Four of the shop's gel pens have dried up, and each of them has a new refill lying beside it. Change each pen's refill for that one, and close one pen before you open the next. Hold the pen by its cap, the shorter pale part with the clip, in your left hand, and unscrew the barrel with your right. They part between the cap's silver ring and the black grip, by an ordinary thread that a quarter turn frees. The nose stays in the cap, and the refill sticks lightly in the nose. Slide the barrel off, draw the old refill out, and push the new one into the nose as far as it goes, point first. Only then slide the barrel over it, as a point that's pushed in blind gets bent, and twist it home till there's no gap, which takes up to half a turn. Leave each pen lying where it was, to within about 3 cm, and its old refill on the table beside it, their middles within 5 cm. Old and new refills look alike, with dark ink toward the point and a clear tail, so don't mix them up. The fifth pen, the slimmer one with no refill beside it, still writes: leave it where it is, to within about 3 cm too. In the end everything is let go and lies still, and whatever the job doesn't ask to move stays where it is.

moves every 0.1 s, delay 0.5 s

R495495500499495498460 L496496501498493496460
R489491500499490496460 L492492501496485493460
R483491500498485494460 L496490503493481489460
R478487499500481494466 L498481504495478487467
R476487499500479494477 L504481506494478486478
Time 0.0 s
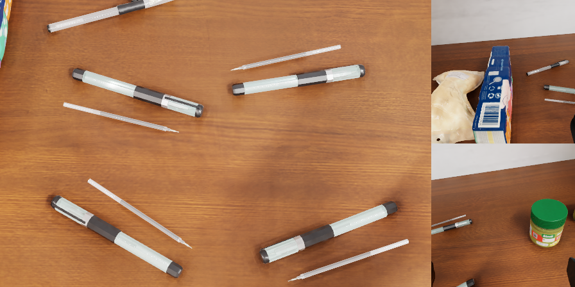C564 R572640308503532595599511494098 L447637313501520598600508497097

R474488499500477493493 L508485506492478485494
R473489499499476493500 L513487508491479484500
R473488500500476493500 L518486510492479483500
R471487500501475493500 L521485511493480482500
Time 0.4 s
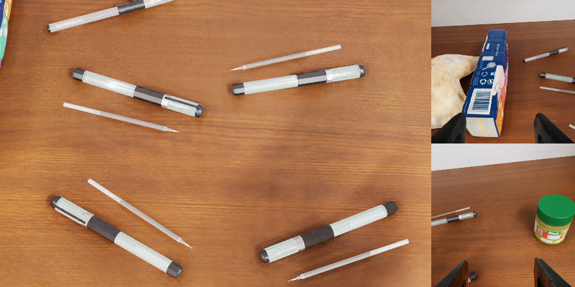C564 R570642309497536593600508500041 L451641313498532595600504501039

R469486499502474493500 L523486512493481482500
R471485500502475494500 L526488512492482481500
R472485501503476494500 L531491511490484480500
R473486501502477494500 L532493510489484480500
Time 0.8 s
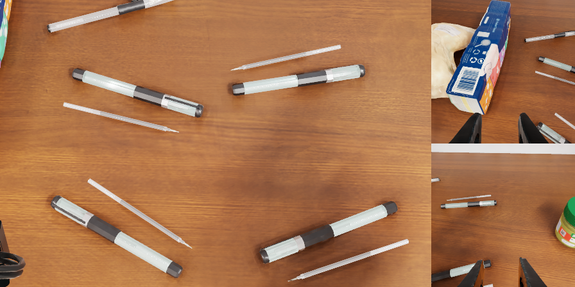C564 R564643308481542589598504519026 L457643313488551585599499514026

R474487501502477494500 L533494510489484480500
R475488500501477494500 L530495511489483481500
R476490499500477495500 L526496512488481481500
R475490499500477495500 L527497511487481482500
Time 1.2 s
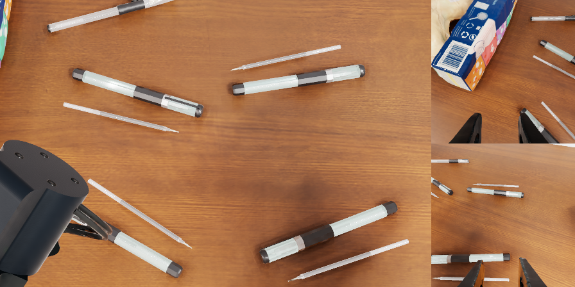C564 R557645308465549580592501540026 L463645314480568571595496531026

R474490500501476495500 L529498511487482482500
R474490501502476495500 L531499511486482482500
R475490502502477495500 L530499511486482483500
R476492503502477495500 L531502510485482483500
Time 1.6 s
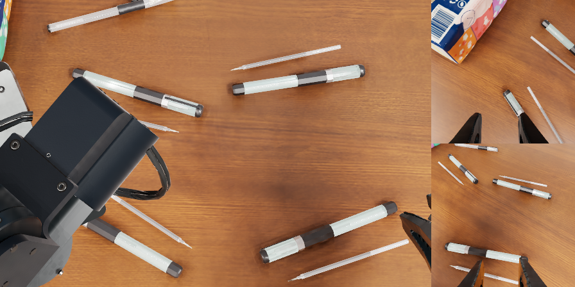C564 R550646308453555569582499558026 L470646315478582554588493546026

R477493504502478495500 L531505510485482483500
R479498502501479496500 L527514508486484485500
R481501500501482497500 L523520506487486487500
R483500501502484498500 L519521504489488489500
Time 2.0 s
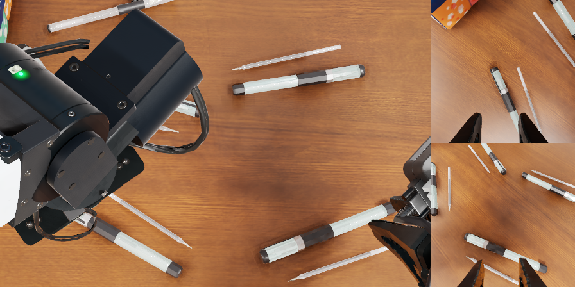C564 R544647308443562553568499574026 L478647316481592534579494561026

R486497502502488499500 L516514505493490491500
R487496503503490500500 L515509509496492492500
R488496503503491501500 L513507511497493493500
R489496504503492501500 L512507512498494494500
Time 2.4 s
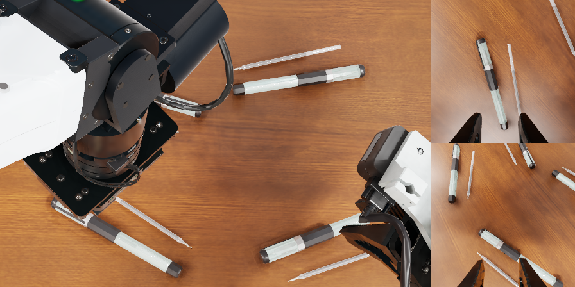C564 R538651308438569537552500585026 L485652317487598514568498574026

R489494505503492501500 L511506511499495494500
R489493506503493501500 L510504511499495494500
R489493506504493502500 L509504511499495495500
R489492506503494502500 L509504513500496495500
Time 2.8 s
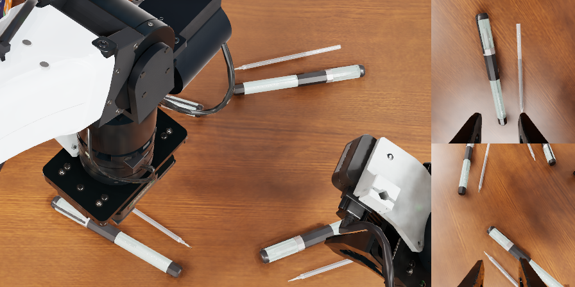C564 R535654306437572529543501590026 L488658315491600502562504579026

R488492505502495502500 L509503515501496495500
R490490505502496503500 L508500514501497495500
R492489506503497503500 L507498513502497496500
R493489507503497503500 L506496512502498497500
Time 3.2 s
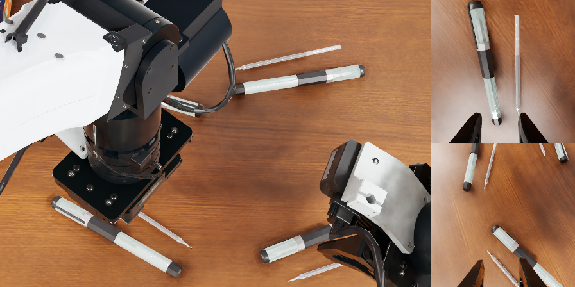C564 R534656306437573525539502592026 L489662316494600498559505580026

R493489506503497503500 L506496512502498497500
R493489506504497503500 L506496512502498497500
R493488507504497503500 L505497511502498497500
R494490505503498502500 L504498508502498498500
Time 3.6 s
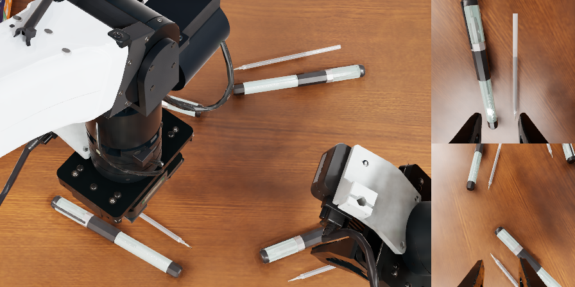C564 R533657306436574523536503593026 L490664316496600496558505581026

R495494503 L502499505
R497498500 L501499503
hold
hold
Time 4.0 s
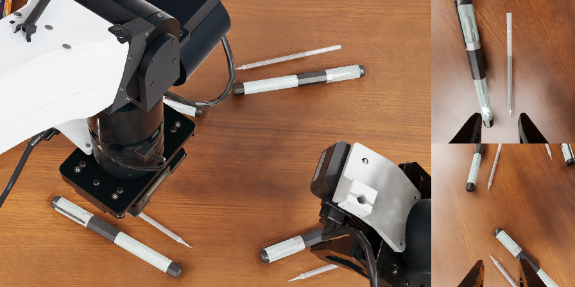C564 R532656306436573523536502593026 L491663318497600497558504581026

hold
hold
L497510496499500501500
L495517493
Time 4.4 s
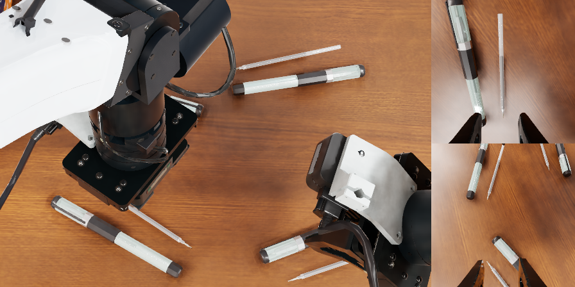C564 R531655307434572523534500594026 L492663319499600498557502582026

L492521489497500502500
L490524487496499502500
L493522493498499501500
L495520494499499501500
L495518493498500501500
L493515491498500502500
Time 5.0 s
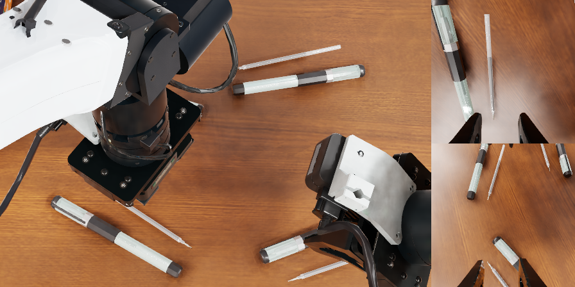C564 R531655307434572523534500594026 L493664321501600501557499582026

L494513492498500502500
L495512493498500501500
L496513495499500501500
L495513494499500501500
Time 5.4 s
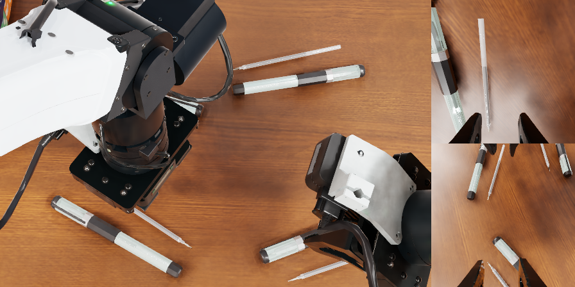C564 R531655307434572523534501594026 L493668322503600504555496583026

L494512491498500502500
L492511489497500502500
L492510488496500503500
L492510488496500503500
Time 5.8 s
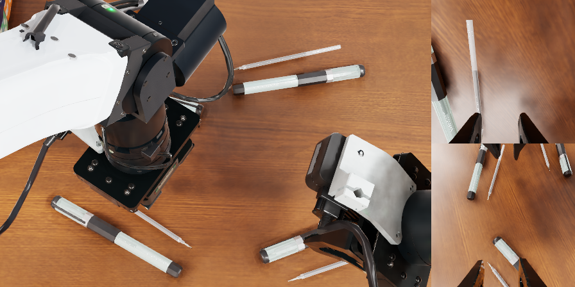C564 R531655307434572523534501594026 L494670324504600506555493583026

L493509488496500503500
L493509488496501503500
L494507490497501502500
L496505493
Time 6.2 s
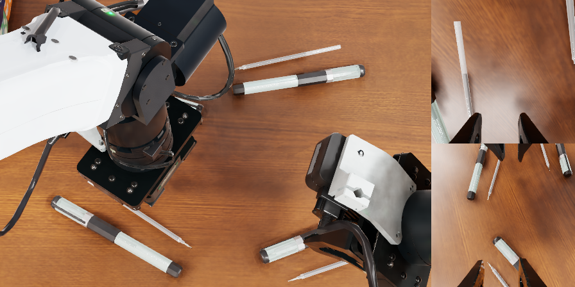C564 R531654307434572523534501594026 L494671325506600508555490583026

L498502496
hold
hold
hold
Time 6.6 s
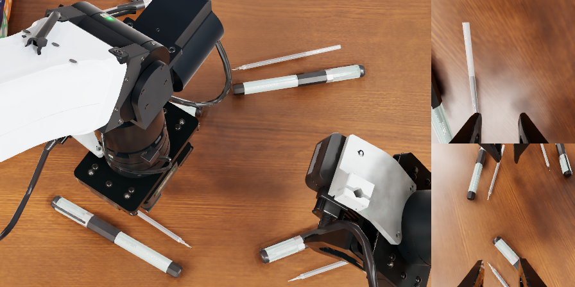C564 R531654307434572523534501594026 L493672324504600506555493583026

L499505497499500501494
L497509495497500502494
L497511494496500502500
L498509496497500502500
L498508497
L498508497498500501500
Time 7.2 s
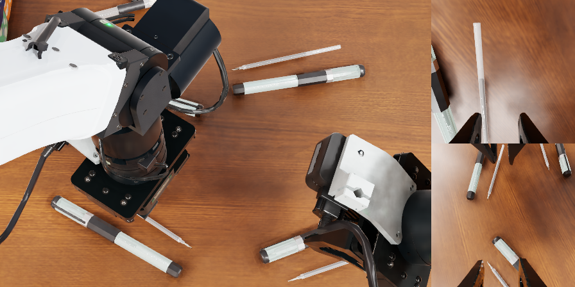C564 R531654307434572523534500594026 L492673322503600505555494584024

L498509496497500502500
L498509497497500502500
L499507498
L500504500
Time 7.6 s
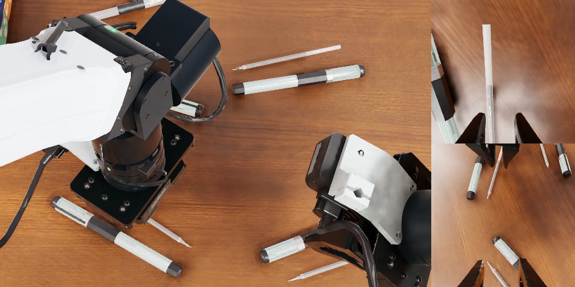C564 R531654307434572523534500594026 L491676321501600502555498584020

L500502500
L500503499
L500503499
L500503499
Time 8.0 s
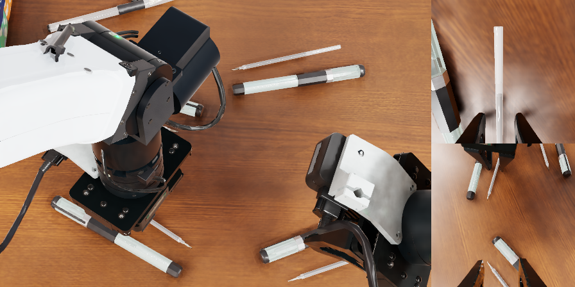C564 R531654307434572524534500594026 L491678320500600499555501584020

L500502499
L500502499
L500502499
L500502499499500500495
L500503499499500500495
L500502500500500500491
L500502499500500500492
L499502499499500500493
L500502500500500500495
L501502502501500500495
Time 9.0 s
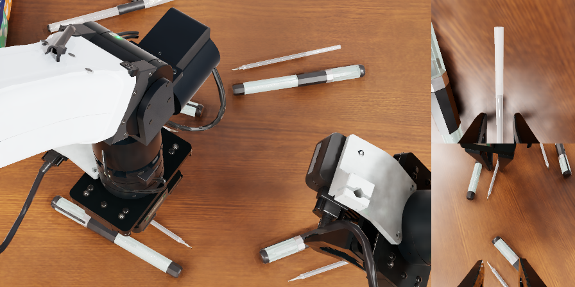C564 R531654307434572524534500594026 L491679320500600499555501584017

L501503502
L502502502
L502502502
L504489507505500497505
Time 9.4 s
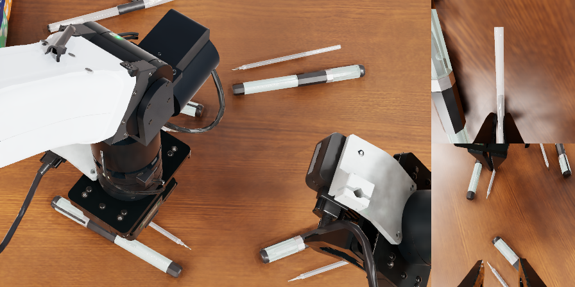C564 R531654307434572524534500594026 L490679319499600497555503584004

L507475512509500494500
L509466514512502493500
L510458516514504492500
L508462514514512493500
L507468512512519495500
L505477508510530499500
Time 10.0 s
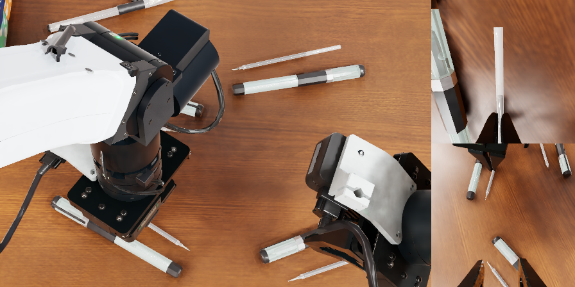C564 R531654307434572524534500594026 L490678319499600498555503584003

L503483506508538502500
L503486505508550504500
L503487505509560505500
L503487505510569507500
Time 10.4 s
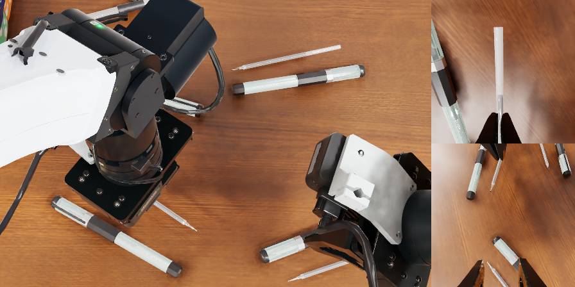C564 R531654307434572524534500594026 L492670322505600507559491580003

L503487505510575508500
L503487505510579508500
L503487505510581508500
L503486505511582508500
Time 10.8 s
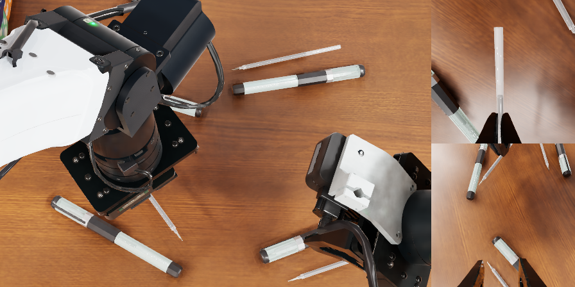C564 R531654307434572524534500594026 L492669322506599509585490552003

L502487505511582509500
L502487505511582509500
L502486505511582509500
L502486505511579508500
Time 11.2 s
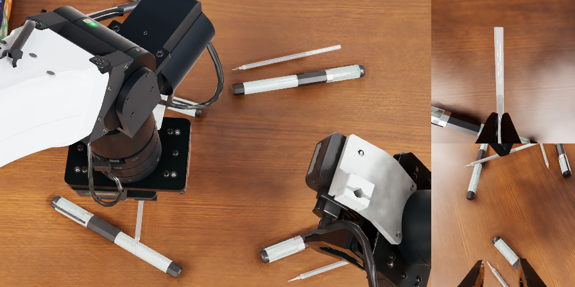C564 R531654307434572524534500594026 L493669322506599509599495484003

L502486505511576508500
L502486505510568507500
L502486506510561506500
L501496504506549505500
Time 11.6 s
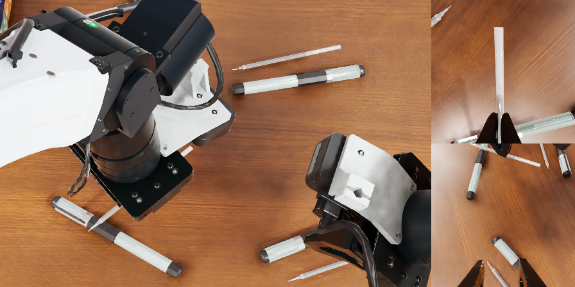C564 R531654307434572524534500594026 L493669322506599509558504418003

L499504501502539505500
L499505501501526504500
L498510500499518504500
L498512499498513503500
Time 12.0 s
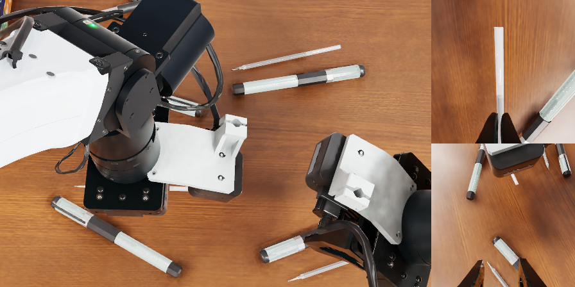C564 R531654307434572524534500594026 L493669322506599508489509401003

L499508500499509502500
L499508500499505502500
L499506501499503501500
L499507501499502501500
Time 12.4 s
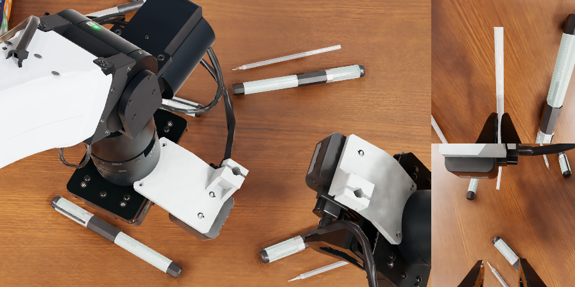C564 R531654307434572524534500594026 L492671321505600507454508412003

L499507501499501501500
L500504502
L499504502499500501500
L499505501
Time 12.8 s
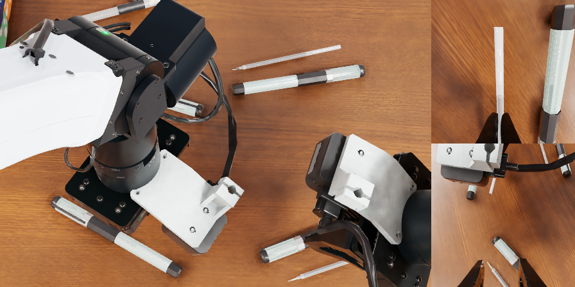C564 R531654307434572524534500594026 L491674320502600503446503416003

L500504502500500501500
L500501503
L501499504
L501499504
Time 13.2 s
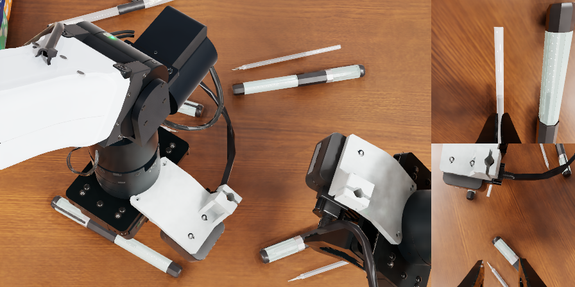C564 R531654307434572524534500594026 L491677319500600500445500416003

L501499504
L501499504
L501499504
L501499504
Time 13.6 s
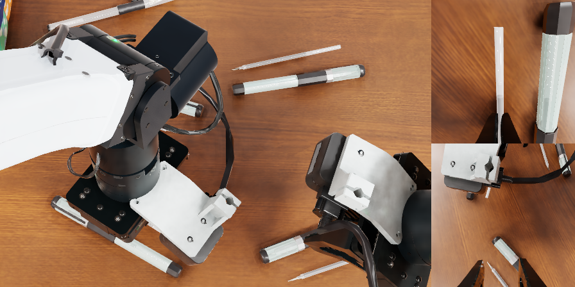C564 R531654307434572524534500594026 L490679318499600498445498416003

L501499503
L501499503
L501499503
L501499503
L501499503501500499518
L501499503501500499518
L501499503500500499511
L501499501
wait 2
R501510496496503499500 L504486505504500497500
R502519493493507497500 L507472509508501494500
R497523493492510497500 L512460509510502489500
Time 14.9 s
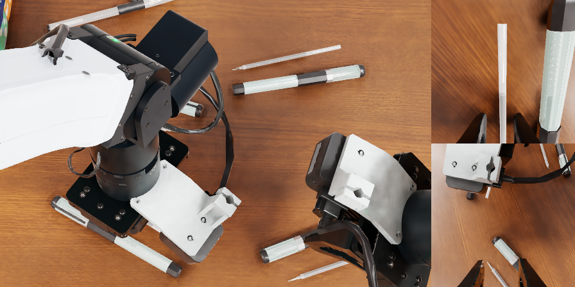C564 R531654307434572524534500594026 L490679319499600499445499416019

R493523494492512498500 L517449509512503484500
R482522498494514499500 L509455504506504481500
R474524500495516500500 L498468497499505479500
R481524498493515499500 L494481493496505483500
R483528497492515498500 L491487489494506484500
R478526500496514499500 L489489486493506483500
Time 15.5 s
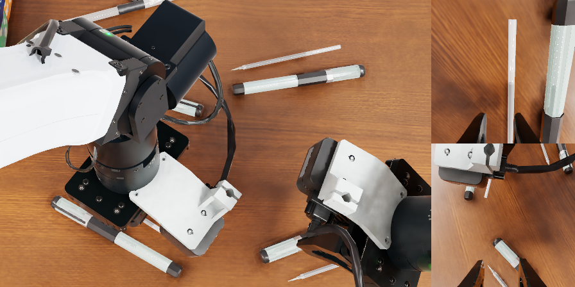C564 R529657307436572526537500593026 L491674321503600504445505417019

R480525500497512499500 L488490486494505485500
R482522502497512499500 L489494488494504485500
R479515506499511500500 L492497487493504486500
R477511507500509501500 L491500488492503487500
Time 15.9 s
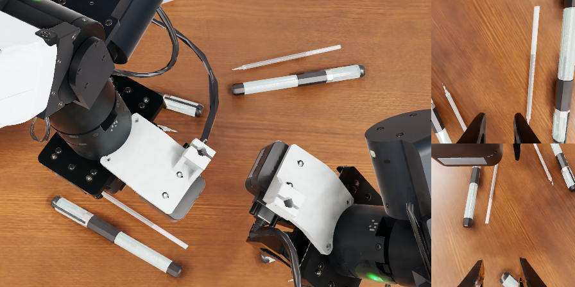C564 R518659309435569533544499590026 L490665325519598507446516417019

R481508509500508501500 L494502488492503489500
R484507508500506500500 L495506489493503492500
R486509504500503499500 L495506491494502494500
R488511501 L495505492495501496500
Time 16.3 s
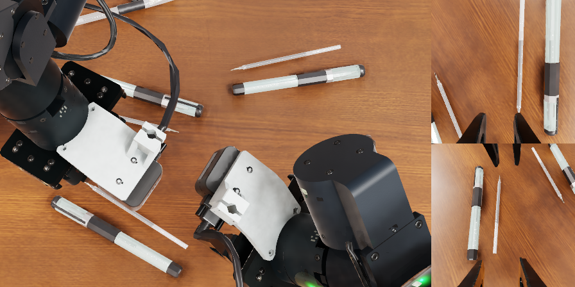C564 R507662310434565539549498587026 L484664325531595500447517417019

R490510501500501498500 L496504493495500497500
R492508503500501499500 L498502494496500497500
R494505504 L500500494497500497500
R496507503499501498500 L502500494497500497500
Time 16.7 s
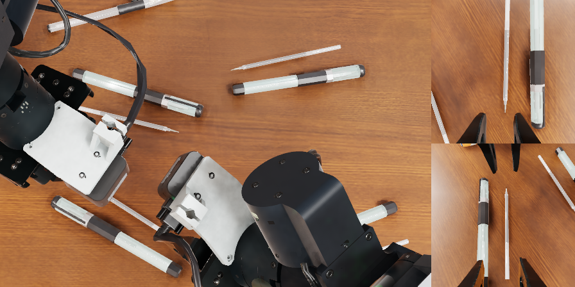C564 R500665310434563541552498585026 L479666324537593493448515416019

R498509502 L502501494497500497500
R499510502499500497500 L502503493495499498500
R499511501498500497500 L502504493495499498500
R499508501 L503501494497499498500
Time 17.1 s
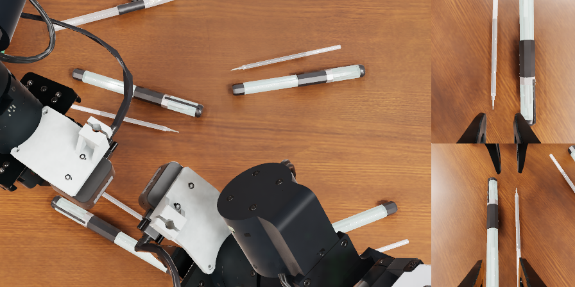C564 R497667309434564540551498586026 L476669324537592490448511415019

R499506502 L503498495498499498500
R499504502 L503496496
R499504503 L503496496
R499504503 L503496496
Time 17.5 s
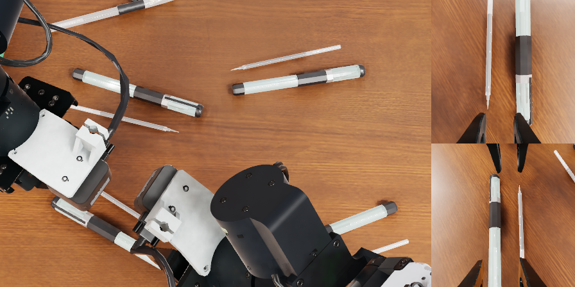C564 R496669309435565539550498587026 L475671323537592487449509415019

R499504502 L503496496
R501504501 L503496496
R501503501 L503496497
L502496498
L502497499
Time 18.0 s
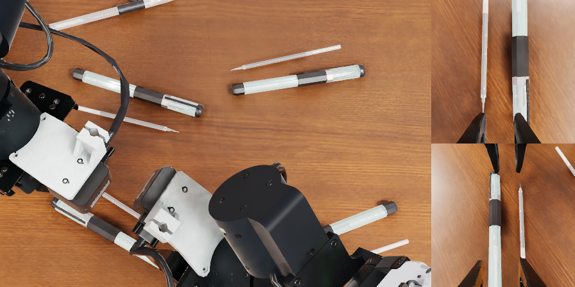C564 R496670309435565539550499587026 L475672323537592486449508415019

L501497499
L501498499
L500498500
hold
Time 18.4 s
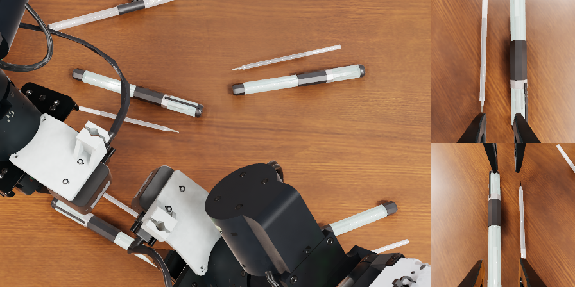C564 R496670309435566538550499587026 L475672322538591485449507414019

hold
hold
hold
hold
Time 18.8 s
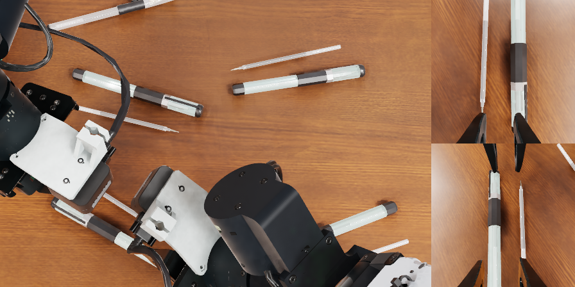C564 R496671309435566538550499587026 L476671322539591485449507414019

hold
R501505499499500499500 L500505496498500500516
R501509497498500498500 L499509493496500500516
R502512496498499497500 L499513492494500500508
R501511496498499498500 L499515492494500500500
R501509496498499498500 L499517492493500500500
R500507496 L498517491493500500500
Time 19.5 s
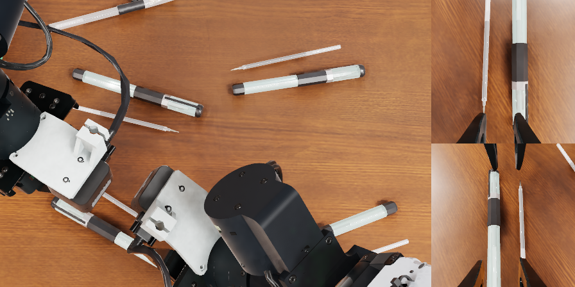C564 R496671309436566538550499586026 L476671322539591486450508414023

R500506496499499499500 L498517492493500501500
R500507496498499499500 L498517492493500501500
R500507496498499499500 L498518492493500501500
R499504497 L498515493494500500500
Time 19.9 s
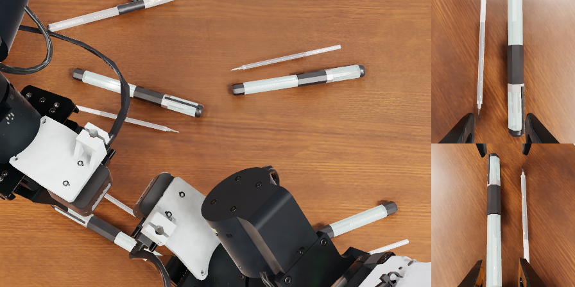C564 R497675308438570536550500586026 L476672321539591484450506414035

R499501497 L498513494495500500500
R499501497 L499511495495500500500
R499501497 L499511495496500500500
R499501497 L499510495496500500500
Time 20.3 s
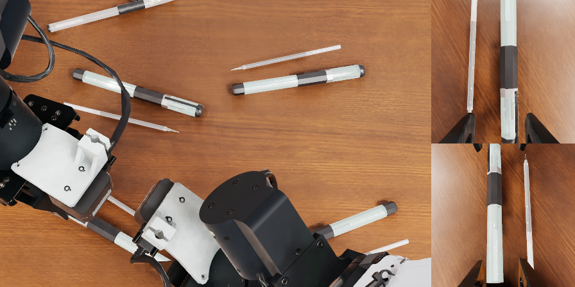C564 R498677308440572535550500586026 L476674320538590481450503414035

R499501497 L499509495496500500500
R499501497 L499508496497500500500
R500501498 L499505498
R500501498 L499502499
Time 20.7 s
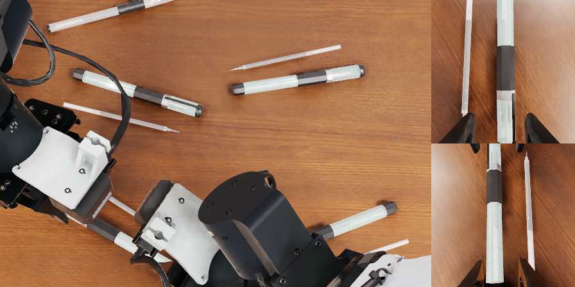C564 R498678308440572535550500586026 L475675319538590479450501414035

R500501498
R500501498
R500501498
R501501498
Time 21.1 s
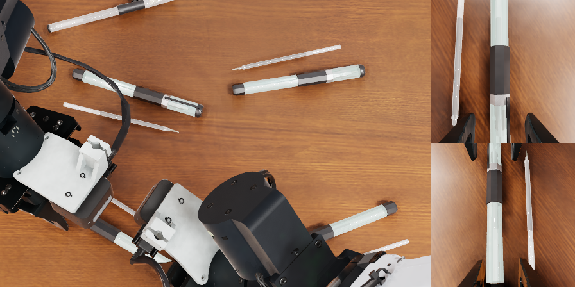C564 R497678307440572535550500587026 L475677318538589476450498413035

hold
R501501499
hold
R501501498
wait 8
L500501500
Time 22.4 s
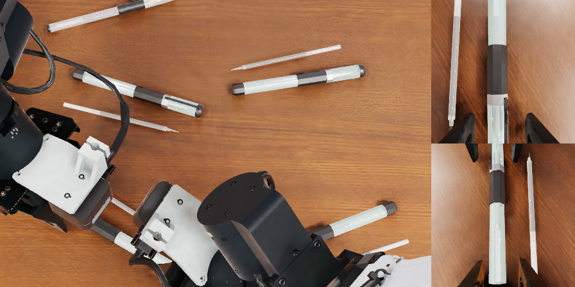C564 R497678307439572534550501587026 L475678318538589476450498413035

L500502499499500500500
L500502499
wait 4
R501501500500500499474 L500501500500500501464
R501501500500500499474 L500501500500500501464
R502501502501501499489 L499502499499500502487
R502501503501501499489 L499501499499500502488
R502501502501501499489 L499502499500500502488
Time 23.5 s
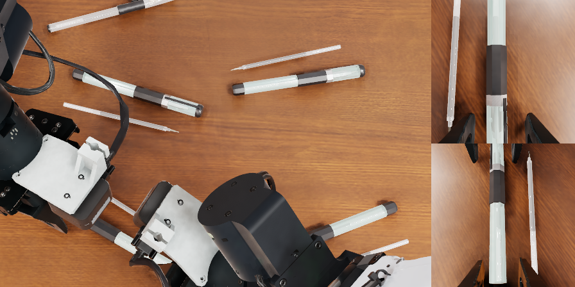C564 R497678307439572534550501587026 L475678318538589476450498413035

R501487502502500500490 L500484509504500501490
R500474502503500501490 L501466519509499500490
R500458507505496502490 L500451520509495501490
R500449516507492503490 L497440524510490501490
R497460520506484502490 L493450523510483502490
R497477521503478501490 L491464518508478502490
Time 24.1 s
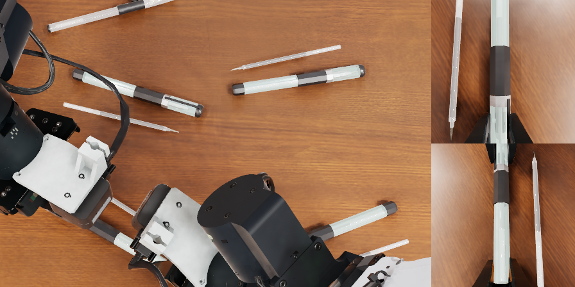C564 R497678306438572533548502588012 L475678318539589476450498413013

R495484522503475502490 L488472516505475502490
R495485522503473503490 L488474513504474501490
R495484522503475503490 L489476513504475501490
R495484521504477503490 L489479512503477501490
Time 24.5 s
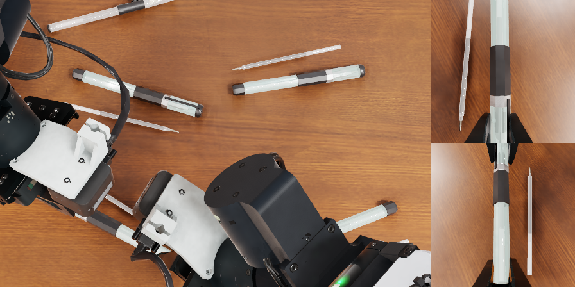C564 R498668307438572531545500589012 L476669318540588475454496412013

R495486520504481503490 L489482511503480501490
R493489517504483503490 L489487510503482501490
R491491515504485504490 L489489510504485502490
R491491514504487504490 L489490510504487502490
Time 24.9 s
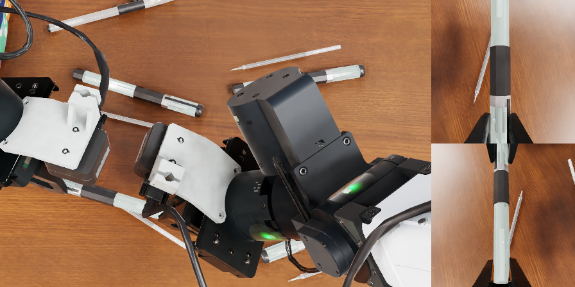C564 R499663314433573517525500597012 L475663320543589485473496404013

R491490511504490504490 L490490510505490502490
R491492510503493505490 L491491508506493502490
R492494509501495505490 L491493507506495502490
R491496510500496504490 L492495506506496502490
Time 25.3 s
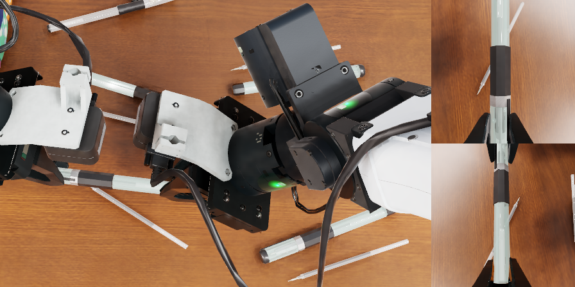C564 R498661319432573506509501600012 L474661321545589490490494401013

R492496510500497504490 L492494505506497502490
R493494509500498504490 L493492505506498502490
R494492509501499504490 L494490506506498502490
R494491510501499504490 L495490507506499502490
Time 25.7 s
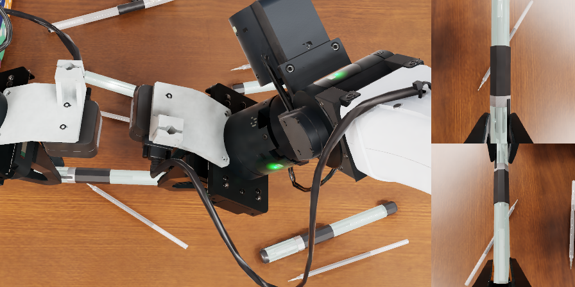C564 R498662321432574502502500600012 L473662322545589492497493400013

R494491509501499504490 L495490507506499502490
R495491509501499504490 L495490507506499502490
R495491509501500504490 L496490506506499502490
R496493507501500503490 L497493504504499501490
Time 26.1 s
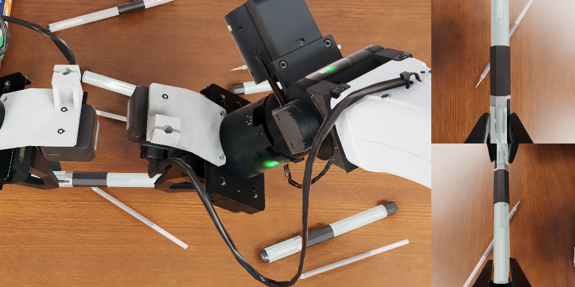C564 R497663322432574499500501600012 L472664321545589492499492400013

R498496503 L498497502
R499499502
hold
hold
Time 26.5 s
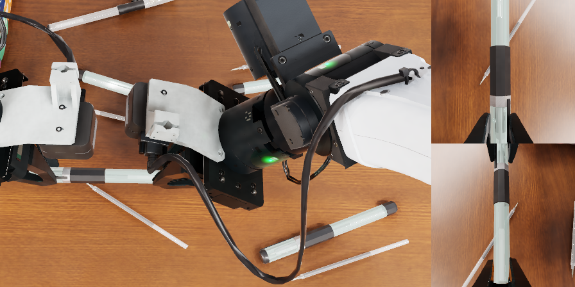C564 R496662323431573499499501600012 L472662322544590495499495400013

hold
hold
R501498497507500499490 L501502502497501500490
R501498494514499498490 L501504504493502500490
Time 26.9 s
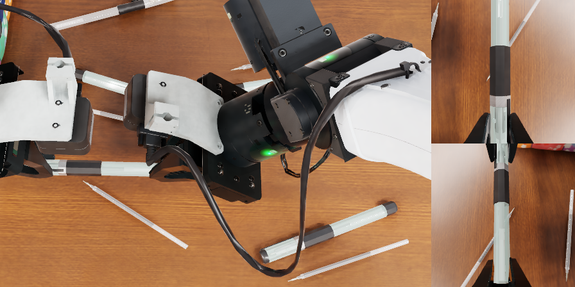C564 R496661324430572499499501600012 L471661323543590498500498400013

R503498494520500498490 L501504505490502499490
R505496496524501497490 L502503505489502499490
R506495498526501498490 L502501506490502499490
R506495499527500498490 L501501506490502499490
R506495498528500498490 L501502505489502498490
R506495498528500498490 L501503504488502498490
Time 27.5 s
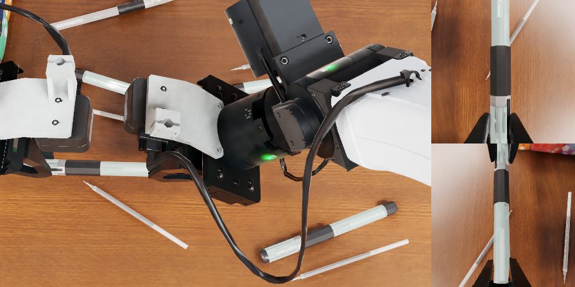C564 R495662324430571503499495600012 L471661323543590495500494400013

R506495497528501498490 L501503504488502498490
R506494498527501498490 L501503505489502498490
R507502497525501497490 L501504505489501498490
R508509496523501495490 L501504505489501498490
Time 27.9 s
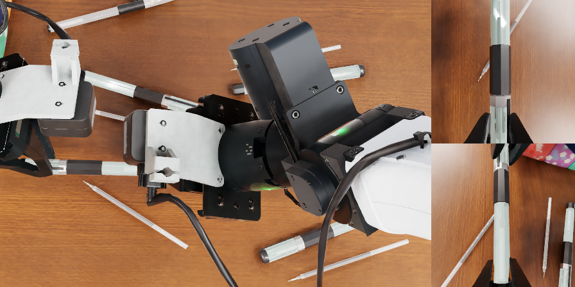C564 R496661324430568521500470595012 L471661323543589483499481402013

R508510495516501495490 L500504505492501499490
R508509495516501495490 L500504505492501499490
R508507495520501496490 L500503505491501499490
R507507494522501496490 L500504505489501498490
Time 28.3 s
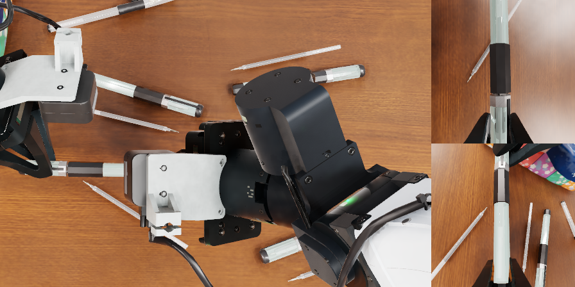C564 R496661324430560539499445583012 L471661323543585470499467405013

R507507493522501496490 L501505504488501498490
R505506493519500496490 L503504503490502498490
R504505493516500497490 L504504504492502498490
R502502494513500498490 L504503504494502498490
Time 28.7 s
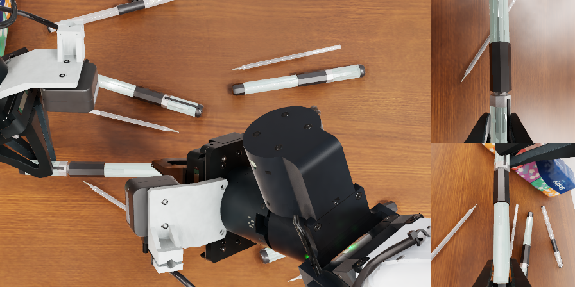C564 R496661324430550550499428570012 L471661323543581462499458409013

R501501494510500498490 L504503503494502497490
R503499496507499499490 L505503502496502497490
R505497497505499500490 L505504502497502497490
R507496499504499501490 L505503502497502497490
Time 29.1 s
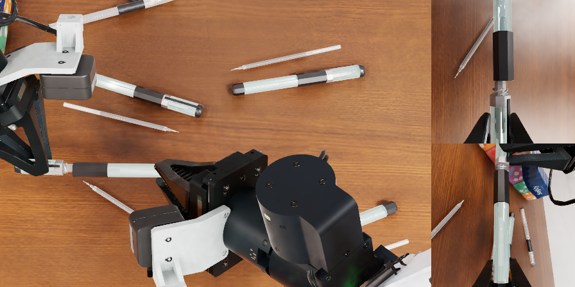C564 R497661324430537561499414551012 L470661323543577452500447415013

R506496498503499501490 L505503503497502497490
R506497498 L505501501499500498490
R507497498502500500490 L505498498501499499490
R507497498 L504496497
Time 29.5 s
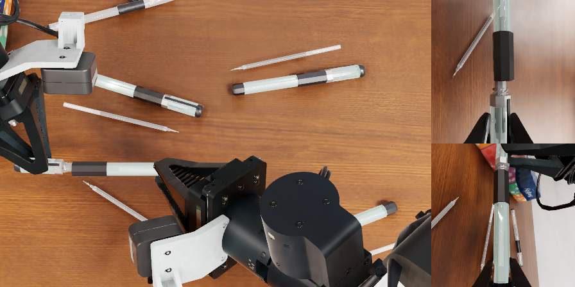C564 R497661324429531564498410543012 L470661323543574448500443418013

R505496497 L504496496
R503496497 L503495495
R503495497 L503495496
R503495497 L503494496
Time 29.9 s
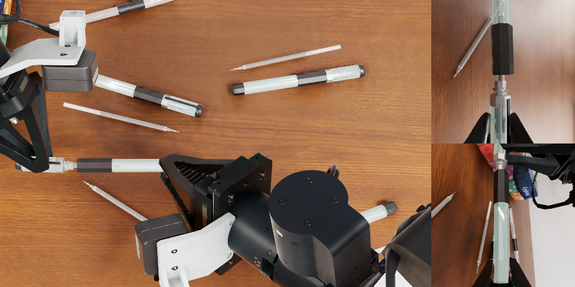C564 R498661325429530564498409541012 L470662324543573447499442419013

R503495497 L503495497
R503496498 L502496498
R502497498 L502497499
R501496499 L502498499
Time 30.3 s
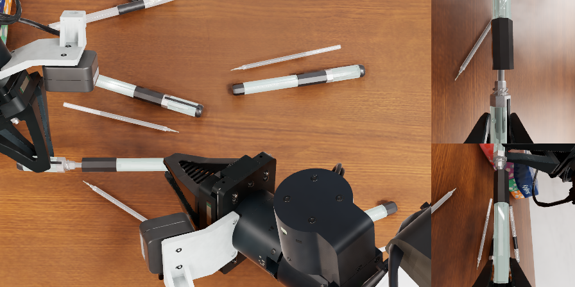C564 R499661325429530564498409541012 L470662324543573448499442418013

R500496500 L502499500
R500495501
R500496501
R500498500
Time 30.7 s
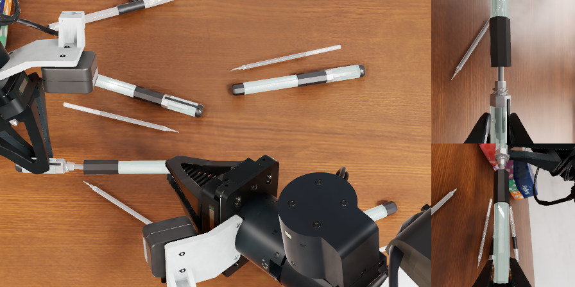C564 R500661325429530564498409540012 L470661323543574448500443418013

hold
hold
R503500500501499500490
R506500499
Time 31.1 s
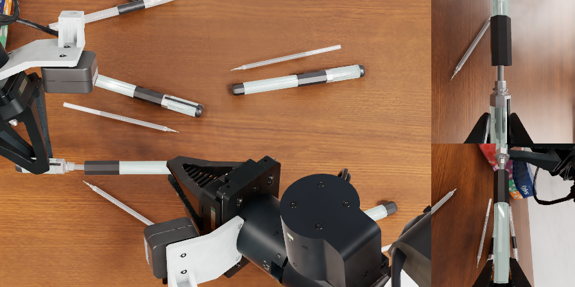C564 R500661324429529564498408540012 L470661323544574448500443418013

R510501500
R512502499500498500490
R513500499501497501490
R514500499501497501490
R515501498501496500490
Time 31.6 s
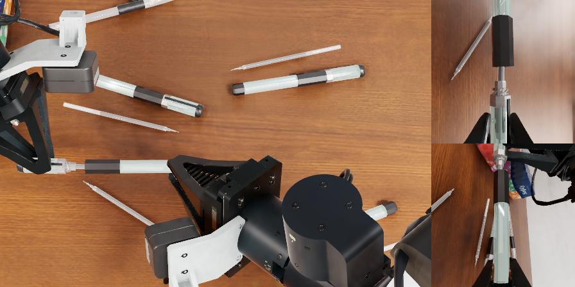C564 R500660325429529565498408539012 L471661323544574448500443418013

R516501498501496500490
R518500497501496500490
R519500496502496500490
R522499496502496501490
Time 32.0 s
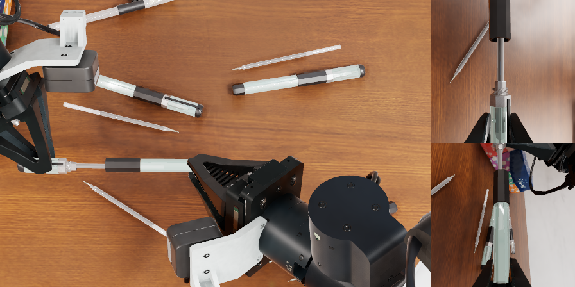C564 R505660325430528565499407538012 L471661323544573448500443418013

R523501496501495501490
R523498498499496501490
R522495500497497501490
R510491505491497503490
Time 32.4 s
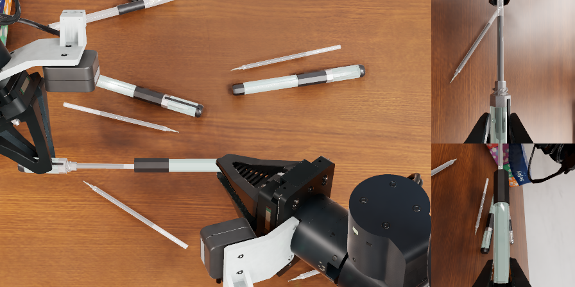C564 R512660325429527566499407537012 L471661323544573448500443418013

R500488511487497505490
R493488512485497505490
R493488511483498505490
R494493507481498504490
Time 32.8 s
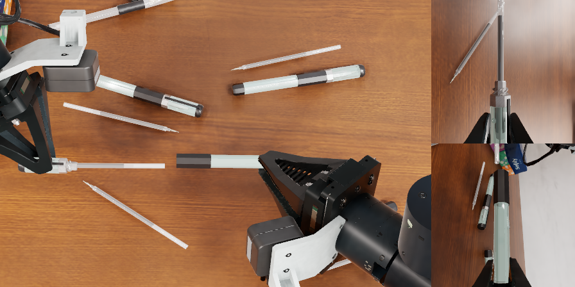C564 R522659326430526567500407536012 L471661323544573448500442418013

R495494507481498504490
R495494509482498504490
R494494509483499505490
R488500504481498504490
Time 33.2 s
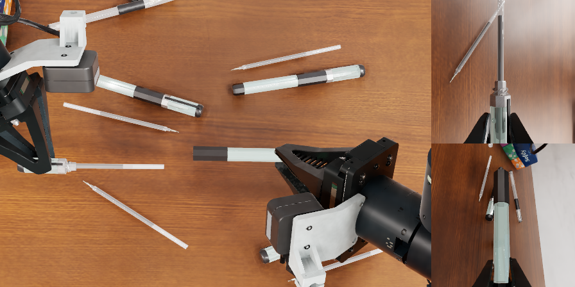C564 R525660327430537561500414552012 L471661323544574448500443418013

R483509499478496503490
R482510499477497503490
R481509499477497503490
R481505501478498503490
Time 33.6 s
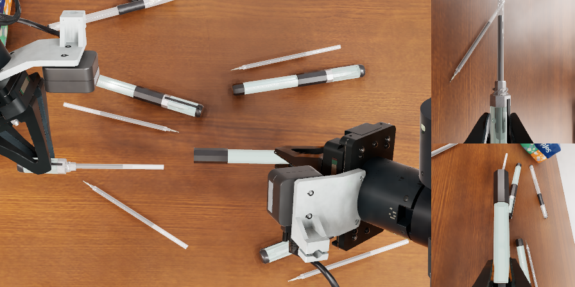C564 R525661328430551551500429571012 L471661323544574448500443418013

R481504504477499504490
R481505504476500504490
R482505504476500504490
R483508500476499503490
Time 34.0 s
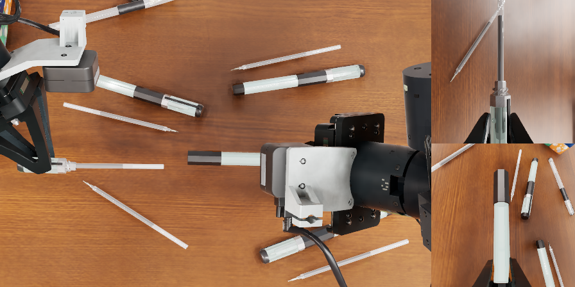C564 R523664328430561538500447585012 L471661323544574448500443418013

R485511497477498502490
R487515494481498502490
R489516494487498502490
R491515494490498502490
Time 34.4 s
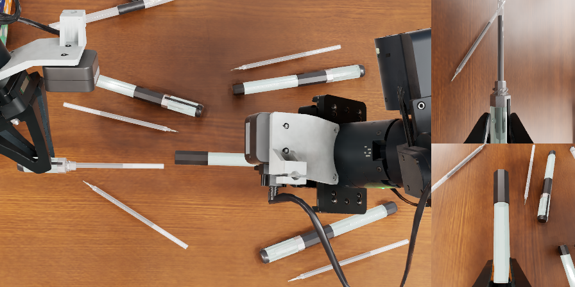C564 R520666329430568523501468595012 L471661323544574449500443418013

R492513494491498502490
R492509495492498503490
R492508496493499503490
R492508496493499502490
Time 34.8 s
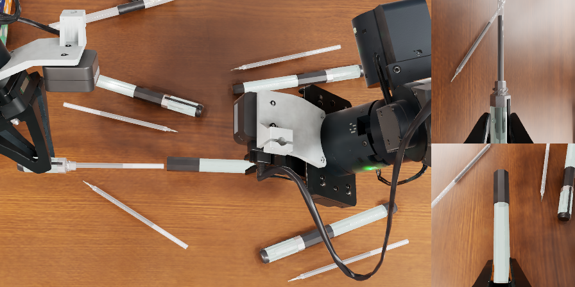C564 R518670329431571509501488599012 L471661323544574449500443418013

R493510495493499502490
R493511495493499502490
R493509496493499502490
R493507496494499502490
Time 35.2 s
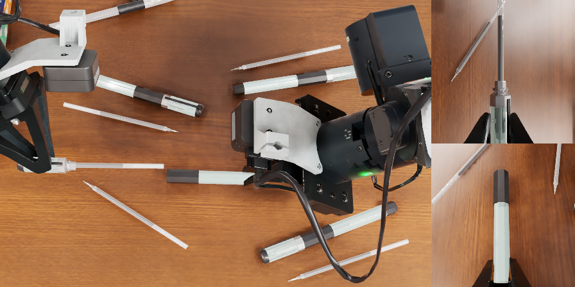C564 R518674327431572505501493600012 L471661323544574449500443418013

R492504497495499502490
R492503498495499503490
R492503498495499503490
R493503498495499503490
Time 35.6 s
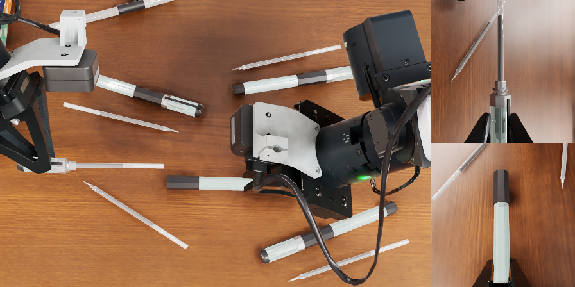C564 R518676326432573503501496600012 L471661323544574449500443418013

R494502497496499502490
R496501498497499502490
R497500499
hold
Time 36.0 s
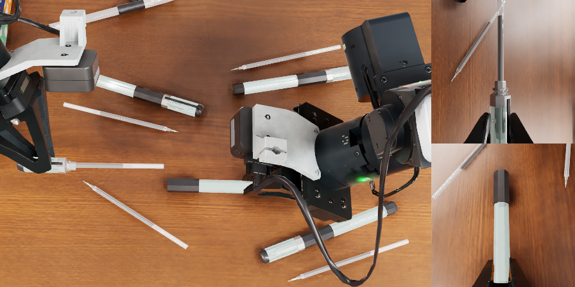C564 R518677326431573503500497600012 L471661323544574449500443418013

hold
hold
hold
R501501500500500499522
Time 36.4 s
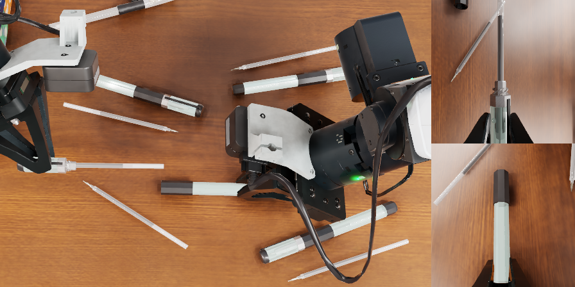C564 R517677326430571500500500600012 L471661323544574449500443418013

R500500501501500499522
R500500501501500499517
hold
hold
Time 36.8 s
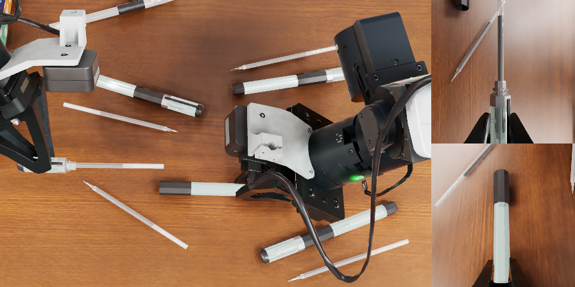C564 R516677326429571499499501600012 L471661323544574449500443418013

hold
R500486506505501501500
R498472511510501502500
R496460514513503501500
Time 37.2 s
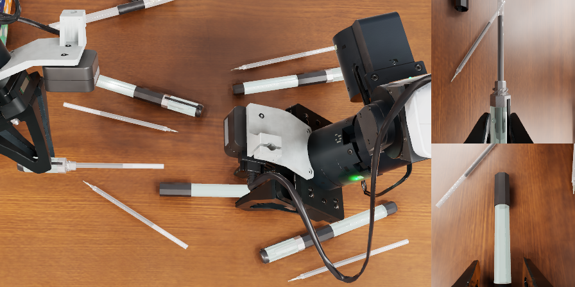C564 R516677325429571499499501600032 L471661323544574449500443418013

R494452515515505499500
R481452505512505498500
R471454496509505497500
R464473495505504497500
R467488500502505498500
R477500504501505498500
R482504504499504498500
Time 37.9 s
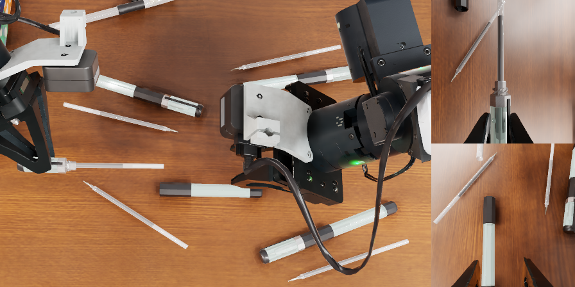C564 R514667328429570507501491600032 L471661323544574449500443418013

R484505503499503499500
R484503502
R486501502
R491501503500502500500
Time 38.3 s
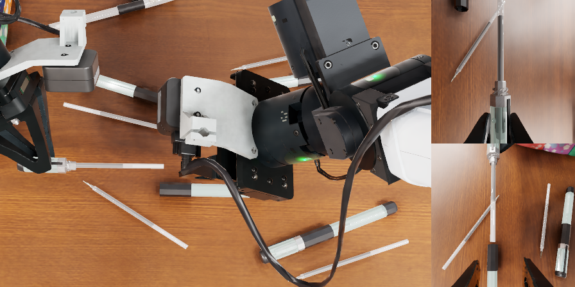C564 R501659326430571511500485599032 L471661323544574449500443418013

R493501503500501500500
R493501503
R492501501501499500500
R491501501
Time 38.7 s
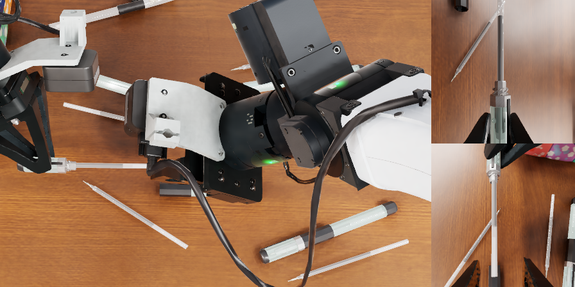C564 R495660325430571511501486599032 L471661323544574449500443418013

R492501501501499500500
R494500502
R497500503
R499500503
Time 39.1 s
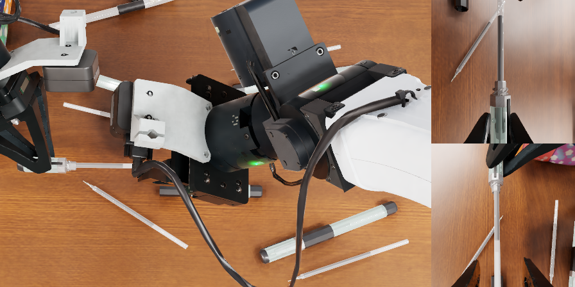C564 R493660325430571509500487599032 L471661323544574449500443418013

R499500503
R499500503
R499500503
R500500503
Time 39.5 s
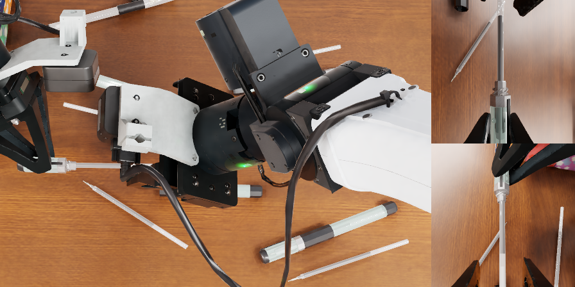C564 R490661324430571508499487599032 L471661323544574449500443418013

R500500503
R500500502
hold
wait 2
R500500500500500500495
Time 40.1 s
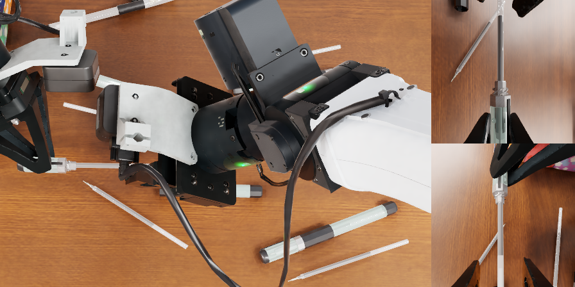C564 R490661325430571509499487599032 L471661323544574449500443418013

R500500500500500500495
R500500500500500500492
R500500500500500500492
R500500500500500500492
R500500500500500500492
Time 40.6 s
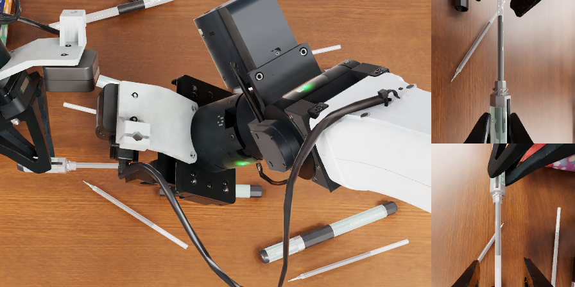C564 R490661325430571509499486599031 L471661323544574449500443418013

R500500500500500500492
R500500500500500500493
R500500500500500500494
R500500500500500500495
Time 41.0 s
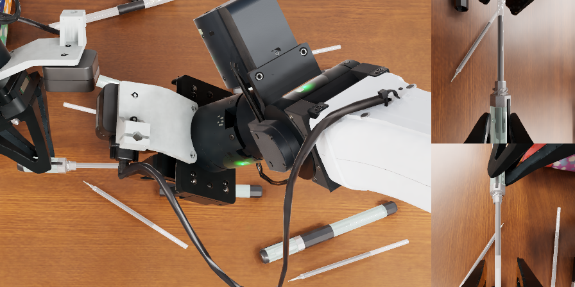C564 R490661325430571509499486599021 L471661323544574449500443418013

R500500500500500500495
R500499500500500500495
hold
hold
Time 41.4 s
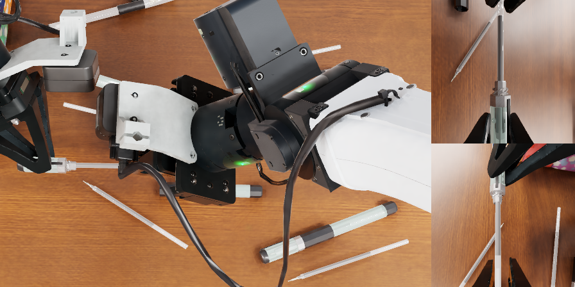C564 R490661325430571509499486599010 L471661323544574449500443418013

hold
R512497496500499501506
R524495492500497502500
R534495490500496502500
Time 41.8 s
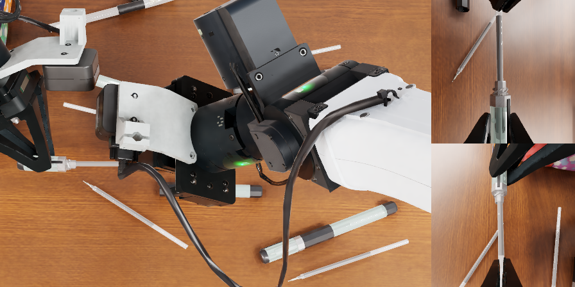C564 R490661325430571509499486599003 L471661324544574449500443418013

R542495490500496502500 L499501498
R541495491500498503500 L499501498
R540497491499499503500
R528501483498506502500
R515506475497511501500
R504509467495516502500
R500512465492520501500
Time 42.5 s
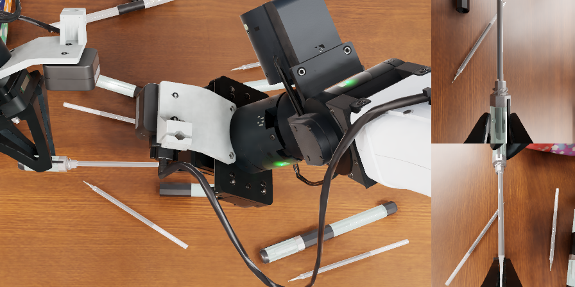C564 R500661325430571509500488599003 L471661324544574449500443418013

R496515467490523501500
R493516471490525501500
R490523474489526500500
R490531476489527498500
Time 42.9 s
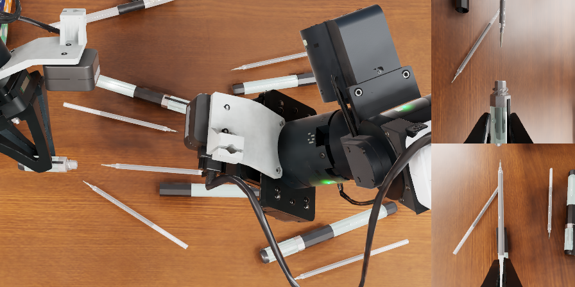C564 R507661322430569515507487599003 L471661323544574449500443418013

R498528484490523497500
R499529484490521497500
R497523485494519498500
R494520483495516498500
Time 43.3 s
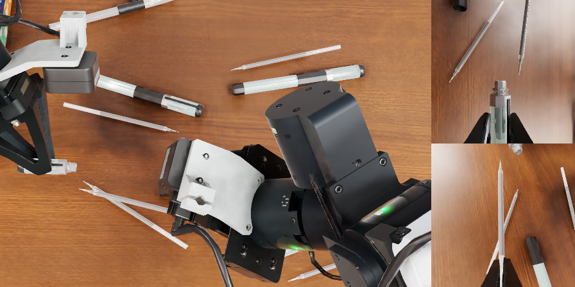C564 R501664312430567524524491597003 L471661323544573448500442418013

R498520488496512497500
R500517494497509497500
R500514496498505497500
R498510497499503498500
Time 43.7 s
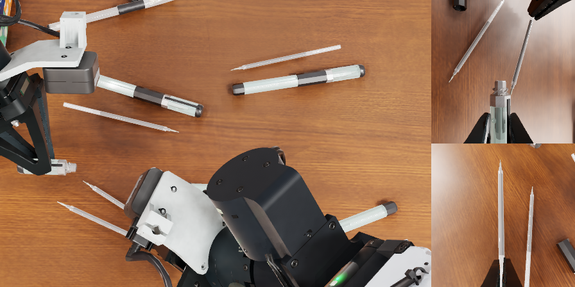C564 R494668307433567532541497591003 L471661323544573448500442418013

R498505500
R499504501500502499500
R501506500500501498500
R502508499500500497500
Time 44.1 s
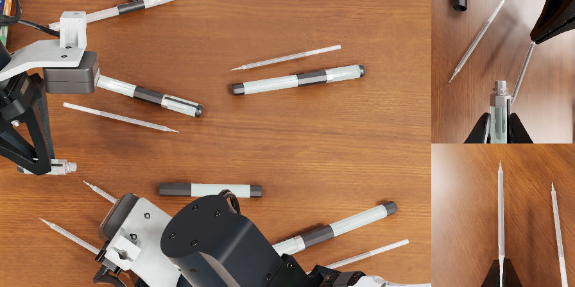C564 R490673302436568535548500587003 L471661323544573448500442418013

R503510498500499497500
R503507498
R503504499
R502502499
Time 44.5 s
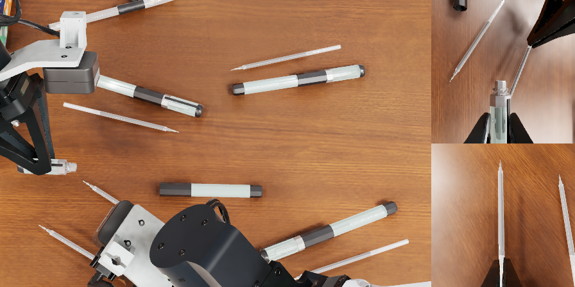C564 R489675302437570535550501587003 L471661323544573448500442418013

R502502499
R502502499
R502502499
R503502499
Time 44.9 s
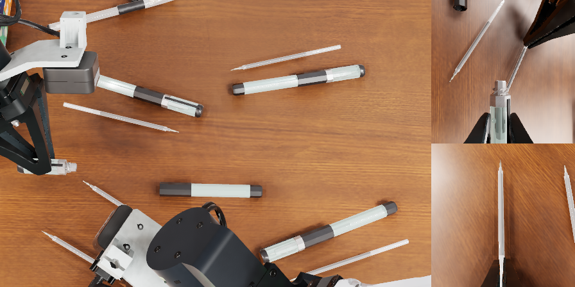C564 R489677301439571534549501587003 L471661323544573448500442418013

R503503499
R503503499
R503503499
R503503499
R503503498
R503503498
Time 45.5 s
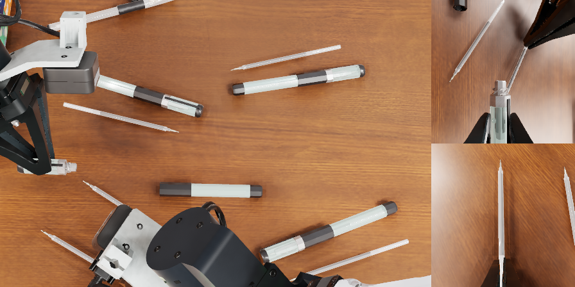C564 R489677301438571534549501587003 L471661323544573448500442418013

R503502498
R502501499
hold
hold
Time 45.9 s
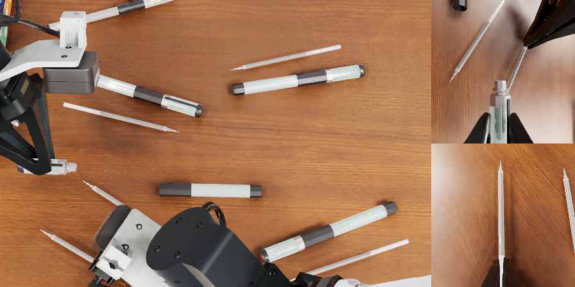C564 R489677302438571535549500587003 L471661323544573448500442418013

R500500500499500500525
R500500500499500500525
R500500500500500500514
hold
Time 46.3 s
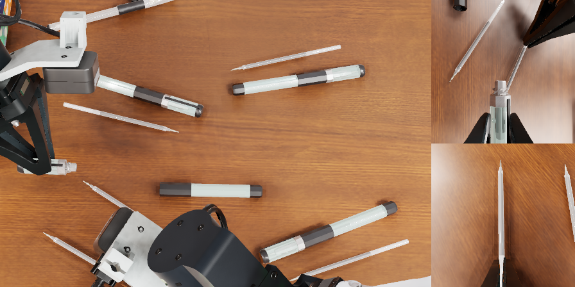C564 R489677301439571534549500587003 L471661323544573448500442418013

hold
hold
R496484502502500504500
R491467504505499508500
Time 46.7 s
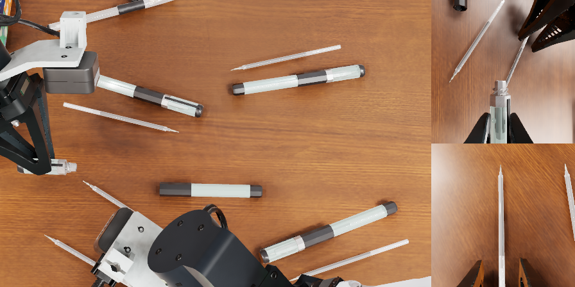C564 R489677301439571534549500587027 L471661323544573448500442418013

R495461516506498510500
R500461528507498510500
R504473526505498506500
R503484525503499503500
R499487523502499503500
R498489526502500504500
R498494522501500503500
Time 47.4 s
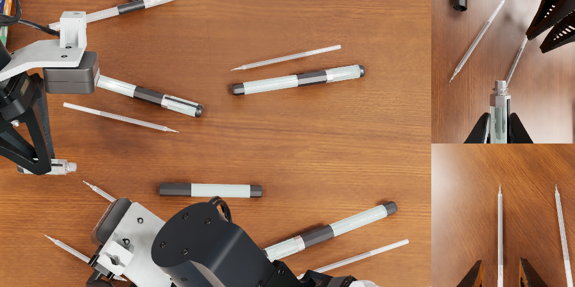C564 R489671304436567537549499587027 L471661323544574448500443418013

R498498518501500502500
R496496516501500502500
R494493513501500503500
R494493512
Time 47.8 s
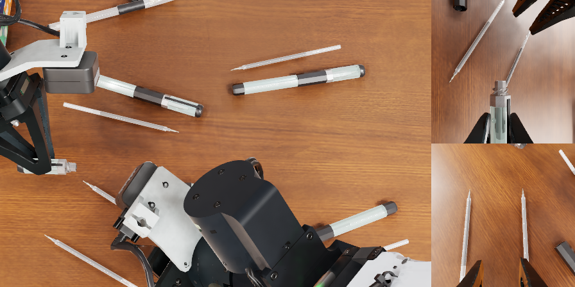C564 R493670311437566539551497586027 L471661323544574448500443418013

R494496510500500502500
R495498510
R494499510500501501500
R495499509
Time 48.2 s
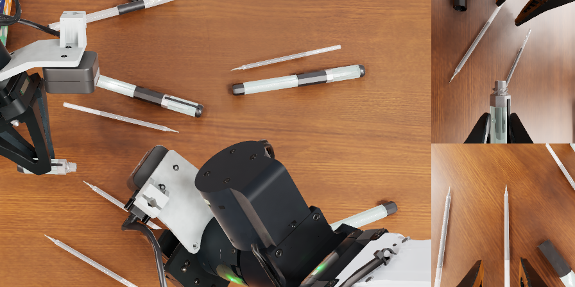C564 R495672314438568540552497585027 L471661323544574448500443418013

R494496509
R494493509
R494492509501501503500
R494492509501501503500
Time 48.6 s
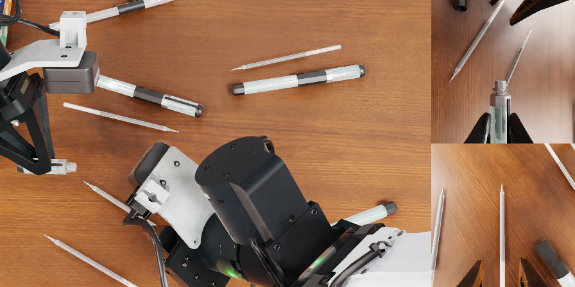C564 R496673315439569540553498585027 L471661323544574448500443418013

R496494508
R498497504
R498498501
R498498500
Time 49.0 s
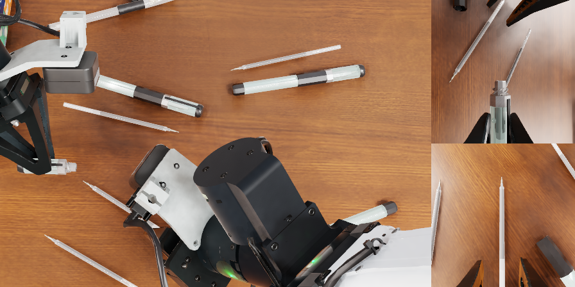C564 R496674315440570539553498585027 L471661323544574448500443418013

R498498500
hold
hold
hold
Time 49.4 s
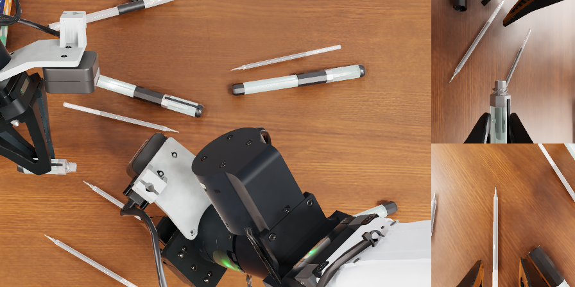C564 R495673318439568541554498584027 L471661323544574448500443418013

R498504500499499499500
R497507500
R496509499499499498500
R498508498
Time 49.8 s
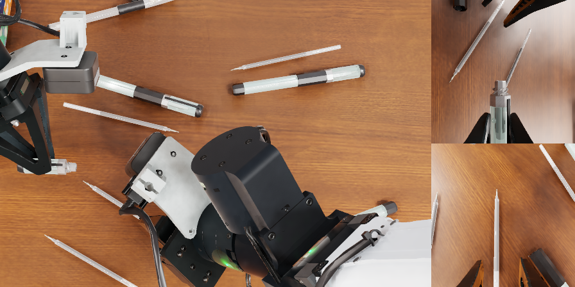C564 R495673318439568540553498584027 L471661323544574448500443418013

R498507498499499498500
R499508499499500498500
R499510498498499497500
R500509498498499497500
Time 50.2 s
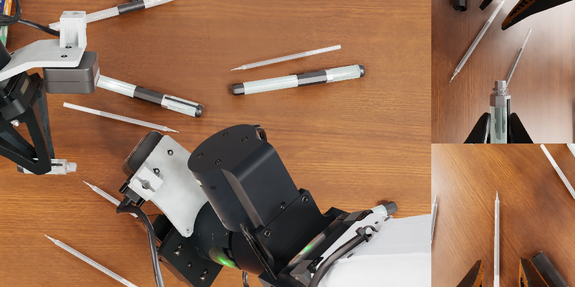C564 R494674318439569539553499585027 L471661323544574448500443418013

R500506498
R501504497
R501504496
R501504496
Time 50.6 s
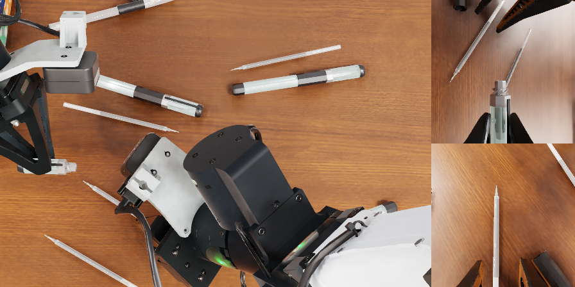C564 R494676318440570538553499585027 L471661323544574448500443418013

R501504496
R501503497
R500502498
R500501498
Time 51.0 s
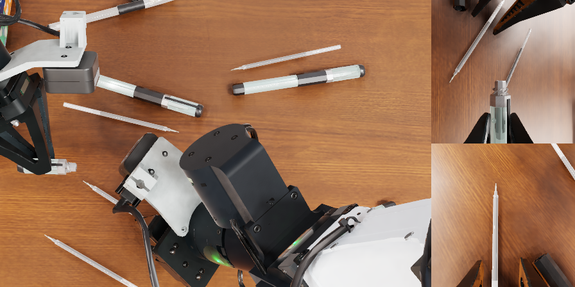C564 R493677319440571538553500585027 L471661323544574448500443418013

hold
hold
hold
hold
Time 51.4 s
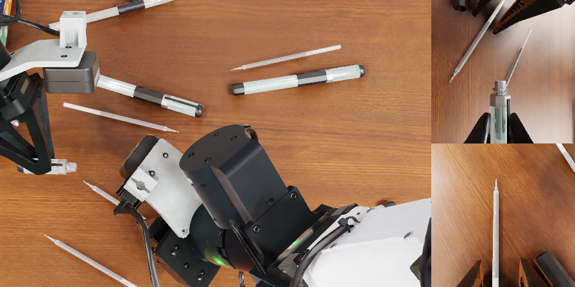C564 R494678318441572537553500585027 L471661323544574448500443418013

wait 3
R500500499501500500495
R500500499501500500495
R501501500500500500490
R502501501500501500490
R502501502500501500490
R502501502500501500492
R502501501500501500494
R502501501500501500495
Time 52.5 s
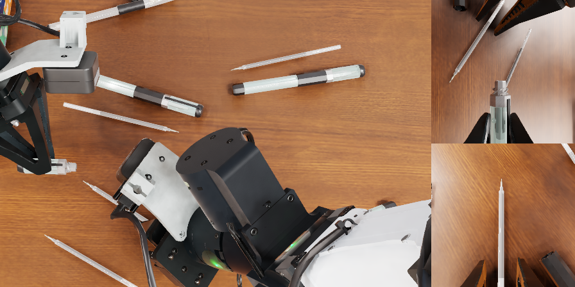C564 R493678317441572537552500585022 L471661323544574448500443418013

R502501501
R502501501
R502501500
R502501499
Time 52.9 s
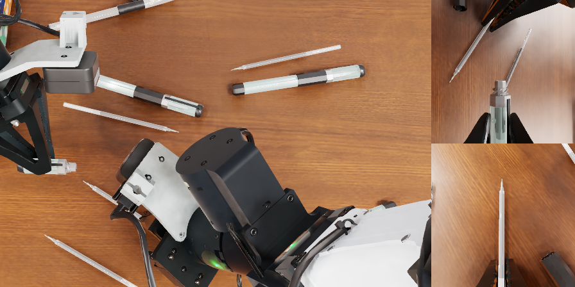C564 R493678317440572536552500585006 L471661323544574448500443418013

R502491498502500501505
R503480497504499503500
R507470503509497504500
R508460511514495505500
R510464513517490501500
R511471508518485498500
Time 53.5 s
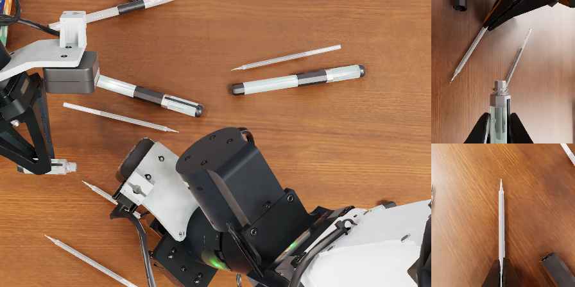C564 R493678317440571537552500585003 L471661323544574448500443418013

R511476503518481496500
R512479500518479495500
R512478500519478495500
R512477500520478495500
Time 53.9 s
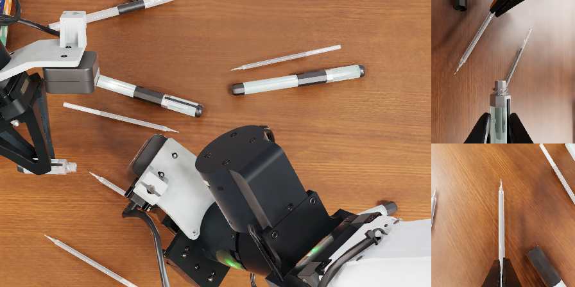C564 R496672319439567541551494586003 L471661323544574448500443418013

R512477500520478495500
R511477500520478495500
R508470506521479496500
R506463511523480497500
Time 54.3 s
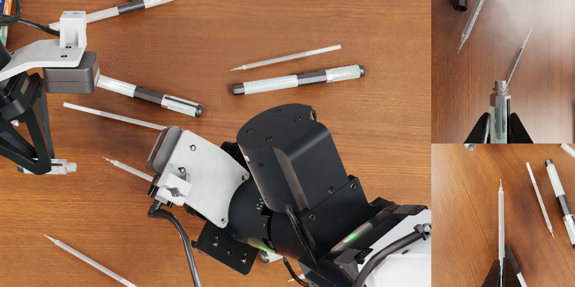C564 R501667321437564543538478590003 L471661323544574448500443418013

R496472508518483498500
R487480505513485499500
R485490500507488499500
R487496499503491499500
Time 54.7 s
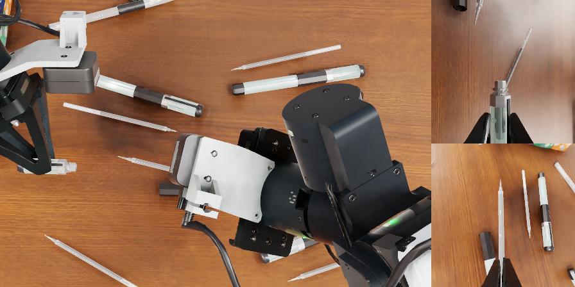C564 R507662323434562542520460590003 L471661323544574448500443418013

R485497498501493500500
R483494499501495501500
R483492500500496502500
R484492501500497502500
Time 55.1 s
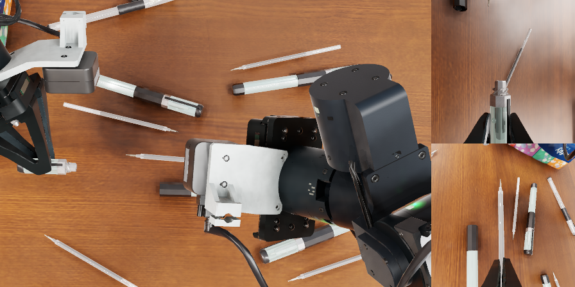C564 R508659325432560542506448585003 L471661323544574448500443418013

R485493501
R487493501
R490491503
R492489505
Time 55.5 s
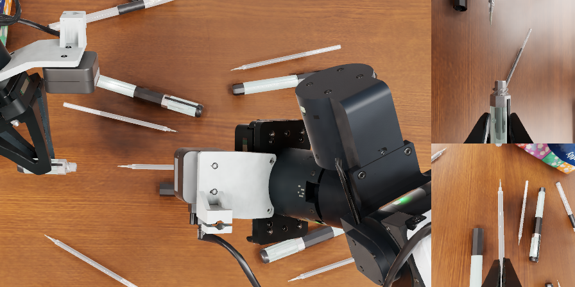C564 R506661324432562538500448585003 L471661323544574448500443418013

R492489506
R492489506
R492489506
R494491504
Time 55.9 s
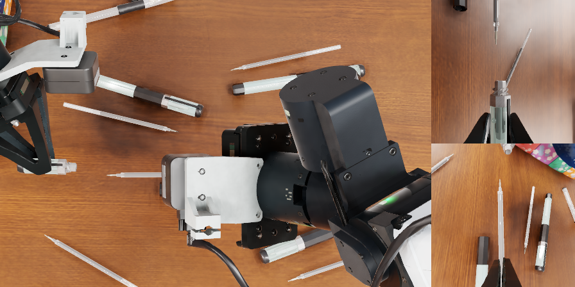C564 R504662323431563536498449586003 L471661323544574448500443418013

R497495501
R499498500
hold
hold
R496499500
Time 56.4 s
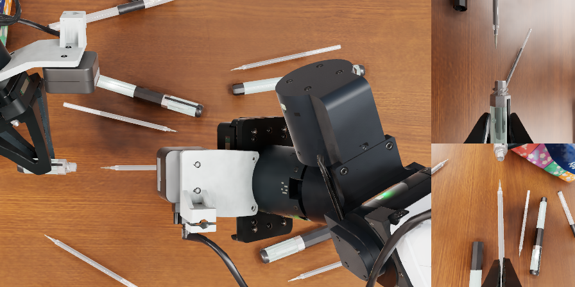C564 R502660324430561537499448585003 L471661323544574448500443418013

R493500500500501500500
R493500500
R494502500
R494503500
R493503499
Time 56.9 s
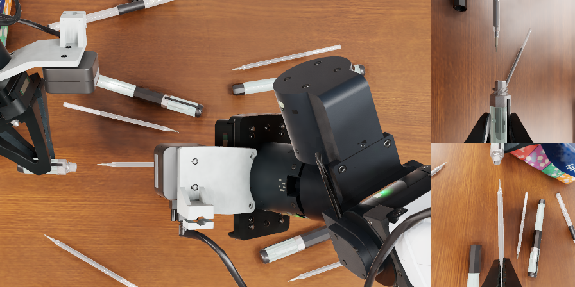C564 R502659324430561537499448585003 L471661323544574448500443418013

R495502500500500500500
R498502501
R500502502
R500502501
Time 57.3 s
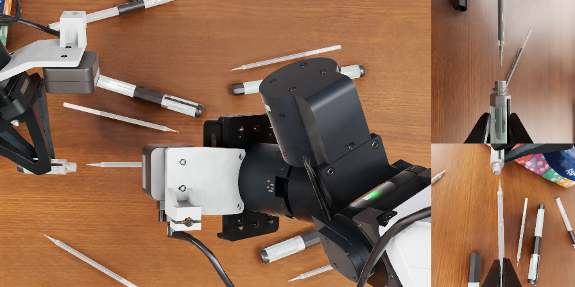C564 R499659324430561537499447585003 L471661323544574448500443418013

R500502501
R500502501
hold
hold
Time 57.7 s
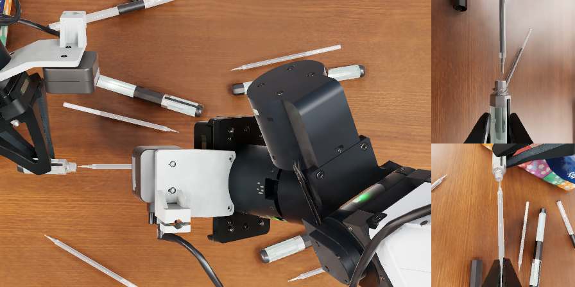C564 R498659324429561537499447585003 L471661323544574448500443418013

hold
hold
R498500500
R495499500
R494499500
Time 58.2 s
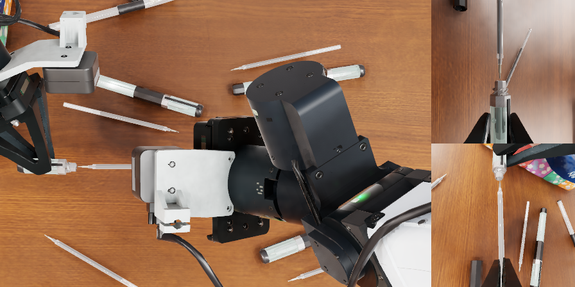C564 R498659324430561537499448585003 L471661323544574448500443418013

R496499499
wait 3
R496501499499500500508
R493501499499501501500
R493501500
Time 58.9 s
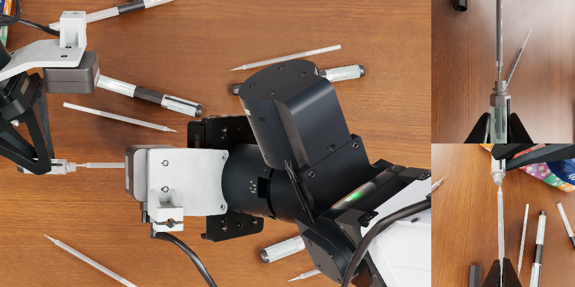C564 R496659324429561537499447585003 L471661323544574448500443418013

R493501500
R493501500
R493500500500501501500
R493500500
R492501501500501501500
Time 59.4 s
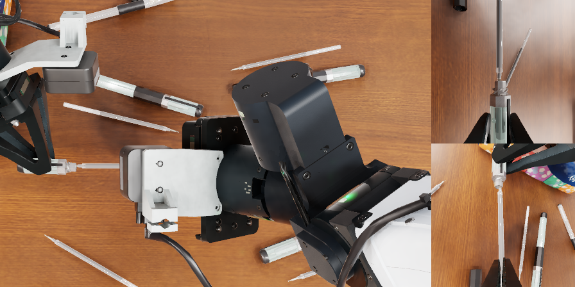C564 R495659324429560537500448585003 L471661323544574448500443418013

R492501501
R493501501
R493500501
R492500501
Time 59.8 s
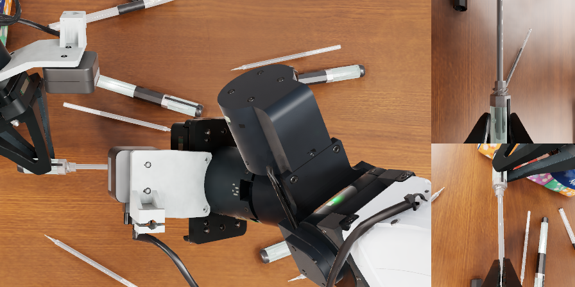C564 R492660323429560537500448585003 L471661323544574448500443418013

R492500501
R492500502
R493500502
R493500502
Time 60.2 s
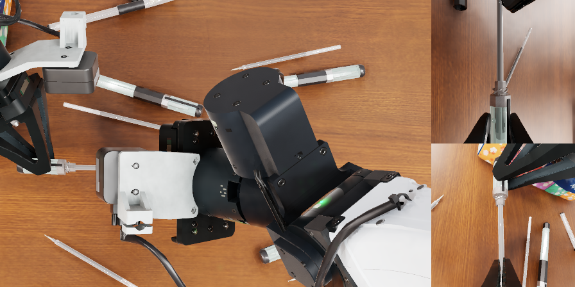C564 R490660323428559537501448585003 L471661323544574448500443418013

R491500502
R491500502 L502498500
R491500502 L502498500
R492500502 L502498500
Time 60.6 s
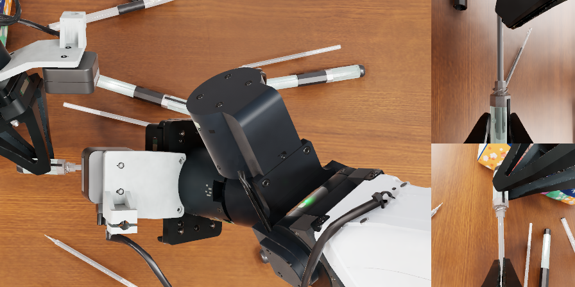C564 R487660323428559537501448585003 L470661323543574448500443418013

R491499503 L503498500
R490499503 L504498500
R500500500 L505498500
R500500500 L507498500
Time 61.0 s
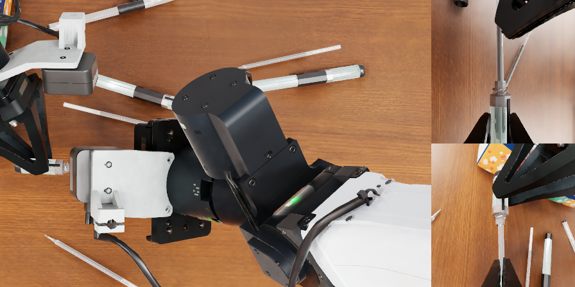C564 R485660324428559537501448585003 L470661323543574448500443418013

L507497500
L507497500
R501500500500500500533 L507497500
R501500500500500500533 L507498500
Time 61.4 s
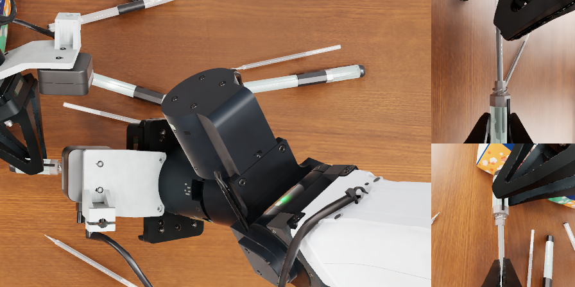C564 R483661324429560537501448586003 L469662323542575449501443418013

R501501499500500500518 L502500501
L494502501
R501502499 L491503501501501504490
R502503498 L492503500501501504490
R513494496500498499500 L493503500501501504490
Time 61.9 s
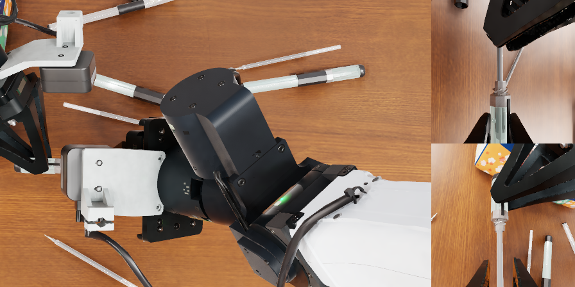C564 R483661324429559537501448585026 L471661323545573449500442418013

R523486493500496500500 L494502500500501503490
R535482491501494501500 L495502500
R540477493503493504500 L497501501
R529484492503493503500 L498501501
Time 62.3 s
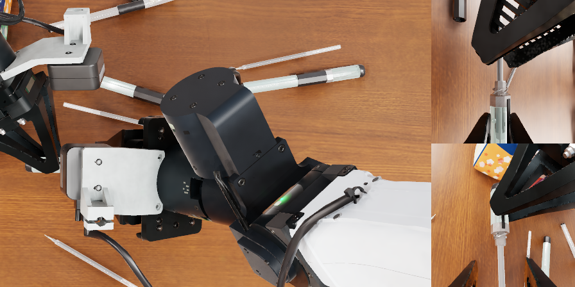C564 R483660324429559538502447585035 L473660323546572449499442418013

R529494491500493503500
R534500492497493502500
R539502493495494502500
R529504502490494503500
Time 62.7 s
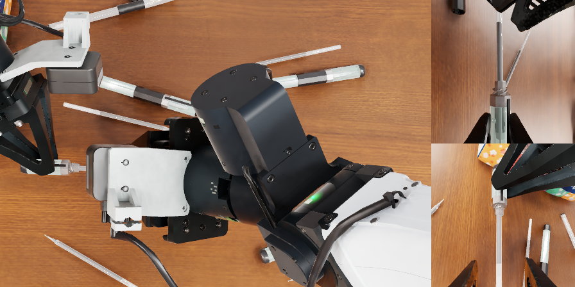C564 R491658323429560537501449586035 L471661323544573448499442418013

R519507510484494504500
R515509514481494504500
R513506515484494505500
R508501509490494506500
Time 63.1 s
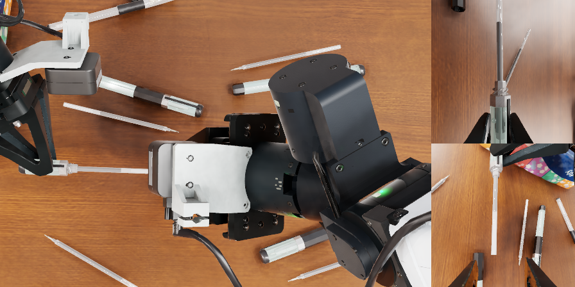C564 R502658323428561534500451587035 L471661323543574448499442418013

R504501506492495505500
R502503503491496503500
R503505503491497502500
R502503504494498502500
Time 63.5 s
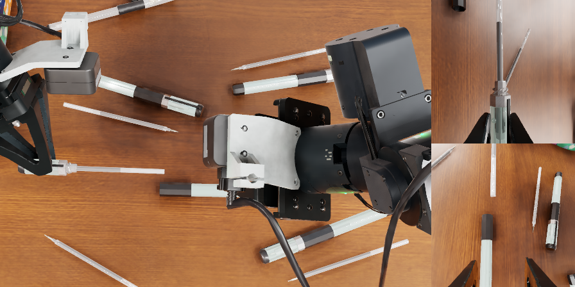C564 R512664326429567521501471596035 L471661323543574448500442418013

R501502503497499502500
R500502502497499502500
R501503500497499502500
R501504500496499501500
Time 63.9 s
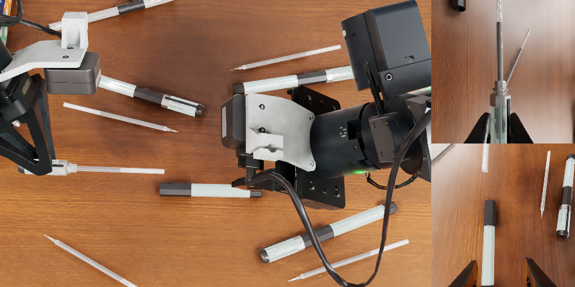C564 R515667327428569510499485599035 L471661323543574448500442418013

R501504500496499501500
R501502502
R501499502
R500496503
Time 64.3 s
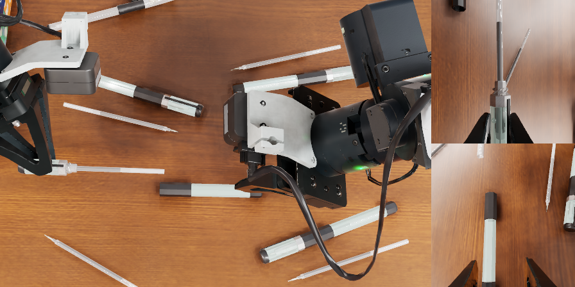C564 R516670328429570507499490599035 L471661323543574448500442418013

R500496502
R500496502
R500496502
R500497502
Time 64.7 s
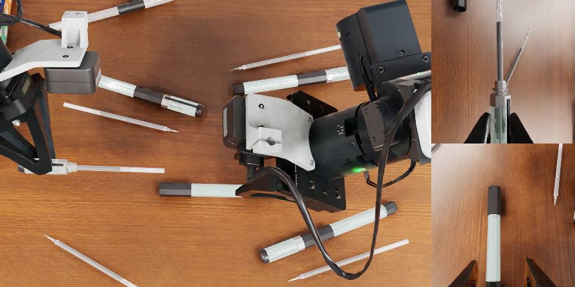C564 R516672327430571504499494600035 L471661323543574448500443418013

R499498501
hold
hold
hold
hold
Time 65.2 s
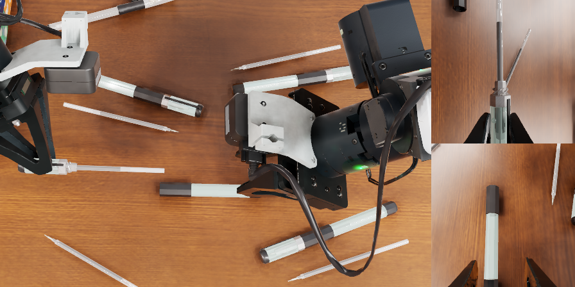C564 R516672328430571504499494600035 L471661323543574448500443418013

hold
R501505498498501500500
R501509496497500500500
R501512495496500499500
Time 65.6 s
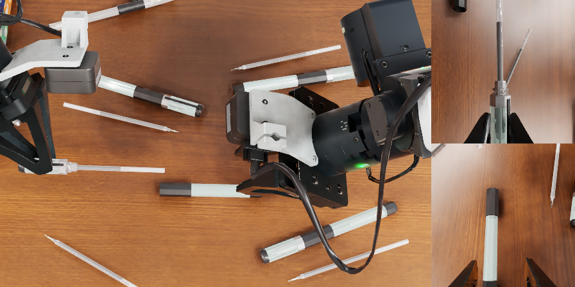C564 R516671328429570503498493600035 L471661323544574448500443418013

R500509496497500499500
R500508497498500500500
R500507497498500500500
R501509496497500499500
R501509497
R501507498498500499500
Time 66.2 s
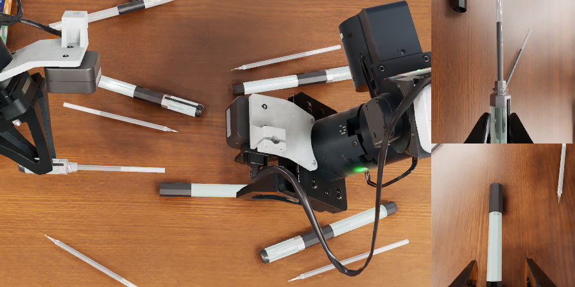C564 R516674327429570501498497600035 L471661323544574448500443418013

R500504498
hold
hold
hold
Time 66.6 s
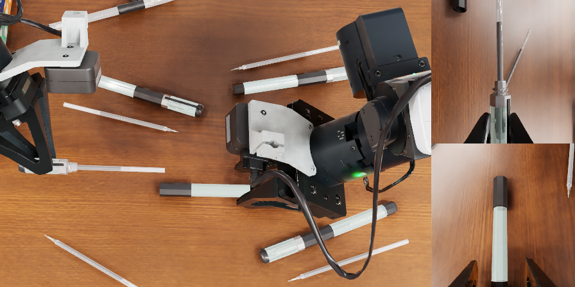C564 R516676326429571499498500600035 L471661323544574448500443418013

R500501500500500500465
R500500500500500500465
R500500500500500500486
R500500500500500500489
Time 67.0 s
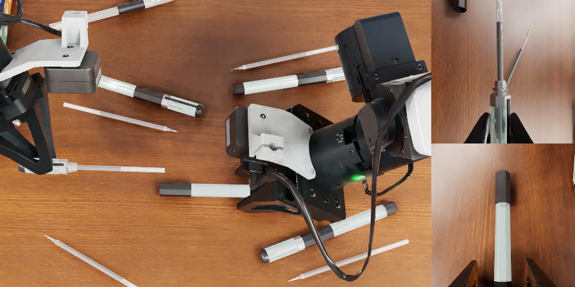C564 R516677325429571498498501600035 L471661323544574448500443418013

R500501500500501500489
R500501500500500500489
R501491498503500501490
R501480496506500501490
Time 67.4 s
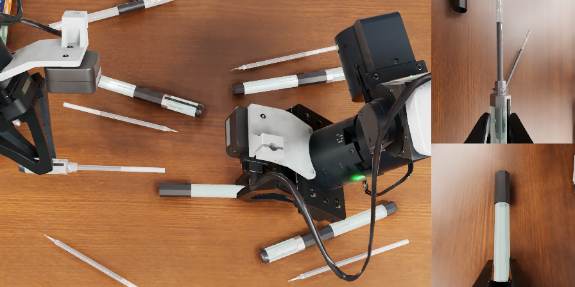C564 R516677325429571498498501600012 L471661323544574448500443418013

R504472502513501501490
R506465509521501500490
R512473507525501499490
R518484500525501498490
R522492494524502497490
R523493493524502497490
R520491494524502497490
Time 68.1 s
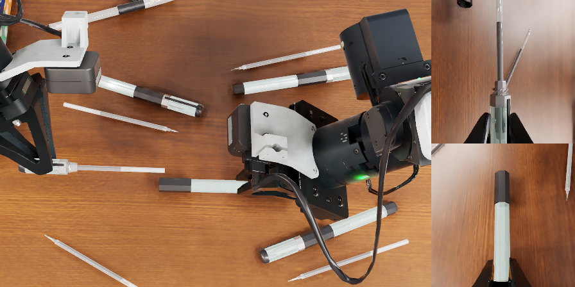C564 R516673326428570503498494600012 L471661323544574448500443418013

R518491495524502498490
R510491493524500498490
R505493490523499498490
R504492491523500498490
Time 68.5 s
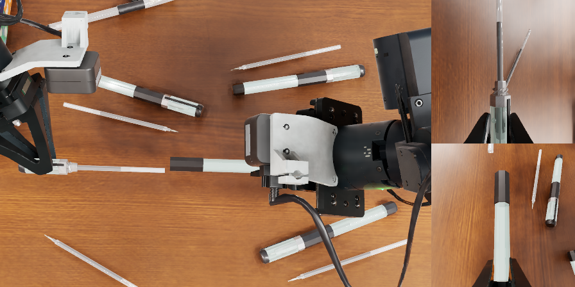C564 R520666327428565523499466594012 L471661323544574448500443418013

R506493492523501498490
R507499490521502497490
R508507489518502496490
R513506493517504496490
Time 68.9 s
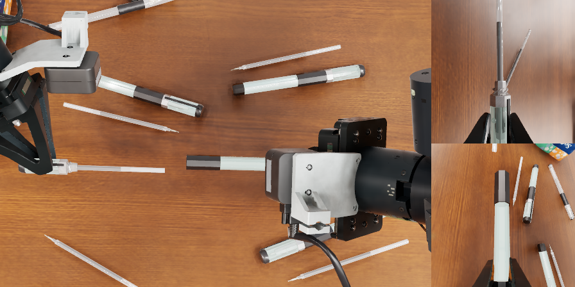C564 R523663326427556540500442581012 L471661323544574448500443418013

R518506496517507497490
R510507495512506497490
R502513492505505497490
R496513491502504497490
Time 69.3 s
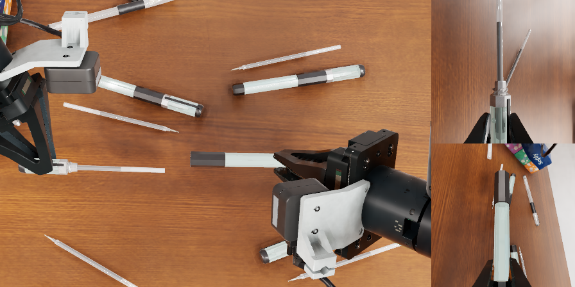C564 R524659325427542554500421561012 L471661323544574448500443418013

R498511493500503498490
R499508497499503498490
R499504500499503499490
R496501502
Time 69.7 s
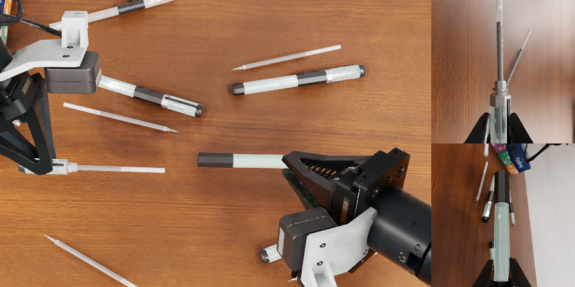C564 R526658325428530563500410543012 L471661323544574448500443418013

R495500504500502500490
R494498507
R495497507501502501490
R498497505
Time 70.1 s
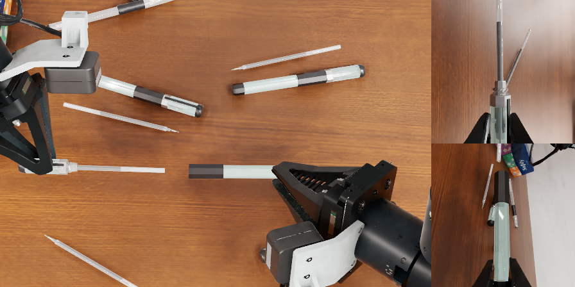C564 R524660323428530563499409542012 L471661323544574448500443418013

R500498504
R500497503
R500497503
R501498503
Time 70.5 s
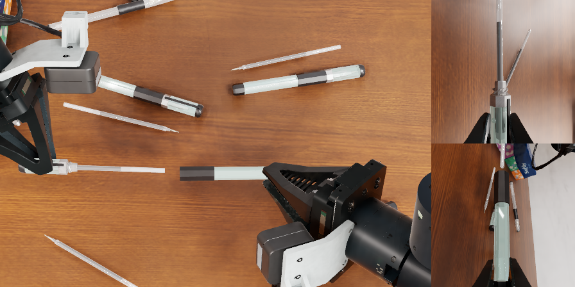C564 R522661323427530562498409542012 L471661323544574448500443418013

R501498503
R501499502
hold
hold
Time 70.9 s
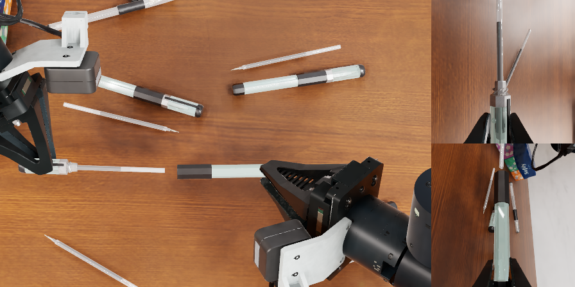C564 R521661324427530562498409542012 L471661323544574448500443418013

hold
hold
hold
R497500500
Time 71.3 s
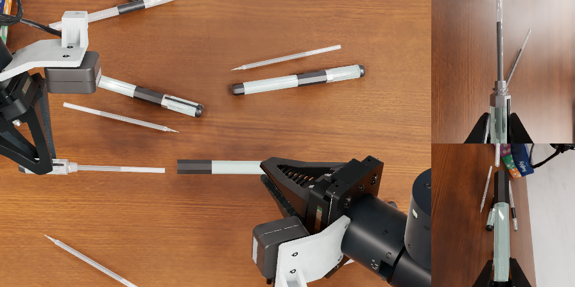C564 R521660324428530563499409542012 L471661323544574448500443418013

R495501499
R494502499
R494504498
R495504499
R497503500
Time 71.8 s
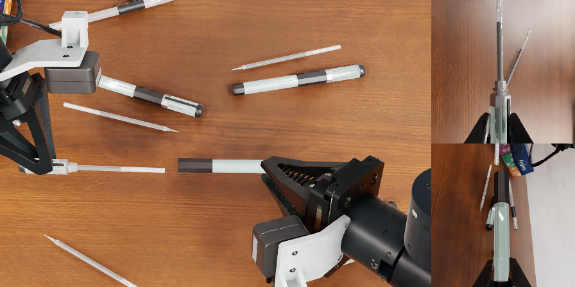C564 R521660325429529564499409542012 L471661323544574448500443418013

R500503501
R501502502
R501501501
hold
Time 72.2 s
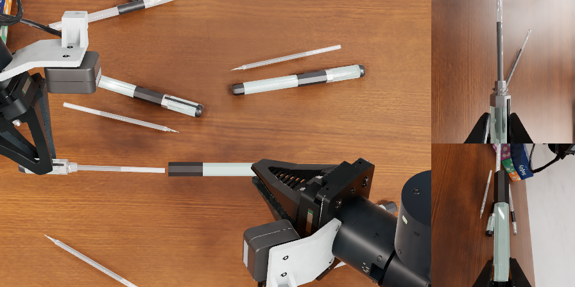C564 R519660324428529563499409541012 L471661323544574448500443418013

hold
R498501502500502500490
R497501502500503499490
R495502501
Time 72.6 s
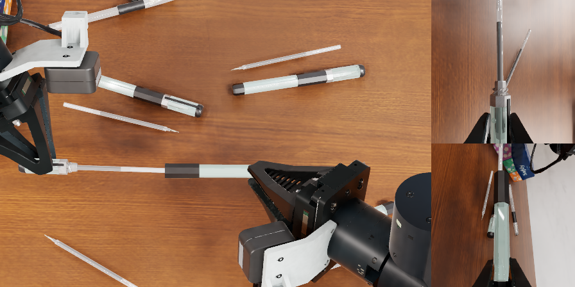C564 R518661324428529563499409541012 L471661323544574448500443418013

R495501500
R494501498500501500490
R494502499
R494504501499502499490
R493505502498503499490
R494505502498503499490
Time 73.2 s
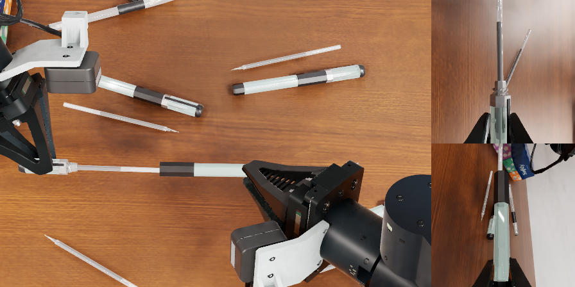C564 R517661324429529564499409541012 L471661323544574448500443418013

R495505502498503498490
R495504501498502498490
R493502501
R493500501
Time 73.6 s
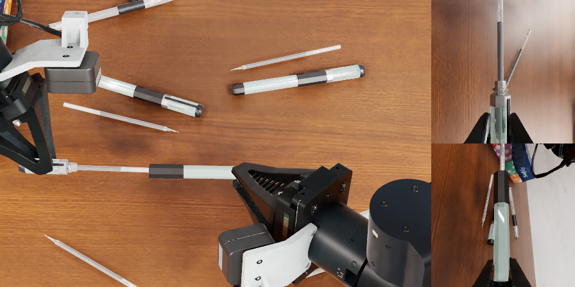C564 R514661323429529565500409541012 L471661323544574448500443418013

R493500501
R493500501
R495501501
R495501501
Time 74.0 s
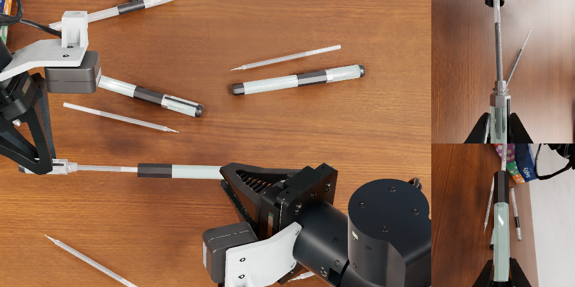C564 R512662324431531565499409542012 L471661323544574448500442418013

R494501501
R492502500
R492502500
R493502501
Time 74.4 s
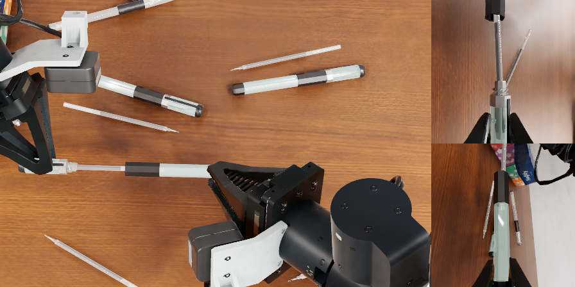C564 R509662324431531565499409542012 L471661323544574448500442418013

R493503501499500499490
R494503501
R493502500
R493501500499500500490
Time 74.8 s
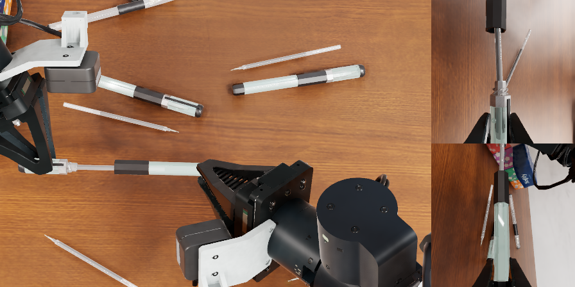C564 R506661324431530565499409541012 L471661323544574448500442418013

R493500500
R493500500500499500490
R492500499
R492499500
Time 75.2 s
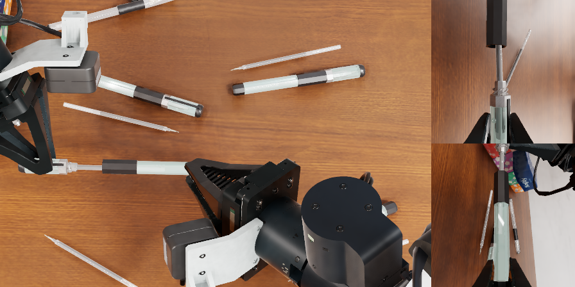C564 R504661324430530565499409541012 L471661323544574448500442418013

R495500500
R498500501
hold
hold
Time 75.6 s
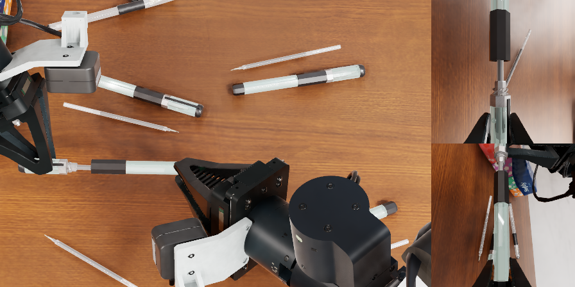C564 R501660324429530564499409541012 L471661323544574448500442418013

R495500501
R492500502
R492500502
R493502501
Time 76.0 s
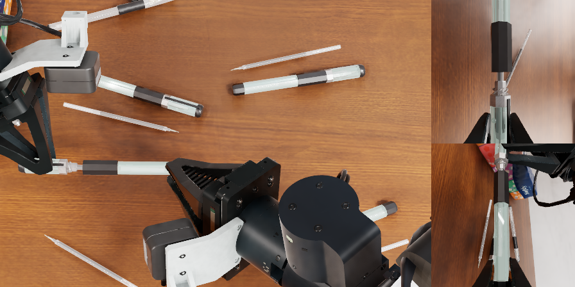C564 R500660324429530564499409541012 L471661323544574448500442418013

R492501500
R490501500
R489500499 L502499500
R493500500
R495500500
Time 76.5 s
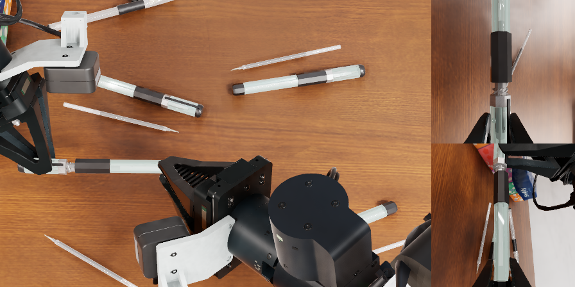C564 R498660324429530564499409541012 L471661323543574448500443418013

R496500500 L502499500
R496500500 L502499500
R496500500 L502499500
R496500500 L502499500
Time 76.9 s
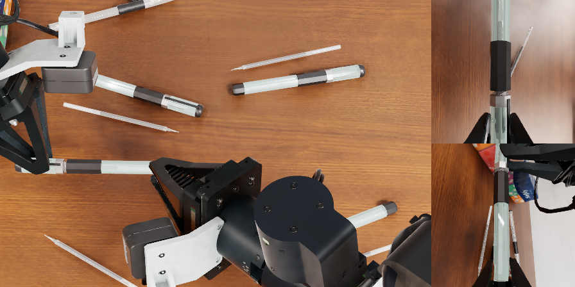C564 R496661324430531565499409541012 L470661323543574448500443418013

R496500500 L503499499
R497500499 L503499499
R497499499 L503499499
R498499499 L504499499
R498490502498498503490 L503499498502500500490
R499482504495497506490 L503500498503501501490
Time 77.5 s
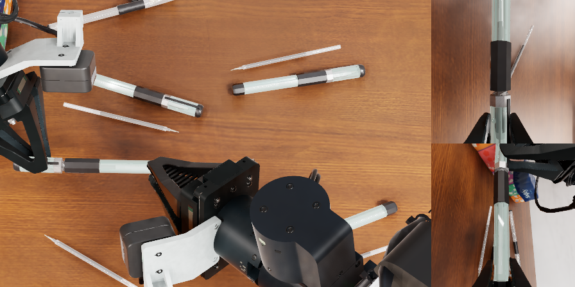C564 R495661324430531565499409542012 L470661323543574449501443418013

R499480502490497506490 L505500495505502501490
R498480499487496507490 L505499492507504502490
R496477499484497508490 L503496493510503503490
R494475500483497509490 L501493494512502503490
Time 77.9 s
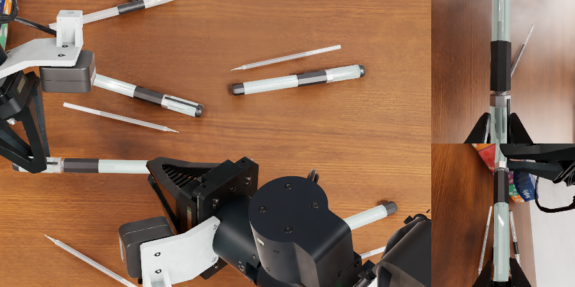C564 R495661324430531565499409542012 L469661324543575449501443418013

R494474500482497509490 L500492494512502503490
R493475500481496509490 L499494494512501503490
R494475500481496509490 L499495494511501503490
R493475500481496509490 L499495493511501503490
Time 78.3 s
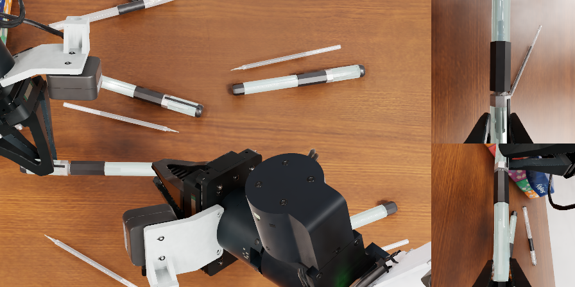C564 R496663324431542560497417556012 L471663324542577452499448415013

R494484499481497507490 L498495493511500503490
R495493498480497505490 L498496494511500504490
R495492498480497506490 L498496494510500504490
R496492498479498506490 L498497494510500504490
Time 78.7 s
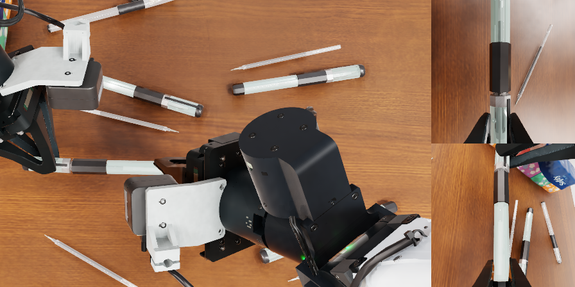C564 R497662325432555549499433574012 L471663324542583463498460408013

R496492498478498506490 L498497493510500504490
R496491498478498506490 L498497494511500504490
R496490499478498506490 L497497494511499504490
R496490499478498506490 L497497494511499503490
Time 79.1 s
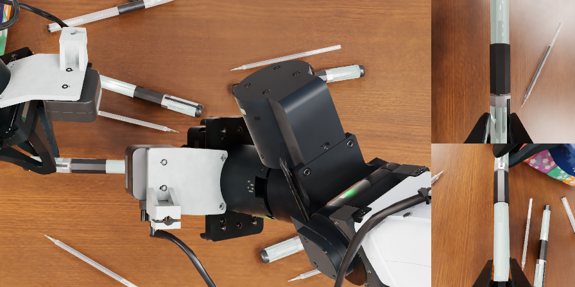C564 R497661325431564535499451587012 L472662324543587473498472404013

R497490500478499506490 L497497494512500503490
R497492501478500506490 L497498494512500504490
R499495500480504505490 L497499494511505504490
R501497498481508504490 L498501493511509504490
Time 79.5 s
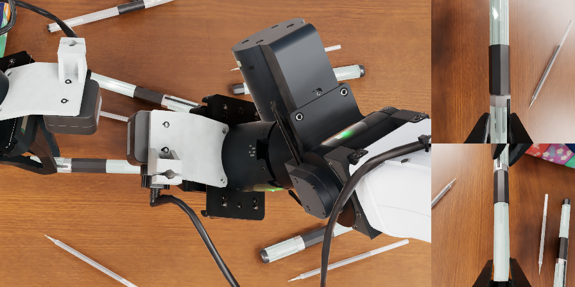C564 R497661324431570520500473596012 L472662324543589484497483401013

R503501489488514502490 L502506493507515502490
R504503481494519501490 L506509494503520500490
R507505476496523500490 L506513492501524501490
R509505477497525499490 L507513493500525501490
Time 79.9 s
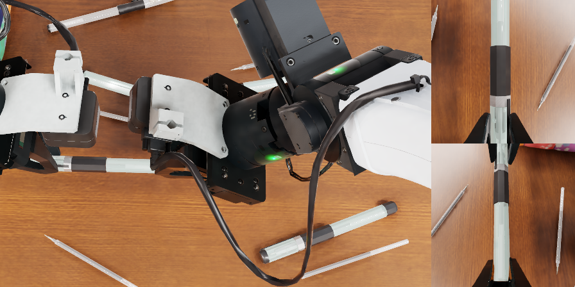C564 R497661325431572503501496600012 L472661324543590496498496400013

R508504481498526500490 L506511496502525500490
R508504482499527501490 L505511496503525500490
R507506480499526502490 L503512496502523500490
R507507480500524503490 L502512496502520500490
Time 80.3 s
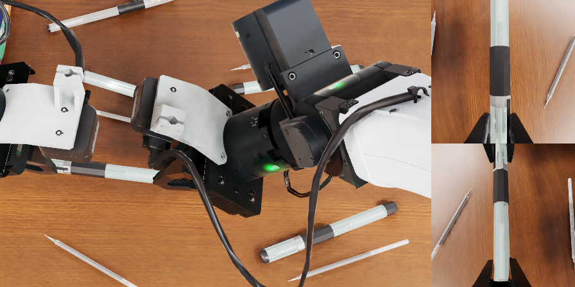C564 R497663321430571505513505599012 L472663324543590496486502401013

R505510486499517502490 L500514495502514501490
R505512491499510502490 L499515495501507501490
R504513495499506501490 L498515494501503501490
R504515495498503501490 L497516491
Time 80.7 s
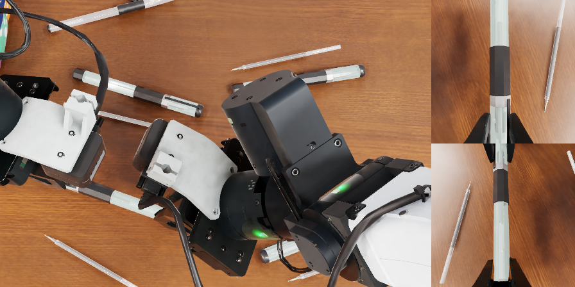C564 R497667314434572521536505593012 L474667322542589485463501407013

R503515493497502500490 L497516488
R504512493497501500490 L498513487497499502490
R504512493 L498512488497499501490
R503512494 L498512489
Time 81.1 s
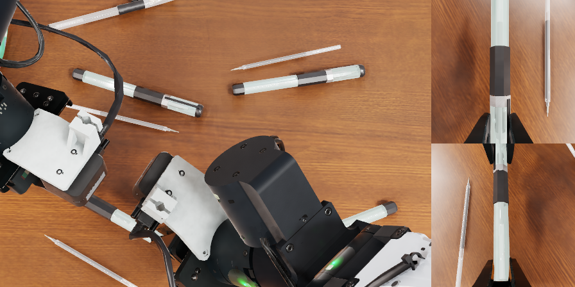C564 R497670310437571532549504587012 L475670321541589480451503413013

R503513494 L499512490
R503512494498500500490 L499511489498499501490
R504509494 L500509490
R504506494 L500506490
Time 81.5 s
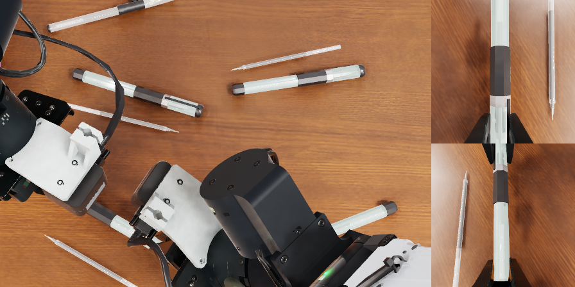C564 R496673309437571532549504587012 L475674321540590481450504414013

R504504495 L500504491
R504504495 L500504490
R504504495 L500504491
R504503495 L501504491
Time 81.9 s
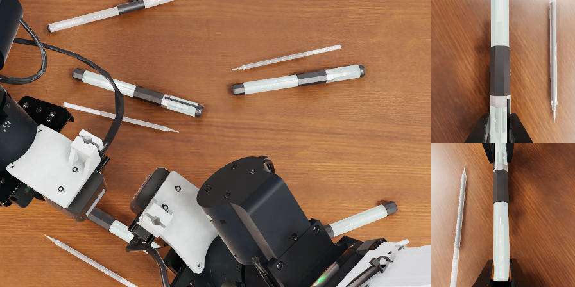C564 R496676309437571532549504587012 L474676321539590482450504414013

R504502496 L500503493
R503501498 L500501495
R503500500 L499500497
R502500500 L499500497
R502500500 L499500497
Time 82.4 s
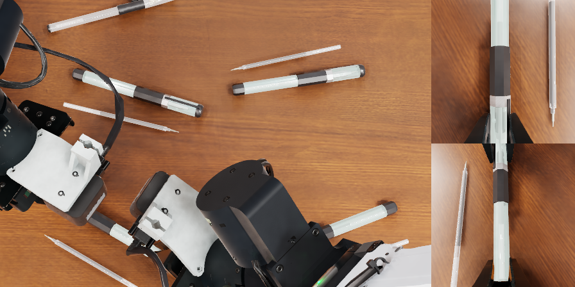C564 R496677308437571532549505587012 L474677320540590481450504414013

R502500500499500500522 L499500498499499500517
R502500500499500500522 L499500498499499500517
R501500499500500500517 L499500499500500501514
L496499503
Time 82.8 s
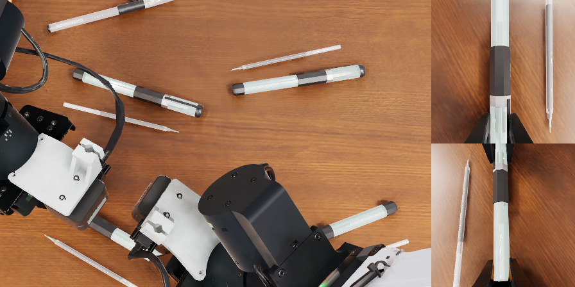C564 R496677307437571531549505587012 L474677319540590481450504413013

L496499504
L496499504
R498486503503500503500 L496487509507500502500
R495473505506499506500 L497474514512500501500
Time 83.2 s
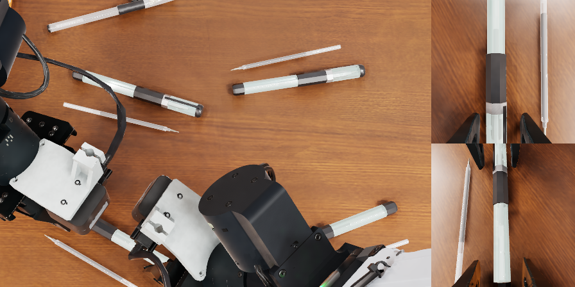C564 R496677307437571531549506587032 L475678318541589479451503413028

R493464506508497508500 L497464519515498501500
R494464505508494508500 L497462519515496501500
R502460510510489507500 L498465528514492504500
R507454515512484507500 L500466538514489507500
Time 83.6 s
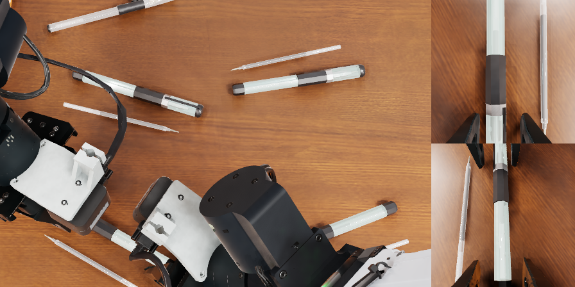C564 R496677307437571531549506587032 L475678318541589480451503413028

R516458518513481505500 L503481541509487511500
R520463517513478503500 L504496538504487513500
R516472512512480502500 L502506530500488511500
R517478511511480502500 L500510527499488512500
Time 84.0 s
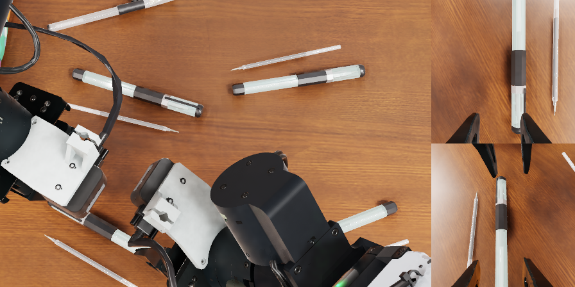C564 R495667309431563534547504588032 L475667322542591493452515414028

R522484513509481500500 L501506527500488512500
R523487515509483500500 L502501527501489512500
R523484518511482500500 L502501529502489512500
R525485518510482499500 L502502530502489512500
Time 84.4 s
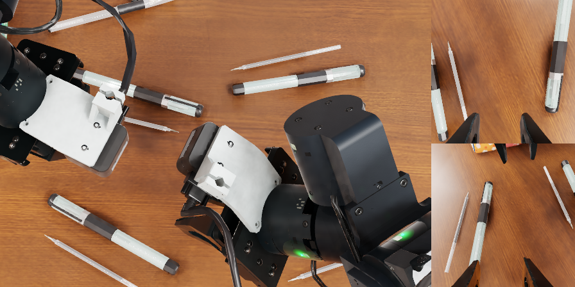C564 R505660314427562529537501593032 L478662331534594503459518411028

R526484520511483500500 L503503530502489512500
R527483522512483500500 L504503531503490512500
R529485521511483499500 L504504530503491511500
R528487521511484499500 L504504529503492510500
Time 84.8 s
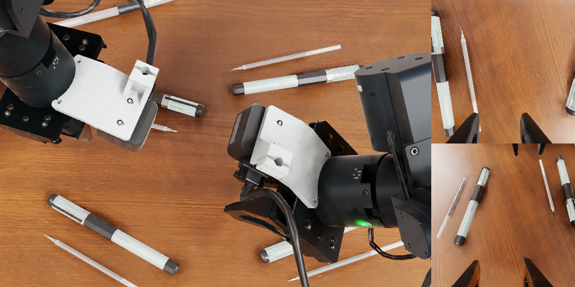C564 R515658317426564521526499597032 L480664337524597505466513407028

R516490518512487501500 L501503522503494508500
R513493515510489500500 L500508515501497506500
R513495511505491499500 L499511509500499505500
R516496513503493498500 L499514508499500505500
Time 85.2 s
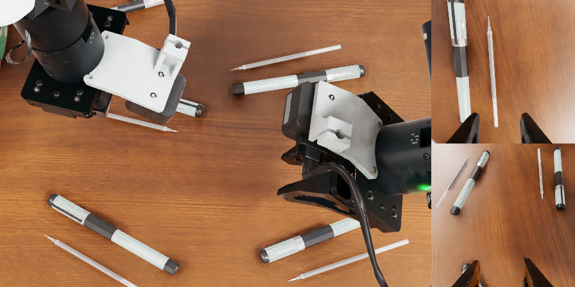C564 R527655320426567512515499599032 L483664343513599507472511404028

R514497513504494498500 L500513507499500504500
R512499512503495498500 L500510508499500504500
R511500510503496497500 L500508508500500503500
R509501509502496497500 L500506509
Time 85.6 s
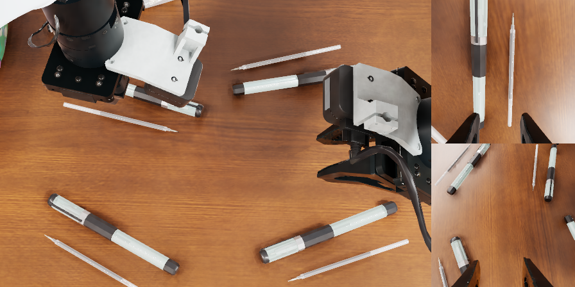C564 R534653324427568508505494600032 L484666347506599508476510403028

R507503505499497498500 L500507508501501502500
R506505503497498498500 L500509506500501502500
R506507501495499498500 L500511506499501502500
R505505502495499498500 L500511506
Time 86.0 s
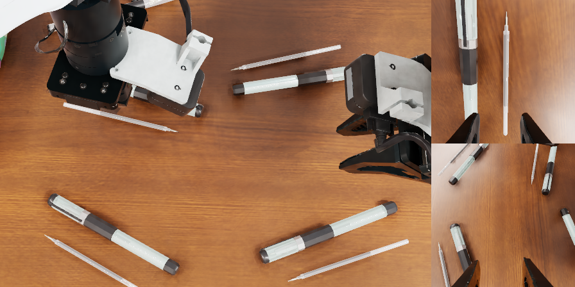C564 R538652326428569505501494600032 L484669347504600505476506403028

R504503504497499499500 L500509506
R503502505 L500505507
R502501505 L501505507
R502501505 L501505507
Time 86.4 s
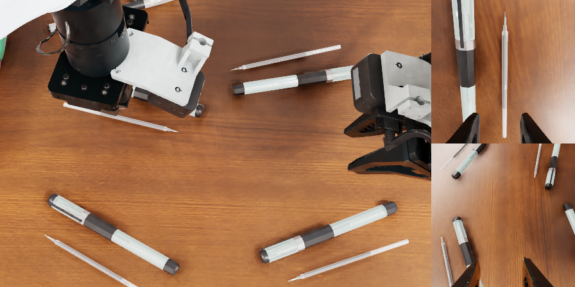C564 R540653325429570502500497600032 L484670346503600504476505403028

R502501505 L500505507
R502501505 L500503507
R502501504 L500500507
R501500502 L500499506
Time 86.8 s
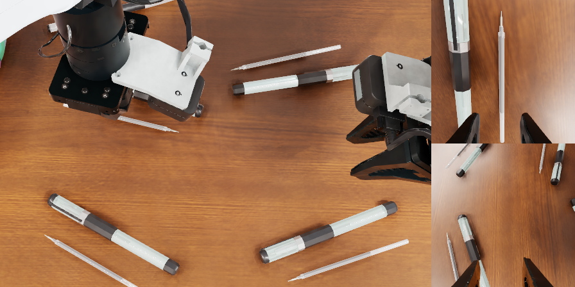C564 R541654324429570499500501600032 L484671346503600503476503403028

L500499503
hold
hold
hold
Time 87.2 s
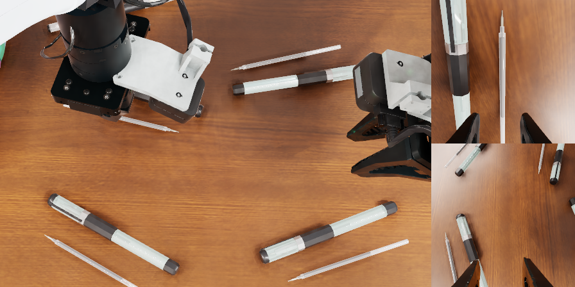C564 R541654325429570499499501600032 L484673347502600502476503403028

L502505498498500501491
L503509497497499501491
L504511496497499501495
L503508495497498501500
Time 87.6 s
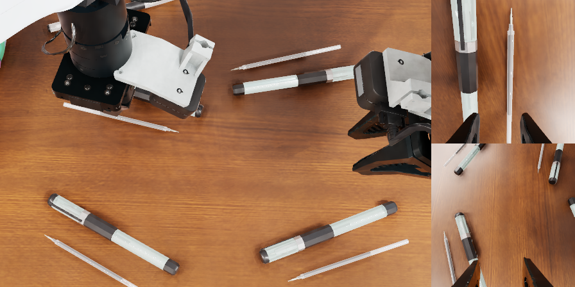C564 R541654326429571499499500600032 L484672348502600504475504403028

L501506496497498501500
L501507497498498501500
L500508496497498501500
L500508495497498501500
L500506496497498501500
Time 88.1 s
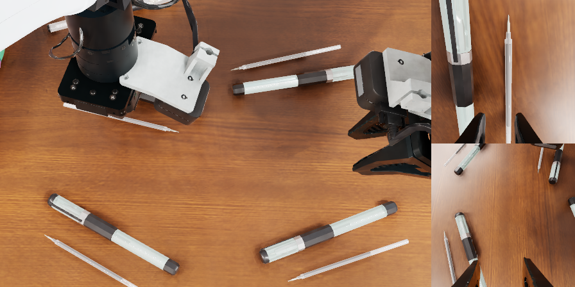C564 R541654326429571499499500600032 L485675347501600502474502403021

L500502497
L500500498
L499500497
L499500497
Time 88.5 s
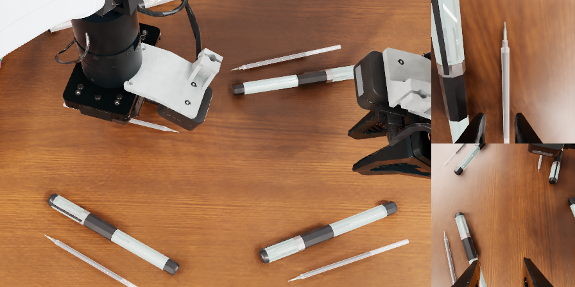C564 R541654326429571499499500600032 L485678347500600500474500404021

L499500497
L499500497
L500500498
hold
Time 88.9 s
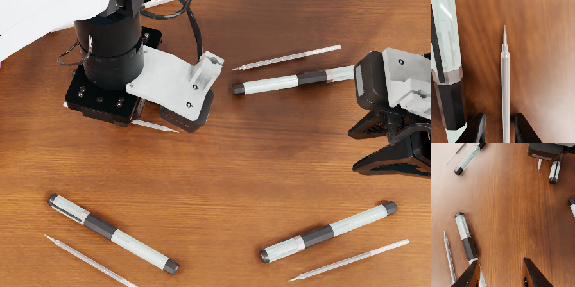C564 R541654326429571499499500600032 L486679347499600499474499403021

hold
L500501500
L500502499
hold
hold
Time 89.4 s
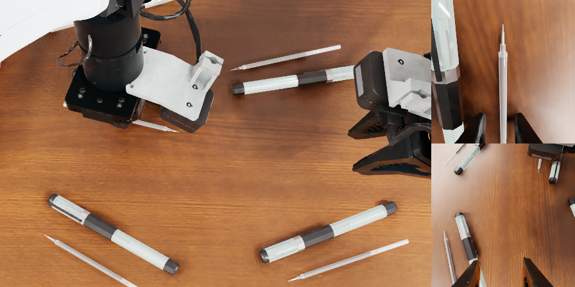C564 R541654326429571499499500600032 L485679346499600498475498403021

hold
L500502499
L499502498
L499502498
L499502498
L499501498
L499501498
L499501498
L499502498
L499501498
L500501498
L499501498
L499501498
L500501498
L500502498
L500501498
L500501498
L499501498499500500495
L500501498499500500495
L499501498499500500491
L500501498499500500492
L500501498499500500493
L500501498499500500495
L499501497499500500495
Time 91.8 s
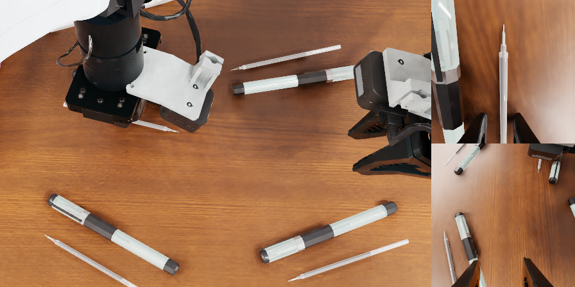C564 R541654326429571499499500600032 L486679346499600498476498403018

L499501497
L499501497
L499501497
L499501497499500500505
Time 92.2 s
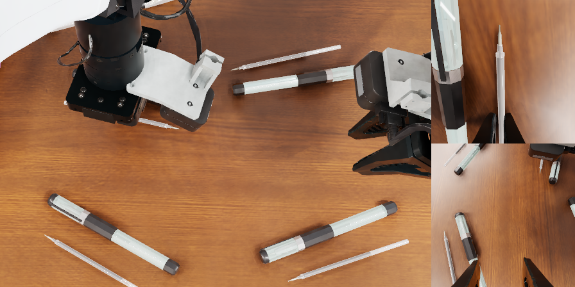C564 R541654326429571499499500600032 L486679347499600499476499403005

L501486501503500499500
L503471506507500497500
L504463509509498496500
L506455514512496495500
L506454514512488494500
L505459513510481494500
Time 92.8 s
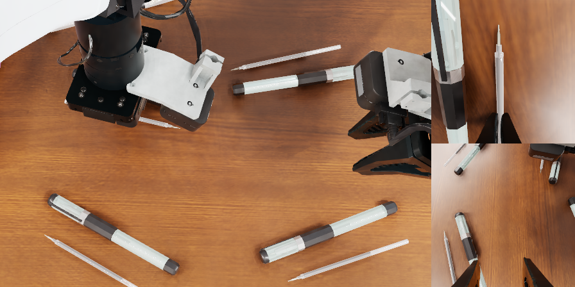C564 R541654326429571499499500600032 L486679347499600499476499403003

L504469510507470494500
L503476508505461493500
L503478508504449492500
L503478508503440491500
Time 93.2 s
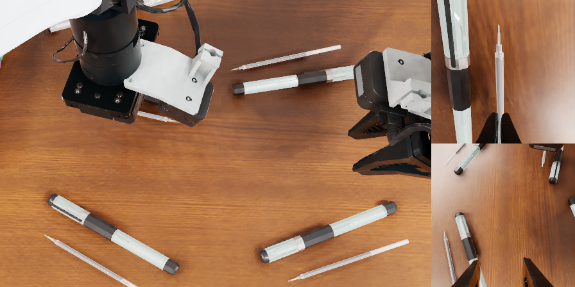C564 R541654326429571499499500600032 L486674347501600503477503403003

L503478508503430490500
L504478508503424489500
L504478508503420489500
L504478507502419489500
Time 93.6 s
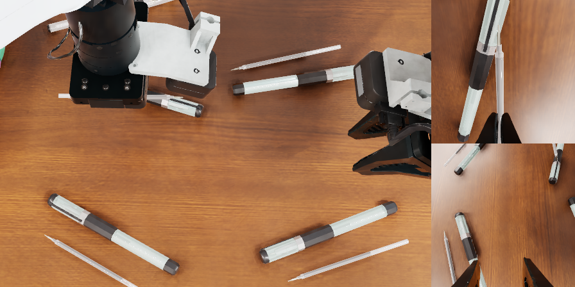C564 R541654326429571499499500600032 L486670348502600506505506400003

L504478508502418489500
L504478508503417489500
L505478510503417489500
L504478509503417489500
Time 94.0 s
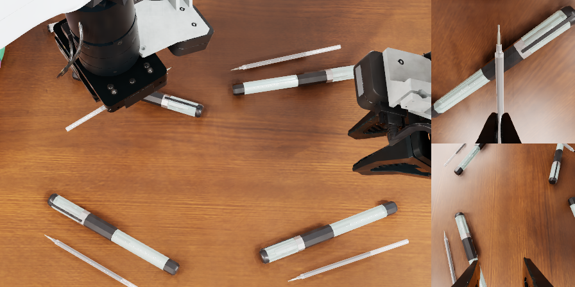C564 R541654326429571499499500600032 L486670348502600506564503424003

L505478510503420489500
L504478510504423489500
L504478510504431491500
L504478510504438491500
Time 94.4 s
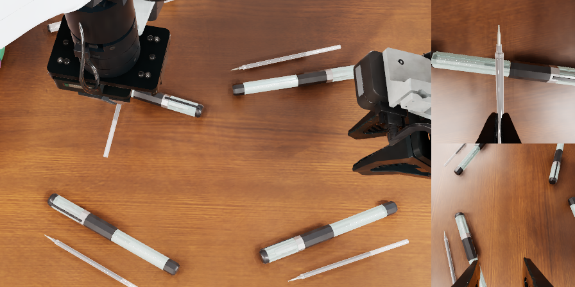C564 R541654326429571499499500600032 L486670347502600505600499492003

L503489508502450494500
L502498506500461497500
L502500506500473498500
L501506505499480500500
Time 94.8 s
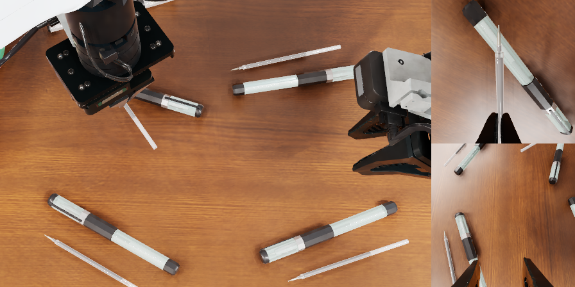C564 R541654326429571499499500600032 L486670347502600505577495563003

L501509504499486500500
L501505505500490500500
L501504505500494500500
L501504505500496501500
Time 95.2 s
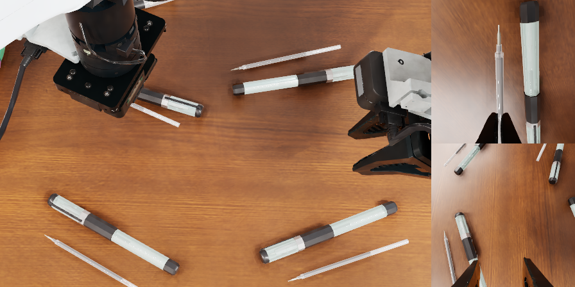C564 R541654326429571499499500600032 L486670347503600504540495592003

L501506504
L501506505500498501500
L501502506
L501503506
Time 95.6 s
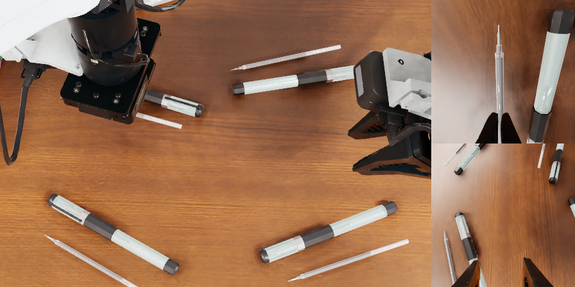C564 R541654326429571499499500600032 L485674346501600501527499596003

L502502506501499500500
L501502506
L501501506
L502499507
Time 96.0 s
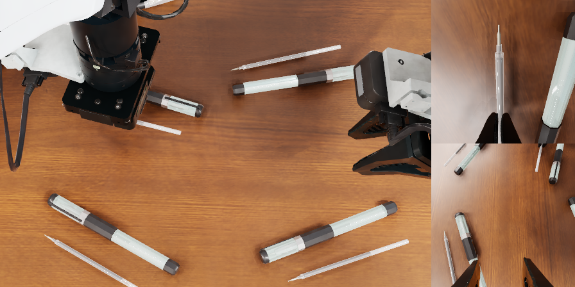C564 R541654326429571499499500600032 L485677345500600498526502597003

L502499507
L502498507
L502498507
L502499507
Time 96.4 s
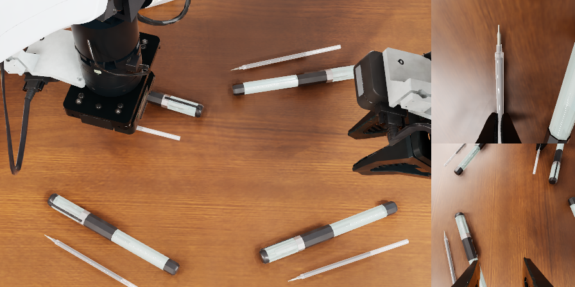C564 R541654326429571499499500600032 L485679345499600497526503597003

L502498507
L502498506
L502498506
L502499506501500500522
L501499504501500500522
L501498502500500500513
L500499500
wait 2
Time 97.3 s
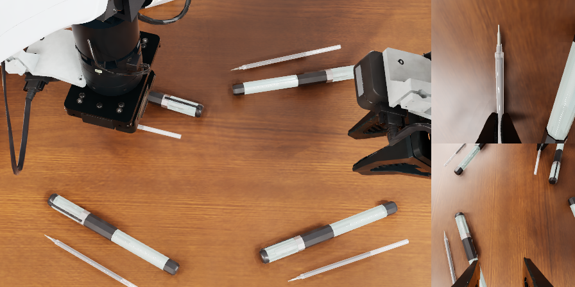C564 R541654326429571499499500600032 L485679345500600498525502597007

L501482504504500499500
L502466509509500497500
L501449517515499500500
L500432524520499502500
L506448523517499510500
L510472517512499518500
L515489510508499522500
L515498508507499523500
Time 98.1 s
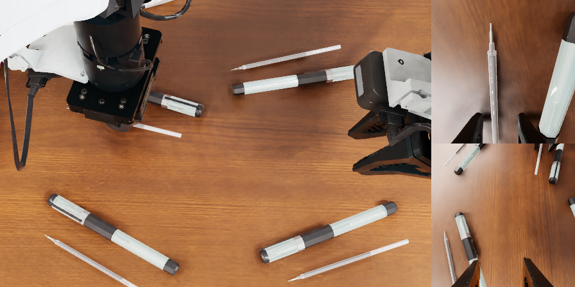C564 R541654326429571499499500600032 L486677347500600499524500597024

L514496509508499523500
L514490511510499521500
L508488511509498515500
L504496507506499511500
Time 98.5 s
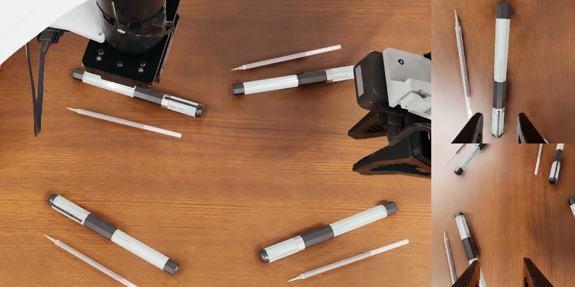C564 R541654326429571499499500600032 L491664352493599514526488596024

L501501503503499509500
L501505501501499509500
L502504500500500507500
L502503500500501505500
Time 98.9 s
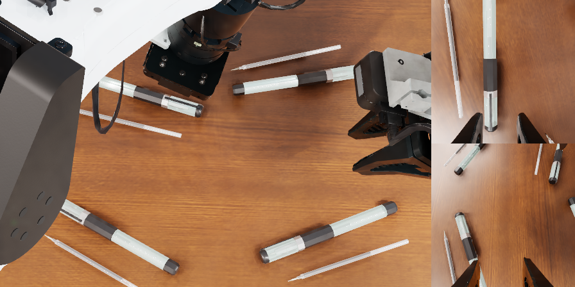C564 R541654326429571499499500600032 L499666352473595518531491594024

L498501501501500503500
L496502501500500503500
L496503500500500503500
L496505500499501504500
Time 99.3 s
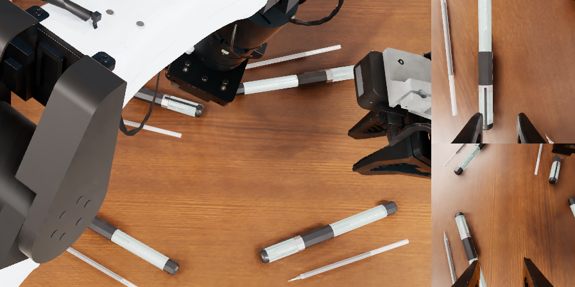C564 R541654326429571499499500600032 L502668352466592519532493595024

L497504500499501503500
L497501500
L497497500
L497495501
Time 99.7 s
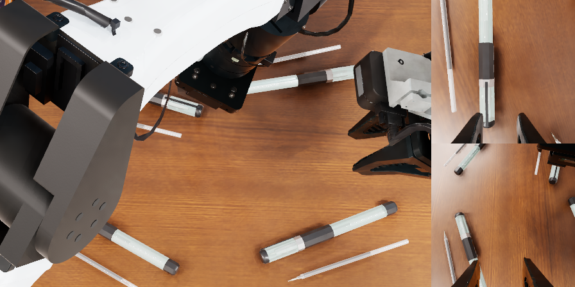C564 R541654326429571499499500600032 L503670352464592518532494595024

L497495501
L497495501
L497495501
L497495501
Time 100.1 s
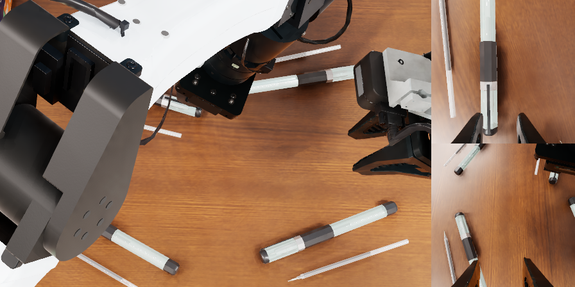C564 R541654326429571499499500600032 L503672351463592516532496595024

L498496501
L499496501
L499496501
L500497501
L501497501
L501497501
L501497501
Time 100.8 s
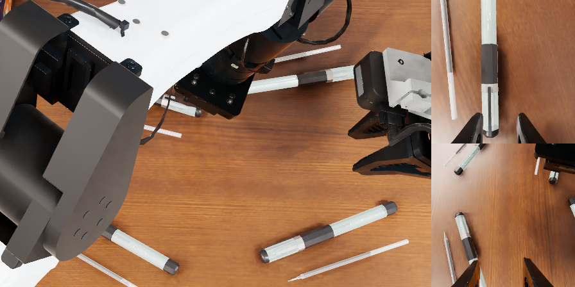C564 R541654326429571499499500600032 L502672351462591516532497595024

L501498500
L501498500
hold
hold
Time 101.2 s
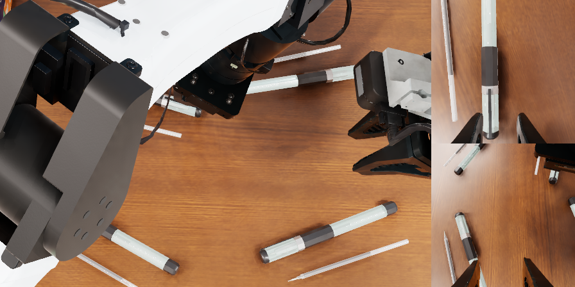C564 R541654326429571499499500600032 L502672352461591516533497594024

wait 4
L499504499500499501511
L498508497499499501511
L498511497498499502506
L497513496498499502500
L497515496497499502500
L496518495496499503500
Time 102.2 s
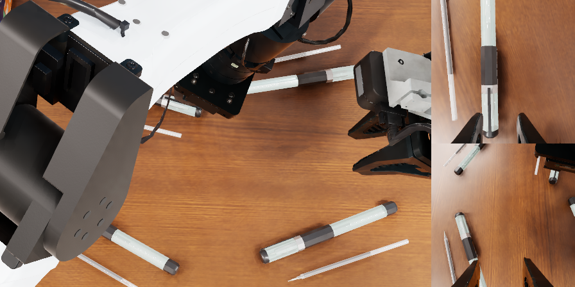C564 R541654326429571499499500600032 L502672352461591517533497594027

L496521494496499503500
L496524494495499504500
L495524493495499504500
L495523494495499504500
L496519495496499503500
L496518495497499503500
L496518495497499503500
L496518495497499503500
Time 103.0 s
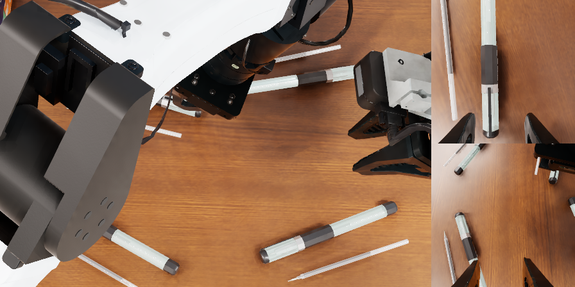C564 R541654326429571499499500600032 L502672351461591516533497594035

L496516495497499503500
L497511496498499502500
L498506498
L499502499
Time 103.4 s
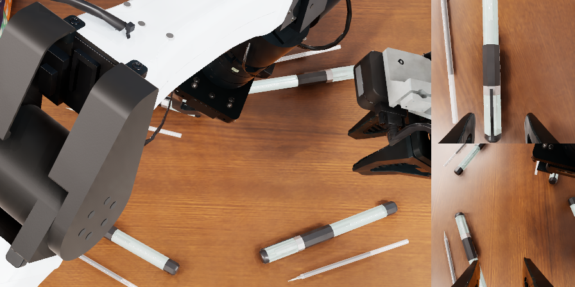C564 R541654326429571499499500600032 L502674351460591515533498594035

L499502499
L499502499
L499502499
L499502499
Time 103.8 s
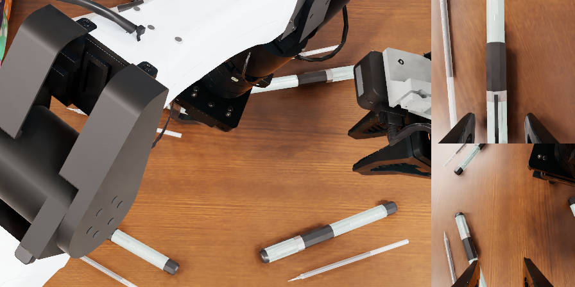C564 R541654326429571499499500600032 L501677350458590513533501595035

hold
hold
hold
hold
R500501500500500500514 L500500500500500500465
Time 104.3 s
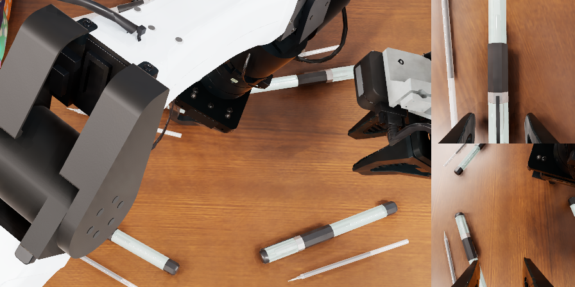C564 R541654326429571499499500600032 L501678350458590513532502595035

R500501500500500500514 L500500500500500500465
R500500500500500500507 L500500500500500500487
L500500500500500500488
L500500500500500500488
hold
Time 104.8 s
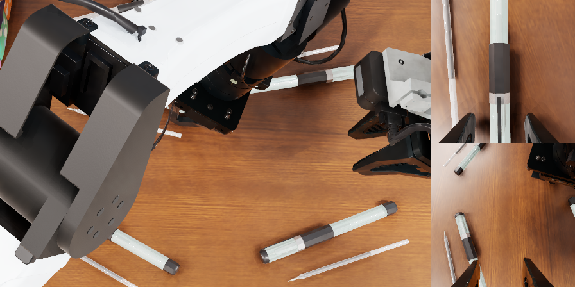C564 R541654326429571499499500600035 L501678350458590513532502595024

L503485504502500498490
L506471507504501496490
L509457512507501494490
L511455515509501493490
R495499499 L507445514507506494490
R489498498501500501500 L500436510505511496490
R491498498 L501440511505511495490
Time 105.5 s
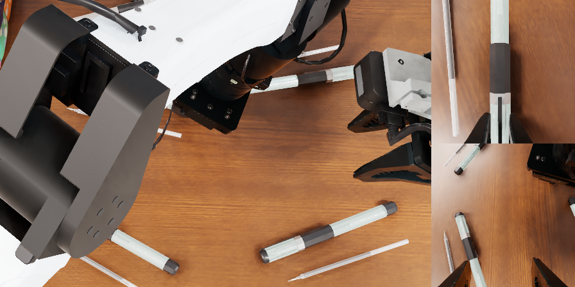C564 R541654326429571499499500600045 L500678349457590512532502595013

R489496493499500502500 L495454511506516496490
R489493489499500503500 L487471508504521498490
R488493490500500503500 L482479501502525500490
R488492493501500503500 L480479500501527502490
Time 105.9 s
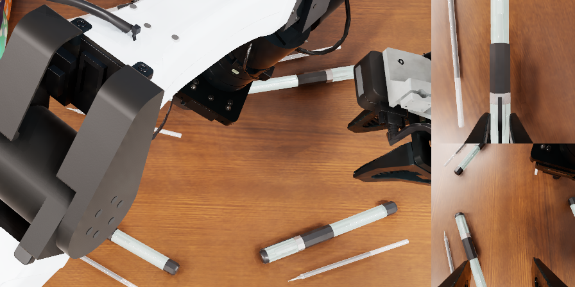C564 R541654326429571499499500600045 L501673350458590513534503594013

R488492496 L485477499501529500490
R489493497 L489475498500530498490
R489493497 L489475498500530498490
R489493497 L490477499501530498490
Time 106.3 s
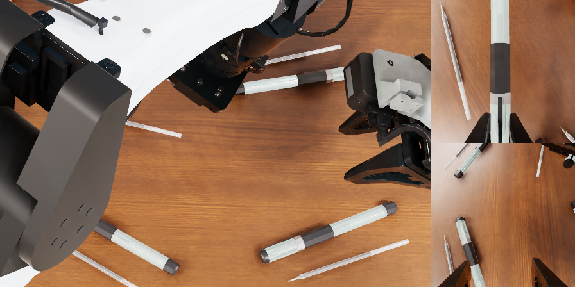C564 R539655325429570498499502600045 L500666351463591521549499587013

R489493497 L490478499501530499490
R489493497 L490479498501530499490
R490493497 L491479499502531499490
R490493497 L491479499502531498490
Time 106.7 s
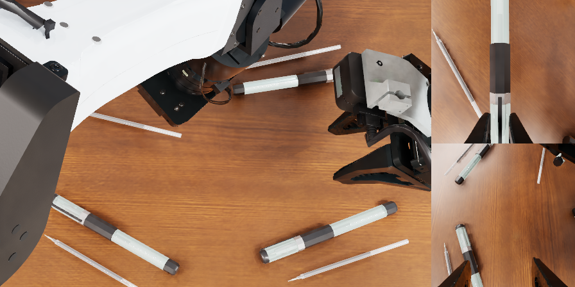C564 R536654325428570498499501600045 L496666349470591530571500571013

R489494502 L492479498502531499490
R488495507 L493479499503531499490
R490497507502500501500 L494479499504531498490
R492499508502500499500 L494479499504532498490
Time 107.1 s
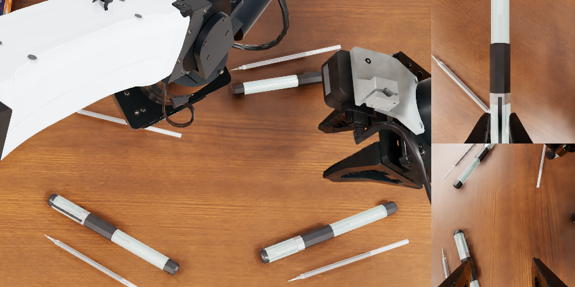C564 R534654325428570498499501600045 L493666348480591537587500548013

R492499506 L494479498504532498490
R492499505 L495479498504532498490
R490499505 L497479498504532498490
R489499506 L497479499505532498490
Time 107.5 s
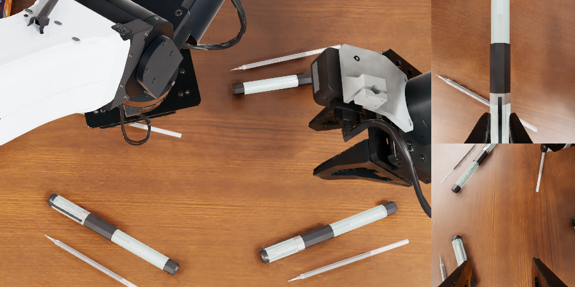C564 R532654326428570499499501600045 L489665346491591542597500522013

R485499506501501499500 L498479499506532497490
R482499507 L497479499506533497490
R479499507 L497479497505533497490
R479499506 L497480495505533497490
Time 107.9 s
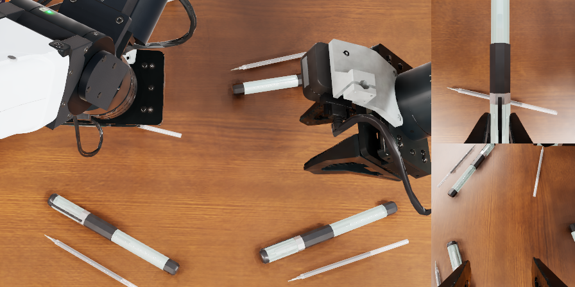C564 R530654327428570499499500600045 L485664345502590543600500495013

R479499507500502499500 L499473500508533497490
R480499507 L500466506510533497490
R479499507500502500500 L499475505508533496490
R479499508 L499485505506533496490
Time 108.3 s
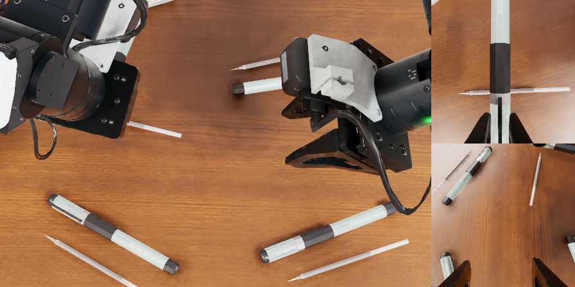C564 R525654329428569500498498600045 L481663344513591540595501468013

R479498507500502499500 L499483507507533496490
R479498508501502499500 L499481507508533496490
R479498508 L499478508509532495490
R479499508 L498476510510532495490
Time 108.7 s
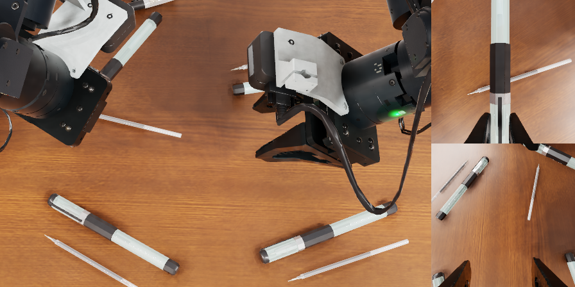C564 R519653330428569500498498600045 L478662342523591535582501443013

R479499508501502499500 L498477510510532495490
R478498508 L497478509510532495490
R478498508501501500500 L495479509510531496490
R478498508 L493480510510531497490
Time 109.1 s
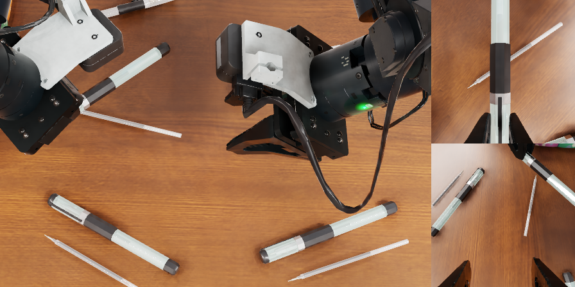C564 R512653332427569501499497600045 L474664339531592525563499423013

R479498508502501500500 L494481509510531497490
R478498507 L495483508509531497490
R478500506 L499487503506526495490
R479504506500502499500 L501491499503521494490
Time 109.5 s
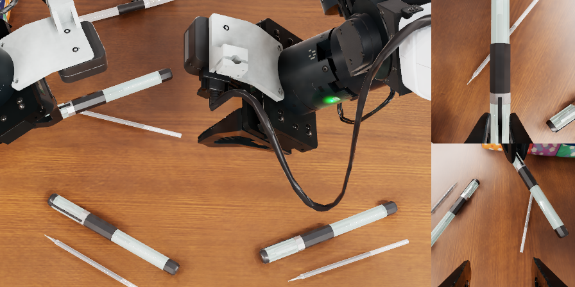C564 R506653333427569502499496600045 L470663338537592514540498408013

R486504505 L503490502504513494490
R490508504498502498500 L503487508505506494490
R493510505498502497500 L503484512506502494490
R493511505498502497500 L503484512505500494490
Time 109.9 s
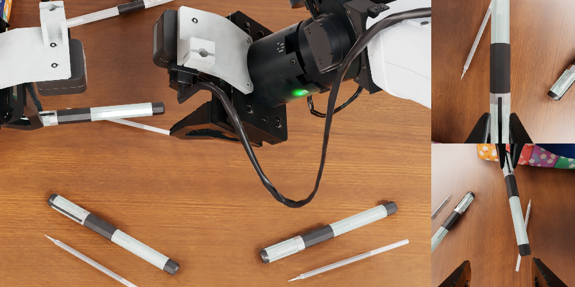C564 R499653335427568502498495600045 L466663336538592502512497401013

R493511503498501497500 L503484512504499494490
R494506503 L504484512504499494490
R494505503 L504486510504499494490
R495506503 L504491504502499496490
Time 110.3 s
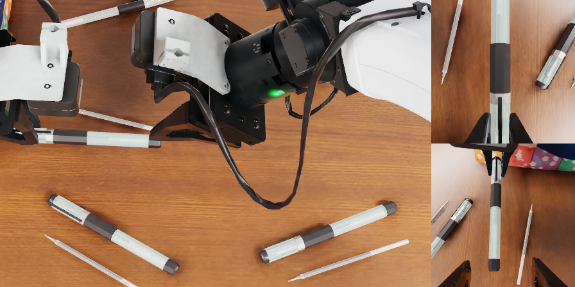C564 R495655335427569501499497600045 L466665333538592495499495400013

R494507504500500498500 L502495502501500497490
R494509503 L501496501
R495506503 L500497501
R496503502
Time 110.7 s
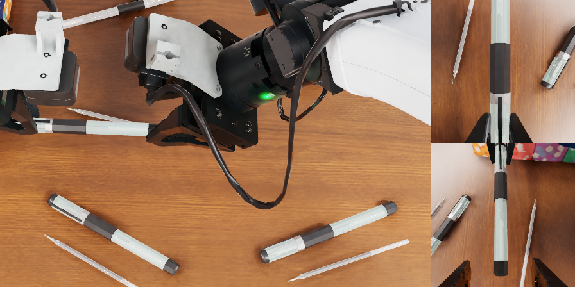C564 R495659336429570499500500600045 L466662335541591497500497400013

R496500502
R496500502
R496500503
R496500503
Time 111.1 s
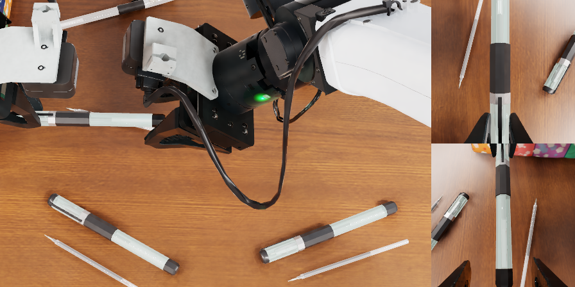C564 R494661336429571499499501600045 L467661336544590498500498400013

R496500503
R498500502
hold
hold
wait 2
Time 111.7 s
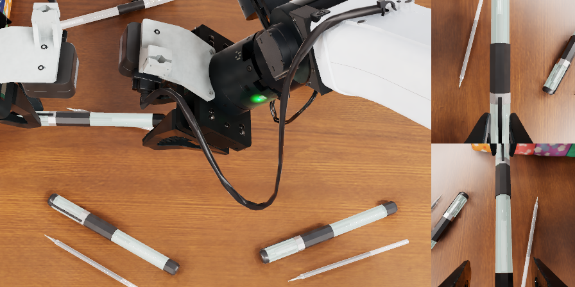C564 R493661336430571499499501600045 L467661336544590498500498400013

hold
hold
R500500500500500500460
R500500500500500500460
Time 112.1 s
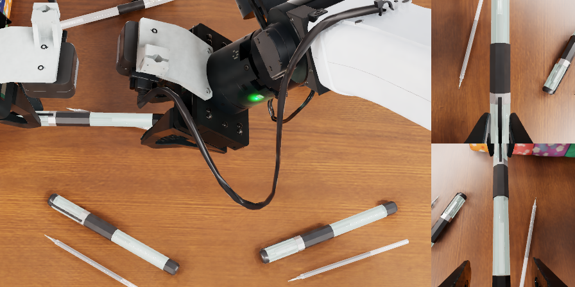C564 R493661337430571499500501600045 L467661336544590498500498400013

R500500500500500500476
R500500500500500500489
R500500500500500500489
R500500500500500500489
R504498497506499499490 L500500500499500500490
R507497494512498499490 L500500500497500500490
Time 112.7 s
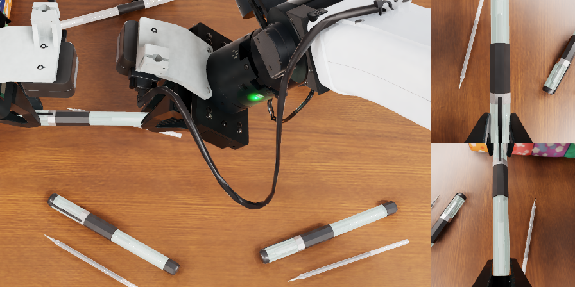C564 R493661337430571499500501600012 L467661336544590498500498400013

R509498493518499498490 L501500500495500500490
R511497494521500497490 L503501501493500499490
R512500496523501496490 L503504503492500498490
R513504495524501495490 L504509502490500498490
R513506494524501495490 L504510501489500498490
R514505495524501495490 L504509502490500498490
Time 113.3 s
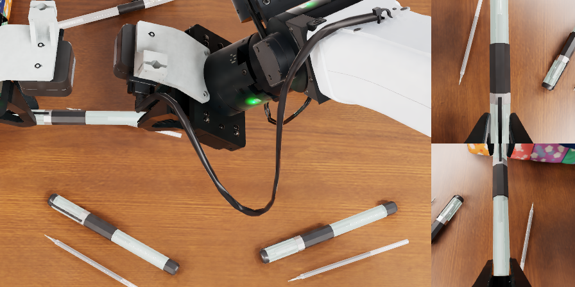C564 R492661337428570503498494600012 L466660336543590497500497400013

R514504496524501495490 L504509502490500498490
R514504495525502494490 L504509502490500498490
R515513493522501493490 L504510502490500498490
R515520493518501492490 L504510503491500498490
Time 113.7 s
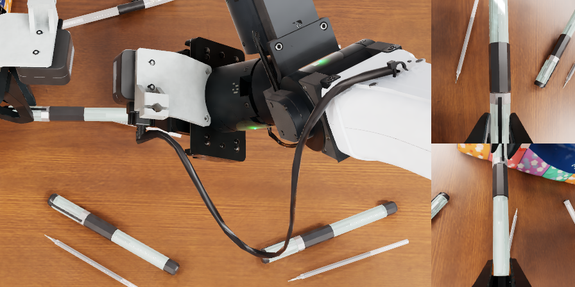C564 R492660337427565521499468595012 L466658336542590490500489401013

R516523493513501491490 L505510503493499498490
R515522492514501492490 L504509503492499498490
R514522492517501492490 L504509502491500498490
R514523491519501492490 L504510502489500498490
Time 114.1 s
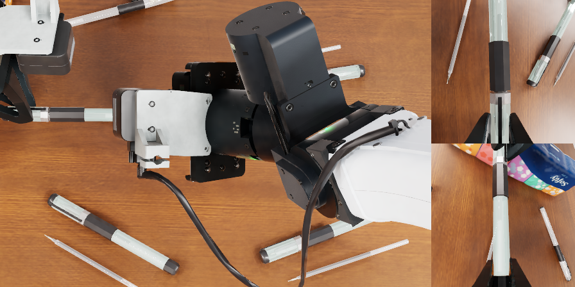C564 R492659337427557539499443582012 L466658335542589482500480402013

R514523491520501491490 L504511502489499498490
R514522491519501491490 L504511502490499498490
R513521492519501492490 L504510502490499498490
R511518493516501493490 L505510502491499498490
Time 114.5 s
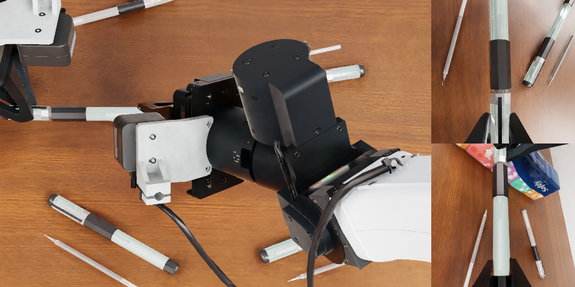C564 R492659338427547550500426568012 L466658336543587476500473404013

R509517494513501493490 L505511503492499498490
R508516493509501493490 L505510502493499498490
R507515493506500494490 L505510501494499498490
R509514494503500495490 L505510500495499498490
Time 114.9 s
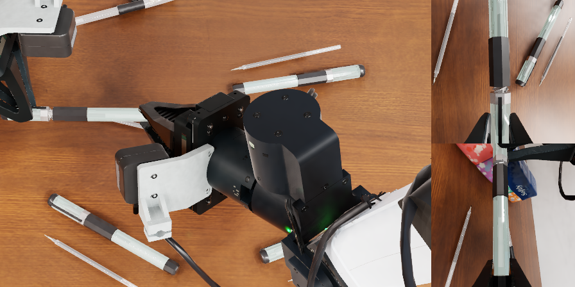C564 R493658338428531562501411546012 L466658335543584467500464407013

R511513495501500496490 L505510500495499498490
R514512497500500496490 L505510500495499498490
R513512497499500496490 L505511500495499498490
R512509496499500497490 L505509500496499499490
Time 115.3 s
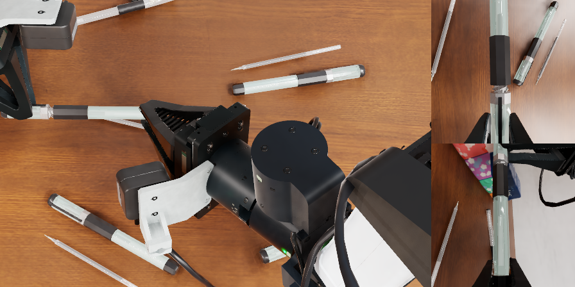C564 R493658338428520567501405530012 L465658336542583463500459409013

R511505497500501498490 L504505499
R510503497 L502502500
R509503497 L500502500
R509503497 L500503500
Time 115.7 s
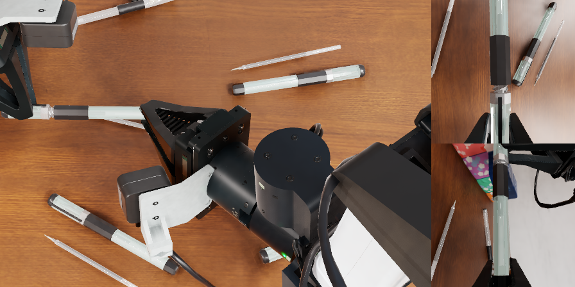C564 R493659338428518567501404527012 L466659336543582461500457410013

R509503497 L499502500
R509503497 L499502500
R506502497
R504500498
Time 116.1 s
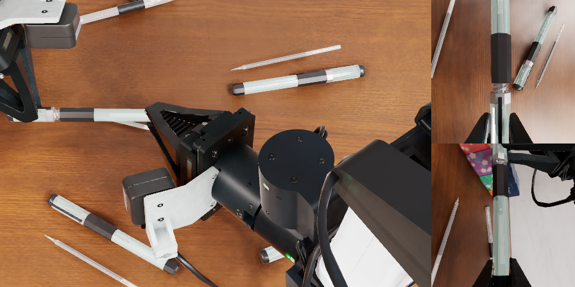C564 R494660338428518567500404526012 L466660336545580460500455411013

R502499499
hold
R500498499
R500498499
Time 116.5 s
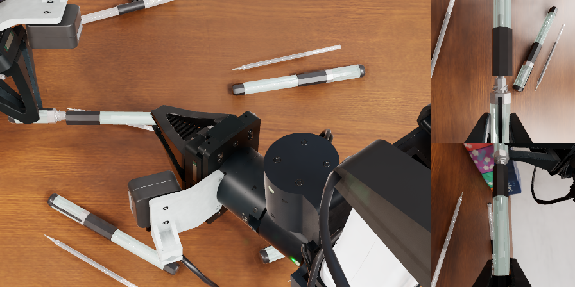C564 R496660338429519568500404527012 L467660336545580459501454411013

R500498500
R500498500
R499498500
R499498500
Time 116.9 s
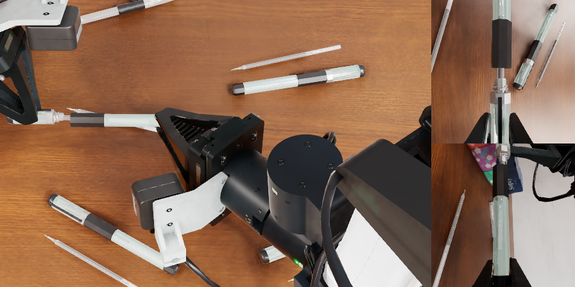C564 R496661337429520568499404527012 L466661336544580459501454411013

R499498500
R499498500
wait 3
R502499500501499500490
R506499500
R510499501501498500490
R513498501
R514498501502498501490
R515497500503499501490
R517499500
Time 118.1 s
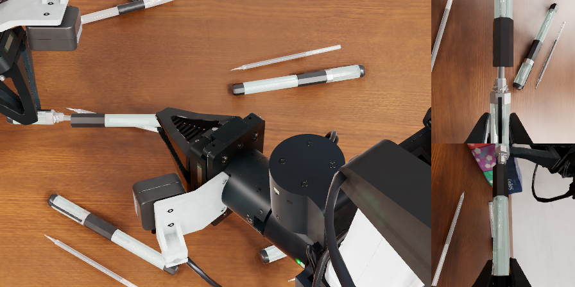C564 R497661337429520568498404527012 L466661336543580459501454411013

R518501499501498500490
R520492500503498501490
R520482501506497502490
R522483500506497502490
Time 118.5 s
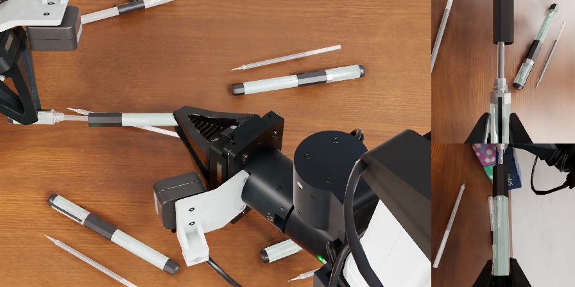C564 R501660338428519567499403526012 L466661336544580459501454411013

R524488499504497502490
R524495499499497502490 L497501499
R524499500495498501490 L497501499
R514496505490499502490 L497501499
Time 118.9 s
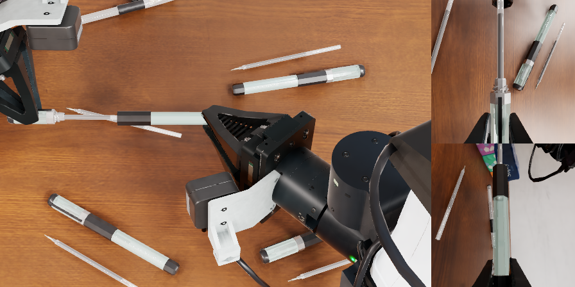C564 R509660338429518568499403525012 L467660336544580459501454411013

R504493509486500504490
R497490509484500504490
R497490511484501504490
R499492509483501504490
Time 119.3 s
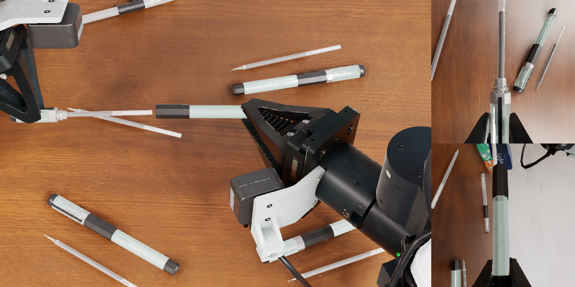C564 R518657339428517568500403524012 L467660336545580459500454411013

R499494508482501503490
R498494508482501503490
R498492509483501503490
R497493510484501503490
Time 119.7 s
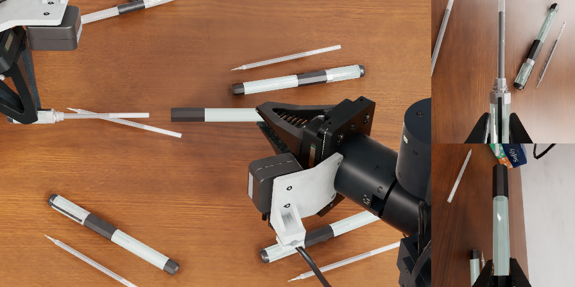C564 R520659338428530562499410543012 L466661336543580459501454411013

R496493510484502503490
R489502505482500502490
R482509500480499501490
R480509501480499501490
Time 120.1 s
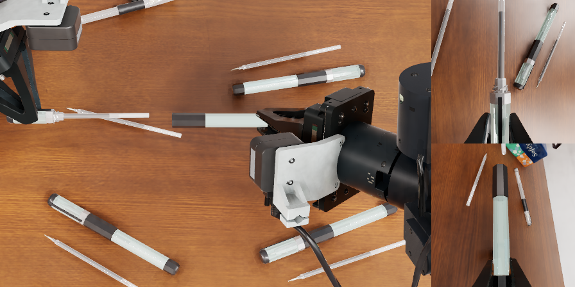C564 R521661337428545553499423564012 L466661336543580459501454411013

R480511500479499501490
R482509502479500501490
R482508504478501501490
R483508505478501501490
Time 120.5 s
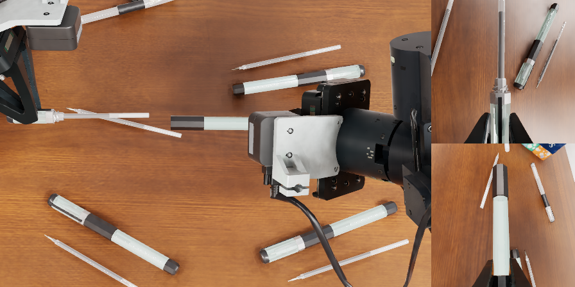C564 R520662337428555542500439579012 L466661336543580459501454411013

R484509505477502501490
R486512501478501501490
R486515498479500500490
R489520496483499500490
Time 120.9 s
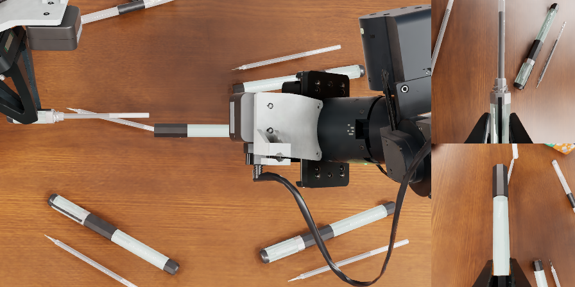C564 R516665336428564528499459591012 L466661336543580459501454411013

R491521497488499500490
R494520497491499500490
R494518498492499500490
R494514500494499500490
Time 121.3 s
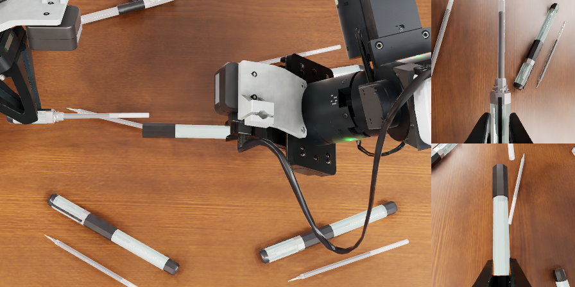C564 R513667336429569513500482598012 L466661336543580459501454411013

R495513500495500500490
R495514499495500499490
R495515499495500499490
R496517498495500499490
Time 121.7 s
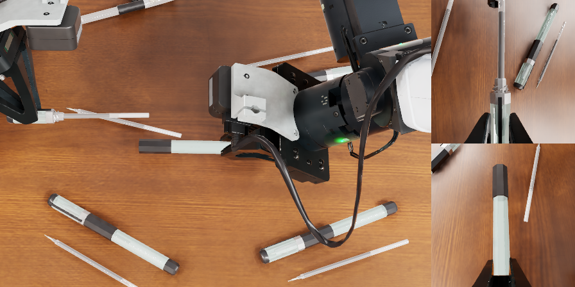C564 R512671334429570505500493600012 L466661336543580459501454411013

R496515499495499499490
R495513499496499499490
R495511500497499500490
R495509501
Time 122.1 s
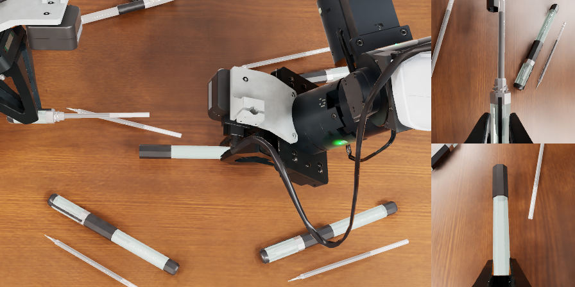C564 R512673334429571503500496600012 L466661336544580459501454411013

R495509501
R495509501
R496506501
R496502502
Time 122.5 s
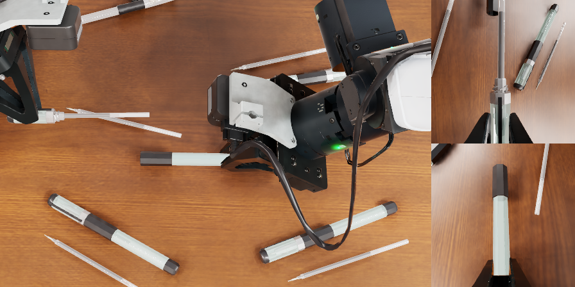C564 R512675333430571501500499600012 L466661336544580459501454411013

R498499502
hold
hold
hold
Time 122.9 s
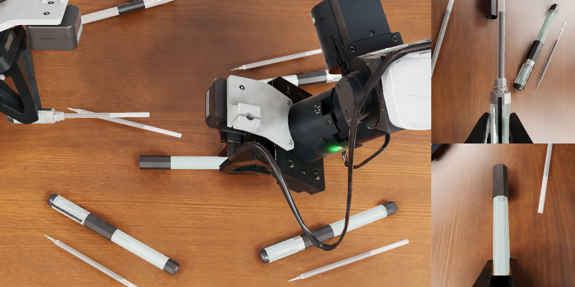C564 R512677333430572499499501600012 L466661336544580459501454411013

R500501500500501500522
R500501500500501500522
R500501499499501499517
R501501498
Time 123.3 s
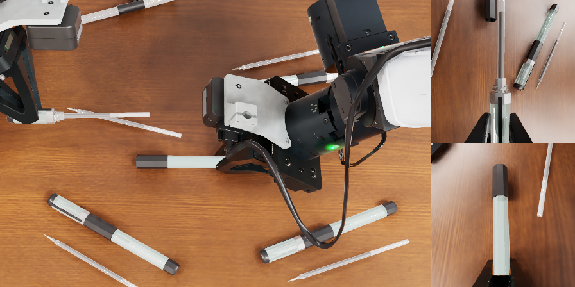C564 R511677333430571499499500600012 L466661336544580459501454411013

R501501498
R501501499
R502491497502500500500
R503481496504500500500
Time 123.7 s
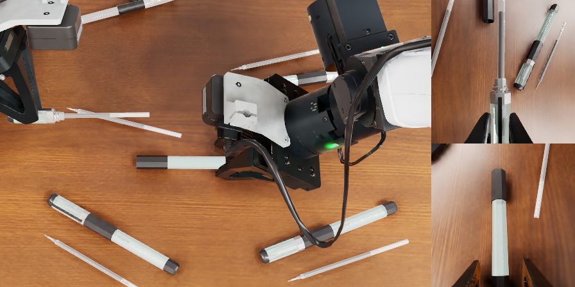C564 R511677334429571500499500600032 L466661336544580459501454411013

R501470503511502499500
R498459512518504498500
R485454516522504497500
R477455513522505496500
R469470510516504497500
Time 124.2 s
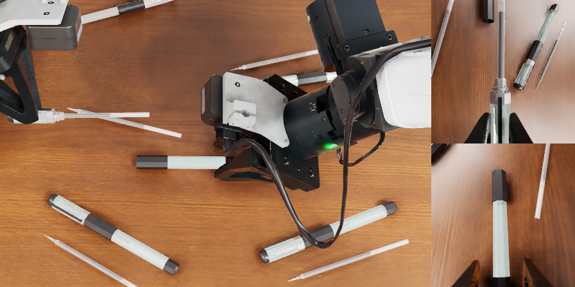C564 R511677333429571499500500600032 L466661336544580459501454411013

R470483511510505497500
R476492513506505498500
R478494513504504499500
R482500509502503499500
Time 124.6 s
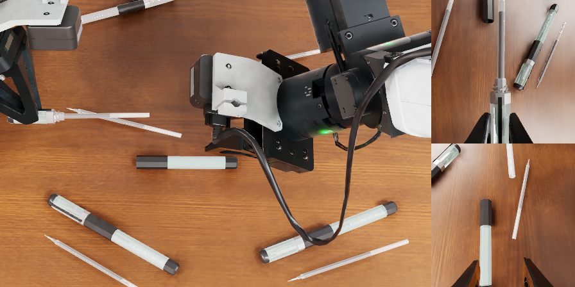C564 R507665336430570512500483599032 L466661336544580459501454411013

R484502505
R486500505501502500500
R491498507
R492497507
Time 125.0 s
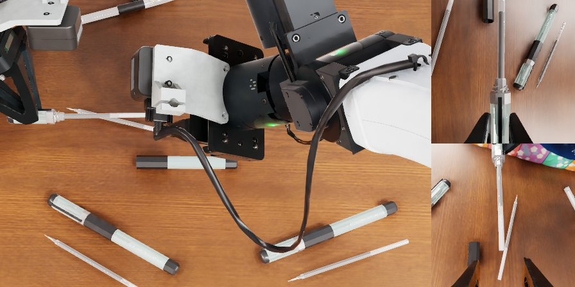C564 R496659338430569519500473596032 L466661336544580459501454411013

R492497506502501500500
R491497505
R491498505
R491499505502500500500
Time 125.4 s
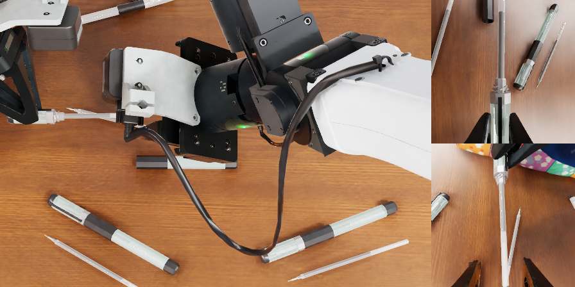C564 R490661337430569518500474597032 L466661336544580459501454411013

R493498506
R496497507
R498497507503501500500
R499497507503501500500
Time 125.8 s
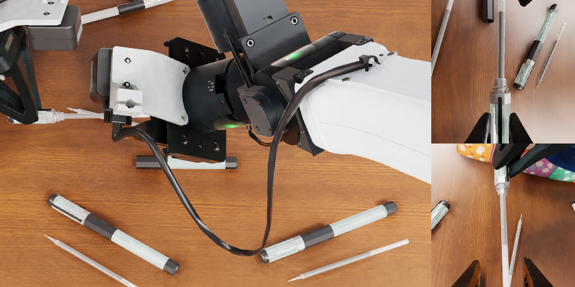C564 R488661337430569517499475597032 L466661336544580459501454411013

R499497507
R499497507
R499497506
R500498504
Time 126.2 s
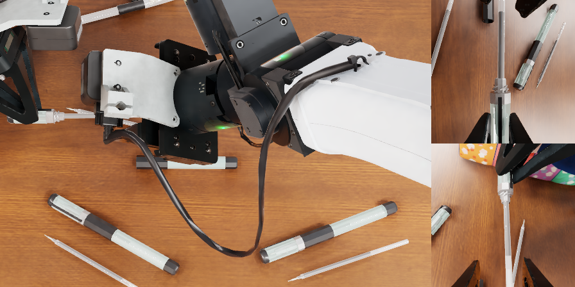C564 R486661336430569516498475597032 L466661336544580459501454411013

R500500502
hold
hold
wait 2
R500500500500500500495
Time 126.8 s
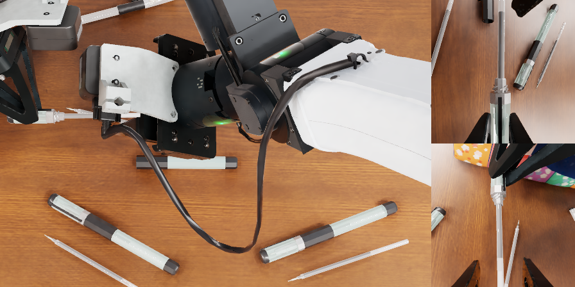C564 R486660338430569518499473596032 L466661336544580459501454411013

R500500499500500500495
R500500500500500500492
R500500500500500500492
R500500500500500500492
R500500500500500500492
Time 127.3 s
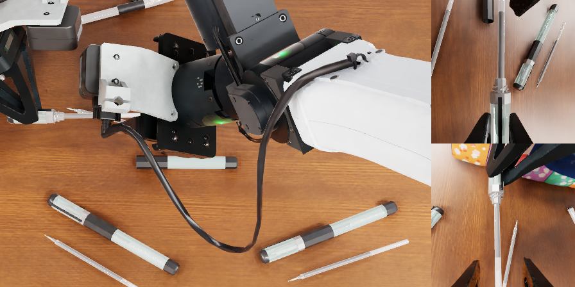C564 R486660338430569519499473596031 L466661336544580459501454411013

R500500500500500500492
R500500500500500500493
R500500500500500500494
R500500500500500500495
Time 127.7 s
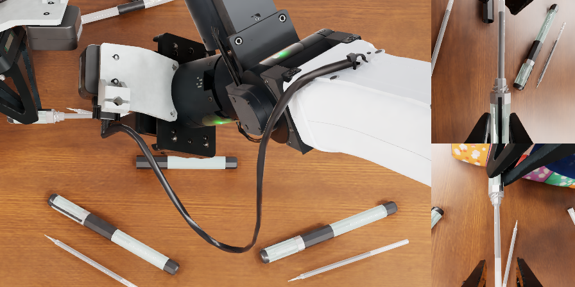C564 R486660338430569519499473596021 L466661336544580459501454411013

R500500499500500500495
R500500500500500500495
hold
hold
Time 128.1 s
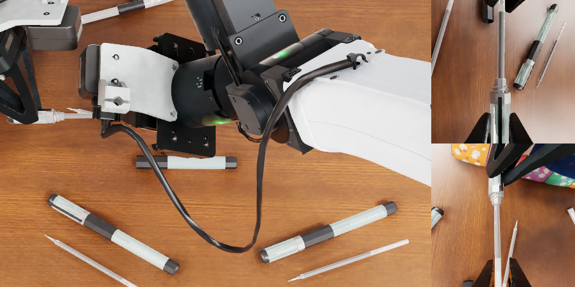C564 R486660338430569519499473596010 L466661336544580459501454411013

hold
R513497497499499500506
R525495493499498501500
R534495492500497501500
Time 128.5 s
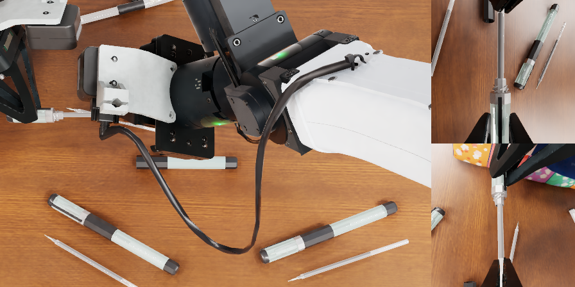C564 R485660338430569519499473596003 L466660336544580460501455411013

R541495491500497501500
R541495492 L498501500
R539494492500498502500
R528498502496502503500
R517502513492506504500
R505507523490511504500
R498512532490514504500
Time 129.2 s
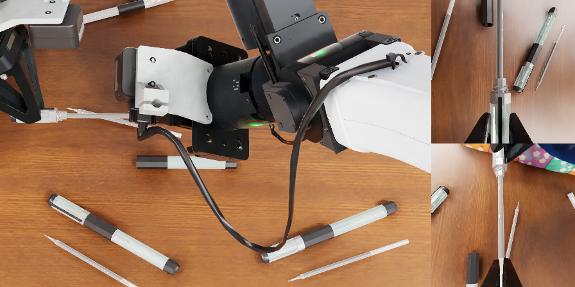C564 R495661337430569518499474597003 L467660336545580459500454411013

R498509523492512503500
R497509524490513503500
R496510529489514503500
R494513534489515503500
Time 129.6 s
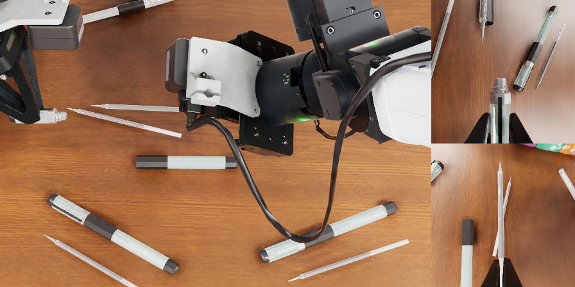C564 R504662341431569520504476597003 L467660336544580459500454411013

R496514530489514503500
R498511524491512502500
R501512516493509501500
R503513510494506500500
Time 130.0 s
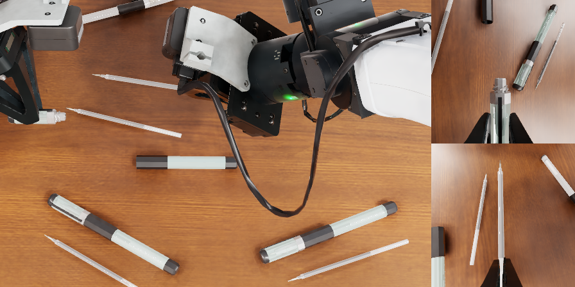C564 R502665349431569522516485598004 L467660336544580459500454411013

R504514506495504500500
R504512505496503500500
R503509504497503500500
R503507504
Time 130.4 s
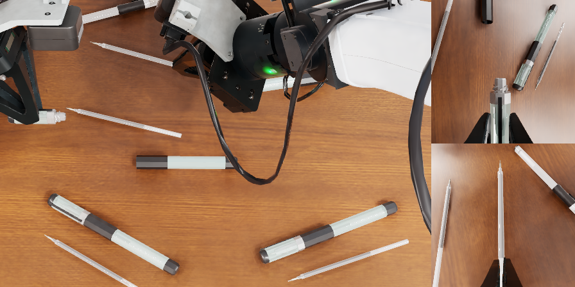C564 R500670358432569524527494596003 L467660336544580459500454411013

R503507503498501500500
R504509501
R504509501497501499500
R504507500
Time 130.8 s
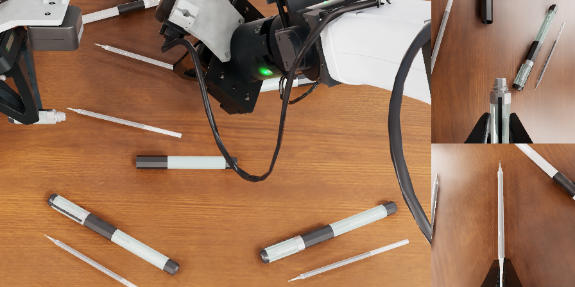C564 R500674359433570523530498595003 L467660336544580459500454411013

R504504501
R504503501
R504502501
R504502501
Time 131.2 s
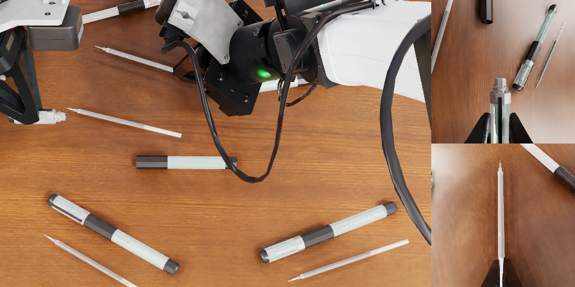C564 R500676359433571522531499595003 L467660336544580459500454411013

R504502501
R503502501
R502502500
hold
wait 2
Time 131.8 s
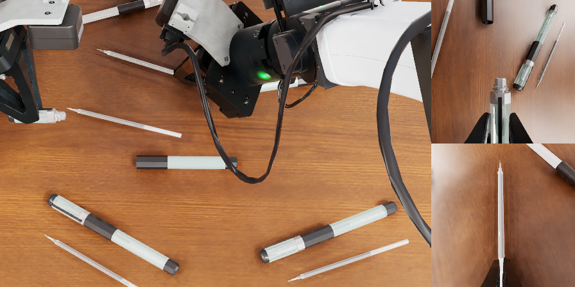C564 R500677359433571522531500595003 L467660336544580459500454411013

R500500500500500500525
R500500500500500500525
R500500500500500500514
hold
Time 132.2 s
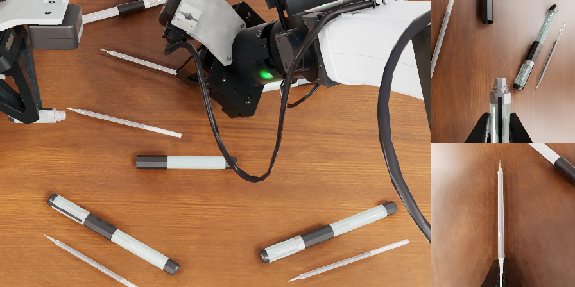C564 R501678359434572522532500595003 L467660336544580459500455411013

hold
hold
R500486500503500501500
R501472499505500502500
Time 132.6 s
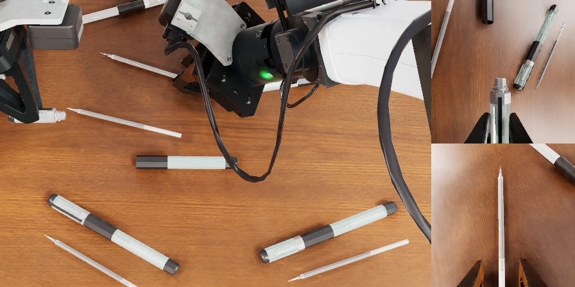C564 R501678359434572522532501595027 L467660336544580459500455411013

R492469487505498503500
R484466475506496503500
R478469467506495503500
R474473465506494503500
R477477468505495503500
R484479476505497502500
R492488483503499501500
R496495488
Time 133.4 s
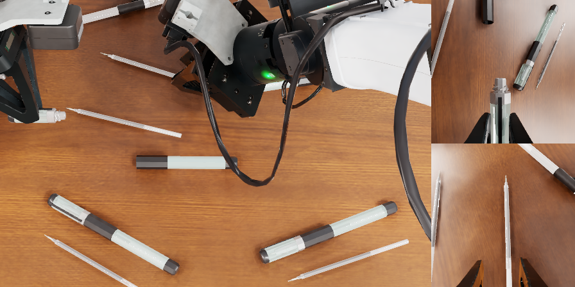C564 R499673356432570523531499595027 L467660336544580459500455411013

R498500491501499500500
R498501491
R498503491500499499500
R498506490
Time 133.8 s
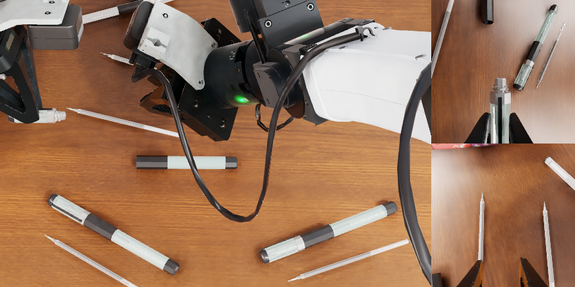C564 R492669348430568521526496597027 L467660336544580459500454411013

R499509489499498498500
R499512488498498498500
R499511488498498498500
R499511489498498498500
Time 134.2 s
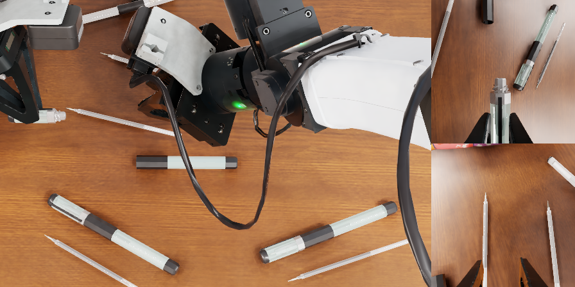C564 R492670348430568522526496596027 L467660336544580459500454411013

R499508489
R498507489
R498507489
R498507490
R499507491
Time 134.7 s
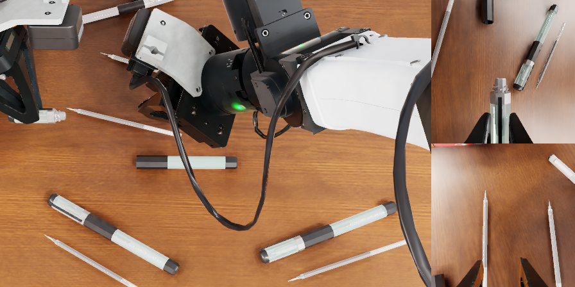C564 R492671348430568522526496596027 L467660336544580459500454411013

R501505494
R501503497
hold
hold
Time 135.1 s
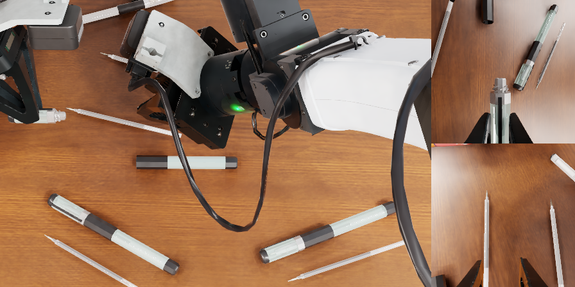C564 R492671347430569521526497597027 L467660336544580459500454411013

hold
R496503500
R493506501500499500500
R492507502
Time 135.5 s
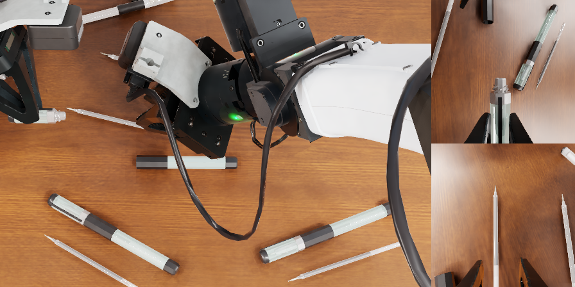C564 R492673345431569520525498597027 L467660336544580459500454411013

R493505504500499500500
R494500507
R494498508501500501500
R494498507
R494500506501500501500
R495500506
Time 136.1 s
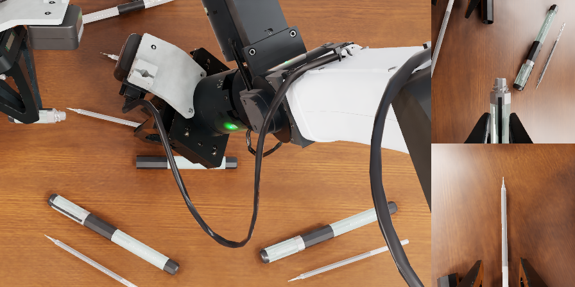C564 R491677343432571517524500597027 L467660336544580459500454411013

R495500506
R495500505
R495500505
R495500505
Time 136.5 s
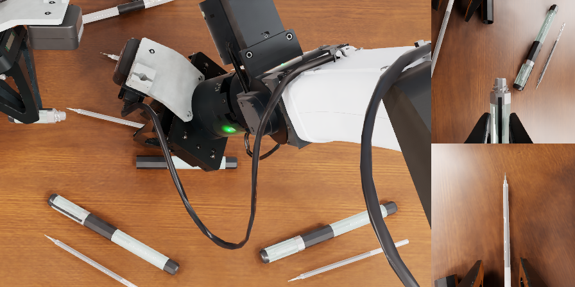C564 R491678343432572516524501597027 L467660336544580459500454411013

R497500504
R499501503
R500501502
R500500502
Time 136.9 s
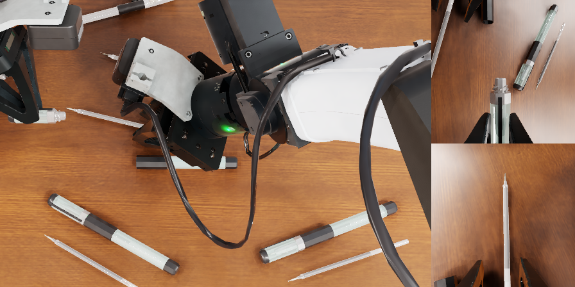C564 R490678343432571516523501597027 L467660336544580459500454411013

hold
hold
hold
R500500501500500500495
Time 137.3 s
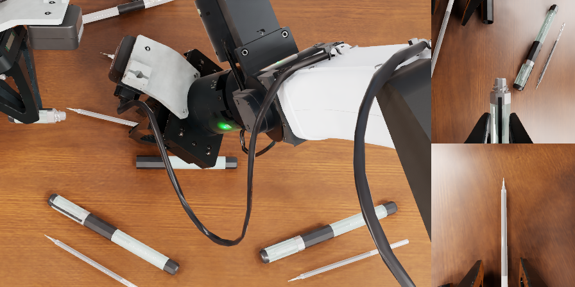C564 R489678344431571516523500597027 L467660336544580459500454411013

R500500501500500500495
R501500501500500500490
R501500500500500500490
R501500500500500500490
R501500501500501499492
R501500501500501499494
R502500501500501499495
R502500501500501500495
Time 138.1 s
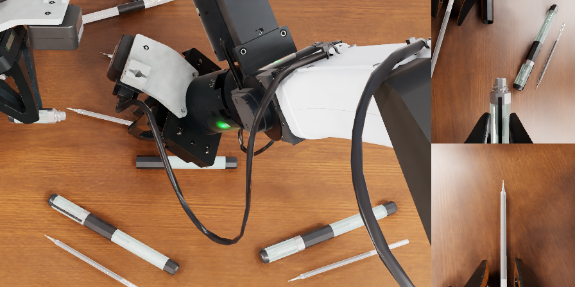C564 R489678344431571516523500597018 L467660336544580459500454411013

hold
hold
hold
R503488499502500501505
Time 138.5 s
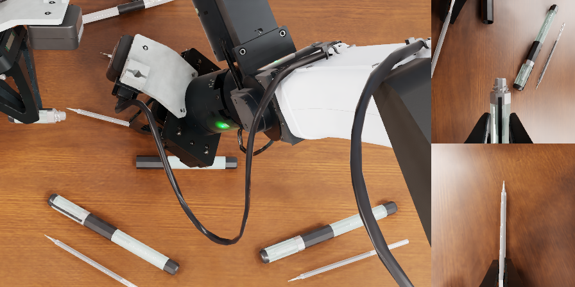C564 R489678344431571516522500597004 L467660336544580459500454411013

R503476498505500502500
R509466501512498501500
R514457505518496502500
R516455504525493501500
R519458501528491500500
R521464494528490498500
R520468491528489498500
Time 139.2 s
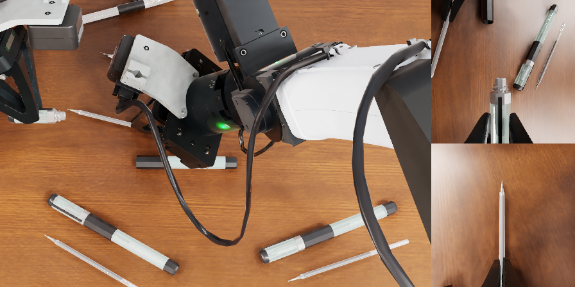C564 R490678344432571517523499597003 L467660336544580459500454411013

R519468490528488498500
R518468489528488497500
R518468490528489497500
R518469490528490497500
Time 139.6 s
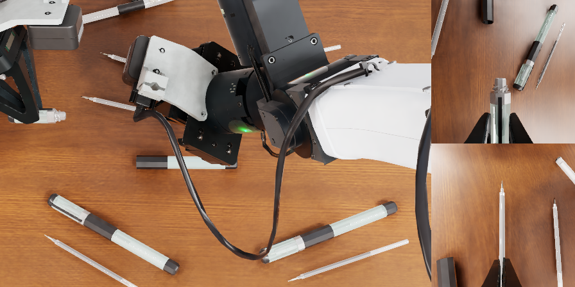C564 R495670344433568528519479596003 L467660336544580459500454411013

R507475488523490498500
R497481486518491498500
R492485487513492499500
R488487490508494500500
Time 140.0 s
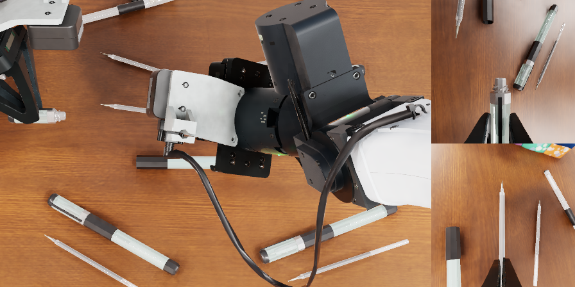C564 R501664340433563539509456589003 L467660336544580459500454411013

R487487495505495502500
R487487498504496503500
R487488500503497503500
R486490501502497503500
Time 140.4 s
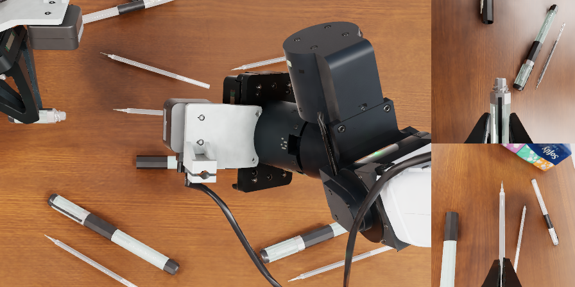C564 R504661338433558546502439579003 L467660336544580459500454411013

R484490503501498503500
R484489504501498504500
R487488503501498504500
R491488501501498504500
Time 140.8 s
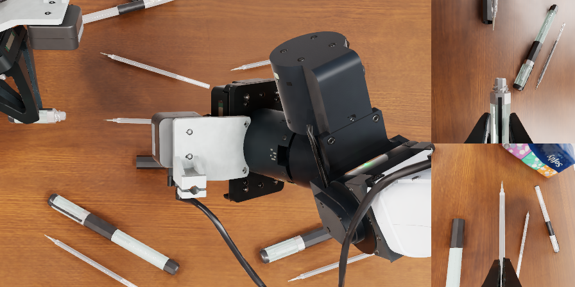C564 R502661336432558546499437578003 L467660336544580459500454411013

R492487501502498504500
R492487501502498504500
R492487501502498504500
R492488500502498503500
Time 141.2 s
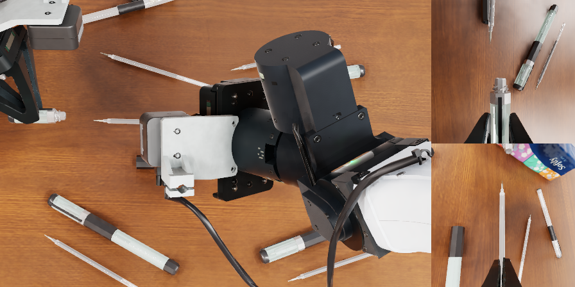C564 R499662336432558545498438578003 L467660336544580459500454411013

R494490499502498503500
R496492499501498502500
R498494499
R498495499
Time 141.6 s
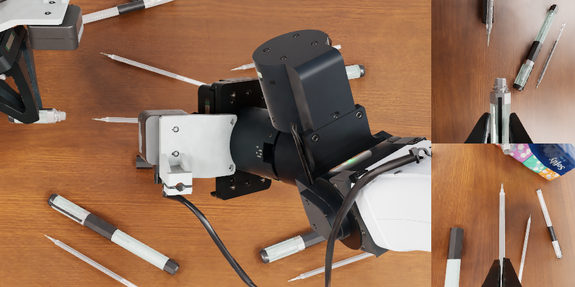C564 R499662337432558545499438578003 L467660336544580459500454411013

R500496499
R500497499
R500497500
R501497500
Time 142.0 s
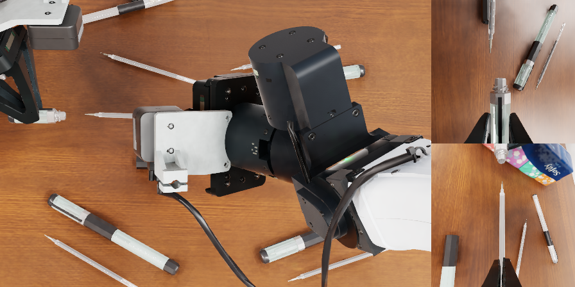C564 R497660337431556545499437577003 L467660336544580459500454411013

hold
hold
hold
hold
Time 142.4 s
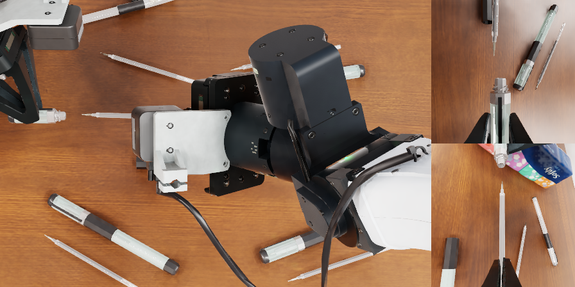C564 R497660337430556545499437577003 L467660336544580459500454411013

hold
R498502500
R495502499
R495502499
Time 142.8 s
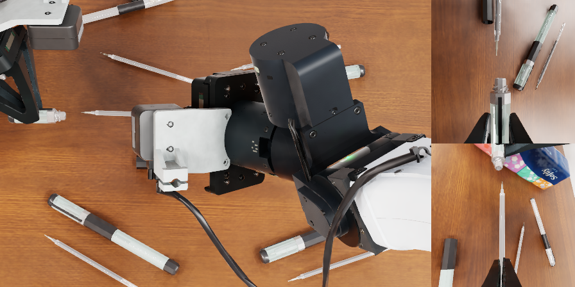C564 R497659337430555545499436577003 L467660336544580459500454411013

R493502499
R492503500
R492503500
R495505501
R499506503
R500506504
R500506504
R500506504
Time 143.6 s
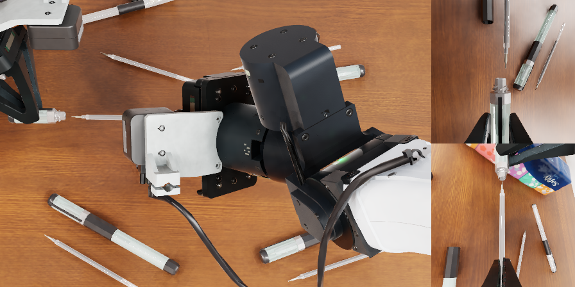C564 R494658335428555543498436577003 L467660336544580459500454411013

R500506504
R500506503
R501507502
R501507500
R500504500
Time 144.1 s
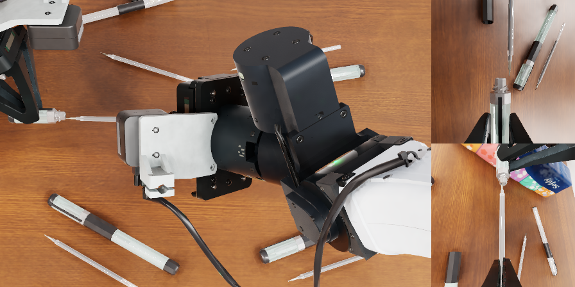C564 R494658335428555543498436577003 L467660336544580459500454411013

hold
hold
hold
hold
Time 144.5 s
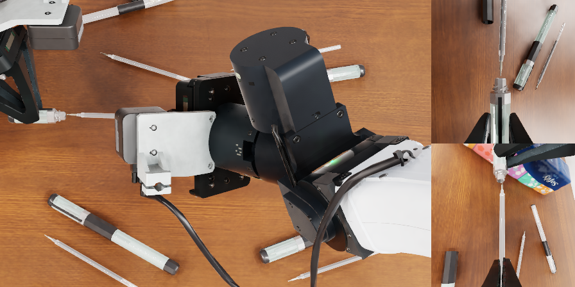C564 R494659336430555545499436577003 L467660336544580459500454411013

R499500499
R498499499
R498499499
hold
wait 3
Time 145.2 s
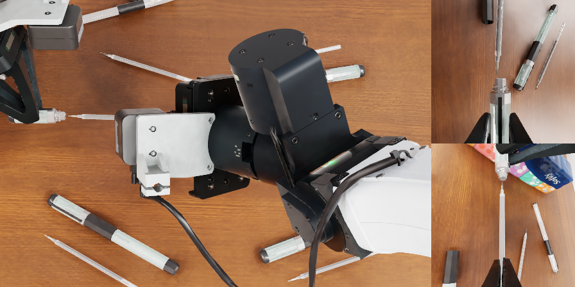C564 R494660336430556545499436577003 L467660336544580459500454411013

R500498501
R499498501501500501500
hold
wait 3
R505509493498500499500
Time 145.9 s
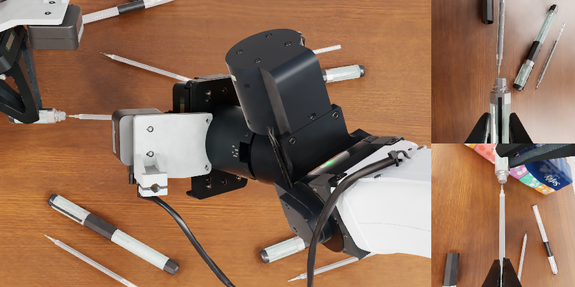C564 R493659336430555545499436577003 L467660336544580459500454411013

R509516488496500497500
R512521485495500496500
R511521485495500496500
R510518487496500497500
R507512491497500498500
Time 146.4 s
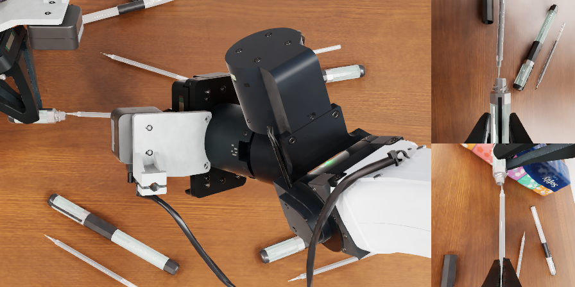C564 R493659336429555545499436576003 L467660336544580459500454411013

R500500500500500500500
R495490507503500502500
R495490507503499502500
R496492506
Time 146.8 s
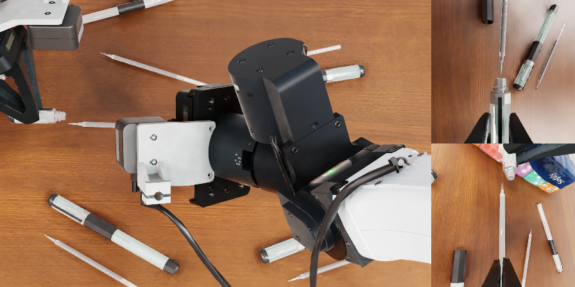C564 R494661334430556544499437578003 L467660336544580459500454411013

R499497502
hold
hold
R497499501
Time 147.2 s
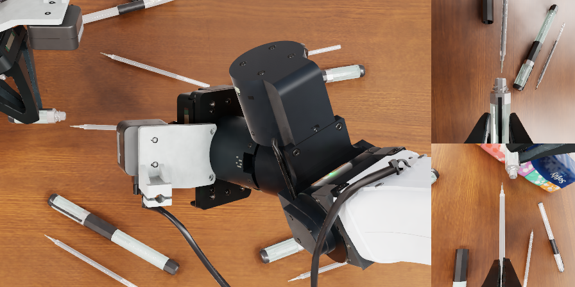C564 R494661335430555545499436577003 L467660336544580459500454411013

R494498501
R495499500
R496499499
R498500499
hold
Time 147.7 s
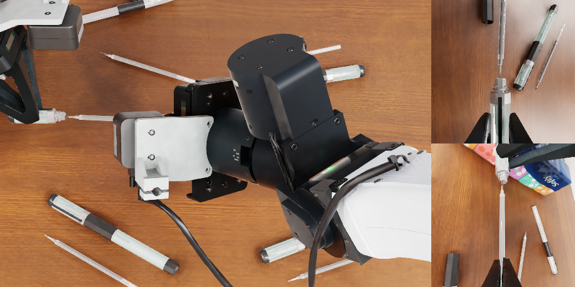C564 R493659336429554545500435576003 L467660336544580459500454411013

hold
R496501499500500500508
R493501499
R493501500499500501500
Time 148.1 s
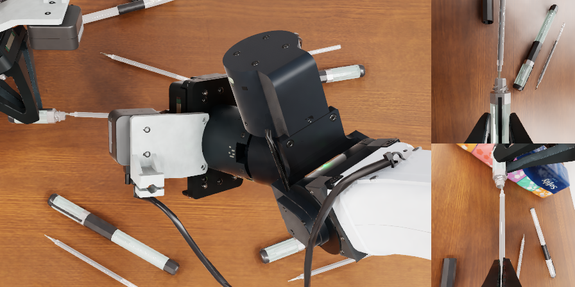C564 R492659336429554545499435576003 L467660336544580459500454411013

R493500501
R493500501
R492500500500500502500
R492500501
R492501501
R493500501
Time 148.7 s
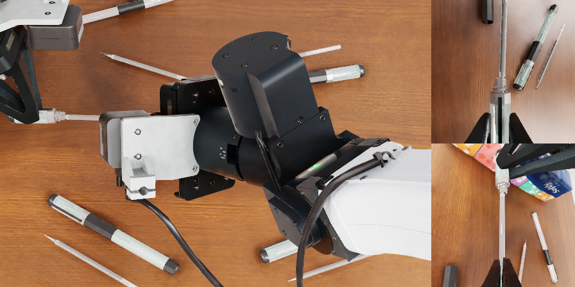C564 R490659336428554545499435576003 L467660336544580459500454411013

R493502500
R494503500499501500500
R495504499498501499500
R494504500
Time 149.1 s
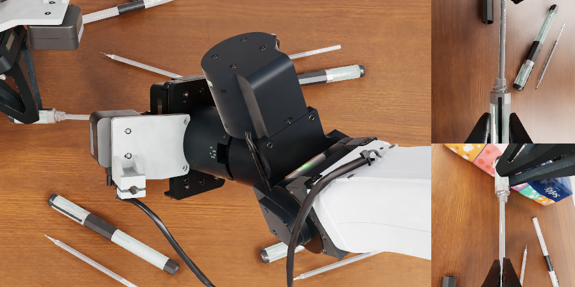C564 R487659336427553544499435576003 L467660336544580459500454411013

R493503500
R493503500
R493502500
R492502500
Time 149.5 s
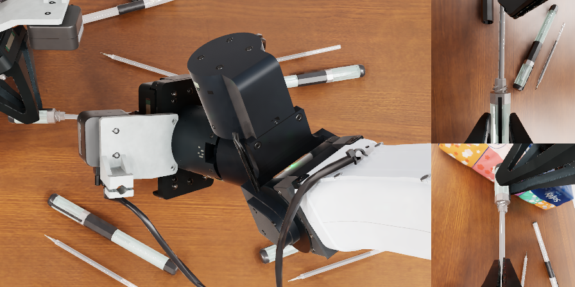C564 R485660336427552544499435576003 L467660336544580459500454411013

R492502501
R492501501500501500500
R491500502
R491500502 L502499500
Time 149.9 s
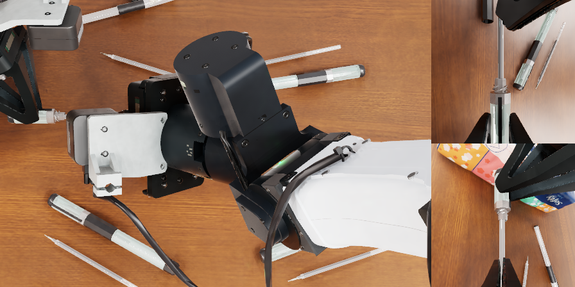C564 R483660336427553544499436576003 L467660336543580459500454411013

R490499502 L504499500
R489498502 L505499500
R487496502 L506498499
R500500500500500500500 L507498499500500497490
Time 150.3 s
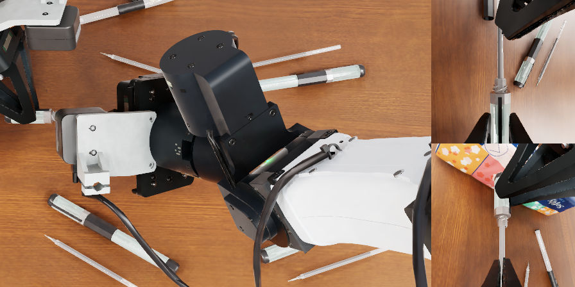C564 R480660337427553544499436577003 L466661336543581459501454411013

R500500500 L508497499500500496490
L509497499500500496490
L509497499500500496490
R500500499500500500533 L509497499500500496490
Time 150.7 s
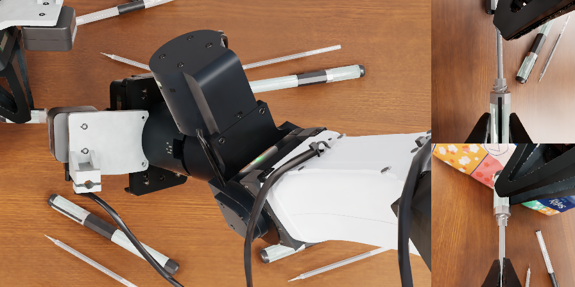C564 R479661337428554544499436577003 L464661337541582460502455411013

R500500499500500500533 L509497498500500496490
R500500499500500500518 L503499498
L493502498
L490503497500501504490
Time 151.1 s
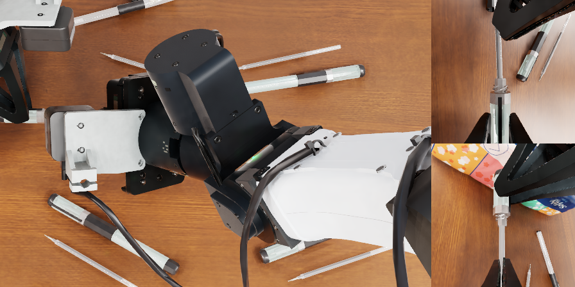C564 R479661337429554544499436577003 L464661337541582460503455411013

L490503497500501504490
R511492497501498500500 L491502498500501504490
R522483495501496501500 L492501500501501504490
R534480493501495501500 L493500501
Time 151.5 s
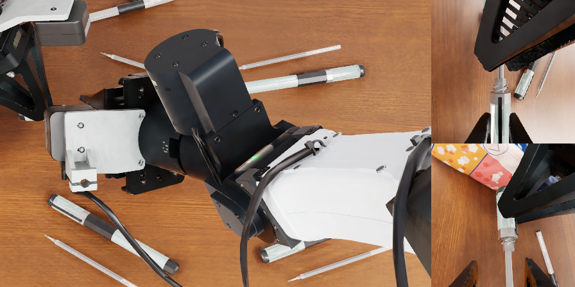C564 R479661337429554544499436577035 L469660337547579460500455411013

R541476495502495502500 L495499501
R544484494501495502500 L497499501
R545494492499496501500 L499498501
R542500491498496501500 L501498501
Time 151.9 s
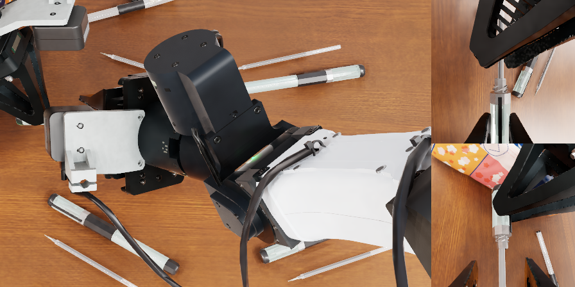C564 R479661337429555544498436577035 L468661336545579459500454411013

R531505496491497502500 L501498501
R521508501483499503500 L501498501
R515508500480498503500 L501498501
R510504502481498504500 L501498501
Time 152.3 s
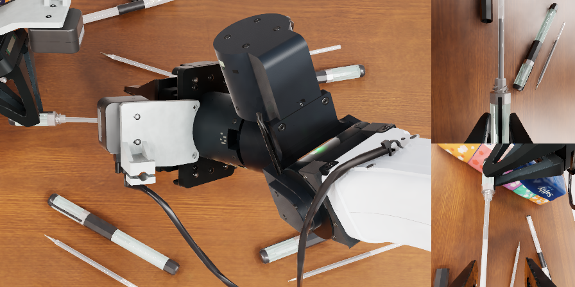C564 R491656337427553543499436577035 L467661336543580459500454411013

R510506500480498504500 L501498501
R510507499478498504500
R510507499479498504500
R509506499480498504500
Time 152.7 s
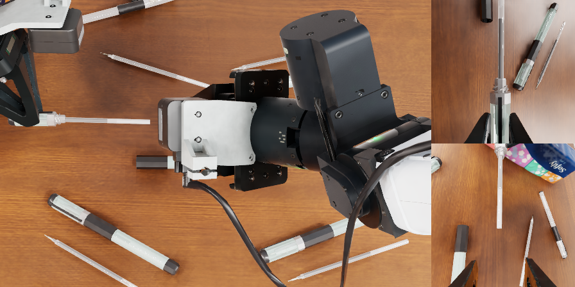C564 R502660336428559536499447585035 L467661336543580459500454411013

R506507498483498502500
R504507499487499501500
R503507499491499501500
R503504499494499501500
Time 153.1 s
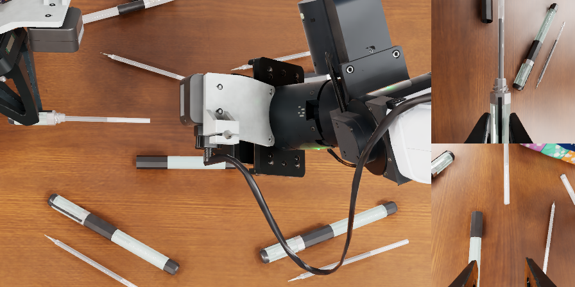C564 R506664336428566521499468595035 L467661336543580459500454411013

R503504499496499501500
R503504499497499501500
R503506499496499501500
R504507499496500501500
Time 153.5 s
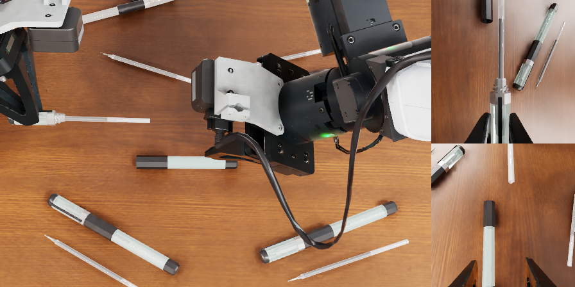C564 R508667335428569509499487599035 L467661336543580459500454411013

R504506499497500501500
R503502500
R503501500
R503500500
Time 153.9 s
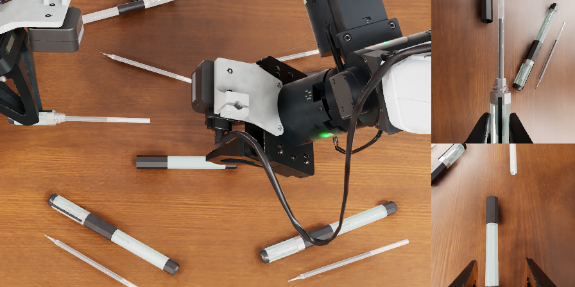C564 R508669335429570506499491600035 L467661336543580459500454411013

R503500500
R503500500
R503500500
R502500499
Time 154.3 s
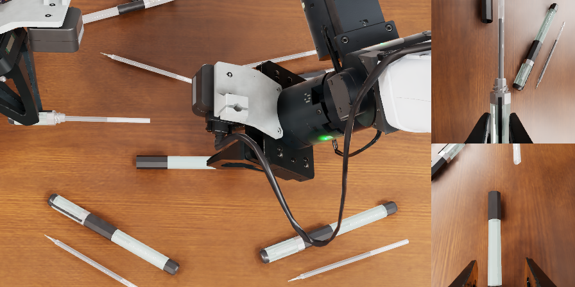C564 R509671335429571505499493600035 L467661336543580459500454411013

hold
hold
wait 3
R501505499498499499500
R501510499497498499500
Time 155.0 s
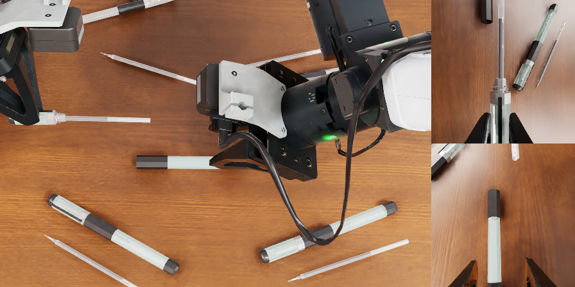C564 R509671335428570504499494600035 L467661336543580459500454411013

R501511500497497499500
R500507500
R500504501500499500500
R500504500499499500500
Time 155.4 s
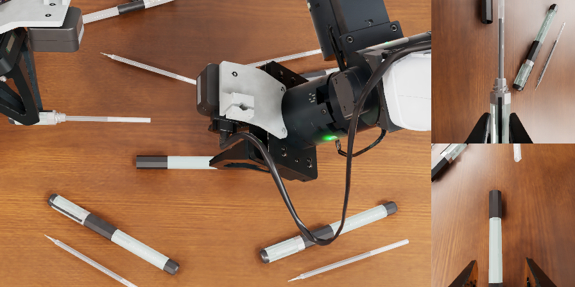C564 R509671334428570503499494600035 L467661336543580459500454411013

R500506500
R501508499498500500500
R500506500498500500500
R500503500
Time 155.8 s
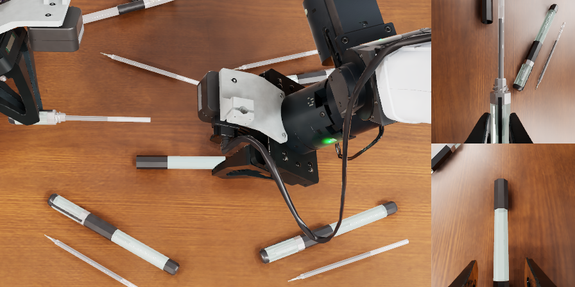C564 R510675333429571499497499600035 L467660336543580459500455411013

hold
hold
hold
R500499501500500500465
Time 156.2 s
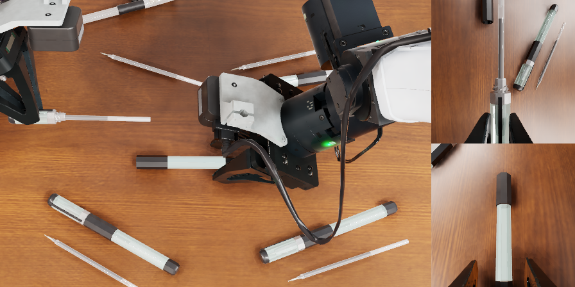C564 R510677333429571497496501600035 L467660336543580459500455411013

R500499501500500500465
R500500501500500500486
R500500501500500500489
R500500500500500500489
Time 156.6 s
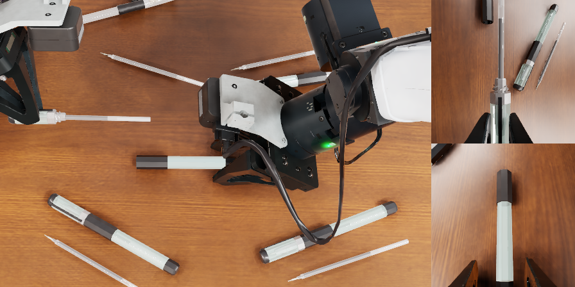C564 R510678333429571496496502600035 L467660336543580459500455411013

R500500500500500500489
R500490498503500501490
R501479495506499502490
R509470499509499502490
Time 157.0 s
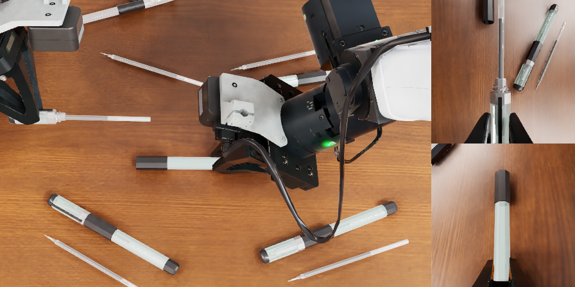C564 R510678333429571496496502600012 L467660336543580459500455411013

R516463503512499503490
R521471508518500501490
R523483507522501499490
R512490499523500498490
R505492493523499497490
R503490492523499497490
R505490493523500498490
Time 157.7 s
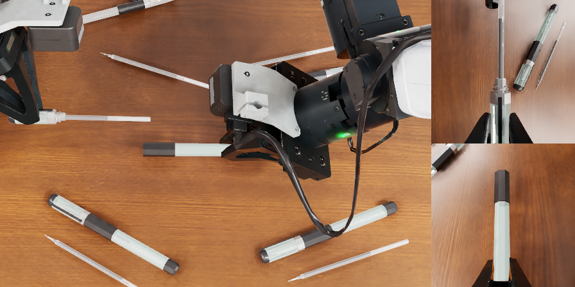C564 R513671335428569502497494600012 L467660336543580459500455411013

R505490494523501498490
R506491494522501498490
R506492495522502498490
R506491495523502498490
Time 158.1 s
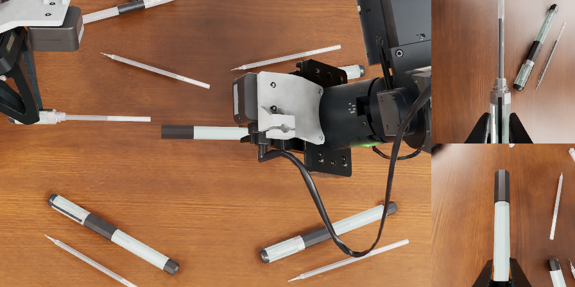C564 R517667337427566519497469595012 L467660336543580459500455411013

R507499493520502497490
R508507491517502496490
R512505494518504497490
R516503498519505497490
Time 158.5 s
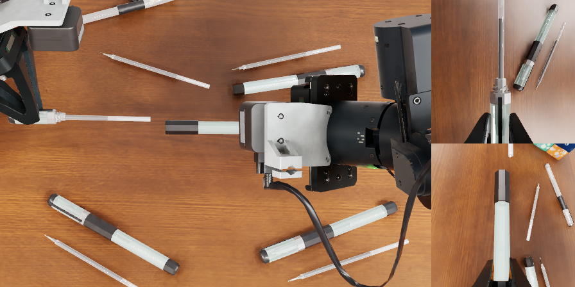C564 R518664337427558536497445583012 L467660336543580459500455411013

R516504497518505497490
R514504496518505497490
R513503496518505497490
R514503497516506497490
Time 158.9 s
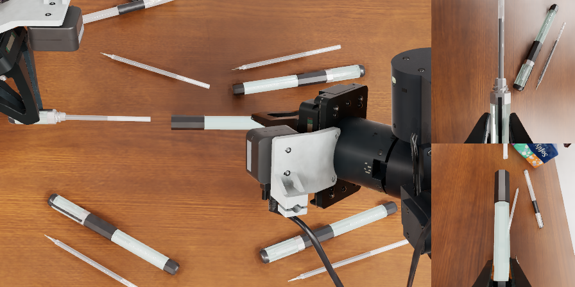C564 R520661337427547550498425567012 L467660336543580459500455411013

R506509495510505497490
R499513493505504497490
R495514492501504497490
R494511492500503498490
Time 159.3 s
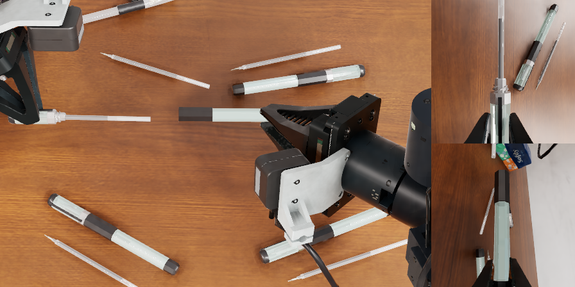C564 R522658337427531561499410544012 L467660336543580459500455411013

R496506496500503499490
R497504499500503499490
R496500502
R495498504501502500490
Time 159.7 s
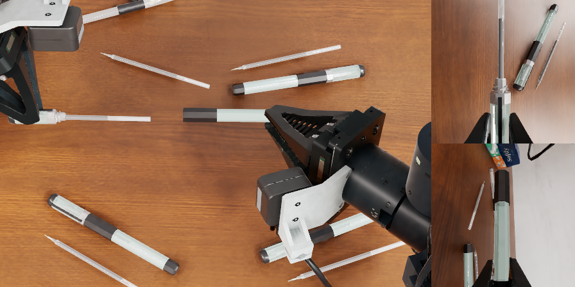C564 R522659337428523566498405531012 L467660336543580459500455411013

R494496506502502501490
R496498505
R497498503
R499497502501503501490
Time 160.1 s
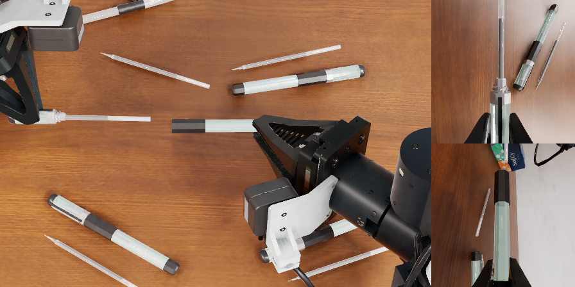C564 R519661336428523565497405531012 L467660336543580459500455411013

R500497502501503501490
R500498502500503501490
R500498502500503501490
R500498501
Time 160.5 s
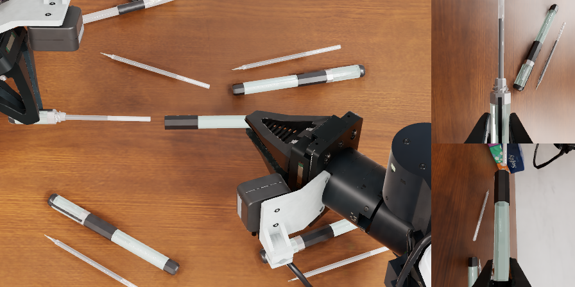C564 R518661337427523565497405530012 L467660336543580459500455411013

R501498501
hold
hold
hold
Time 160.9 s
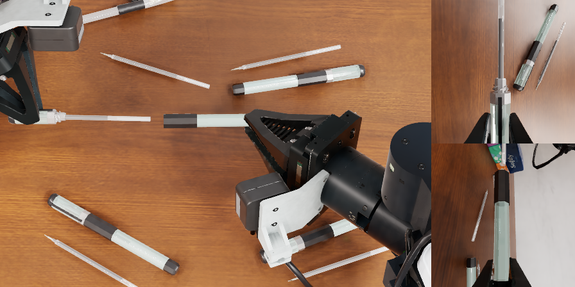C564 R518660337427522565497404529012 L467660336543580459500455411013

hold
hold
R497500498
R495501498500500499490
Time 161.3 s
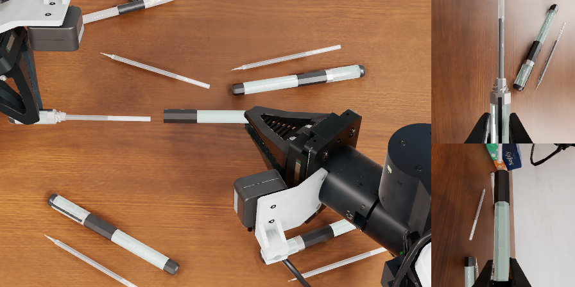C564 R518660338429521567498404529012 L467660336543580459500455411013

R493502497
R493502498
R495502498499500500490
R497501500
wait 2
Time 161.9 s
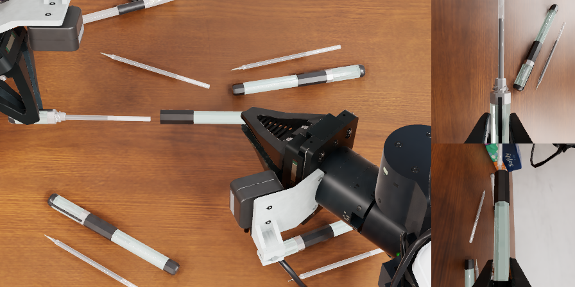C564 R517660337428521566498404529012 L467660336543580459500455411013

hold
R498501502500502499490
R496501502500504499490
R495500501500503500490
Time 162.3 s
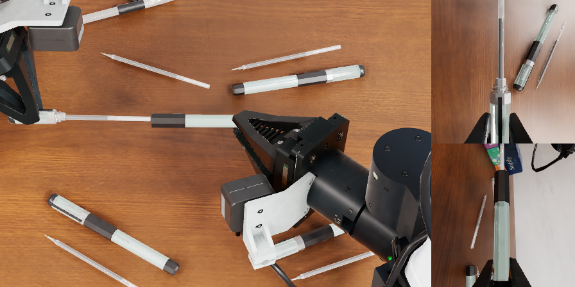C564 R515660337428522566498404530012 L467660336543580459500455411013

R495499501
R495498500
R493500501500502500490
R492501502499502500490
R492502503
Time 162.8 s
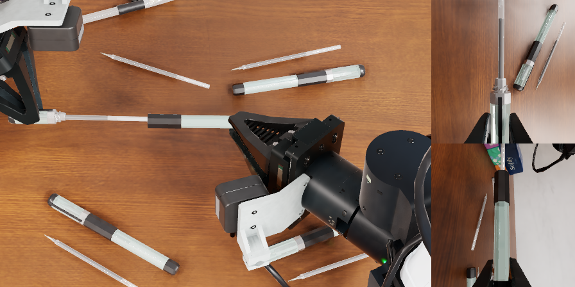C564 R514660336429522567498405530012 L467660336543580459500455411013

R492503504499502499490
R493503504
R492503504
R492502504
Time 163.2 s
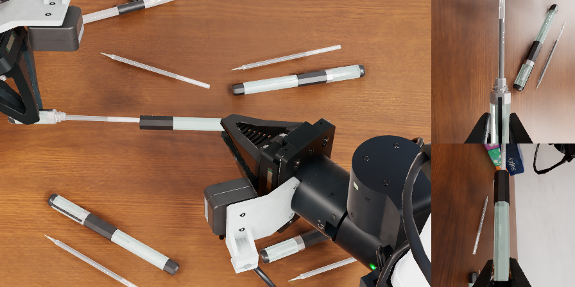C564 R512661336430523568499405530012 L467660336543580459500455411013

R491502503
R492502503
R492503503
R494503504
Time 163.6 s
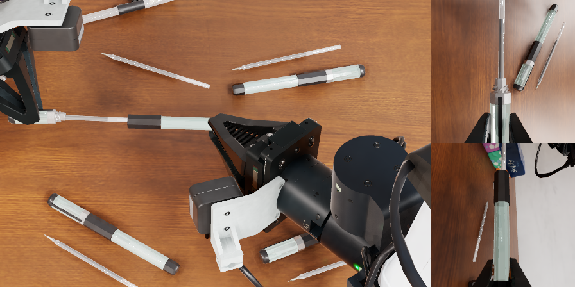C564 R509661336431523568499405531012 L467660336543580459500455411013

R493503503
R493502503
R491502503500500500490
R491501503
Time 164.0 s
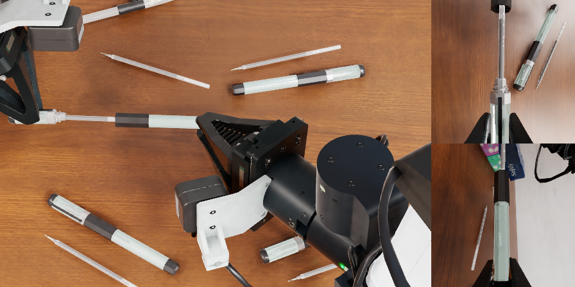C564 R506660336431523569499405531012 L467660336543580459500455411013

R491502503
R491501503
R492502503500500500490
R492501502
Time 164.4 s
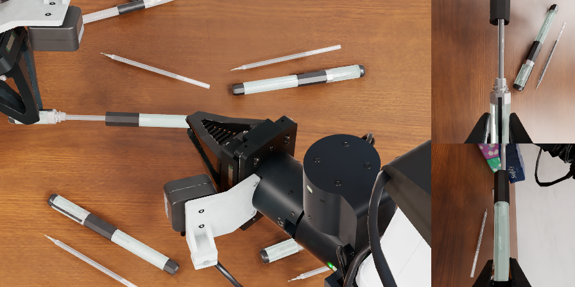C564 R504661336431523569499405531012 L467660336543580459500455411013

R492501502500499500490
R491500502
R490500502501499500490
R490501501
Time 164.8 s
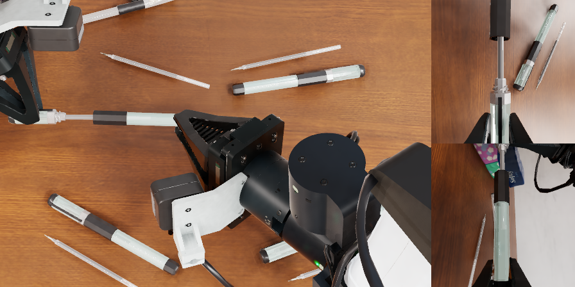C564 R501660337431523568499405530012 L467660336543580459500455411013

R491501501
R495500502
R497501502
R497501502
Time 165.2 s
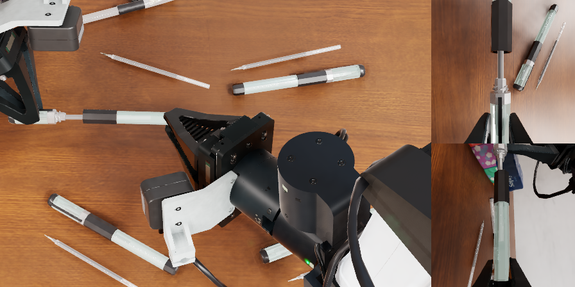C564 R498660337430522568499404529012 L467660336543580459500455411013

R497501502
R497501501
R498501501
hold
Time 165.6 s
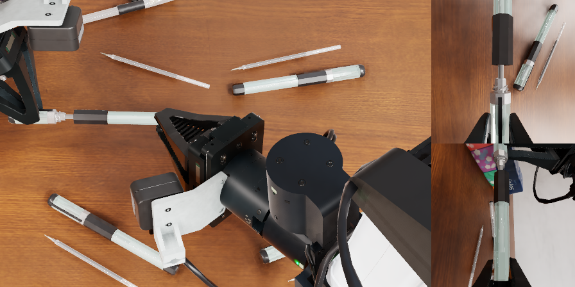C564 R496660337430522568499404529012 L467660336543580459500455411013

hold
hold
hold
R496500501
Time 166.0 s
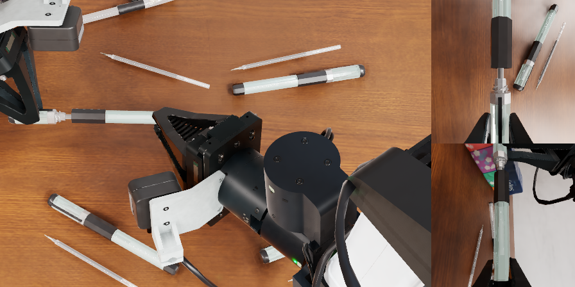C564 R496660337430521568499404529012 L467660336543580459500455411013

R493500501
R493499501
R493500500
R492499500
R491499500
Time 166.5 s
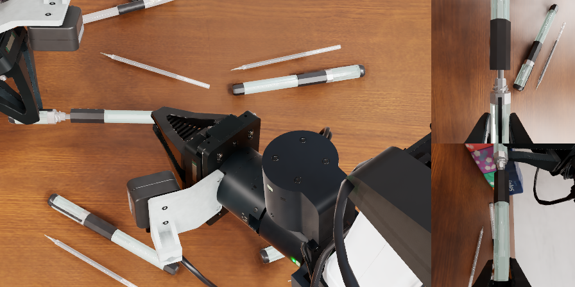C564 R496660337430522568498404529012 L467660336543580459500455411013

R490498500 L502500500
R493498500 L503500500
R496498500 L503500500
R496498500 L503499499
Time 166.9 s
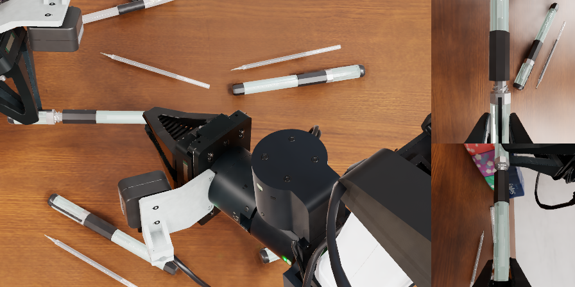C564 R493660337429522567498404529012 L466661336543581459500455411013

R496498500 L503499499
R496498500 L503499499
R496498500 L503499499
R496498500 L503499499
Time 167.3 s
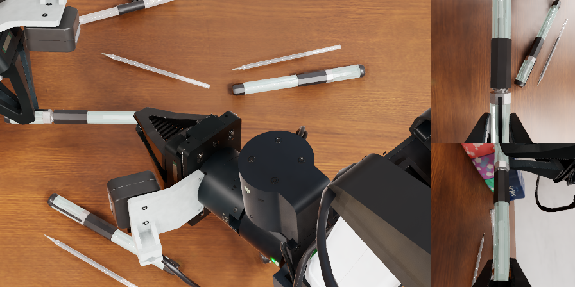C564 R492660337430522568498404529012 L466661336542581460501455411013

R497498500 L503499499
R497498500 L504499499
R497498500 L504499499
R499488503499499503490 L503496498502500498490
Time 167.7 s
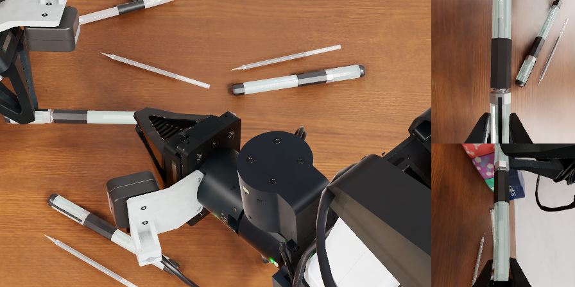C564 R491660337430522568498404529012 L465661336542581460501455411013

R501479505497498505490 L504492496505500499490
R501478504498498505490 L504492494504500498490
R501478503496498505490 L504492493503500498490
R502483503494499504490 L504497494502500499490
R502485502492499504490 L504500493501500499490
R502484502491499504490 L503499493502500499490
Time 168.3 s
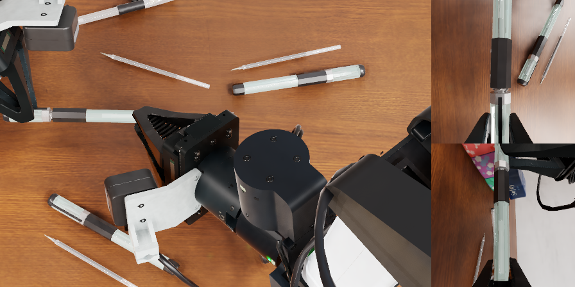C564 R491661338431524568498405531012 L465661337542582461501457410013

R502484502491499504490 L503499494503500499490
R502483502492499504490 L503498494503500499490
R502484502492499504490 L503499494503500499490
R502484502491499504490 L503500494503500499490
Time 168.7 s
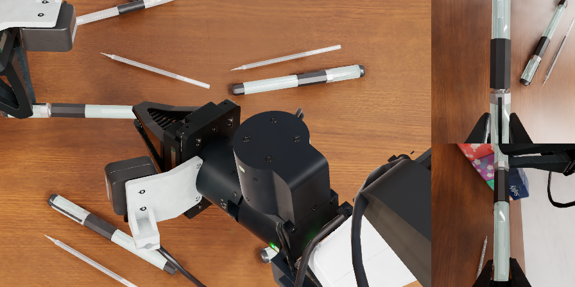C564 R491659338430528565499408539012 L465659337542584467501463407013

R502484502491499504490 L503500494503500499490
R502484502491499504490 L503499494503500499490
R502484502491499504490 L503499495503500499490
R502484502491499505490 L503500495503501499490
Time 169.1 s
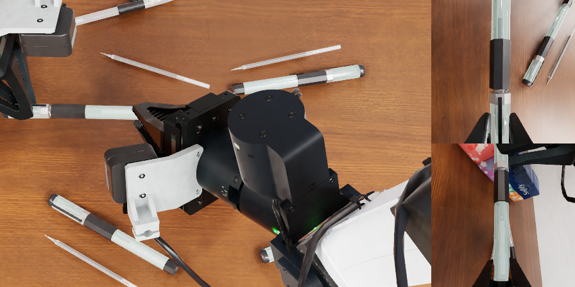C564 R491659338430536561499414550012 L465659337542586471501467405013

R502485502491499505490 L503500495503501499490
R501485501491499504490 L503500495503500499490
R501484501491499504490 L503500495503501499490
R502484502491499504490 L503500495503501499490
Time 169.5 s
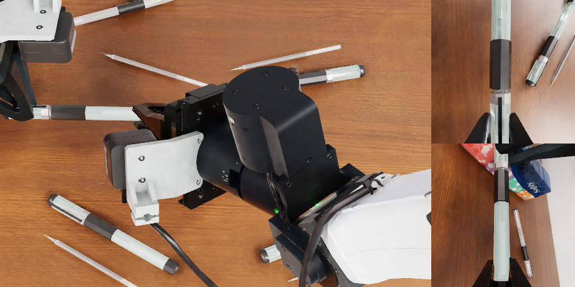C564 R491659338430544556499421561012 L465659337543587476501472404013

R502485502491499504490 L503500495503501499490
R502485501491499504490 L503501495504501499490
R503492501490499504490 L503500495504501500490
R503498500490499503490 L503500495503501500490
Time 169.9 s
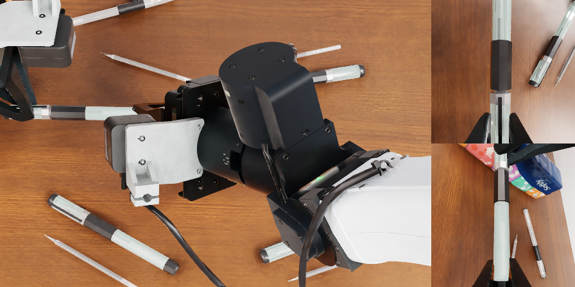C564 R491659337430551549499430571012 L466659337543588480501477403013

R503503499491499502490 L502500495
R503504499493499501490 L502502495501501500490
R504504500492500501490 L503503495502501500490
R504504500490500501490 L503502495503501500490
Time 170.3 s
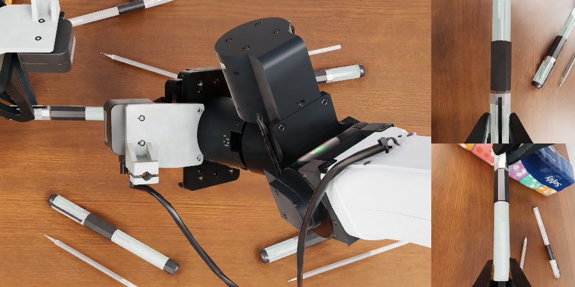C564 R491659337430557543499439580012 L466659337543589484501482402013

R504502501488500501490 L502500496504501500490
R503501501488500502490 L502500498504501500490
R503501501488500502490 L503500498504501500490
R504502501487500502490 L502501498504501500490
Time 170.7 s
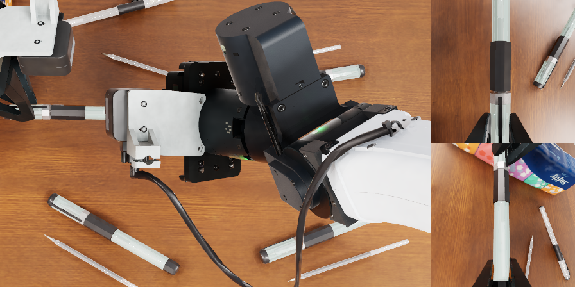C564 R491659337429560537499446584012 L466659336543589487501485401013

R504502501487500502490 L502501497504501500490
R503501501488500502490 L502500497504501500490
R503501502488501502490 L502500498504501500490
R504501502488501502490 L502501498504501500490
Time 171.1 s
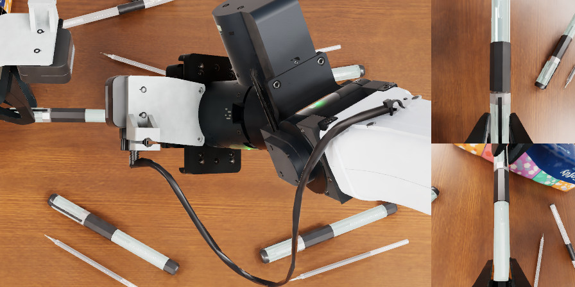C564 R491659337429564530499456590012 L466659336543590491501489401013

R504502502487501502490 L502501498504501500490
R504502502487501502490 L502501498504501500490
R504501502488501502490 L502501498505500500490
R504501502488501502490 L502501498505500500490
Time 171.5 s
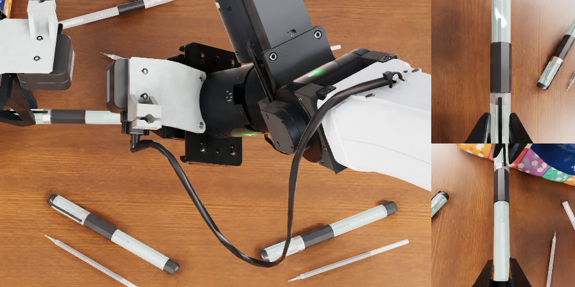C564 R491659336429567521498468595012 L466659336543590495501494400013

R504501502488501502490 L502501498504501500490
R503501503487501502490 L502502498504501500490
R502501502487500502490 L502503498504501500490
R501501500487500503490 L502503498504500500490
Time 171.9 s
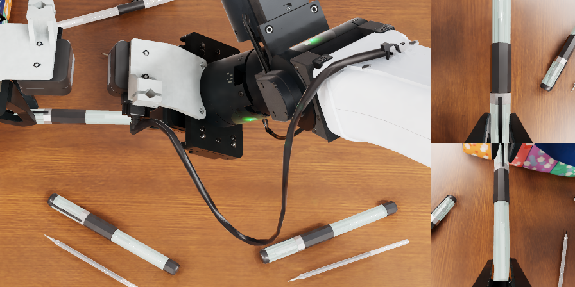C564 R491660336429569512499481598012 L466659336543590500501499400013

R500500500487500503490 L502504499503500500490
R499499499487500503490 L502505499503500500490
R499499500487501503490 L502504502504501500490
R500500500500500500490 L500500500500500500490
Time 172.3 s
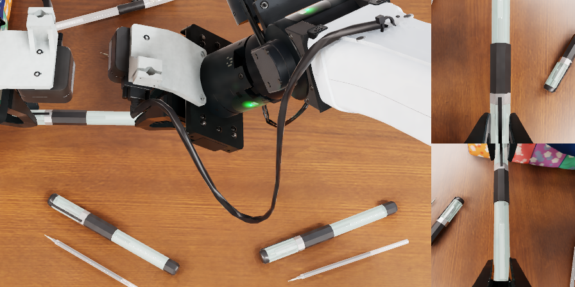C564 R492660336430571503498493600012 L466660335543590504501504400013

R500500500500500500490 L500500500
hold
hold
R501500500500501500525
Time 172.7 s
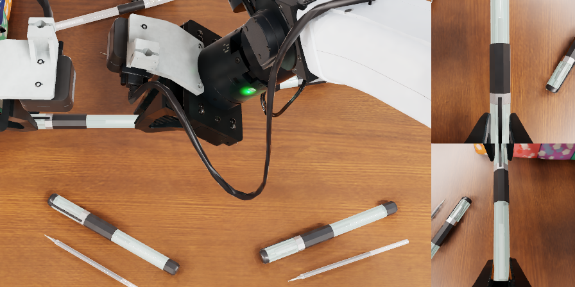C564 R492661336431572495497505600012 L466661335543590507502507400013

R501500501500501500525
R501500500500500500518 L499500502
R502499500 L494501504502499503490
R502499500 L492502504502499503490
L492502503501499503490
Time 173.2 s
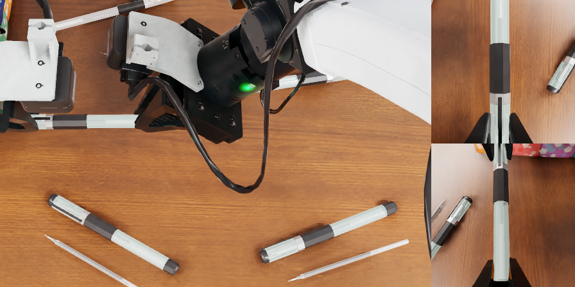C564 R492661336431573494497506600015 L466661335543590508502508400013

R508489497503499502500 L493502503501498503490
R514479494506498503500 L494502502500498503490
R521472498508503502500 L496502503499493502490
R527465509509510501500 L499501503498489501490
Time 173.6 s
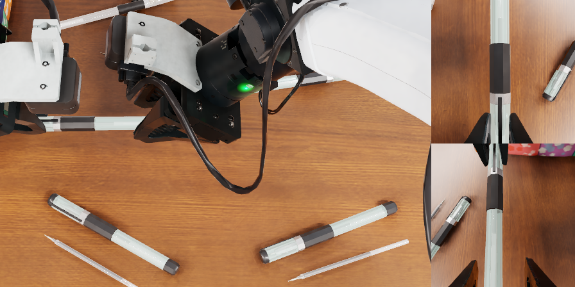C564 R491661336432573494498506600035 L468660334546589506501507400013

R528475512505517498500 L502502503497483500490
R527489511499522495500 L505502501496479499490
R526500506495525494500 L508505497494476499490
R527503506494527494500 L510508495493475498490
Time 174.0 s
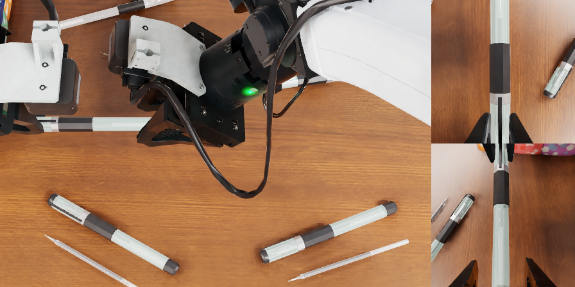C564 R493659335432573495497505600035 L468661334544590507501507400013

R529500507494528494500 L510508495493474498490
R529498509495529495500 L509508495493473498490
R529498509496529495500 L509508496493473499490
R530499508495529495500 L508509496494473499490
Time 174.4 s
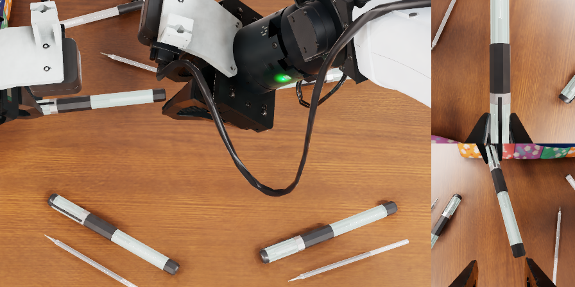C564 R500652338432573509512499599035 L468660338542590516516510402013

R531501506494529494500 L507509497494473499490
R532502505494529493500 L506509496494473498490
R532501504494528493500 L506509497495473498490
R532501504495528494500 L506509497495472499490
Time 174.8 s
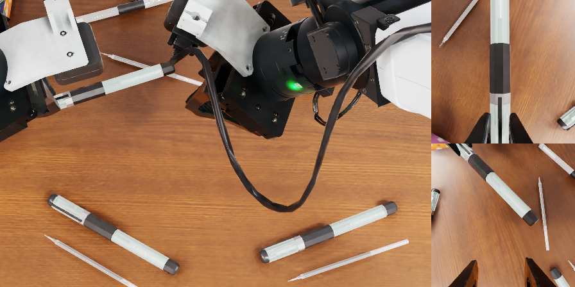C564 R506653340440577521536502593035 L471660340538589524538508408013

R529492511498528495500 L505513496493473500490
R527485516500529496500 L504517496493473500490
R527493515498528495500 L505514503495473500490
R527500516497528494500 L506512508496473499490
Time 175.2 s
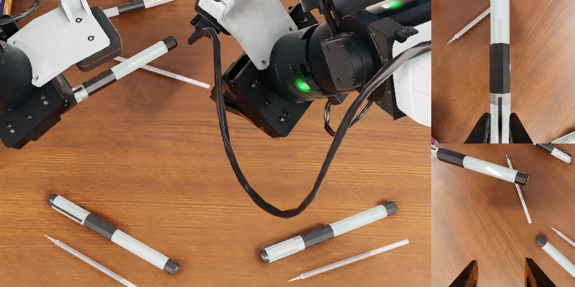C564 R513653342451582530559505581035 L474661341533589531558506419013

R528501514497528494500 L506513507496473500490
R528502513497528494500 L505511508496472500490
R529502513497529494500 L506508508497472500490
R529501513497529494500 L505508506497471500490
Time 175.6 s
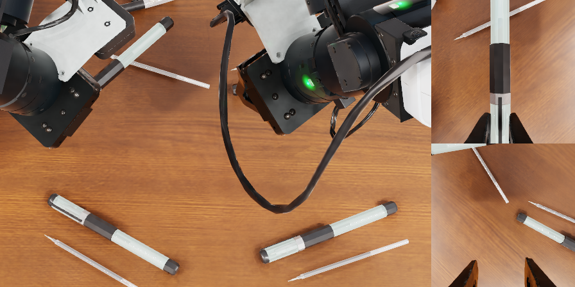C564 R520654343464586536577506563035 L478661342527589536575504434013

R529500513497529494500 L504509505497471501490
R528500513497529494500 L504509505497471501490
R525501512497529496500 L504508507499471501490
R523502511497529498500 L505507508500471501490
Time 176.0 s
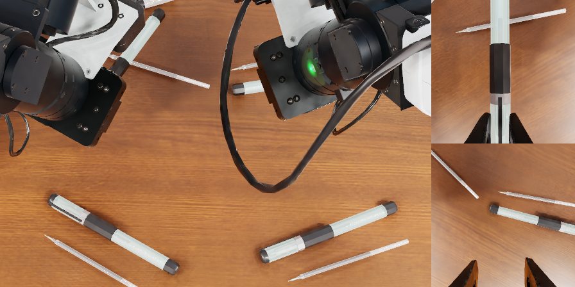C564 R526654345478589539590504543035 L481663343519591538588501453013

R521502510497529500500 L505507507500471501490
R519502509496529502500 L505507507500471501490
R518502509496529503500 L504507507501470501490
R518503508496529503500 L505507508502470502490
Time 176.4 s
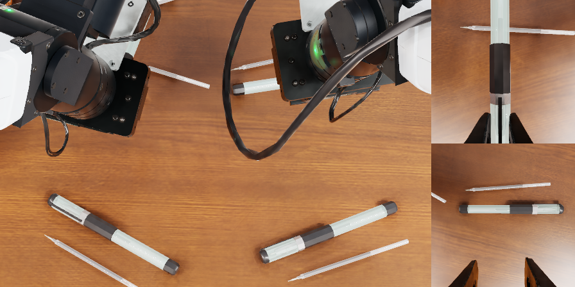C564 R533654347492592537598501518035 L484664344510591539597500476013

R515504507496528504500 L505508508502471502490
R512504506495528505500 L505508508502471502490
R512504505495528505500 L504508507502471501490
R513504506495528505500 L505507507503471501490
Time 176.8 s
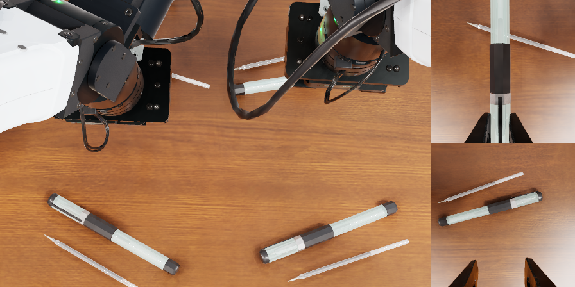C564 R537655348500595533600502492035 L487664345500592540600499500013

R513504506495528505500 L506507507503471502490
R513504506495528505500 L507508507503472502490
R513504505495527505500 L507509507503472502490
R513505505494527505500 L506509507504472502490
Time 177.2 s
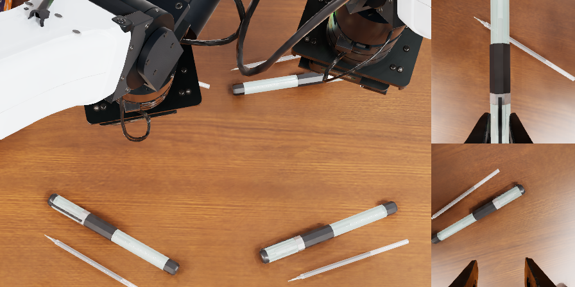C564 R541656349504596526594506466035 L491665347490592538597500526013

R513505505494527504500 L506509507504472502490
R512505505494528504500 L507509506504472502490
R512505505495528504500 L507510506504472502490
R512505505495528504500 L508510506504472502490
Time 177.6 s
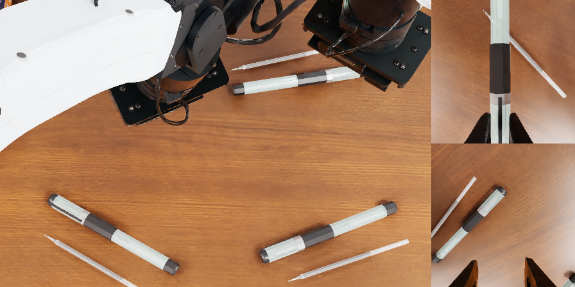C564 R544656350505598520581507442035 L494665348481592534587500549013

R513506505494527504500 L508511505503472502490
R513506505494527504500 L509512504502473501490
R513506505494527504500 L509513504503474502490
R512505504494526504500 L509513504503475502490
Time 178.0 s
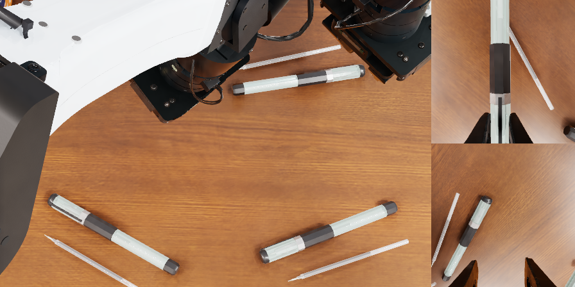C564 R547657352505599513563506423035 L497666349473592528572500569013

R511505503495521503500 L507517503502480503490
R510505503496517502500 L506521502501484503490
R507504501497511501500 L502525498499490504490
R505504501498506501500 L500526495499494504490
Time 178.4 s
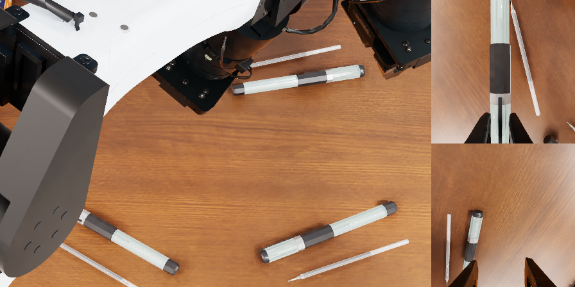C564 R551658353503600506541504409035 L500666350466592520552500586013

R504504500498503500500 L498524493498498504490
R504504500 L497523493497499504490
R505504500 L495525490496500506490
R505504500 L495524491496500505490
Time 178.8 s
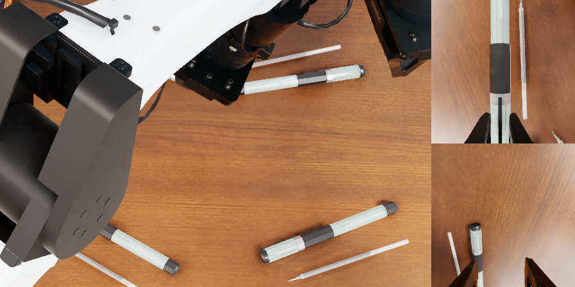C564 R554659354501600501522501403035 L502668352462591515535499594013

R504503500 L495526491496500506490
R502501500 L495526491496500505490
L495525492496500505490
L494524491495500506490
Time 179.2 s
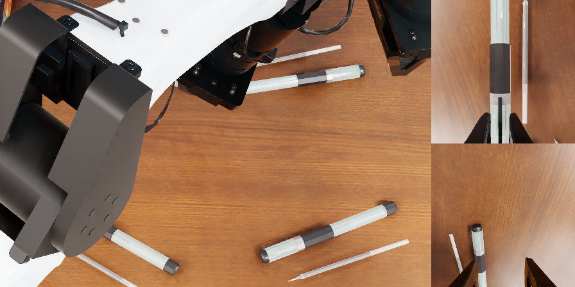C564 R554659354500600501520501402035 L502670352462591515532498595013

L495522491496500506490
L495521492496500505490
L496519492496500505490
L495519492496500505490
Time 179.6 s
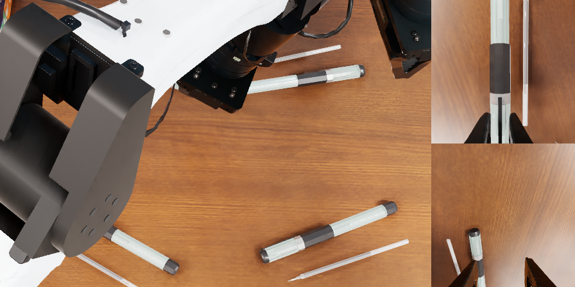C564 R555660354500600499518499402035 L503672352462591515532498595013

L496517493497500505490
L497511495498500504490
L498503498
L498499500
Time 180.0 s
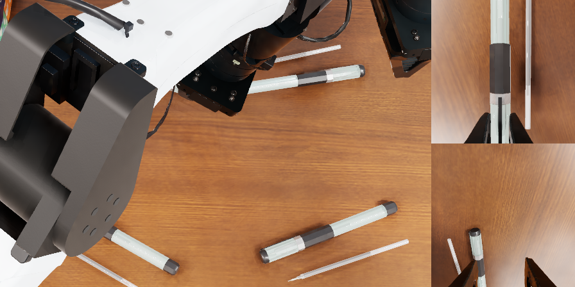C564 R555659354500600499518499402035 L502673352462591514532499595013

L497499501
L498500500
hold
hold
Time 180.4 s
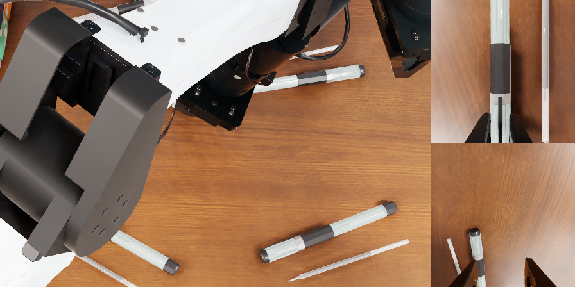C564 R555660354500600499518499402035 L502678350459590511532503595013

hold
hold
hold
L500500500500500500518
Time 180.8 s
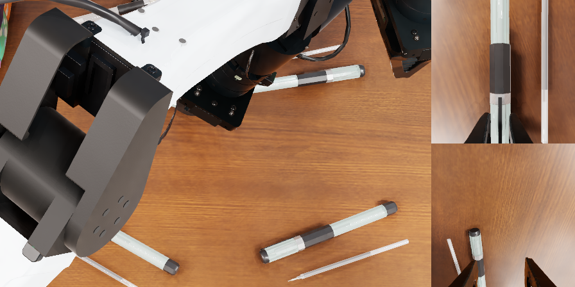C564 R555660354500600499518499402035 L502678350458590512532502595013

L500500500500500500518
L500500500500500500514
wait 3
L502485503503500497500
L504471506506501495500
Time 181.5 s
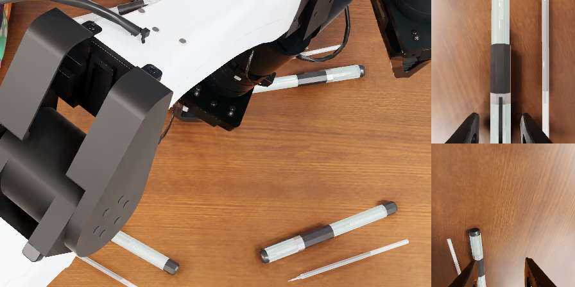C564 R555660354500600499518499402035 L501678350457590512532503595029

L505463507508501494500
R495501500501499500500 L505447512511506493500
R489501500501498500500 L505436516513510494500
R489501500501498500500 L503442515511511496500
R487501501 L497457513507517498500
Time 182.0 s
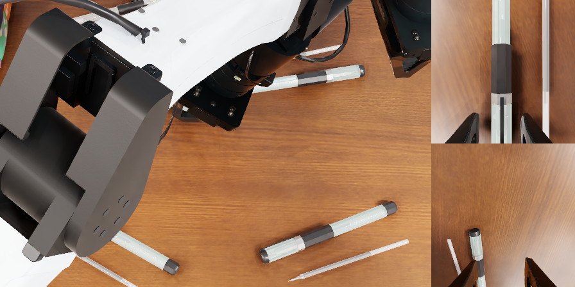C564 R555660354500600499518499402035 L501678350457590512532503595029

R487501503502498501500 L492473510504522500500
R488501504 L489479505501526502500
R488501503 L487477505501527503500
R487501503 L490476504500528501500
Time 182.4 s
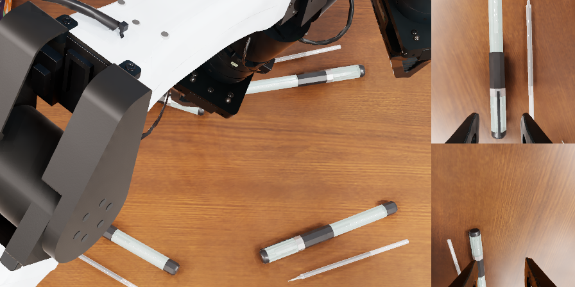C564 R555660354500600499519499402035 L502668352461590518536497593029

R487501504 L495477502500529499500
R487501503502500501500 L497478501500530499500
R487501503 L498479501500530500500
R487501502 L497479501500530500500
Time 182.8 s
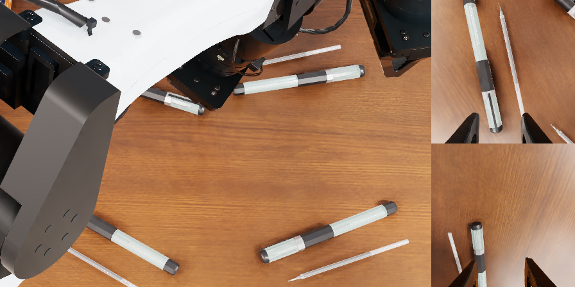C564 R552660354500600500520500402035 L501665353466590528554495584029

R487502503 L497480501500531500500
R487502503502499501500 L497479501500531500500
R487501503 L498479501501531500500
R487501503 L499479502501531500500
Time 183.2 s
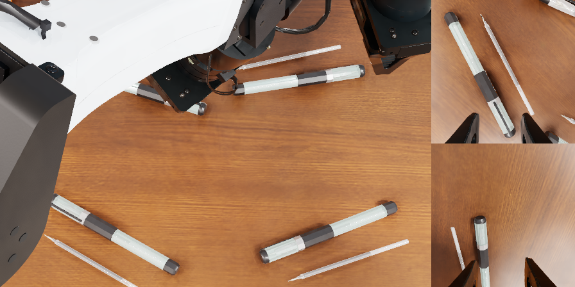C564 R550660355500600501520501402035 L499664352473590535575497567029

R487501503 L499479501501531500500
R487502503502500501500 L500480501502531499500
R487502503 L500480501502531499500
R487501503 L500479501502532499500
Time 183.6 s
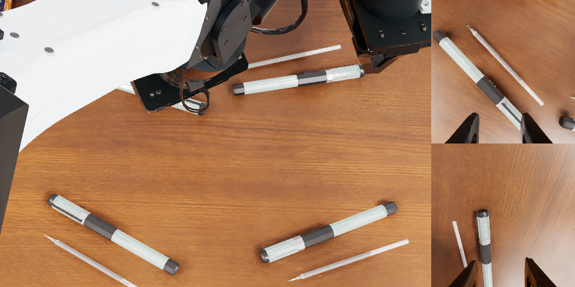C564 R547660356500600501520501402035 L497663352481590540590500543029

R487501503 L501479501503532499500
R487503502 L502479501504532498500
R488504501 L503479501504532498500
R489508499 L503479501504532497500
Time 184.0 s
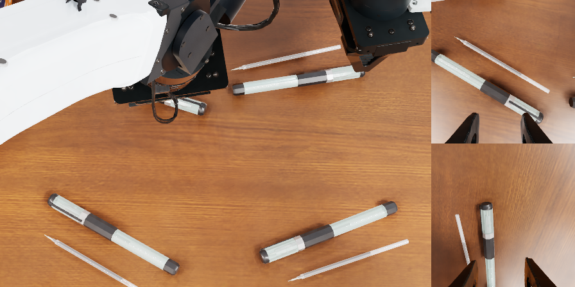C564 R545661356500600502520502402035 L496663351491590542599502517029

R490511499 L503479501504532497500
R490511498 L503478500505533496500
R491513495 L504477501506533496500
R491514495 L505471504507533495500
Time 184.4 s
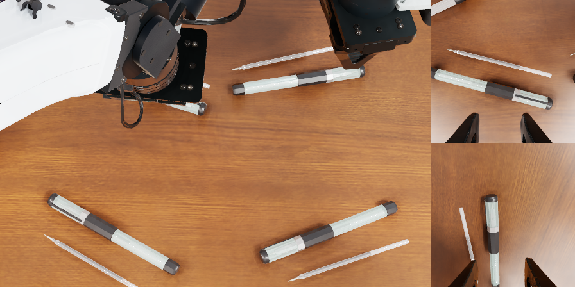C564 R542661357500600503520503402035 L494662350501591542599504489029

R490514496499499500500 L507465507508533495500
R490513497 L506475505506533495500
R490512497 L506485505504532496500
R493512494 L508484508505525495500
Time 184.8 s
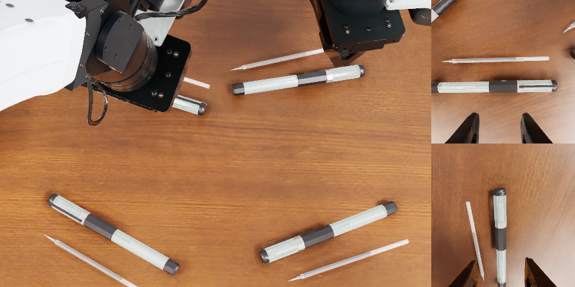C564 R540662359499600505520506402035 L492662350512591539592504462029

R493513495 L508482509505525495500
R493512497499500500500 L506481508505527495500
R493512498 L505480509506529494500
R493512498500500501500 L504480510507531494500
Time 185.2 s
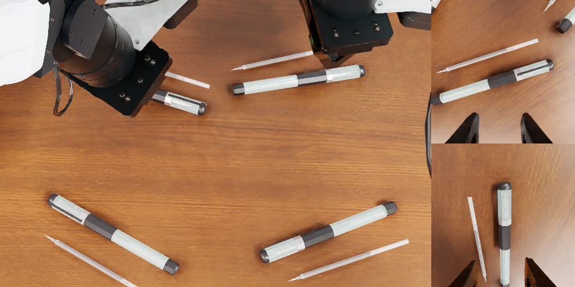C564 R538664359499600506520506402035 L490661348522592532578503438029

R494512498 L505480509507532494500
R494513496 L505480509507532493500
R494515493498500500500 L507479509508532493500
R494516493 L509479508508532493500
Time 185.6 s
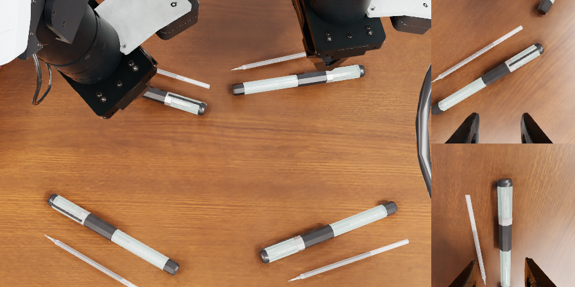C564 R537666360499600506519506402035 L489662347528593524562502422029

R495515491497500499500 L510482507507527493500
R496514491496500499500 L509485506506522493500
R496513492497500499500 L508487505505517493500
R496510493 L507487506504513493500
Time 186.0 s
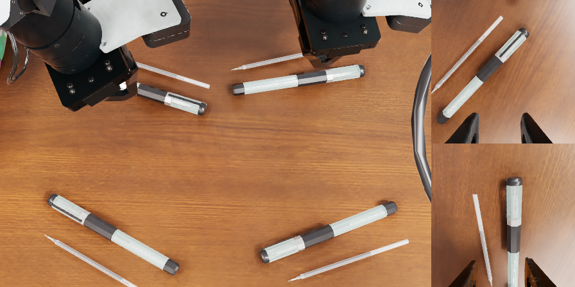C564 R536667361498600508519508402035 L487661346534593514539499408029

R496509493 L507487508504508493500
R496509493 L506488509503505493500
R497509493 L506488510503503493500
R497509492 L506486511504502493500
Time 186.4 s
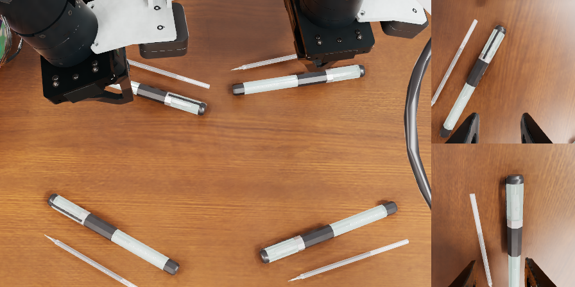C564 R535669361498600507518508402035 L488661345537593504516498401029

R497508492 L506485511504501493500
R497508493 L506484511505501493500
R497508493 L506484511505501493500
R498506494 L506484510504501493500
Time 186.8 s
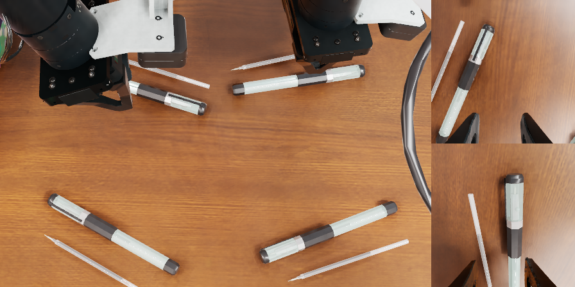C564 R535670361498600507517507402035 L488662344537593500508496400029

R499504496 L506486509504501494500
R500502498 L505489505503501495500
L503494502502501497500
L501495502
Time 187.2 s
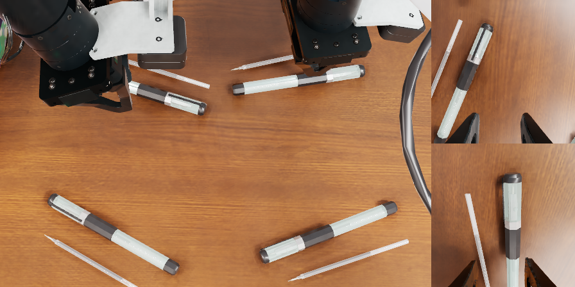C564 R535671361498600507518507402035 L488662344538593499508496400029

L500496502
L500496502
L500496502
L499497502
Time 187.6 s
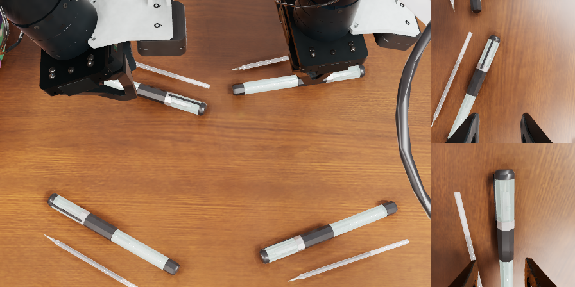C564 R534672359499600505518505402035 L489660345542591500507497400029

L499497502
L499497501
L500497501
L500497500
hold
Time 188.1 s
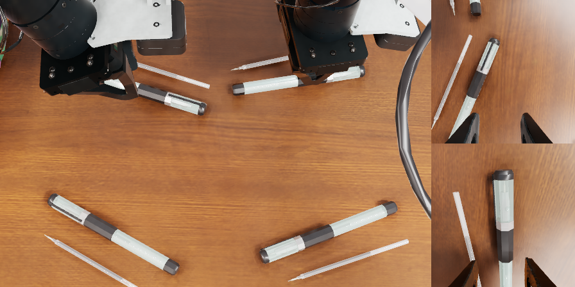C564 R534672359499600505518505402035 L489660345543590501507497400029

hold
hold
hold
hold
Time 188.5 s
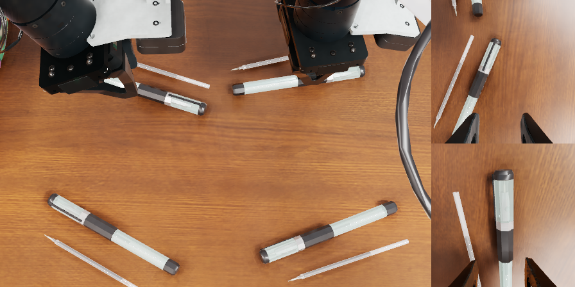C564 R534672359499600505518505402035 L489659346543590501507498400029

hold
R496503501498499500495
R493507501497498499495
R492508503497498499500
R493509502
R496508502498499500500
R497507502
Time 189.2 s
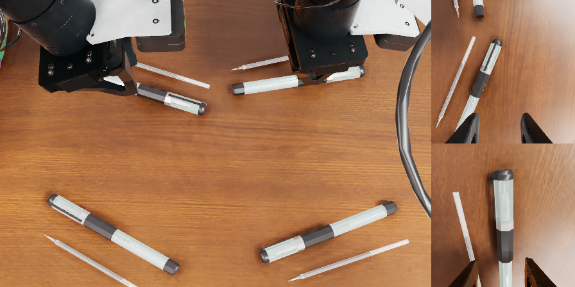C564 R534672359499600505518505402034 L489658346544590502507499400029

R498508502498500500500
R497509501498499499500
R497508502
R497504502
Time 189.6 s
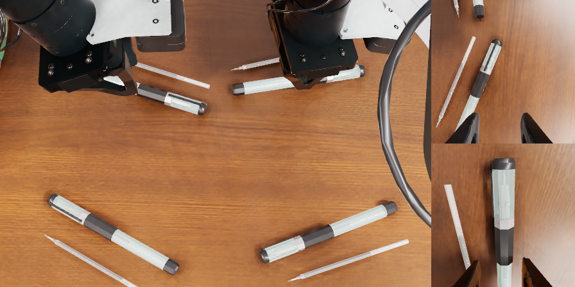C564 R533675359500600502520502402031 L489658346544590502507499400029

R498501504
R499500504
R499500504
R499500504
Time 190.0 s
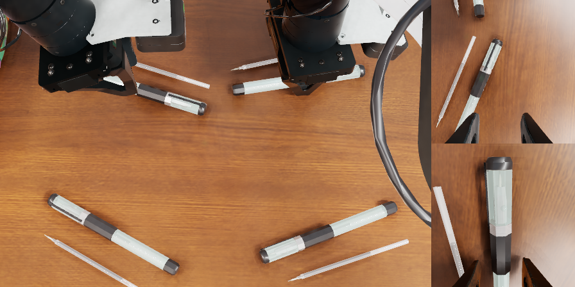C564 R532678358501600500520500402031 L489658346543590502507499400029

R499500504
R500501502
R500501501
hold
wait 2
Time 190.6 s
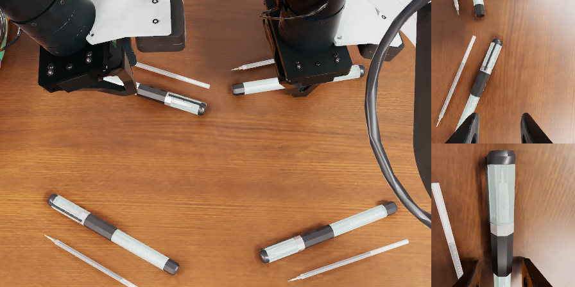C564 R532678358501600500521500402031 L489658346543590502507499400029

hold
R500499500499500500469
R500500500499500500469
R500500500500500500488
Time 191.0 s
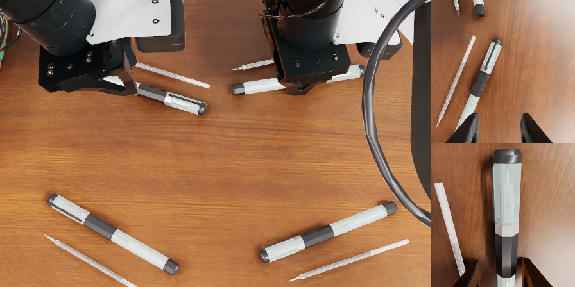C564 R532679359501600500521500402031 L489658346543590502507499400029

R500500500500500500488
R500500500500500500488
R499485504504500502490
R497470507507500503490
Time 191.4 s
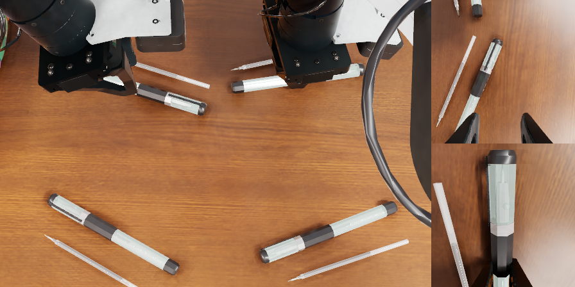C564 R532678359501600500521499402013 L489658346543590502507499400029

R497462508509498504490
R496455509510496504490
R497454509511488504490
R497459508510481503490
R498469505508470500490
R499476503506461499490
R500479502506449497490
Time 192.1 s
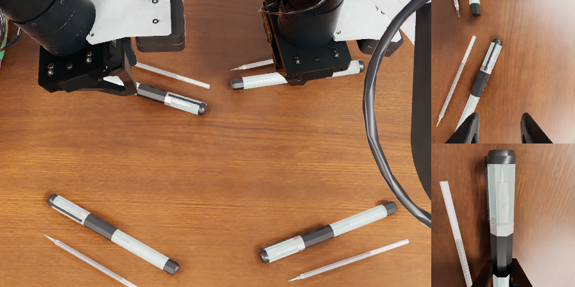C564 R532676359500600501521501402013 L489658346543590502507499400029

R499479502506440496490
R499479502506431495490
R499479502507424494490
R499479503507420494490
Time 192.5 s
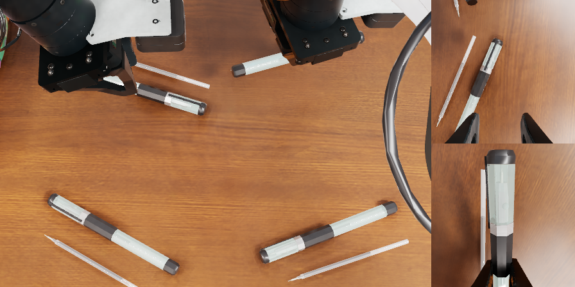C564 R531670361498600507538507408013 L489658346543590502507499400029

R499479502507418494490
R499479502507417494490
R499479502507417494490
R499479502507417494490
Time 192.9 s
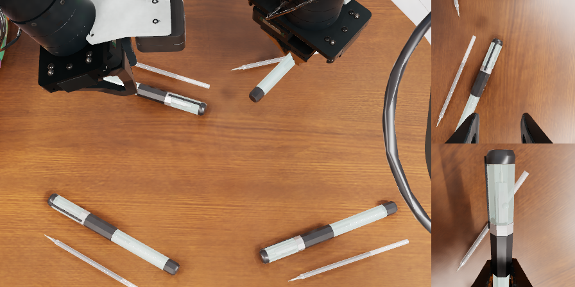C564 R531670361498600507582505443013 L489658346543590502507499400029

R499479501507416494490
R499479501507419494490
R499479501506422494490
R498480501506431495490
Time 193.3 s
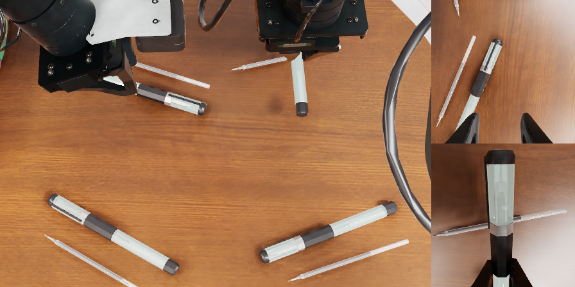C564 R531670361499600507599500517013 L489658346543590502507499400029

R498480501506438496490
R498491498502450498490
R499500496500461498490
R499503496499473499490
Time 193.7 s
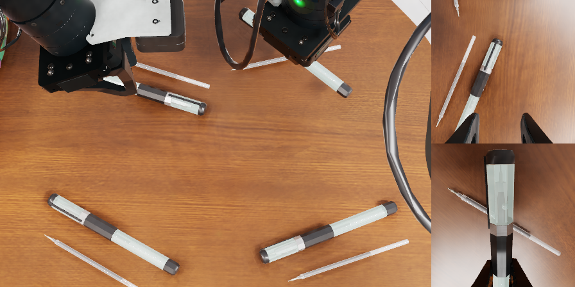C564 R531670362499600507557495582013 L489658346543590502507499400029

R500508494498481499490
R500513493496485499490
R500513493496490500490
R500516492495494500490
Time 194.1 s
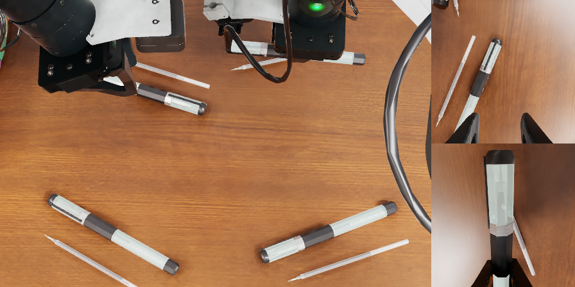C564 R531670362500600507503493600013 L489659346543590502507499400029

R500515492496496500490
R500514493496498500490
R501514492496498500490
R500514492495498500490
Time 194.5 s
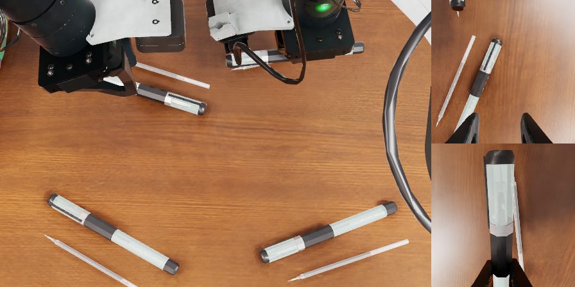C564 R531671362500600507484494599013 L489659346543590502507499400029

R500514492495498500490
R500514492496499500490
R500509494497499501490
R500505494
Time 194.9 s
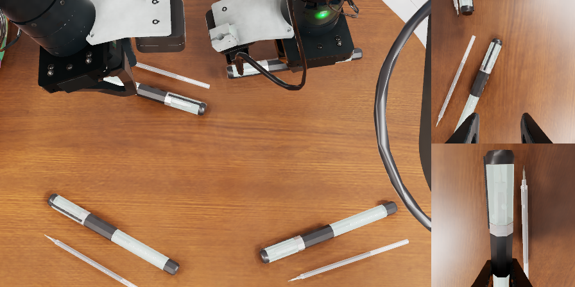C564 R532674361501600504481496598013 L489659346543590502507499400029

R499505494
R499505494
R500505494
R500505495
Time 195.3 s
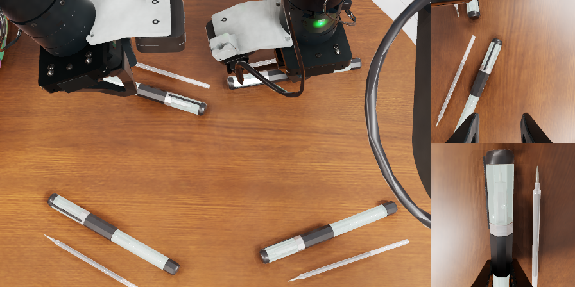C564 R532677360502600501481499598013 L489659346543590502507499400029

R499503497
R498501499
R499501499
hold
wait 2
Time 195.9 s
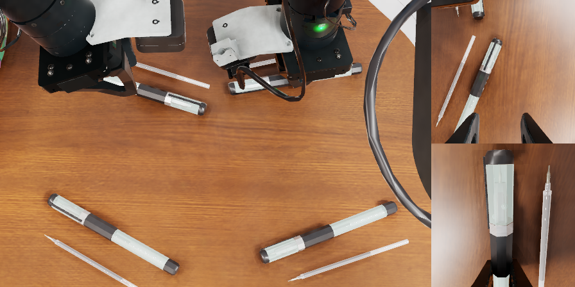C564 R532678359502600500480500598013 L489659346543590502507499400029

hold
hold
hold
R500500500500500499515
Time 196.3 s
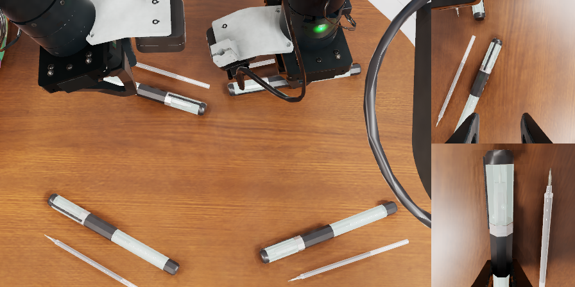C564 R532678359501600500480501598013 L489659346543590502507499400029

R500500500500500499515
R500500500500500500512
hold
hold
hold
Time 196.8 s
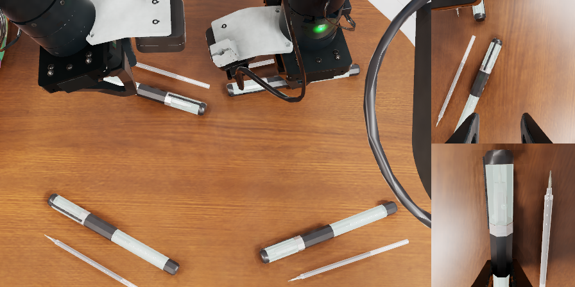C564 R532678359501600499480501598014 L489659346543590502507499400029

R500487500503500501500
R499475501506500502500
R500461505508500508500 L505502503500498502500
R500445512510501514500 L510503505501497503500
R499447514508499521500 L517505509502495502500
R503457513505497525500 L523507511501494501500
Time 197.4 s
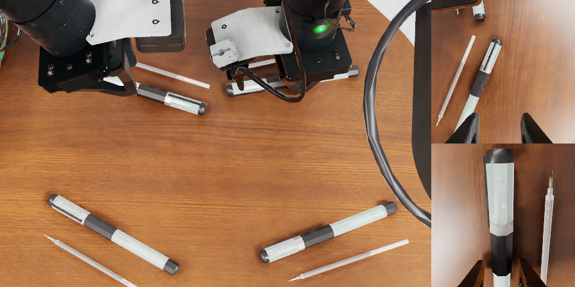C564 R532678359501600499480501598026 L489659346543590502507499400029

R506480504498496526500 L526510512500493500500
R506497495493495525500 L526513514499492500500
R504490502496494527500 L528513516499492500500
R502484510499494528500 L529511519501492500500
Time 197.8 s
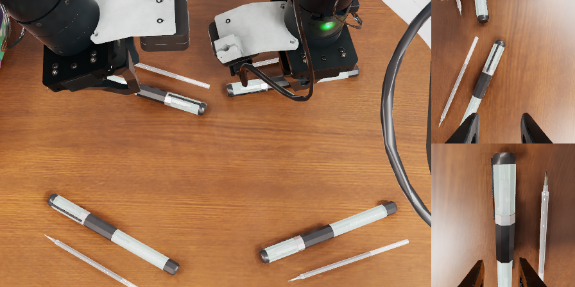C564 R532673359495600502480497598026 L491659347543590504508501400029

R504484511500494528500 L531508521502493499500
R504483512501495528500 L531507520502493499500
R505484510501495527500 L531508519501493498500
R505486510501496525500 L529508517500494498500
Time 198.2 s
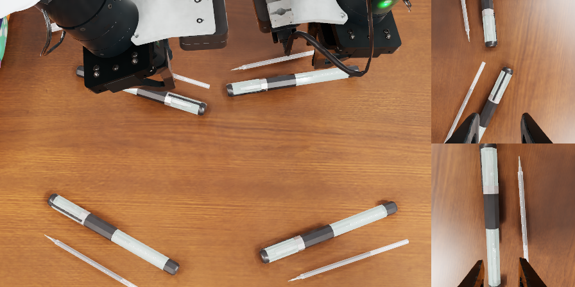C564 R537669361472596501481493598026 L499661349543590508512503401029

R502487510502497520500 L523506514500495499500
R498492507501496515500 L517508513500496500500
R496496505501496511500 L514510512500496500500
R496500504500496508500 L512511513499497500500
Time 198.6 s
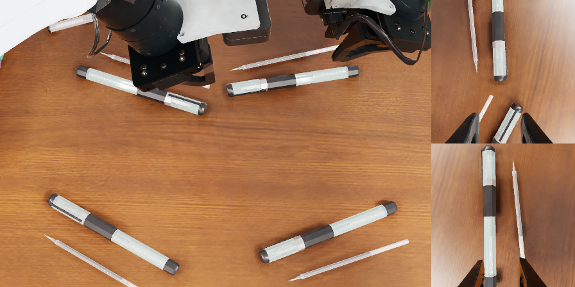C564 R541668363449586497481492598026 L509664353544589512517505402029

R497499503500498506500 L510509510
R499498504501499504500 L508508509
R501497504501500502500 L507507507
R502499504 L507509507500500501500
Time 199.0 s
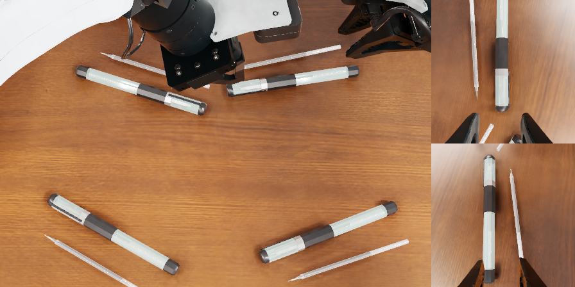C564 R544668364435576493480492598026 L515666355544589513520504402029

R502501503499501501500 L507510508
R502502503 L507510508
R502500504 L506507508
R502497504 L505504508
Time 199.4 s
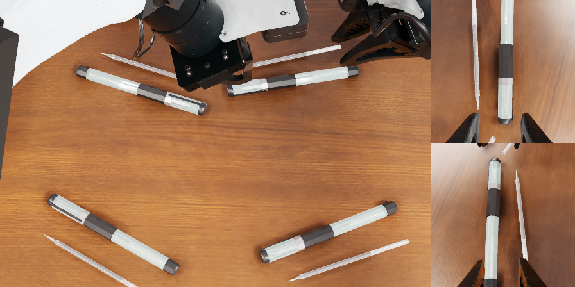C564 R543670363432573489477493597026 L517668356544589512522502402029

R502495505 L505503507
R502494505 L505503507
R501494505 L504503505
R501494505 L502502503
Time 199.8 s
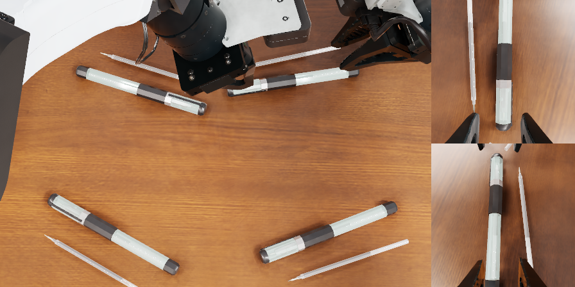C564 R543672363432572488477495597026 L517671356544589511522501402029

R501495504 L501500502
R500496502
R499498501
hold
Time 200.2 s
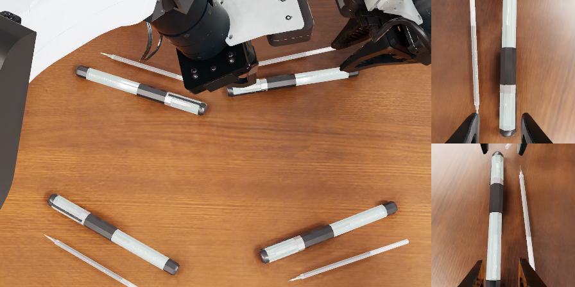C564 R543672363432572488477495597026 L518671357544589512522502402029

hold
hold
hold
hold
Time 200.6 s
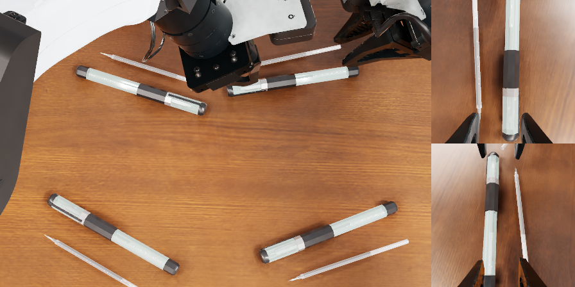C564 R544671364432572489477494597026 L519671357543589512522503402029

R501505497498500500510 L501505499498501501500
R502510496496501500510 L501509497
R502513495496501500505 L501512495497501501500
R503512495496501500500 L500511494497501502500
R503510496497501500500 L499511494497501502500
R502511495497501500500 L499510494497500501500
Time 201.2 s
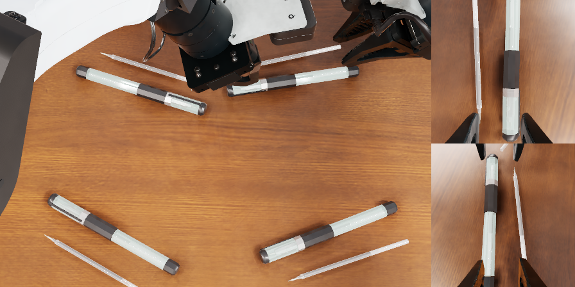C564 R543671364431572489478494597028 L519671358544589512522503402029

R502512495496501500500 L499509495497500501500
R502513494496500500500 L498510495497500501500
R502513494496500500500 L499509495497500501500
R501508496 L499506496
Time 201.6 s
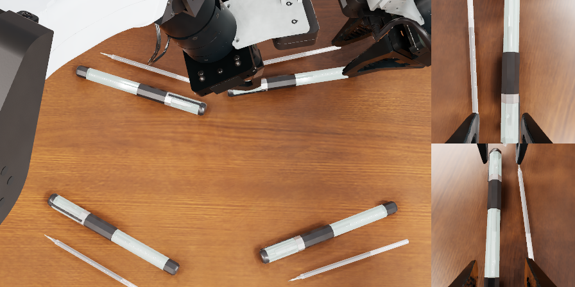C564 R544674363431571487478496597035 L520674357543590511521501402029

R501504497 L499503497
R501502498 L499501497
R501502498 L499501497
R501502498 L499501497
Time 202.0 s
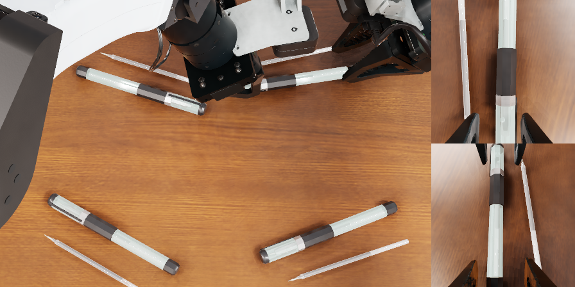C564 R544676362431571486478499598035 L520677356542590509521500402029

R501502498 L499501497
R501501498 L499501497
R501501498 L499501497
R501502498 L499501498
R500502498 L499501498
L500501498
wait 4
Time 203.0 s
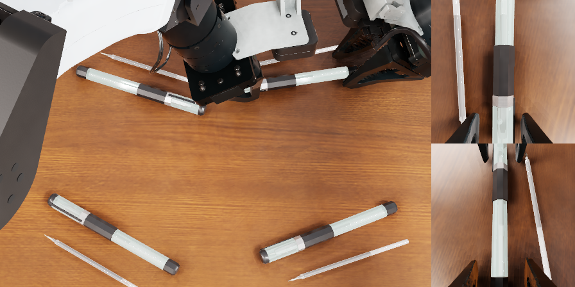C564 R544678362431571484479501598035 L519678356541591508521499402029

hold
R500500501501500500465 L500501499500501500470
R500500501501500500465 L500501499500501500470
R500499500500500499486 L500501499500501500486
R500500499500500499489 L499500500500500500486
R501500500500500499489 L499500500500500500486
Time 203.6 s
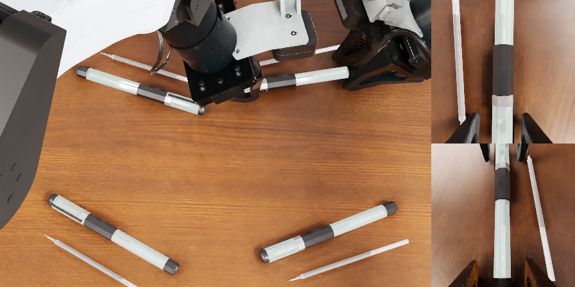C564 R544678361431570484479501598035 L519678356541591508521499402029

R501499499500500499489
R500478507504501499490 L500480502503500499490
R500456514508501499490 L502460504505501498490
R491449506506503499490 L493455498504504497490
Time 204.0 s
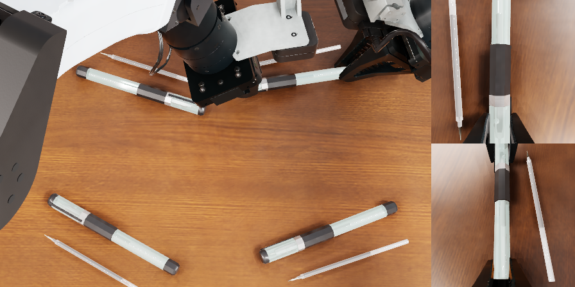C564 R544678361430570484479501598012 L519678355542591507521498402014

R482444500504506499490 L485449494504506496490
R480448497503507499490 L484454493504508496490
R474460489501510500490 L478465486503510496490
R471471482499512501490 L475475479503512496490
R468474475496514501490 L472478473502513496490
R477473485497512501490 L482477481503511496490
R478473485499512500490 L481476482503511496490
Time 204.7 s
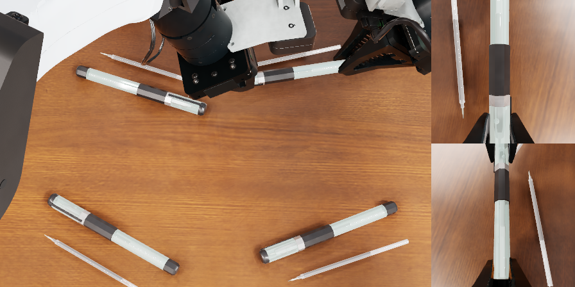C564 R542670359431571485480502598012 L517670354542591506518498402014

R475476482502512500490 L477477479503510497490
R474478478502512499490 L475478474502510496490
R477477483508510499490 L479481483499508496490
R484479489515507500490 L487487492497506496490
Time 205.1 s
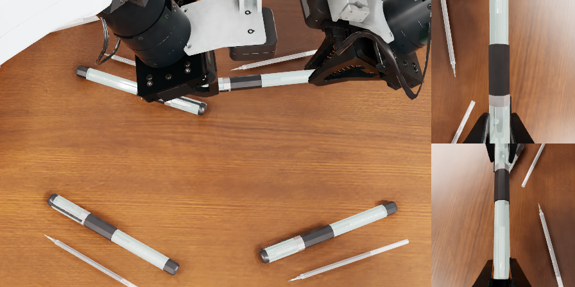C564 R533665352431572490487502599012 L508666348543590502511497401014

R492482496520504500490 L496490498495504495490
R497482502523501501490 L501489503496502495490
R501484505523501501490 L504491505495502495490
R500485504523501501490 L504493504494501496490
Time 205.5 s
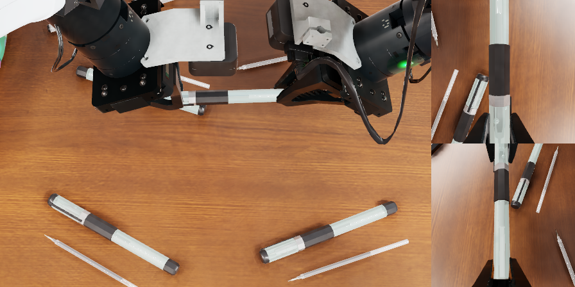C564 R524662344431572498495498600012 L499663343543590499504497400014

R500485505525501500490 L504494504494501495490
R500484506526501500490 L503494505494501495490
R500484506526501501490 L503493505493501495490
R500484506526501501490 L503494505493501495490
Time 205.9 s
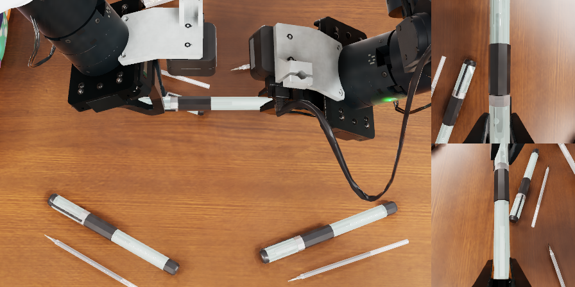C564 R521661342430570515497477597012 L496662340543590492501490400014

R500484505526501501490 L504495505493501496490
R500484505526501500490 L503495505493501496490
R500492504523501500490 L503496505494501496490
R500498504520501499490 L503496505494501495490
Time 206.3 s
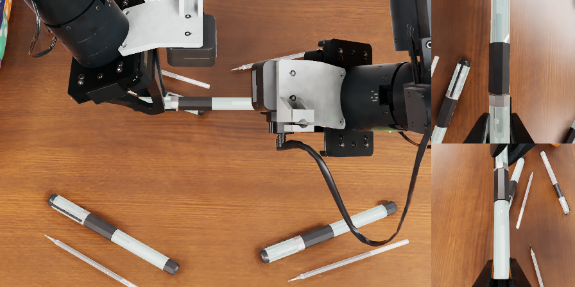C564 R522661342430564532498453588012 L496661340544589484501481402014

R499500504514501499490 L502496505496500496490
R499501504514501500490 L502497505496500496490
R499499504518501500490 L502496505495500497490
R499498503521501500490 L502496506494500496490
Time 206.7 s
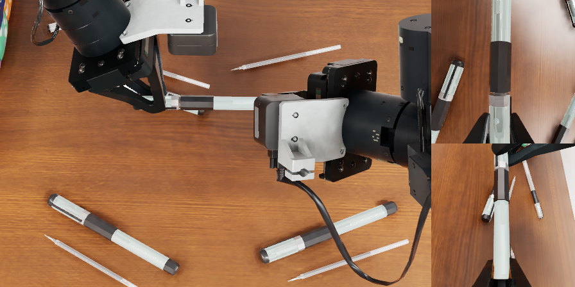C564 R522660341430552548498431572012 L496661340544586475501472404014

R499499503520501500490 L502498506494500496490
R499499503517500500490 L501498506495500496490
R498499503514500500490 L501498506496500497490
R497498503511500500490 L501497507498500497490
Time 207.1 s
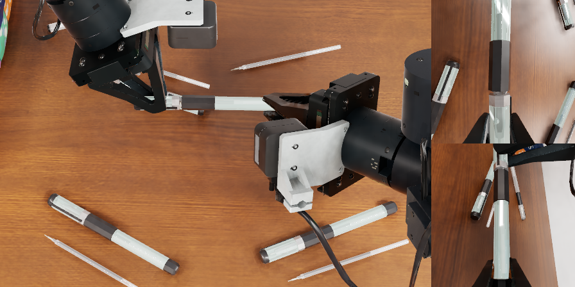C564 R522660341430541558498418557012 L496661340544584469501465406014

R497498502509500501490 L500498507
R500499502506499501490 L499497507500500497490
R503499503503499501490 L498497507500499497490
R506499503 L498497508501499496490
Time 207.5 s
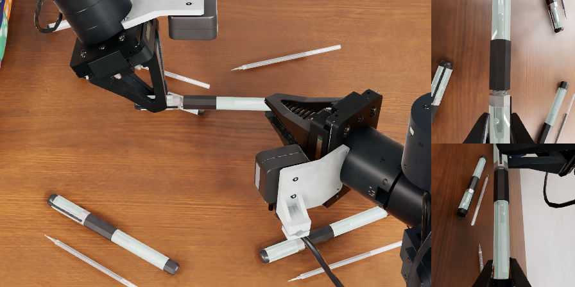C564 R523660341429527566499407537012 L497661340545581462501457410014

R505499502 L498496508502499496490
R506499503 L499497506502500499490
R506499503 L501499504502500501490
R507500503 L502500503501501503490
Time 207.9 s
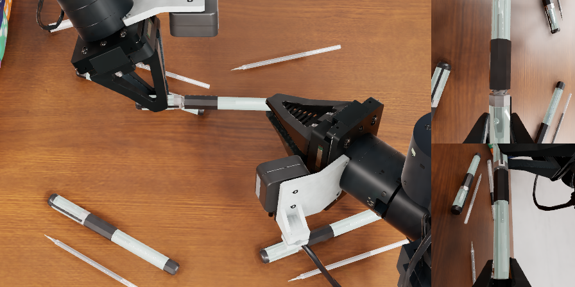C564 R523660341430521568499404529012 L497661340545579459501454411014

R504500502 L502500502501501503490
R502500502 L501500503501501503490
R500499502 L501499503
R500499502 L500499504
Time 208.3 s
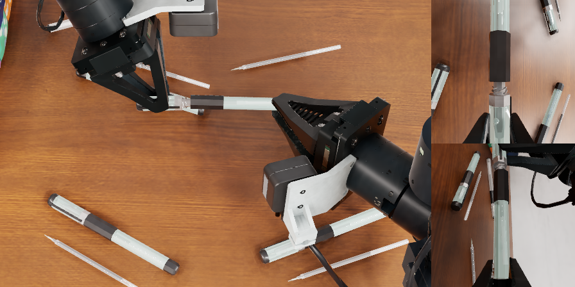C564 R525660342429520568500404528012 L497661340546579458500453412014

R500499503 L500499504
R500499503 L500500504
R500499503 L500499504
R500499502 L500499503
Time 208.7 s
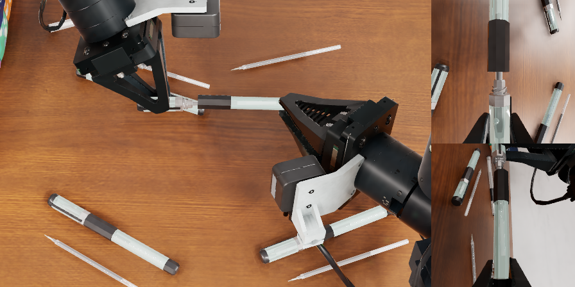C564 R526660342429520567499404528012 L497661340544579458500453412014

R499499503 L500499502
R499498503
R499498502
hold
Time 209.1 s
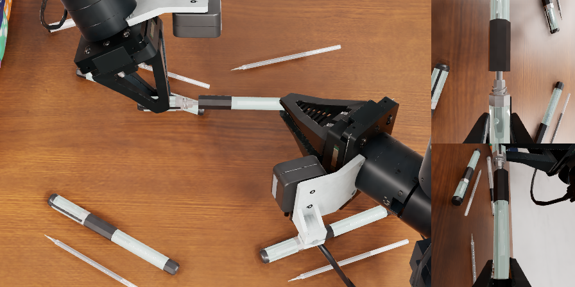C564 R526660342429520567499404528012 L497661340544580458501453412014

hold
hold
R503499500
R506500499501499500490
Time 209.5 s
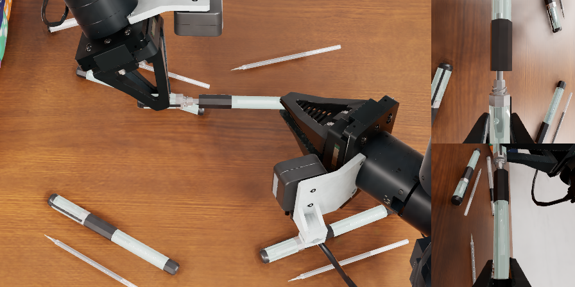C564 R526660342429520567499404528012 L497661341543580459501454411014

R511500500
R513501499
R515501499
R516501498
R518501497501499500490
R520501497
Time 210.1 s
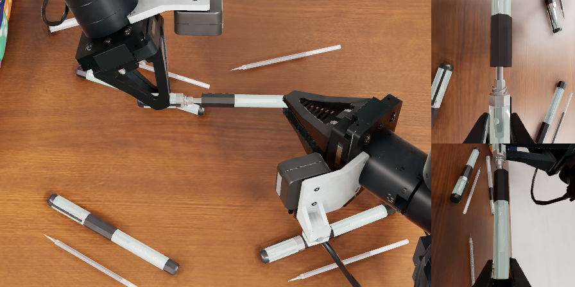C564 R528660342428519567499404527012 L497661341543580459501454411014

R522501496502498500490
R523501496503498500490
R525501495505499500490
R527500495507499499490
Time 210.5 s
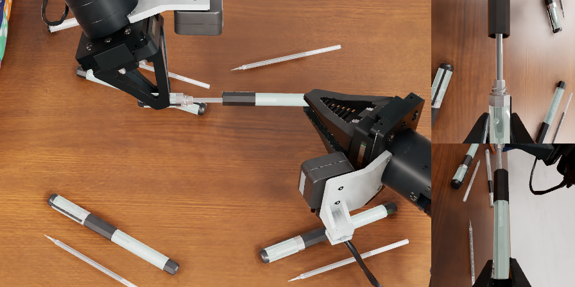C564 R533660343428519567499404526012 L497661341543580459501454411014

R526493503505499498490
R524485511502498498490
R511484513496499497490
R501482512494500495490
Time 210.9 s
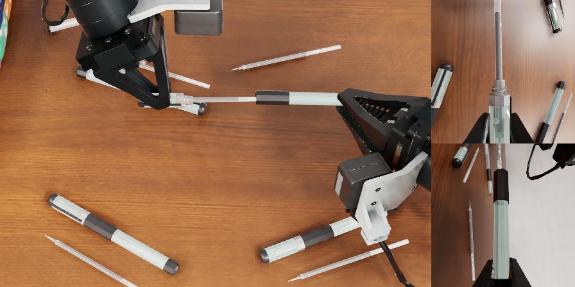C564 R541660343429517568500403523012 L497661341543580459501454411014

R496487507490500495490
R497491507488500495490
R499492507488501494490
R500491508488501494490
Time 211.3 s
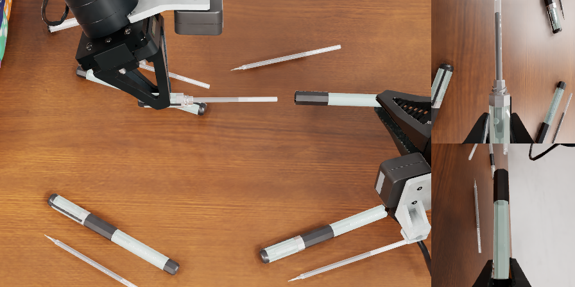C564 R551661345430519568500404527012 L497661341543580459501454411014

R499492508489501494490
R499492509489500495490
R498501506487500496490
R497508504486500496490
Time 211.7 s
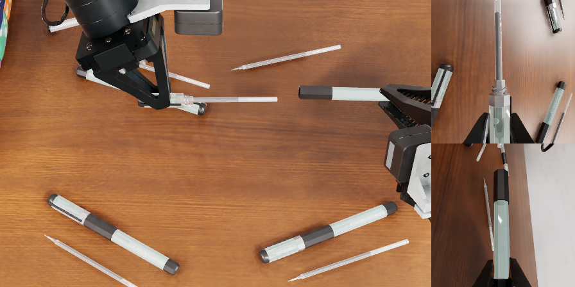C564 R551661345429534561500413549012 L497661341543580459501454411014

R494510503484501497490
R492511502481502498490
R489509502480502497490
R487507503479503497490
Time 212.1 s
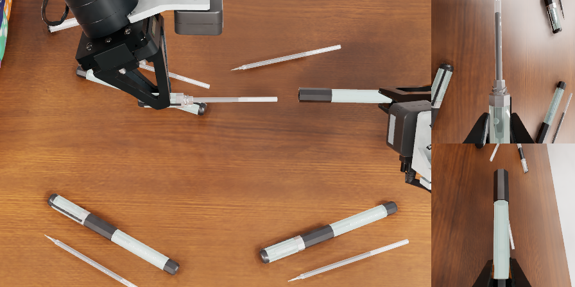C564 R551663346430549552499426567012 L497661341543580459501454411014

R485507503479502498490
R485507502478502498490
R485507502478502499490
R485506502478502499490
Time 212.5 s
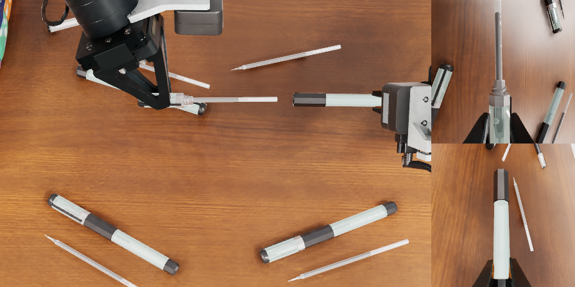C564 R550665346430559541498442581012 L497661341543580459501454411014

R488508500479502499490
R490510498479501499490
R494515496484501499490
R495518496489500499490
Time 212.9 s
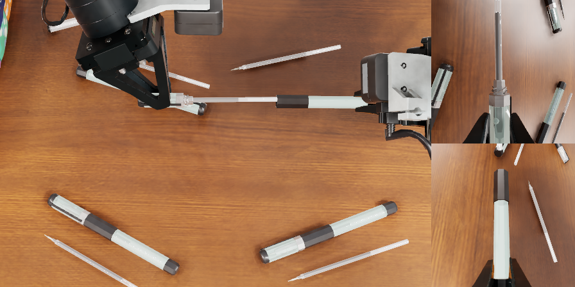C564 R545666346430567525499464593012 L497661341543580459501454411014

R496518494492500499490
R496515494493499499490
R496510495495499499490
R496509496496499499490
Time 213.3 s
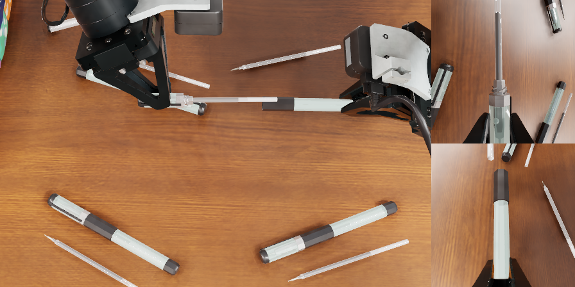C564 R542668346429570510500486599012 L497661341543580459501454411014

R495509496496499499490
R496511495496499499490
R496512494496499499490
R496510495496499499490
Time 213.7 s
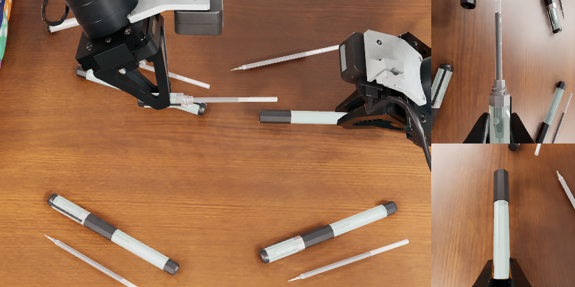C564 R542673344429570504500495600012 L497661341543580459501454411014

R496508495497499499490
R496506497
R496504497
R496504497
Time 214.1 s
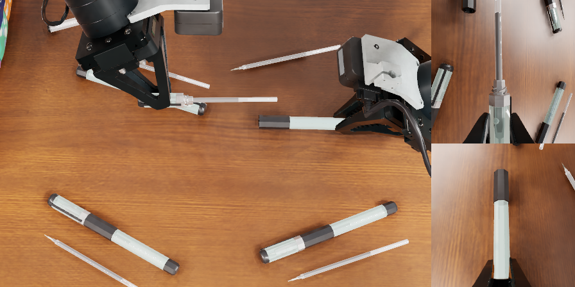C564 R542675344429570502500497600012 L497661341543580459501454411014

R496504497
R497503498
R498502499
R500501499
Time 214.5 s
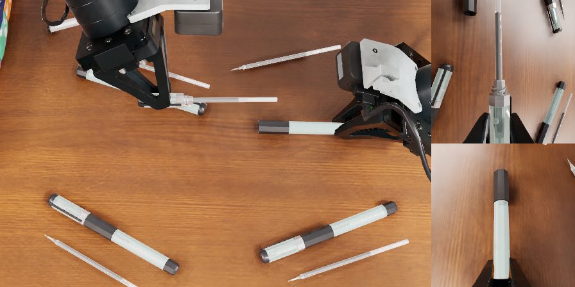C564 R542676343429570501500499600012 L497661341543580459501454411014

hold
hold
hold
R500500500500500500522
R500500500500500500522
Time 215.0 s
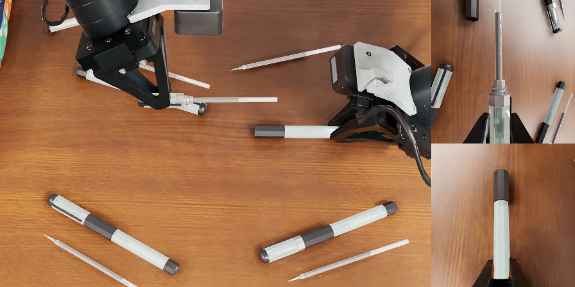C564 R541677343429571499499500600012 L497661341543580459501454411014

R500500500500500500517
hold
hold
hold
R500489499502500500500
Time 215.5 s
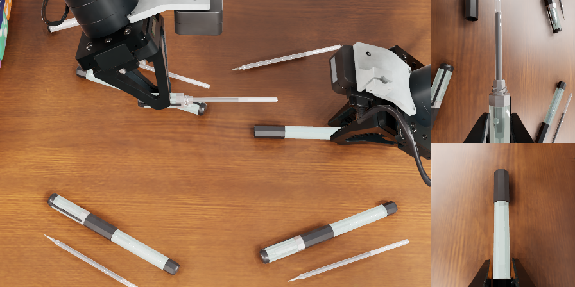C564 R541677343430571499499500600024 L497661341543580459501454411014

R500479497505501500500
R497465501511502500500
R493454504516502500500
R481448501519502500500
R471451492519502501500
R464462490514502501500
R466472495509503501500
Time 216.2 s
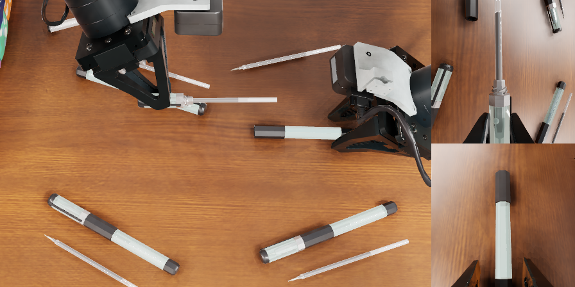C564 R541676342430571500500499600032 L497661341543580459501454411014

R477485498504504501500
R484498496499504500500
R487504495498503499500
R486507495498502499500
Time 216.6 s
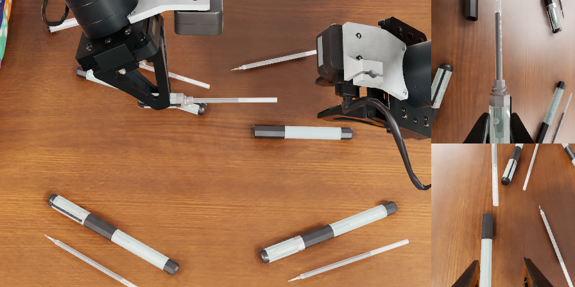C564 R534661344430569517499476597032 L497661341543580459501454411014

R489509494497501499500
R493512494496502499500
R494512494497501499500
R494510493
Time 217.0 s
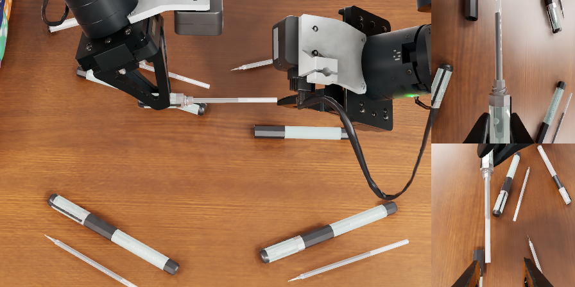C564 R525657345429567521501470596032 L497661341543580459501454411014

R494509492498500499500
R494509491497499499500
R495509492
R497508494
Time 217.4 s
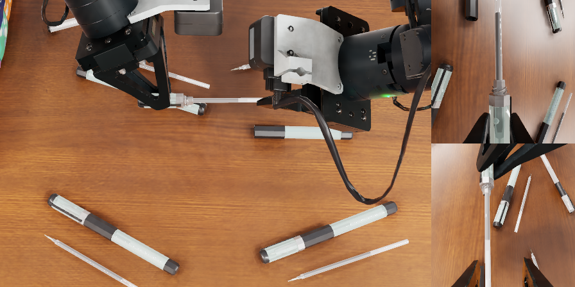C564 R520657345429568521501471596032 L497661341543580459501454411014

R499507495
R501506496
R501506496
R501506496
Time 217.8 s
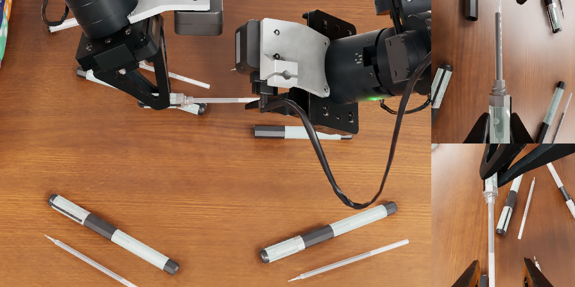C564 R517658344429568520500472596032 L497661341543580459501454411014

R501506496
R501505496
R501504497
R501502499
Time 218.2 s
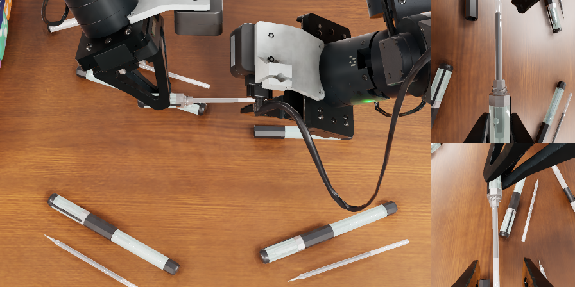C564 R517659343429568519499473596032 L497661341543580459501454411014

hold
hold
hold
R500500500500500500495
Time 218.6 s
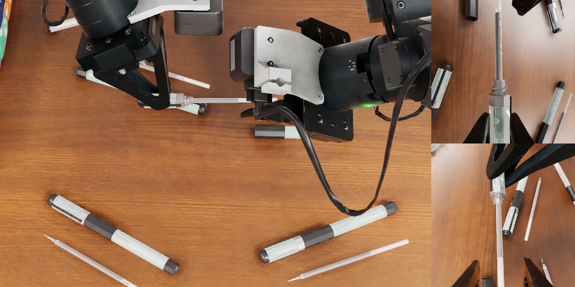C564 R517660342430568519500473596032 L497661341543580459501454411014

R500500500500500500495
R500500500500500500492
R500500500500500500492
R500500500500500500492
R500500500500500500492
R500500500500500500492
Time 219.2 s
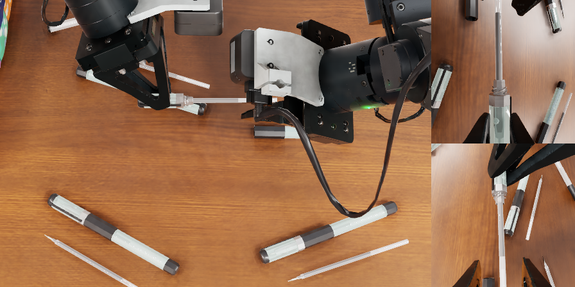C564 R517660342430569518500474596030 L497661341543580459501454411014

R500500500500500500493
R500500500500500500494
R500500500500500500495
R500500500500500500495
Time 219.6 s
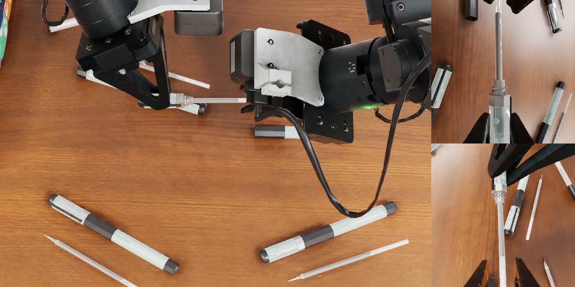C564 R517660342430569518500474596019 L497661341543580459501454411014

R500500500500500500495
hold
hold
hold
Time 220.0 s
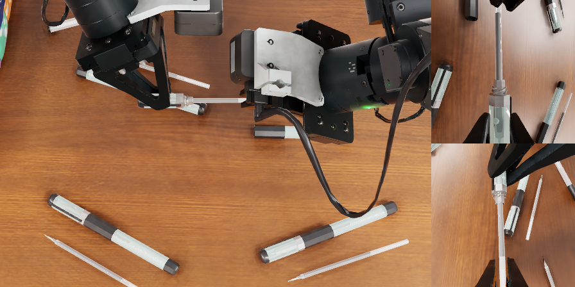C564 R517660342430569518500474596007 L497661341543580459501454411014

R510490501503498501506
R519481502506497503500
R529475507510496504500
R535468515513496504500
R523469513513495504500
R521477512511494503500
R525485511508495502500
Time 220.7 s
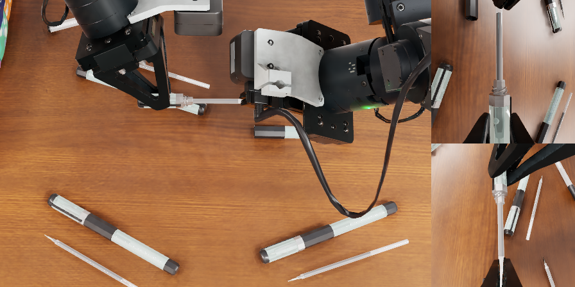C564 R518660342430569518499474597003 L497661341543580459501454411014

R524489511507496502500
R522499520503492501500
R519507526498487500500
R514504527502488501500
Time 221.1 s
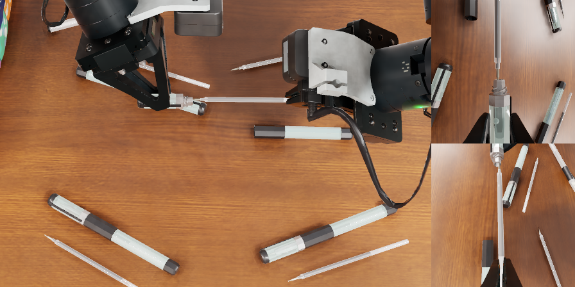C564 R528660342430568519499473596003 L497661341543580459501454411014

R513507530502487499500
R510508528498486498500
R510509528499488498500
R510514518499492498500
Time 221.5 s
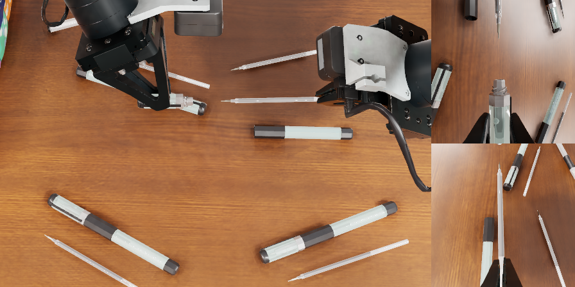C564 R536661344430570513495477597004 L497661341543580459501454411014

R508512510499496499500
R506511506498498499500
R506510504497499499500
R506508505497500500500
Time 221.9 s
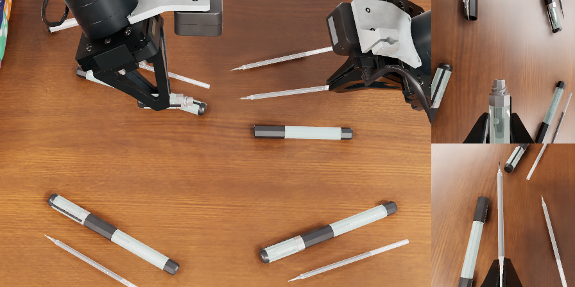C564 R539667350430571497483488598004 L497661341543580459501454411014

R505503506
R505502506500500500500
R504501505500500500500
R504503505500501500500
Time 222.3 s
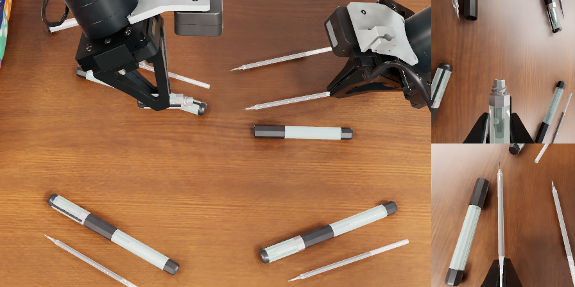C564 R541673351431572489478495598004 L497661341543580459501454411014

R504504503499501501500
R504503504
R504501504
R504498505
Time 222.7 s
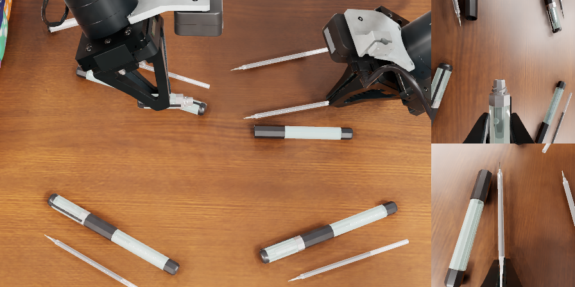C564 R541676351432572486478499598004 L497661341543580459501454411014

R504499505
R504499505
R504499505
R504499505
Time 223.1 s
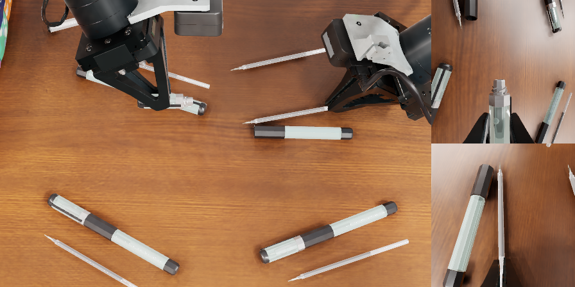C564 R541678350432571484478501598004 L497661341543580459501454411014

R503499504
R501499502
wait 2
R500499500500500500525
R500499500500500500525
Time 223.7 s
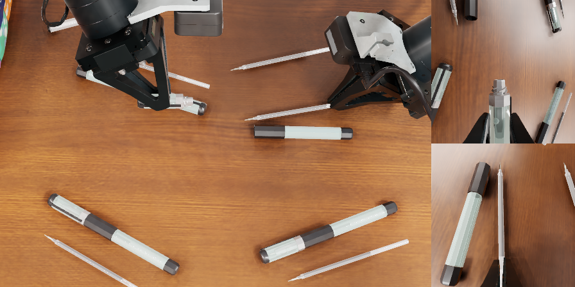C564 R542678351431571485480501598004 L497661341543580459501454411014

R500499500500500500514
hold
hold
hold
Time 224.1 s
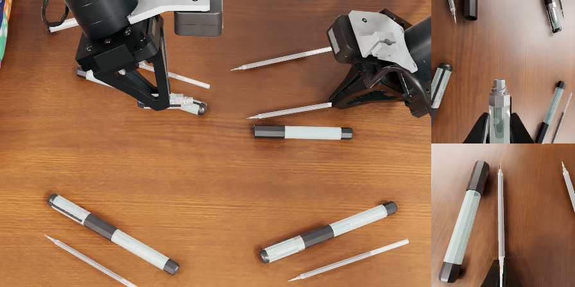C564 R542678352431571485479500598009 L497661341543580459501454411014

R500482505505500500500
R500465511510500500500
R489466520509497500500
R479468528509494500500
R480478526508495500500
R481496519503495500500
R488507514497497500500
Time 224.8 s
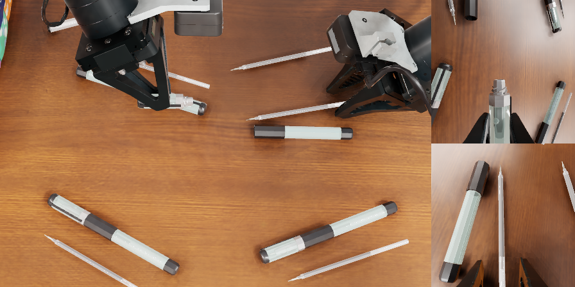C564 R542678352431571485479500598027 L497661341543580459501454411014

R492506518
R492503518
R492500515501498500500
R492500510
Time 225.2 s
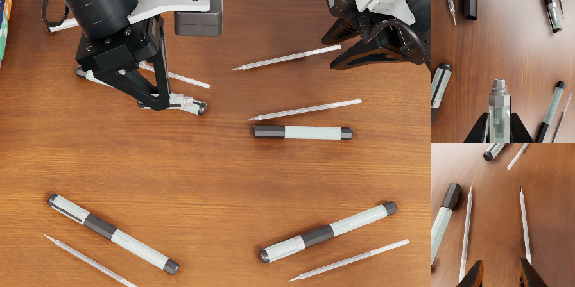C564 R539668361432572490476491597027 L497661341543580459501454411014

R492504506
R492507503499498500500
R492509501498498500500
R492511501498498500500
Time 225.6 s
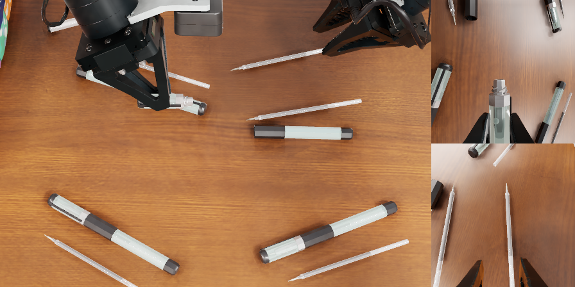C564 R538669366432572487475494597027 L497661341543580459501454411014

R493510500
R493506500
R493502499
R493501499
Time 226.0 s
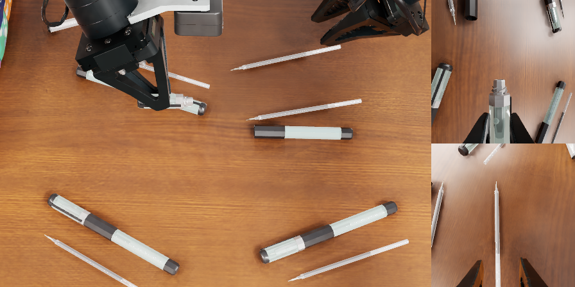C564 R538670369432572487475494597027 L497661341543580459501454411014

R494501498
R493501498
R493501498
R494501498
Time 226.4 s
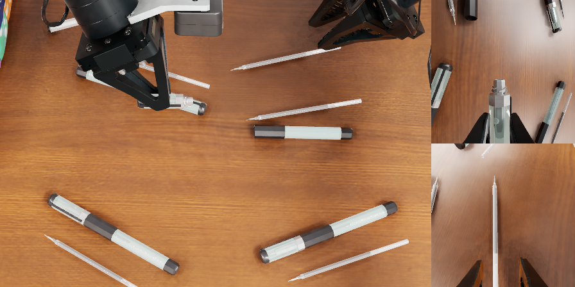C564 R537673370432572485475496597027 L497661341543580459501454411014

R497501498
hold
hold
hold
R499505498498500500500
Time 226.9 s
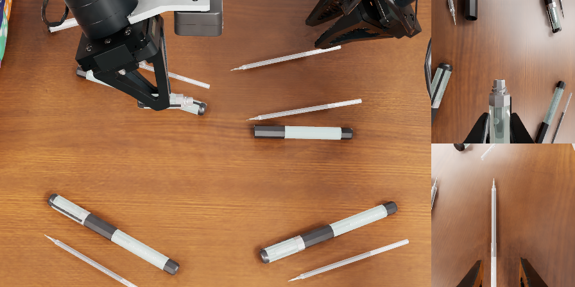C564 R536673370432572485474495596027 L497661341543580459501454411014

R498509497
R497511496497499500500
R496511495
R496508497
R496506497
R497508497498499500500
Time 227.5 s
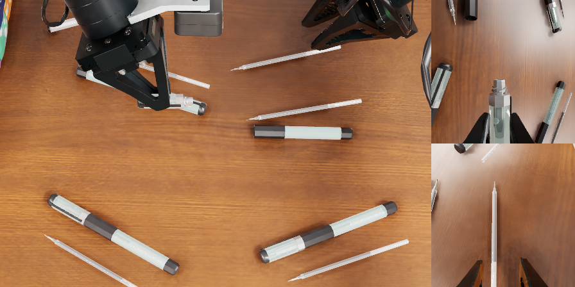C564 R536673370432572484473496596027 L497661341543580459501454411014

R497508495
R497505498
R497503499
R498502499
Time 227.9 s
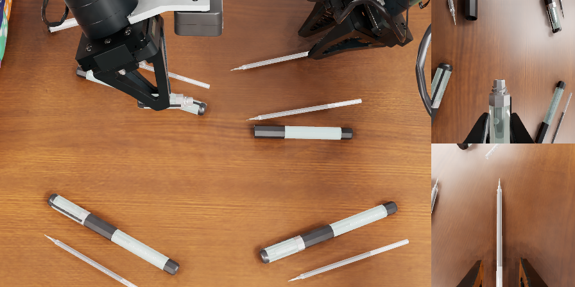C564 R535676368432571482472498596027 L497661341543580459501454411014

R498501499
R499502499
R499502500
R499501499
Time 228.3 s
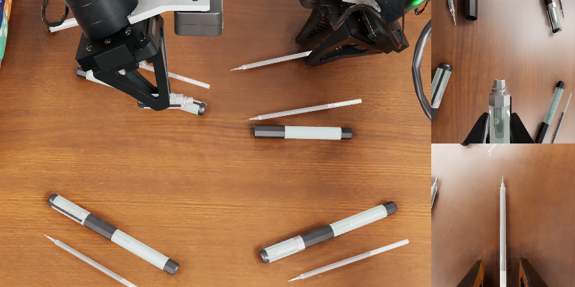C564 R534678367433571480472500596027 L497661341543580459501454411014

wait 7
R499501499499500500495
R499501499499500500495
R500501500500500500490
R501501501500500500490
R502501501500500500490
R502501501500500500492
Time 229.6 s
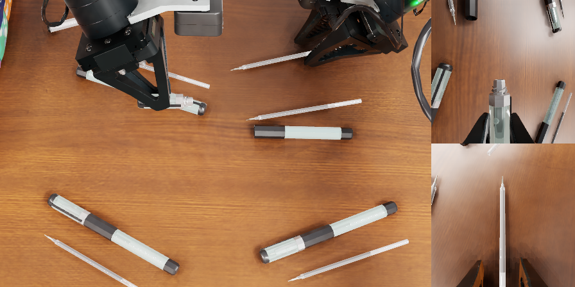C564 R534678368432571480472500596027 L497661341543580459501454411014

R502501502501500499494
R502501502501500499495
R502501502501500499495
R502501501
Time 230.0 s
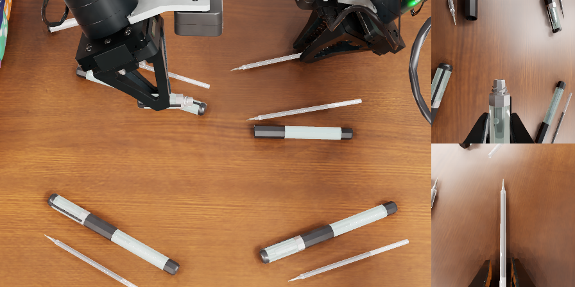C564 R533678367432571480471500596014 L497661341543580459501454411014

R502501502
R502501501
R502482505505501500505
R501464510509501500500
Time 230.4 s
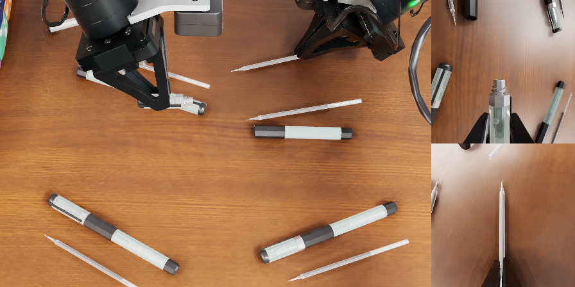C564 R533678367432570479471500596003 L497661341543580459501454411014

R505452508512505502500
R510440505514510505500
R508436490517512507500
R507441477519514508500
R504451464517513509500
R501459458515512509500
R503465459515512508500
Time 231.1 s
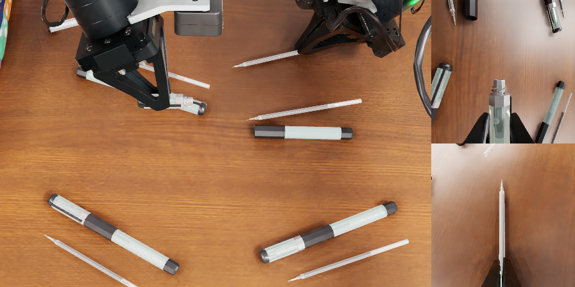C564 R533677368432572485472494596003 L497661341543580459501454411014

R506468460516513507500
R501469459516512507500
R497471459514510507500
R496478469508507506500
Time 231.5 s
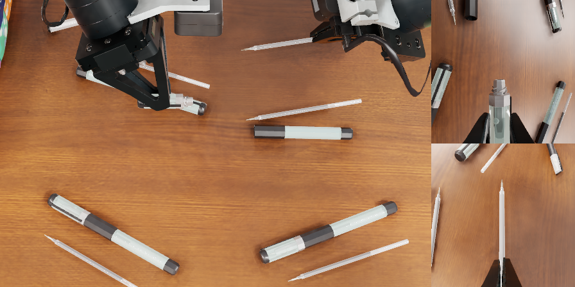C564 R536666363430571512482467593003 L497661341543580459501454411014

R491484473505506505500
R487488477506505504500
R488489478505505504500
R490493484501503503500
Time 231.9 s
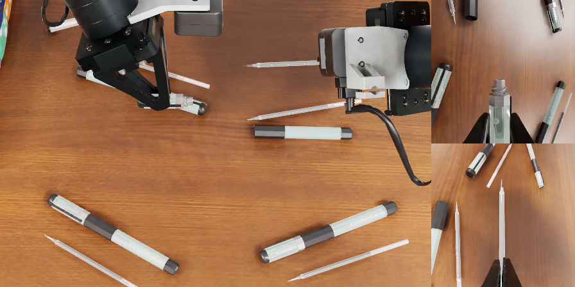C564 R536659352430562536494444583003 L497661341543580459501454411014

R492497489
R492498491499500502500
R493499492
R493501491499499501500
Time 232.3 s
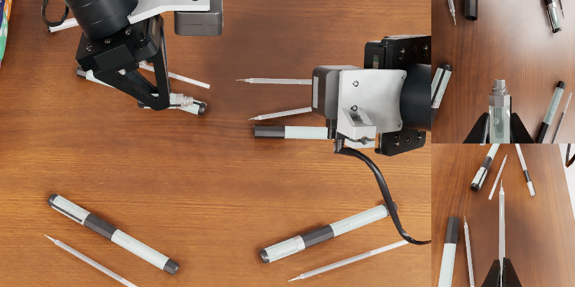C564 R534657345430555546499436577003 L497661341543580459501454411014

R493504491498499501500
R493506490497498501500
R495505491497499501500
R496502492
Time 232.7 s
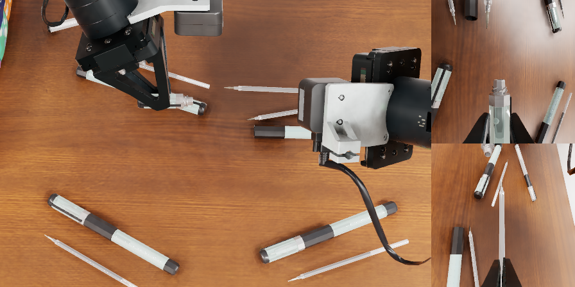C564 R531658344431555547501435576003 L497661341543580459501454411014

R497499492
R498498493
R498498493
R498498493
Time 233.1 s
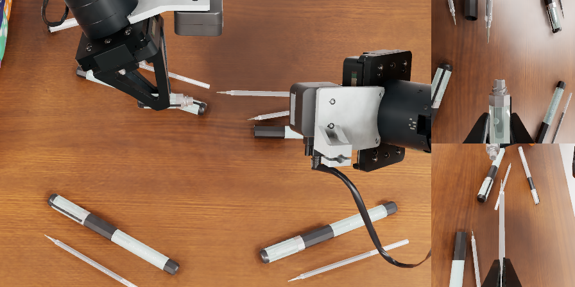C564 R530659343430555546499435576003 L497661341543580459501454411014

R498497494
R498495496
R498493499
R498492500
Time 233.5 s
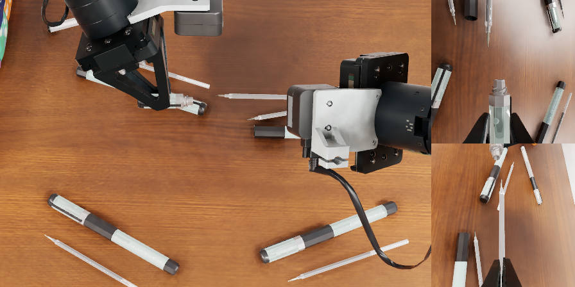C564 R529660343430556545499436577003 L497661341543580459501454411014

R499493500
R499496500
R499498500
hold
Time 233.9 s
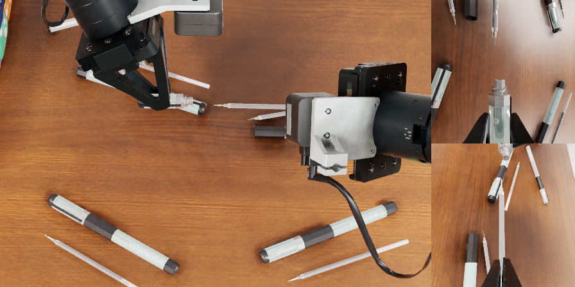C564 R529661341430557544499438578003 L497661341543580459501454411014

hold
R496501499
R494501500499501500500
R494502500
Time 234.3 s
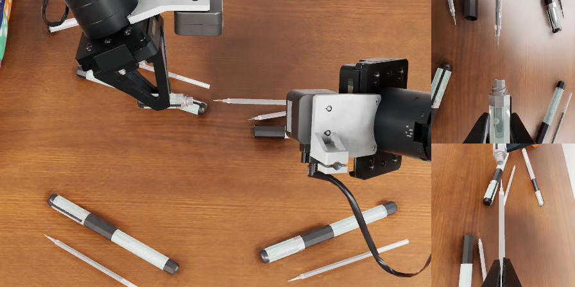C564 R529660341430555545500437577003 L497661341543580459501454411014

R495503500
R495503500500502499500
R494504500
R497505500499502498500
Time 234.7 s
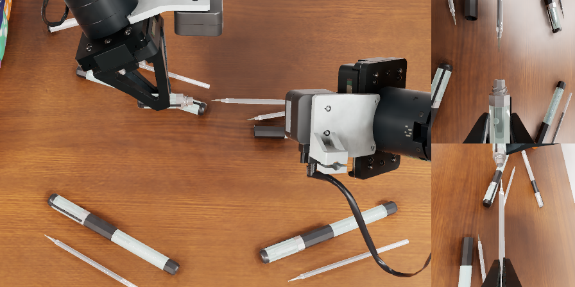C564 R528659341429555545500436577003 L497661341543580459501454411014

R501505502499502498500
R503505503500502497500
R503505503500502497500
R503505503500502497500
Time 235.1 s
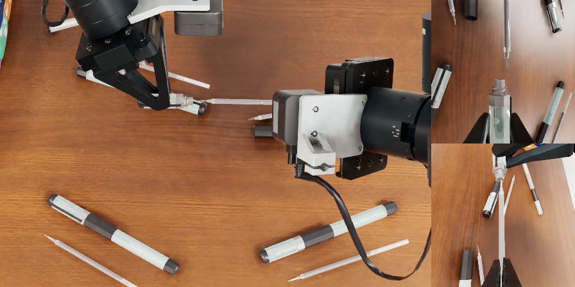C564 R525659340428554544500436577003 L497661341543580459501454411014

R503505503500502498500
R503504502
R502504502
R502503501
R501503501
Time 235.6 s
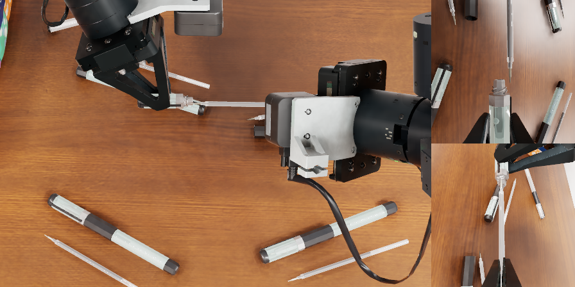C564 R523659340428554544499436577003 L497661341543580459501454411014

R501503500
R501502500
R500502500
R500502500
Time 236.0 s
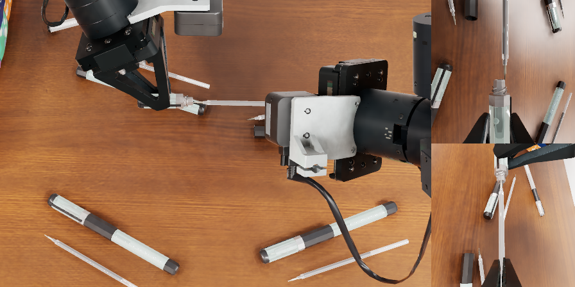C564 R524659341429555545500436577003 L497661341543580459501454411014

hold
hold
hold
hold
R503498501500500501500
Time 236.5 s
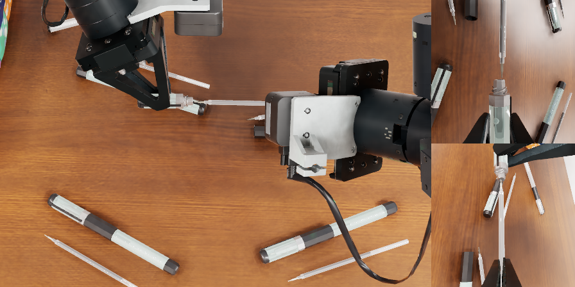C564 R524659341430555545500436577003 L497661341543580459501454411014

R506497502500501502500
R505497502
R504497501
R501497500
R497498499
R494500498500498500500
R493501497
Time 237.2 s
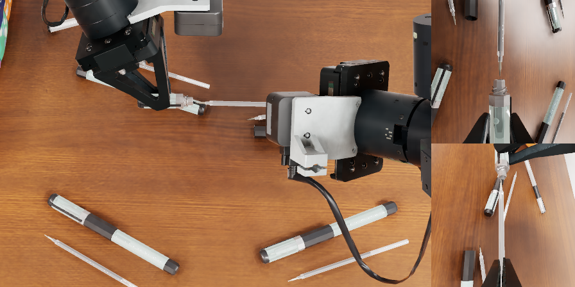C564 R525660341430555545500436577003 L497661341543580459501454411014

R494501498
R495500498
R497500499
R498499500
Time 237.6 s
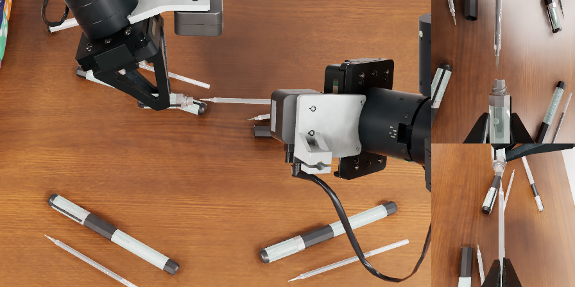C564 R525660341430555546501436577003 L497661341543580459501454411014

R498499500
R498499500
R498499500
hold
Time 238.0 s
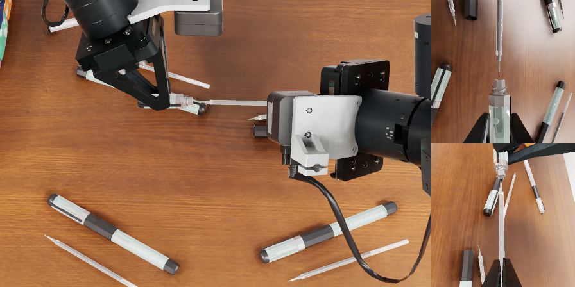C564 R524660341429555545500436577003 L497661341543580459501454411014

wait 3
R497499501501500500500
R494499501
R494499501
R497499501
R499499501
R499499502
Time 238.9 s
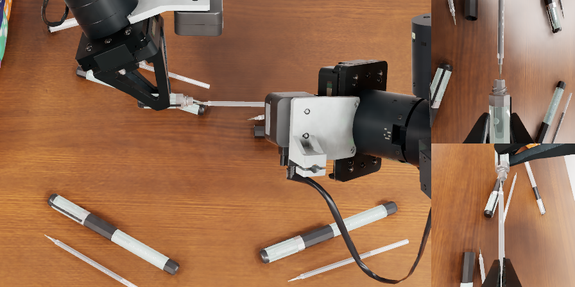C564 R524660341429555545500436577003 L497661341543580459501454411014

R499499502
R499499502
R499499501
hold
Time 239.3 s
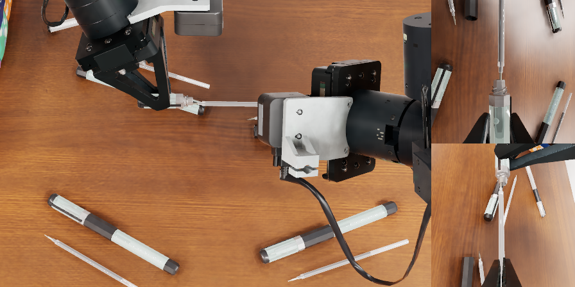C564 R523660341430555545499436577003 L497661341543580459501454411014

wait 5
R498497503502500500508
R497495505
R496494506
R496494506501500501500
R496492507
R496491508502501501500
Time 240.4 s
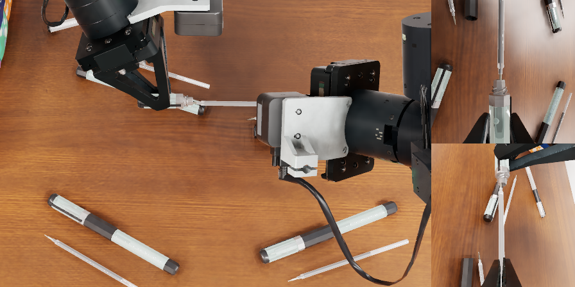C564 R522660341429554545499436577003 L497661341543580459501454411014

R495489510503501502500
R496489510503501502500
R495489509503502502500
R493489509503502502500
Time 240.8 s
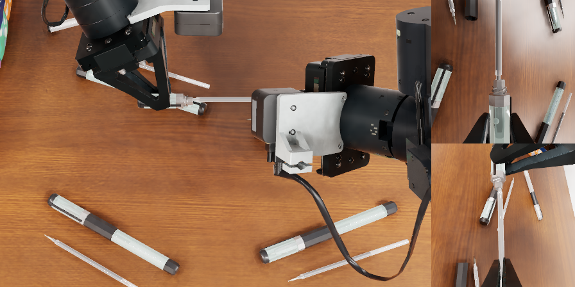C564 R521659342429554545499435576003 L497661341543580459501454411014

R492489509503501502500
R492489509503501502500
R492489509503501502500
R492488509503502502500
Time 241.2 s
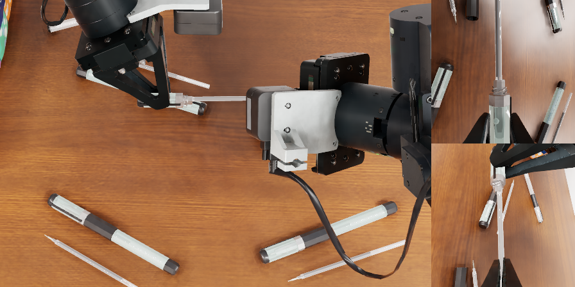C564 R520659342429554545499435576003 L497661341543580459501454411014

R492489510503502502500
R491488510503502502500
R491488510503502502500
R491488510504502502500
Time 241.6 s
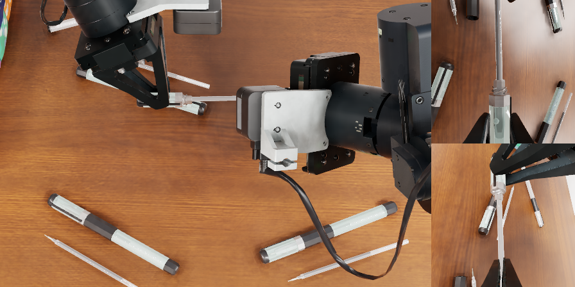C564 R517659342428554544499435576003 L497661341543580459501454411014

R490488510504502502500
R491487510503502502500
R491488509503502501500
R491489509503502501500
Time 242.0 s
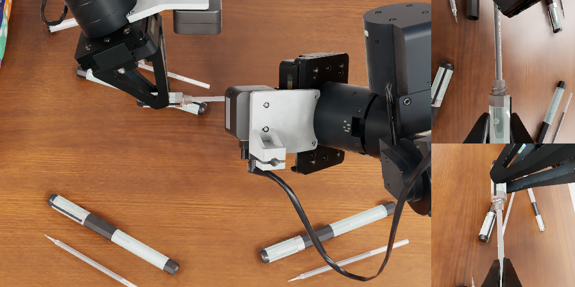C564 R515659342428554544499436576003 L497661341543580459501454411014

R492490509503502501500
R491491509503502502500
R490491508503501502500 L502499499
R490491508503501501500 L503499499
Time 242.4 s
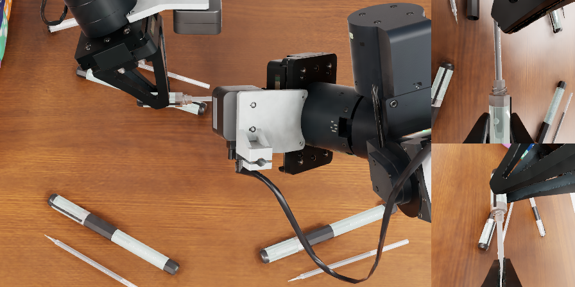C564 R512660342428553544499436576003 L497661341543580459501454411014

R500500500500500500500 L505498499
R500500500 L506498499
L506498499500500497490
L506498498499500497490
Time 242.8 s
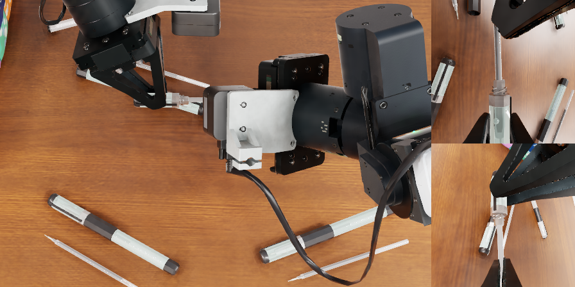C564 R511660342429554545499436577003 L496661341541581459502455411014

R500499500500500500533 L506498498
R500500500500500500533 L506498499
R500500500500500500517
L490504503501499503490
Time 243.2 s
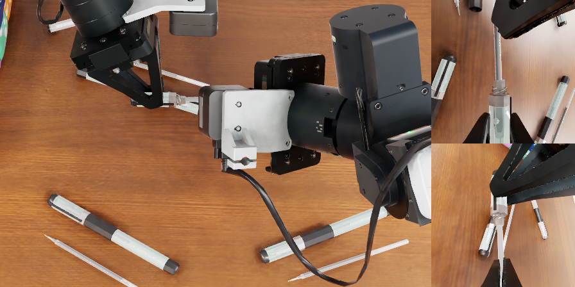C564 R510660343429554545500436577003 L496661341541582460502455411014

L488505504502499504490
L488505504502499504490
R507487499502498501500 L488504503501500504490
R513474500504496502500 L490503502501500504490
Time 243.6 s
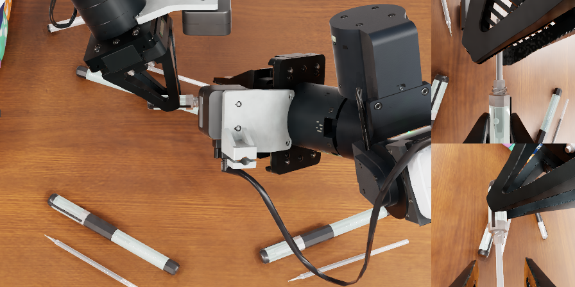C564 R510660343429554545500436577035 L500660340545578458499453412014

R523475493504495502500 L495502502
R531476490505494502500 L498501501
R537485489504495502500
R541496488502495501500
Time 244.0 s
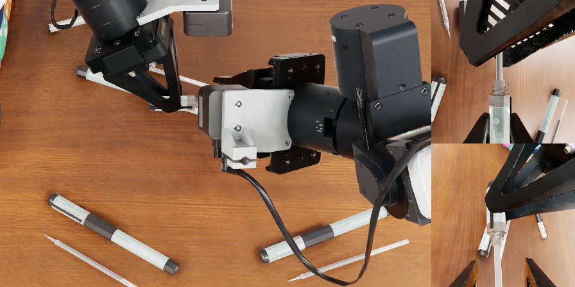C564 R510660343429554545500436577035 L500660340545579458499453412014

R533499489502495501500
R528502496498496501500
R526505502493497501500
R522504508490498501500
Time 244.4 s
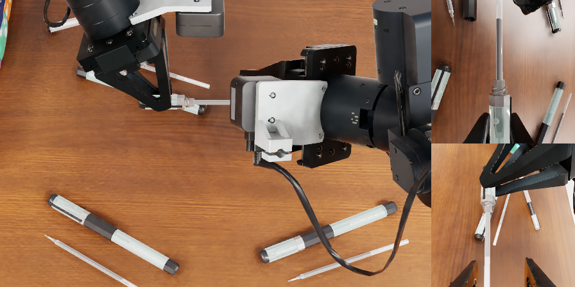C564 R518656342428554544500436577035 L498661340543580458500454411014

R516505510489498500500
R512506505487498500500
R512507504486498501500
R512508505485498501500
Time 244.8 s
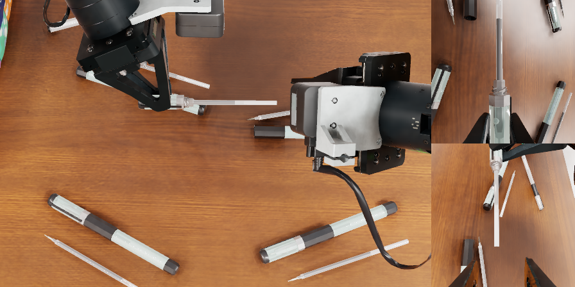C564 R530658341428556541500441581035 L497661340542580458501454411014

R511509505485498501500
R510510505485498499500
R509511504486498498500
R507508504491499498500
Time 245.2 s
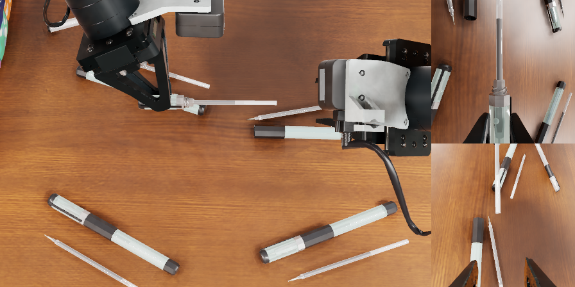C564 R536661343429563530500457590035 L497661340542580458501454411014

R507509503493499499500
R507509502493500499500
R507510502493500499500
R506510500495500499500
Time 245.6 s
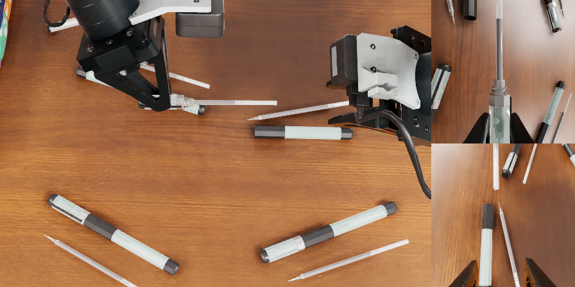C564 R539665344429569515499477597035 L497661340542580458501454411014

R505509499496500499500
R505510497497500500500
R505508497
R505506497
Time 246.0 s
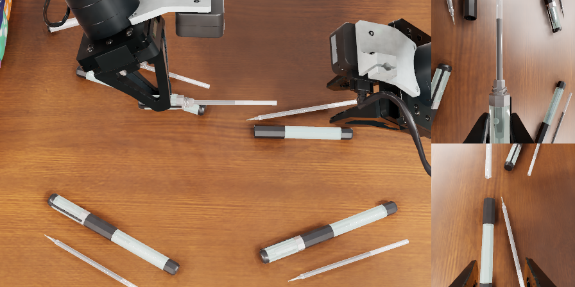C564 R539667345429570508498487599035 L497661340542580458501454411014

R505504497
R505503497
R504503497
R504503497
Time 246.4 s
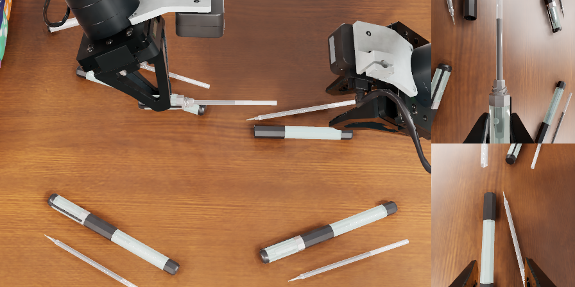C564 R540670345430571505499491600035 L497661340542580458501454411014

R503503498
R502502498
R501501498
R500501498
hold
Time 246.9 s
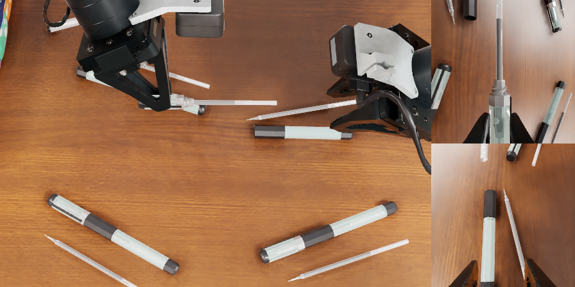C564 R540670345430571505499492600035 L497661340542580458501454411014

hold
R500506497497500500500
R500510495495500500500
R500512495495500500500
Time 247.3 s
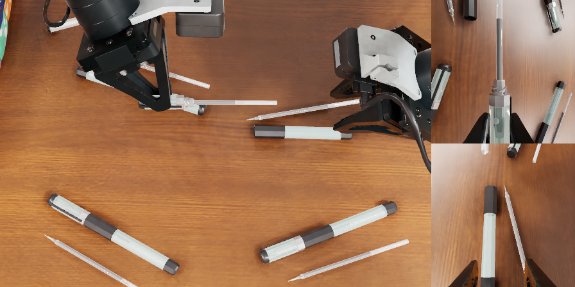C564 R541671345430571505498492600035 L497661340543580458501454411014

R500507498
R500505500499500500500
R500505500499500500500
R500508499498500500500
R500508499498500500500
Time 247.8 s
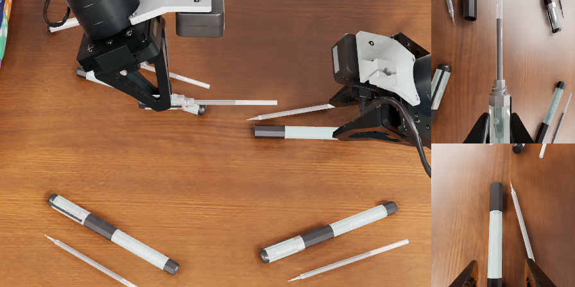C564 R541674343430571502498496600035 L498661340543580458500454411014

R500506499
R500502501
hold
hold
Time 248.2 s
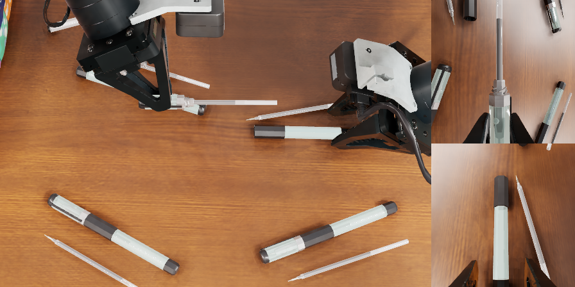C564 R541676343429571500498499600035 L498661340543580458500454411014

hold
R500500502500500500465
R500500501500500500465
R500500502500500500487
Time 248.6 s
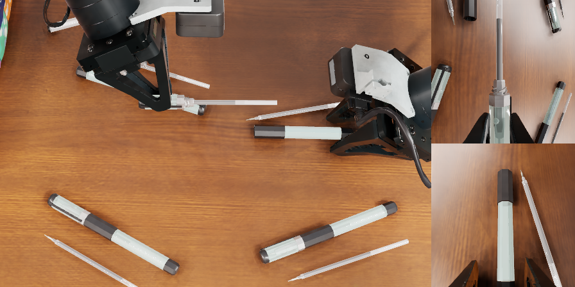C564 R541678342429571498498501600035 L498661340543580458500454411014

R500500502500500500489
R500500502500500500489
R500500501500500500489
R500489499503500500490
R500477498507500500490
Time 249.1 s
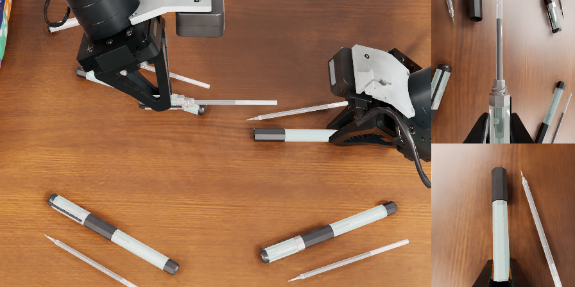C564 R541678342429571498498501600012 L498661340543580458500454411014

R500466502514500501490
R499455507520499503490
R503460507524499504490
R505471501525499504490
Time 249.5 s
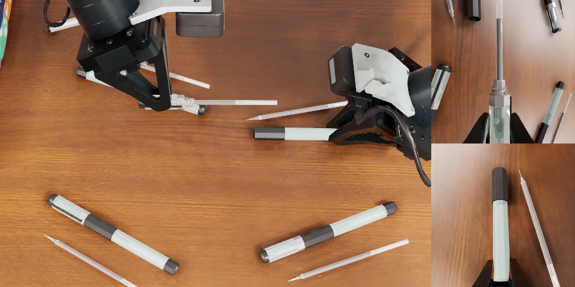C564 R541678342429571498498501600012 L498661340543580458500454411014

R507480494524499504490
R507481492523498503490
R506480492524498504490
R506479493525498504490
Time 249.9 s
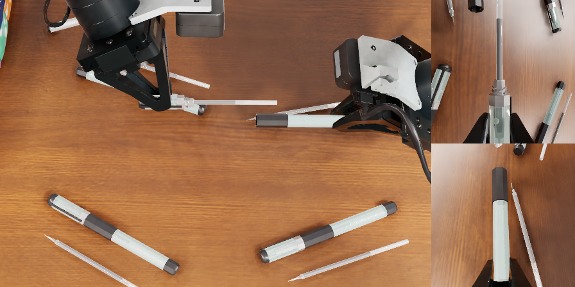C564 R541671344429570508498488599012 L498661340543580458500454411014

R504480489524498504490
R503481487523498504490
R502481486523498503490
R502482486523498503490
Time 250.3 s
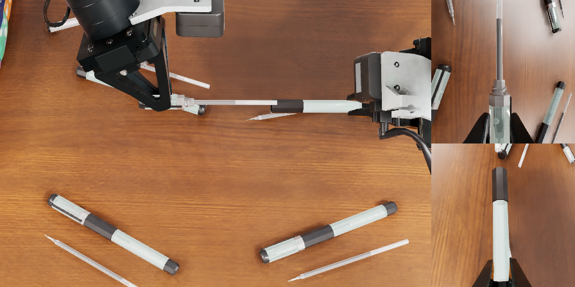C564 R545667345429565526498461592012 L498661340543580458500454411014

R502483486522497504490
R503484485522497504490
R502491484518498505490
R501498481514498506490
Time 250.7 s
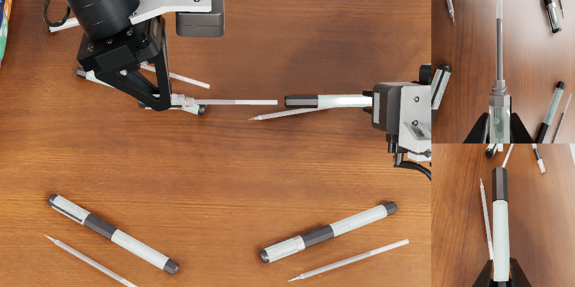C564 R548664345429555544498437577012 L498661340543580459500454411014

R501499483513499506490
R503501483512500506490
R496501488508500505490
R491503492503500504490
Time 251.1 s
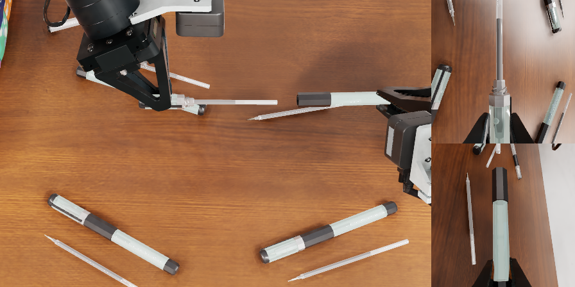C564 R551660344429540557498417556012 L498661340543580459500454411014

R488504495500500503490
R488503496500500503490
R489506496498501502490
R491510495496502501490
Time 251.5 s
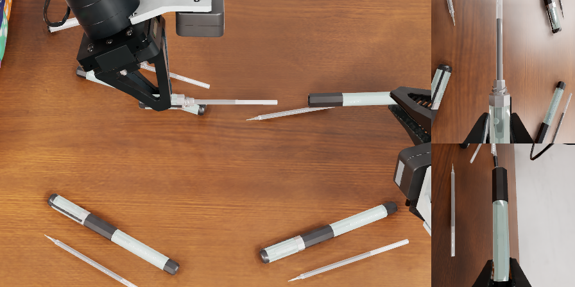C564 R553658342429524566498406533012 L498661340543580459500454411014

R492511495495503500490
R495508495496503500490
R496505495497502501490
R497503495497502501490
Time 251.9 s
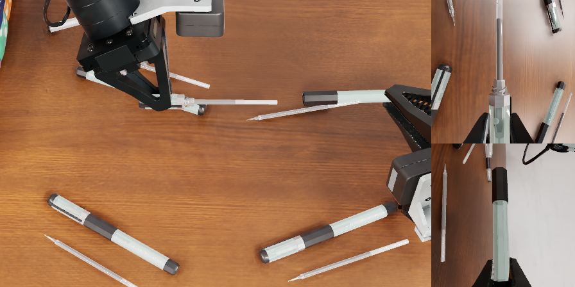C564 R551658343428519567499403526012 L498661340543580459500454411014

R497503495496501501490
R497502495497501501490
R497501495497501501490
R497500496
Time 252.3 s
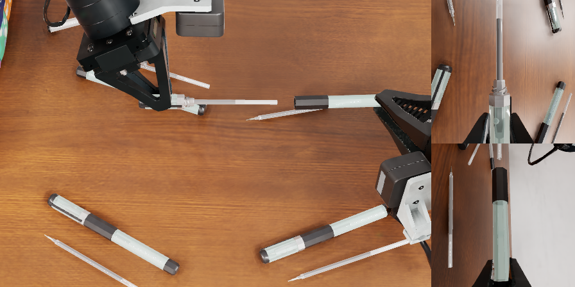C564 R550660343429520567499404527012 L498661340543580459500454411014

R498498498
R499497500
R500496500
R500495501
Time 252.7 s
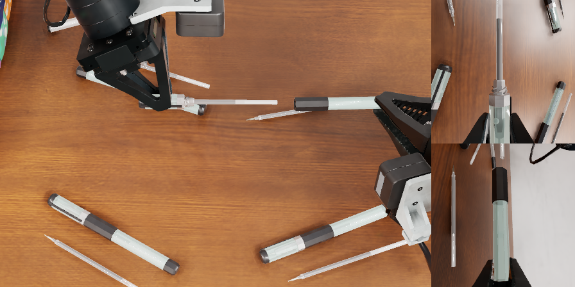C564 R549661343429521567499404529012 L498661340543580459500454411014

R500495500
R500496501
hold
hold
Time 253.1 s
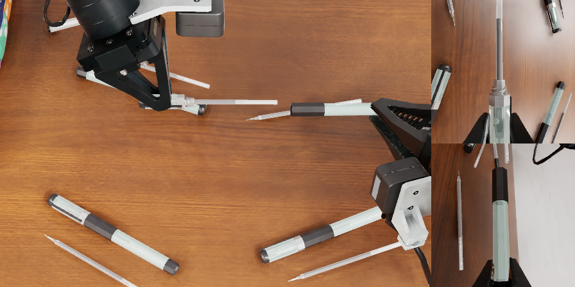C564 R549662342429522567500405531012 L498661340543580459500454411014

hold
R497499501
R494499501
R492498502
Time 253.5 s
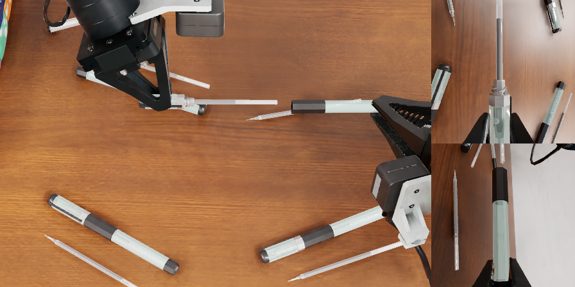C564 R549661342429521568500405530012 L498661340543580459500454411014

R494498502
R497499502
R500499502
hold
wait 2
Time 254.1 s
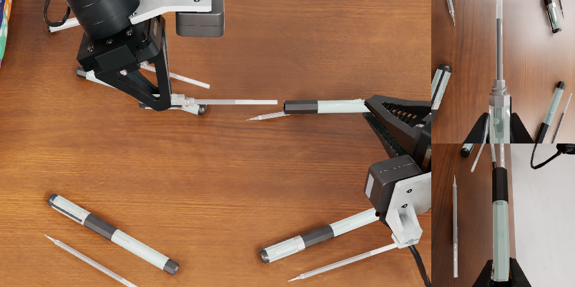C564 R547661342429521567500405530012 L498661340543580459500454411014

R500500501
R499500501499501500490
hold
hold
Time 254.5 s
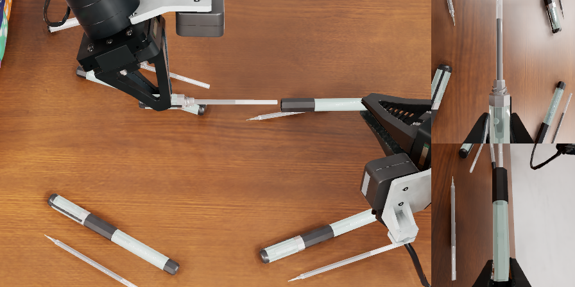C564 R546660342429521567500405530012 L498661340543580459500454411014

hold
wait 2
R498501500
R495500501
R492500500
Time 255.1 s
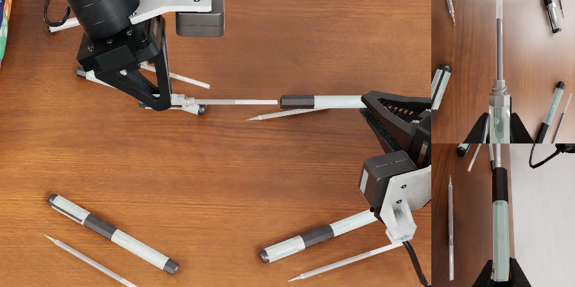C564 R546660343430521568500405530012 L498661340543580459500454411014

R492500500
R494500500
R495502500
R495505500498501500490
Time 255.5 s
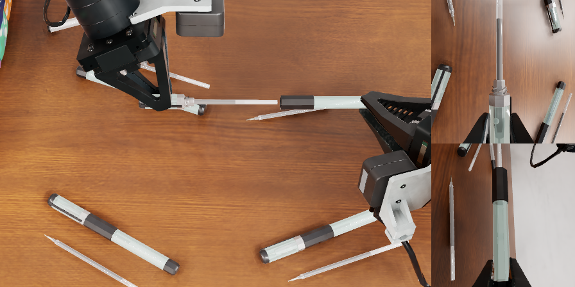C564 R546660343430522568500405531012 L498661340543580459500454411014

R495508500497502500490
R495510500496502500490
R495512500496502500490
R495511499497502500490
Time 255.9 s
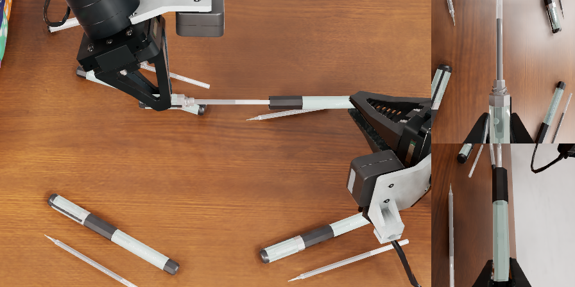C564 R543660343429522567500405531012 L498661340543580459500454411014

R494510499498502500490
R493510499497502500490
R493510499497502500490
R493509499
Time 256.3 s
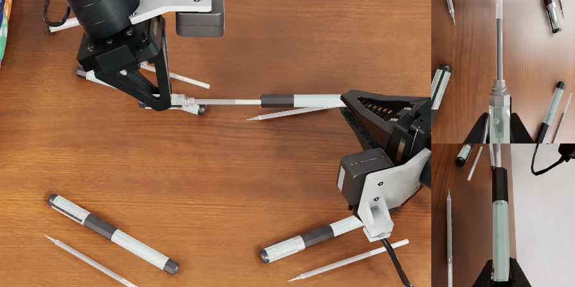C564 R541660343430522568500405531012 L498661340543580459500454411014

R493509499
R496509499
R496508500498501500490
R495507500
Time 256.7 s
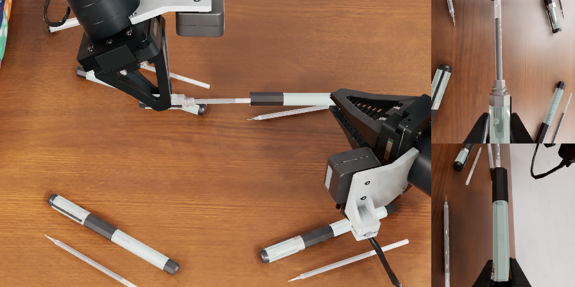C564 R538660343430522568500405530012 L498661340543580459500454411014

R493507499499500500490
R492506500
R493507500499501500490
R492506501500501500490
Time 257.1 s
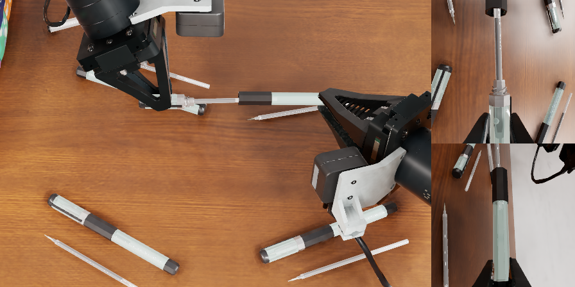C564 R536660343431522569500405531012 L498661340543580459500454411014

R494506501
R494506500
R494506500499500500490
R492505499
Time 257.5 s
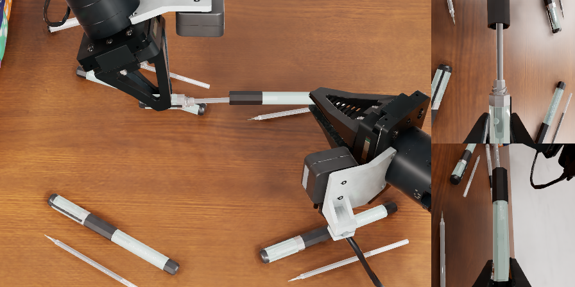C564 R533659343430521568500405530012 L498661340543580459500454411014

R492505499500499500490
R492504499
R493504499500499500490
R495505499
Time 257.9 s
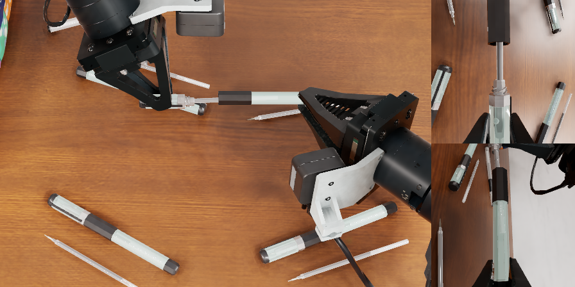C564 R531659343430521569500404529012 L498661340543580459500454411014

R497504499
R498505500
R498505500
R498504500
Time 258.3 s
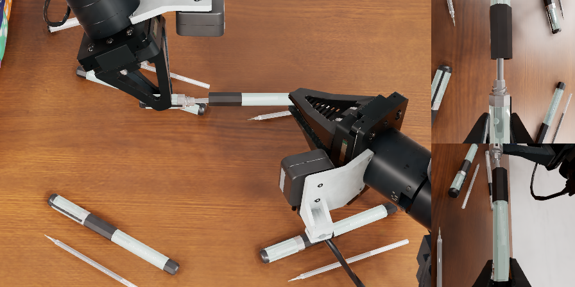C564 R528659343430521569499404529012 L498661340543580459500454411014

R498505500
R498504500
R498504500
hold
hold
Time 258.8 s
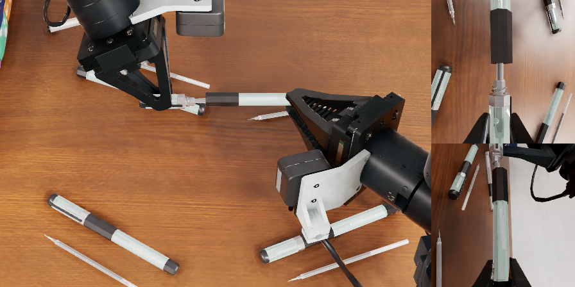C564 R528659343430521569499404528012 L498661341543580459500454411014

hold
hold
hold
R493491509503500501490
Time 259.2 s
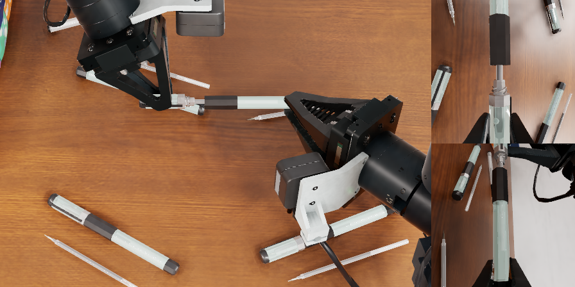C564 R527660342430521568499404529012 L498661341543580459500454411014

R486483517507500502490
R485486514505500501490
R488488511504502501490
R492490506502503501490 L503500498
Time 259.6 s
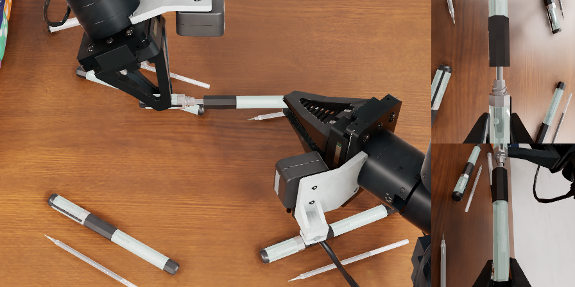C564 R527660342430521568499404529012 L498661341543580459500454411014

R494492502502502501490 L505500497
R495494500501502501490 L507499497
R496495498 L507498496
R496497496499501501490 L508498496499500497490
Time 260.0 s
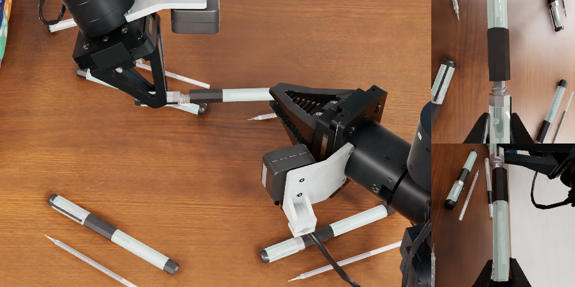C564 R524660344428520567499404527012 L496661341543581459502454411014

R496499494 L509498496499500497490
R496500493498501501490 L509497495498500497490
R496499493 L509497495498500497490
R496499493 L509498496498500497490
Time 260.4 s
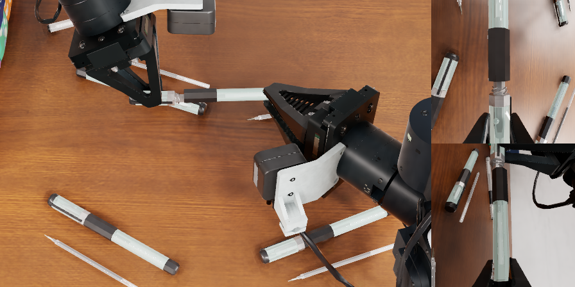C564 R522660344429521568498404527012 L495661342541582460502455411014

R497498494 L508498496499500496490
R497498494 L508498496499500496490
R497498494 L508497495498500497490
R496497495 L507496497499501497490
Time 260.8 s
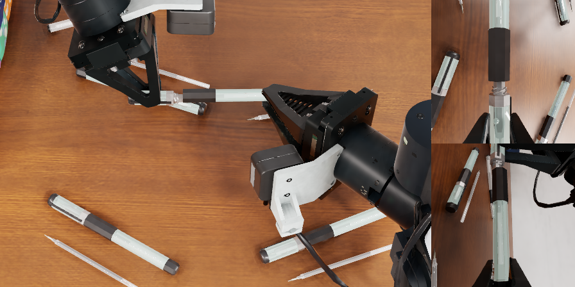C564 R522661344430521569499404528012 L495662342541582460503455411014

R496496495 L507496498500501497490
R496496495 L507496498500501497490
R496496494502499501490 L507496498500501497490
R497495492503499501490 L507496498500501497490
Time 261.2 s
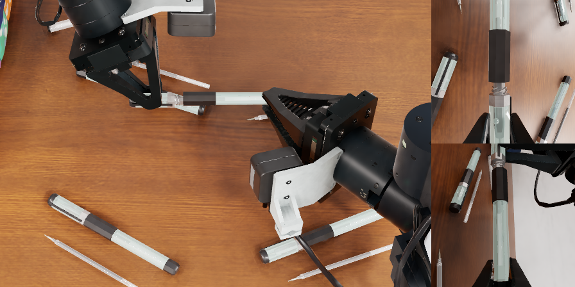C564 R522661344431522569499405530012 L495662341541582460503455411014

R497498490503498501490 L506496498
R497500489 L505496498
R495498492501497501490 L504497499
R493494495500497501490 L504497499
R492497495499497500490 L503497499
R492499495497497500490 L503497499
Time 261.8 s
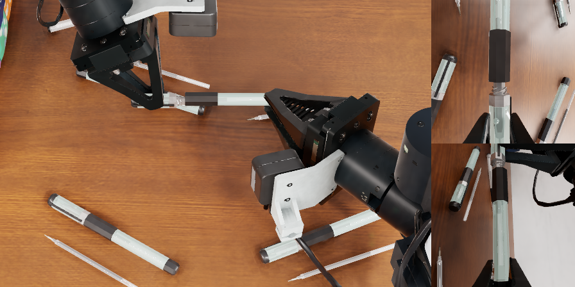C564 R523661343432521570500404528012 L496662341542581459503454411014

R493497496498497500490 L503497499
R495496497 L501497500
R495496497 L501497500
R495496497 L501497500
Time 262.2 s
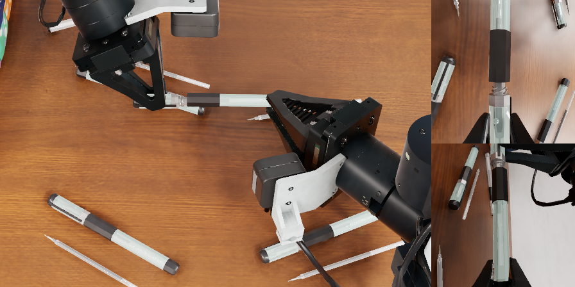C564 R523661343432520570500404527012 L496662341542581459502454411014

R495496497 L501497500
R495496497 L501497500
R495496497 L501497500
R495496497 L501497500
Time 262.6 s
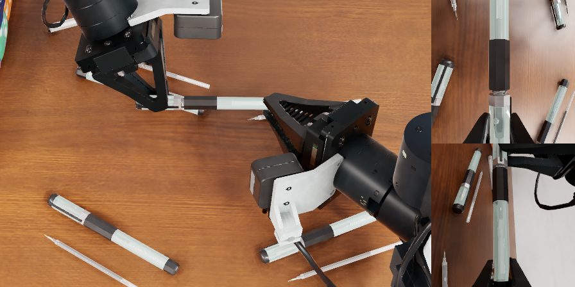C564 R523662343431521570501404530012 L497662341541581459501455411014

R497496497497497500490 L500493500502499498490
R500495498494497501490 L500488499505499498490
R500493499490497501490 L500487499507499498490
R500491500488498501490 L500486501509499499490
R500492499485498501490 L500489501509499500490
R500495498482499500490 L499491501509499501490
R500495498481499500490 L499492501509499501490
R501494499482500500490 L499491501509499502490
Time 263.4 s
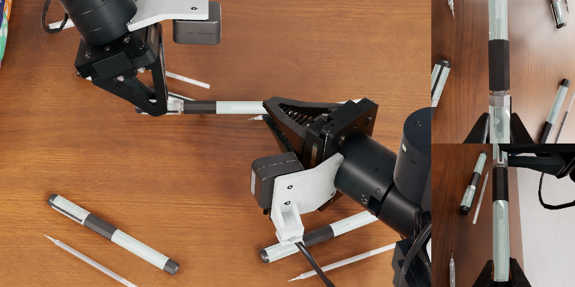C564 R522662342430525567500407536012 L497662340542582460501456410014

R501493500483500500490 L499491501509498502490
R501493501482500501490 L499492501510498502490
R502495501483500501490 L499492502509499502490
R502496501483500500490 L499492502509499501490
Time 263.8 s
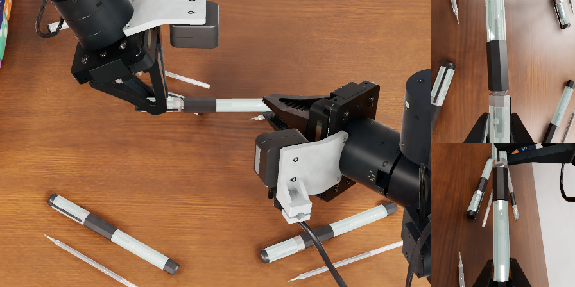C564 R522662342429538559501417555012 L497661340544584467500463407014

R503503500482501499490 L499493502508499501490
R503508500481501499490 L499493502509499501490
R503508500480501500490 L499493503510500501490
R504508500479502500490 L499493503510501502490
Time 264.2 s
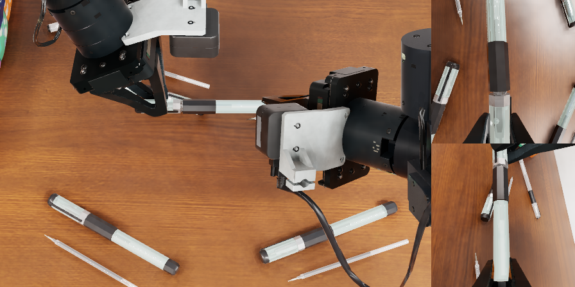C564 R522662341428551548500432573012 L497661339543587475500472404014

R504506500479502500490 L499492503510501501490
R504505502479502500490 L499491504511501501490
R504505503478502500490 L499492504512501501490
R504505502478502500490 L499492504512501501490
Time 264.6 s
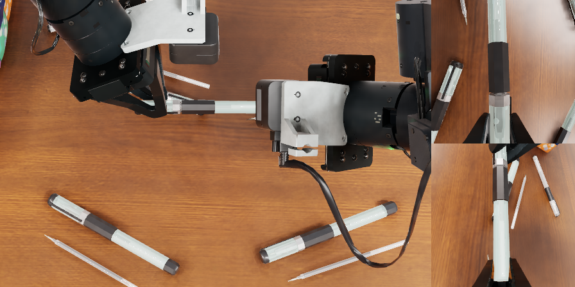C564 R522662341428560535499449586012 L497661339543588481502478402014

R504504503479502500490 L499492503512501501490
R504503503481501500490 L499492503512501501490
R504503504482499500490 L499492504511499501490
R505503505484498500490 L499493504510497501490
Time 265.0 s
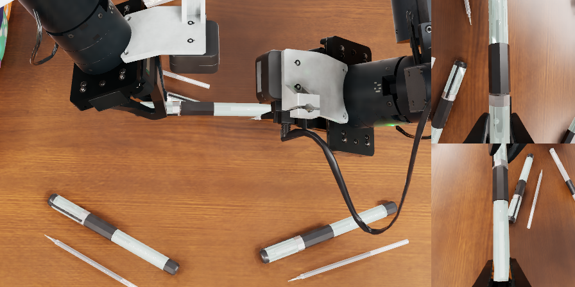C564 R522662341428566519498470596012 L496661339543589488502485401014

R515508513492495501490 L509499513507494501490
R525511520498493501490 L519504522504491502490
R532514524502491502490 L527509528502490502490
R537519526504491500490 L530512531501489501490
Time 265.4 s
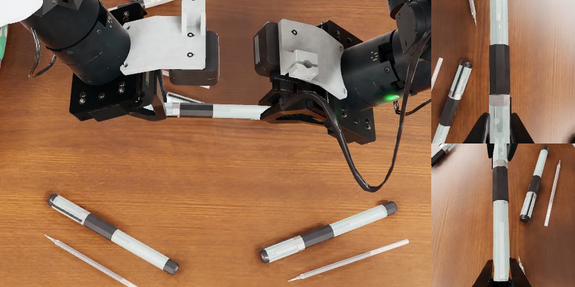C564 R522663340428570502498495600012 L497661339543590497502495400014

R539521526504491498490 L530513532501489501490
R538520525505491497490 L528511530502489501490
R534522525504491497490 L528513531502490502490
R529523523502491497490 L526514530503491502490
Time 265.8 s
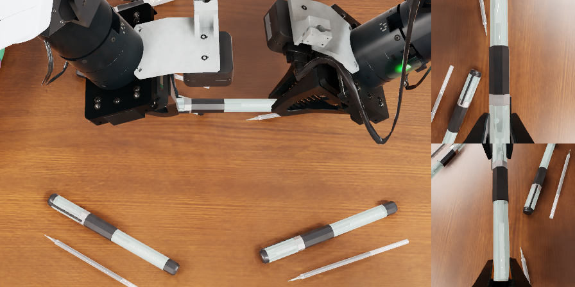C564 R525663343428569489492508599012 L501662341543590504507501400014

R524524520501492498490 L523514529503492502490
R517519512502494498490 L515510522503494502490
R512518509502497497490 L510511519503496502490
R510516508501499497490 L507512519504498501490
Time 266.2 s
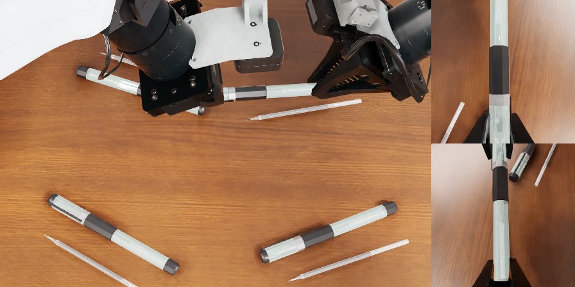C564 R536668351429568483485509598012 L511666346543590506514500401014

R508517508500499497490 L506514519504498501490
R507517506499500497490 L505515516503498501490
R506514504 L504511514502499502490
R505510504 L503511513
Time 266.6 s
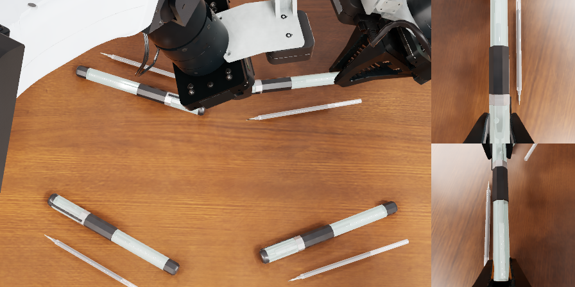C564 R542672356430568479479509597012 L518670350542590508519500402014

R505508504500501498490 L502511513502499502490
R504508505 L501514511
R504507506501501498490 L501516510501499503490
R503506506 L500516510501499503490
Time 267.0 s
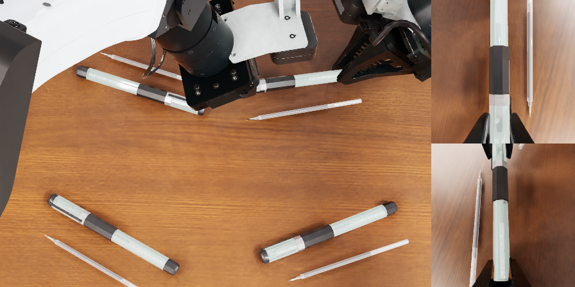C564 R543675359431569479478508597012 L519673352542590510520501402014

R503505504 L499515509500499503490
R502504504 L499513508501499503490
R502503504 L499513508501499503490
R502503504 L498512508501499503490
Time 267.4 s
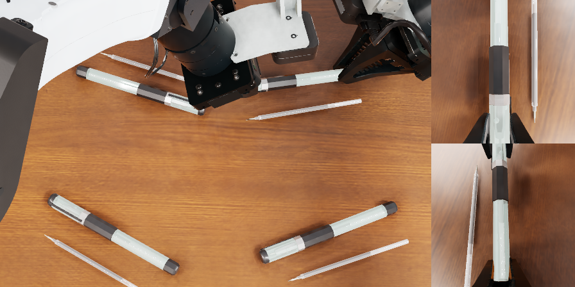C564 R544676359431569479479508597012 L519674353543590510520501402014

R501503504 L498512508501499503490
R501502503 L498511507501499504490
L497509505501499504490
L496507504501499503490
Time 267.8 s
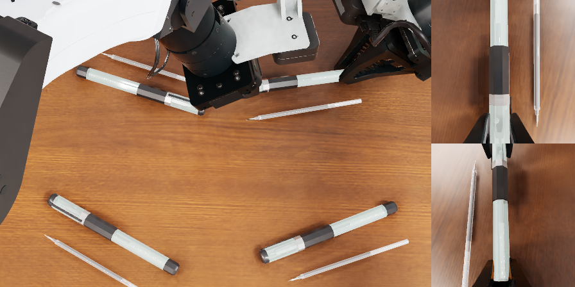C564 R544677360432570479479509597012 L520675353543590510520501402014

R498499499 L495506502500498503490
R498499499 L495506502500498503490
R498499499 L495506502500498503490
R498499499 L495506501500499503490
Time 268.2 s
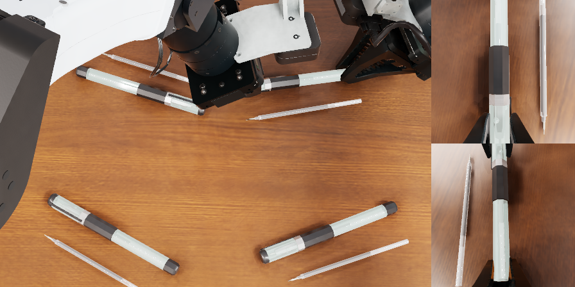C564 R545678361432571480480508598012 L520676355543590510519501402014

R498499499 L495506501500499503490
R498499499 L495505501500499503490
R498499499 L495506501500499503490
R498499499 L495506501500499503490
R498499499 L495506501500498503490
R498499499 L495506501500499503490
R498499499 L495505501500499503490
R498499499 L495505501500499503490
R498499499 L495506501500498503490
R498499499 L495505501500498503490
R498499499500500501522 L495505501500498503520
R498499499500500501522 L495505501500499503520
R499500499500500500517 L495505501500499503515
R506502498 L493499504
R510502499 L492499504
R510501500 L493499504
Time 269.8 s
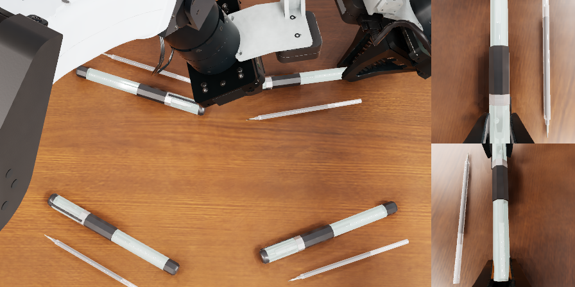C564 R545678361432571481480507598014 L521677355543590510519501402015

R508488501503500497500 L493486501502498500500
R507475500504500497500 L493472499504498499500
R502464501507500494500 L496458496507496497500
R495453505510500492500 L499445494509495494500
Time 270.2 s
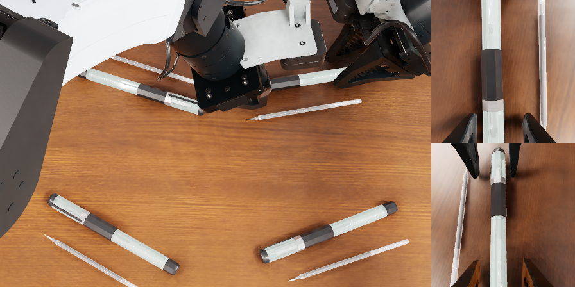C564 R542678361430569480479507598032 L521678354542590509518501402032

R494461505510501488500 L505451482507493492500
R493476503508501486500 L508464469504492492500
R494491497505502484500 L510481455500492494500
R497498496504502484500 L511489451498493495500
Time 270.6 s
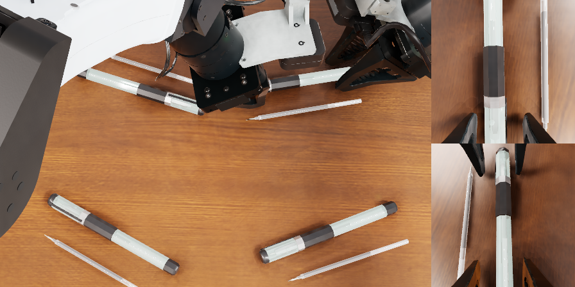C564 R542676360431570480479507598032 L520677354540591510519502402032

R498497496504503483500 L510488453498493495500
R498493499505502484500 L509486456499492494500
R497491499506502484500 L509485456500492494500
R497491500507502484500 L509487455500492494500
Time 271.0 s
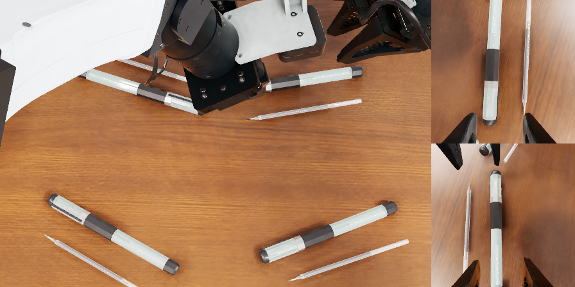C564 R541666362438578488480499598032 L520667349543588519526508404032

R498492500507502484500 L508488455499493494500
R497493500507503481500 L509489456499494494500
R497495500508503479500 L510490460500495494500
R499495500507503482500 L507490471500496495500
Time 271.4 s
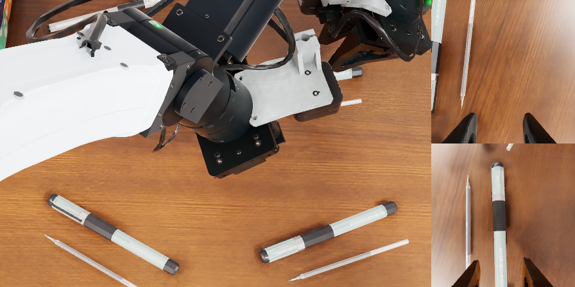C564 R539668360450586491481500598032 L523668334544588520531506405032

R499496500507503482500 L503499481498497498500
R501496501507503483500 L500505489498497499500
R500496501506502484500 L500509489497499500500
R499494501506501487500 L499511488497500501500
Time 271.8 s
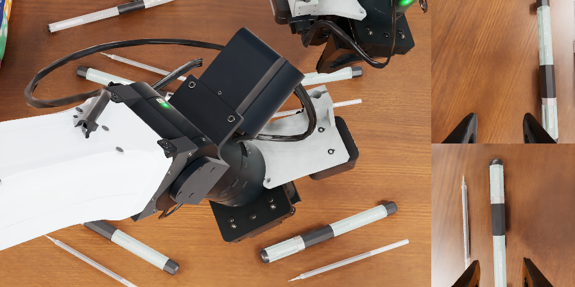C564 R536668360464593495481498598032 L526667319545587521535505406032

R500495504506501489500 L499511489497500501500
R501497506505501490500 L499508490
R500498507505501491500 L499506490
R498500508505500492500 L499506490
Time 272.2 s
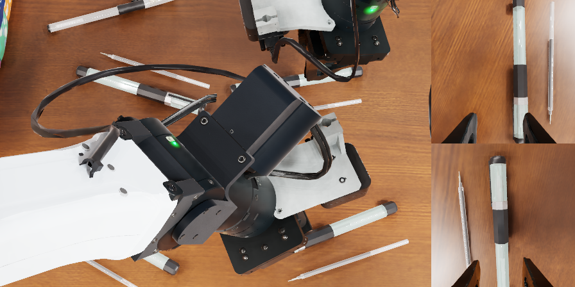C564 R534670358480598498482498598032 L528667314545587521537504407032

R497502509504500492500 L500506490
R498502509504500494500 L499505491
R499504509503500494500 L499505491
R500506507502499494500 L499505491497500500500
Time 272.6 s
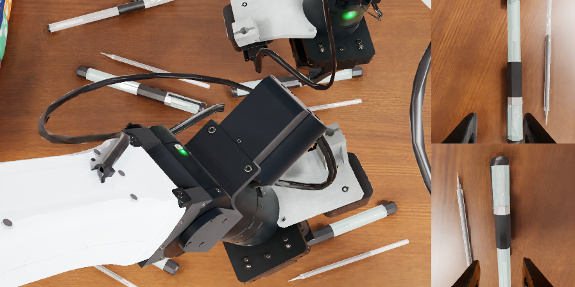C564 R533671358489599501482498598032 L528669313544588520537503407032

R500506507502499495500 L499505491
R499505506501499496500 L499504492
R500503506501499497500 L499502493
R499503506501499497500 L499502493
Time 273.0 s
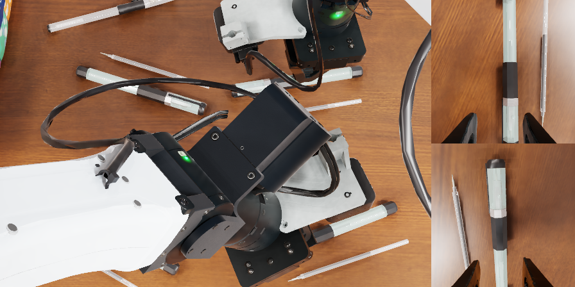C564 R532670359494600503481496598032 L528670312544588520537503407032

R499503505501499497500 L499502493
R500503503 L499502493
R500502502 L499501495
L500499497
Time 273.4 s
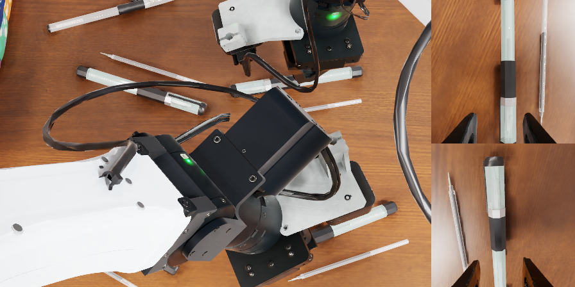C564 R532671359496600503481496598032 L528671312543588520537503407032

L501498498
L502497499
L502497500
L502496500
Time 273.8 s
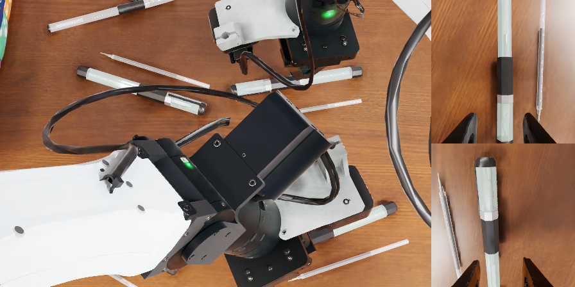C564 R532672360498600504480495598032 L528672311542589519538502407032

L501497501
L501497501
L501497501
L501497501
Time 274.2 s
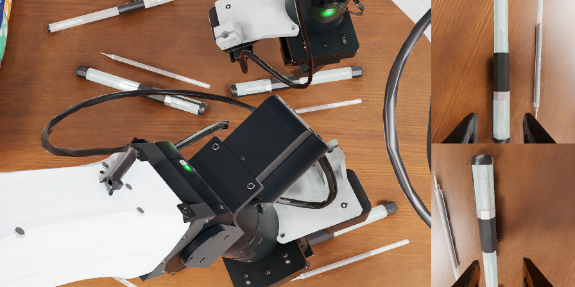C564 R532672361499600505480495598032 L528672310542589518537501407032

L501497501
L501497501
L501498501
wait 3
R501505497499499500500
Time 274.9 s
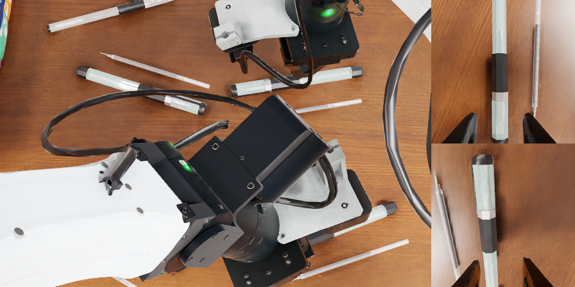C564 R532672361499600505480495598032 L528672310543589518537501407032

R501509496498499499500
R502512494497498499500
R503514493497498499500
R503513493497498499500
R503514492496498498500
R503516492496499498500
R503516492496499498500
R503511493497499499500
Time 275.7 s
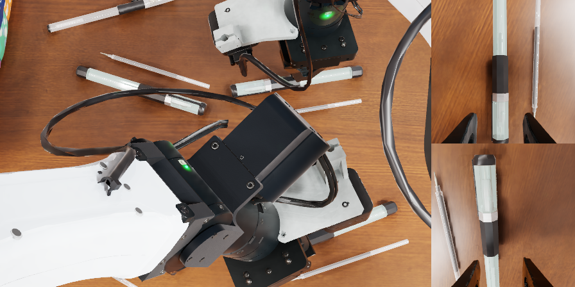C564 R532673360499600503480496598032 L528672310543588518537501407032

R503508494
R503506494
R503506494
R503506494
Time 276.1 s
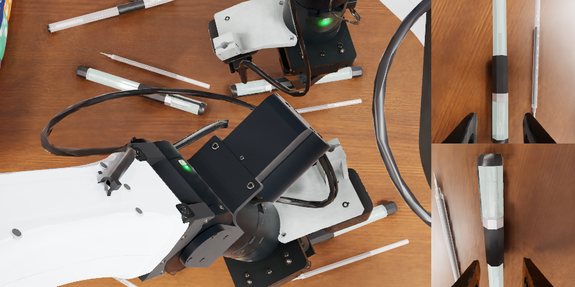C564 R532676360500600501479499598032 L528672310543588518537501407032

R503506495
R502505496
R502503498
R501502499
hold
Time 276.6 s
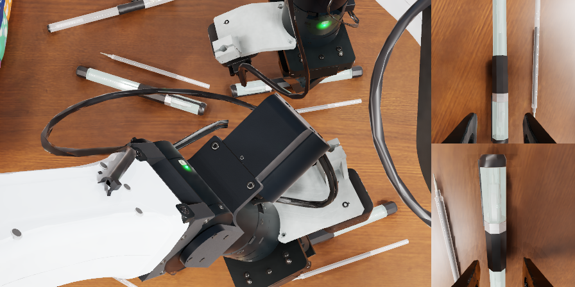C564 R532677359500600500479500598032 L528672310543588518537501407032

hold
hold
R500499501500500500468
R500499501500500500468
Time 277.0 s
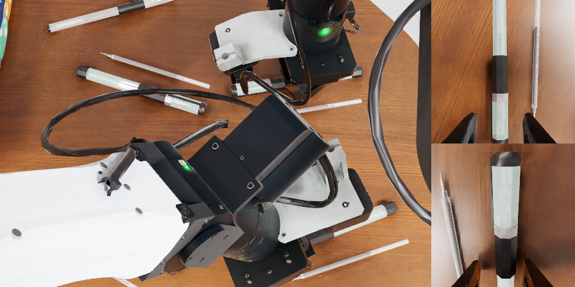C564 R533679358501600499479502598032 L528672310543588518537501407032

R500499501500500500488
R500499501500500500488
R500499501500500500488
R499484505504500502490
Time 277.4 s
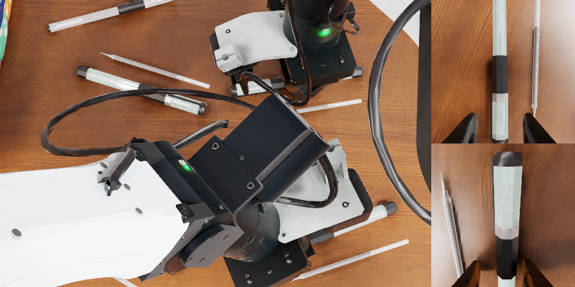C564 R533679358501600498478502598022 L528672310543588518537501407032

R497469509508500503490
R497462510509502504490
R496454511511504504490
R496453511511512505490
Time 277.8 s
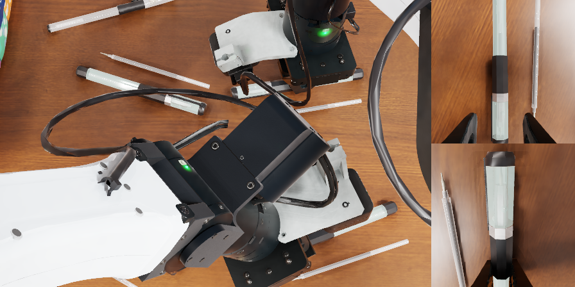C564 R533679358501600499478502598013 L528672310543588518537501407032

R497457510510520505490
R498467507507532506490
R498474505505540506490
R498477505504553507490
R499478505503562508490
R498478505503571509490
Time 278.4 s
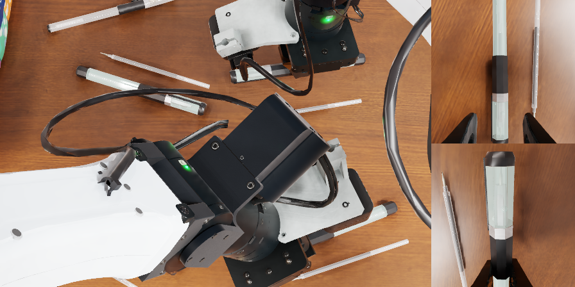C564 R532672360499600504482496598013 L528672310543588518537501407032

R498478505503577510490
R498478504502581510490
R498478504502583510490
R498478504502584510490
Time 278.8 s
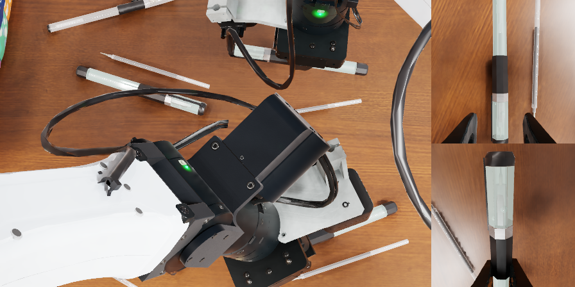C564 R532670360498600506520495598013 L528672310543588518537501407032

R498478504502584510490
R498478505502585510490
R498478505502585510490
R498477505502582510490
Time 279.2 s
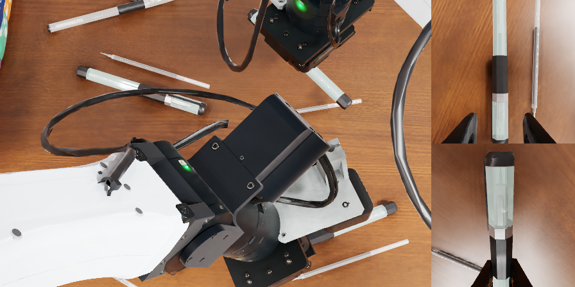C564 R532670360498600506579498561013 L528672310543588518537501407032

R498478505502579510490
R498478505503570509490
R498478505503563508490
R499489503501551505490
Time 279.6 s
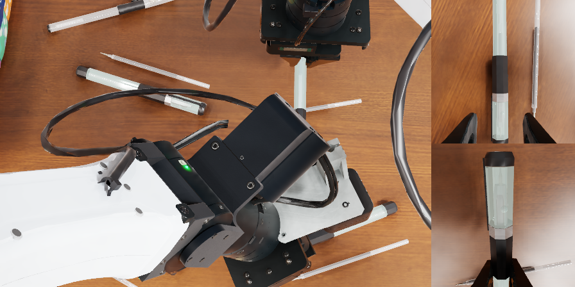C564 R532670360498600506599503486013 L528672310543588518537501407032

R500498501500541503490
R500500501499529502490
R500505499498521501490
R501511498497515500490
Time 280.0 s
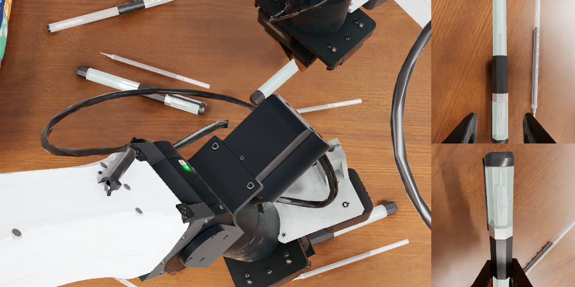C564 R532670360498600506565506424013 L528672310543588518537501407032

R500508499498511500490
R501508499498507500490
R500507499498505500490
R501508498498504499490
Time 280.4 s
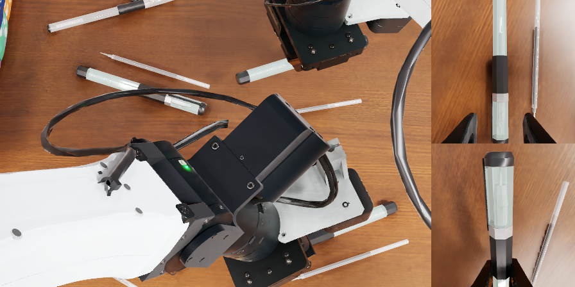C564 R532671359498600506533506406013 L528672310543588518537501407032

R500508499498503500490
R500507499499503500490
R500507499499502500490
R501508498498502499490
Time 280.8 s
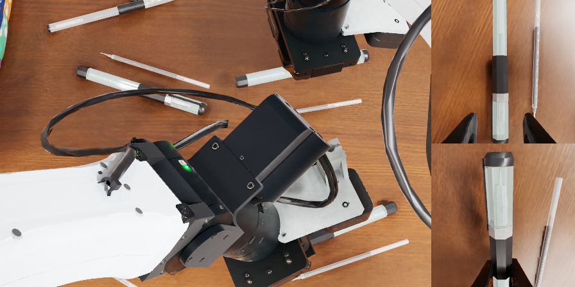C564 R532674359499600503525503403013 L528672310543588518537501407032

R501507498498502499490
R500504499
hold
R499499502
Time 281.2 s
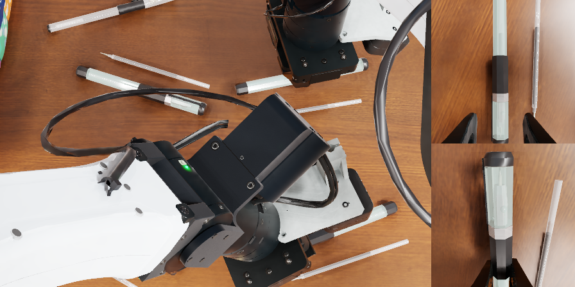C564 R533677358500600501524501403013 L528672310543588518537501407032

R499499502
R499499502
R499499502
R499499502
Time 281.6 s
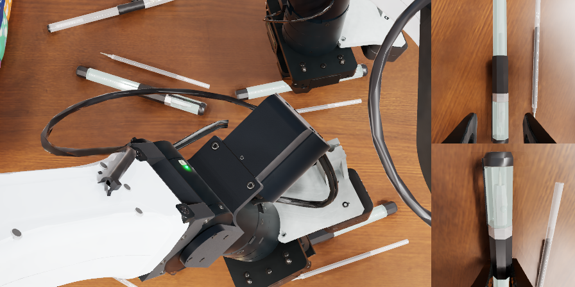C564 R533679357501600499524499403013 L528672310543588518537501407032

R499499502
hold
hold
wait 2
R500500500500500500518
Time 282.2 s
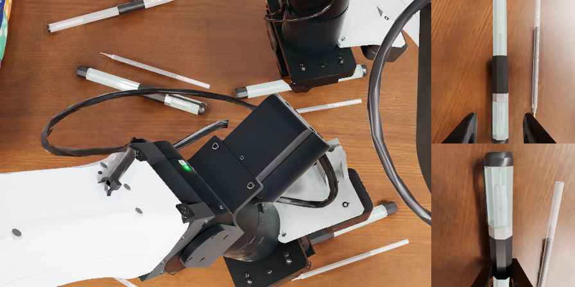C564 R533679358501600499522499403013 L528672310543588518537501407032

R500500500500500500518
R500500500500500500514
hold
hold
hold
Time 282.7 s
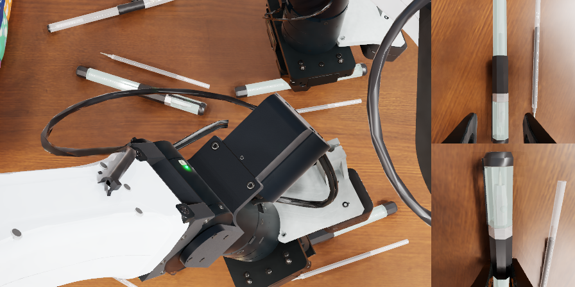C564 R533678358501600499522499402014 L528672310543588518537501407032

R501488498502500501500
R501476497504499502500
R503461500508495502500
R505446505512492503500
R511449505511485502500
R519461501508479498500
R521478494504475495500
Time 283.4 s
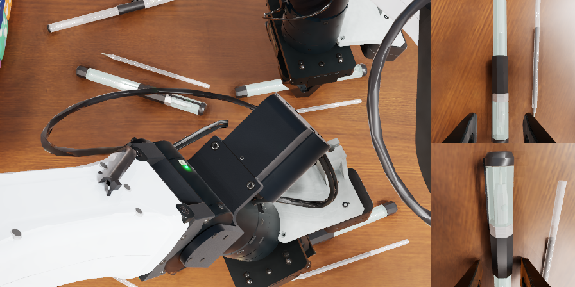C564 R533678358501600499522499402029 L528672310543588518537501407032

R522486491502474493500
R519485492503473494500
R516481495505472495500
R517479494505472494500
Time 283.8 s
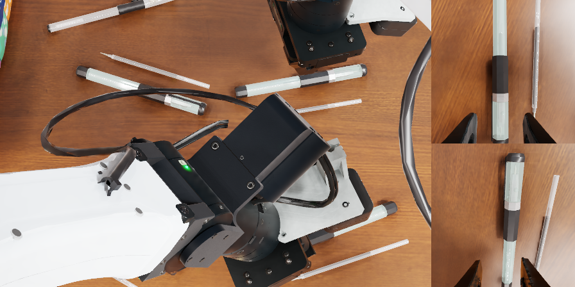C564 R532667359498600508530509405029 L528672310543588518537501407032

R517479493505472494500
R517480493505472494500
R518481493505473494500
R518482492504473494500
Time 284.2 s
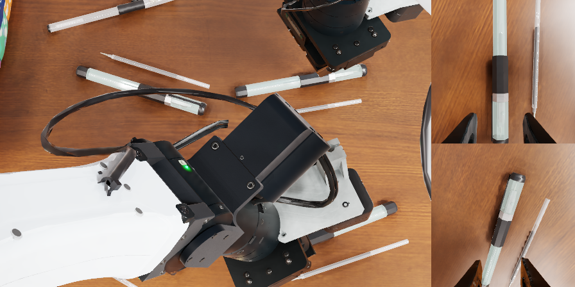C564 R536666357501600508552506415029 L528672310543588518537501407032

R518482492504473493500
R517483492504472494500
R516483492505472495500
R513485491506472498500
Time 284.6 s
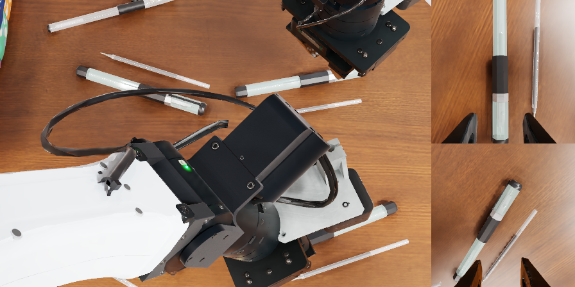C564 R539663355503599510573504431029 L528672310543588518537501407032

R510487489507472501500
R511488488507472502500
R510489487507471502500
R510489488507471502500
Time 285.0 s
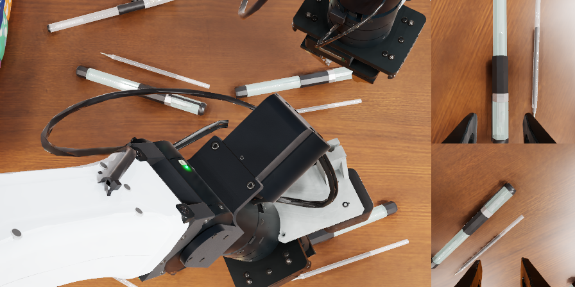C564 R542661352505599512588501452029 L528672310543588518537501407032

R509490487507471502500
R508490488508471502500
R507491487508470502500
R507491487508470502500
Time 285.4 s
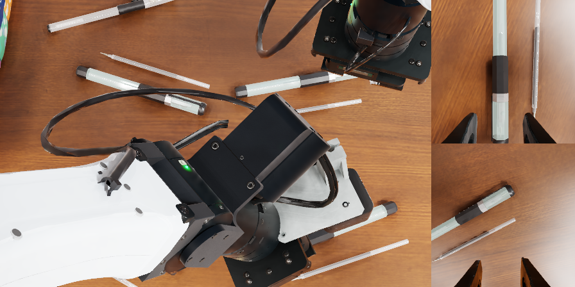C564 R545660350502598519597502476029 L528672310543588518537501407032

R506491487508472502500
R504492490506478502500
R503493490505480502500
R503496491505481502500
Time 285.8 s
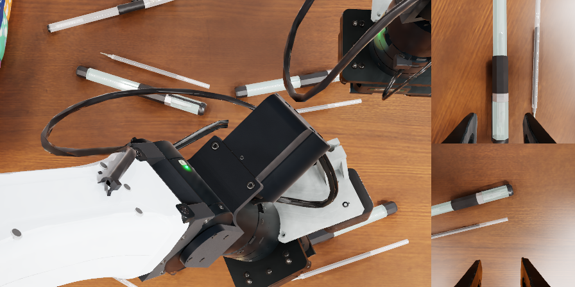C564 R548659348497597525600503502029 L528672310543588518537501407032

R504497491505482502500
R502495492506481502500
R501493493506481501500
R501492494505486501500
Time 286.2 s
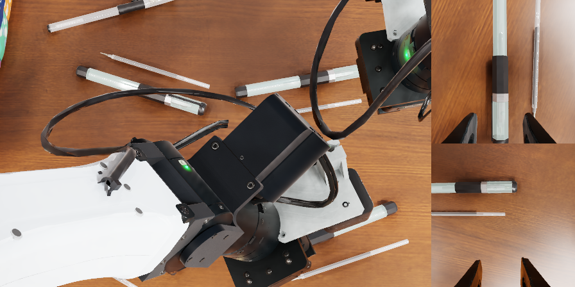C564 R551659345491595529597502525029 L528672310543588518537501407032

R502492495504492502500
R501492495504495502500
R501493495503497503500
R500493495503497503500
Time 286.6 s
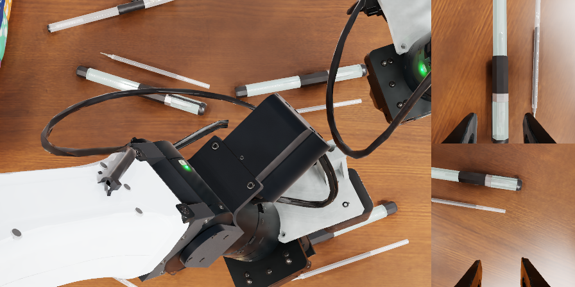C564 R552660344487595529592501539029 L528672310543588518537501407032

R500493495503498503500
R500493495503498503500
R500493496503498503500
R499493497502498502500
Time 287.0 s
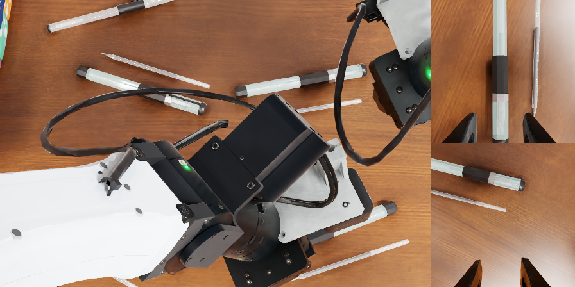C564 R553660344485594530589499546029 L528672310543588518537501407032

R499497498
R499500498
hold
hold
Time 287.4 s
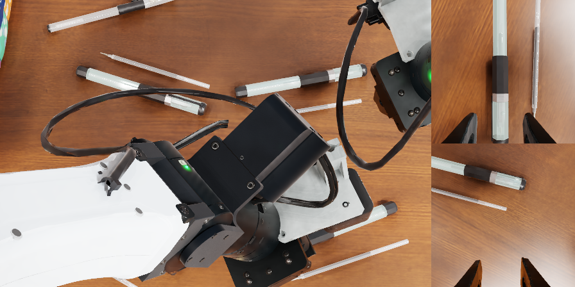C564 R553659343484594531588499547029 L528672310543588518537501407032

hold
hold
L499505500
L499510501499500502500
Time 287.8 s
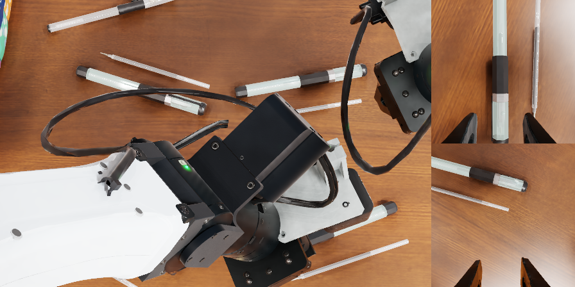C564 R552658343482593532588500548029 L528672310543588518537501407032

L498514500498500503500
L496515499498500504500
L496514499498500503500
L497513499498500503500
L496516499497500504500
L496517498497500504500
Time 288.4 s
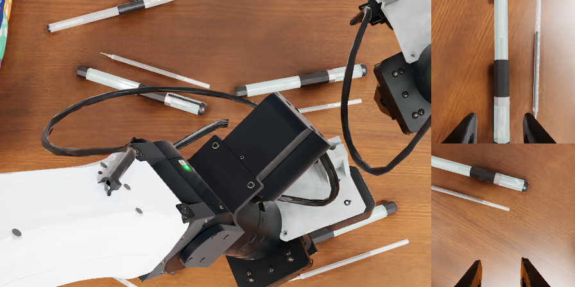C564 R552658343482593532588500548029 L529672310544588519537501407032

L497515499498500503500
L498510500
L498508500
L498508500
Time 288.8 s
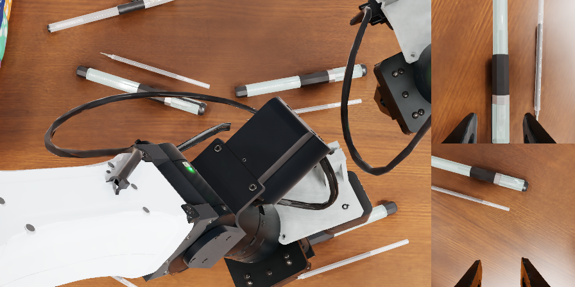C564 R552658343482593532588500548029 L528674310542589517537501407032

L498508500
L498508500
L498506500
L499503501
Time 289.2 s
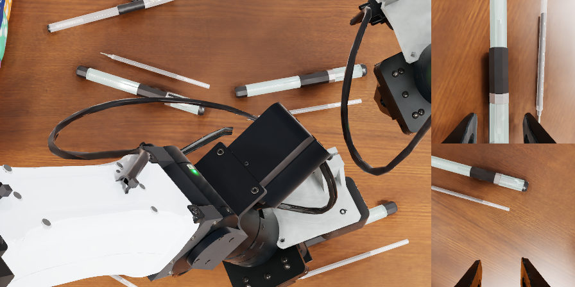C564 R552658343482593532588500548029 L528676309541590516537500407032

hold
hold
hold
R501500500500501500516 L500500500500500500467
R500500500500501500516 L500500500500500500467
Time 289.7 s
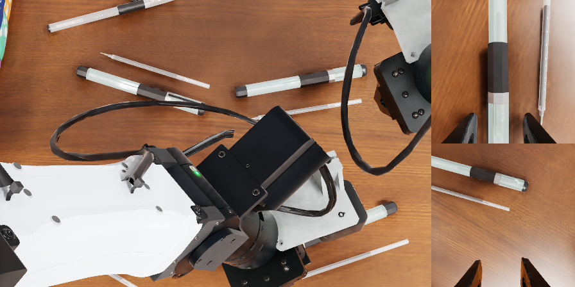C564 R552658343482593532588500548029 L527678309539591516537500407032

R500500500500500500509 L500500499500500500487
L500501499499500500487
L499500499499500500487
hold
R499491504501500500500 L501484498501501499490
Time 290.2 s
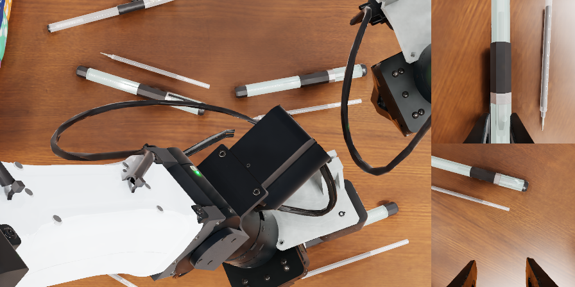C564 R552658343482593532588500548041 L527678310539591516537500407014

R498483507502499501500 L501468498502501498490
R490484498501494502500 L498455497501504496490
R481486491502488503500 L499444500502507493490
R474489487504483506500 L489459499501509493490
R468493487506478508500 L476479498500510495490
R472498488504481507500 L476494495498508497490
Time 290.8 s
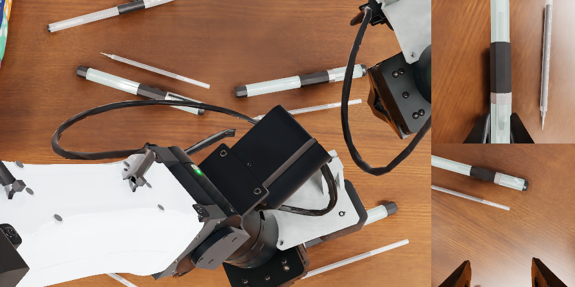C564 R552658342482594531588501548045 L526678309538591515537500407014

R471500486504479507500 L471499492498509499490
R469500484505477508500 L469497494498510498490
R464499481506474509500 L464492498500511497490
R462498479506472510500 L464491500501512497490
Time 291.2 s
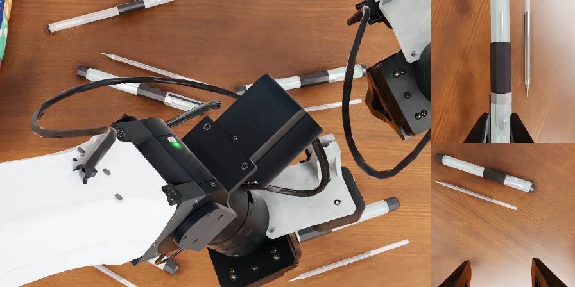C564 R550654340478592532584501554045 L524666309541591513532499405014

R460498479506472510500 L468485504503513496490
R460498479506472510500 L472480510505513495490
R459506479503472510500 L472481509505513495490
R459513478501472510500 L472481509505513495490
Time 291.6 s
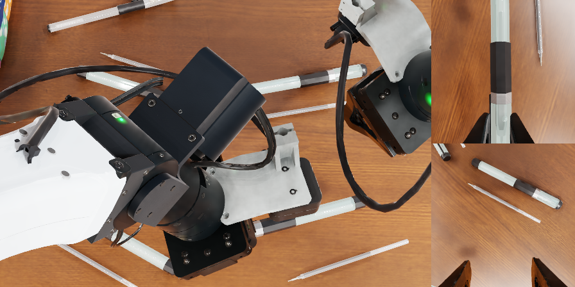C564 R543654337468589533573501568045 L514666310541591509527497404014

R458508483503472510500 L472487508503512495490
R456504487504473510500 L471494508501512496490
R456499488505473510500 L471494508501512497490
R455497489506473510500 L470495509502512497490
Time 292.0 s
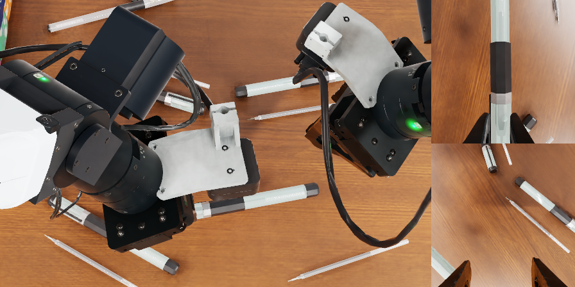C564 R533653333454584529555501584045 L502664314542591506519497402014

R454497489506474510500 L469493510503511497490
R456497490505475510500 L470492510503510497490
R466499491503481508500 L481492507503509497490
R472504492501485506500 L488493507503507497490
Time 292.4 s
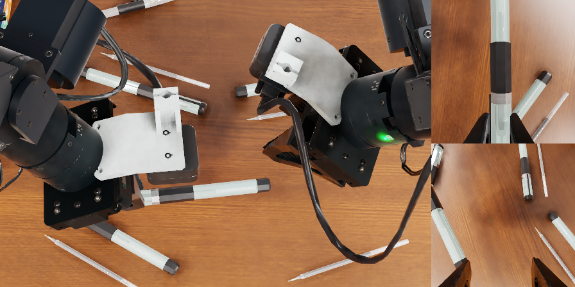C564 R522654330441578521533499594045 L490663317542591501511496401014

R475508492499488505500 L491494506502505497490
R476510491498489504500 L491495507501502497490
R479509493498491503500 L493495505501501497490
R483508496497494502500 L497495502500501497490
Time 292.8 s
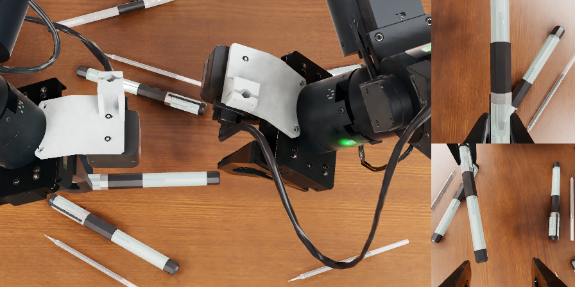C564 R511654327433573511512495599045 L479662321541591498504497400014

R485508499496496502500 L500496500500500497490
R487509500496498502500 L501496500499499497490
R487509500496499501500 L501496499499499497490
R488509499495499501500 L501497500499498497490
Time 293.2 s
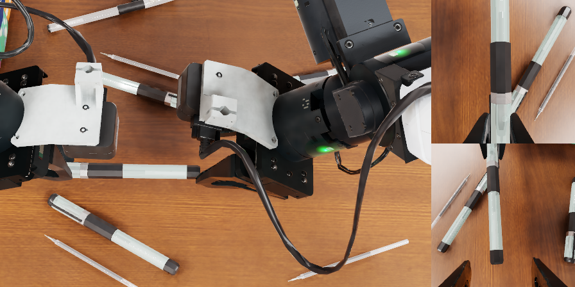C564 R506656324431572505503496600045 L475662323541591499500499400014

R488509499495499501500 L501496500499498497490
R487508501497498501500 L502497500499499497490
R487505501498497502500 L502497500
R489503500499497502500 L502498500
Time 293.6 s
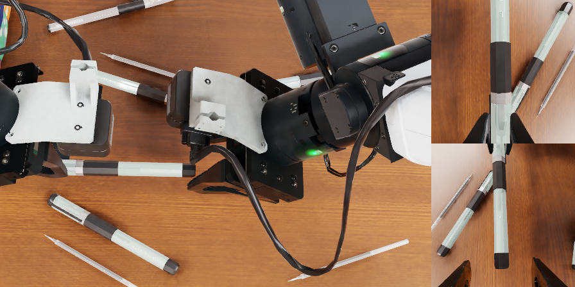C564 R504659324431572503501497600045 L474662324541591499499499400014

R490503501499498502500
R491502500498498502500
R491503499498498501500
R491503499498498501500
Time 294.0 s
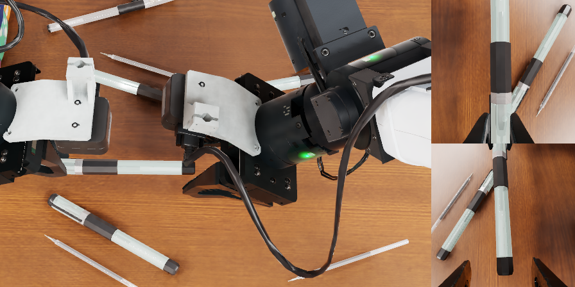C564 R503661324431572501502500600045 L474661324542591498500498400014

R493503499498498501500
R495501499
R497499499
R498499499
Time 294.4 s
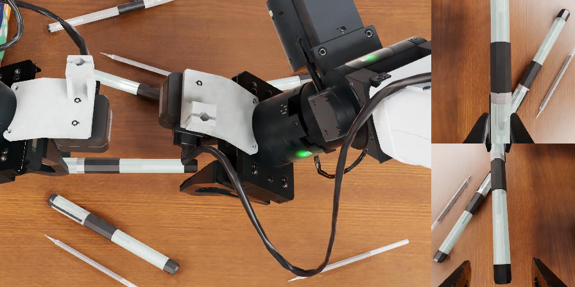C564 R503661324431572502501499600045 L475661324543590498500498400014

hold
hold
hold
hold
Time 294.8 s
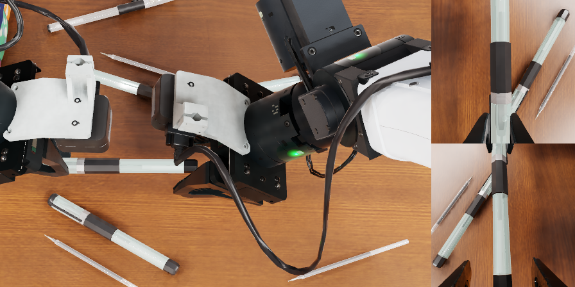C564 R501662324430572500500500600045 L475661324543590498500498400014

hold
R500500500500500500460
R500500500500500500460
R500500500500500500476
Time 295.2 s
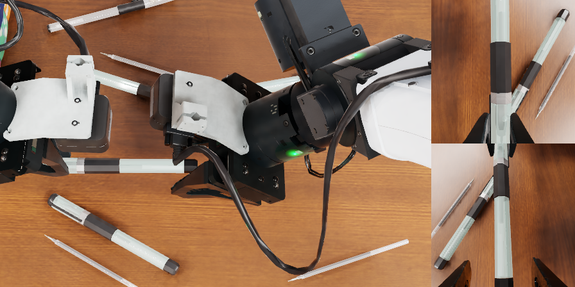C564 R501661324430571499500501600045 L475661324543590498500498400014

R500500500500500500489
R500500501500500500489
R500500501500500500489
R504499497506499499490 L500500500498500500490
R507498494512499499490 L500500500496500499490
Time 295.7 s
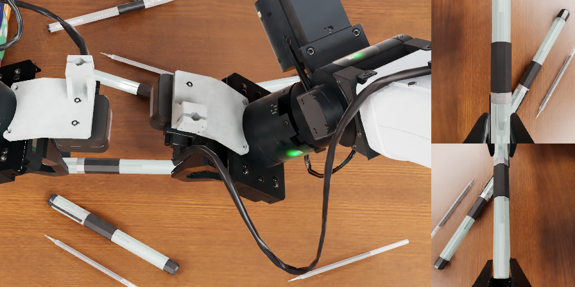C564 R501661324430571499500501600012 L475661324543590498500498400014

R509499494518499498490 L501500500493500499490
R510499494522500497490 L502500499491500499490
R510499497525500497490 L501500502491500499490
R510500496526500497490 L501501502490500499490
R510500496526500497490 L501501502489500498490
R510500496526500497490 L500501502489500498490
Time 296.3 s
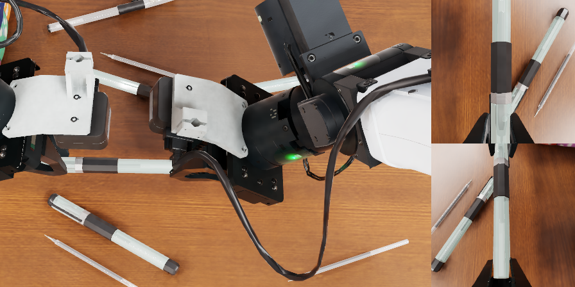C564 R500662324429570503499495600012 L474661323543590495500495400014

R510500497526500497490 L500501503490500498490
R510500497525500497490 L500501503491500499490
R510508495523500495490 L500501503491501499490
R511514493520500494490 L499501503491501499490
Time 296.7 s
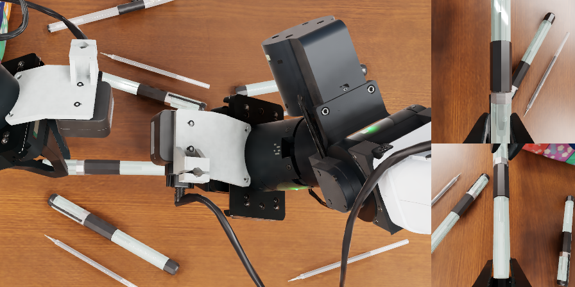C564 R501661324429567521499469595012 L475660323543589483500481402014

R511516493514501493490 L500502503494501499490
R511516493515501493490 L500501503494501498490
R511515493518500494490 L500500503493501498490
R511514492520500494490 L500501503491501498490
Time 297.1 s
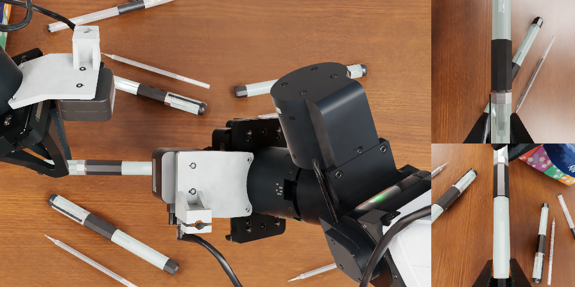C564 R501661324429559538499445583012 L475660323543585471501467405014

R512514492520500494490 L501502503491500498490
R510513492517500494490 L500502503493500498490
R508511493515500494490 L500501503494500498490
R506509493511500495490 L499501503496501498490
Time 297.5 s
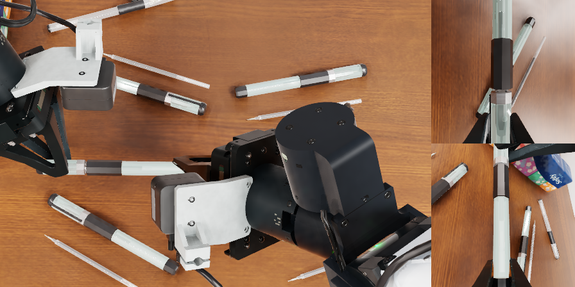C564 R501661324429549550499428569012 L475660323542582461501457410014

R505508494508500496490 L500501503497501498490
R508507495505500497490 L501501503
R510506496503500498490 L501501502
R512504497 L501501501
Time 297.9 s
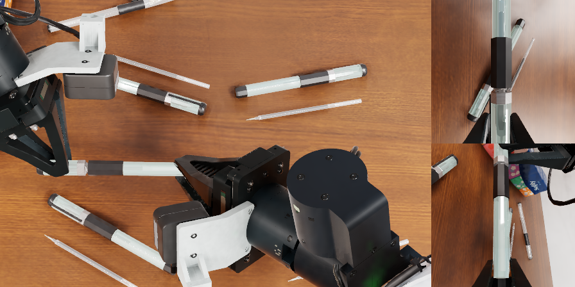C564 R501660325429536560499414551012 L475660322542577452501446416014

R511505497 L501502502
R510503497501500499490 L501501501
R511501497 L500501501
R510501497
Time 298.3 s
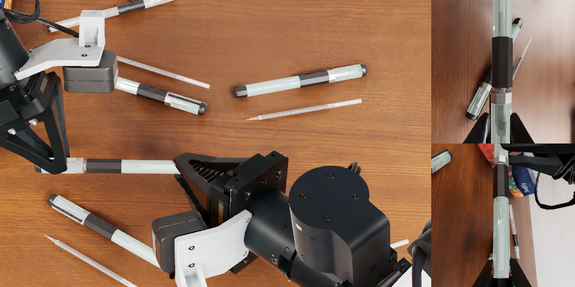C564 R501660325429530563499409542012 L474660323542575448502443418014

R509502496 L499502500
R509501496
R509502496
R509502496
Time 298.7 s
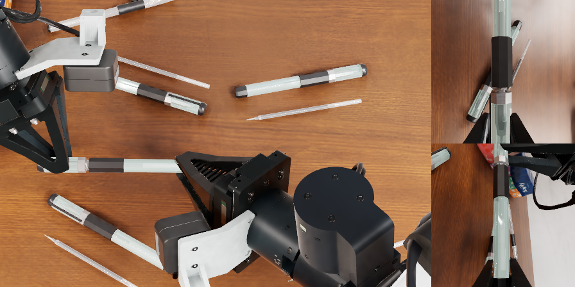C564 R502660325428529564499409541012 L475660323543574449500443418014

R509502496
R506501496
R503499498
R502499498
hold
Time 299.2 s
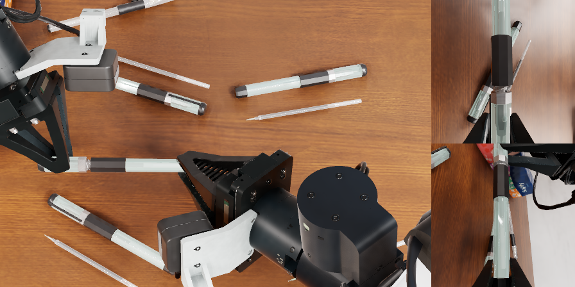C564 R502660325428529564499409541012 L475660323544574448500443418014

hold
hold
hold
R503500500501500501490
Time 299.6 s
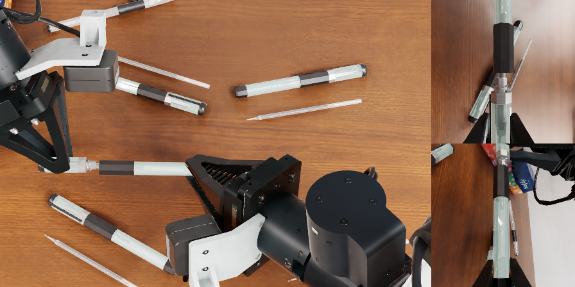C564 R504661325429529564499409541012 L475661323544574448500443418014

R506500501501499501490
R509501500
R509501501501498500490
R511500501
R512500500
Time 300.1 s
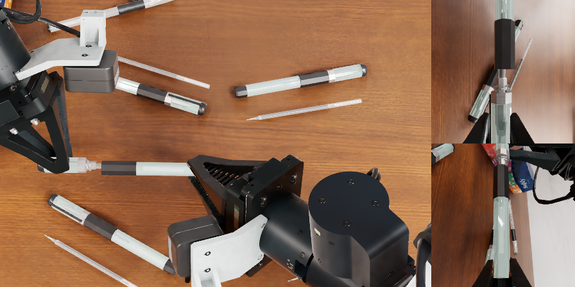C564 R505660325429529564499408540012 L475661323543574448500443418014

R515500500502498501490
R516498500502498501490
R517500500502498500490
R518500499502497500490
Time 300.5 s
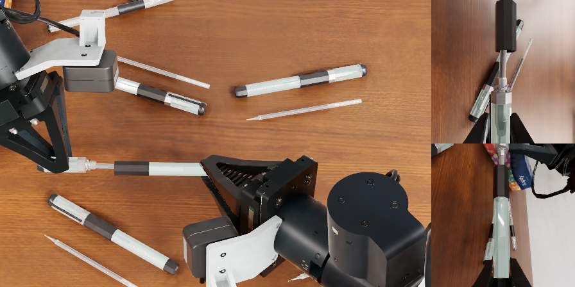C564 R508660325429529564499408539012 L475661323543574449500443418014

R520499499502497501490
R522499499502497501490
R525495501503498501490
R528491503503499501490
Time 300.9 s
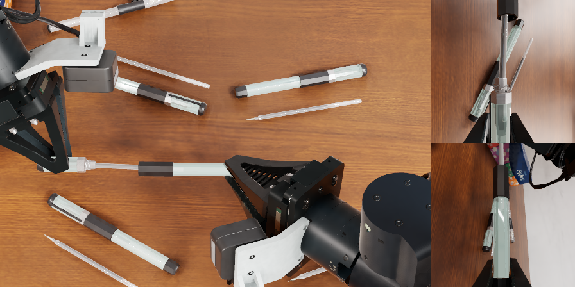C564 R514660325428527564498407538012 L475661323543574449500443418014

R518486511498500503490
R507485518493501504490
R499486518489501504490
R499486519488502503490
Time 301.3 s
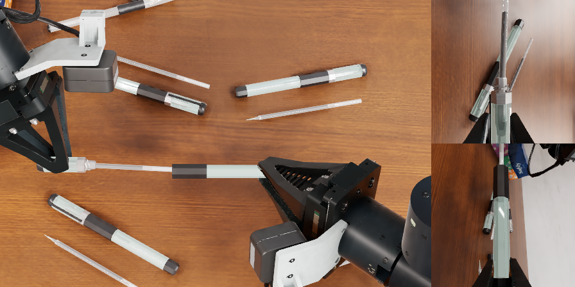C564 R522660324428526564498407537012 L475661323543574449500443418014

R500489515486502503490
R500490516486502502490
R500490516486502502490
R500490516487502502490
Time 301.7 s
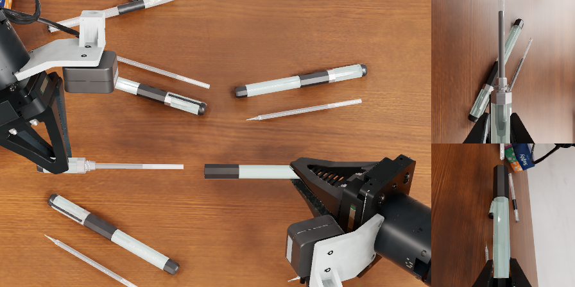C564 R528660325428532562499411545012 L475661323543574448500443418014

R500497515485503502490
R499505513482503501490
R492505511482502501490
R486504509482500501490
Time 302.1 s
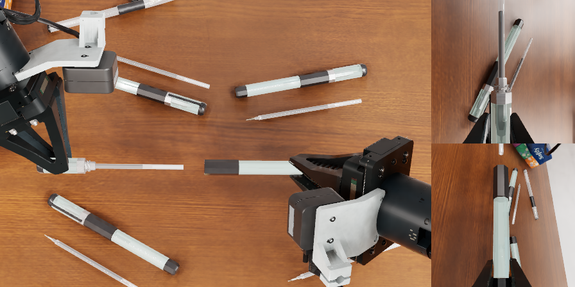C564 R528662326428544553499422563012 L475661323543574448500443418014

R483502509481501501490
R480502509480501501490
R480503510480502501490
R481504510480502501490
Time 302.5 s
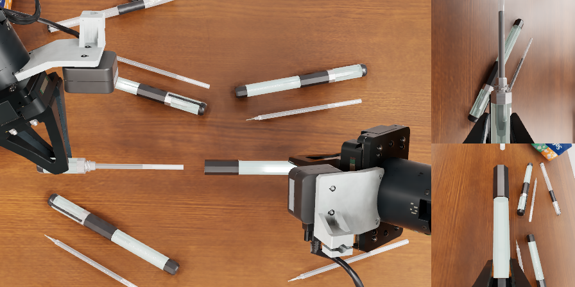C564 R528663326428555543499437578012 L475661323543574448500443418014

R483504510479502501490
R485504512479503501490
R487507509480502500490
R489511505481501499490
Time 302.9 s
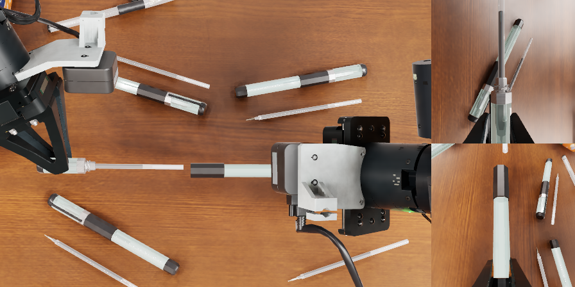C564 R524666326428563529498456590012 L475661323543574448500443418014

R491515501485501499490
R493516502490501499490
R495514502493501499490
R495512503494500500490
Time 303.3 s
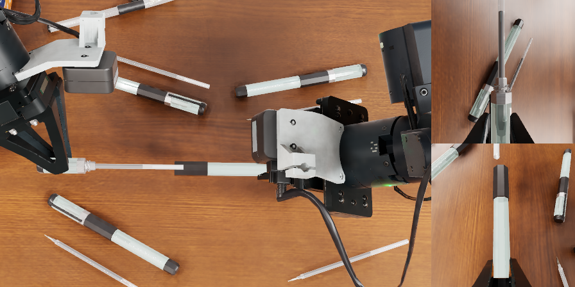C564 R521668327428568514499478598012 L475661323543574448500443418014

R495508504496500500490
R495508504496500500490
R496508504496500499490
R496510503496500499490
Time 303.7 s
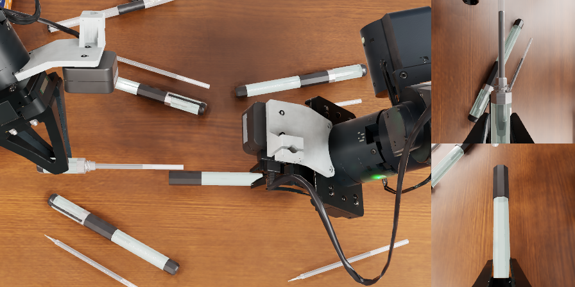C564 R520672326429570504499493600012 L475661323543574448500443418014

R496511503496501499490
R496509504497501499490
R496507505
R496505505
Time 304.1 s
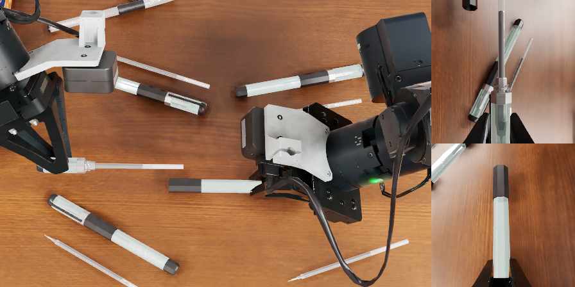C564 R520675325429571502499497600012 L475661323543574449500443418014

R496504505
R496504505
R496503506
R498501505
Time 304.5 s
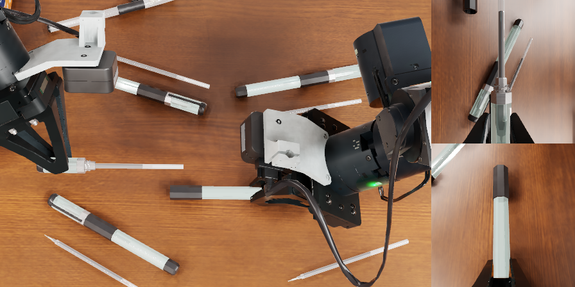C564 R520676324430571500499500600012 L475661323543574449500443418014

R499500503
hold
hold
hold
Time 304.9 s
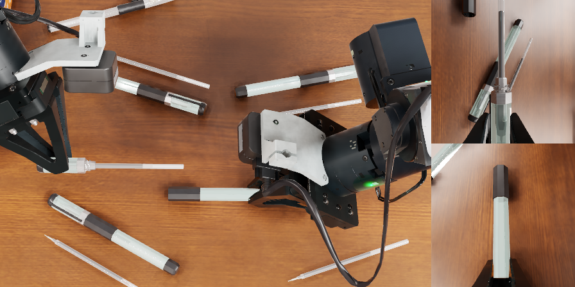C564 R519677324430571499499501600012 L475661323543574449500443418014

hold
R501501501500500500522
R501501501500500500522
R501501500500500500517
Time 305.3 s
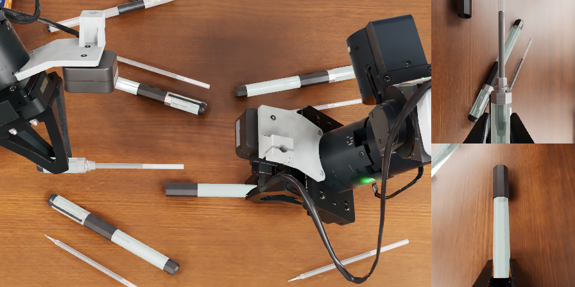C564 R519677325430571499500501600012 L475661323543574449500443418014

hold
hold
hold
R500486505505500501500
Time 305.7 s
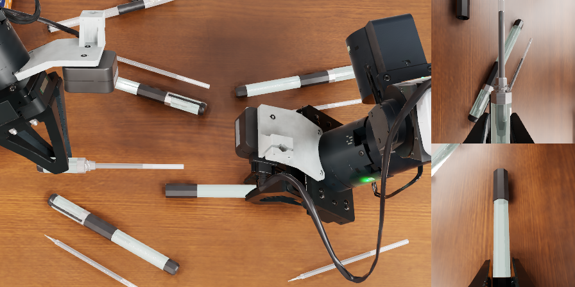C564 R519677325430571499500501600024 L475661323543574449500443418014

R499473511510501501500
R499462514514503497500
R498453516516506492500
R487452505513507486500
R478454495509508482500
R470470495505506485500
R470485501504506490500
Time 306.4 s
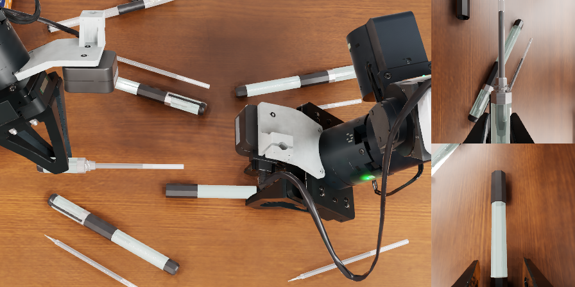C564 R519675327430571502500498600032 L475661323543574449500443418014

R478498503501506494500
R482504500498505496500
R483505500498503498500
R483502500
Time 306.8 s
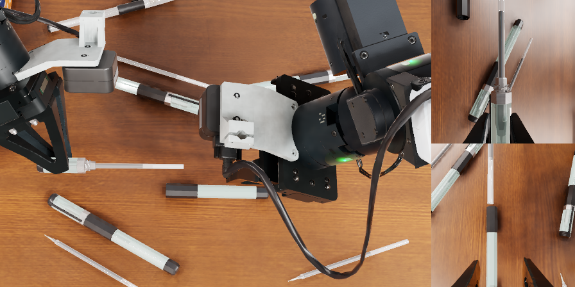C564 R512662326439579511500486599032 L475661323543574449500443418014

R484499500500501501500
R488498500
R491499500
R491499500499500500500
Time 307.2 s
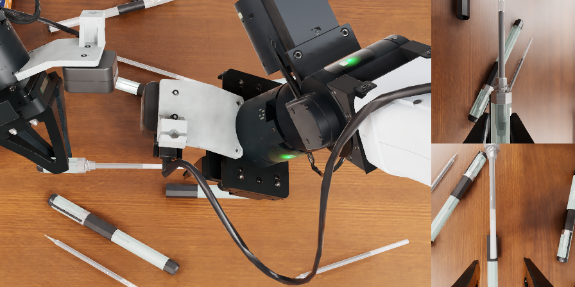C564 R503660326444582512501485599032 L475661323543574449500443418014

R490499499
R490499499
R491500497499499500500
R494500498
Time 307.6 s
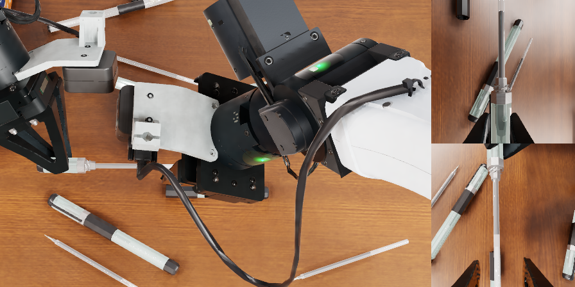C564 R498661325444582512500486599032 L475661323543574449500443418014

R497500500
R498499500
R498498500
R498498500
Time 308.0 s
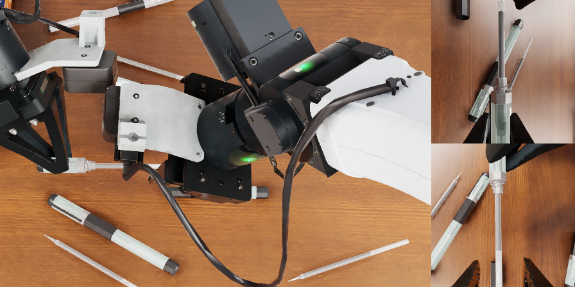C564 R495661325443582511499486599032 L475661323543574449500443418014

R498498500
R498499499
hold
hold
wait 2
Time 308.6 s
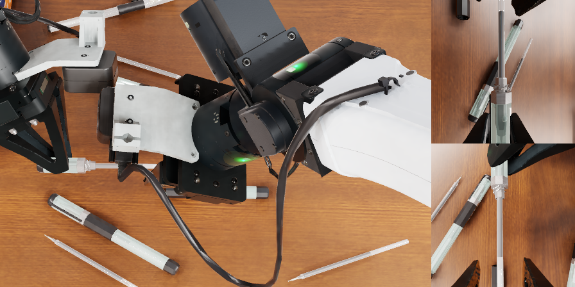C564 R495661325443582510499487599032 L475661323543574449500443418014

R501500500500500500495
R501500500500500500495
R501500500500500500492
R501500500500500500492
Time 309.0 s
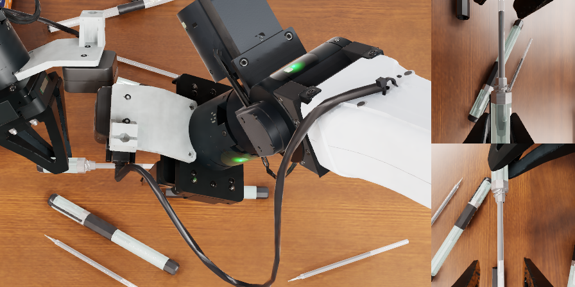C564 R494661324443582510499487599032 L475661323543574449500443418014

R501500500500500500492
R501500500500500500492
R501500500500500500492
R500500500500500500493
R500500500500500500494
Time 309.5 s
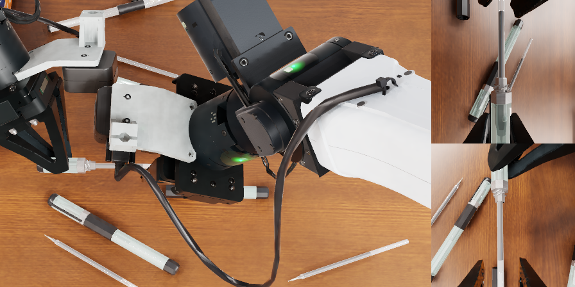C564 R494661324443582510499487599024 L475661323543574449500443418014

R500500500500500500495
R500500500500500500495
R500500500500500500495
hold
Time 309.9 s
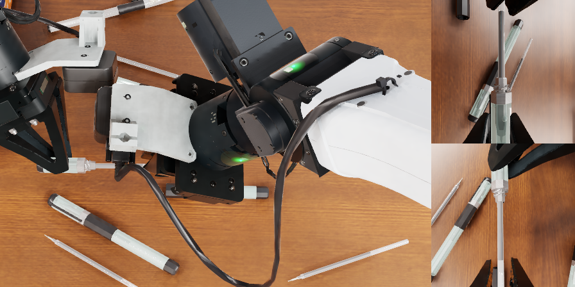C564 R494661324443582510499487599013 L475661323543574449500443418014

hold
hold
R513498496500499501506
R526496492499497501500
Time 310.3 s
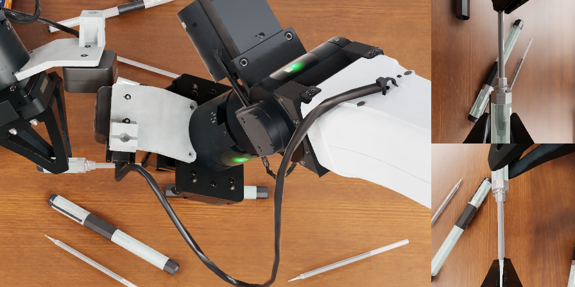C564 R494661324443582510499487599003 L475661323543574449500443418014

R537497490500496502500
R543496491501495502500
R542496491503492503500
R539496491504490503500
R538500498505485503500
R537503504506481503500
R532505508507480504500
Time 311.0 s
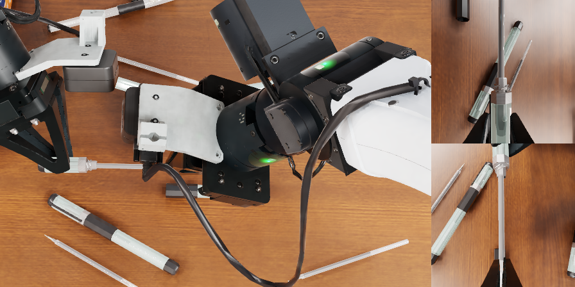C564 R502661324443582509500488599003 L475661323544574449500443418014

R530508510506479504500
R531508510506479503500
R534508510506480503500
R523505508507483503500
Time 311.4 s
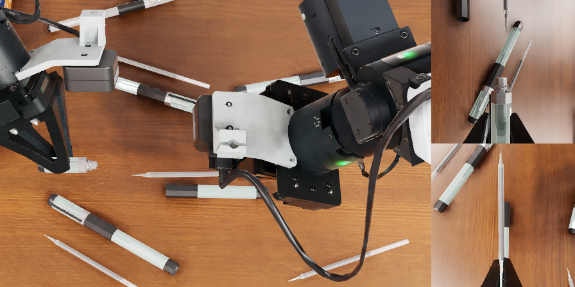C564 R516662323444582506494489599003 L475661323544574449500443418014

R524507508505485502500
R526508506502486500500
R529510506501488499500
R527510506502489499500
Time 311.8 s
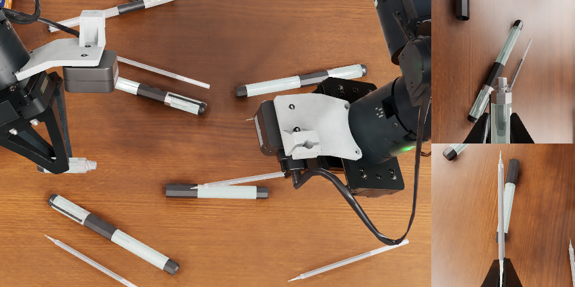C564 R529665325444583497479489597003 L475661323544574449500443418014

R518513504500492499500
R511516501498495499500
R507517498496497499500
R506514498496499499500
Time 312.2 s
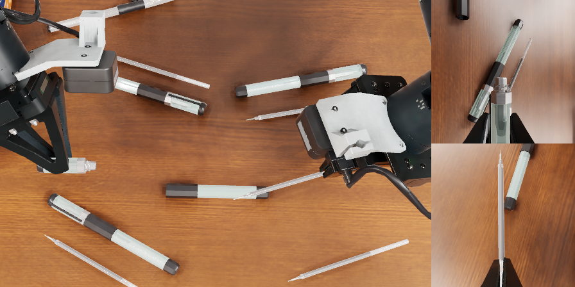C564 R538668327445583490468490594003 L475661323543574449500443418014

R505509499
R504507499497500499500
R504508498497500499500
R504510497496501499500
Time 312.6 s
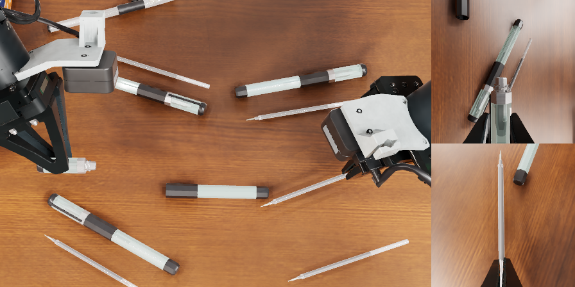C564 R543672328447583484462493592003 L475661323543574449500443418014

R503511495496501500500
R503508496496501500500
R503506497
R503503499
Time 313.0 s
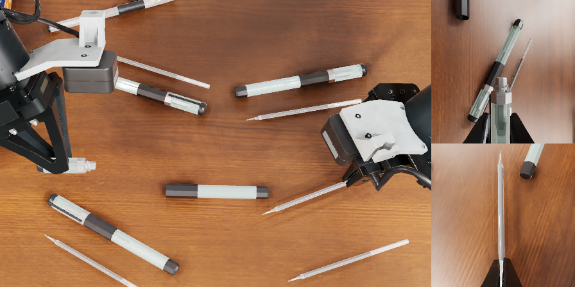C564 R544675327447583481461496592003 L475661323543574449500443418014

R503502499
R503502499
R503502499
R502502499
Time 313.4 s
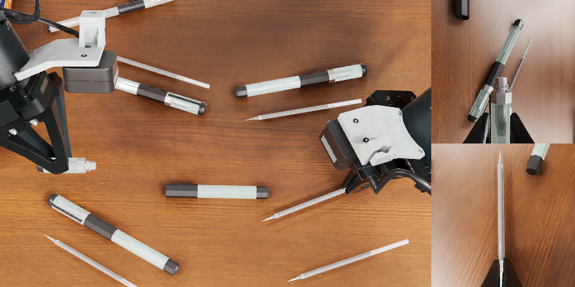C564 R544677326447582479461499592003 L475661323543574449500443418014

hold
hold
hold
R500500499500500500525
R500500500500500500525
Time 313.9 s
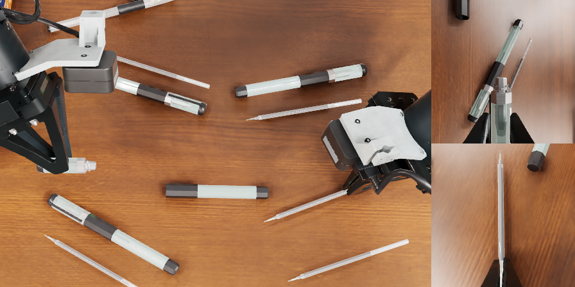C564 R544678326447582478462500593003 L475661323543574449500443418014

R500500500500500500514
hold
hold
hold
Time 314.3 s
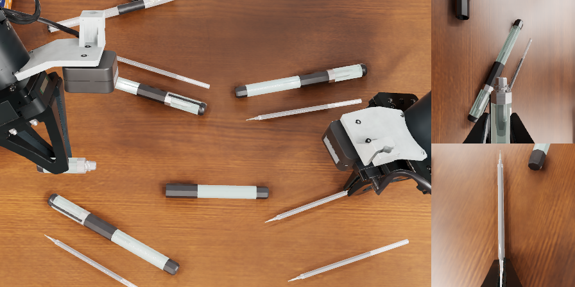C564 R545678326447582478462501593008 L475661323543574449500443418014

R500491498503500500500
R500482496506500501500
R498470498511502504500
R496459503516503508500
R500466491514507511500
R505479478508509512500
R507490469503509512500
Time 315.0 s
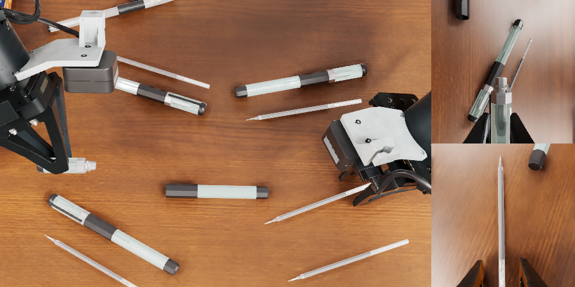C564 R545678326447582478462501593027 L475661323543574449500443418014

R507494475502507509500
R507494483503505506500
R507495488504504504500
R503495493504502503500
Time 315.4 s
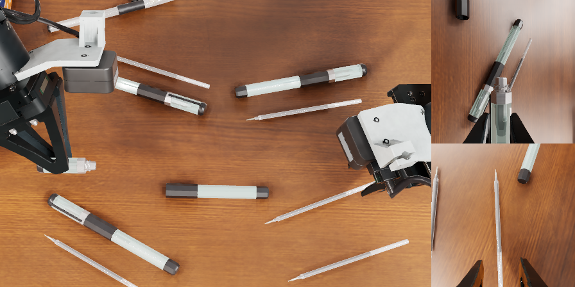C564 R546670324442581491468488594027 L475661323543574449500443418014

R499498495502501502500
R497500496501500502500
R497502495500500502500
R497505494498500502500
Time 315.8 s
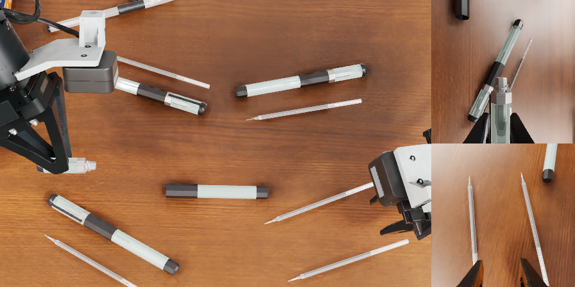C564 R550670316437577494478488597027 L475661323543574449500443418014

R497507493497500502500
R497509492496500502500
R497507493497500502500
R497505494
R498503496
R498502496
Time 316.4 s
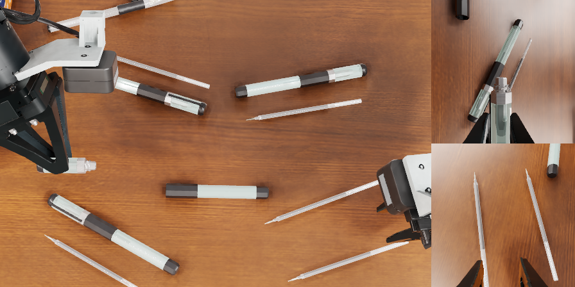C564 R551671314436577495479489597027 L475661323543574449500443418014

R498501496
R497501497
R497501497
R498500498
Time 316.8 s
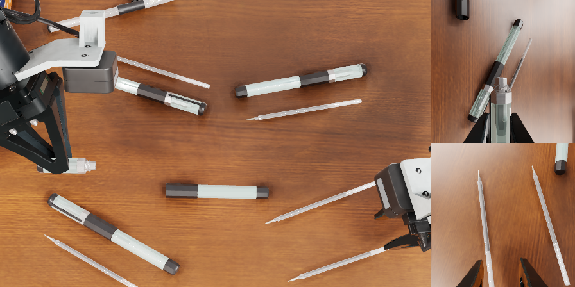C564 R551673313436576492479492598027 L475661323543574449500443418014

R498499499
hold
hold
hold
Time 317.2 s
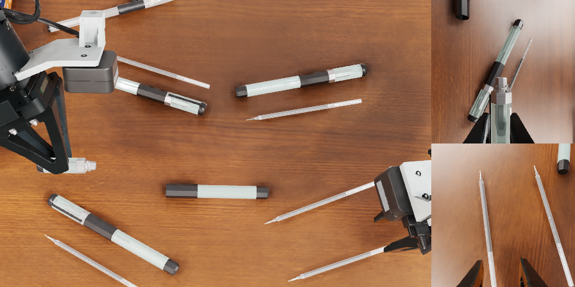C564 R551673312435576492480493598027 L475661323543574449500443418014

R496503498499499500500
R494506496497499500500
R492508495495499500500
R491509494494499500500
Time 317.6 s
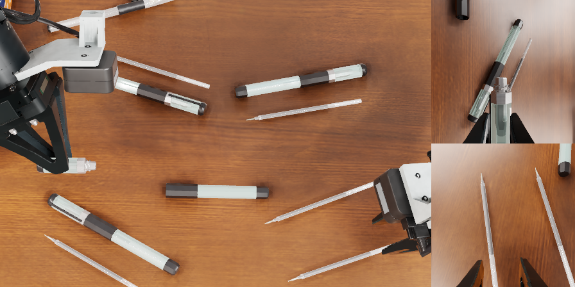C564 R550673312434575492480493598027 L475661323543574449500443418014

R493507495495500500500
R496507496495500500500
R497508495495500500500
R496509495494500500500
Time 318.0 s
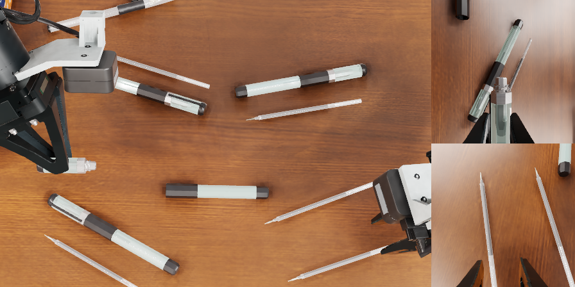C564 R550674312434575492479492598027 L475661323543574449500443418014

R496508495495500500500
R497506497496500500500
R498504498
R498503498
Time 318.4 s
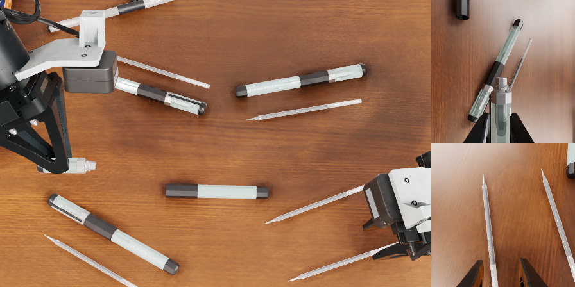C564 R548676311434574489478495597027 L475661323543574449500443418014

R498503498
R498503498
R498503498
R499503498
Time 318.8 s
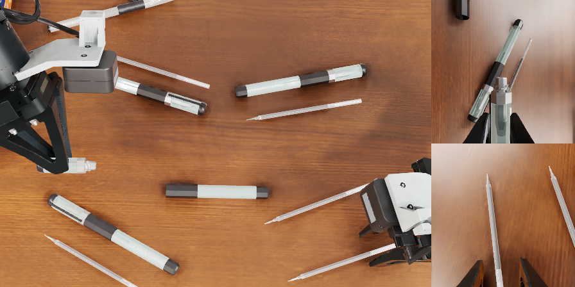C564 R548678310434574487478498597027 L475661323543574449500443418014

R500502499
R501502499
R501502499
R501502499499499498495
R501502499499499498495
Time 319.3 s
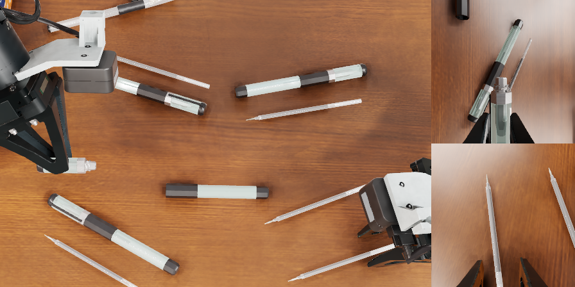C564 R547678310433573486478498598027 L475661323543574449500443418014

R501502500500499498490
R502502501500499498490
R502502501501499498490
R503502502501500498492
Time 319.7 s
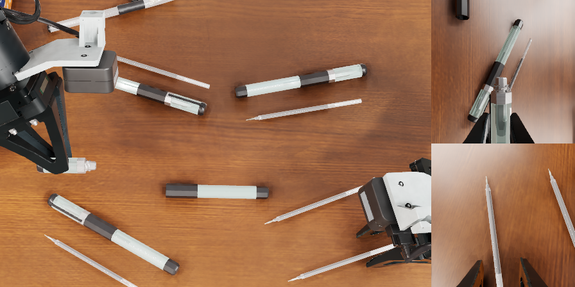C564 R547678310433573486479499598026 L475661323543574449500443418014

R503502502501500499494
R502502502501500499495
R502502502501500499495
R503502502
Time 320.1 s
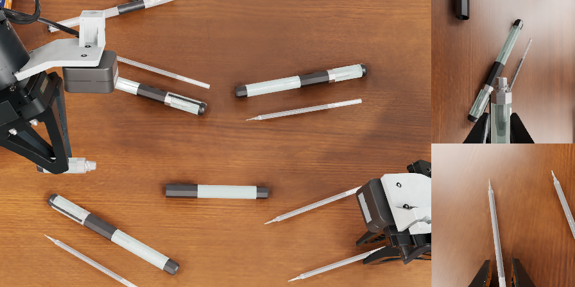C564 R547678309433572485478500598014 L475661323543574449500443418014

R503502502
R503502502
R503492507506500498505
R503483512511500498500
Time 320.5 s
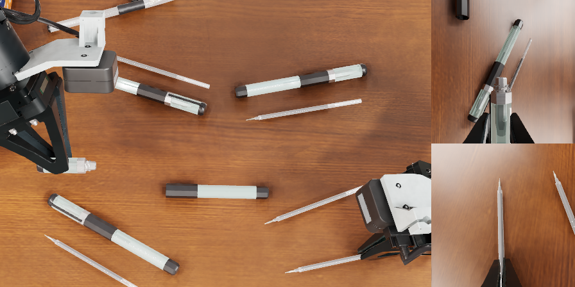C564 R547678309433572484478501598003 L475661323543574449500443418014

R503473517514501498500
R502464519516503498500
R485461518516508501500
R470462517516511504500
R459467510513513505500
R457473506510515506500
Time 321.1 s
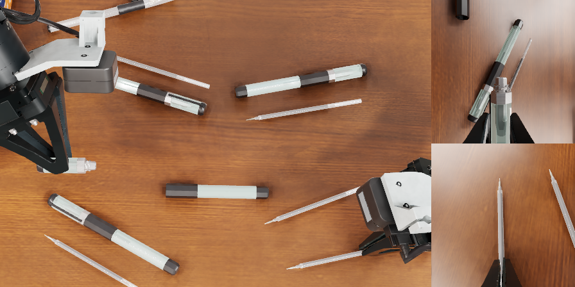C564 R547677311434574487478497598003 L475661323543574449500443418014

R469481501504514505500
R473483500503514505500
R471482504507513505500
R474482503507511505500
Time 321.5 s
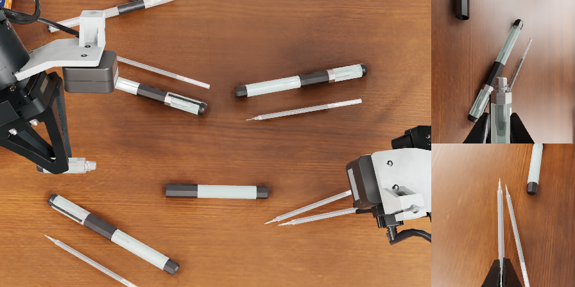C564 R543668319437577508481475595003 L475661323543574449500443418014

R473481503507510505500
R472481505509510505500
R474481504509509505500
R478490501504507504500
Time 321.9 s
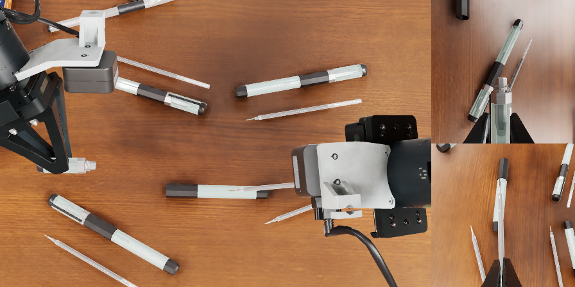C564 R530663322436572525491460591003 L475661323543574449500443418014

R482498500501505502500
R482502499499503501500
R485506499498503500500
R489501501
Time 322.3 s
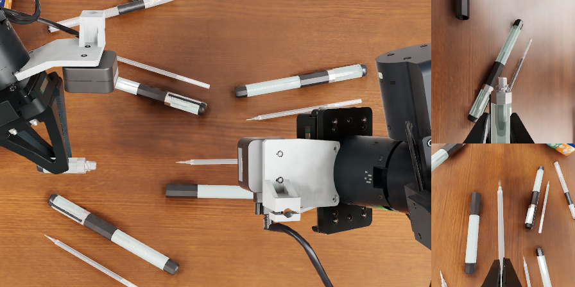C564 R519658325434565538498448585003 L475661323543574449500443418014

R491497501500501502500
R493496500500500502500
R492496498499498502500
R491495497499498502500
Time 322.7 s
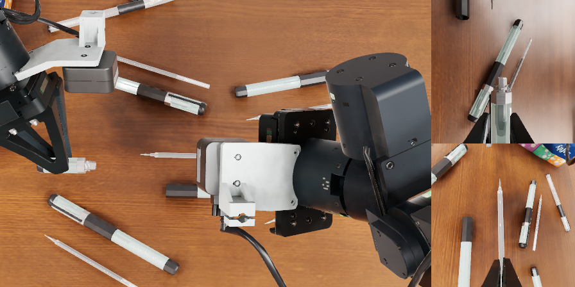C564 R511658325434563542501445584003 L475661323543574449500443418014

R490494497500497503500
R490493498500497503500
R492493499500498503500
R493491500500498503500
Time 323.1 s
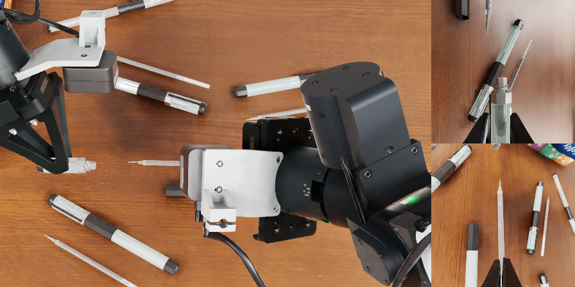C564 R509660325435564541501447585003 L475661323543574449500443418014

R494489501501499503500
R494489502501499504500
R495489502501499504500
R495489503501499503500
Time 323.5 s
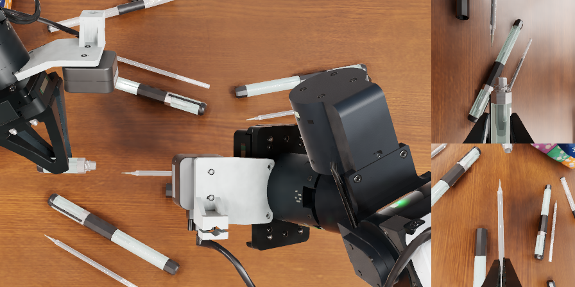C564 R507662323435565539499448585003 L475661323543574449500443418014

R496490502501499503500
R496491502501499503500
R498494500
R498494501
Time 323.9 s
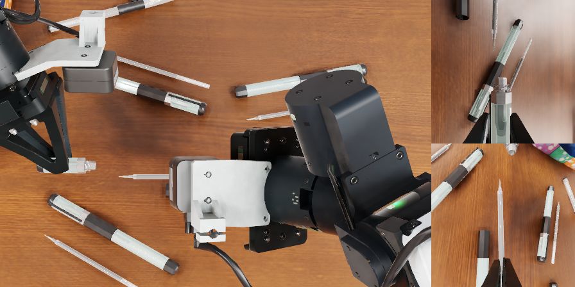C564 R507662323435565538499448586003 L475661323543574449500443418014

R499494501
R500495502
R500497501
R501498501
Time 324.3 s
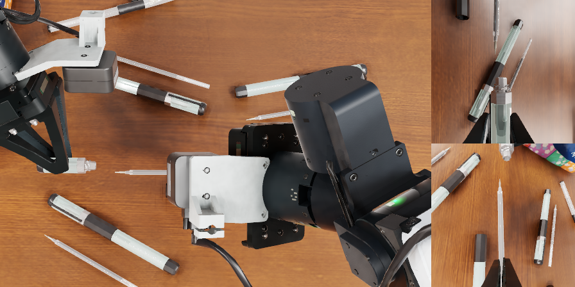C564 R506661323433564538499448586003 L475661323543574449500443418014

R501498501
hold
hold
hold
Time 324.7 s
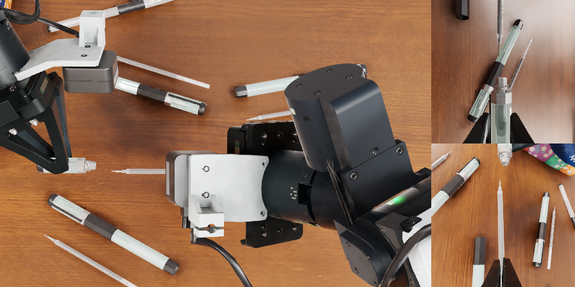C564 R505660323432563538499448585003 L475661323543574449500443418014

hold
R497500501
R495500501
R493499502
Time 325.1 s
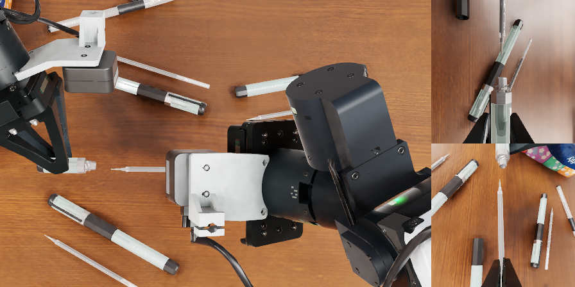C564 R505659323432563538499448585003 L475661323543574449500443418014

R491501500
R492503499
R496506499
R499508500499501497500
R500508500499501497500
R500508500499501497500
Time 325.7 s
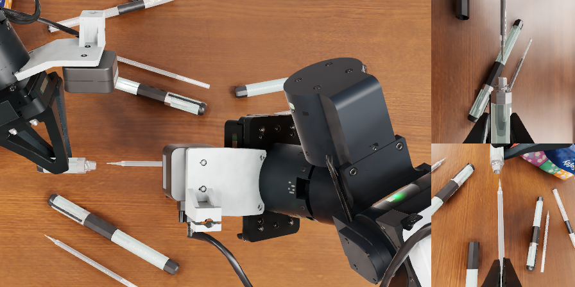C564 R504658324431561539500447585003 L475661323543574449500443418014

R501509500498501497500
R502508500
R501505500
hold
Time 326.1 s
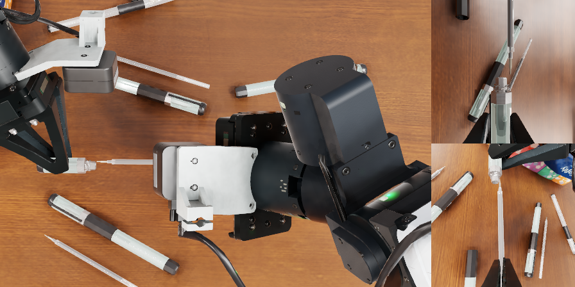C564 R502657324430561538500446584003 L475661323543574449500443418014

hold
hold
hold
R498500499
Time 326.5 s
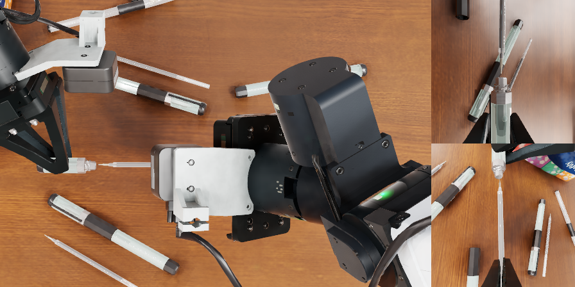C564 R502659324432563538499447585003 L475661323543574449500443418014

R496500499
R495500499
R495500499
R497499500
R498499501
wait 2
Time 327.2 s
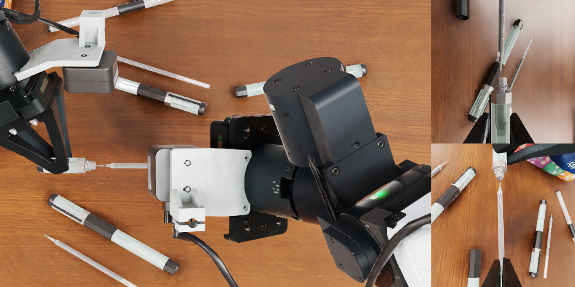C564 R501659324432563538499448585003 L475661323543574449500443418014

hold
hold
R497499501501501501508
R494498501501501502500
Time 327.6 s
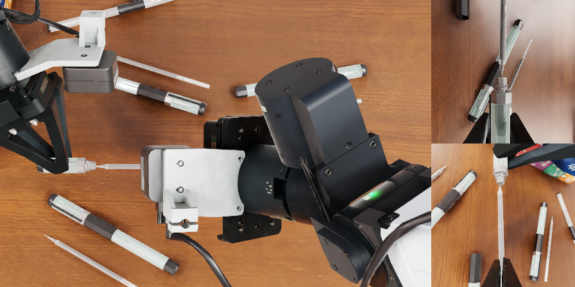C564 R500659323432563538499448585003 L475661323543574449500443418014

R492497502501501503500
R494498503501501503500
R494498503
R493498502501500503500
R492497502501500503500
R491497502
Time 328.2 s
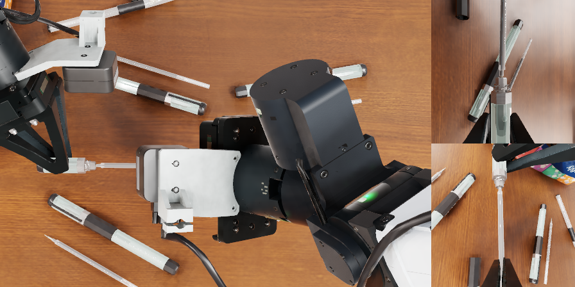C564 R499659324432563538500447585003 L475661323543574449500443418014

R491497502500501503500
R492497502
R492497502
R491497503
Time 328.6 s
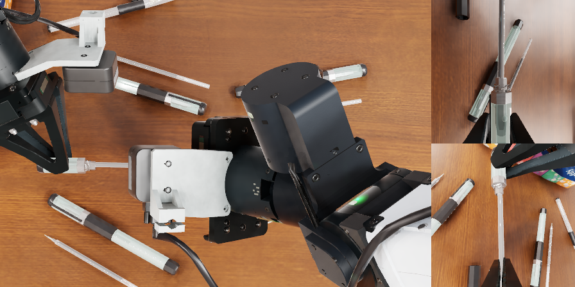C564 R497659324431561538501447585003 L475661323543574449500443418014

R491496503
R491496504
R491496504
R491496504
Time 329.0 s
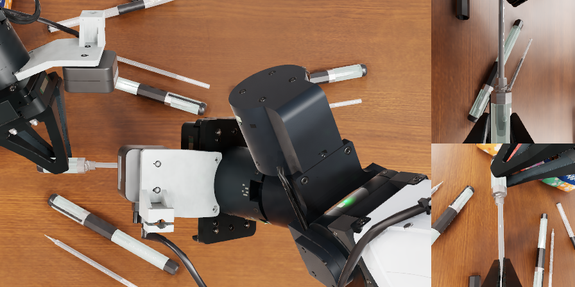C564 R495659324430560538501448585003 L475661323543574449500443418014

R491496504
R491496504
R492496505
R492497504
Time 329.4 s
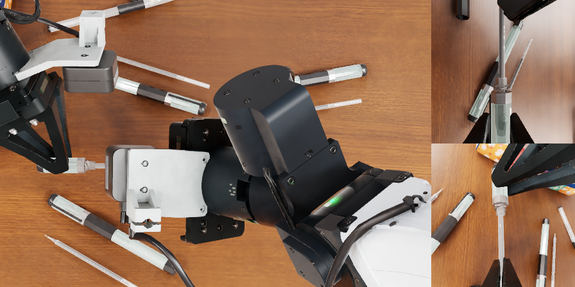C564 R492659324430560538501448586003 L475661323543574449500443418014

R491498504501501500500
R491498503 L502498501
R490497504 L503498501
R489496503 L505498500
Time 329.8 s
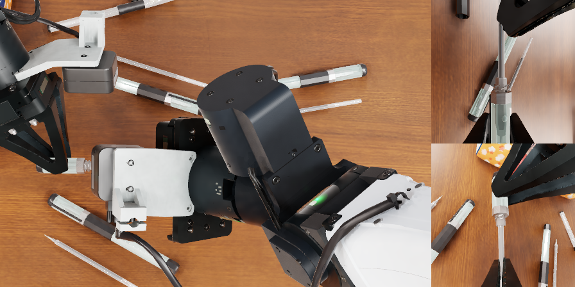C564 R489660324430560537501448586003 L474661323543574448500443418014

R489496503 L506498500
R500500500500500500500 L507497500499499497490
R500500500 L508497499499499496490
L508497499499499496490
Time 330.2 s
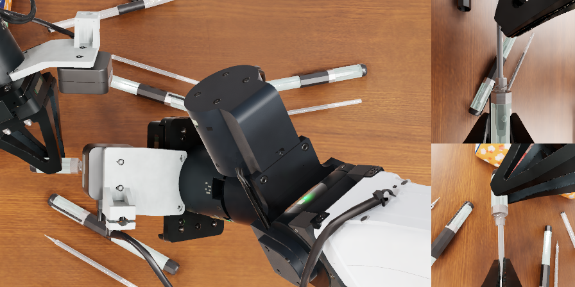C564 R488660324431561538501448586003 L473661323542575449501443418014

L508497499499499496490
R500499500500500500533 L508497499499499496490
R500499500500500500533 L508497499499499496490
R499499500500500500517 L502499500
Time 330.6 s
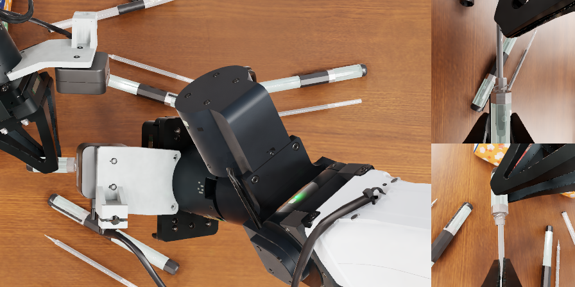C564 R487661325432562539502449586003 L472662324541576449502444418014

L494502500500502503490
L491504500501502504490
L491504501501502504490
R511492496501498501500 L492504500501502504490
R521484494501496501500 L494503500501502503490
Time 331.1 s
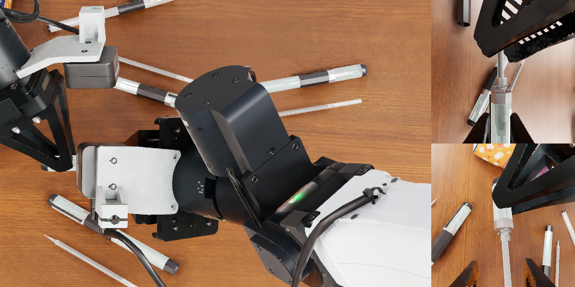C564 R487661325432562539502448586035 L476660323547572449500442418014

R534480492502494502500 L496502501
R542480492503493504500 L497502501
R532490491503493503500 L499501501
R532499490499493502500
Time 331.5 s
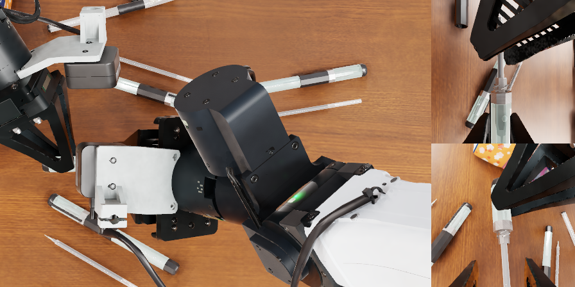C564 R487661325432562539502449586035 L476660323546572449500442419014

R536505490496493502500
R540505492496494503500
R529507499491494504500
R519511505484494504500
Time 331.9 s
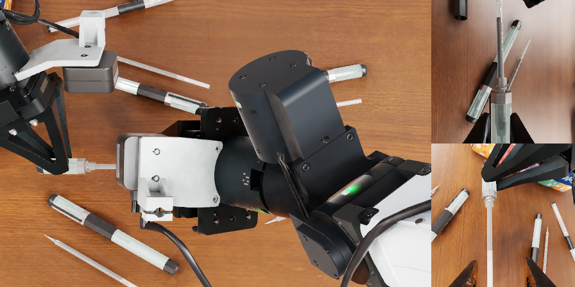C564 R497655324430561538502448585035 L475660323543574448500442418014

R514514510481494505500
R511511512483494506500
R507505506489494506500
R504505502491495505500
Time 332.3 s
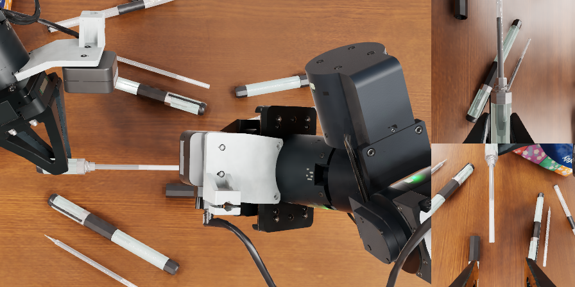C564 R508658324430563534501454589035 L475660323543574448500442418014

R503506501492496503500
R504509501491497502500
R503507501494498502500
R502505500497499502500
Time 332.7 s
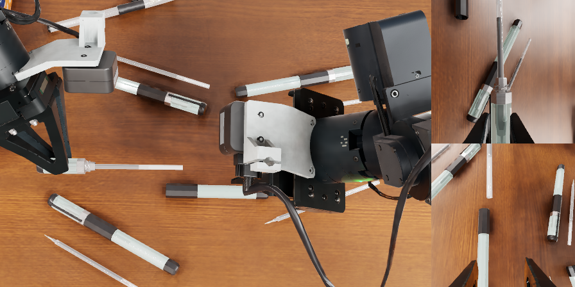C564 R515664327429568518501476597035 L475661323543574448500443418014

R502505499497499502500
R503507498496499501500
R503508498496500501500
R503507498497500501500
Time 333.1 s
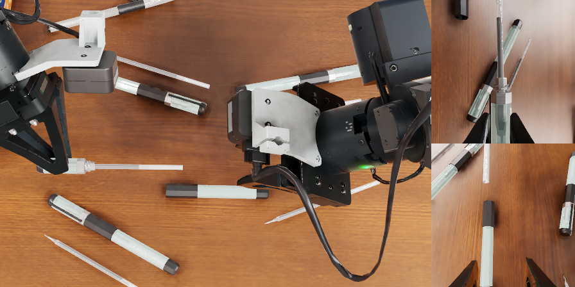C564 R516667328428569509499487599035 L475661323543574448500443418014

R503504499
R503503499
R502501500
R502500500
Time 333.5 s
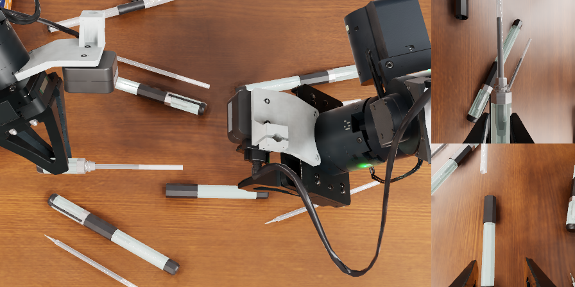C564 R516669328429570506499491600035 L475661323543574448500443418014

R502501500
R502500500
hold
hold
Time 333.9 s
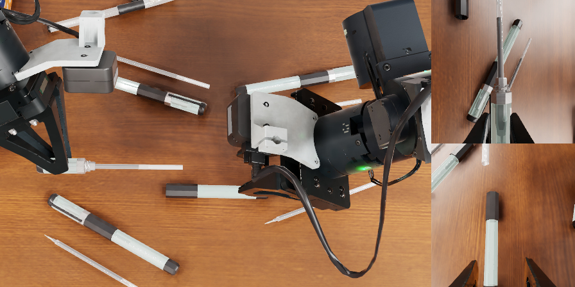C564 R517671327429571505499493600035 L475661323543574448500443418014

hold
hold
hold
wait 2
R501507498498500500500
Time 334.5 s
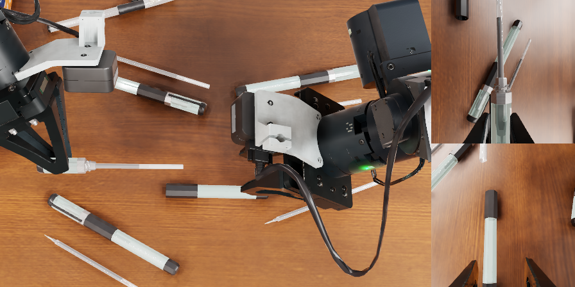C564 R517671327429570505500493600035 L475660323544574448500443418014

R502511496497499499500
R502513496496499499500
R501509497
R501507498498500500500
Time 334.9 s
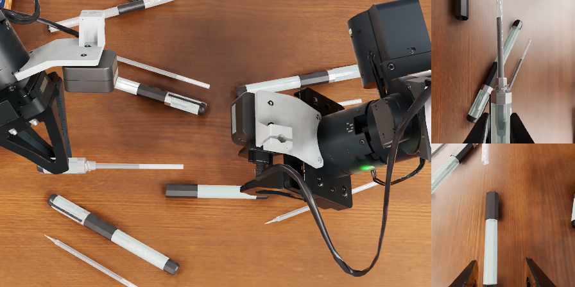C564 R517671327428569504499493600035 L475660323544574448500443418014

R501506498498500500500
R501507498497500499500
R501508497
R500506498498500499500
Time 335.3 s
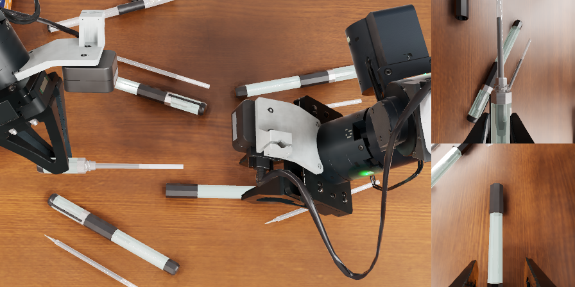C564 R517674326429570501498496600035 L475660323544574448500443418014

R500503499
hold
hold
hold
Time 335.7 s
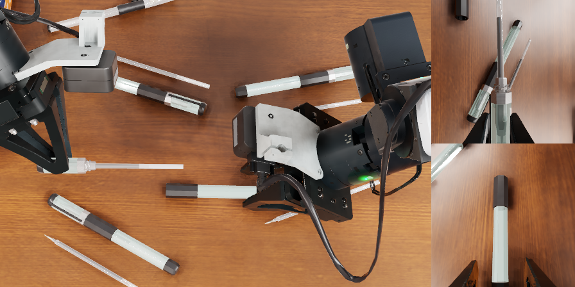C564 R518677325429570499498499600035 L475660323544574448500443418014

R500500500500500500465
R500501500500500500465
R500501500500500500487
R500500500500500500489
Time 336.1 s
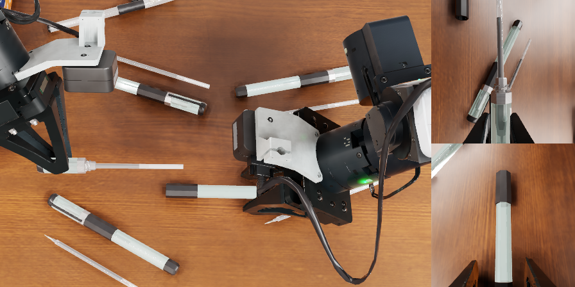C564 R518678325429571498498501600035 L475660323544574448500443418014

R500500500500500500489
R500500500500500500489
R500490499503500500490
R501481497506500501490
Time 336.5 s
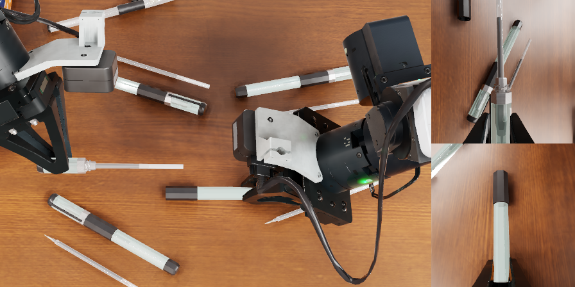C564 R518678325429570498498501600012 L475660323544574448500443418014

R503472504513500501490
R506466510520501500490
R510472511525501499490
R516482505526501498490
R519489499525501497490
R519491497524501497490
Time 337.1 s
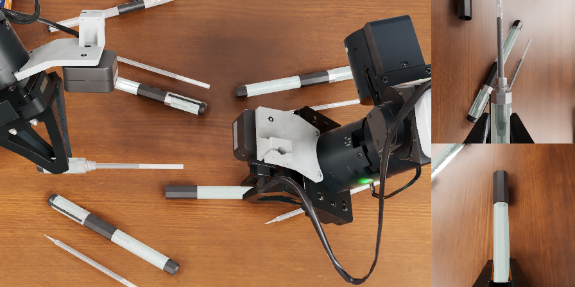C564 R518676325429570500498499600012 L475660323544574448500443418014

R517490497524501497490
R517490497525502498490
R516490495524502498490
R515491493523502498490
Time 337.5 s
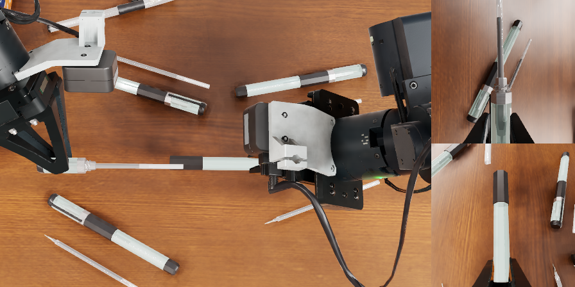C564 R520668329427566518499473596012 L475660323544574448500443418014

R514490492524502498490
R514491492524502498490
R514498490520502497490
R514505489518503497490
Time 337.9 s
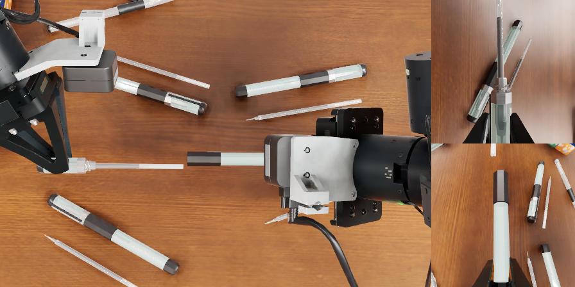C564 R524664328428559536499447585012 L475660323544574448500443418014

R513502488518502498490
R512502487516502499490
R505506488512503499490
R498510488506504499490
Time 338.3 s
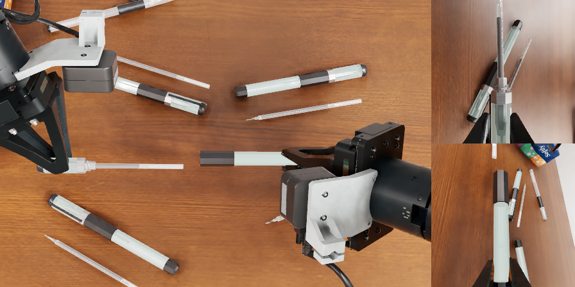C564 R527661327427547551499426567012 L475660323544574448500443418014

R498514490500504498490
R498509495498504498490
R498504500499504499490
R496502502500503500490
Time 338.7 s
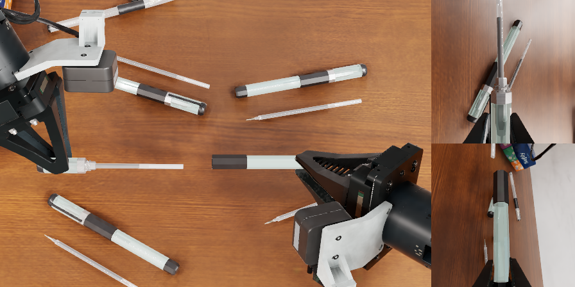C564 R529658325428532561499411545012 L475660323544574448500443418014

R495501504500502500490
R494499505
R496496506500502501490
R498498504
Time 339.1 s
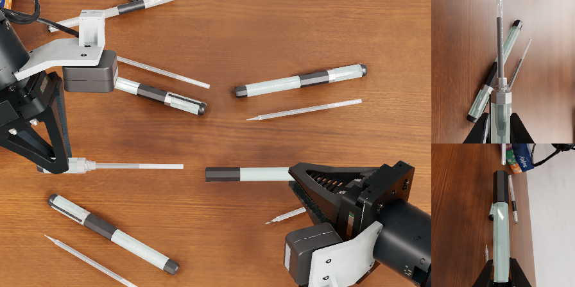C564 R528660323428530563498409541012 L475660323544574448500443418014

R500499503
R500499503
R500499503
R500499503
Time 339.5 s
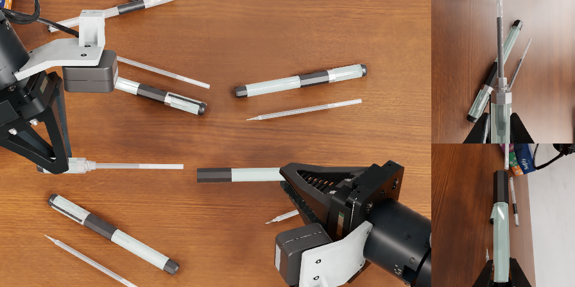C564 R526661323428530562497409541012 L475660323544574448500443418014

R501499502
R501499502
hold
hold
hold
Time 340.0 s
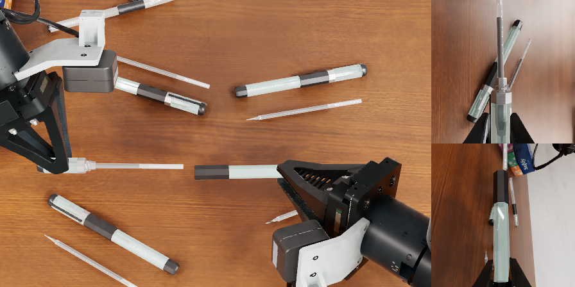C564 R525661324428530562497409541012 L475660323544574448500443418014

hold
hold
R498498501
R495498502501500500490
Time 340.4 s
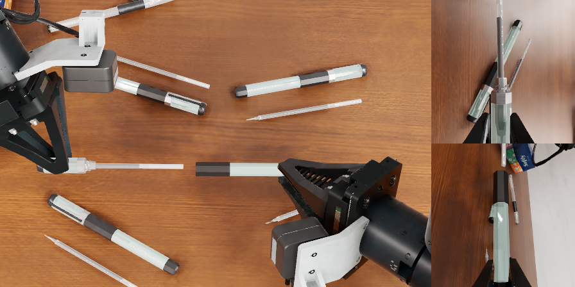C564 R526661324429531563499409542012 L475660323544574448500443418014

R493497502
R493498501
R495498501
R498499501
R500499502
R500499501
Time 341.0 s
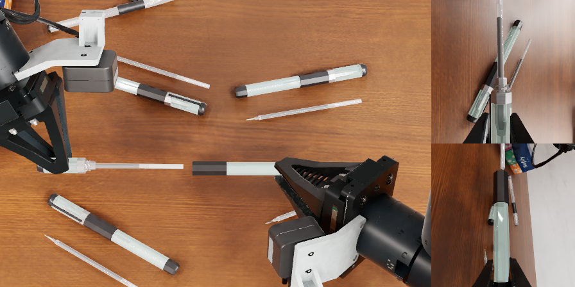C564 R524660324428530563498409542012 L475660323544574448500443418014

R500498501
hold
hold
hold
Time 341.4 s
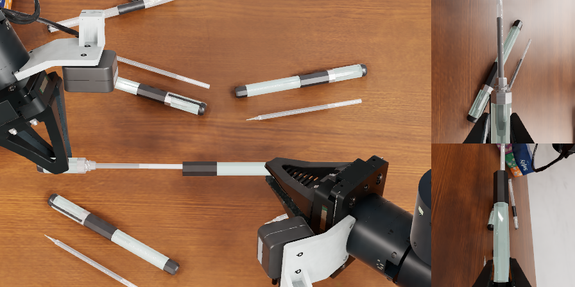C564 R522660324429530563498409542012 L475660323544574448500443418014

hold
hold
hold
R498500501501500499490
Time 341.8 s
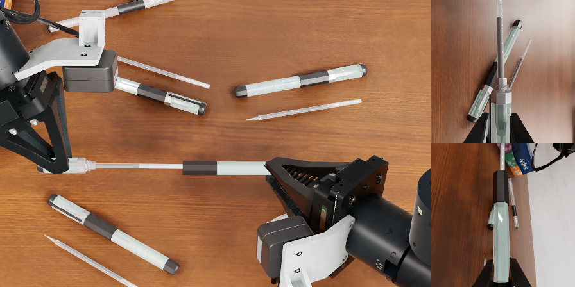C564 R522660324429530563498409542012 L475660323544574448500443418014

R496500502501501499490
R494500501
R493501499
R493501499500500499490
R493501501
R493501502500502500490
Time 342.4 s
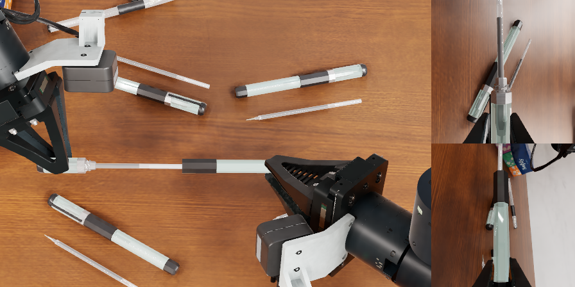C564 R522660325429530564498409541012 L475660323544574448500443418014

R493501502500503500490
R495503503499504500490
R495503503499503500490
R495504503
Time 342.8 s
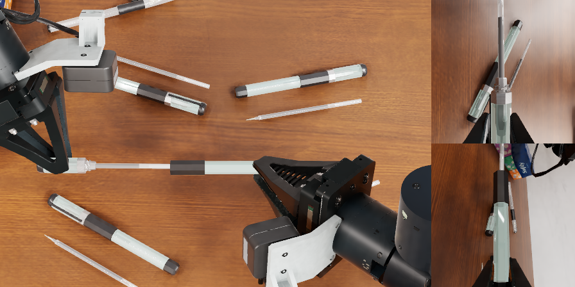C564 R519660324429530563497409541012 L475660323544574448500443418014

R494505502
R493506501
R492506500
R492506501
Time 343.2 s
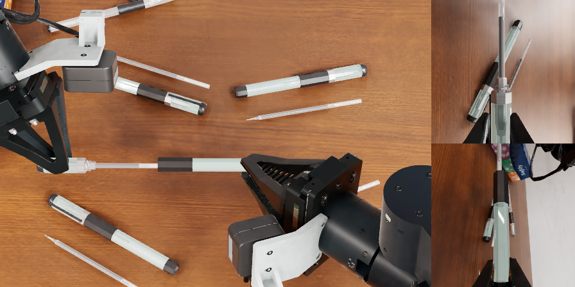C564 R517659325430530564498408540012 L475660323544574448500443418014

R495506501
R496506501
R495506501
R492506501
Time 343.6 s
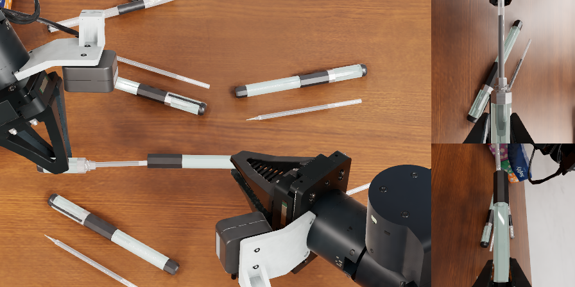C564 R514659325430529565499408540012 L475660323544574448500443418014

R492507501
R492507500
R493507500
R494506500
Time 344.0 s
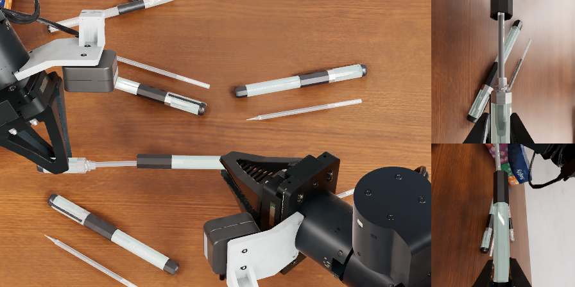C564 R512659325430529565499408540012 L475660323544574448500443418014

R494506501
R494505501498500500490
R493505500
R492505499
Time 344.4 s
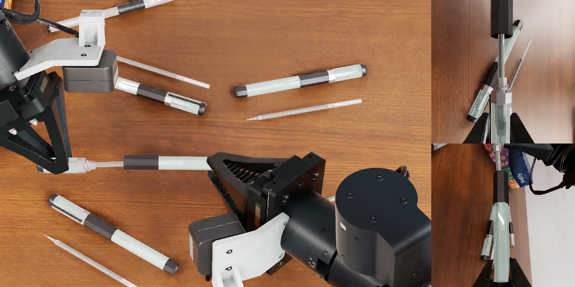C564 R509659325430529565498408540012 L475660323544574448500443418014

R491505498499499500490
R492505499
R494505499
R496504499
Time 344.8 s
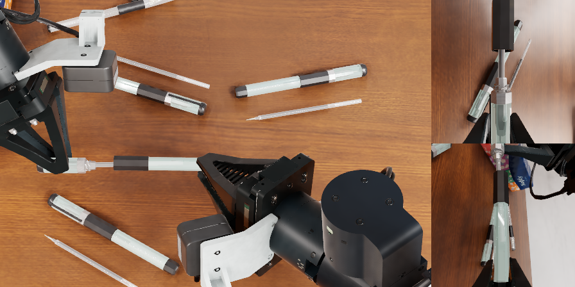C564 R506659324430530565499408540012 L475660323544574448500443418014

R497504499
R497504500
R497504500
R497504500
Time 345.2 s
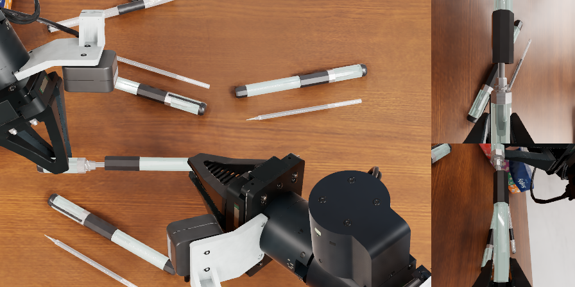C564 R505659324430530565499408540012 L475660323544574448500443418014

R498504499
R500504499
R500503498
R500502499
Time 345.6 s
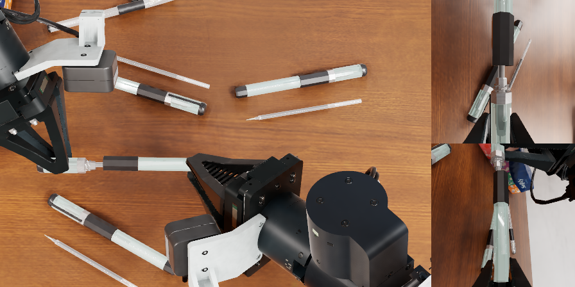C564 R504659324430530565499408540012 L475660323544574448500443418014

hold
hold
hold
hold
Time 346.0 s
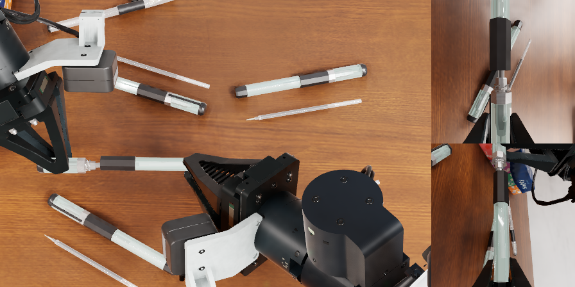C564 R504660325430530565499409541012 L475660323544574448500443418014

R497501500
R493501500500501500490
R493500500
R493499501
R493500500
R492500499500500500490
R492501499
R493500499
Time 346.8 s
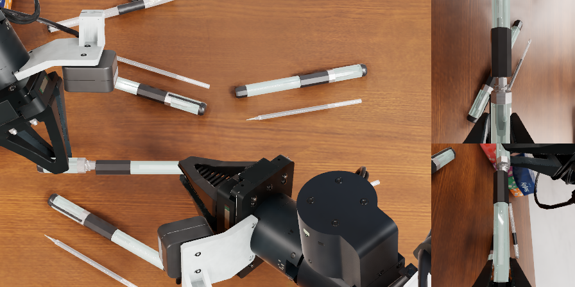C564 R502660324429530564498409541012 L475660323544574448500443418014

R494500499
R495499499 L503499500
R495499499 L503499500
R495499499 L503499500
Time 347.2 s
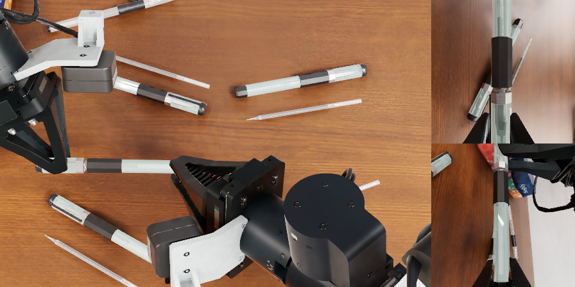C564 R500660324430530564499409541012 L474661323543574448500443418014

R495499499 L502499501
R496499499 L502499501
R497499499 L503499500
R497499499 L503499500
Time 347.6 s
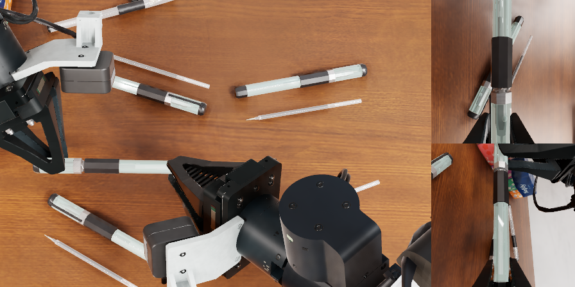C564 R500660324430530565499409541012 L474661323543574448500443418014

R497499499 L503499500
R499491501498498502490 L503497497502500501490
R500482503497498505490 L503496494505501503490
R500481502494497505490 L505495492506501503490
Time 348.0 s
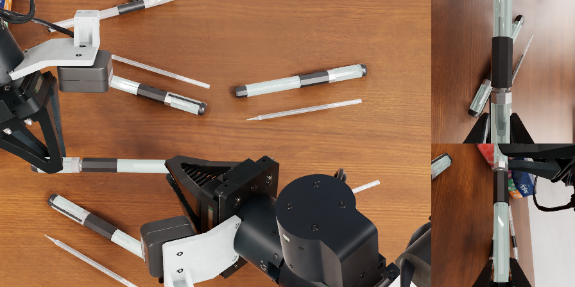C564 R499660324430530565499409541012 L473661323543574449501443418014

R499481501493497506490 L505493491507502503490
R498481501492497506490 L503495491506502502490
R497483500492497505490 L502497491505502502490
R497483500491497505490 L502497491505502501490
R497483501492498505490 L502497492506502502490
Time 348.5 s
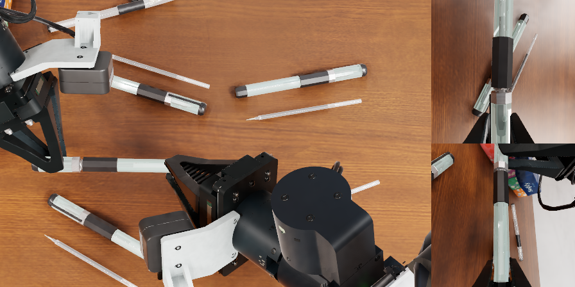C564 R500661325431534564498411545012 L473661324542576451501446416014

R497483501492498506490 L502497492506502502490
R497483501492498506490 L502497492506502502490
R497483501491497506490 L502498492506501501490
R497483501491497506490 L502498492506501501490
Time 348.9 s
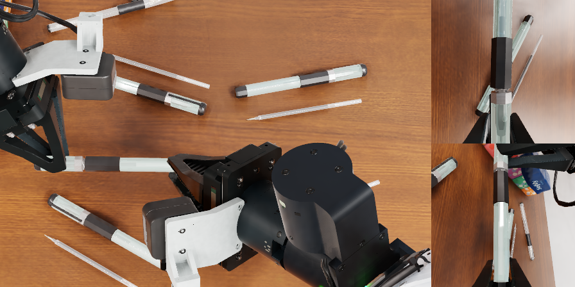C564 R500660325430541559498417556012 L474661324541580457502452412014

R497482501491498506490 L501497491505501502490
R497483501492498506490 L501497492505501502490
R498483501492498506490 L501498492506502502490
R498483501491498505490 L501499492506502502490
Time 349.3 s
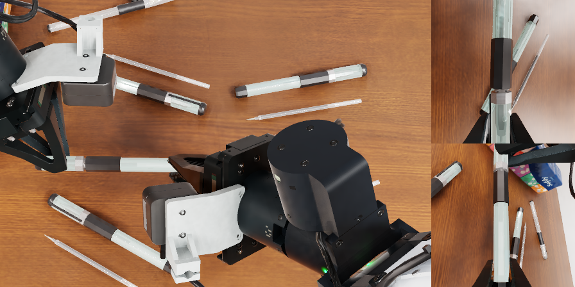C564 R500660325431548553499425566012 L474661324541583463501459409014

R498490500490498504490 L501499492506501502490
R498496500490498503490 L500499492505501502490
R499499500491498503490 L500498492504501502490
R499499500490498503490 L500499493504501502490
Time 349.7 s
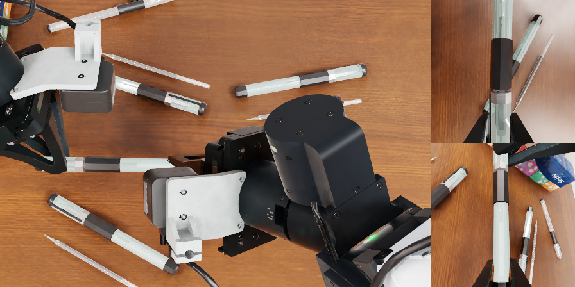C564 R500660324430554547499434575012 L474660324542585469502465406014

R500499500489499503490 L500500493505501502490
R500498500489499503490 L500499493506501502490
R500498500488499503490 L500499493506501502490
R500498500488499503490 L500499493506501502490
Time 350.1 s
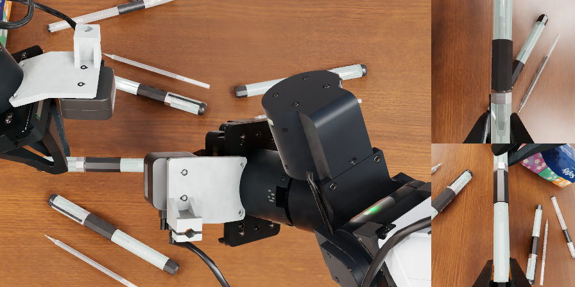C564 R500660324430559540499443582012 L474660324542587474502471404014

R500498500488499503490 L500499493506501502490
R500498499488499503490 L500499493506501502490
R500498500488499503490 L499499493507501502490
R500498500488499503490 L499500493507501502490
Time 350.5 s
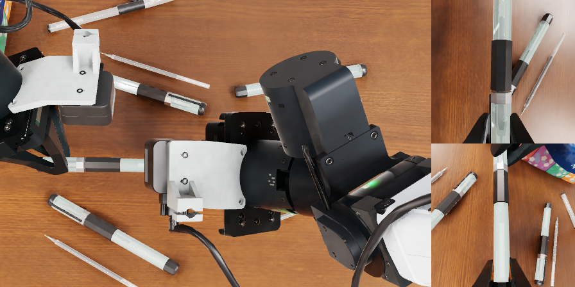C564 R500660324430563533500453588012 L474661324542588479502476403014

R501498500487499503490 L499500493507501502490
R501498500487499503490 L500500493506501502490
R501498500488499503490 L499500493506501502490
R501498500488499503490 L499500494506501502490
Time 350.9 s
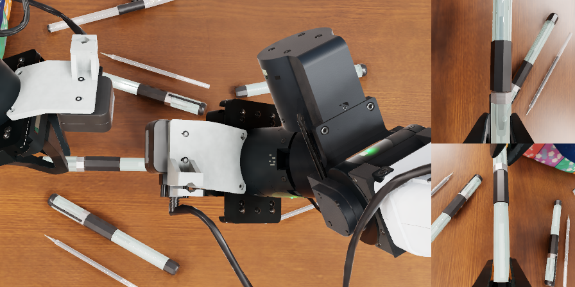C564 R500660324430567525500464593012 L475660324542589486501483401014

R501498500488499503490 L499500494506501502490
R501498501488500503490 L499500494507501502490
R501499501488500503490 L499501494507500502490
R500499500487499503490 L498501494507500502490
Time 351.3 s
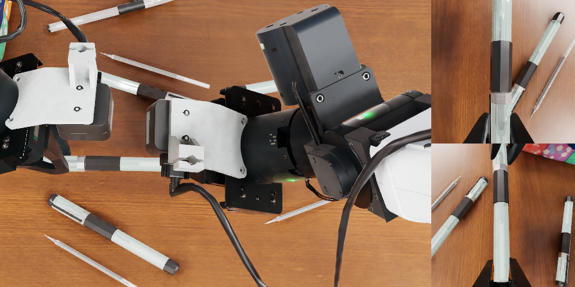C564 R500660324430569516500477597012 L475660324543590492501491400014

R500499499487499504490 L498501494506500502490
R499499498488499504490 L499503493505500502490
R498498497488499504490 L499504493505500502490
R499498498487499503490 L500503497506500501490
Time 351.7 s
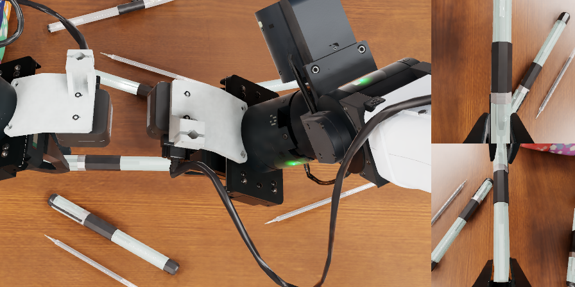C564 R500660324430571507500489599012 L475660324544590499501498400014

R500500500500500500490 L500500500500500500490
R500500500500500500490 L500500500500500500490
hold
R501500498
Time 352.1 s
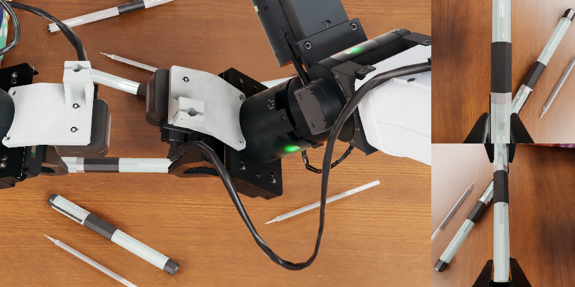C564 R500660324430571498499501600012 L475661323544590504501504400014

R501500498
R501500498499500500525
R501500498499500500525
R501500498500500500518
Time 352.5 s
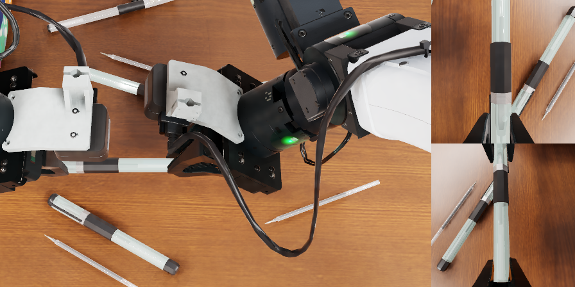C564 R500660325430572495498505600012 L474661324543590507501507400014

R504500501 L496503500
R504500501 L494503500500499504490
R504500501 L494503500500499504490
R509491497504499501500 L494503500500499504490
R514482493508497503500 L495503500499498503490
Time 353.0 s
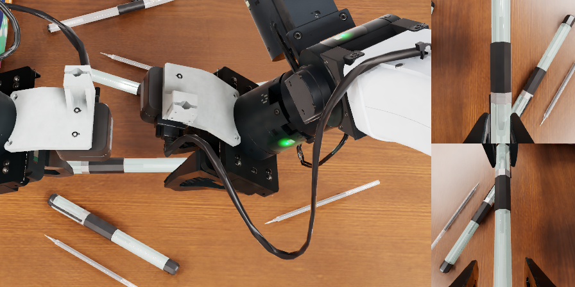C564 R499660324431572494497505600035 L476660323547588506501506400014

R525474494510497502500 L502503499498494502490
R532469498512497501500 L509503498497491502490
R524479501510497501500 L509503498497492501490
R526485503509498498500 L515505495497491500490
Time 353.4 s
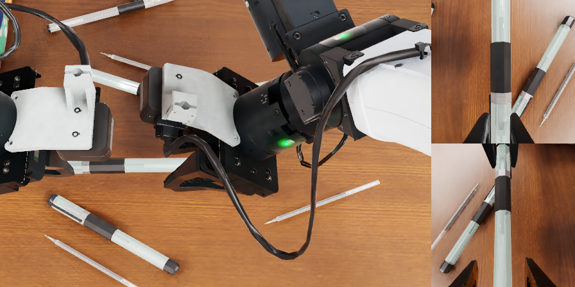C564 R499660324431572494497505600035 L476660323546589506501506400014

R533490504507499494500 L523506493497489500490
R540486510508501492500 L531507489496488500490
R531485514510500493500 L522505490496488500490
R532484513510500493500 L521509490495488501490
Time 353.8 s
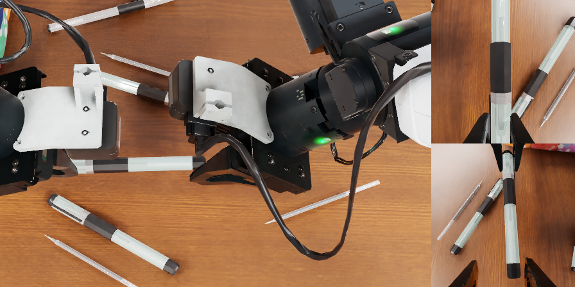C564 R506652323430571500497498600035 L477661323544590506504505400014

R537486508508500492500 L524514489495488502490
R545486507507501491500 L531520487493488503490
R531487509508499493500 L518519488493490503490
R531488509508499493500 L519514494495489502490
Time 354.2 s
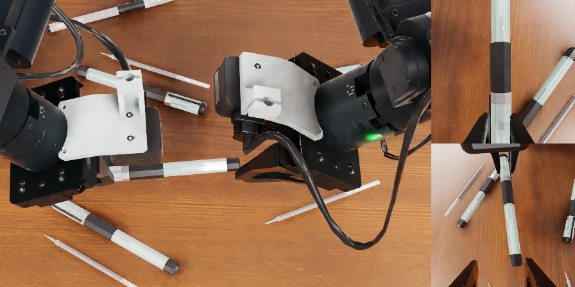C564 R516649322434575501498498600035 L486663322543590507511503401014

R535488505507499492500 L526507499498489501490
R543487505506500490500 L536503501500489500490
R533488507507499492500 L526502503500490500490
R534492507505499492500 L527500506501489499490
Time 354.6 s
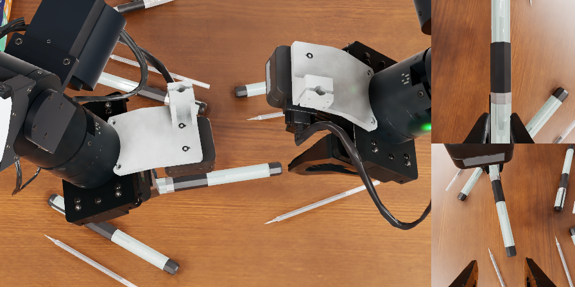C564 R527646323439579503501497600035 L496665319541591508518501402014

R540496504502500491500 L532501505501489499490
R546499504500500490500 L538503501500490500490
R547497505500500489500 L539505499500490500490
R544497504500500490500 L536506501500490499490
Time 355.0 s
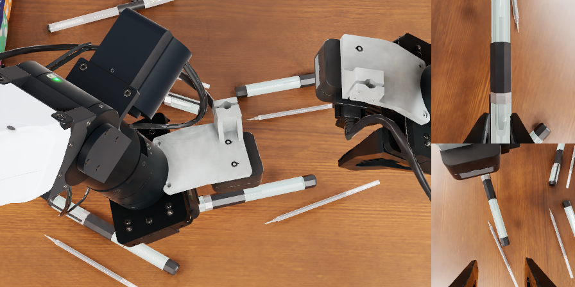C564 R538644323444583504503497600035 L505668316540591509525499403014

R540497504501499490500 L532505502501491499490
R531499503501499492500 L523504504501492500490
R524500503500499494500 L514506503501494500490
R520500502499500496500 L508509502502496500490
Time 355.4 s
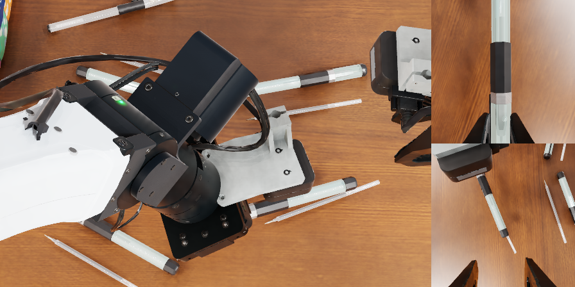C564 R550641322450587504506499600035 L516669314539591511531498405014

R517500503499500497500 L504511500
R515500503 L501513497
R512501502500500497500 L497516494
R512501502 L494519493498499503490
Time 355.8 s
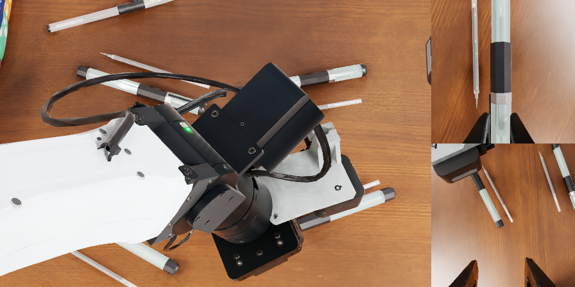C564 R560639323456590505509499600035 L525671312538592512536497407014

R510501501 L493518493498500503490
R511500502499501498500 L495517494500500502490
R511500502498502498500 L497517495501501501490
R511500502 L496516494
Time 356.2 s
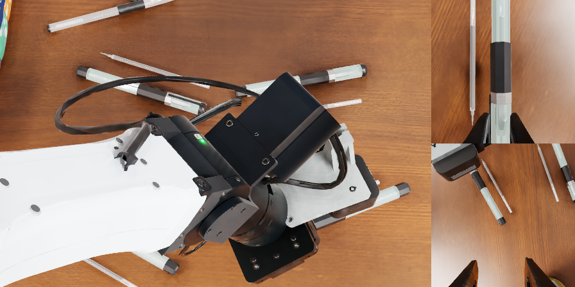C564 R564638323457590505511499599035 L529672312540590515538499407014

R508502502 L494515495
R507503501 L493512496
R506503501 L494510497
R506503501 L494510497
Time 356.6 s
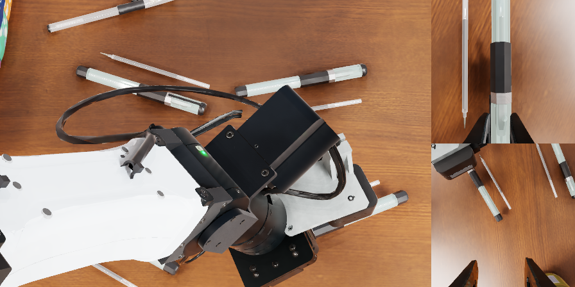C564 R566637323457590506512500599035 L529674311541590515538499407014

R506503501 L494510497
R505503501 L495508498
R503502500 L497505499
hold
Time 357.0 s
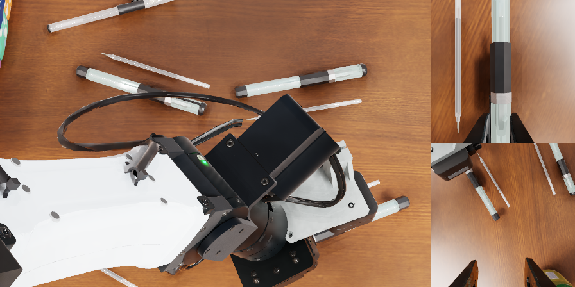C564 R567637323457590506513500599035 L529675310541590515537499407014

hold
hold
hold
L500500500500500500518
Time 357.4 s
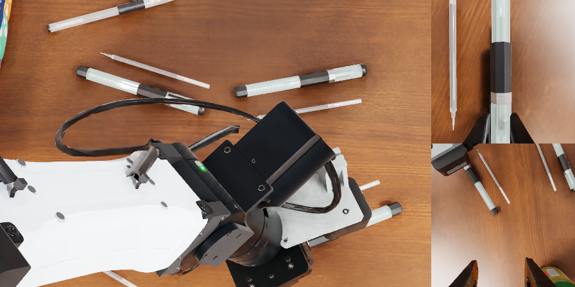C564 R568637323459591505514501599035 L528678309539591515537499407014

L500500500500500500518
L500500500500500500515
hold
hold
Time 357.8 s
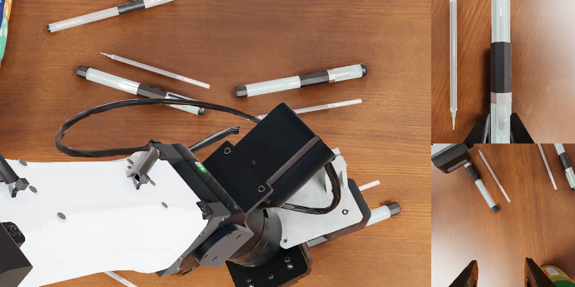C564 R568637323459591505513501599035 L528678310539591515538499407014

hold
L503485503503500496500
L506469505506500493500
L505458506507501491500
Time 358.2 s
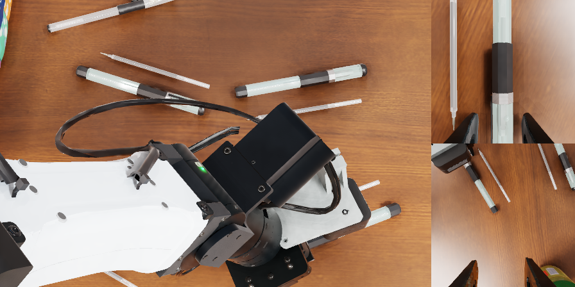C564 R568637323459591505513501599035 L528678310539591515538499407030

L505448508509503490500
L499437511509506489500
L493430513509508490500
L480432513507509492500
L471435512506510495500
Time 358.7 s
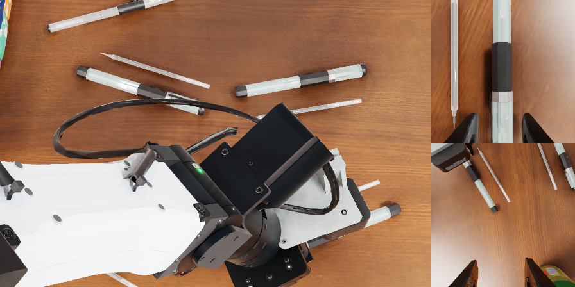C564 R568637323459591505513501599035 L528676310541590516537500407031

L465440509506511497500
L464442509506512497500
L467445508507512497500
L470449509507511497500
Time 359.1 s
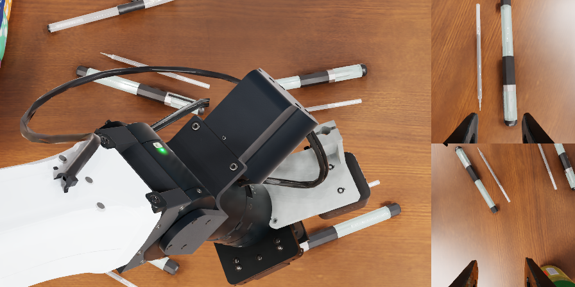C564 R568637323459591505513501599035 L525662311547586520533503406031

L476455507507510497500
L474460507507510497500
L470463507507510498500
L471466507507509498500
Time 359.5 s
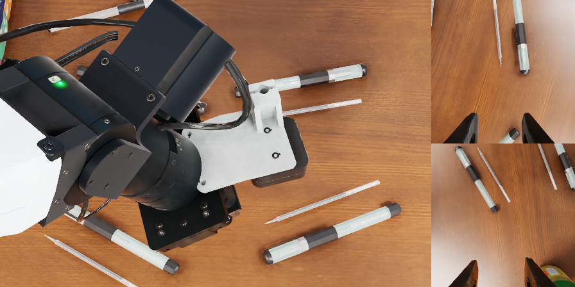C564 R568637323459591505513501599035 L510650312544589515527503404031

L471474509506510499500
L468482508503510500500
L469487509502509501500
L468487510502509502500
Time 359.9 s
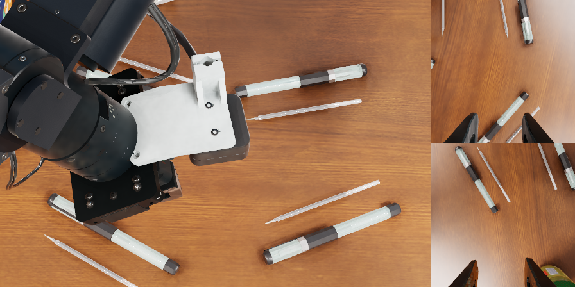C564 R568637323459591505513501599035 L499642313541590511520503402031

L465487509503509503500
L462485510504508504500
L460485509505508504500
L460485509504508504500
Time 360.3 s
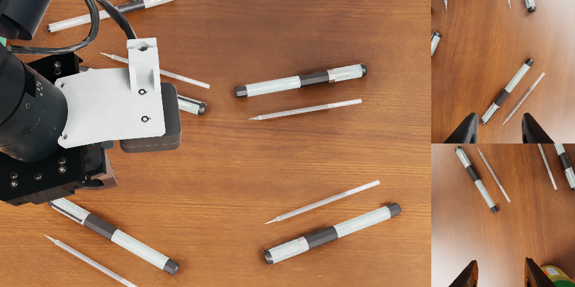C564 R568637323459591505513501599035 L486640314538592508513503401031

L463486508504508504500
L469488507503507503500
L473489505503506502500
L477490504502504502500
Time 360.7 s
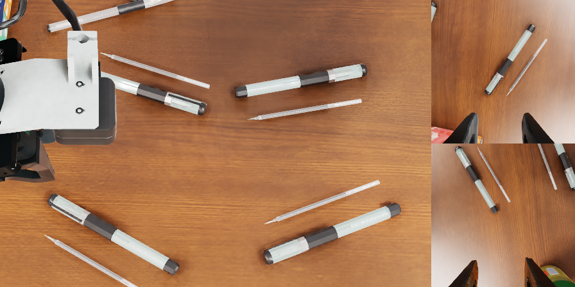C564 R568637323459591505513501599035 L474639315533594503508501400031

L481490504502503501500
L484490505502503501500
L486490505502502501500
L491490505503501500500
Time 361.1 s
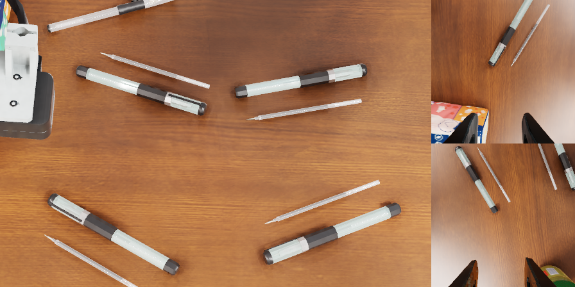C564 R568637323459591505513501599035 L463638316529596500502500400031

L491490504502500500500
L491491504501498500500
L489492505
L489493505501497500500
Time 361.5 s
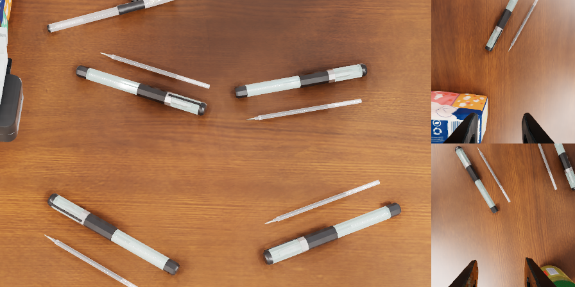C564 R568637323459591505513501599035 L457639316527596498499498400031

L492492505
L495491505
L496490505
L496489504
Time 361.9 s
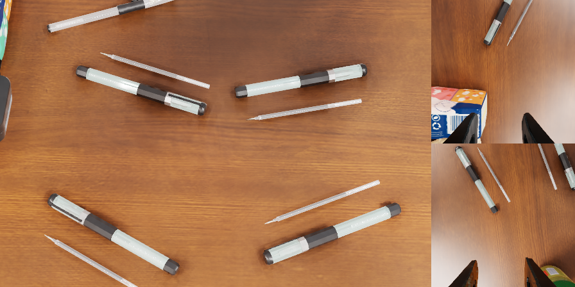C564 R568637323459591505513501599035 L455639316526597497498497400031

L497489504
L498492504
L500495502
L500497501
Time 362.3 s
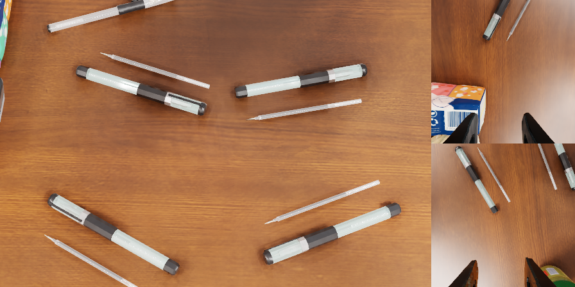C564 R568637323459591505513501599035 L453640316525597496499496400031

L501498500
L501498500
L501498500
L501498500
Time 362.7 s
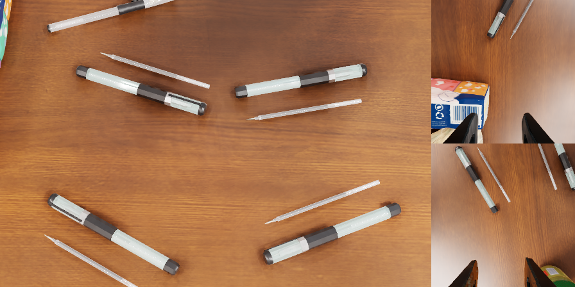C564 R568637323459591505513501599035 L452638317525597498500498400031

L501499500
hold
hold
hold
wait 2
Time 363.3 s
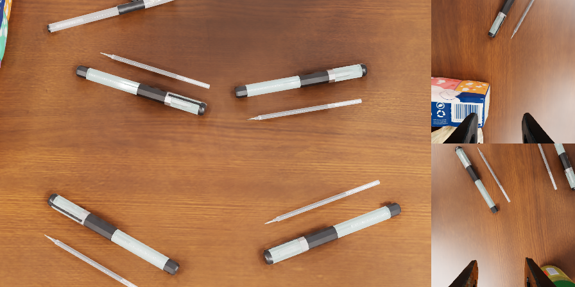C564 R568637323459591505513501599035 L452637318526597498500498400031

hold
hold
hold
hold
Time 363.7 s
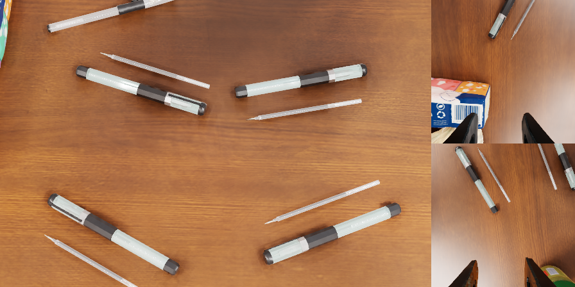C564 R568637323459591505513501599035 L452637318526597498500498400031

hold
hold
hold
hold
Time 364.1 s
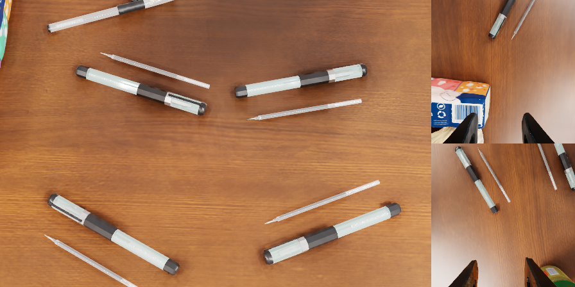C564 R568637323459591505513501599035 L452637318526597498500498400031

done
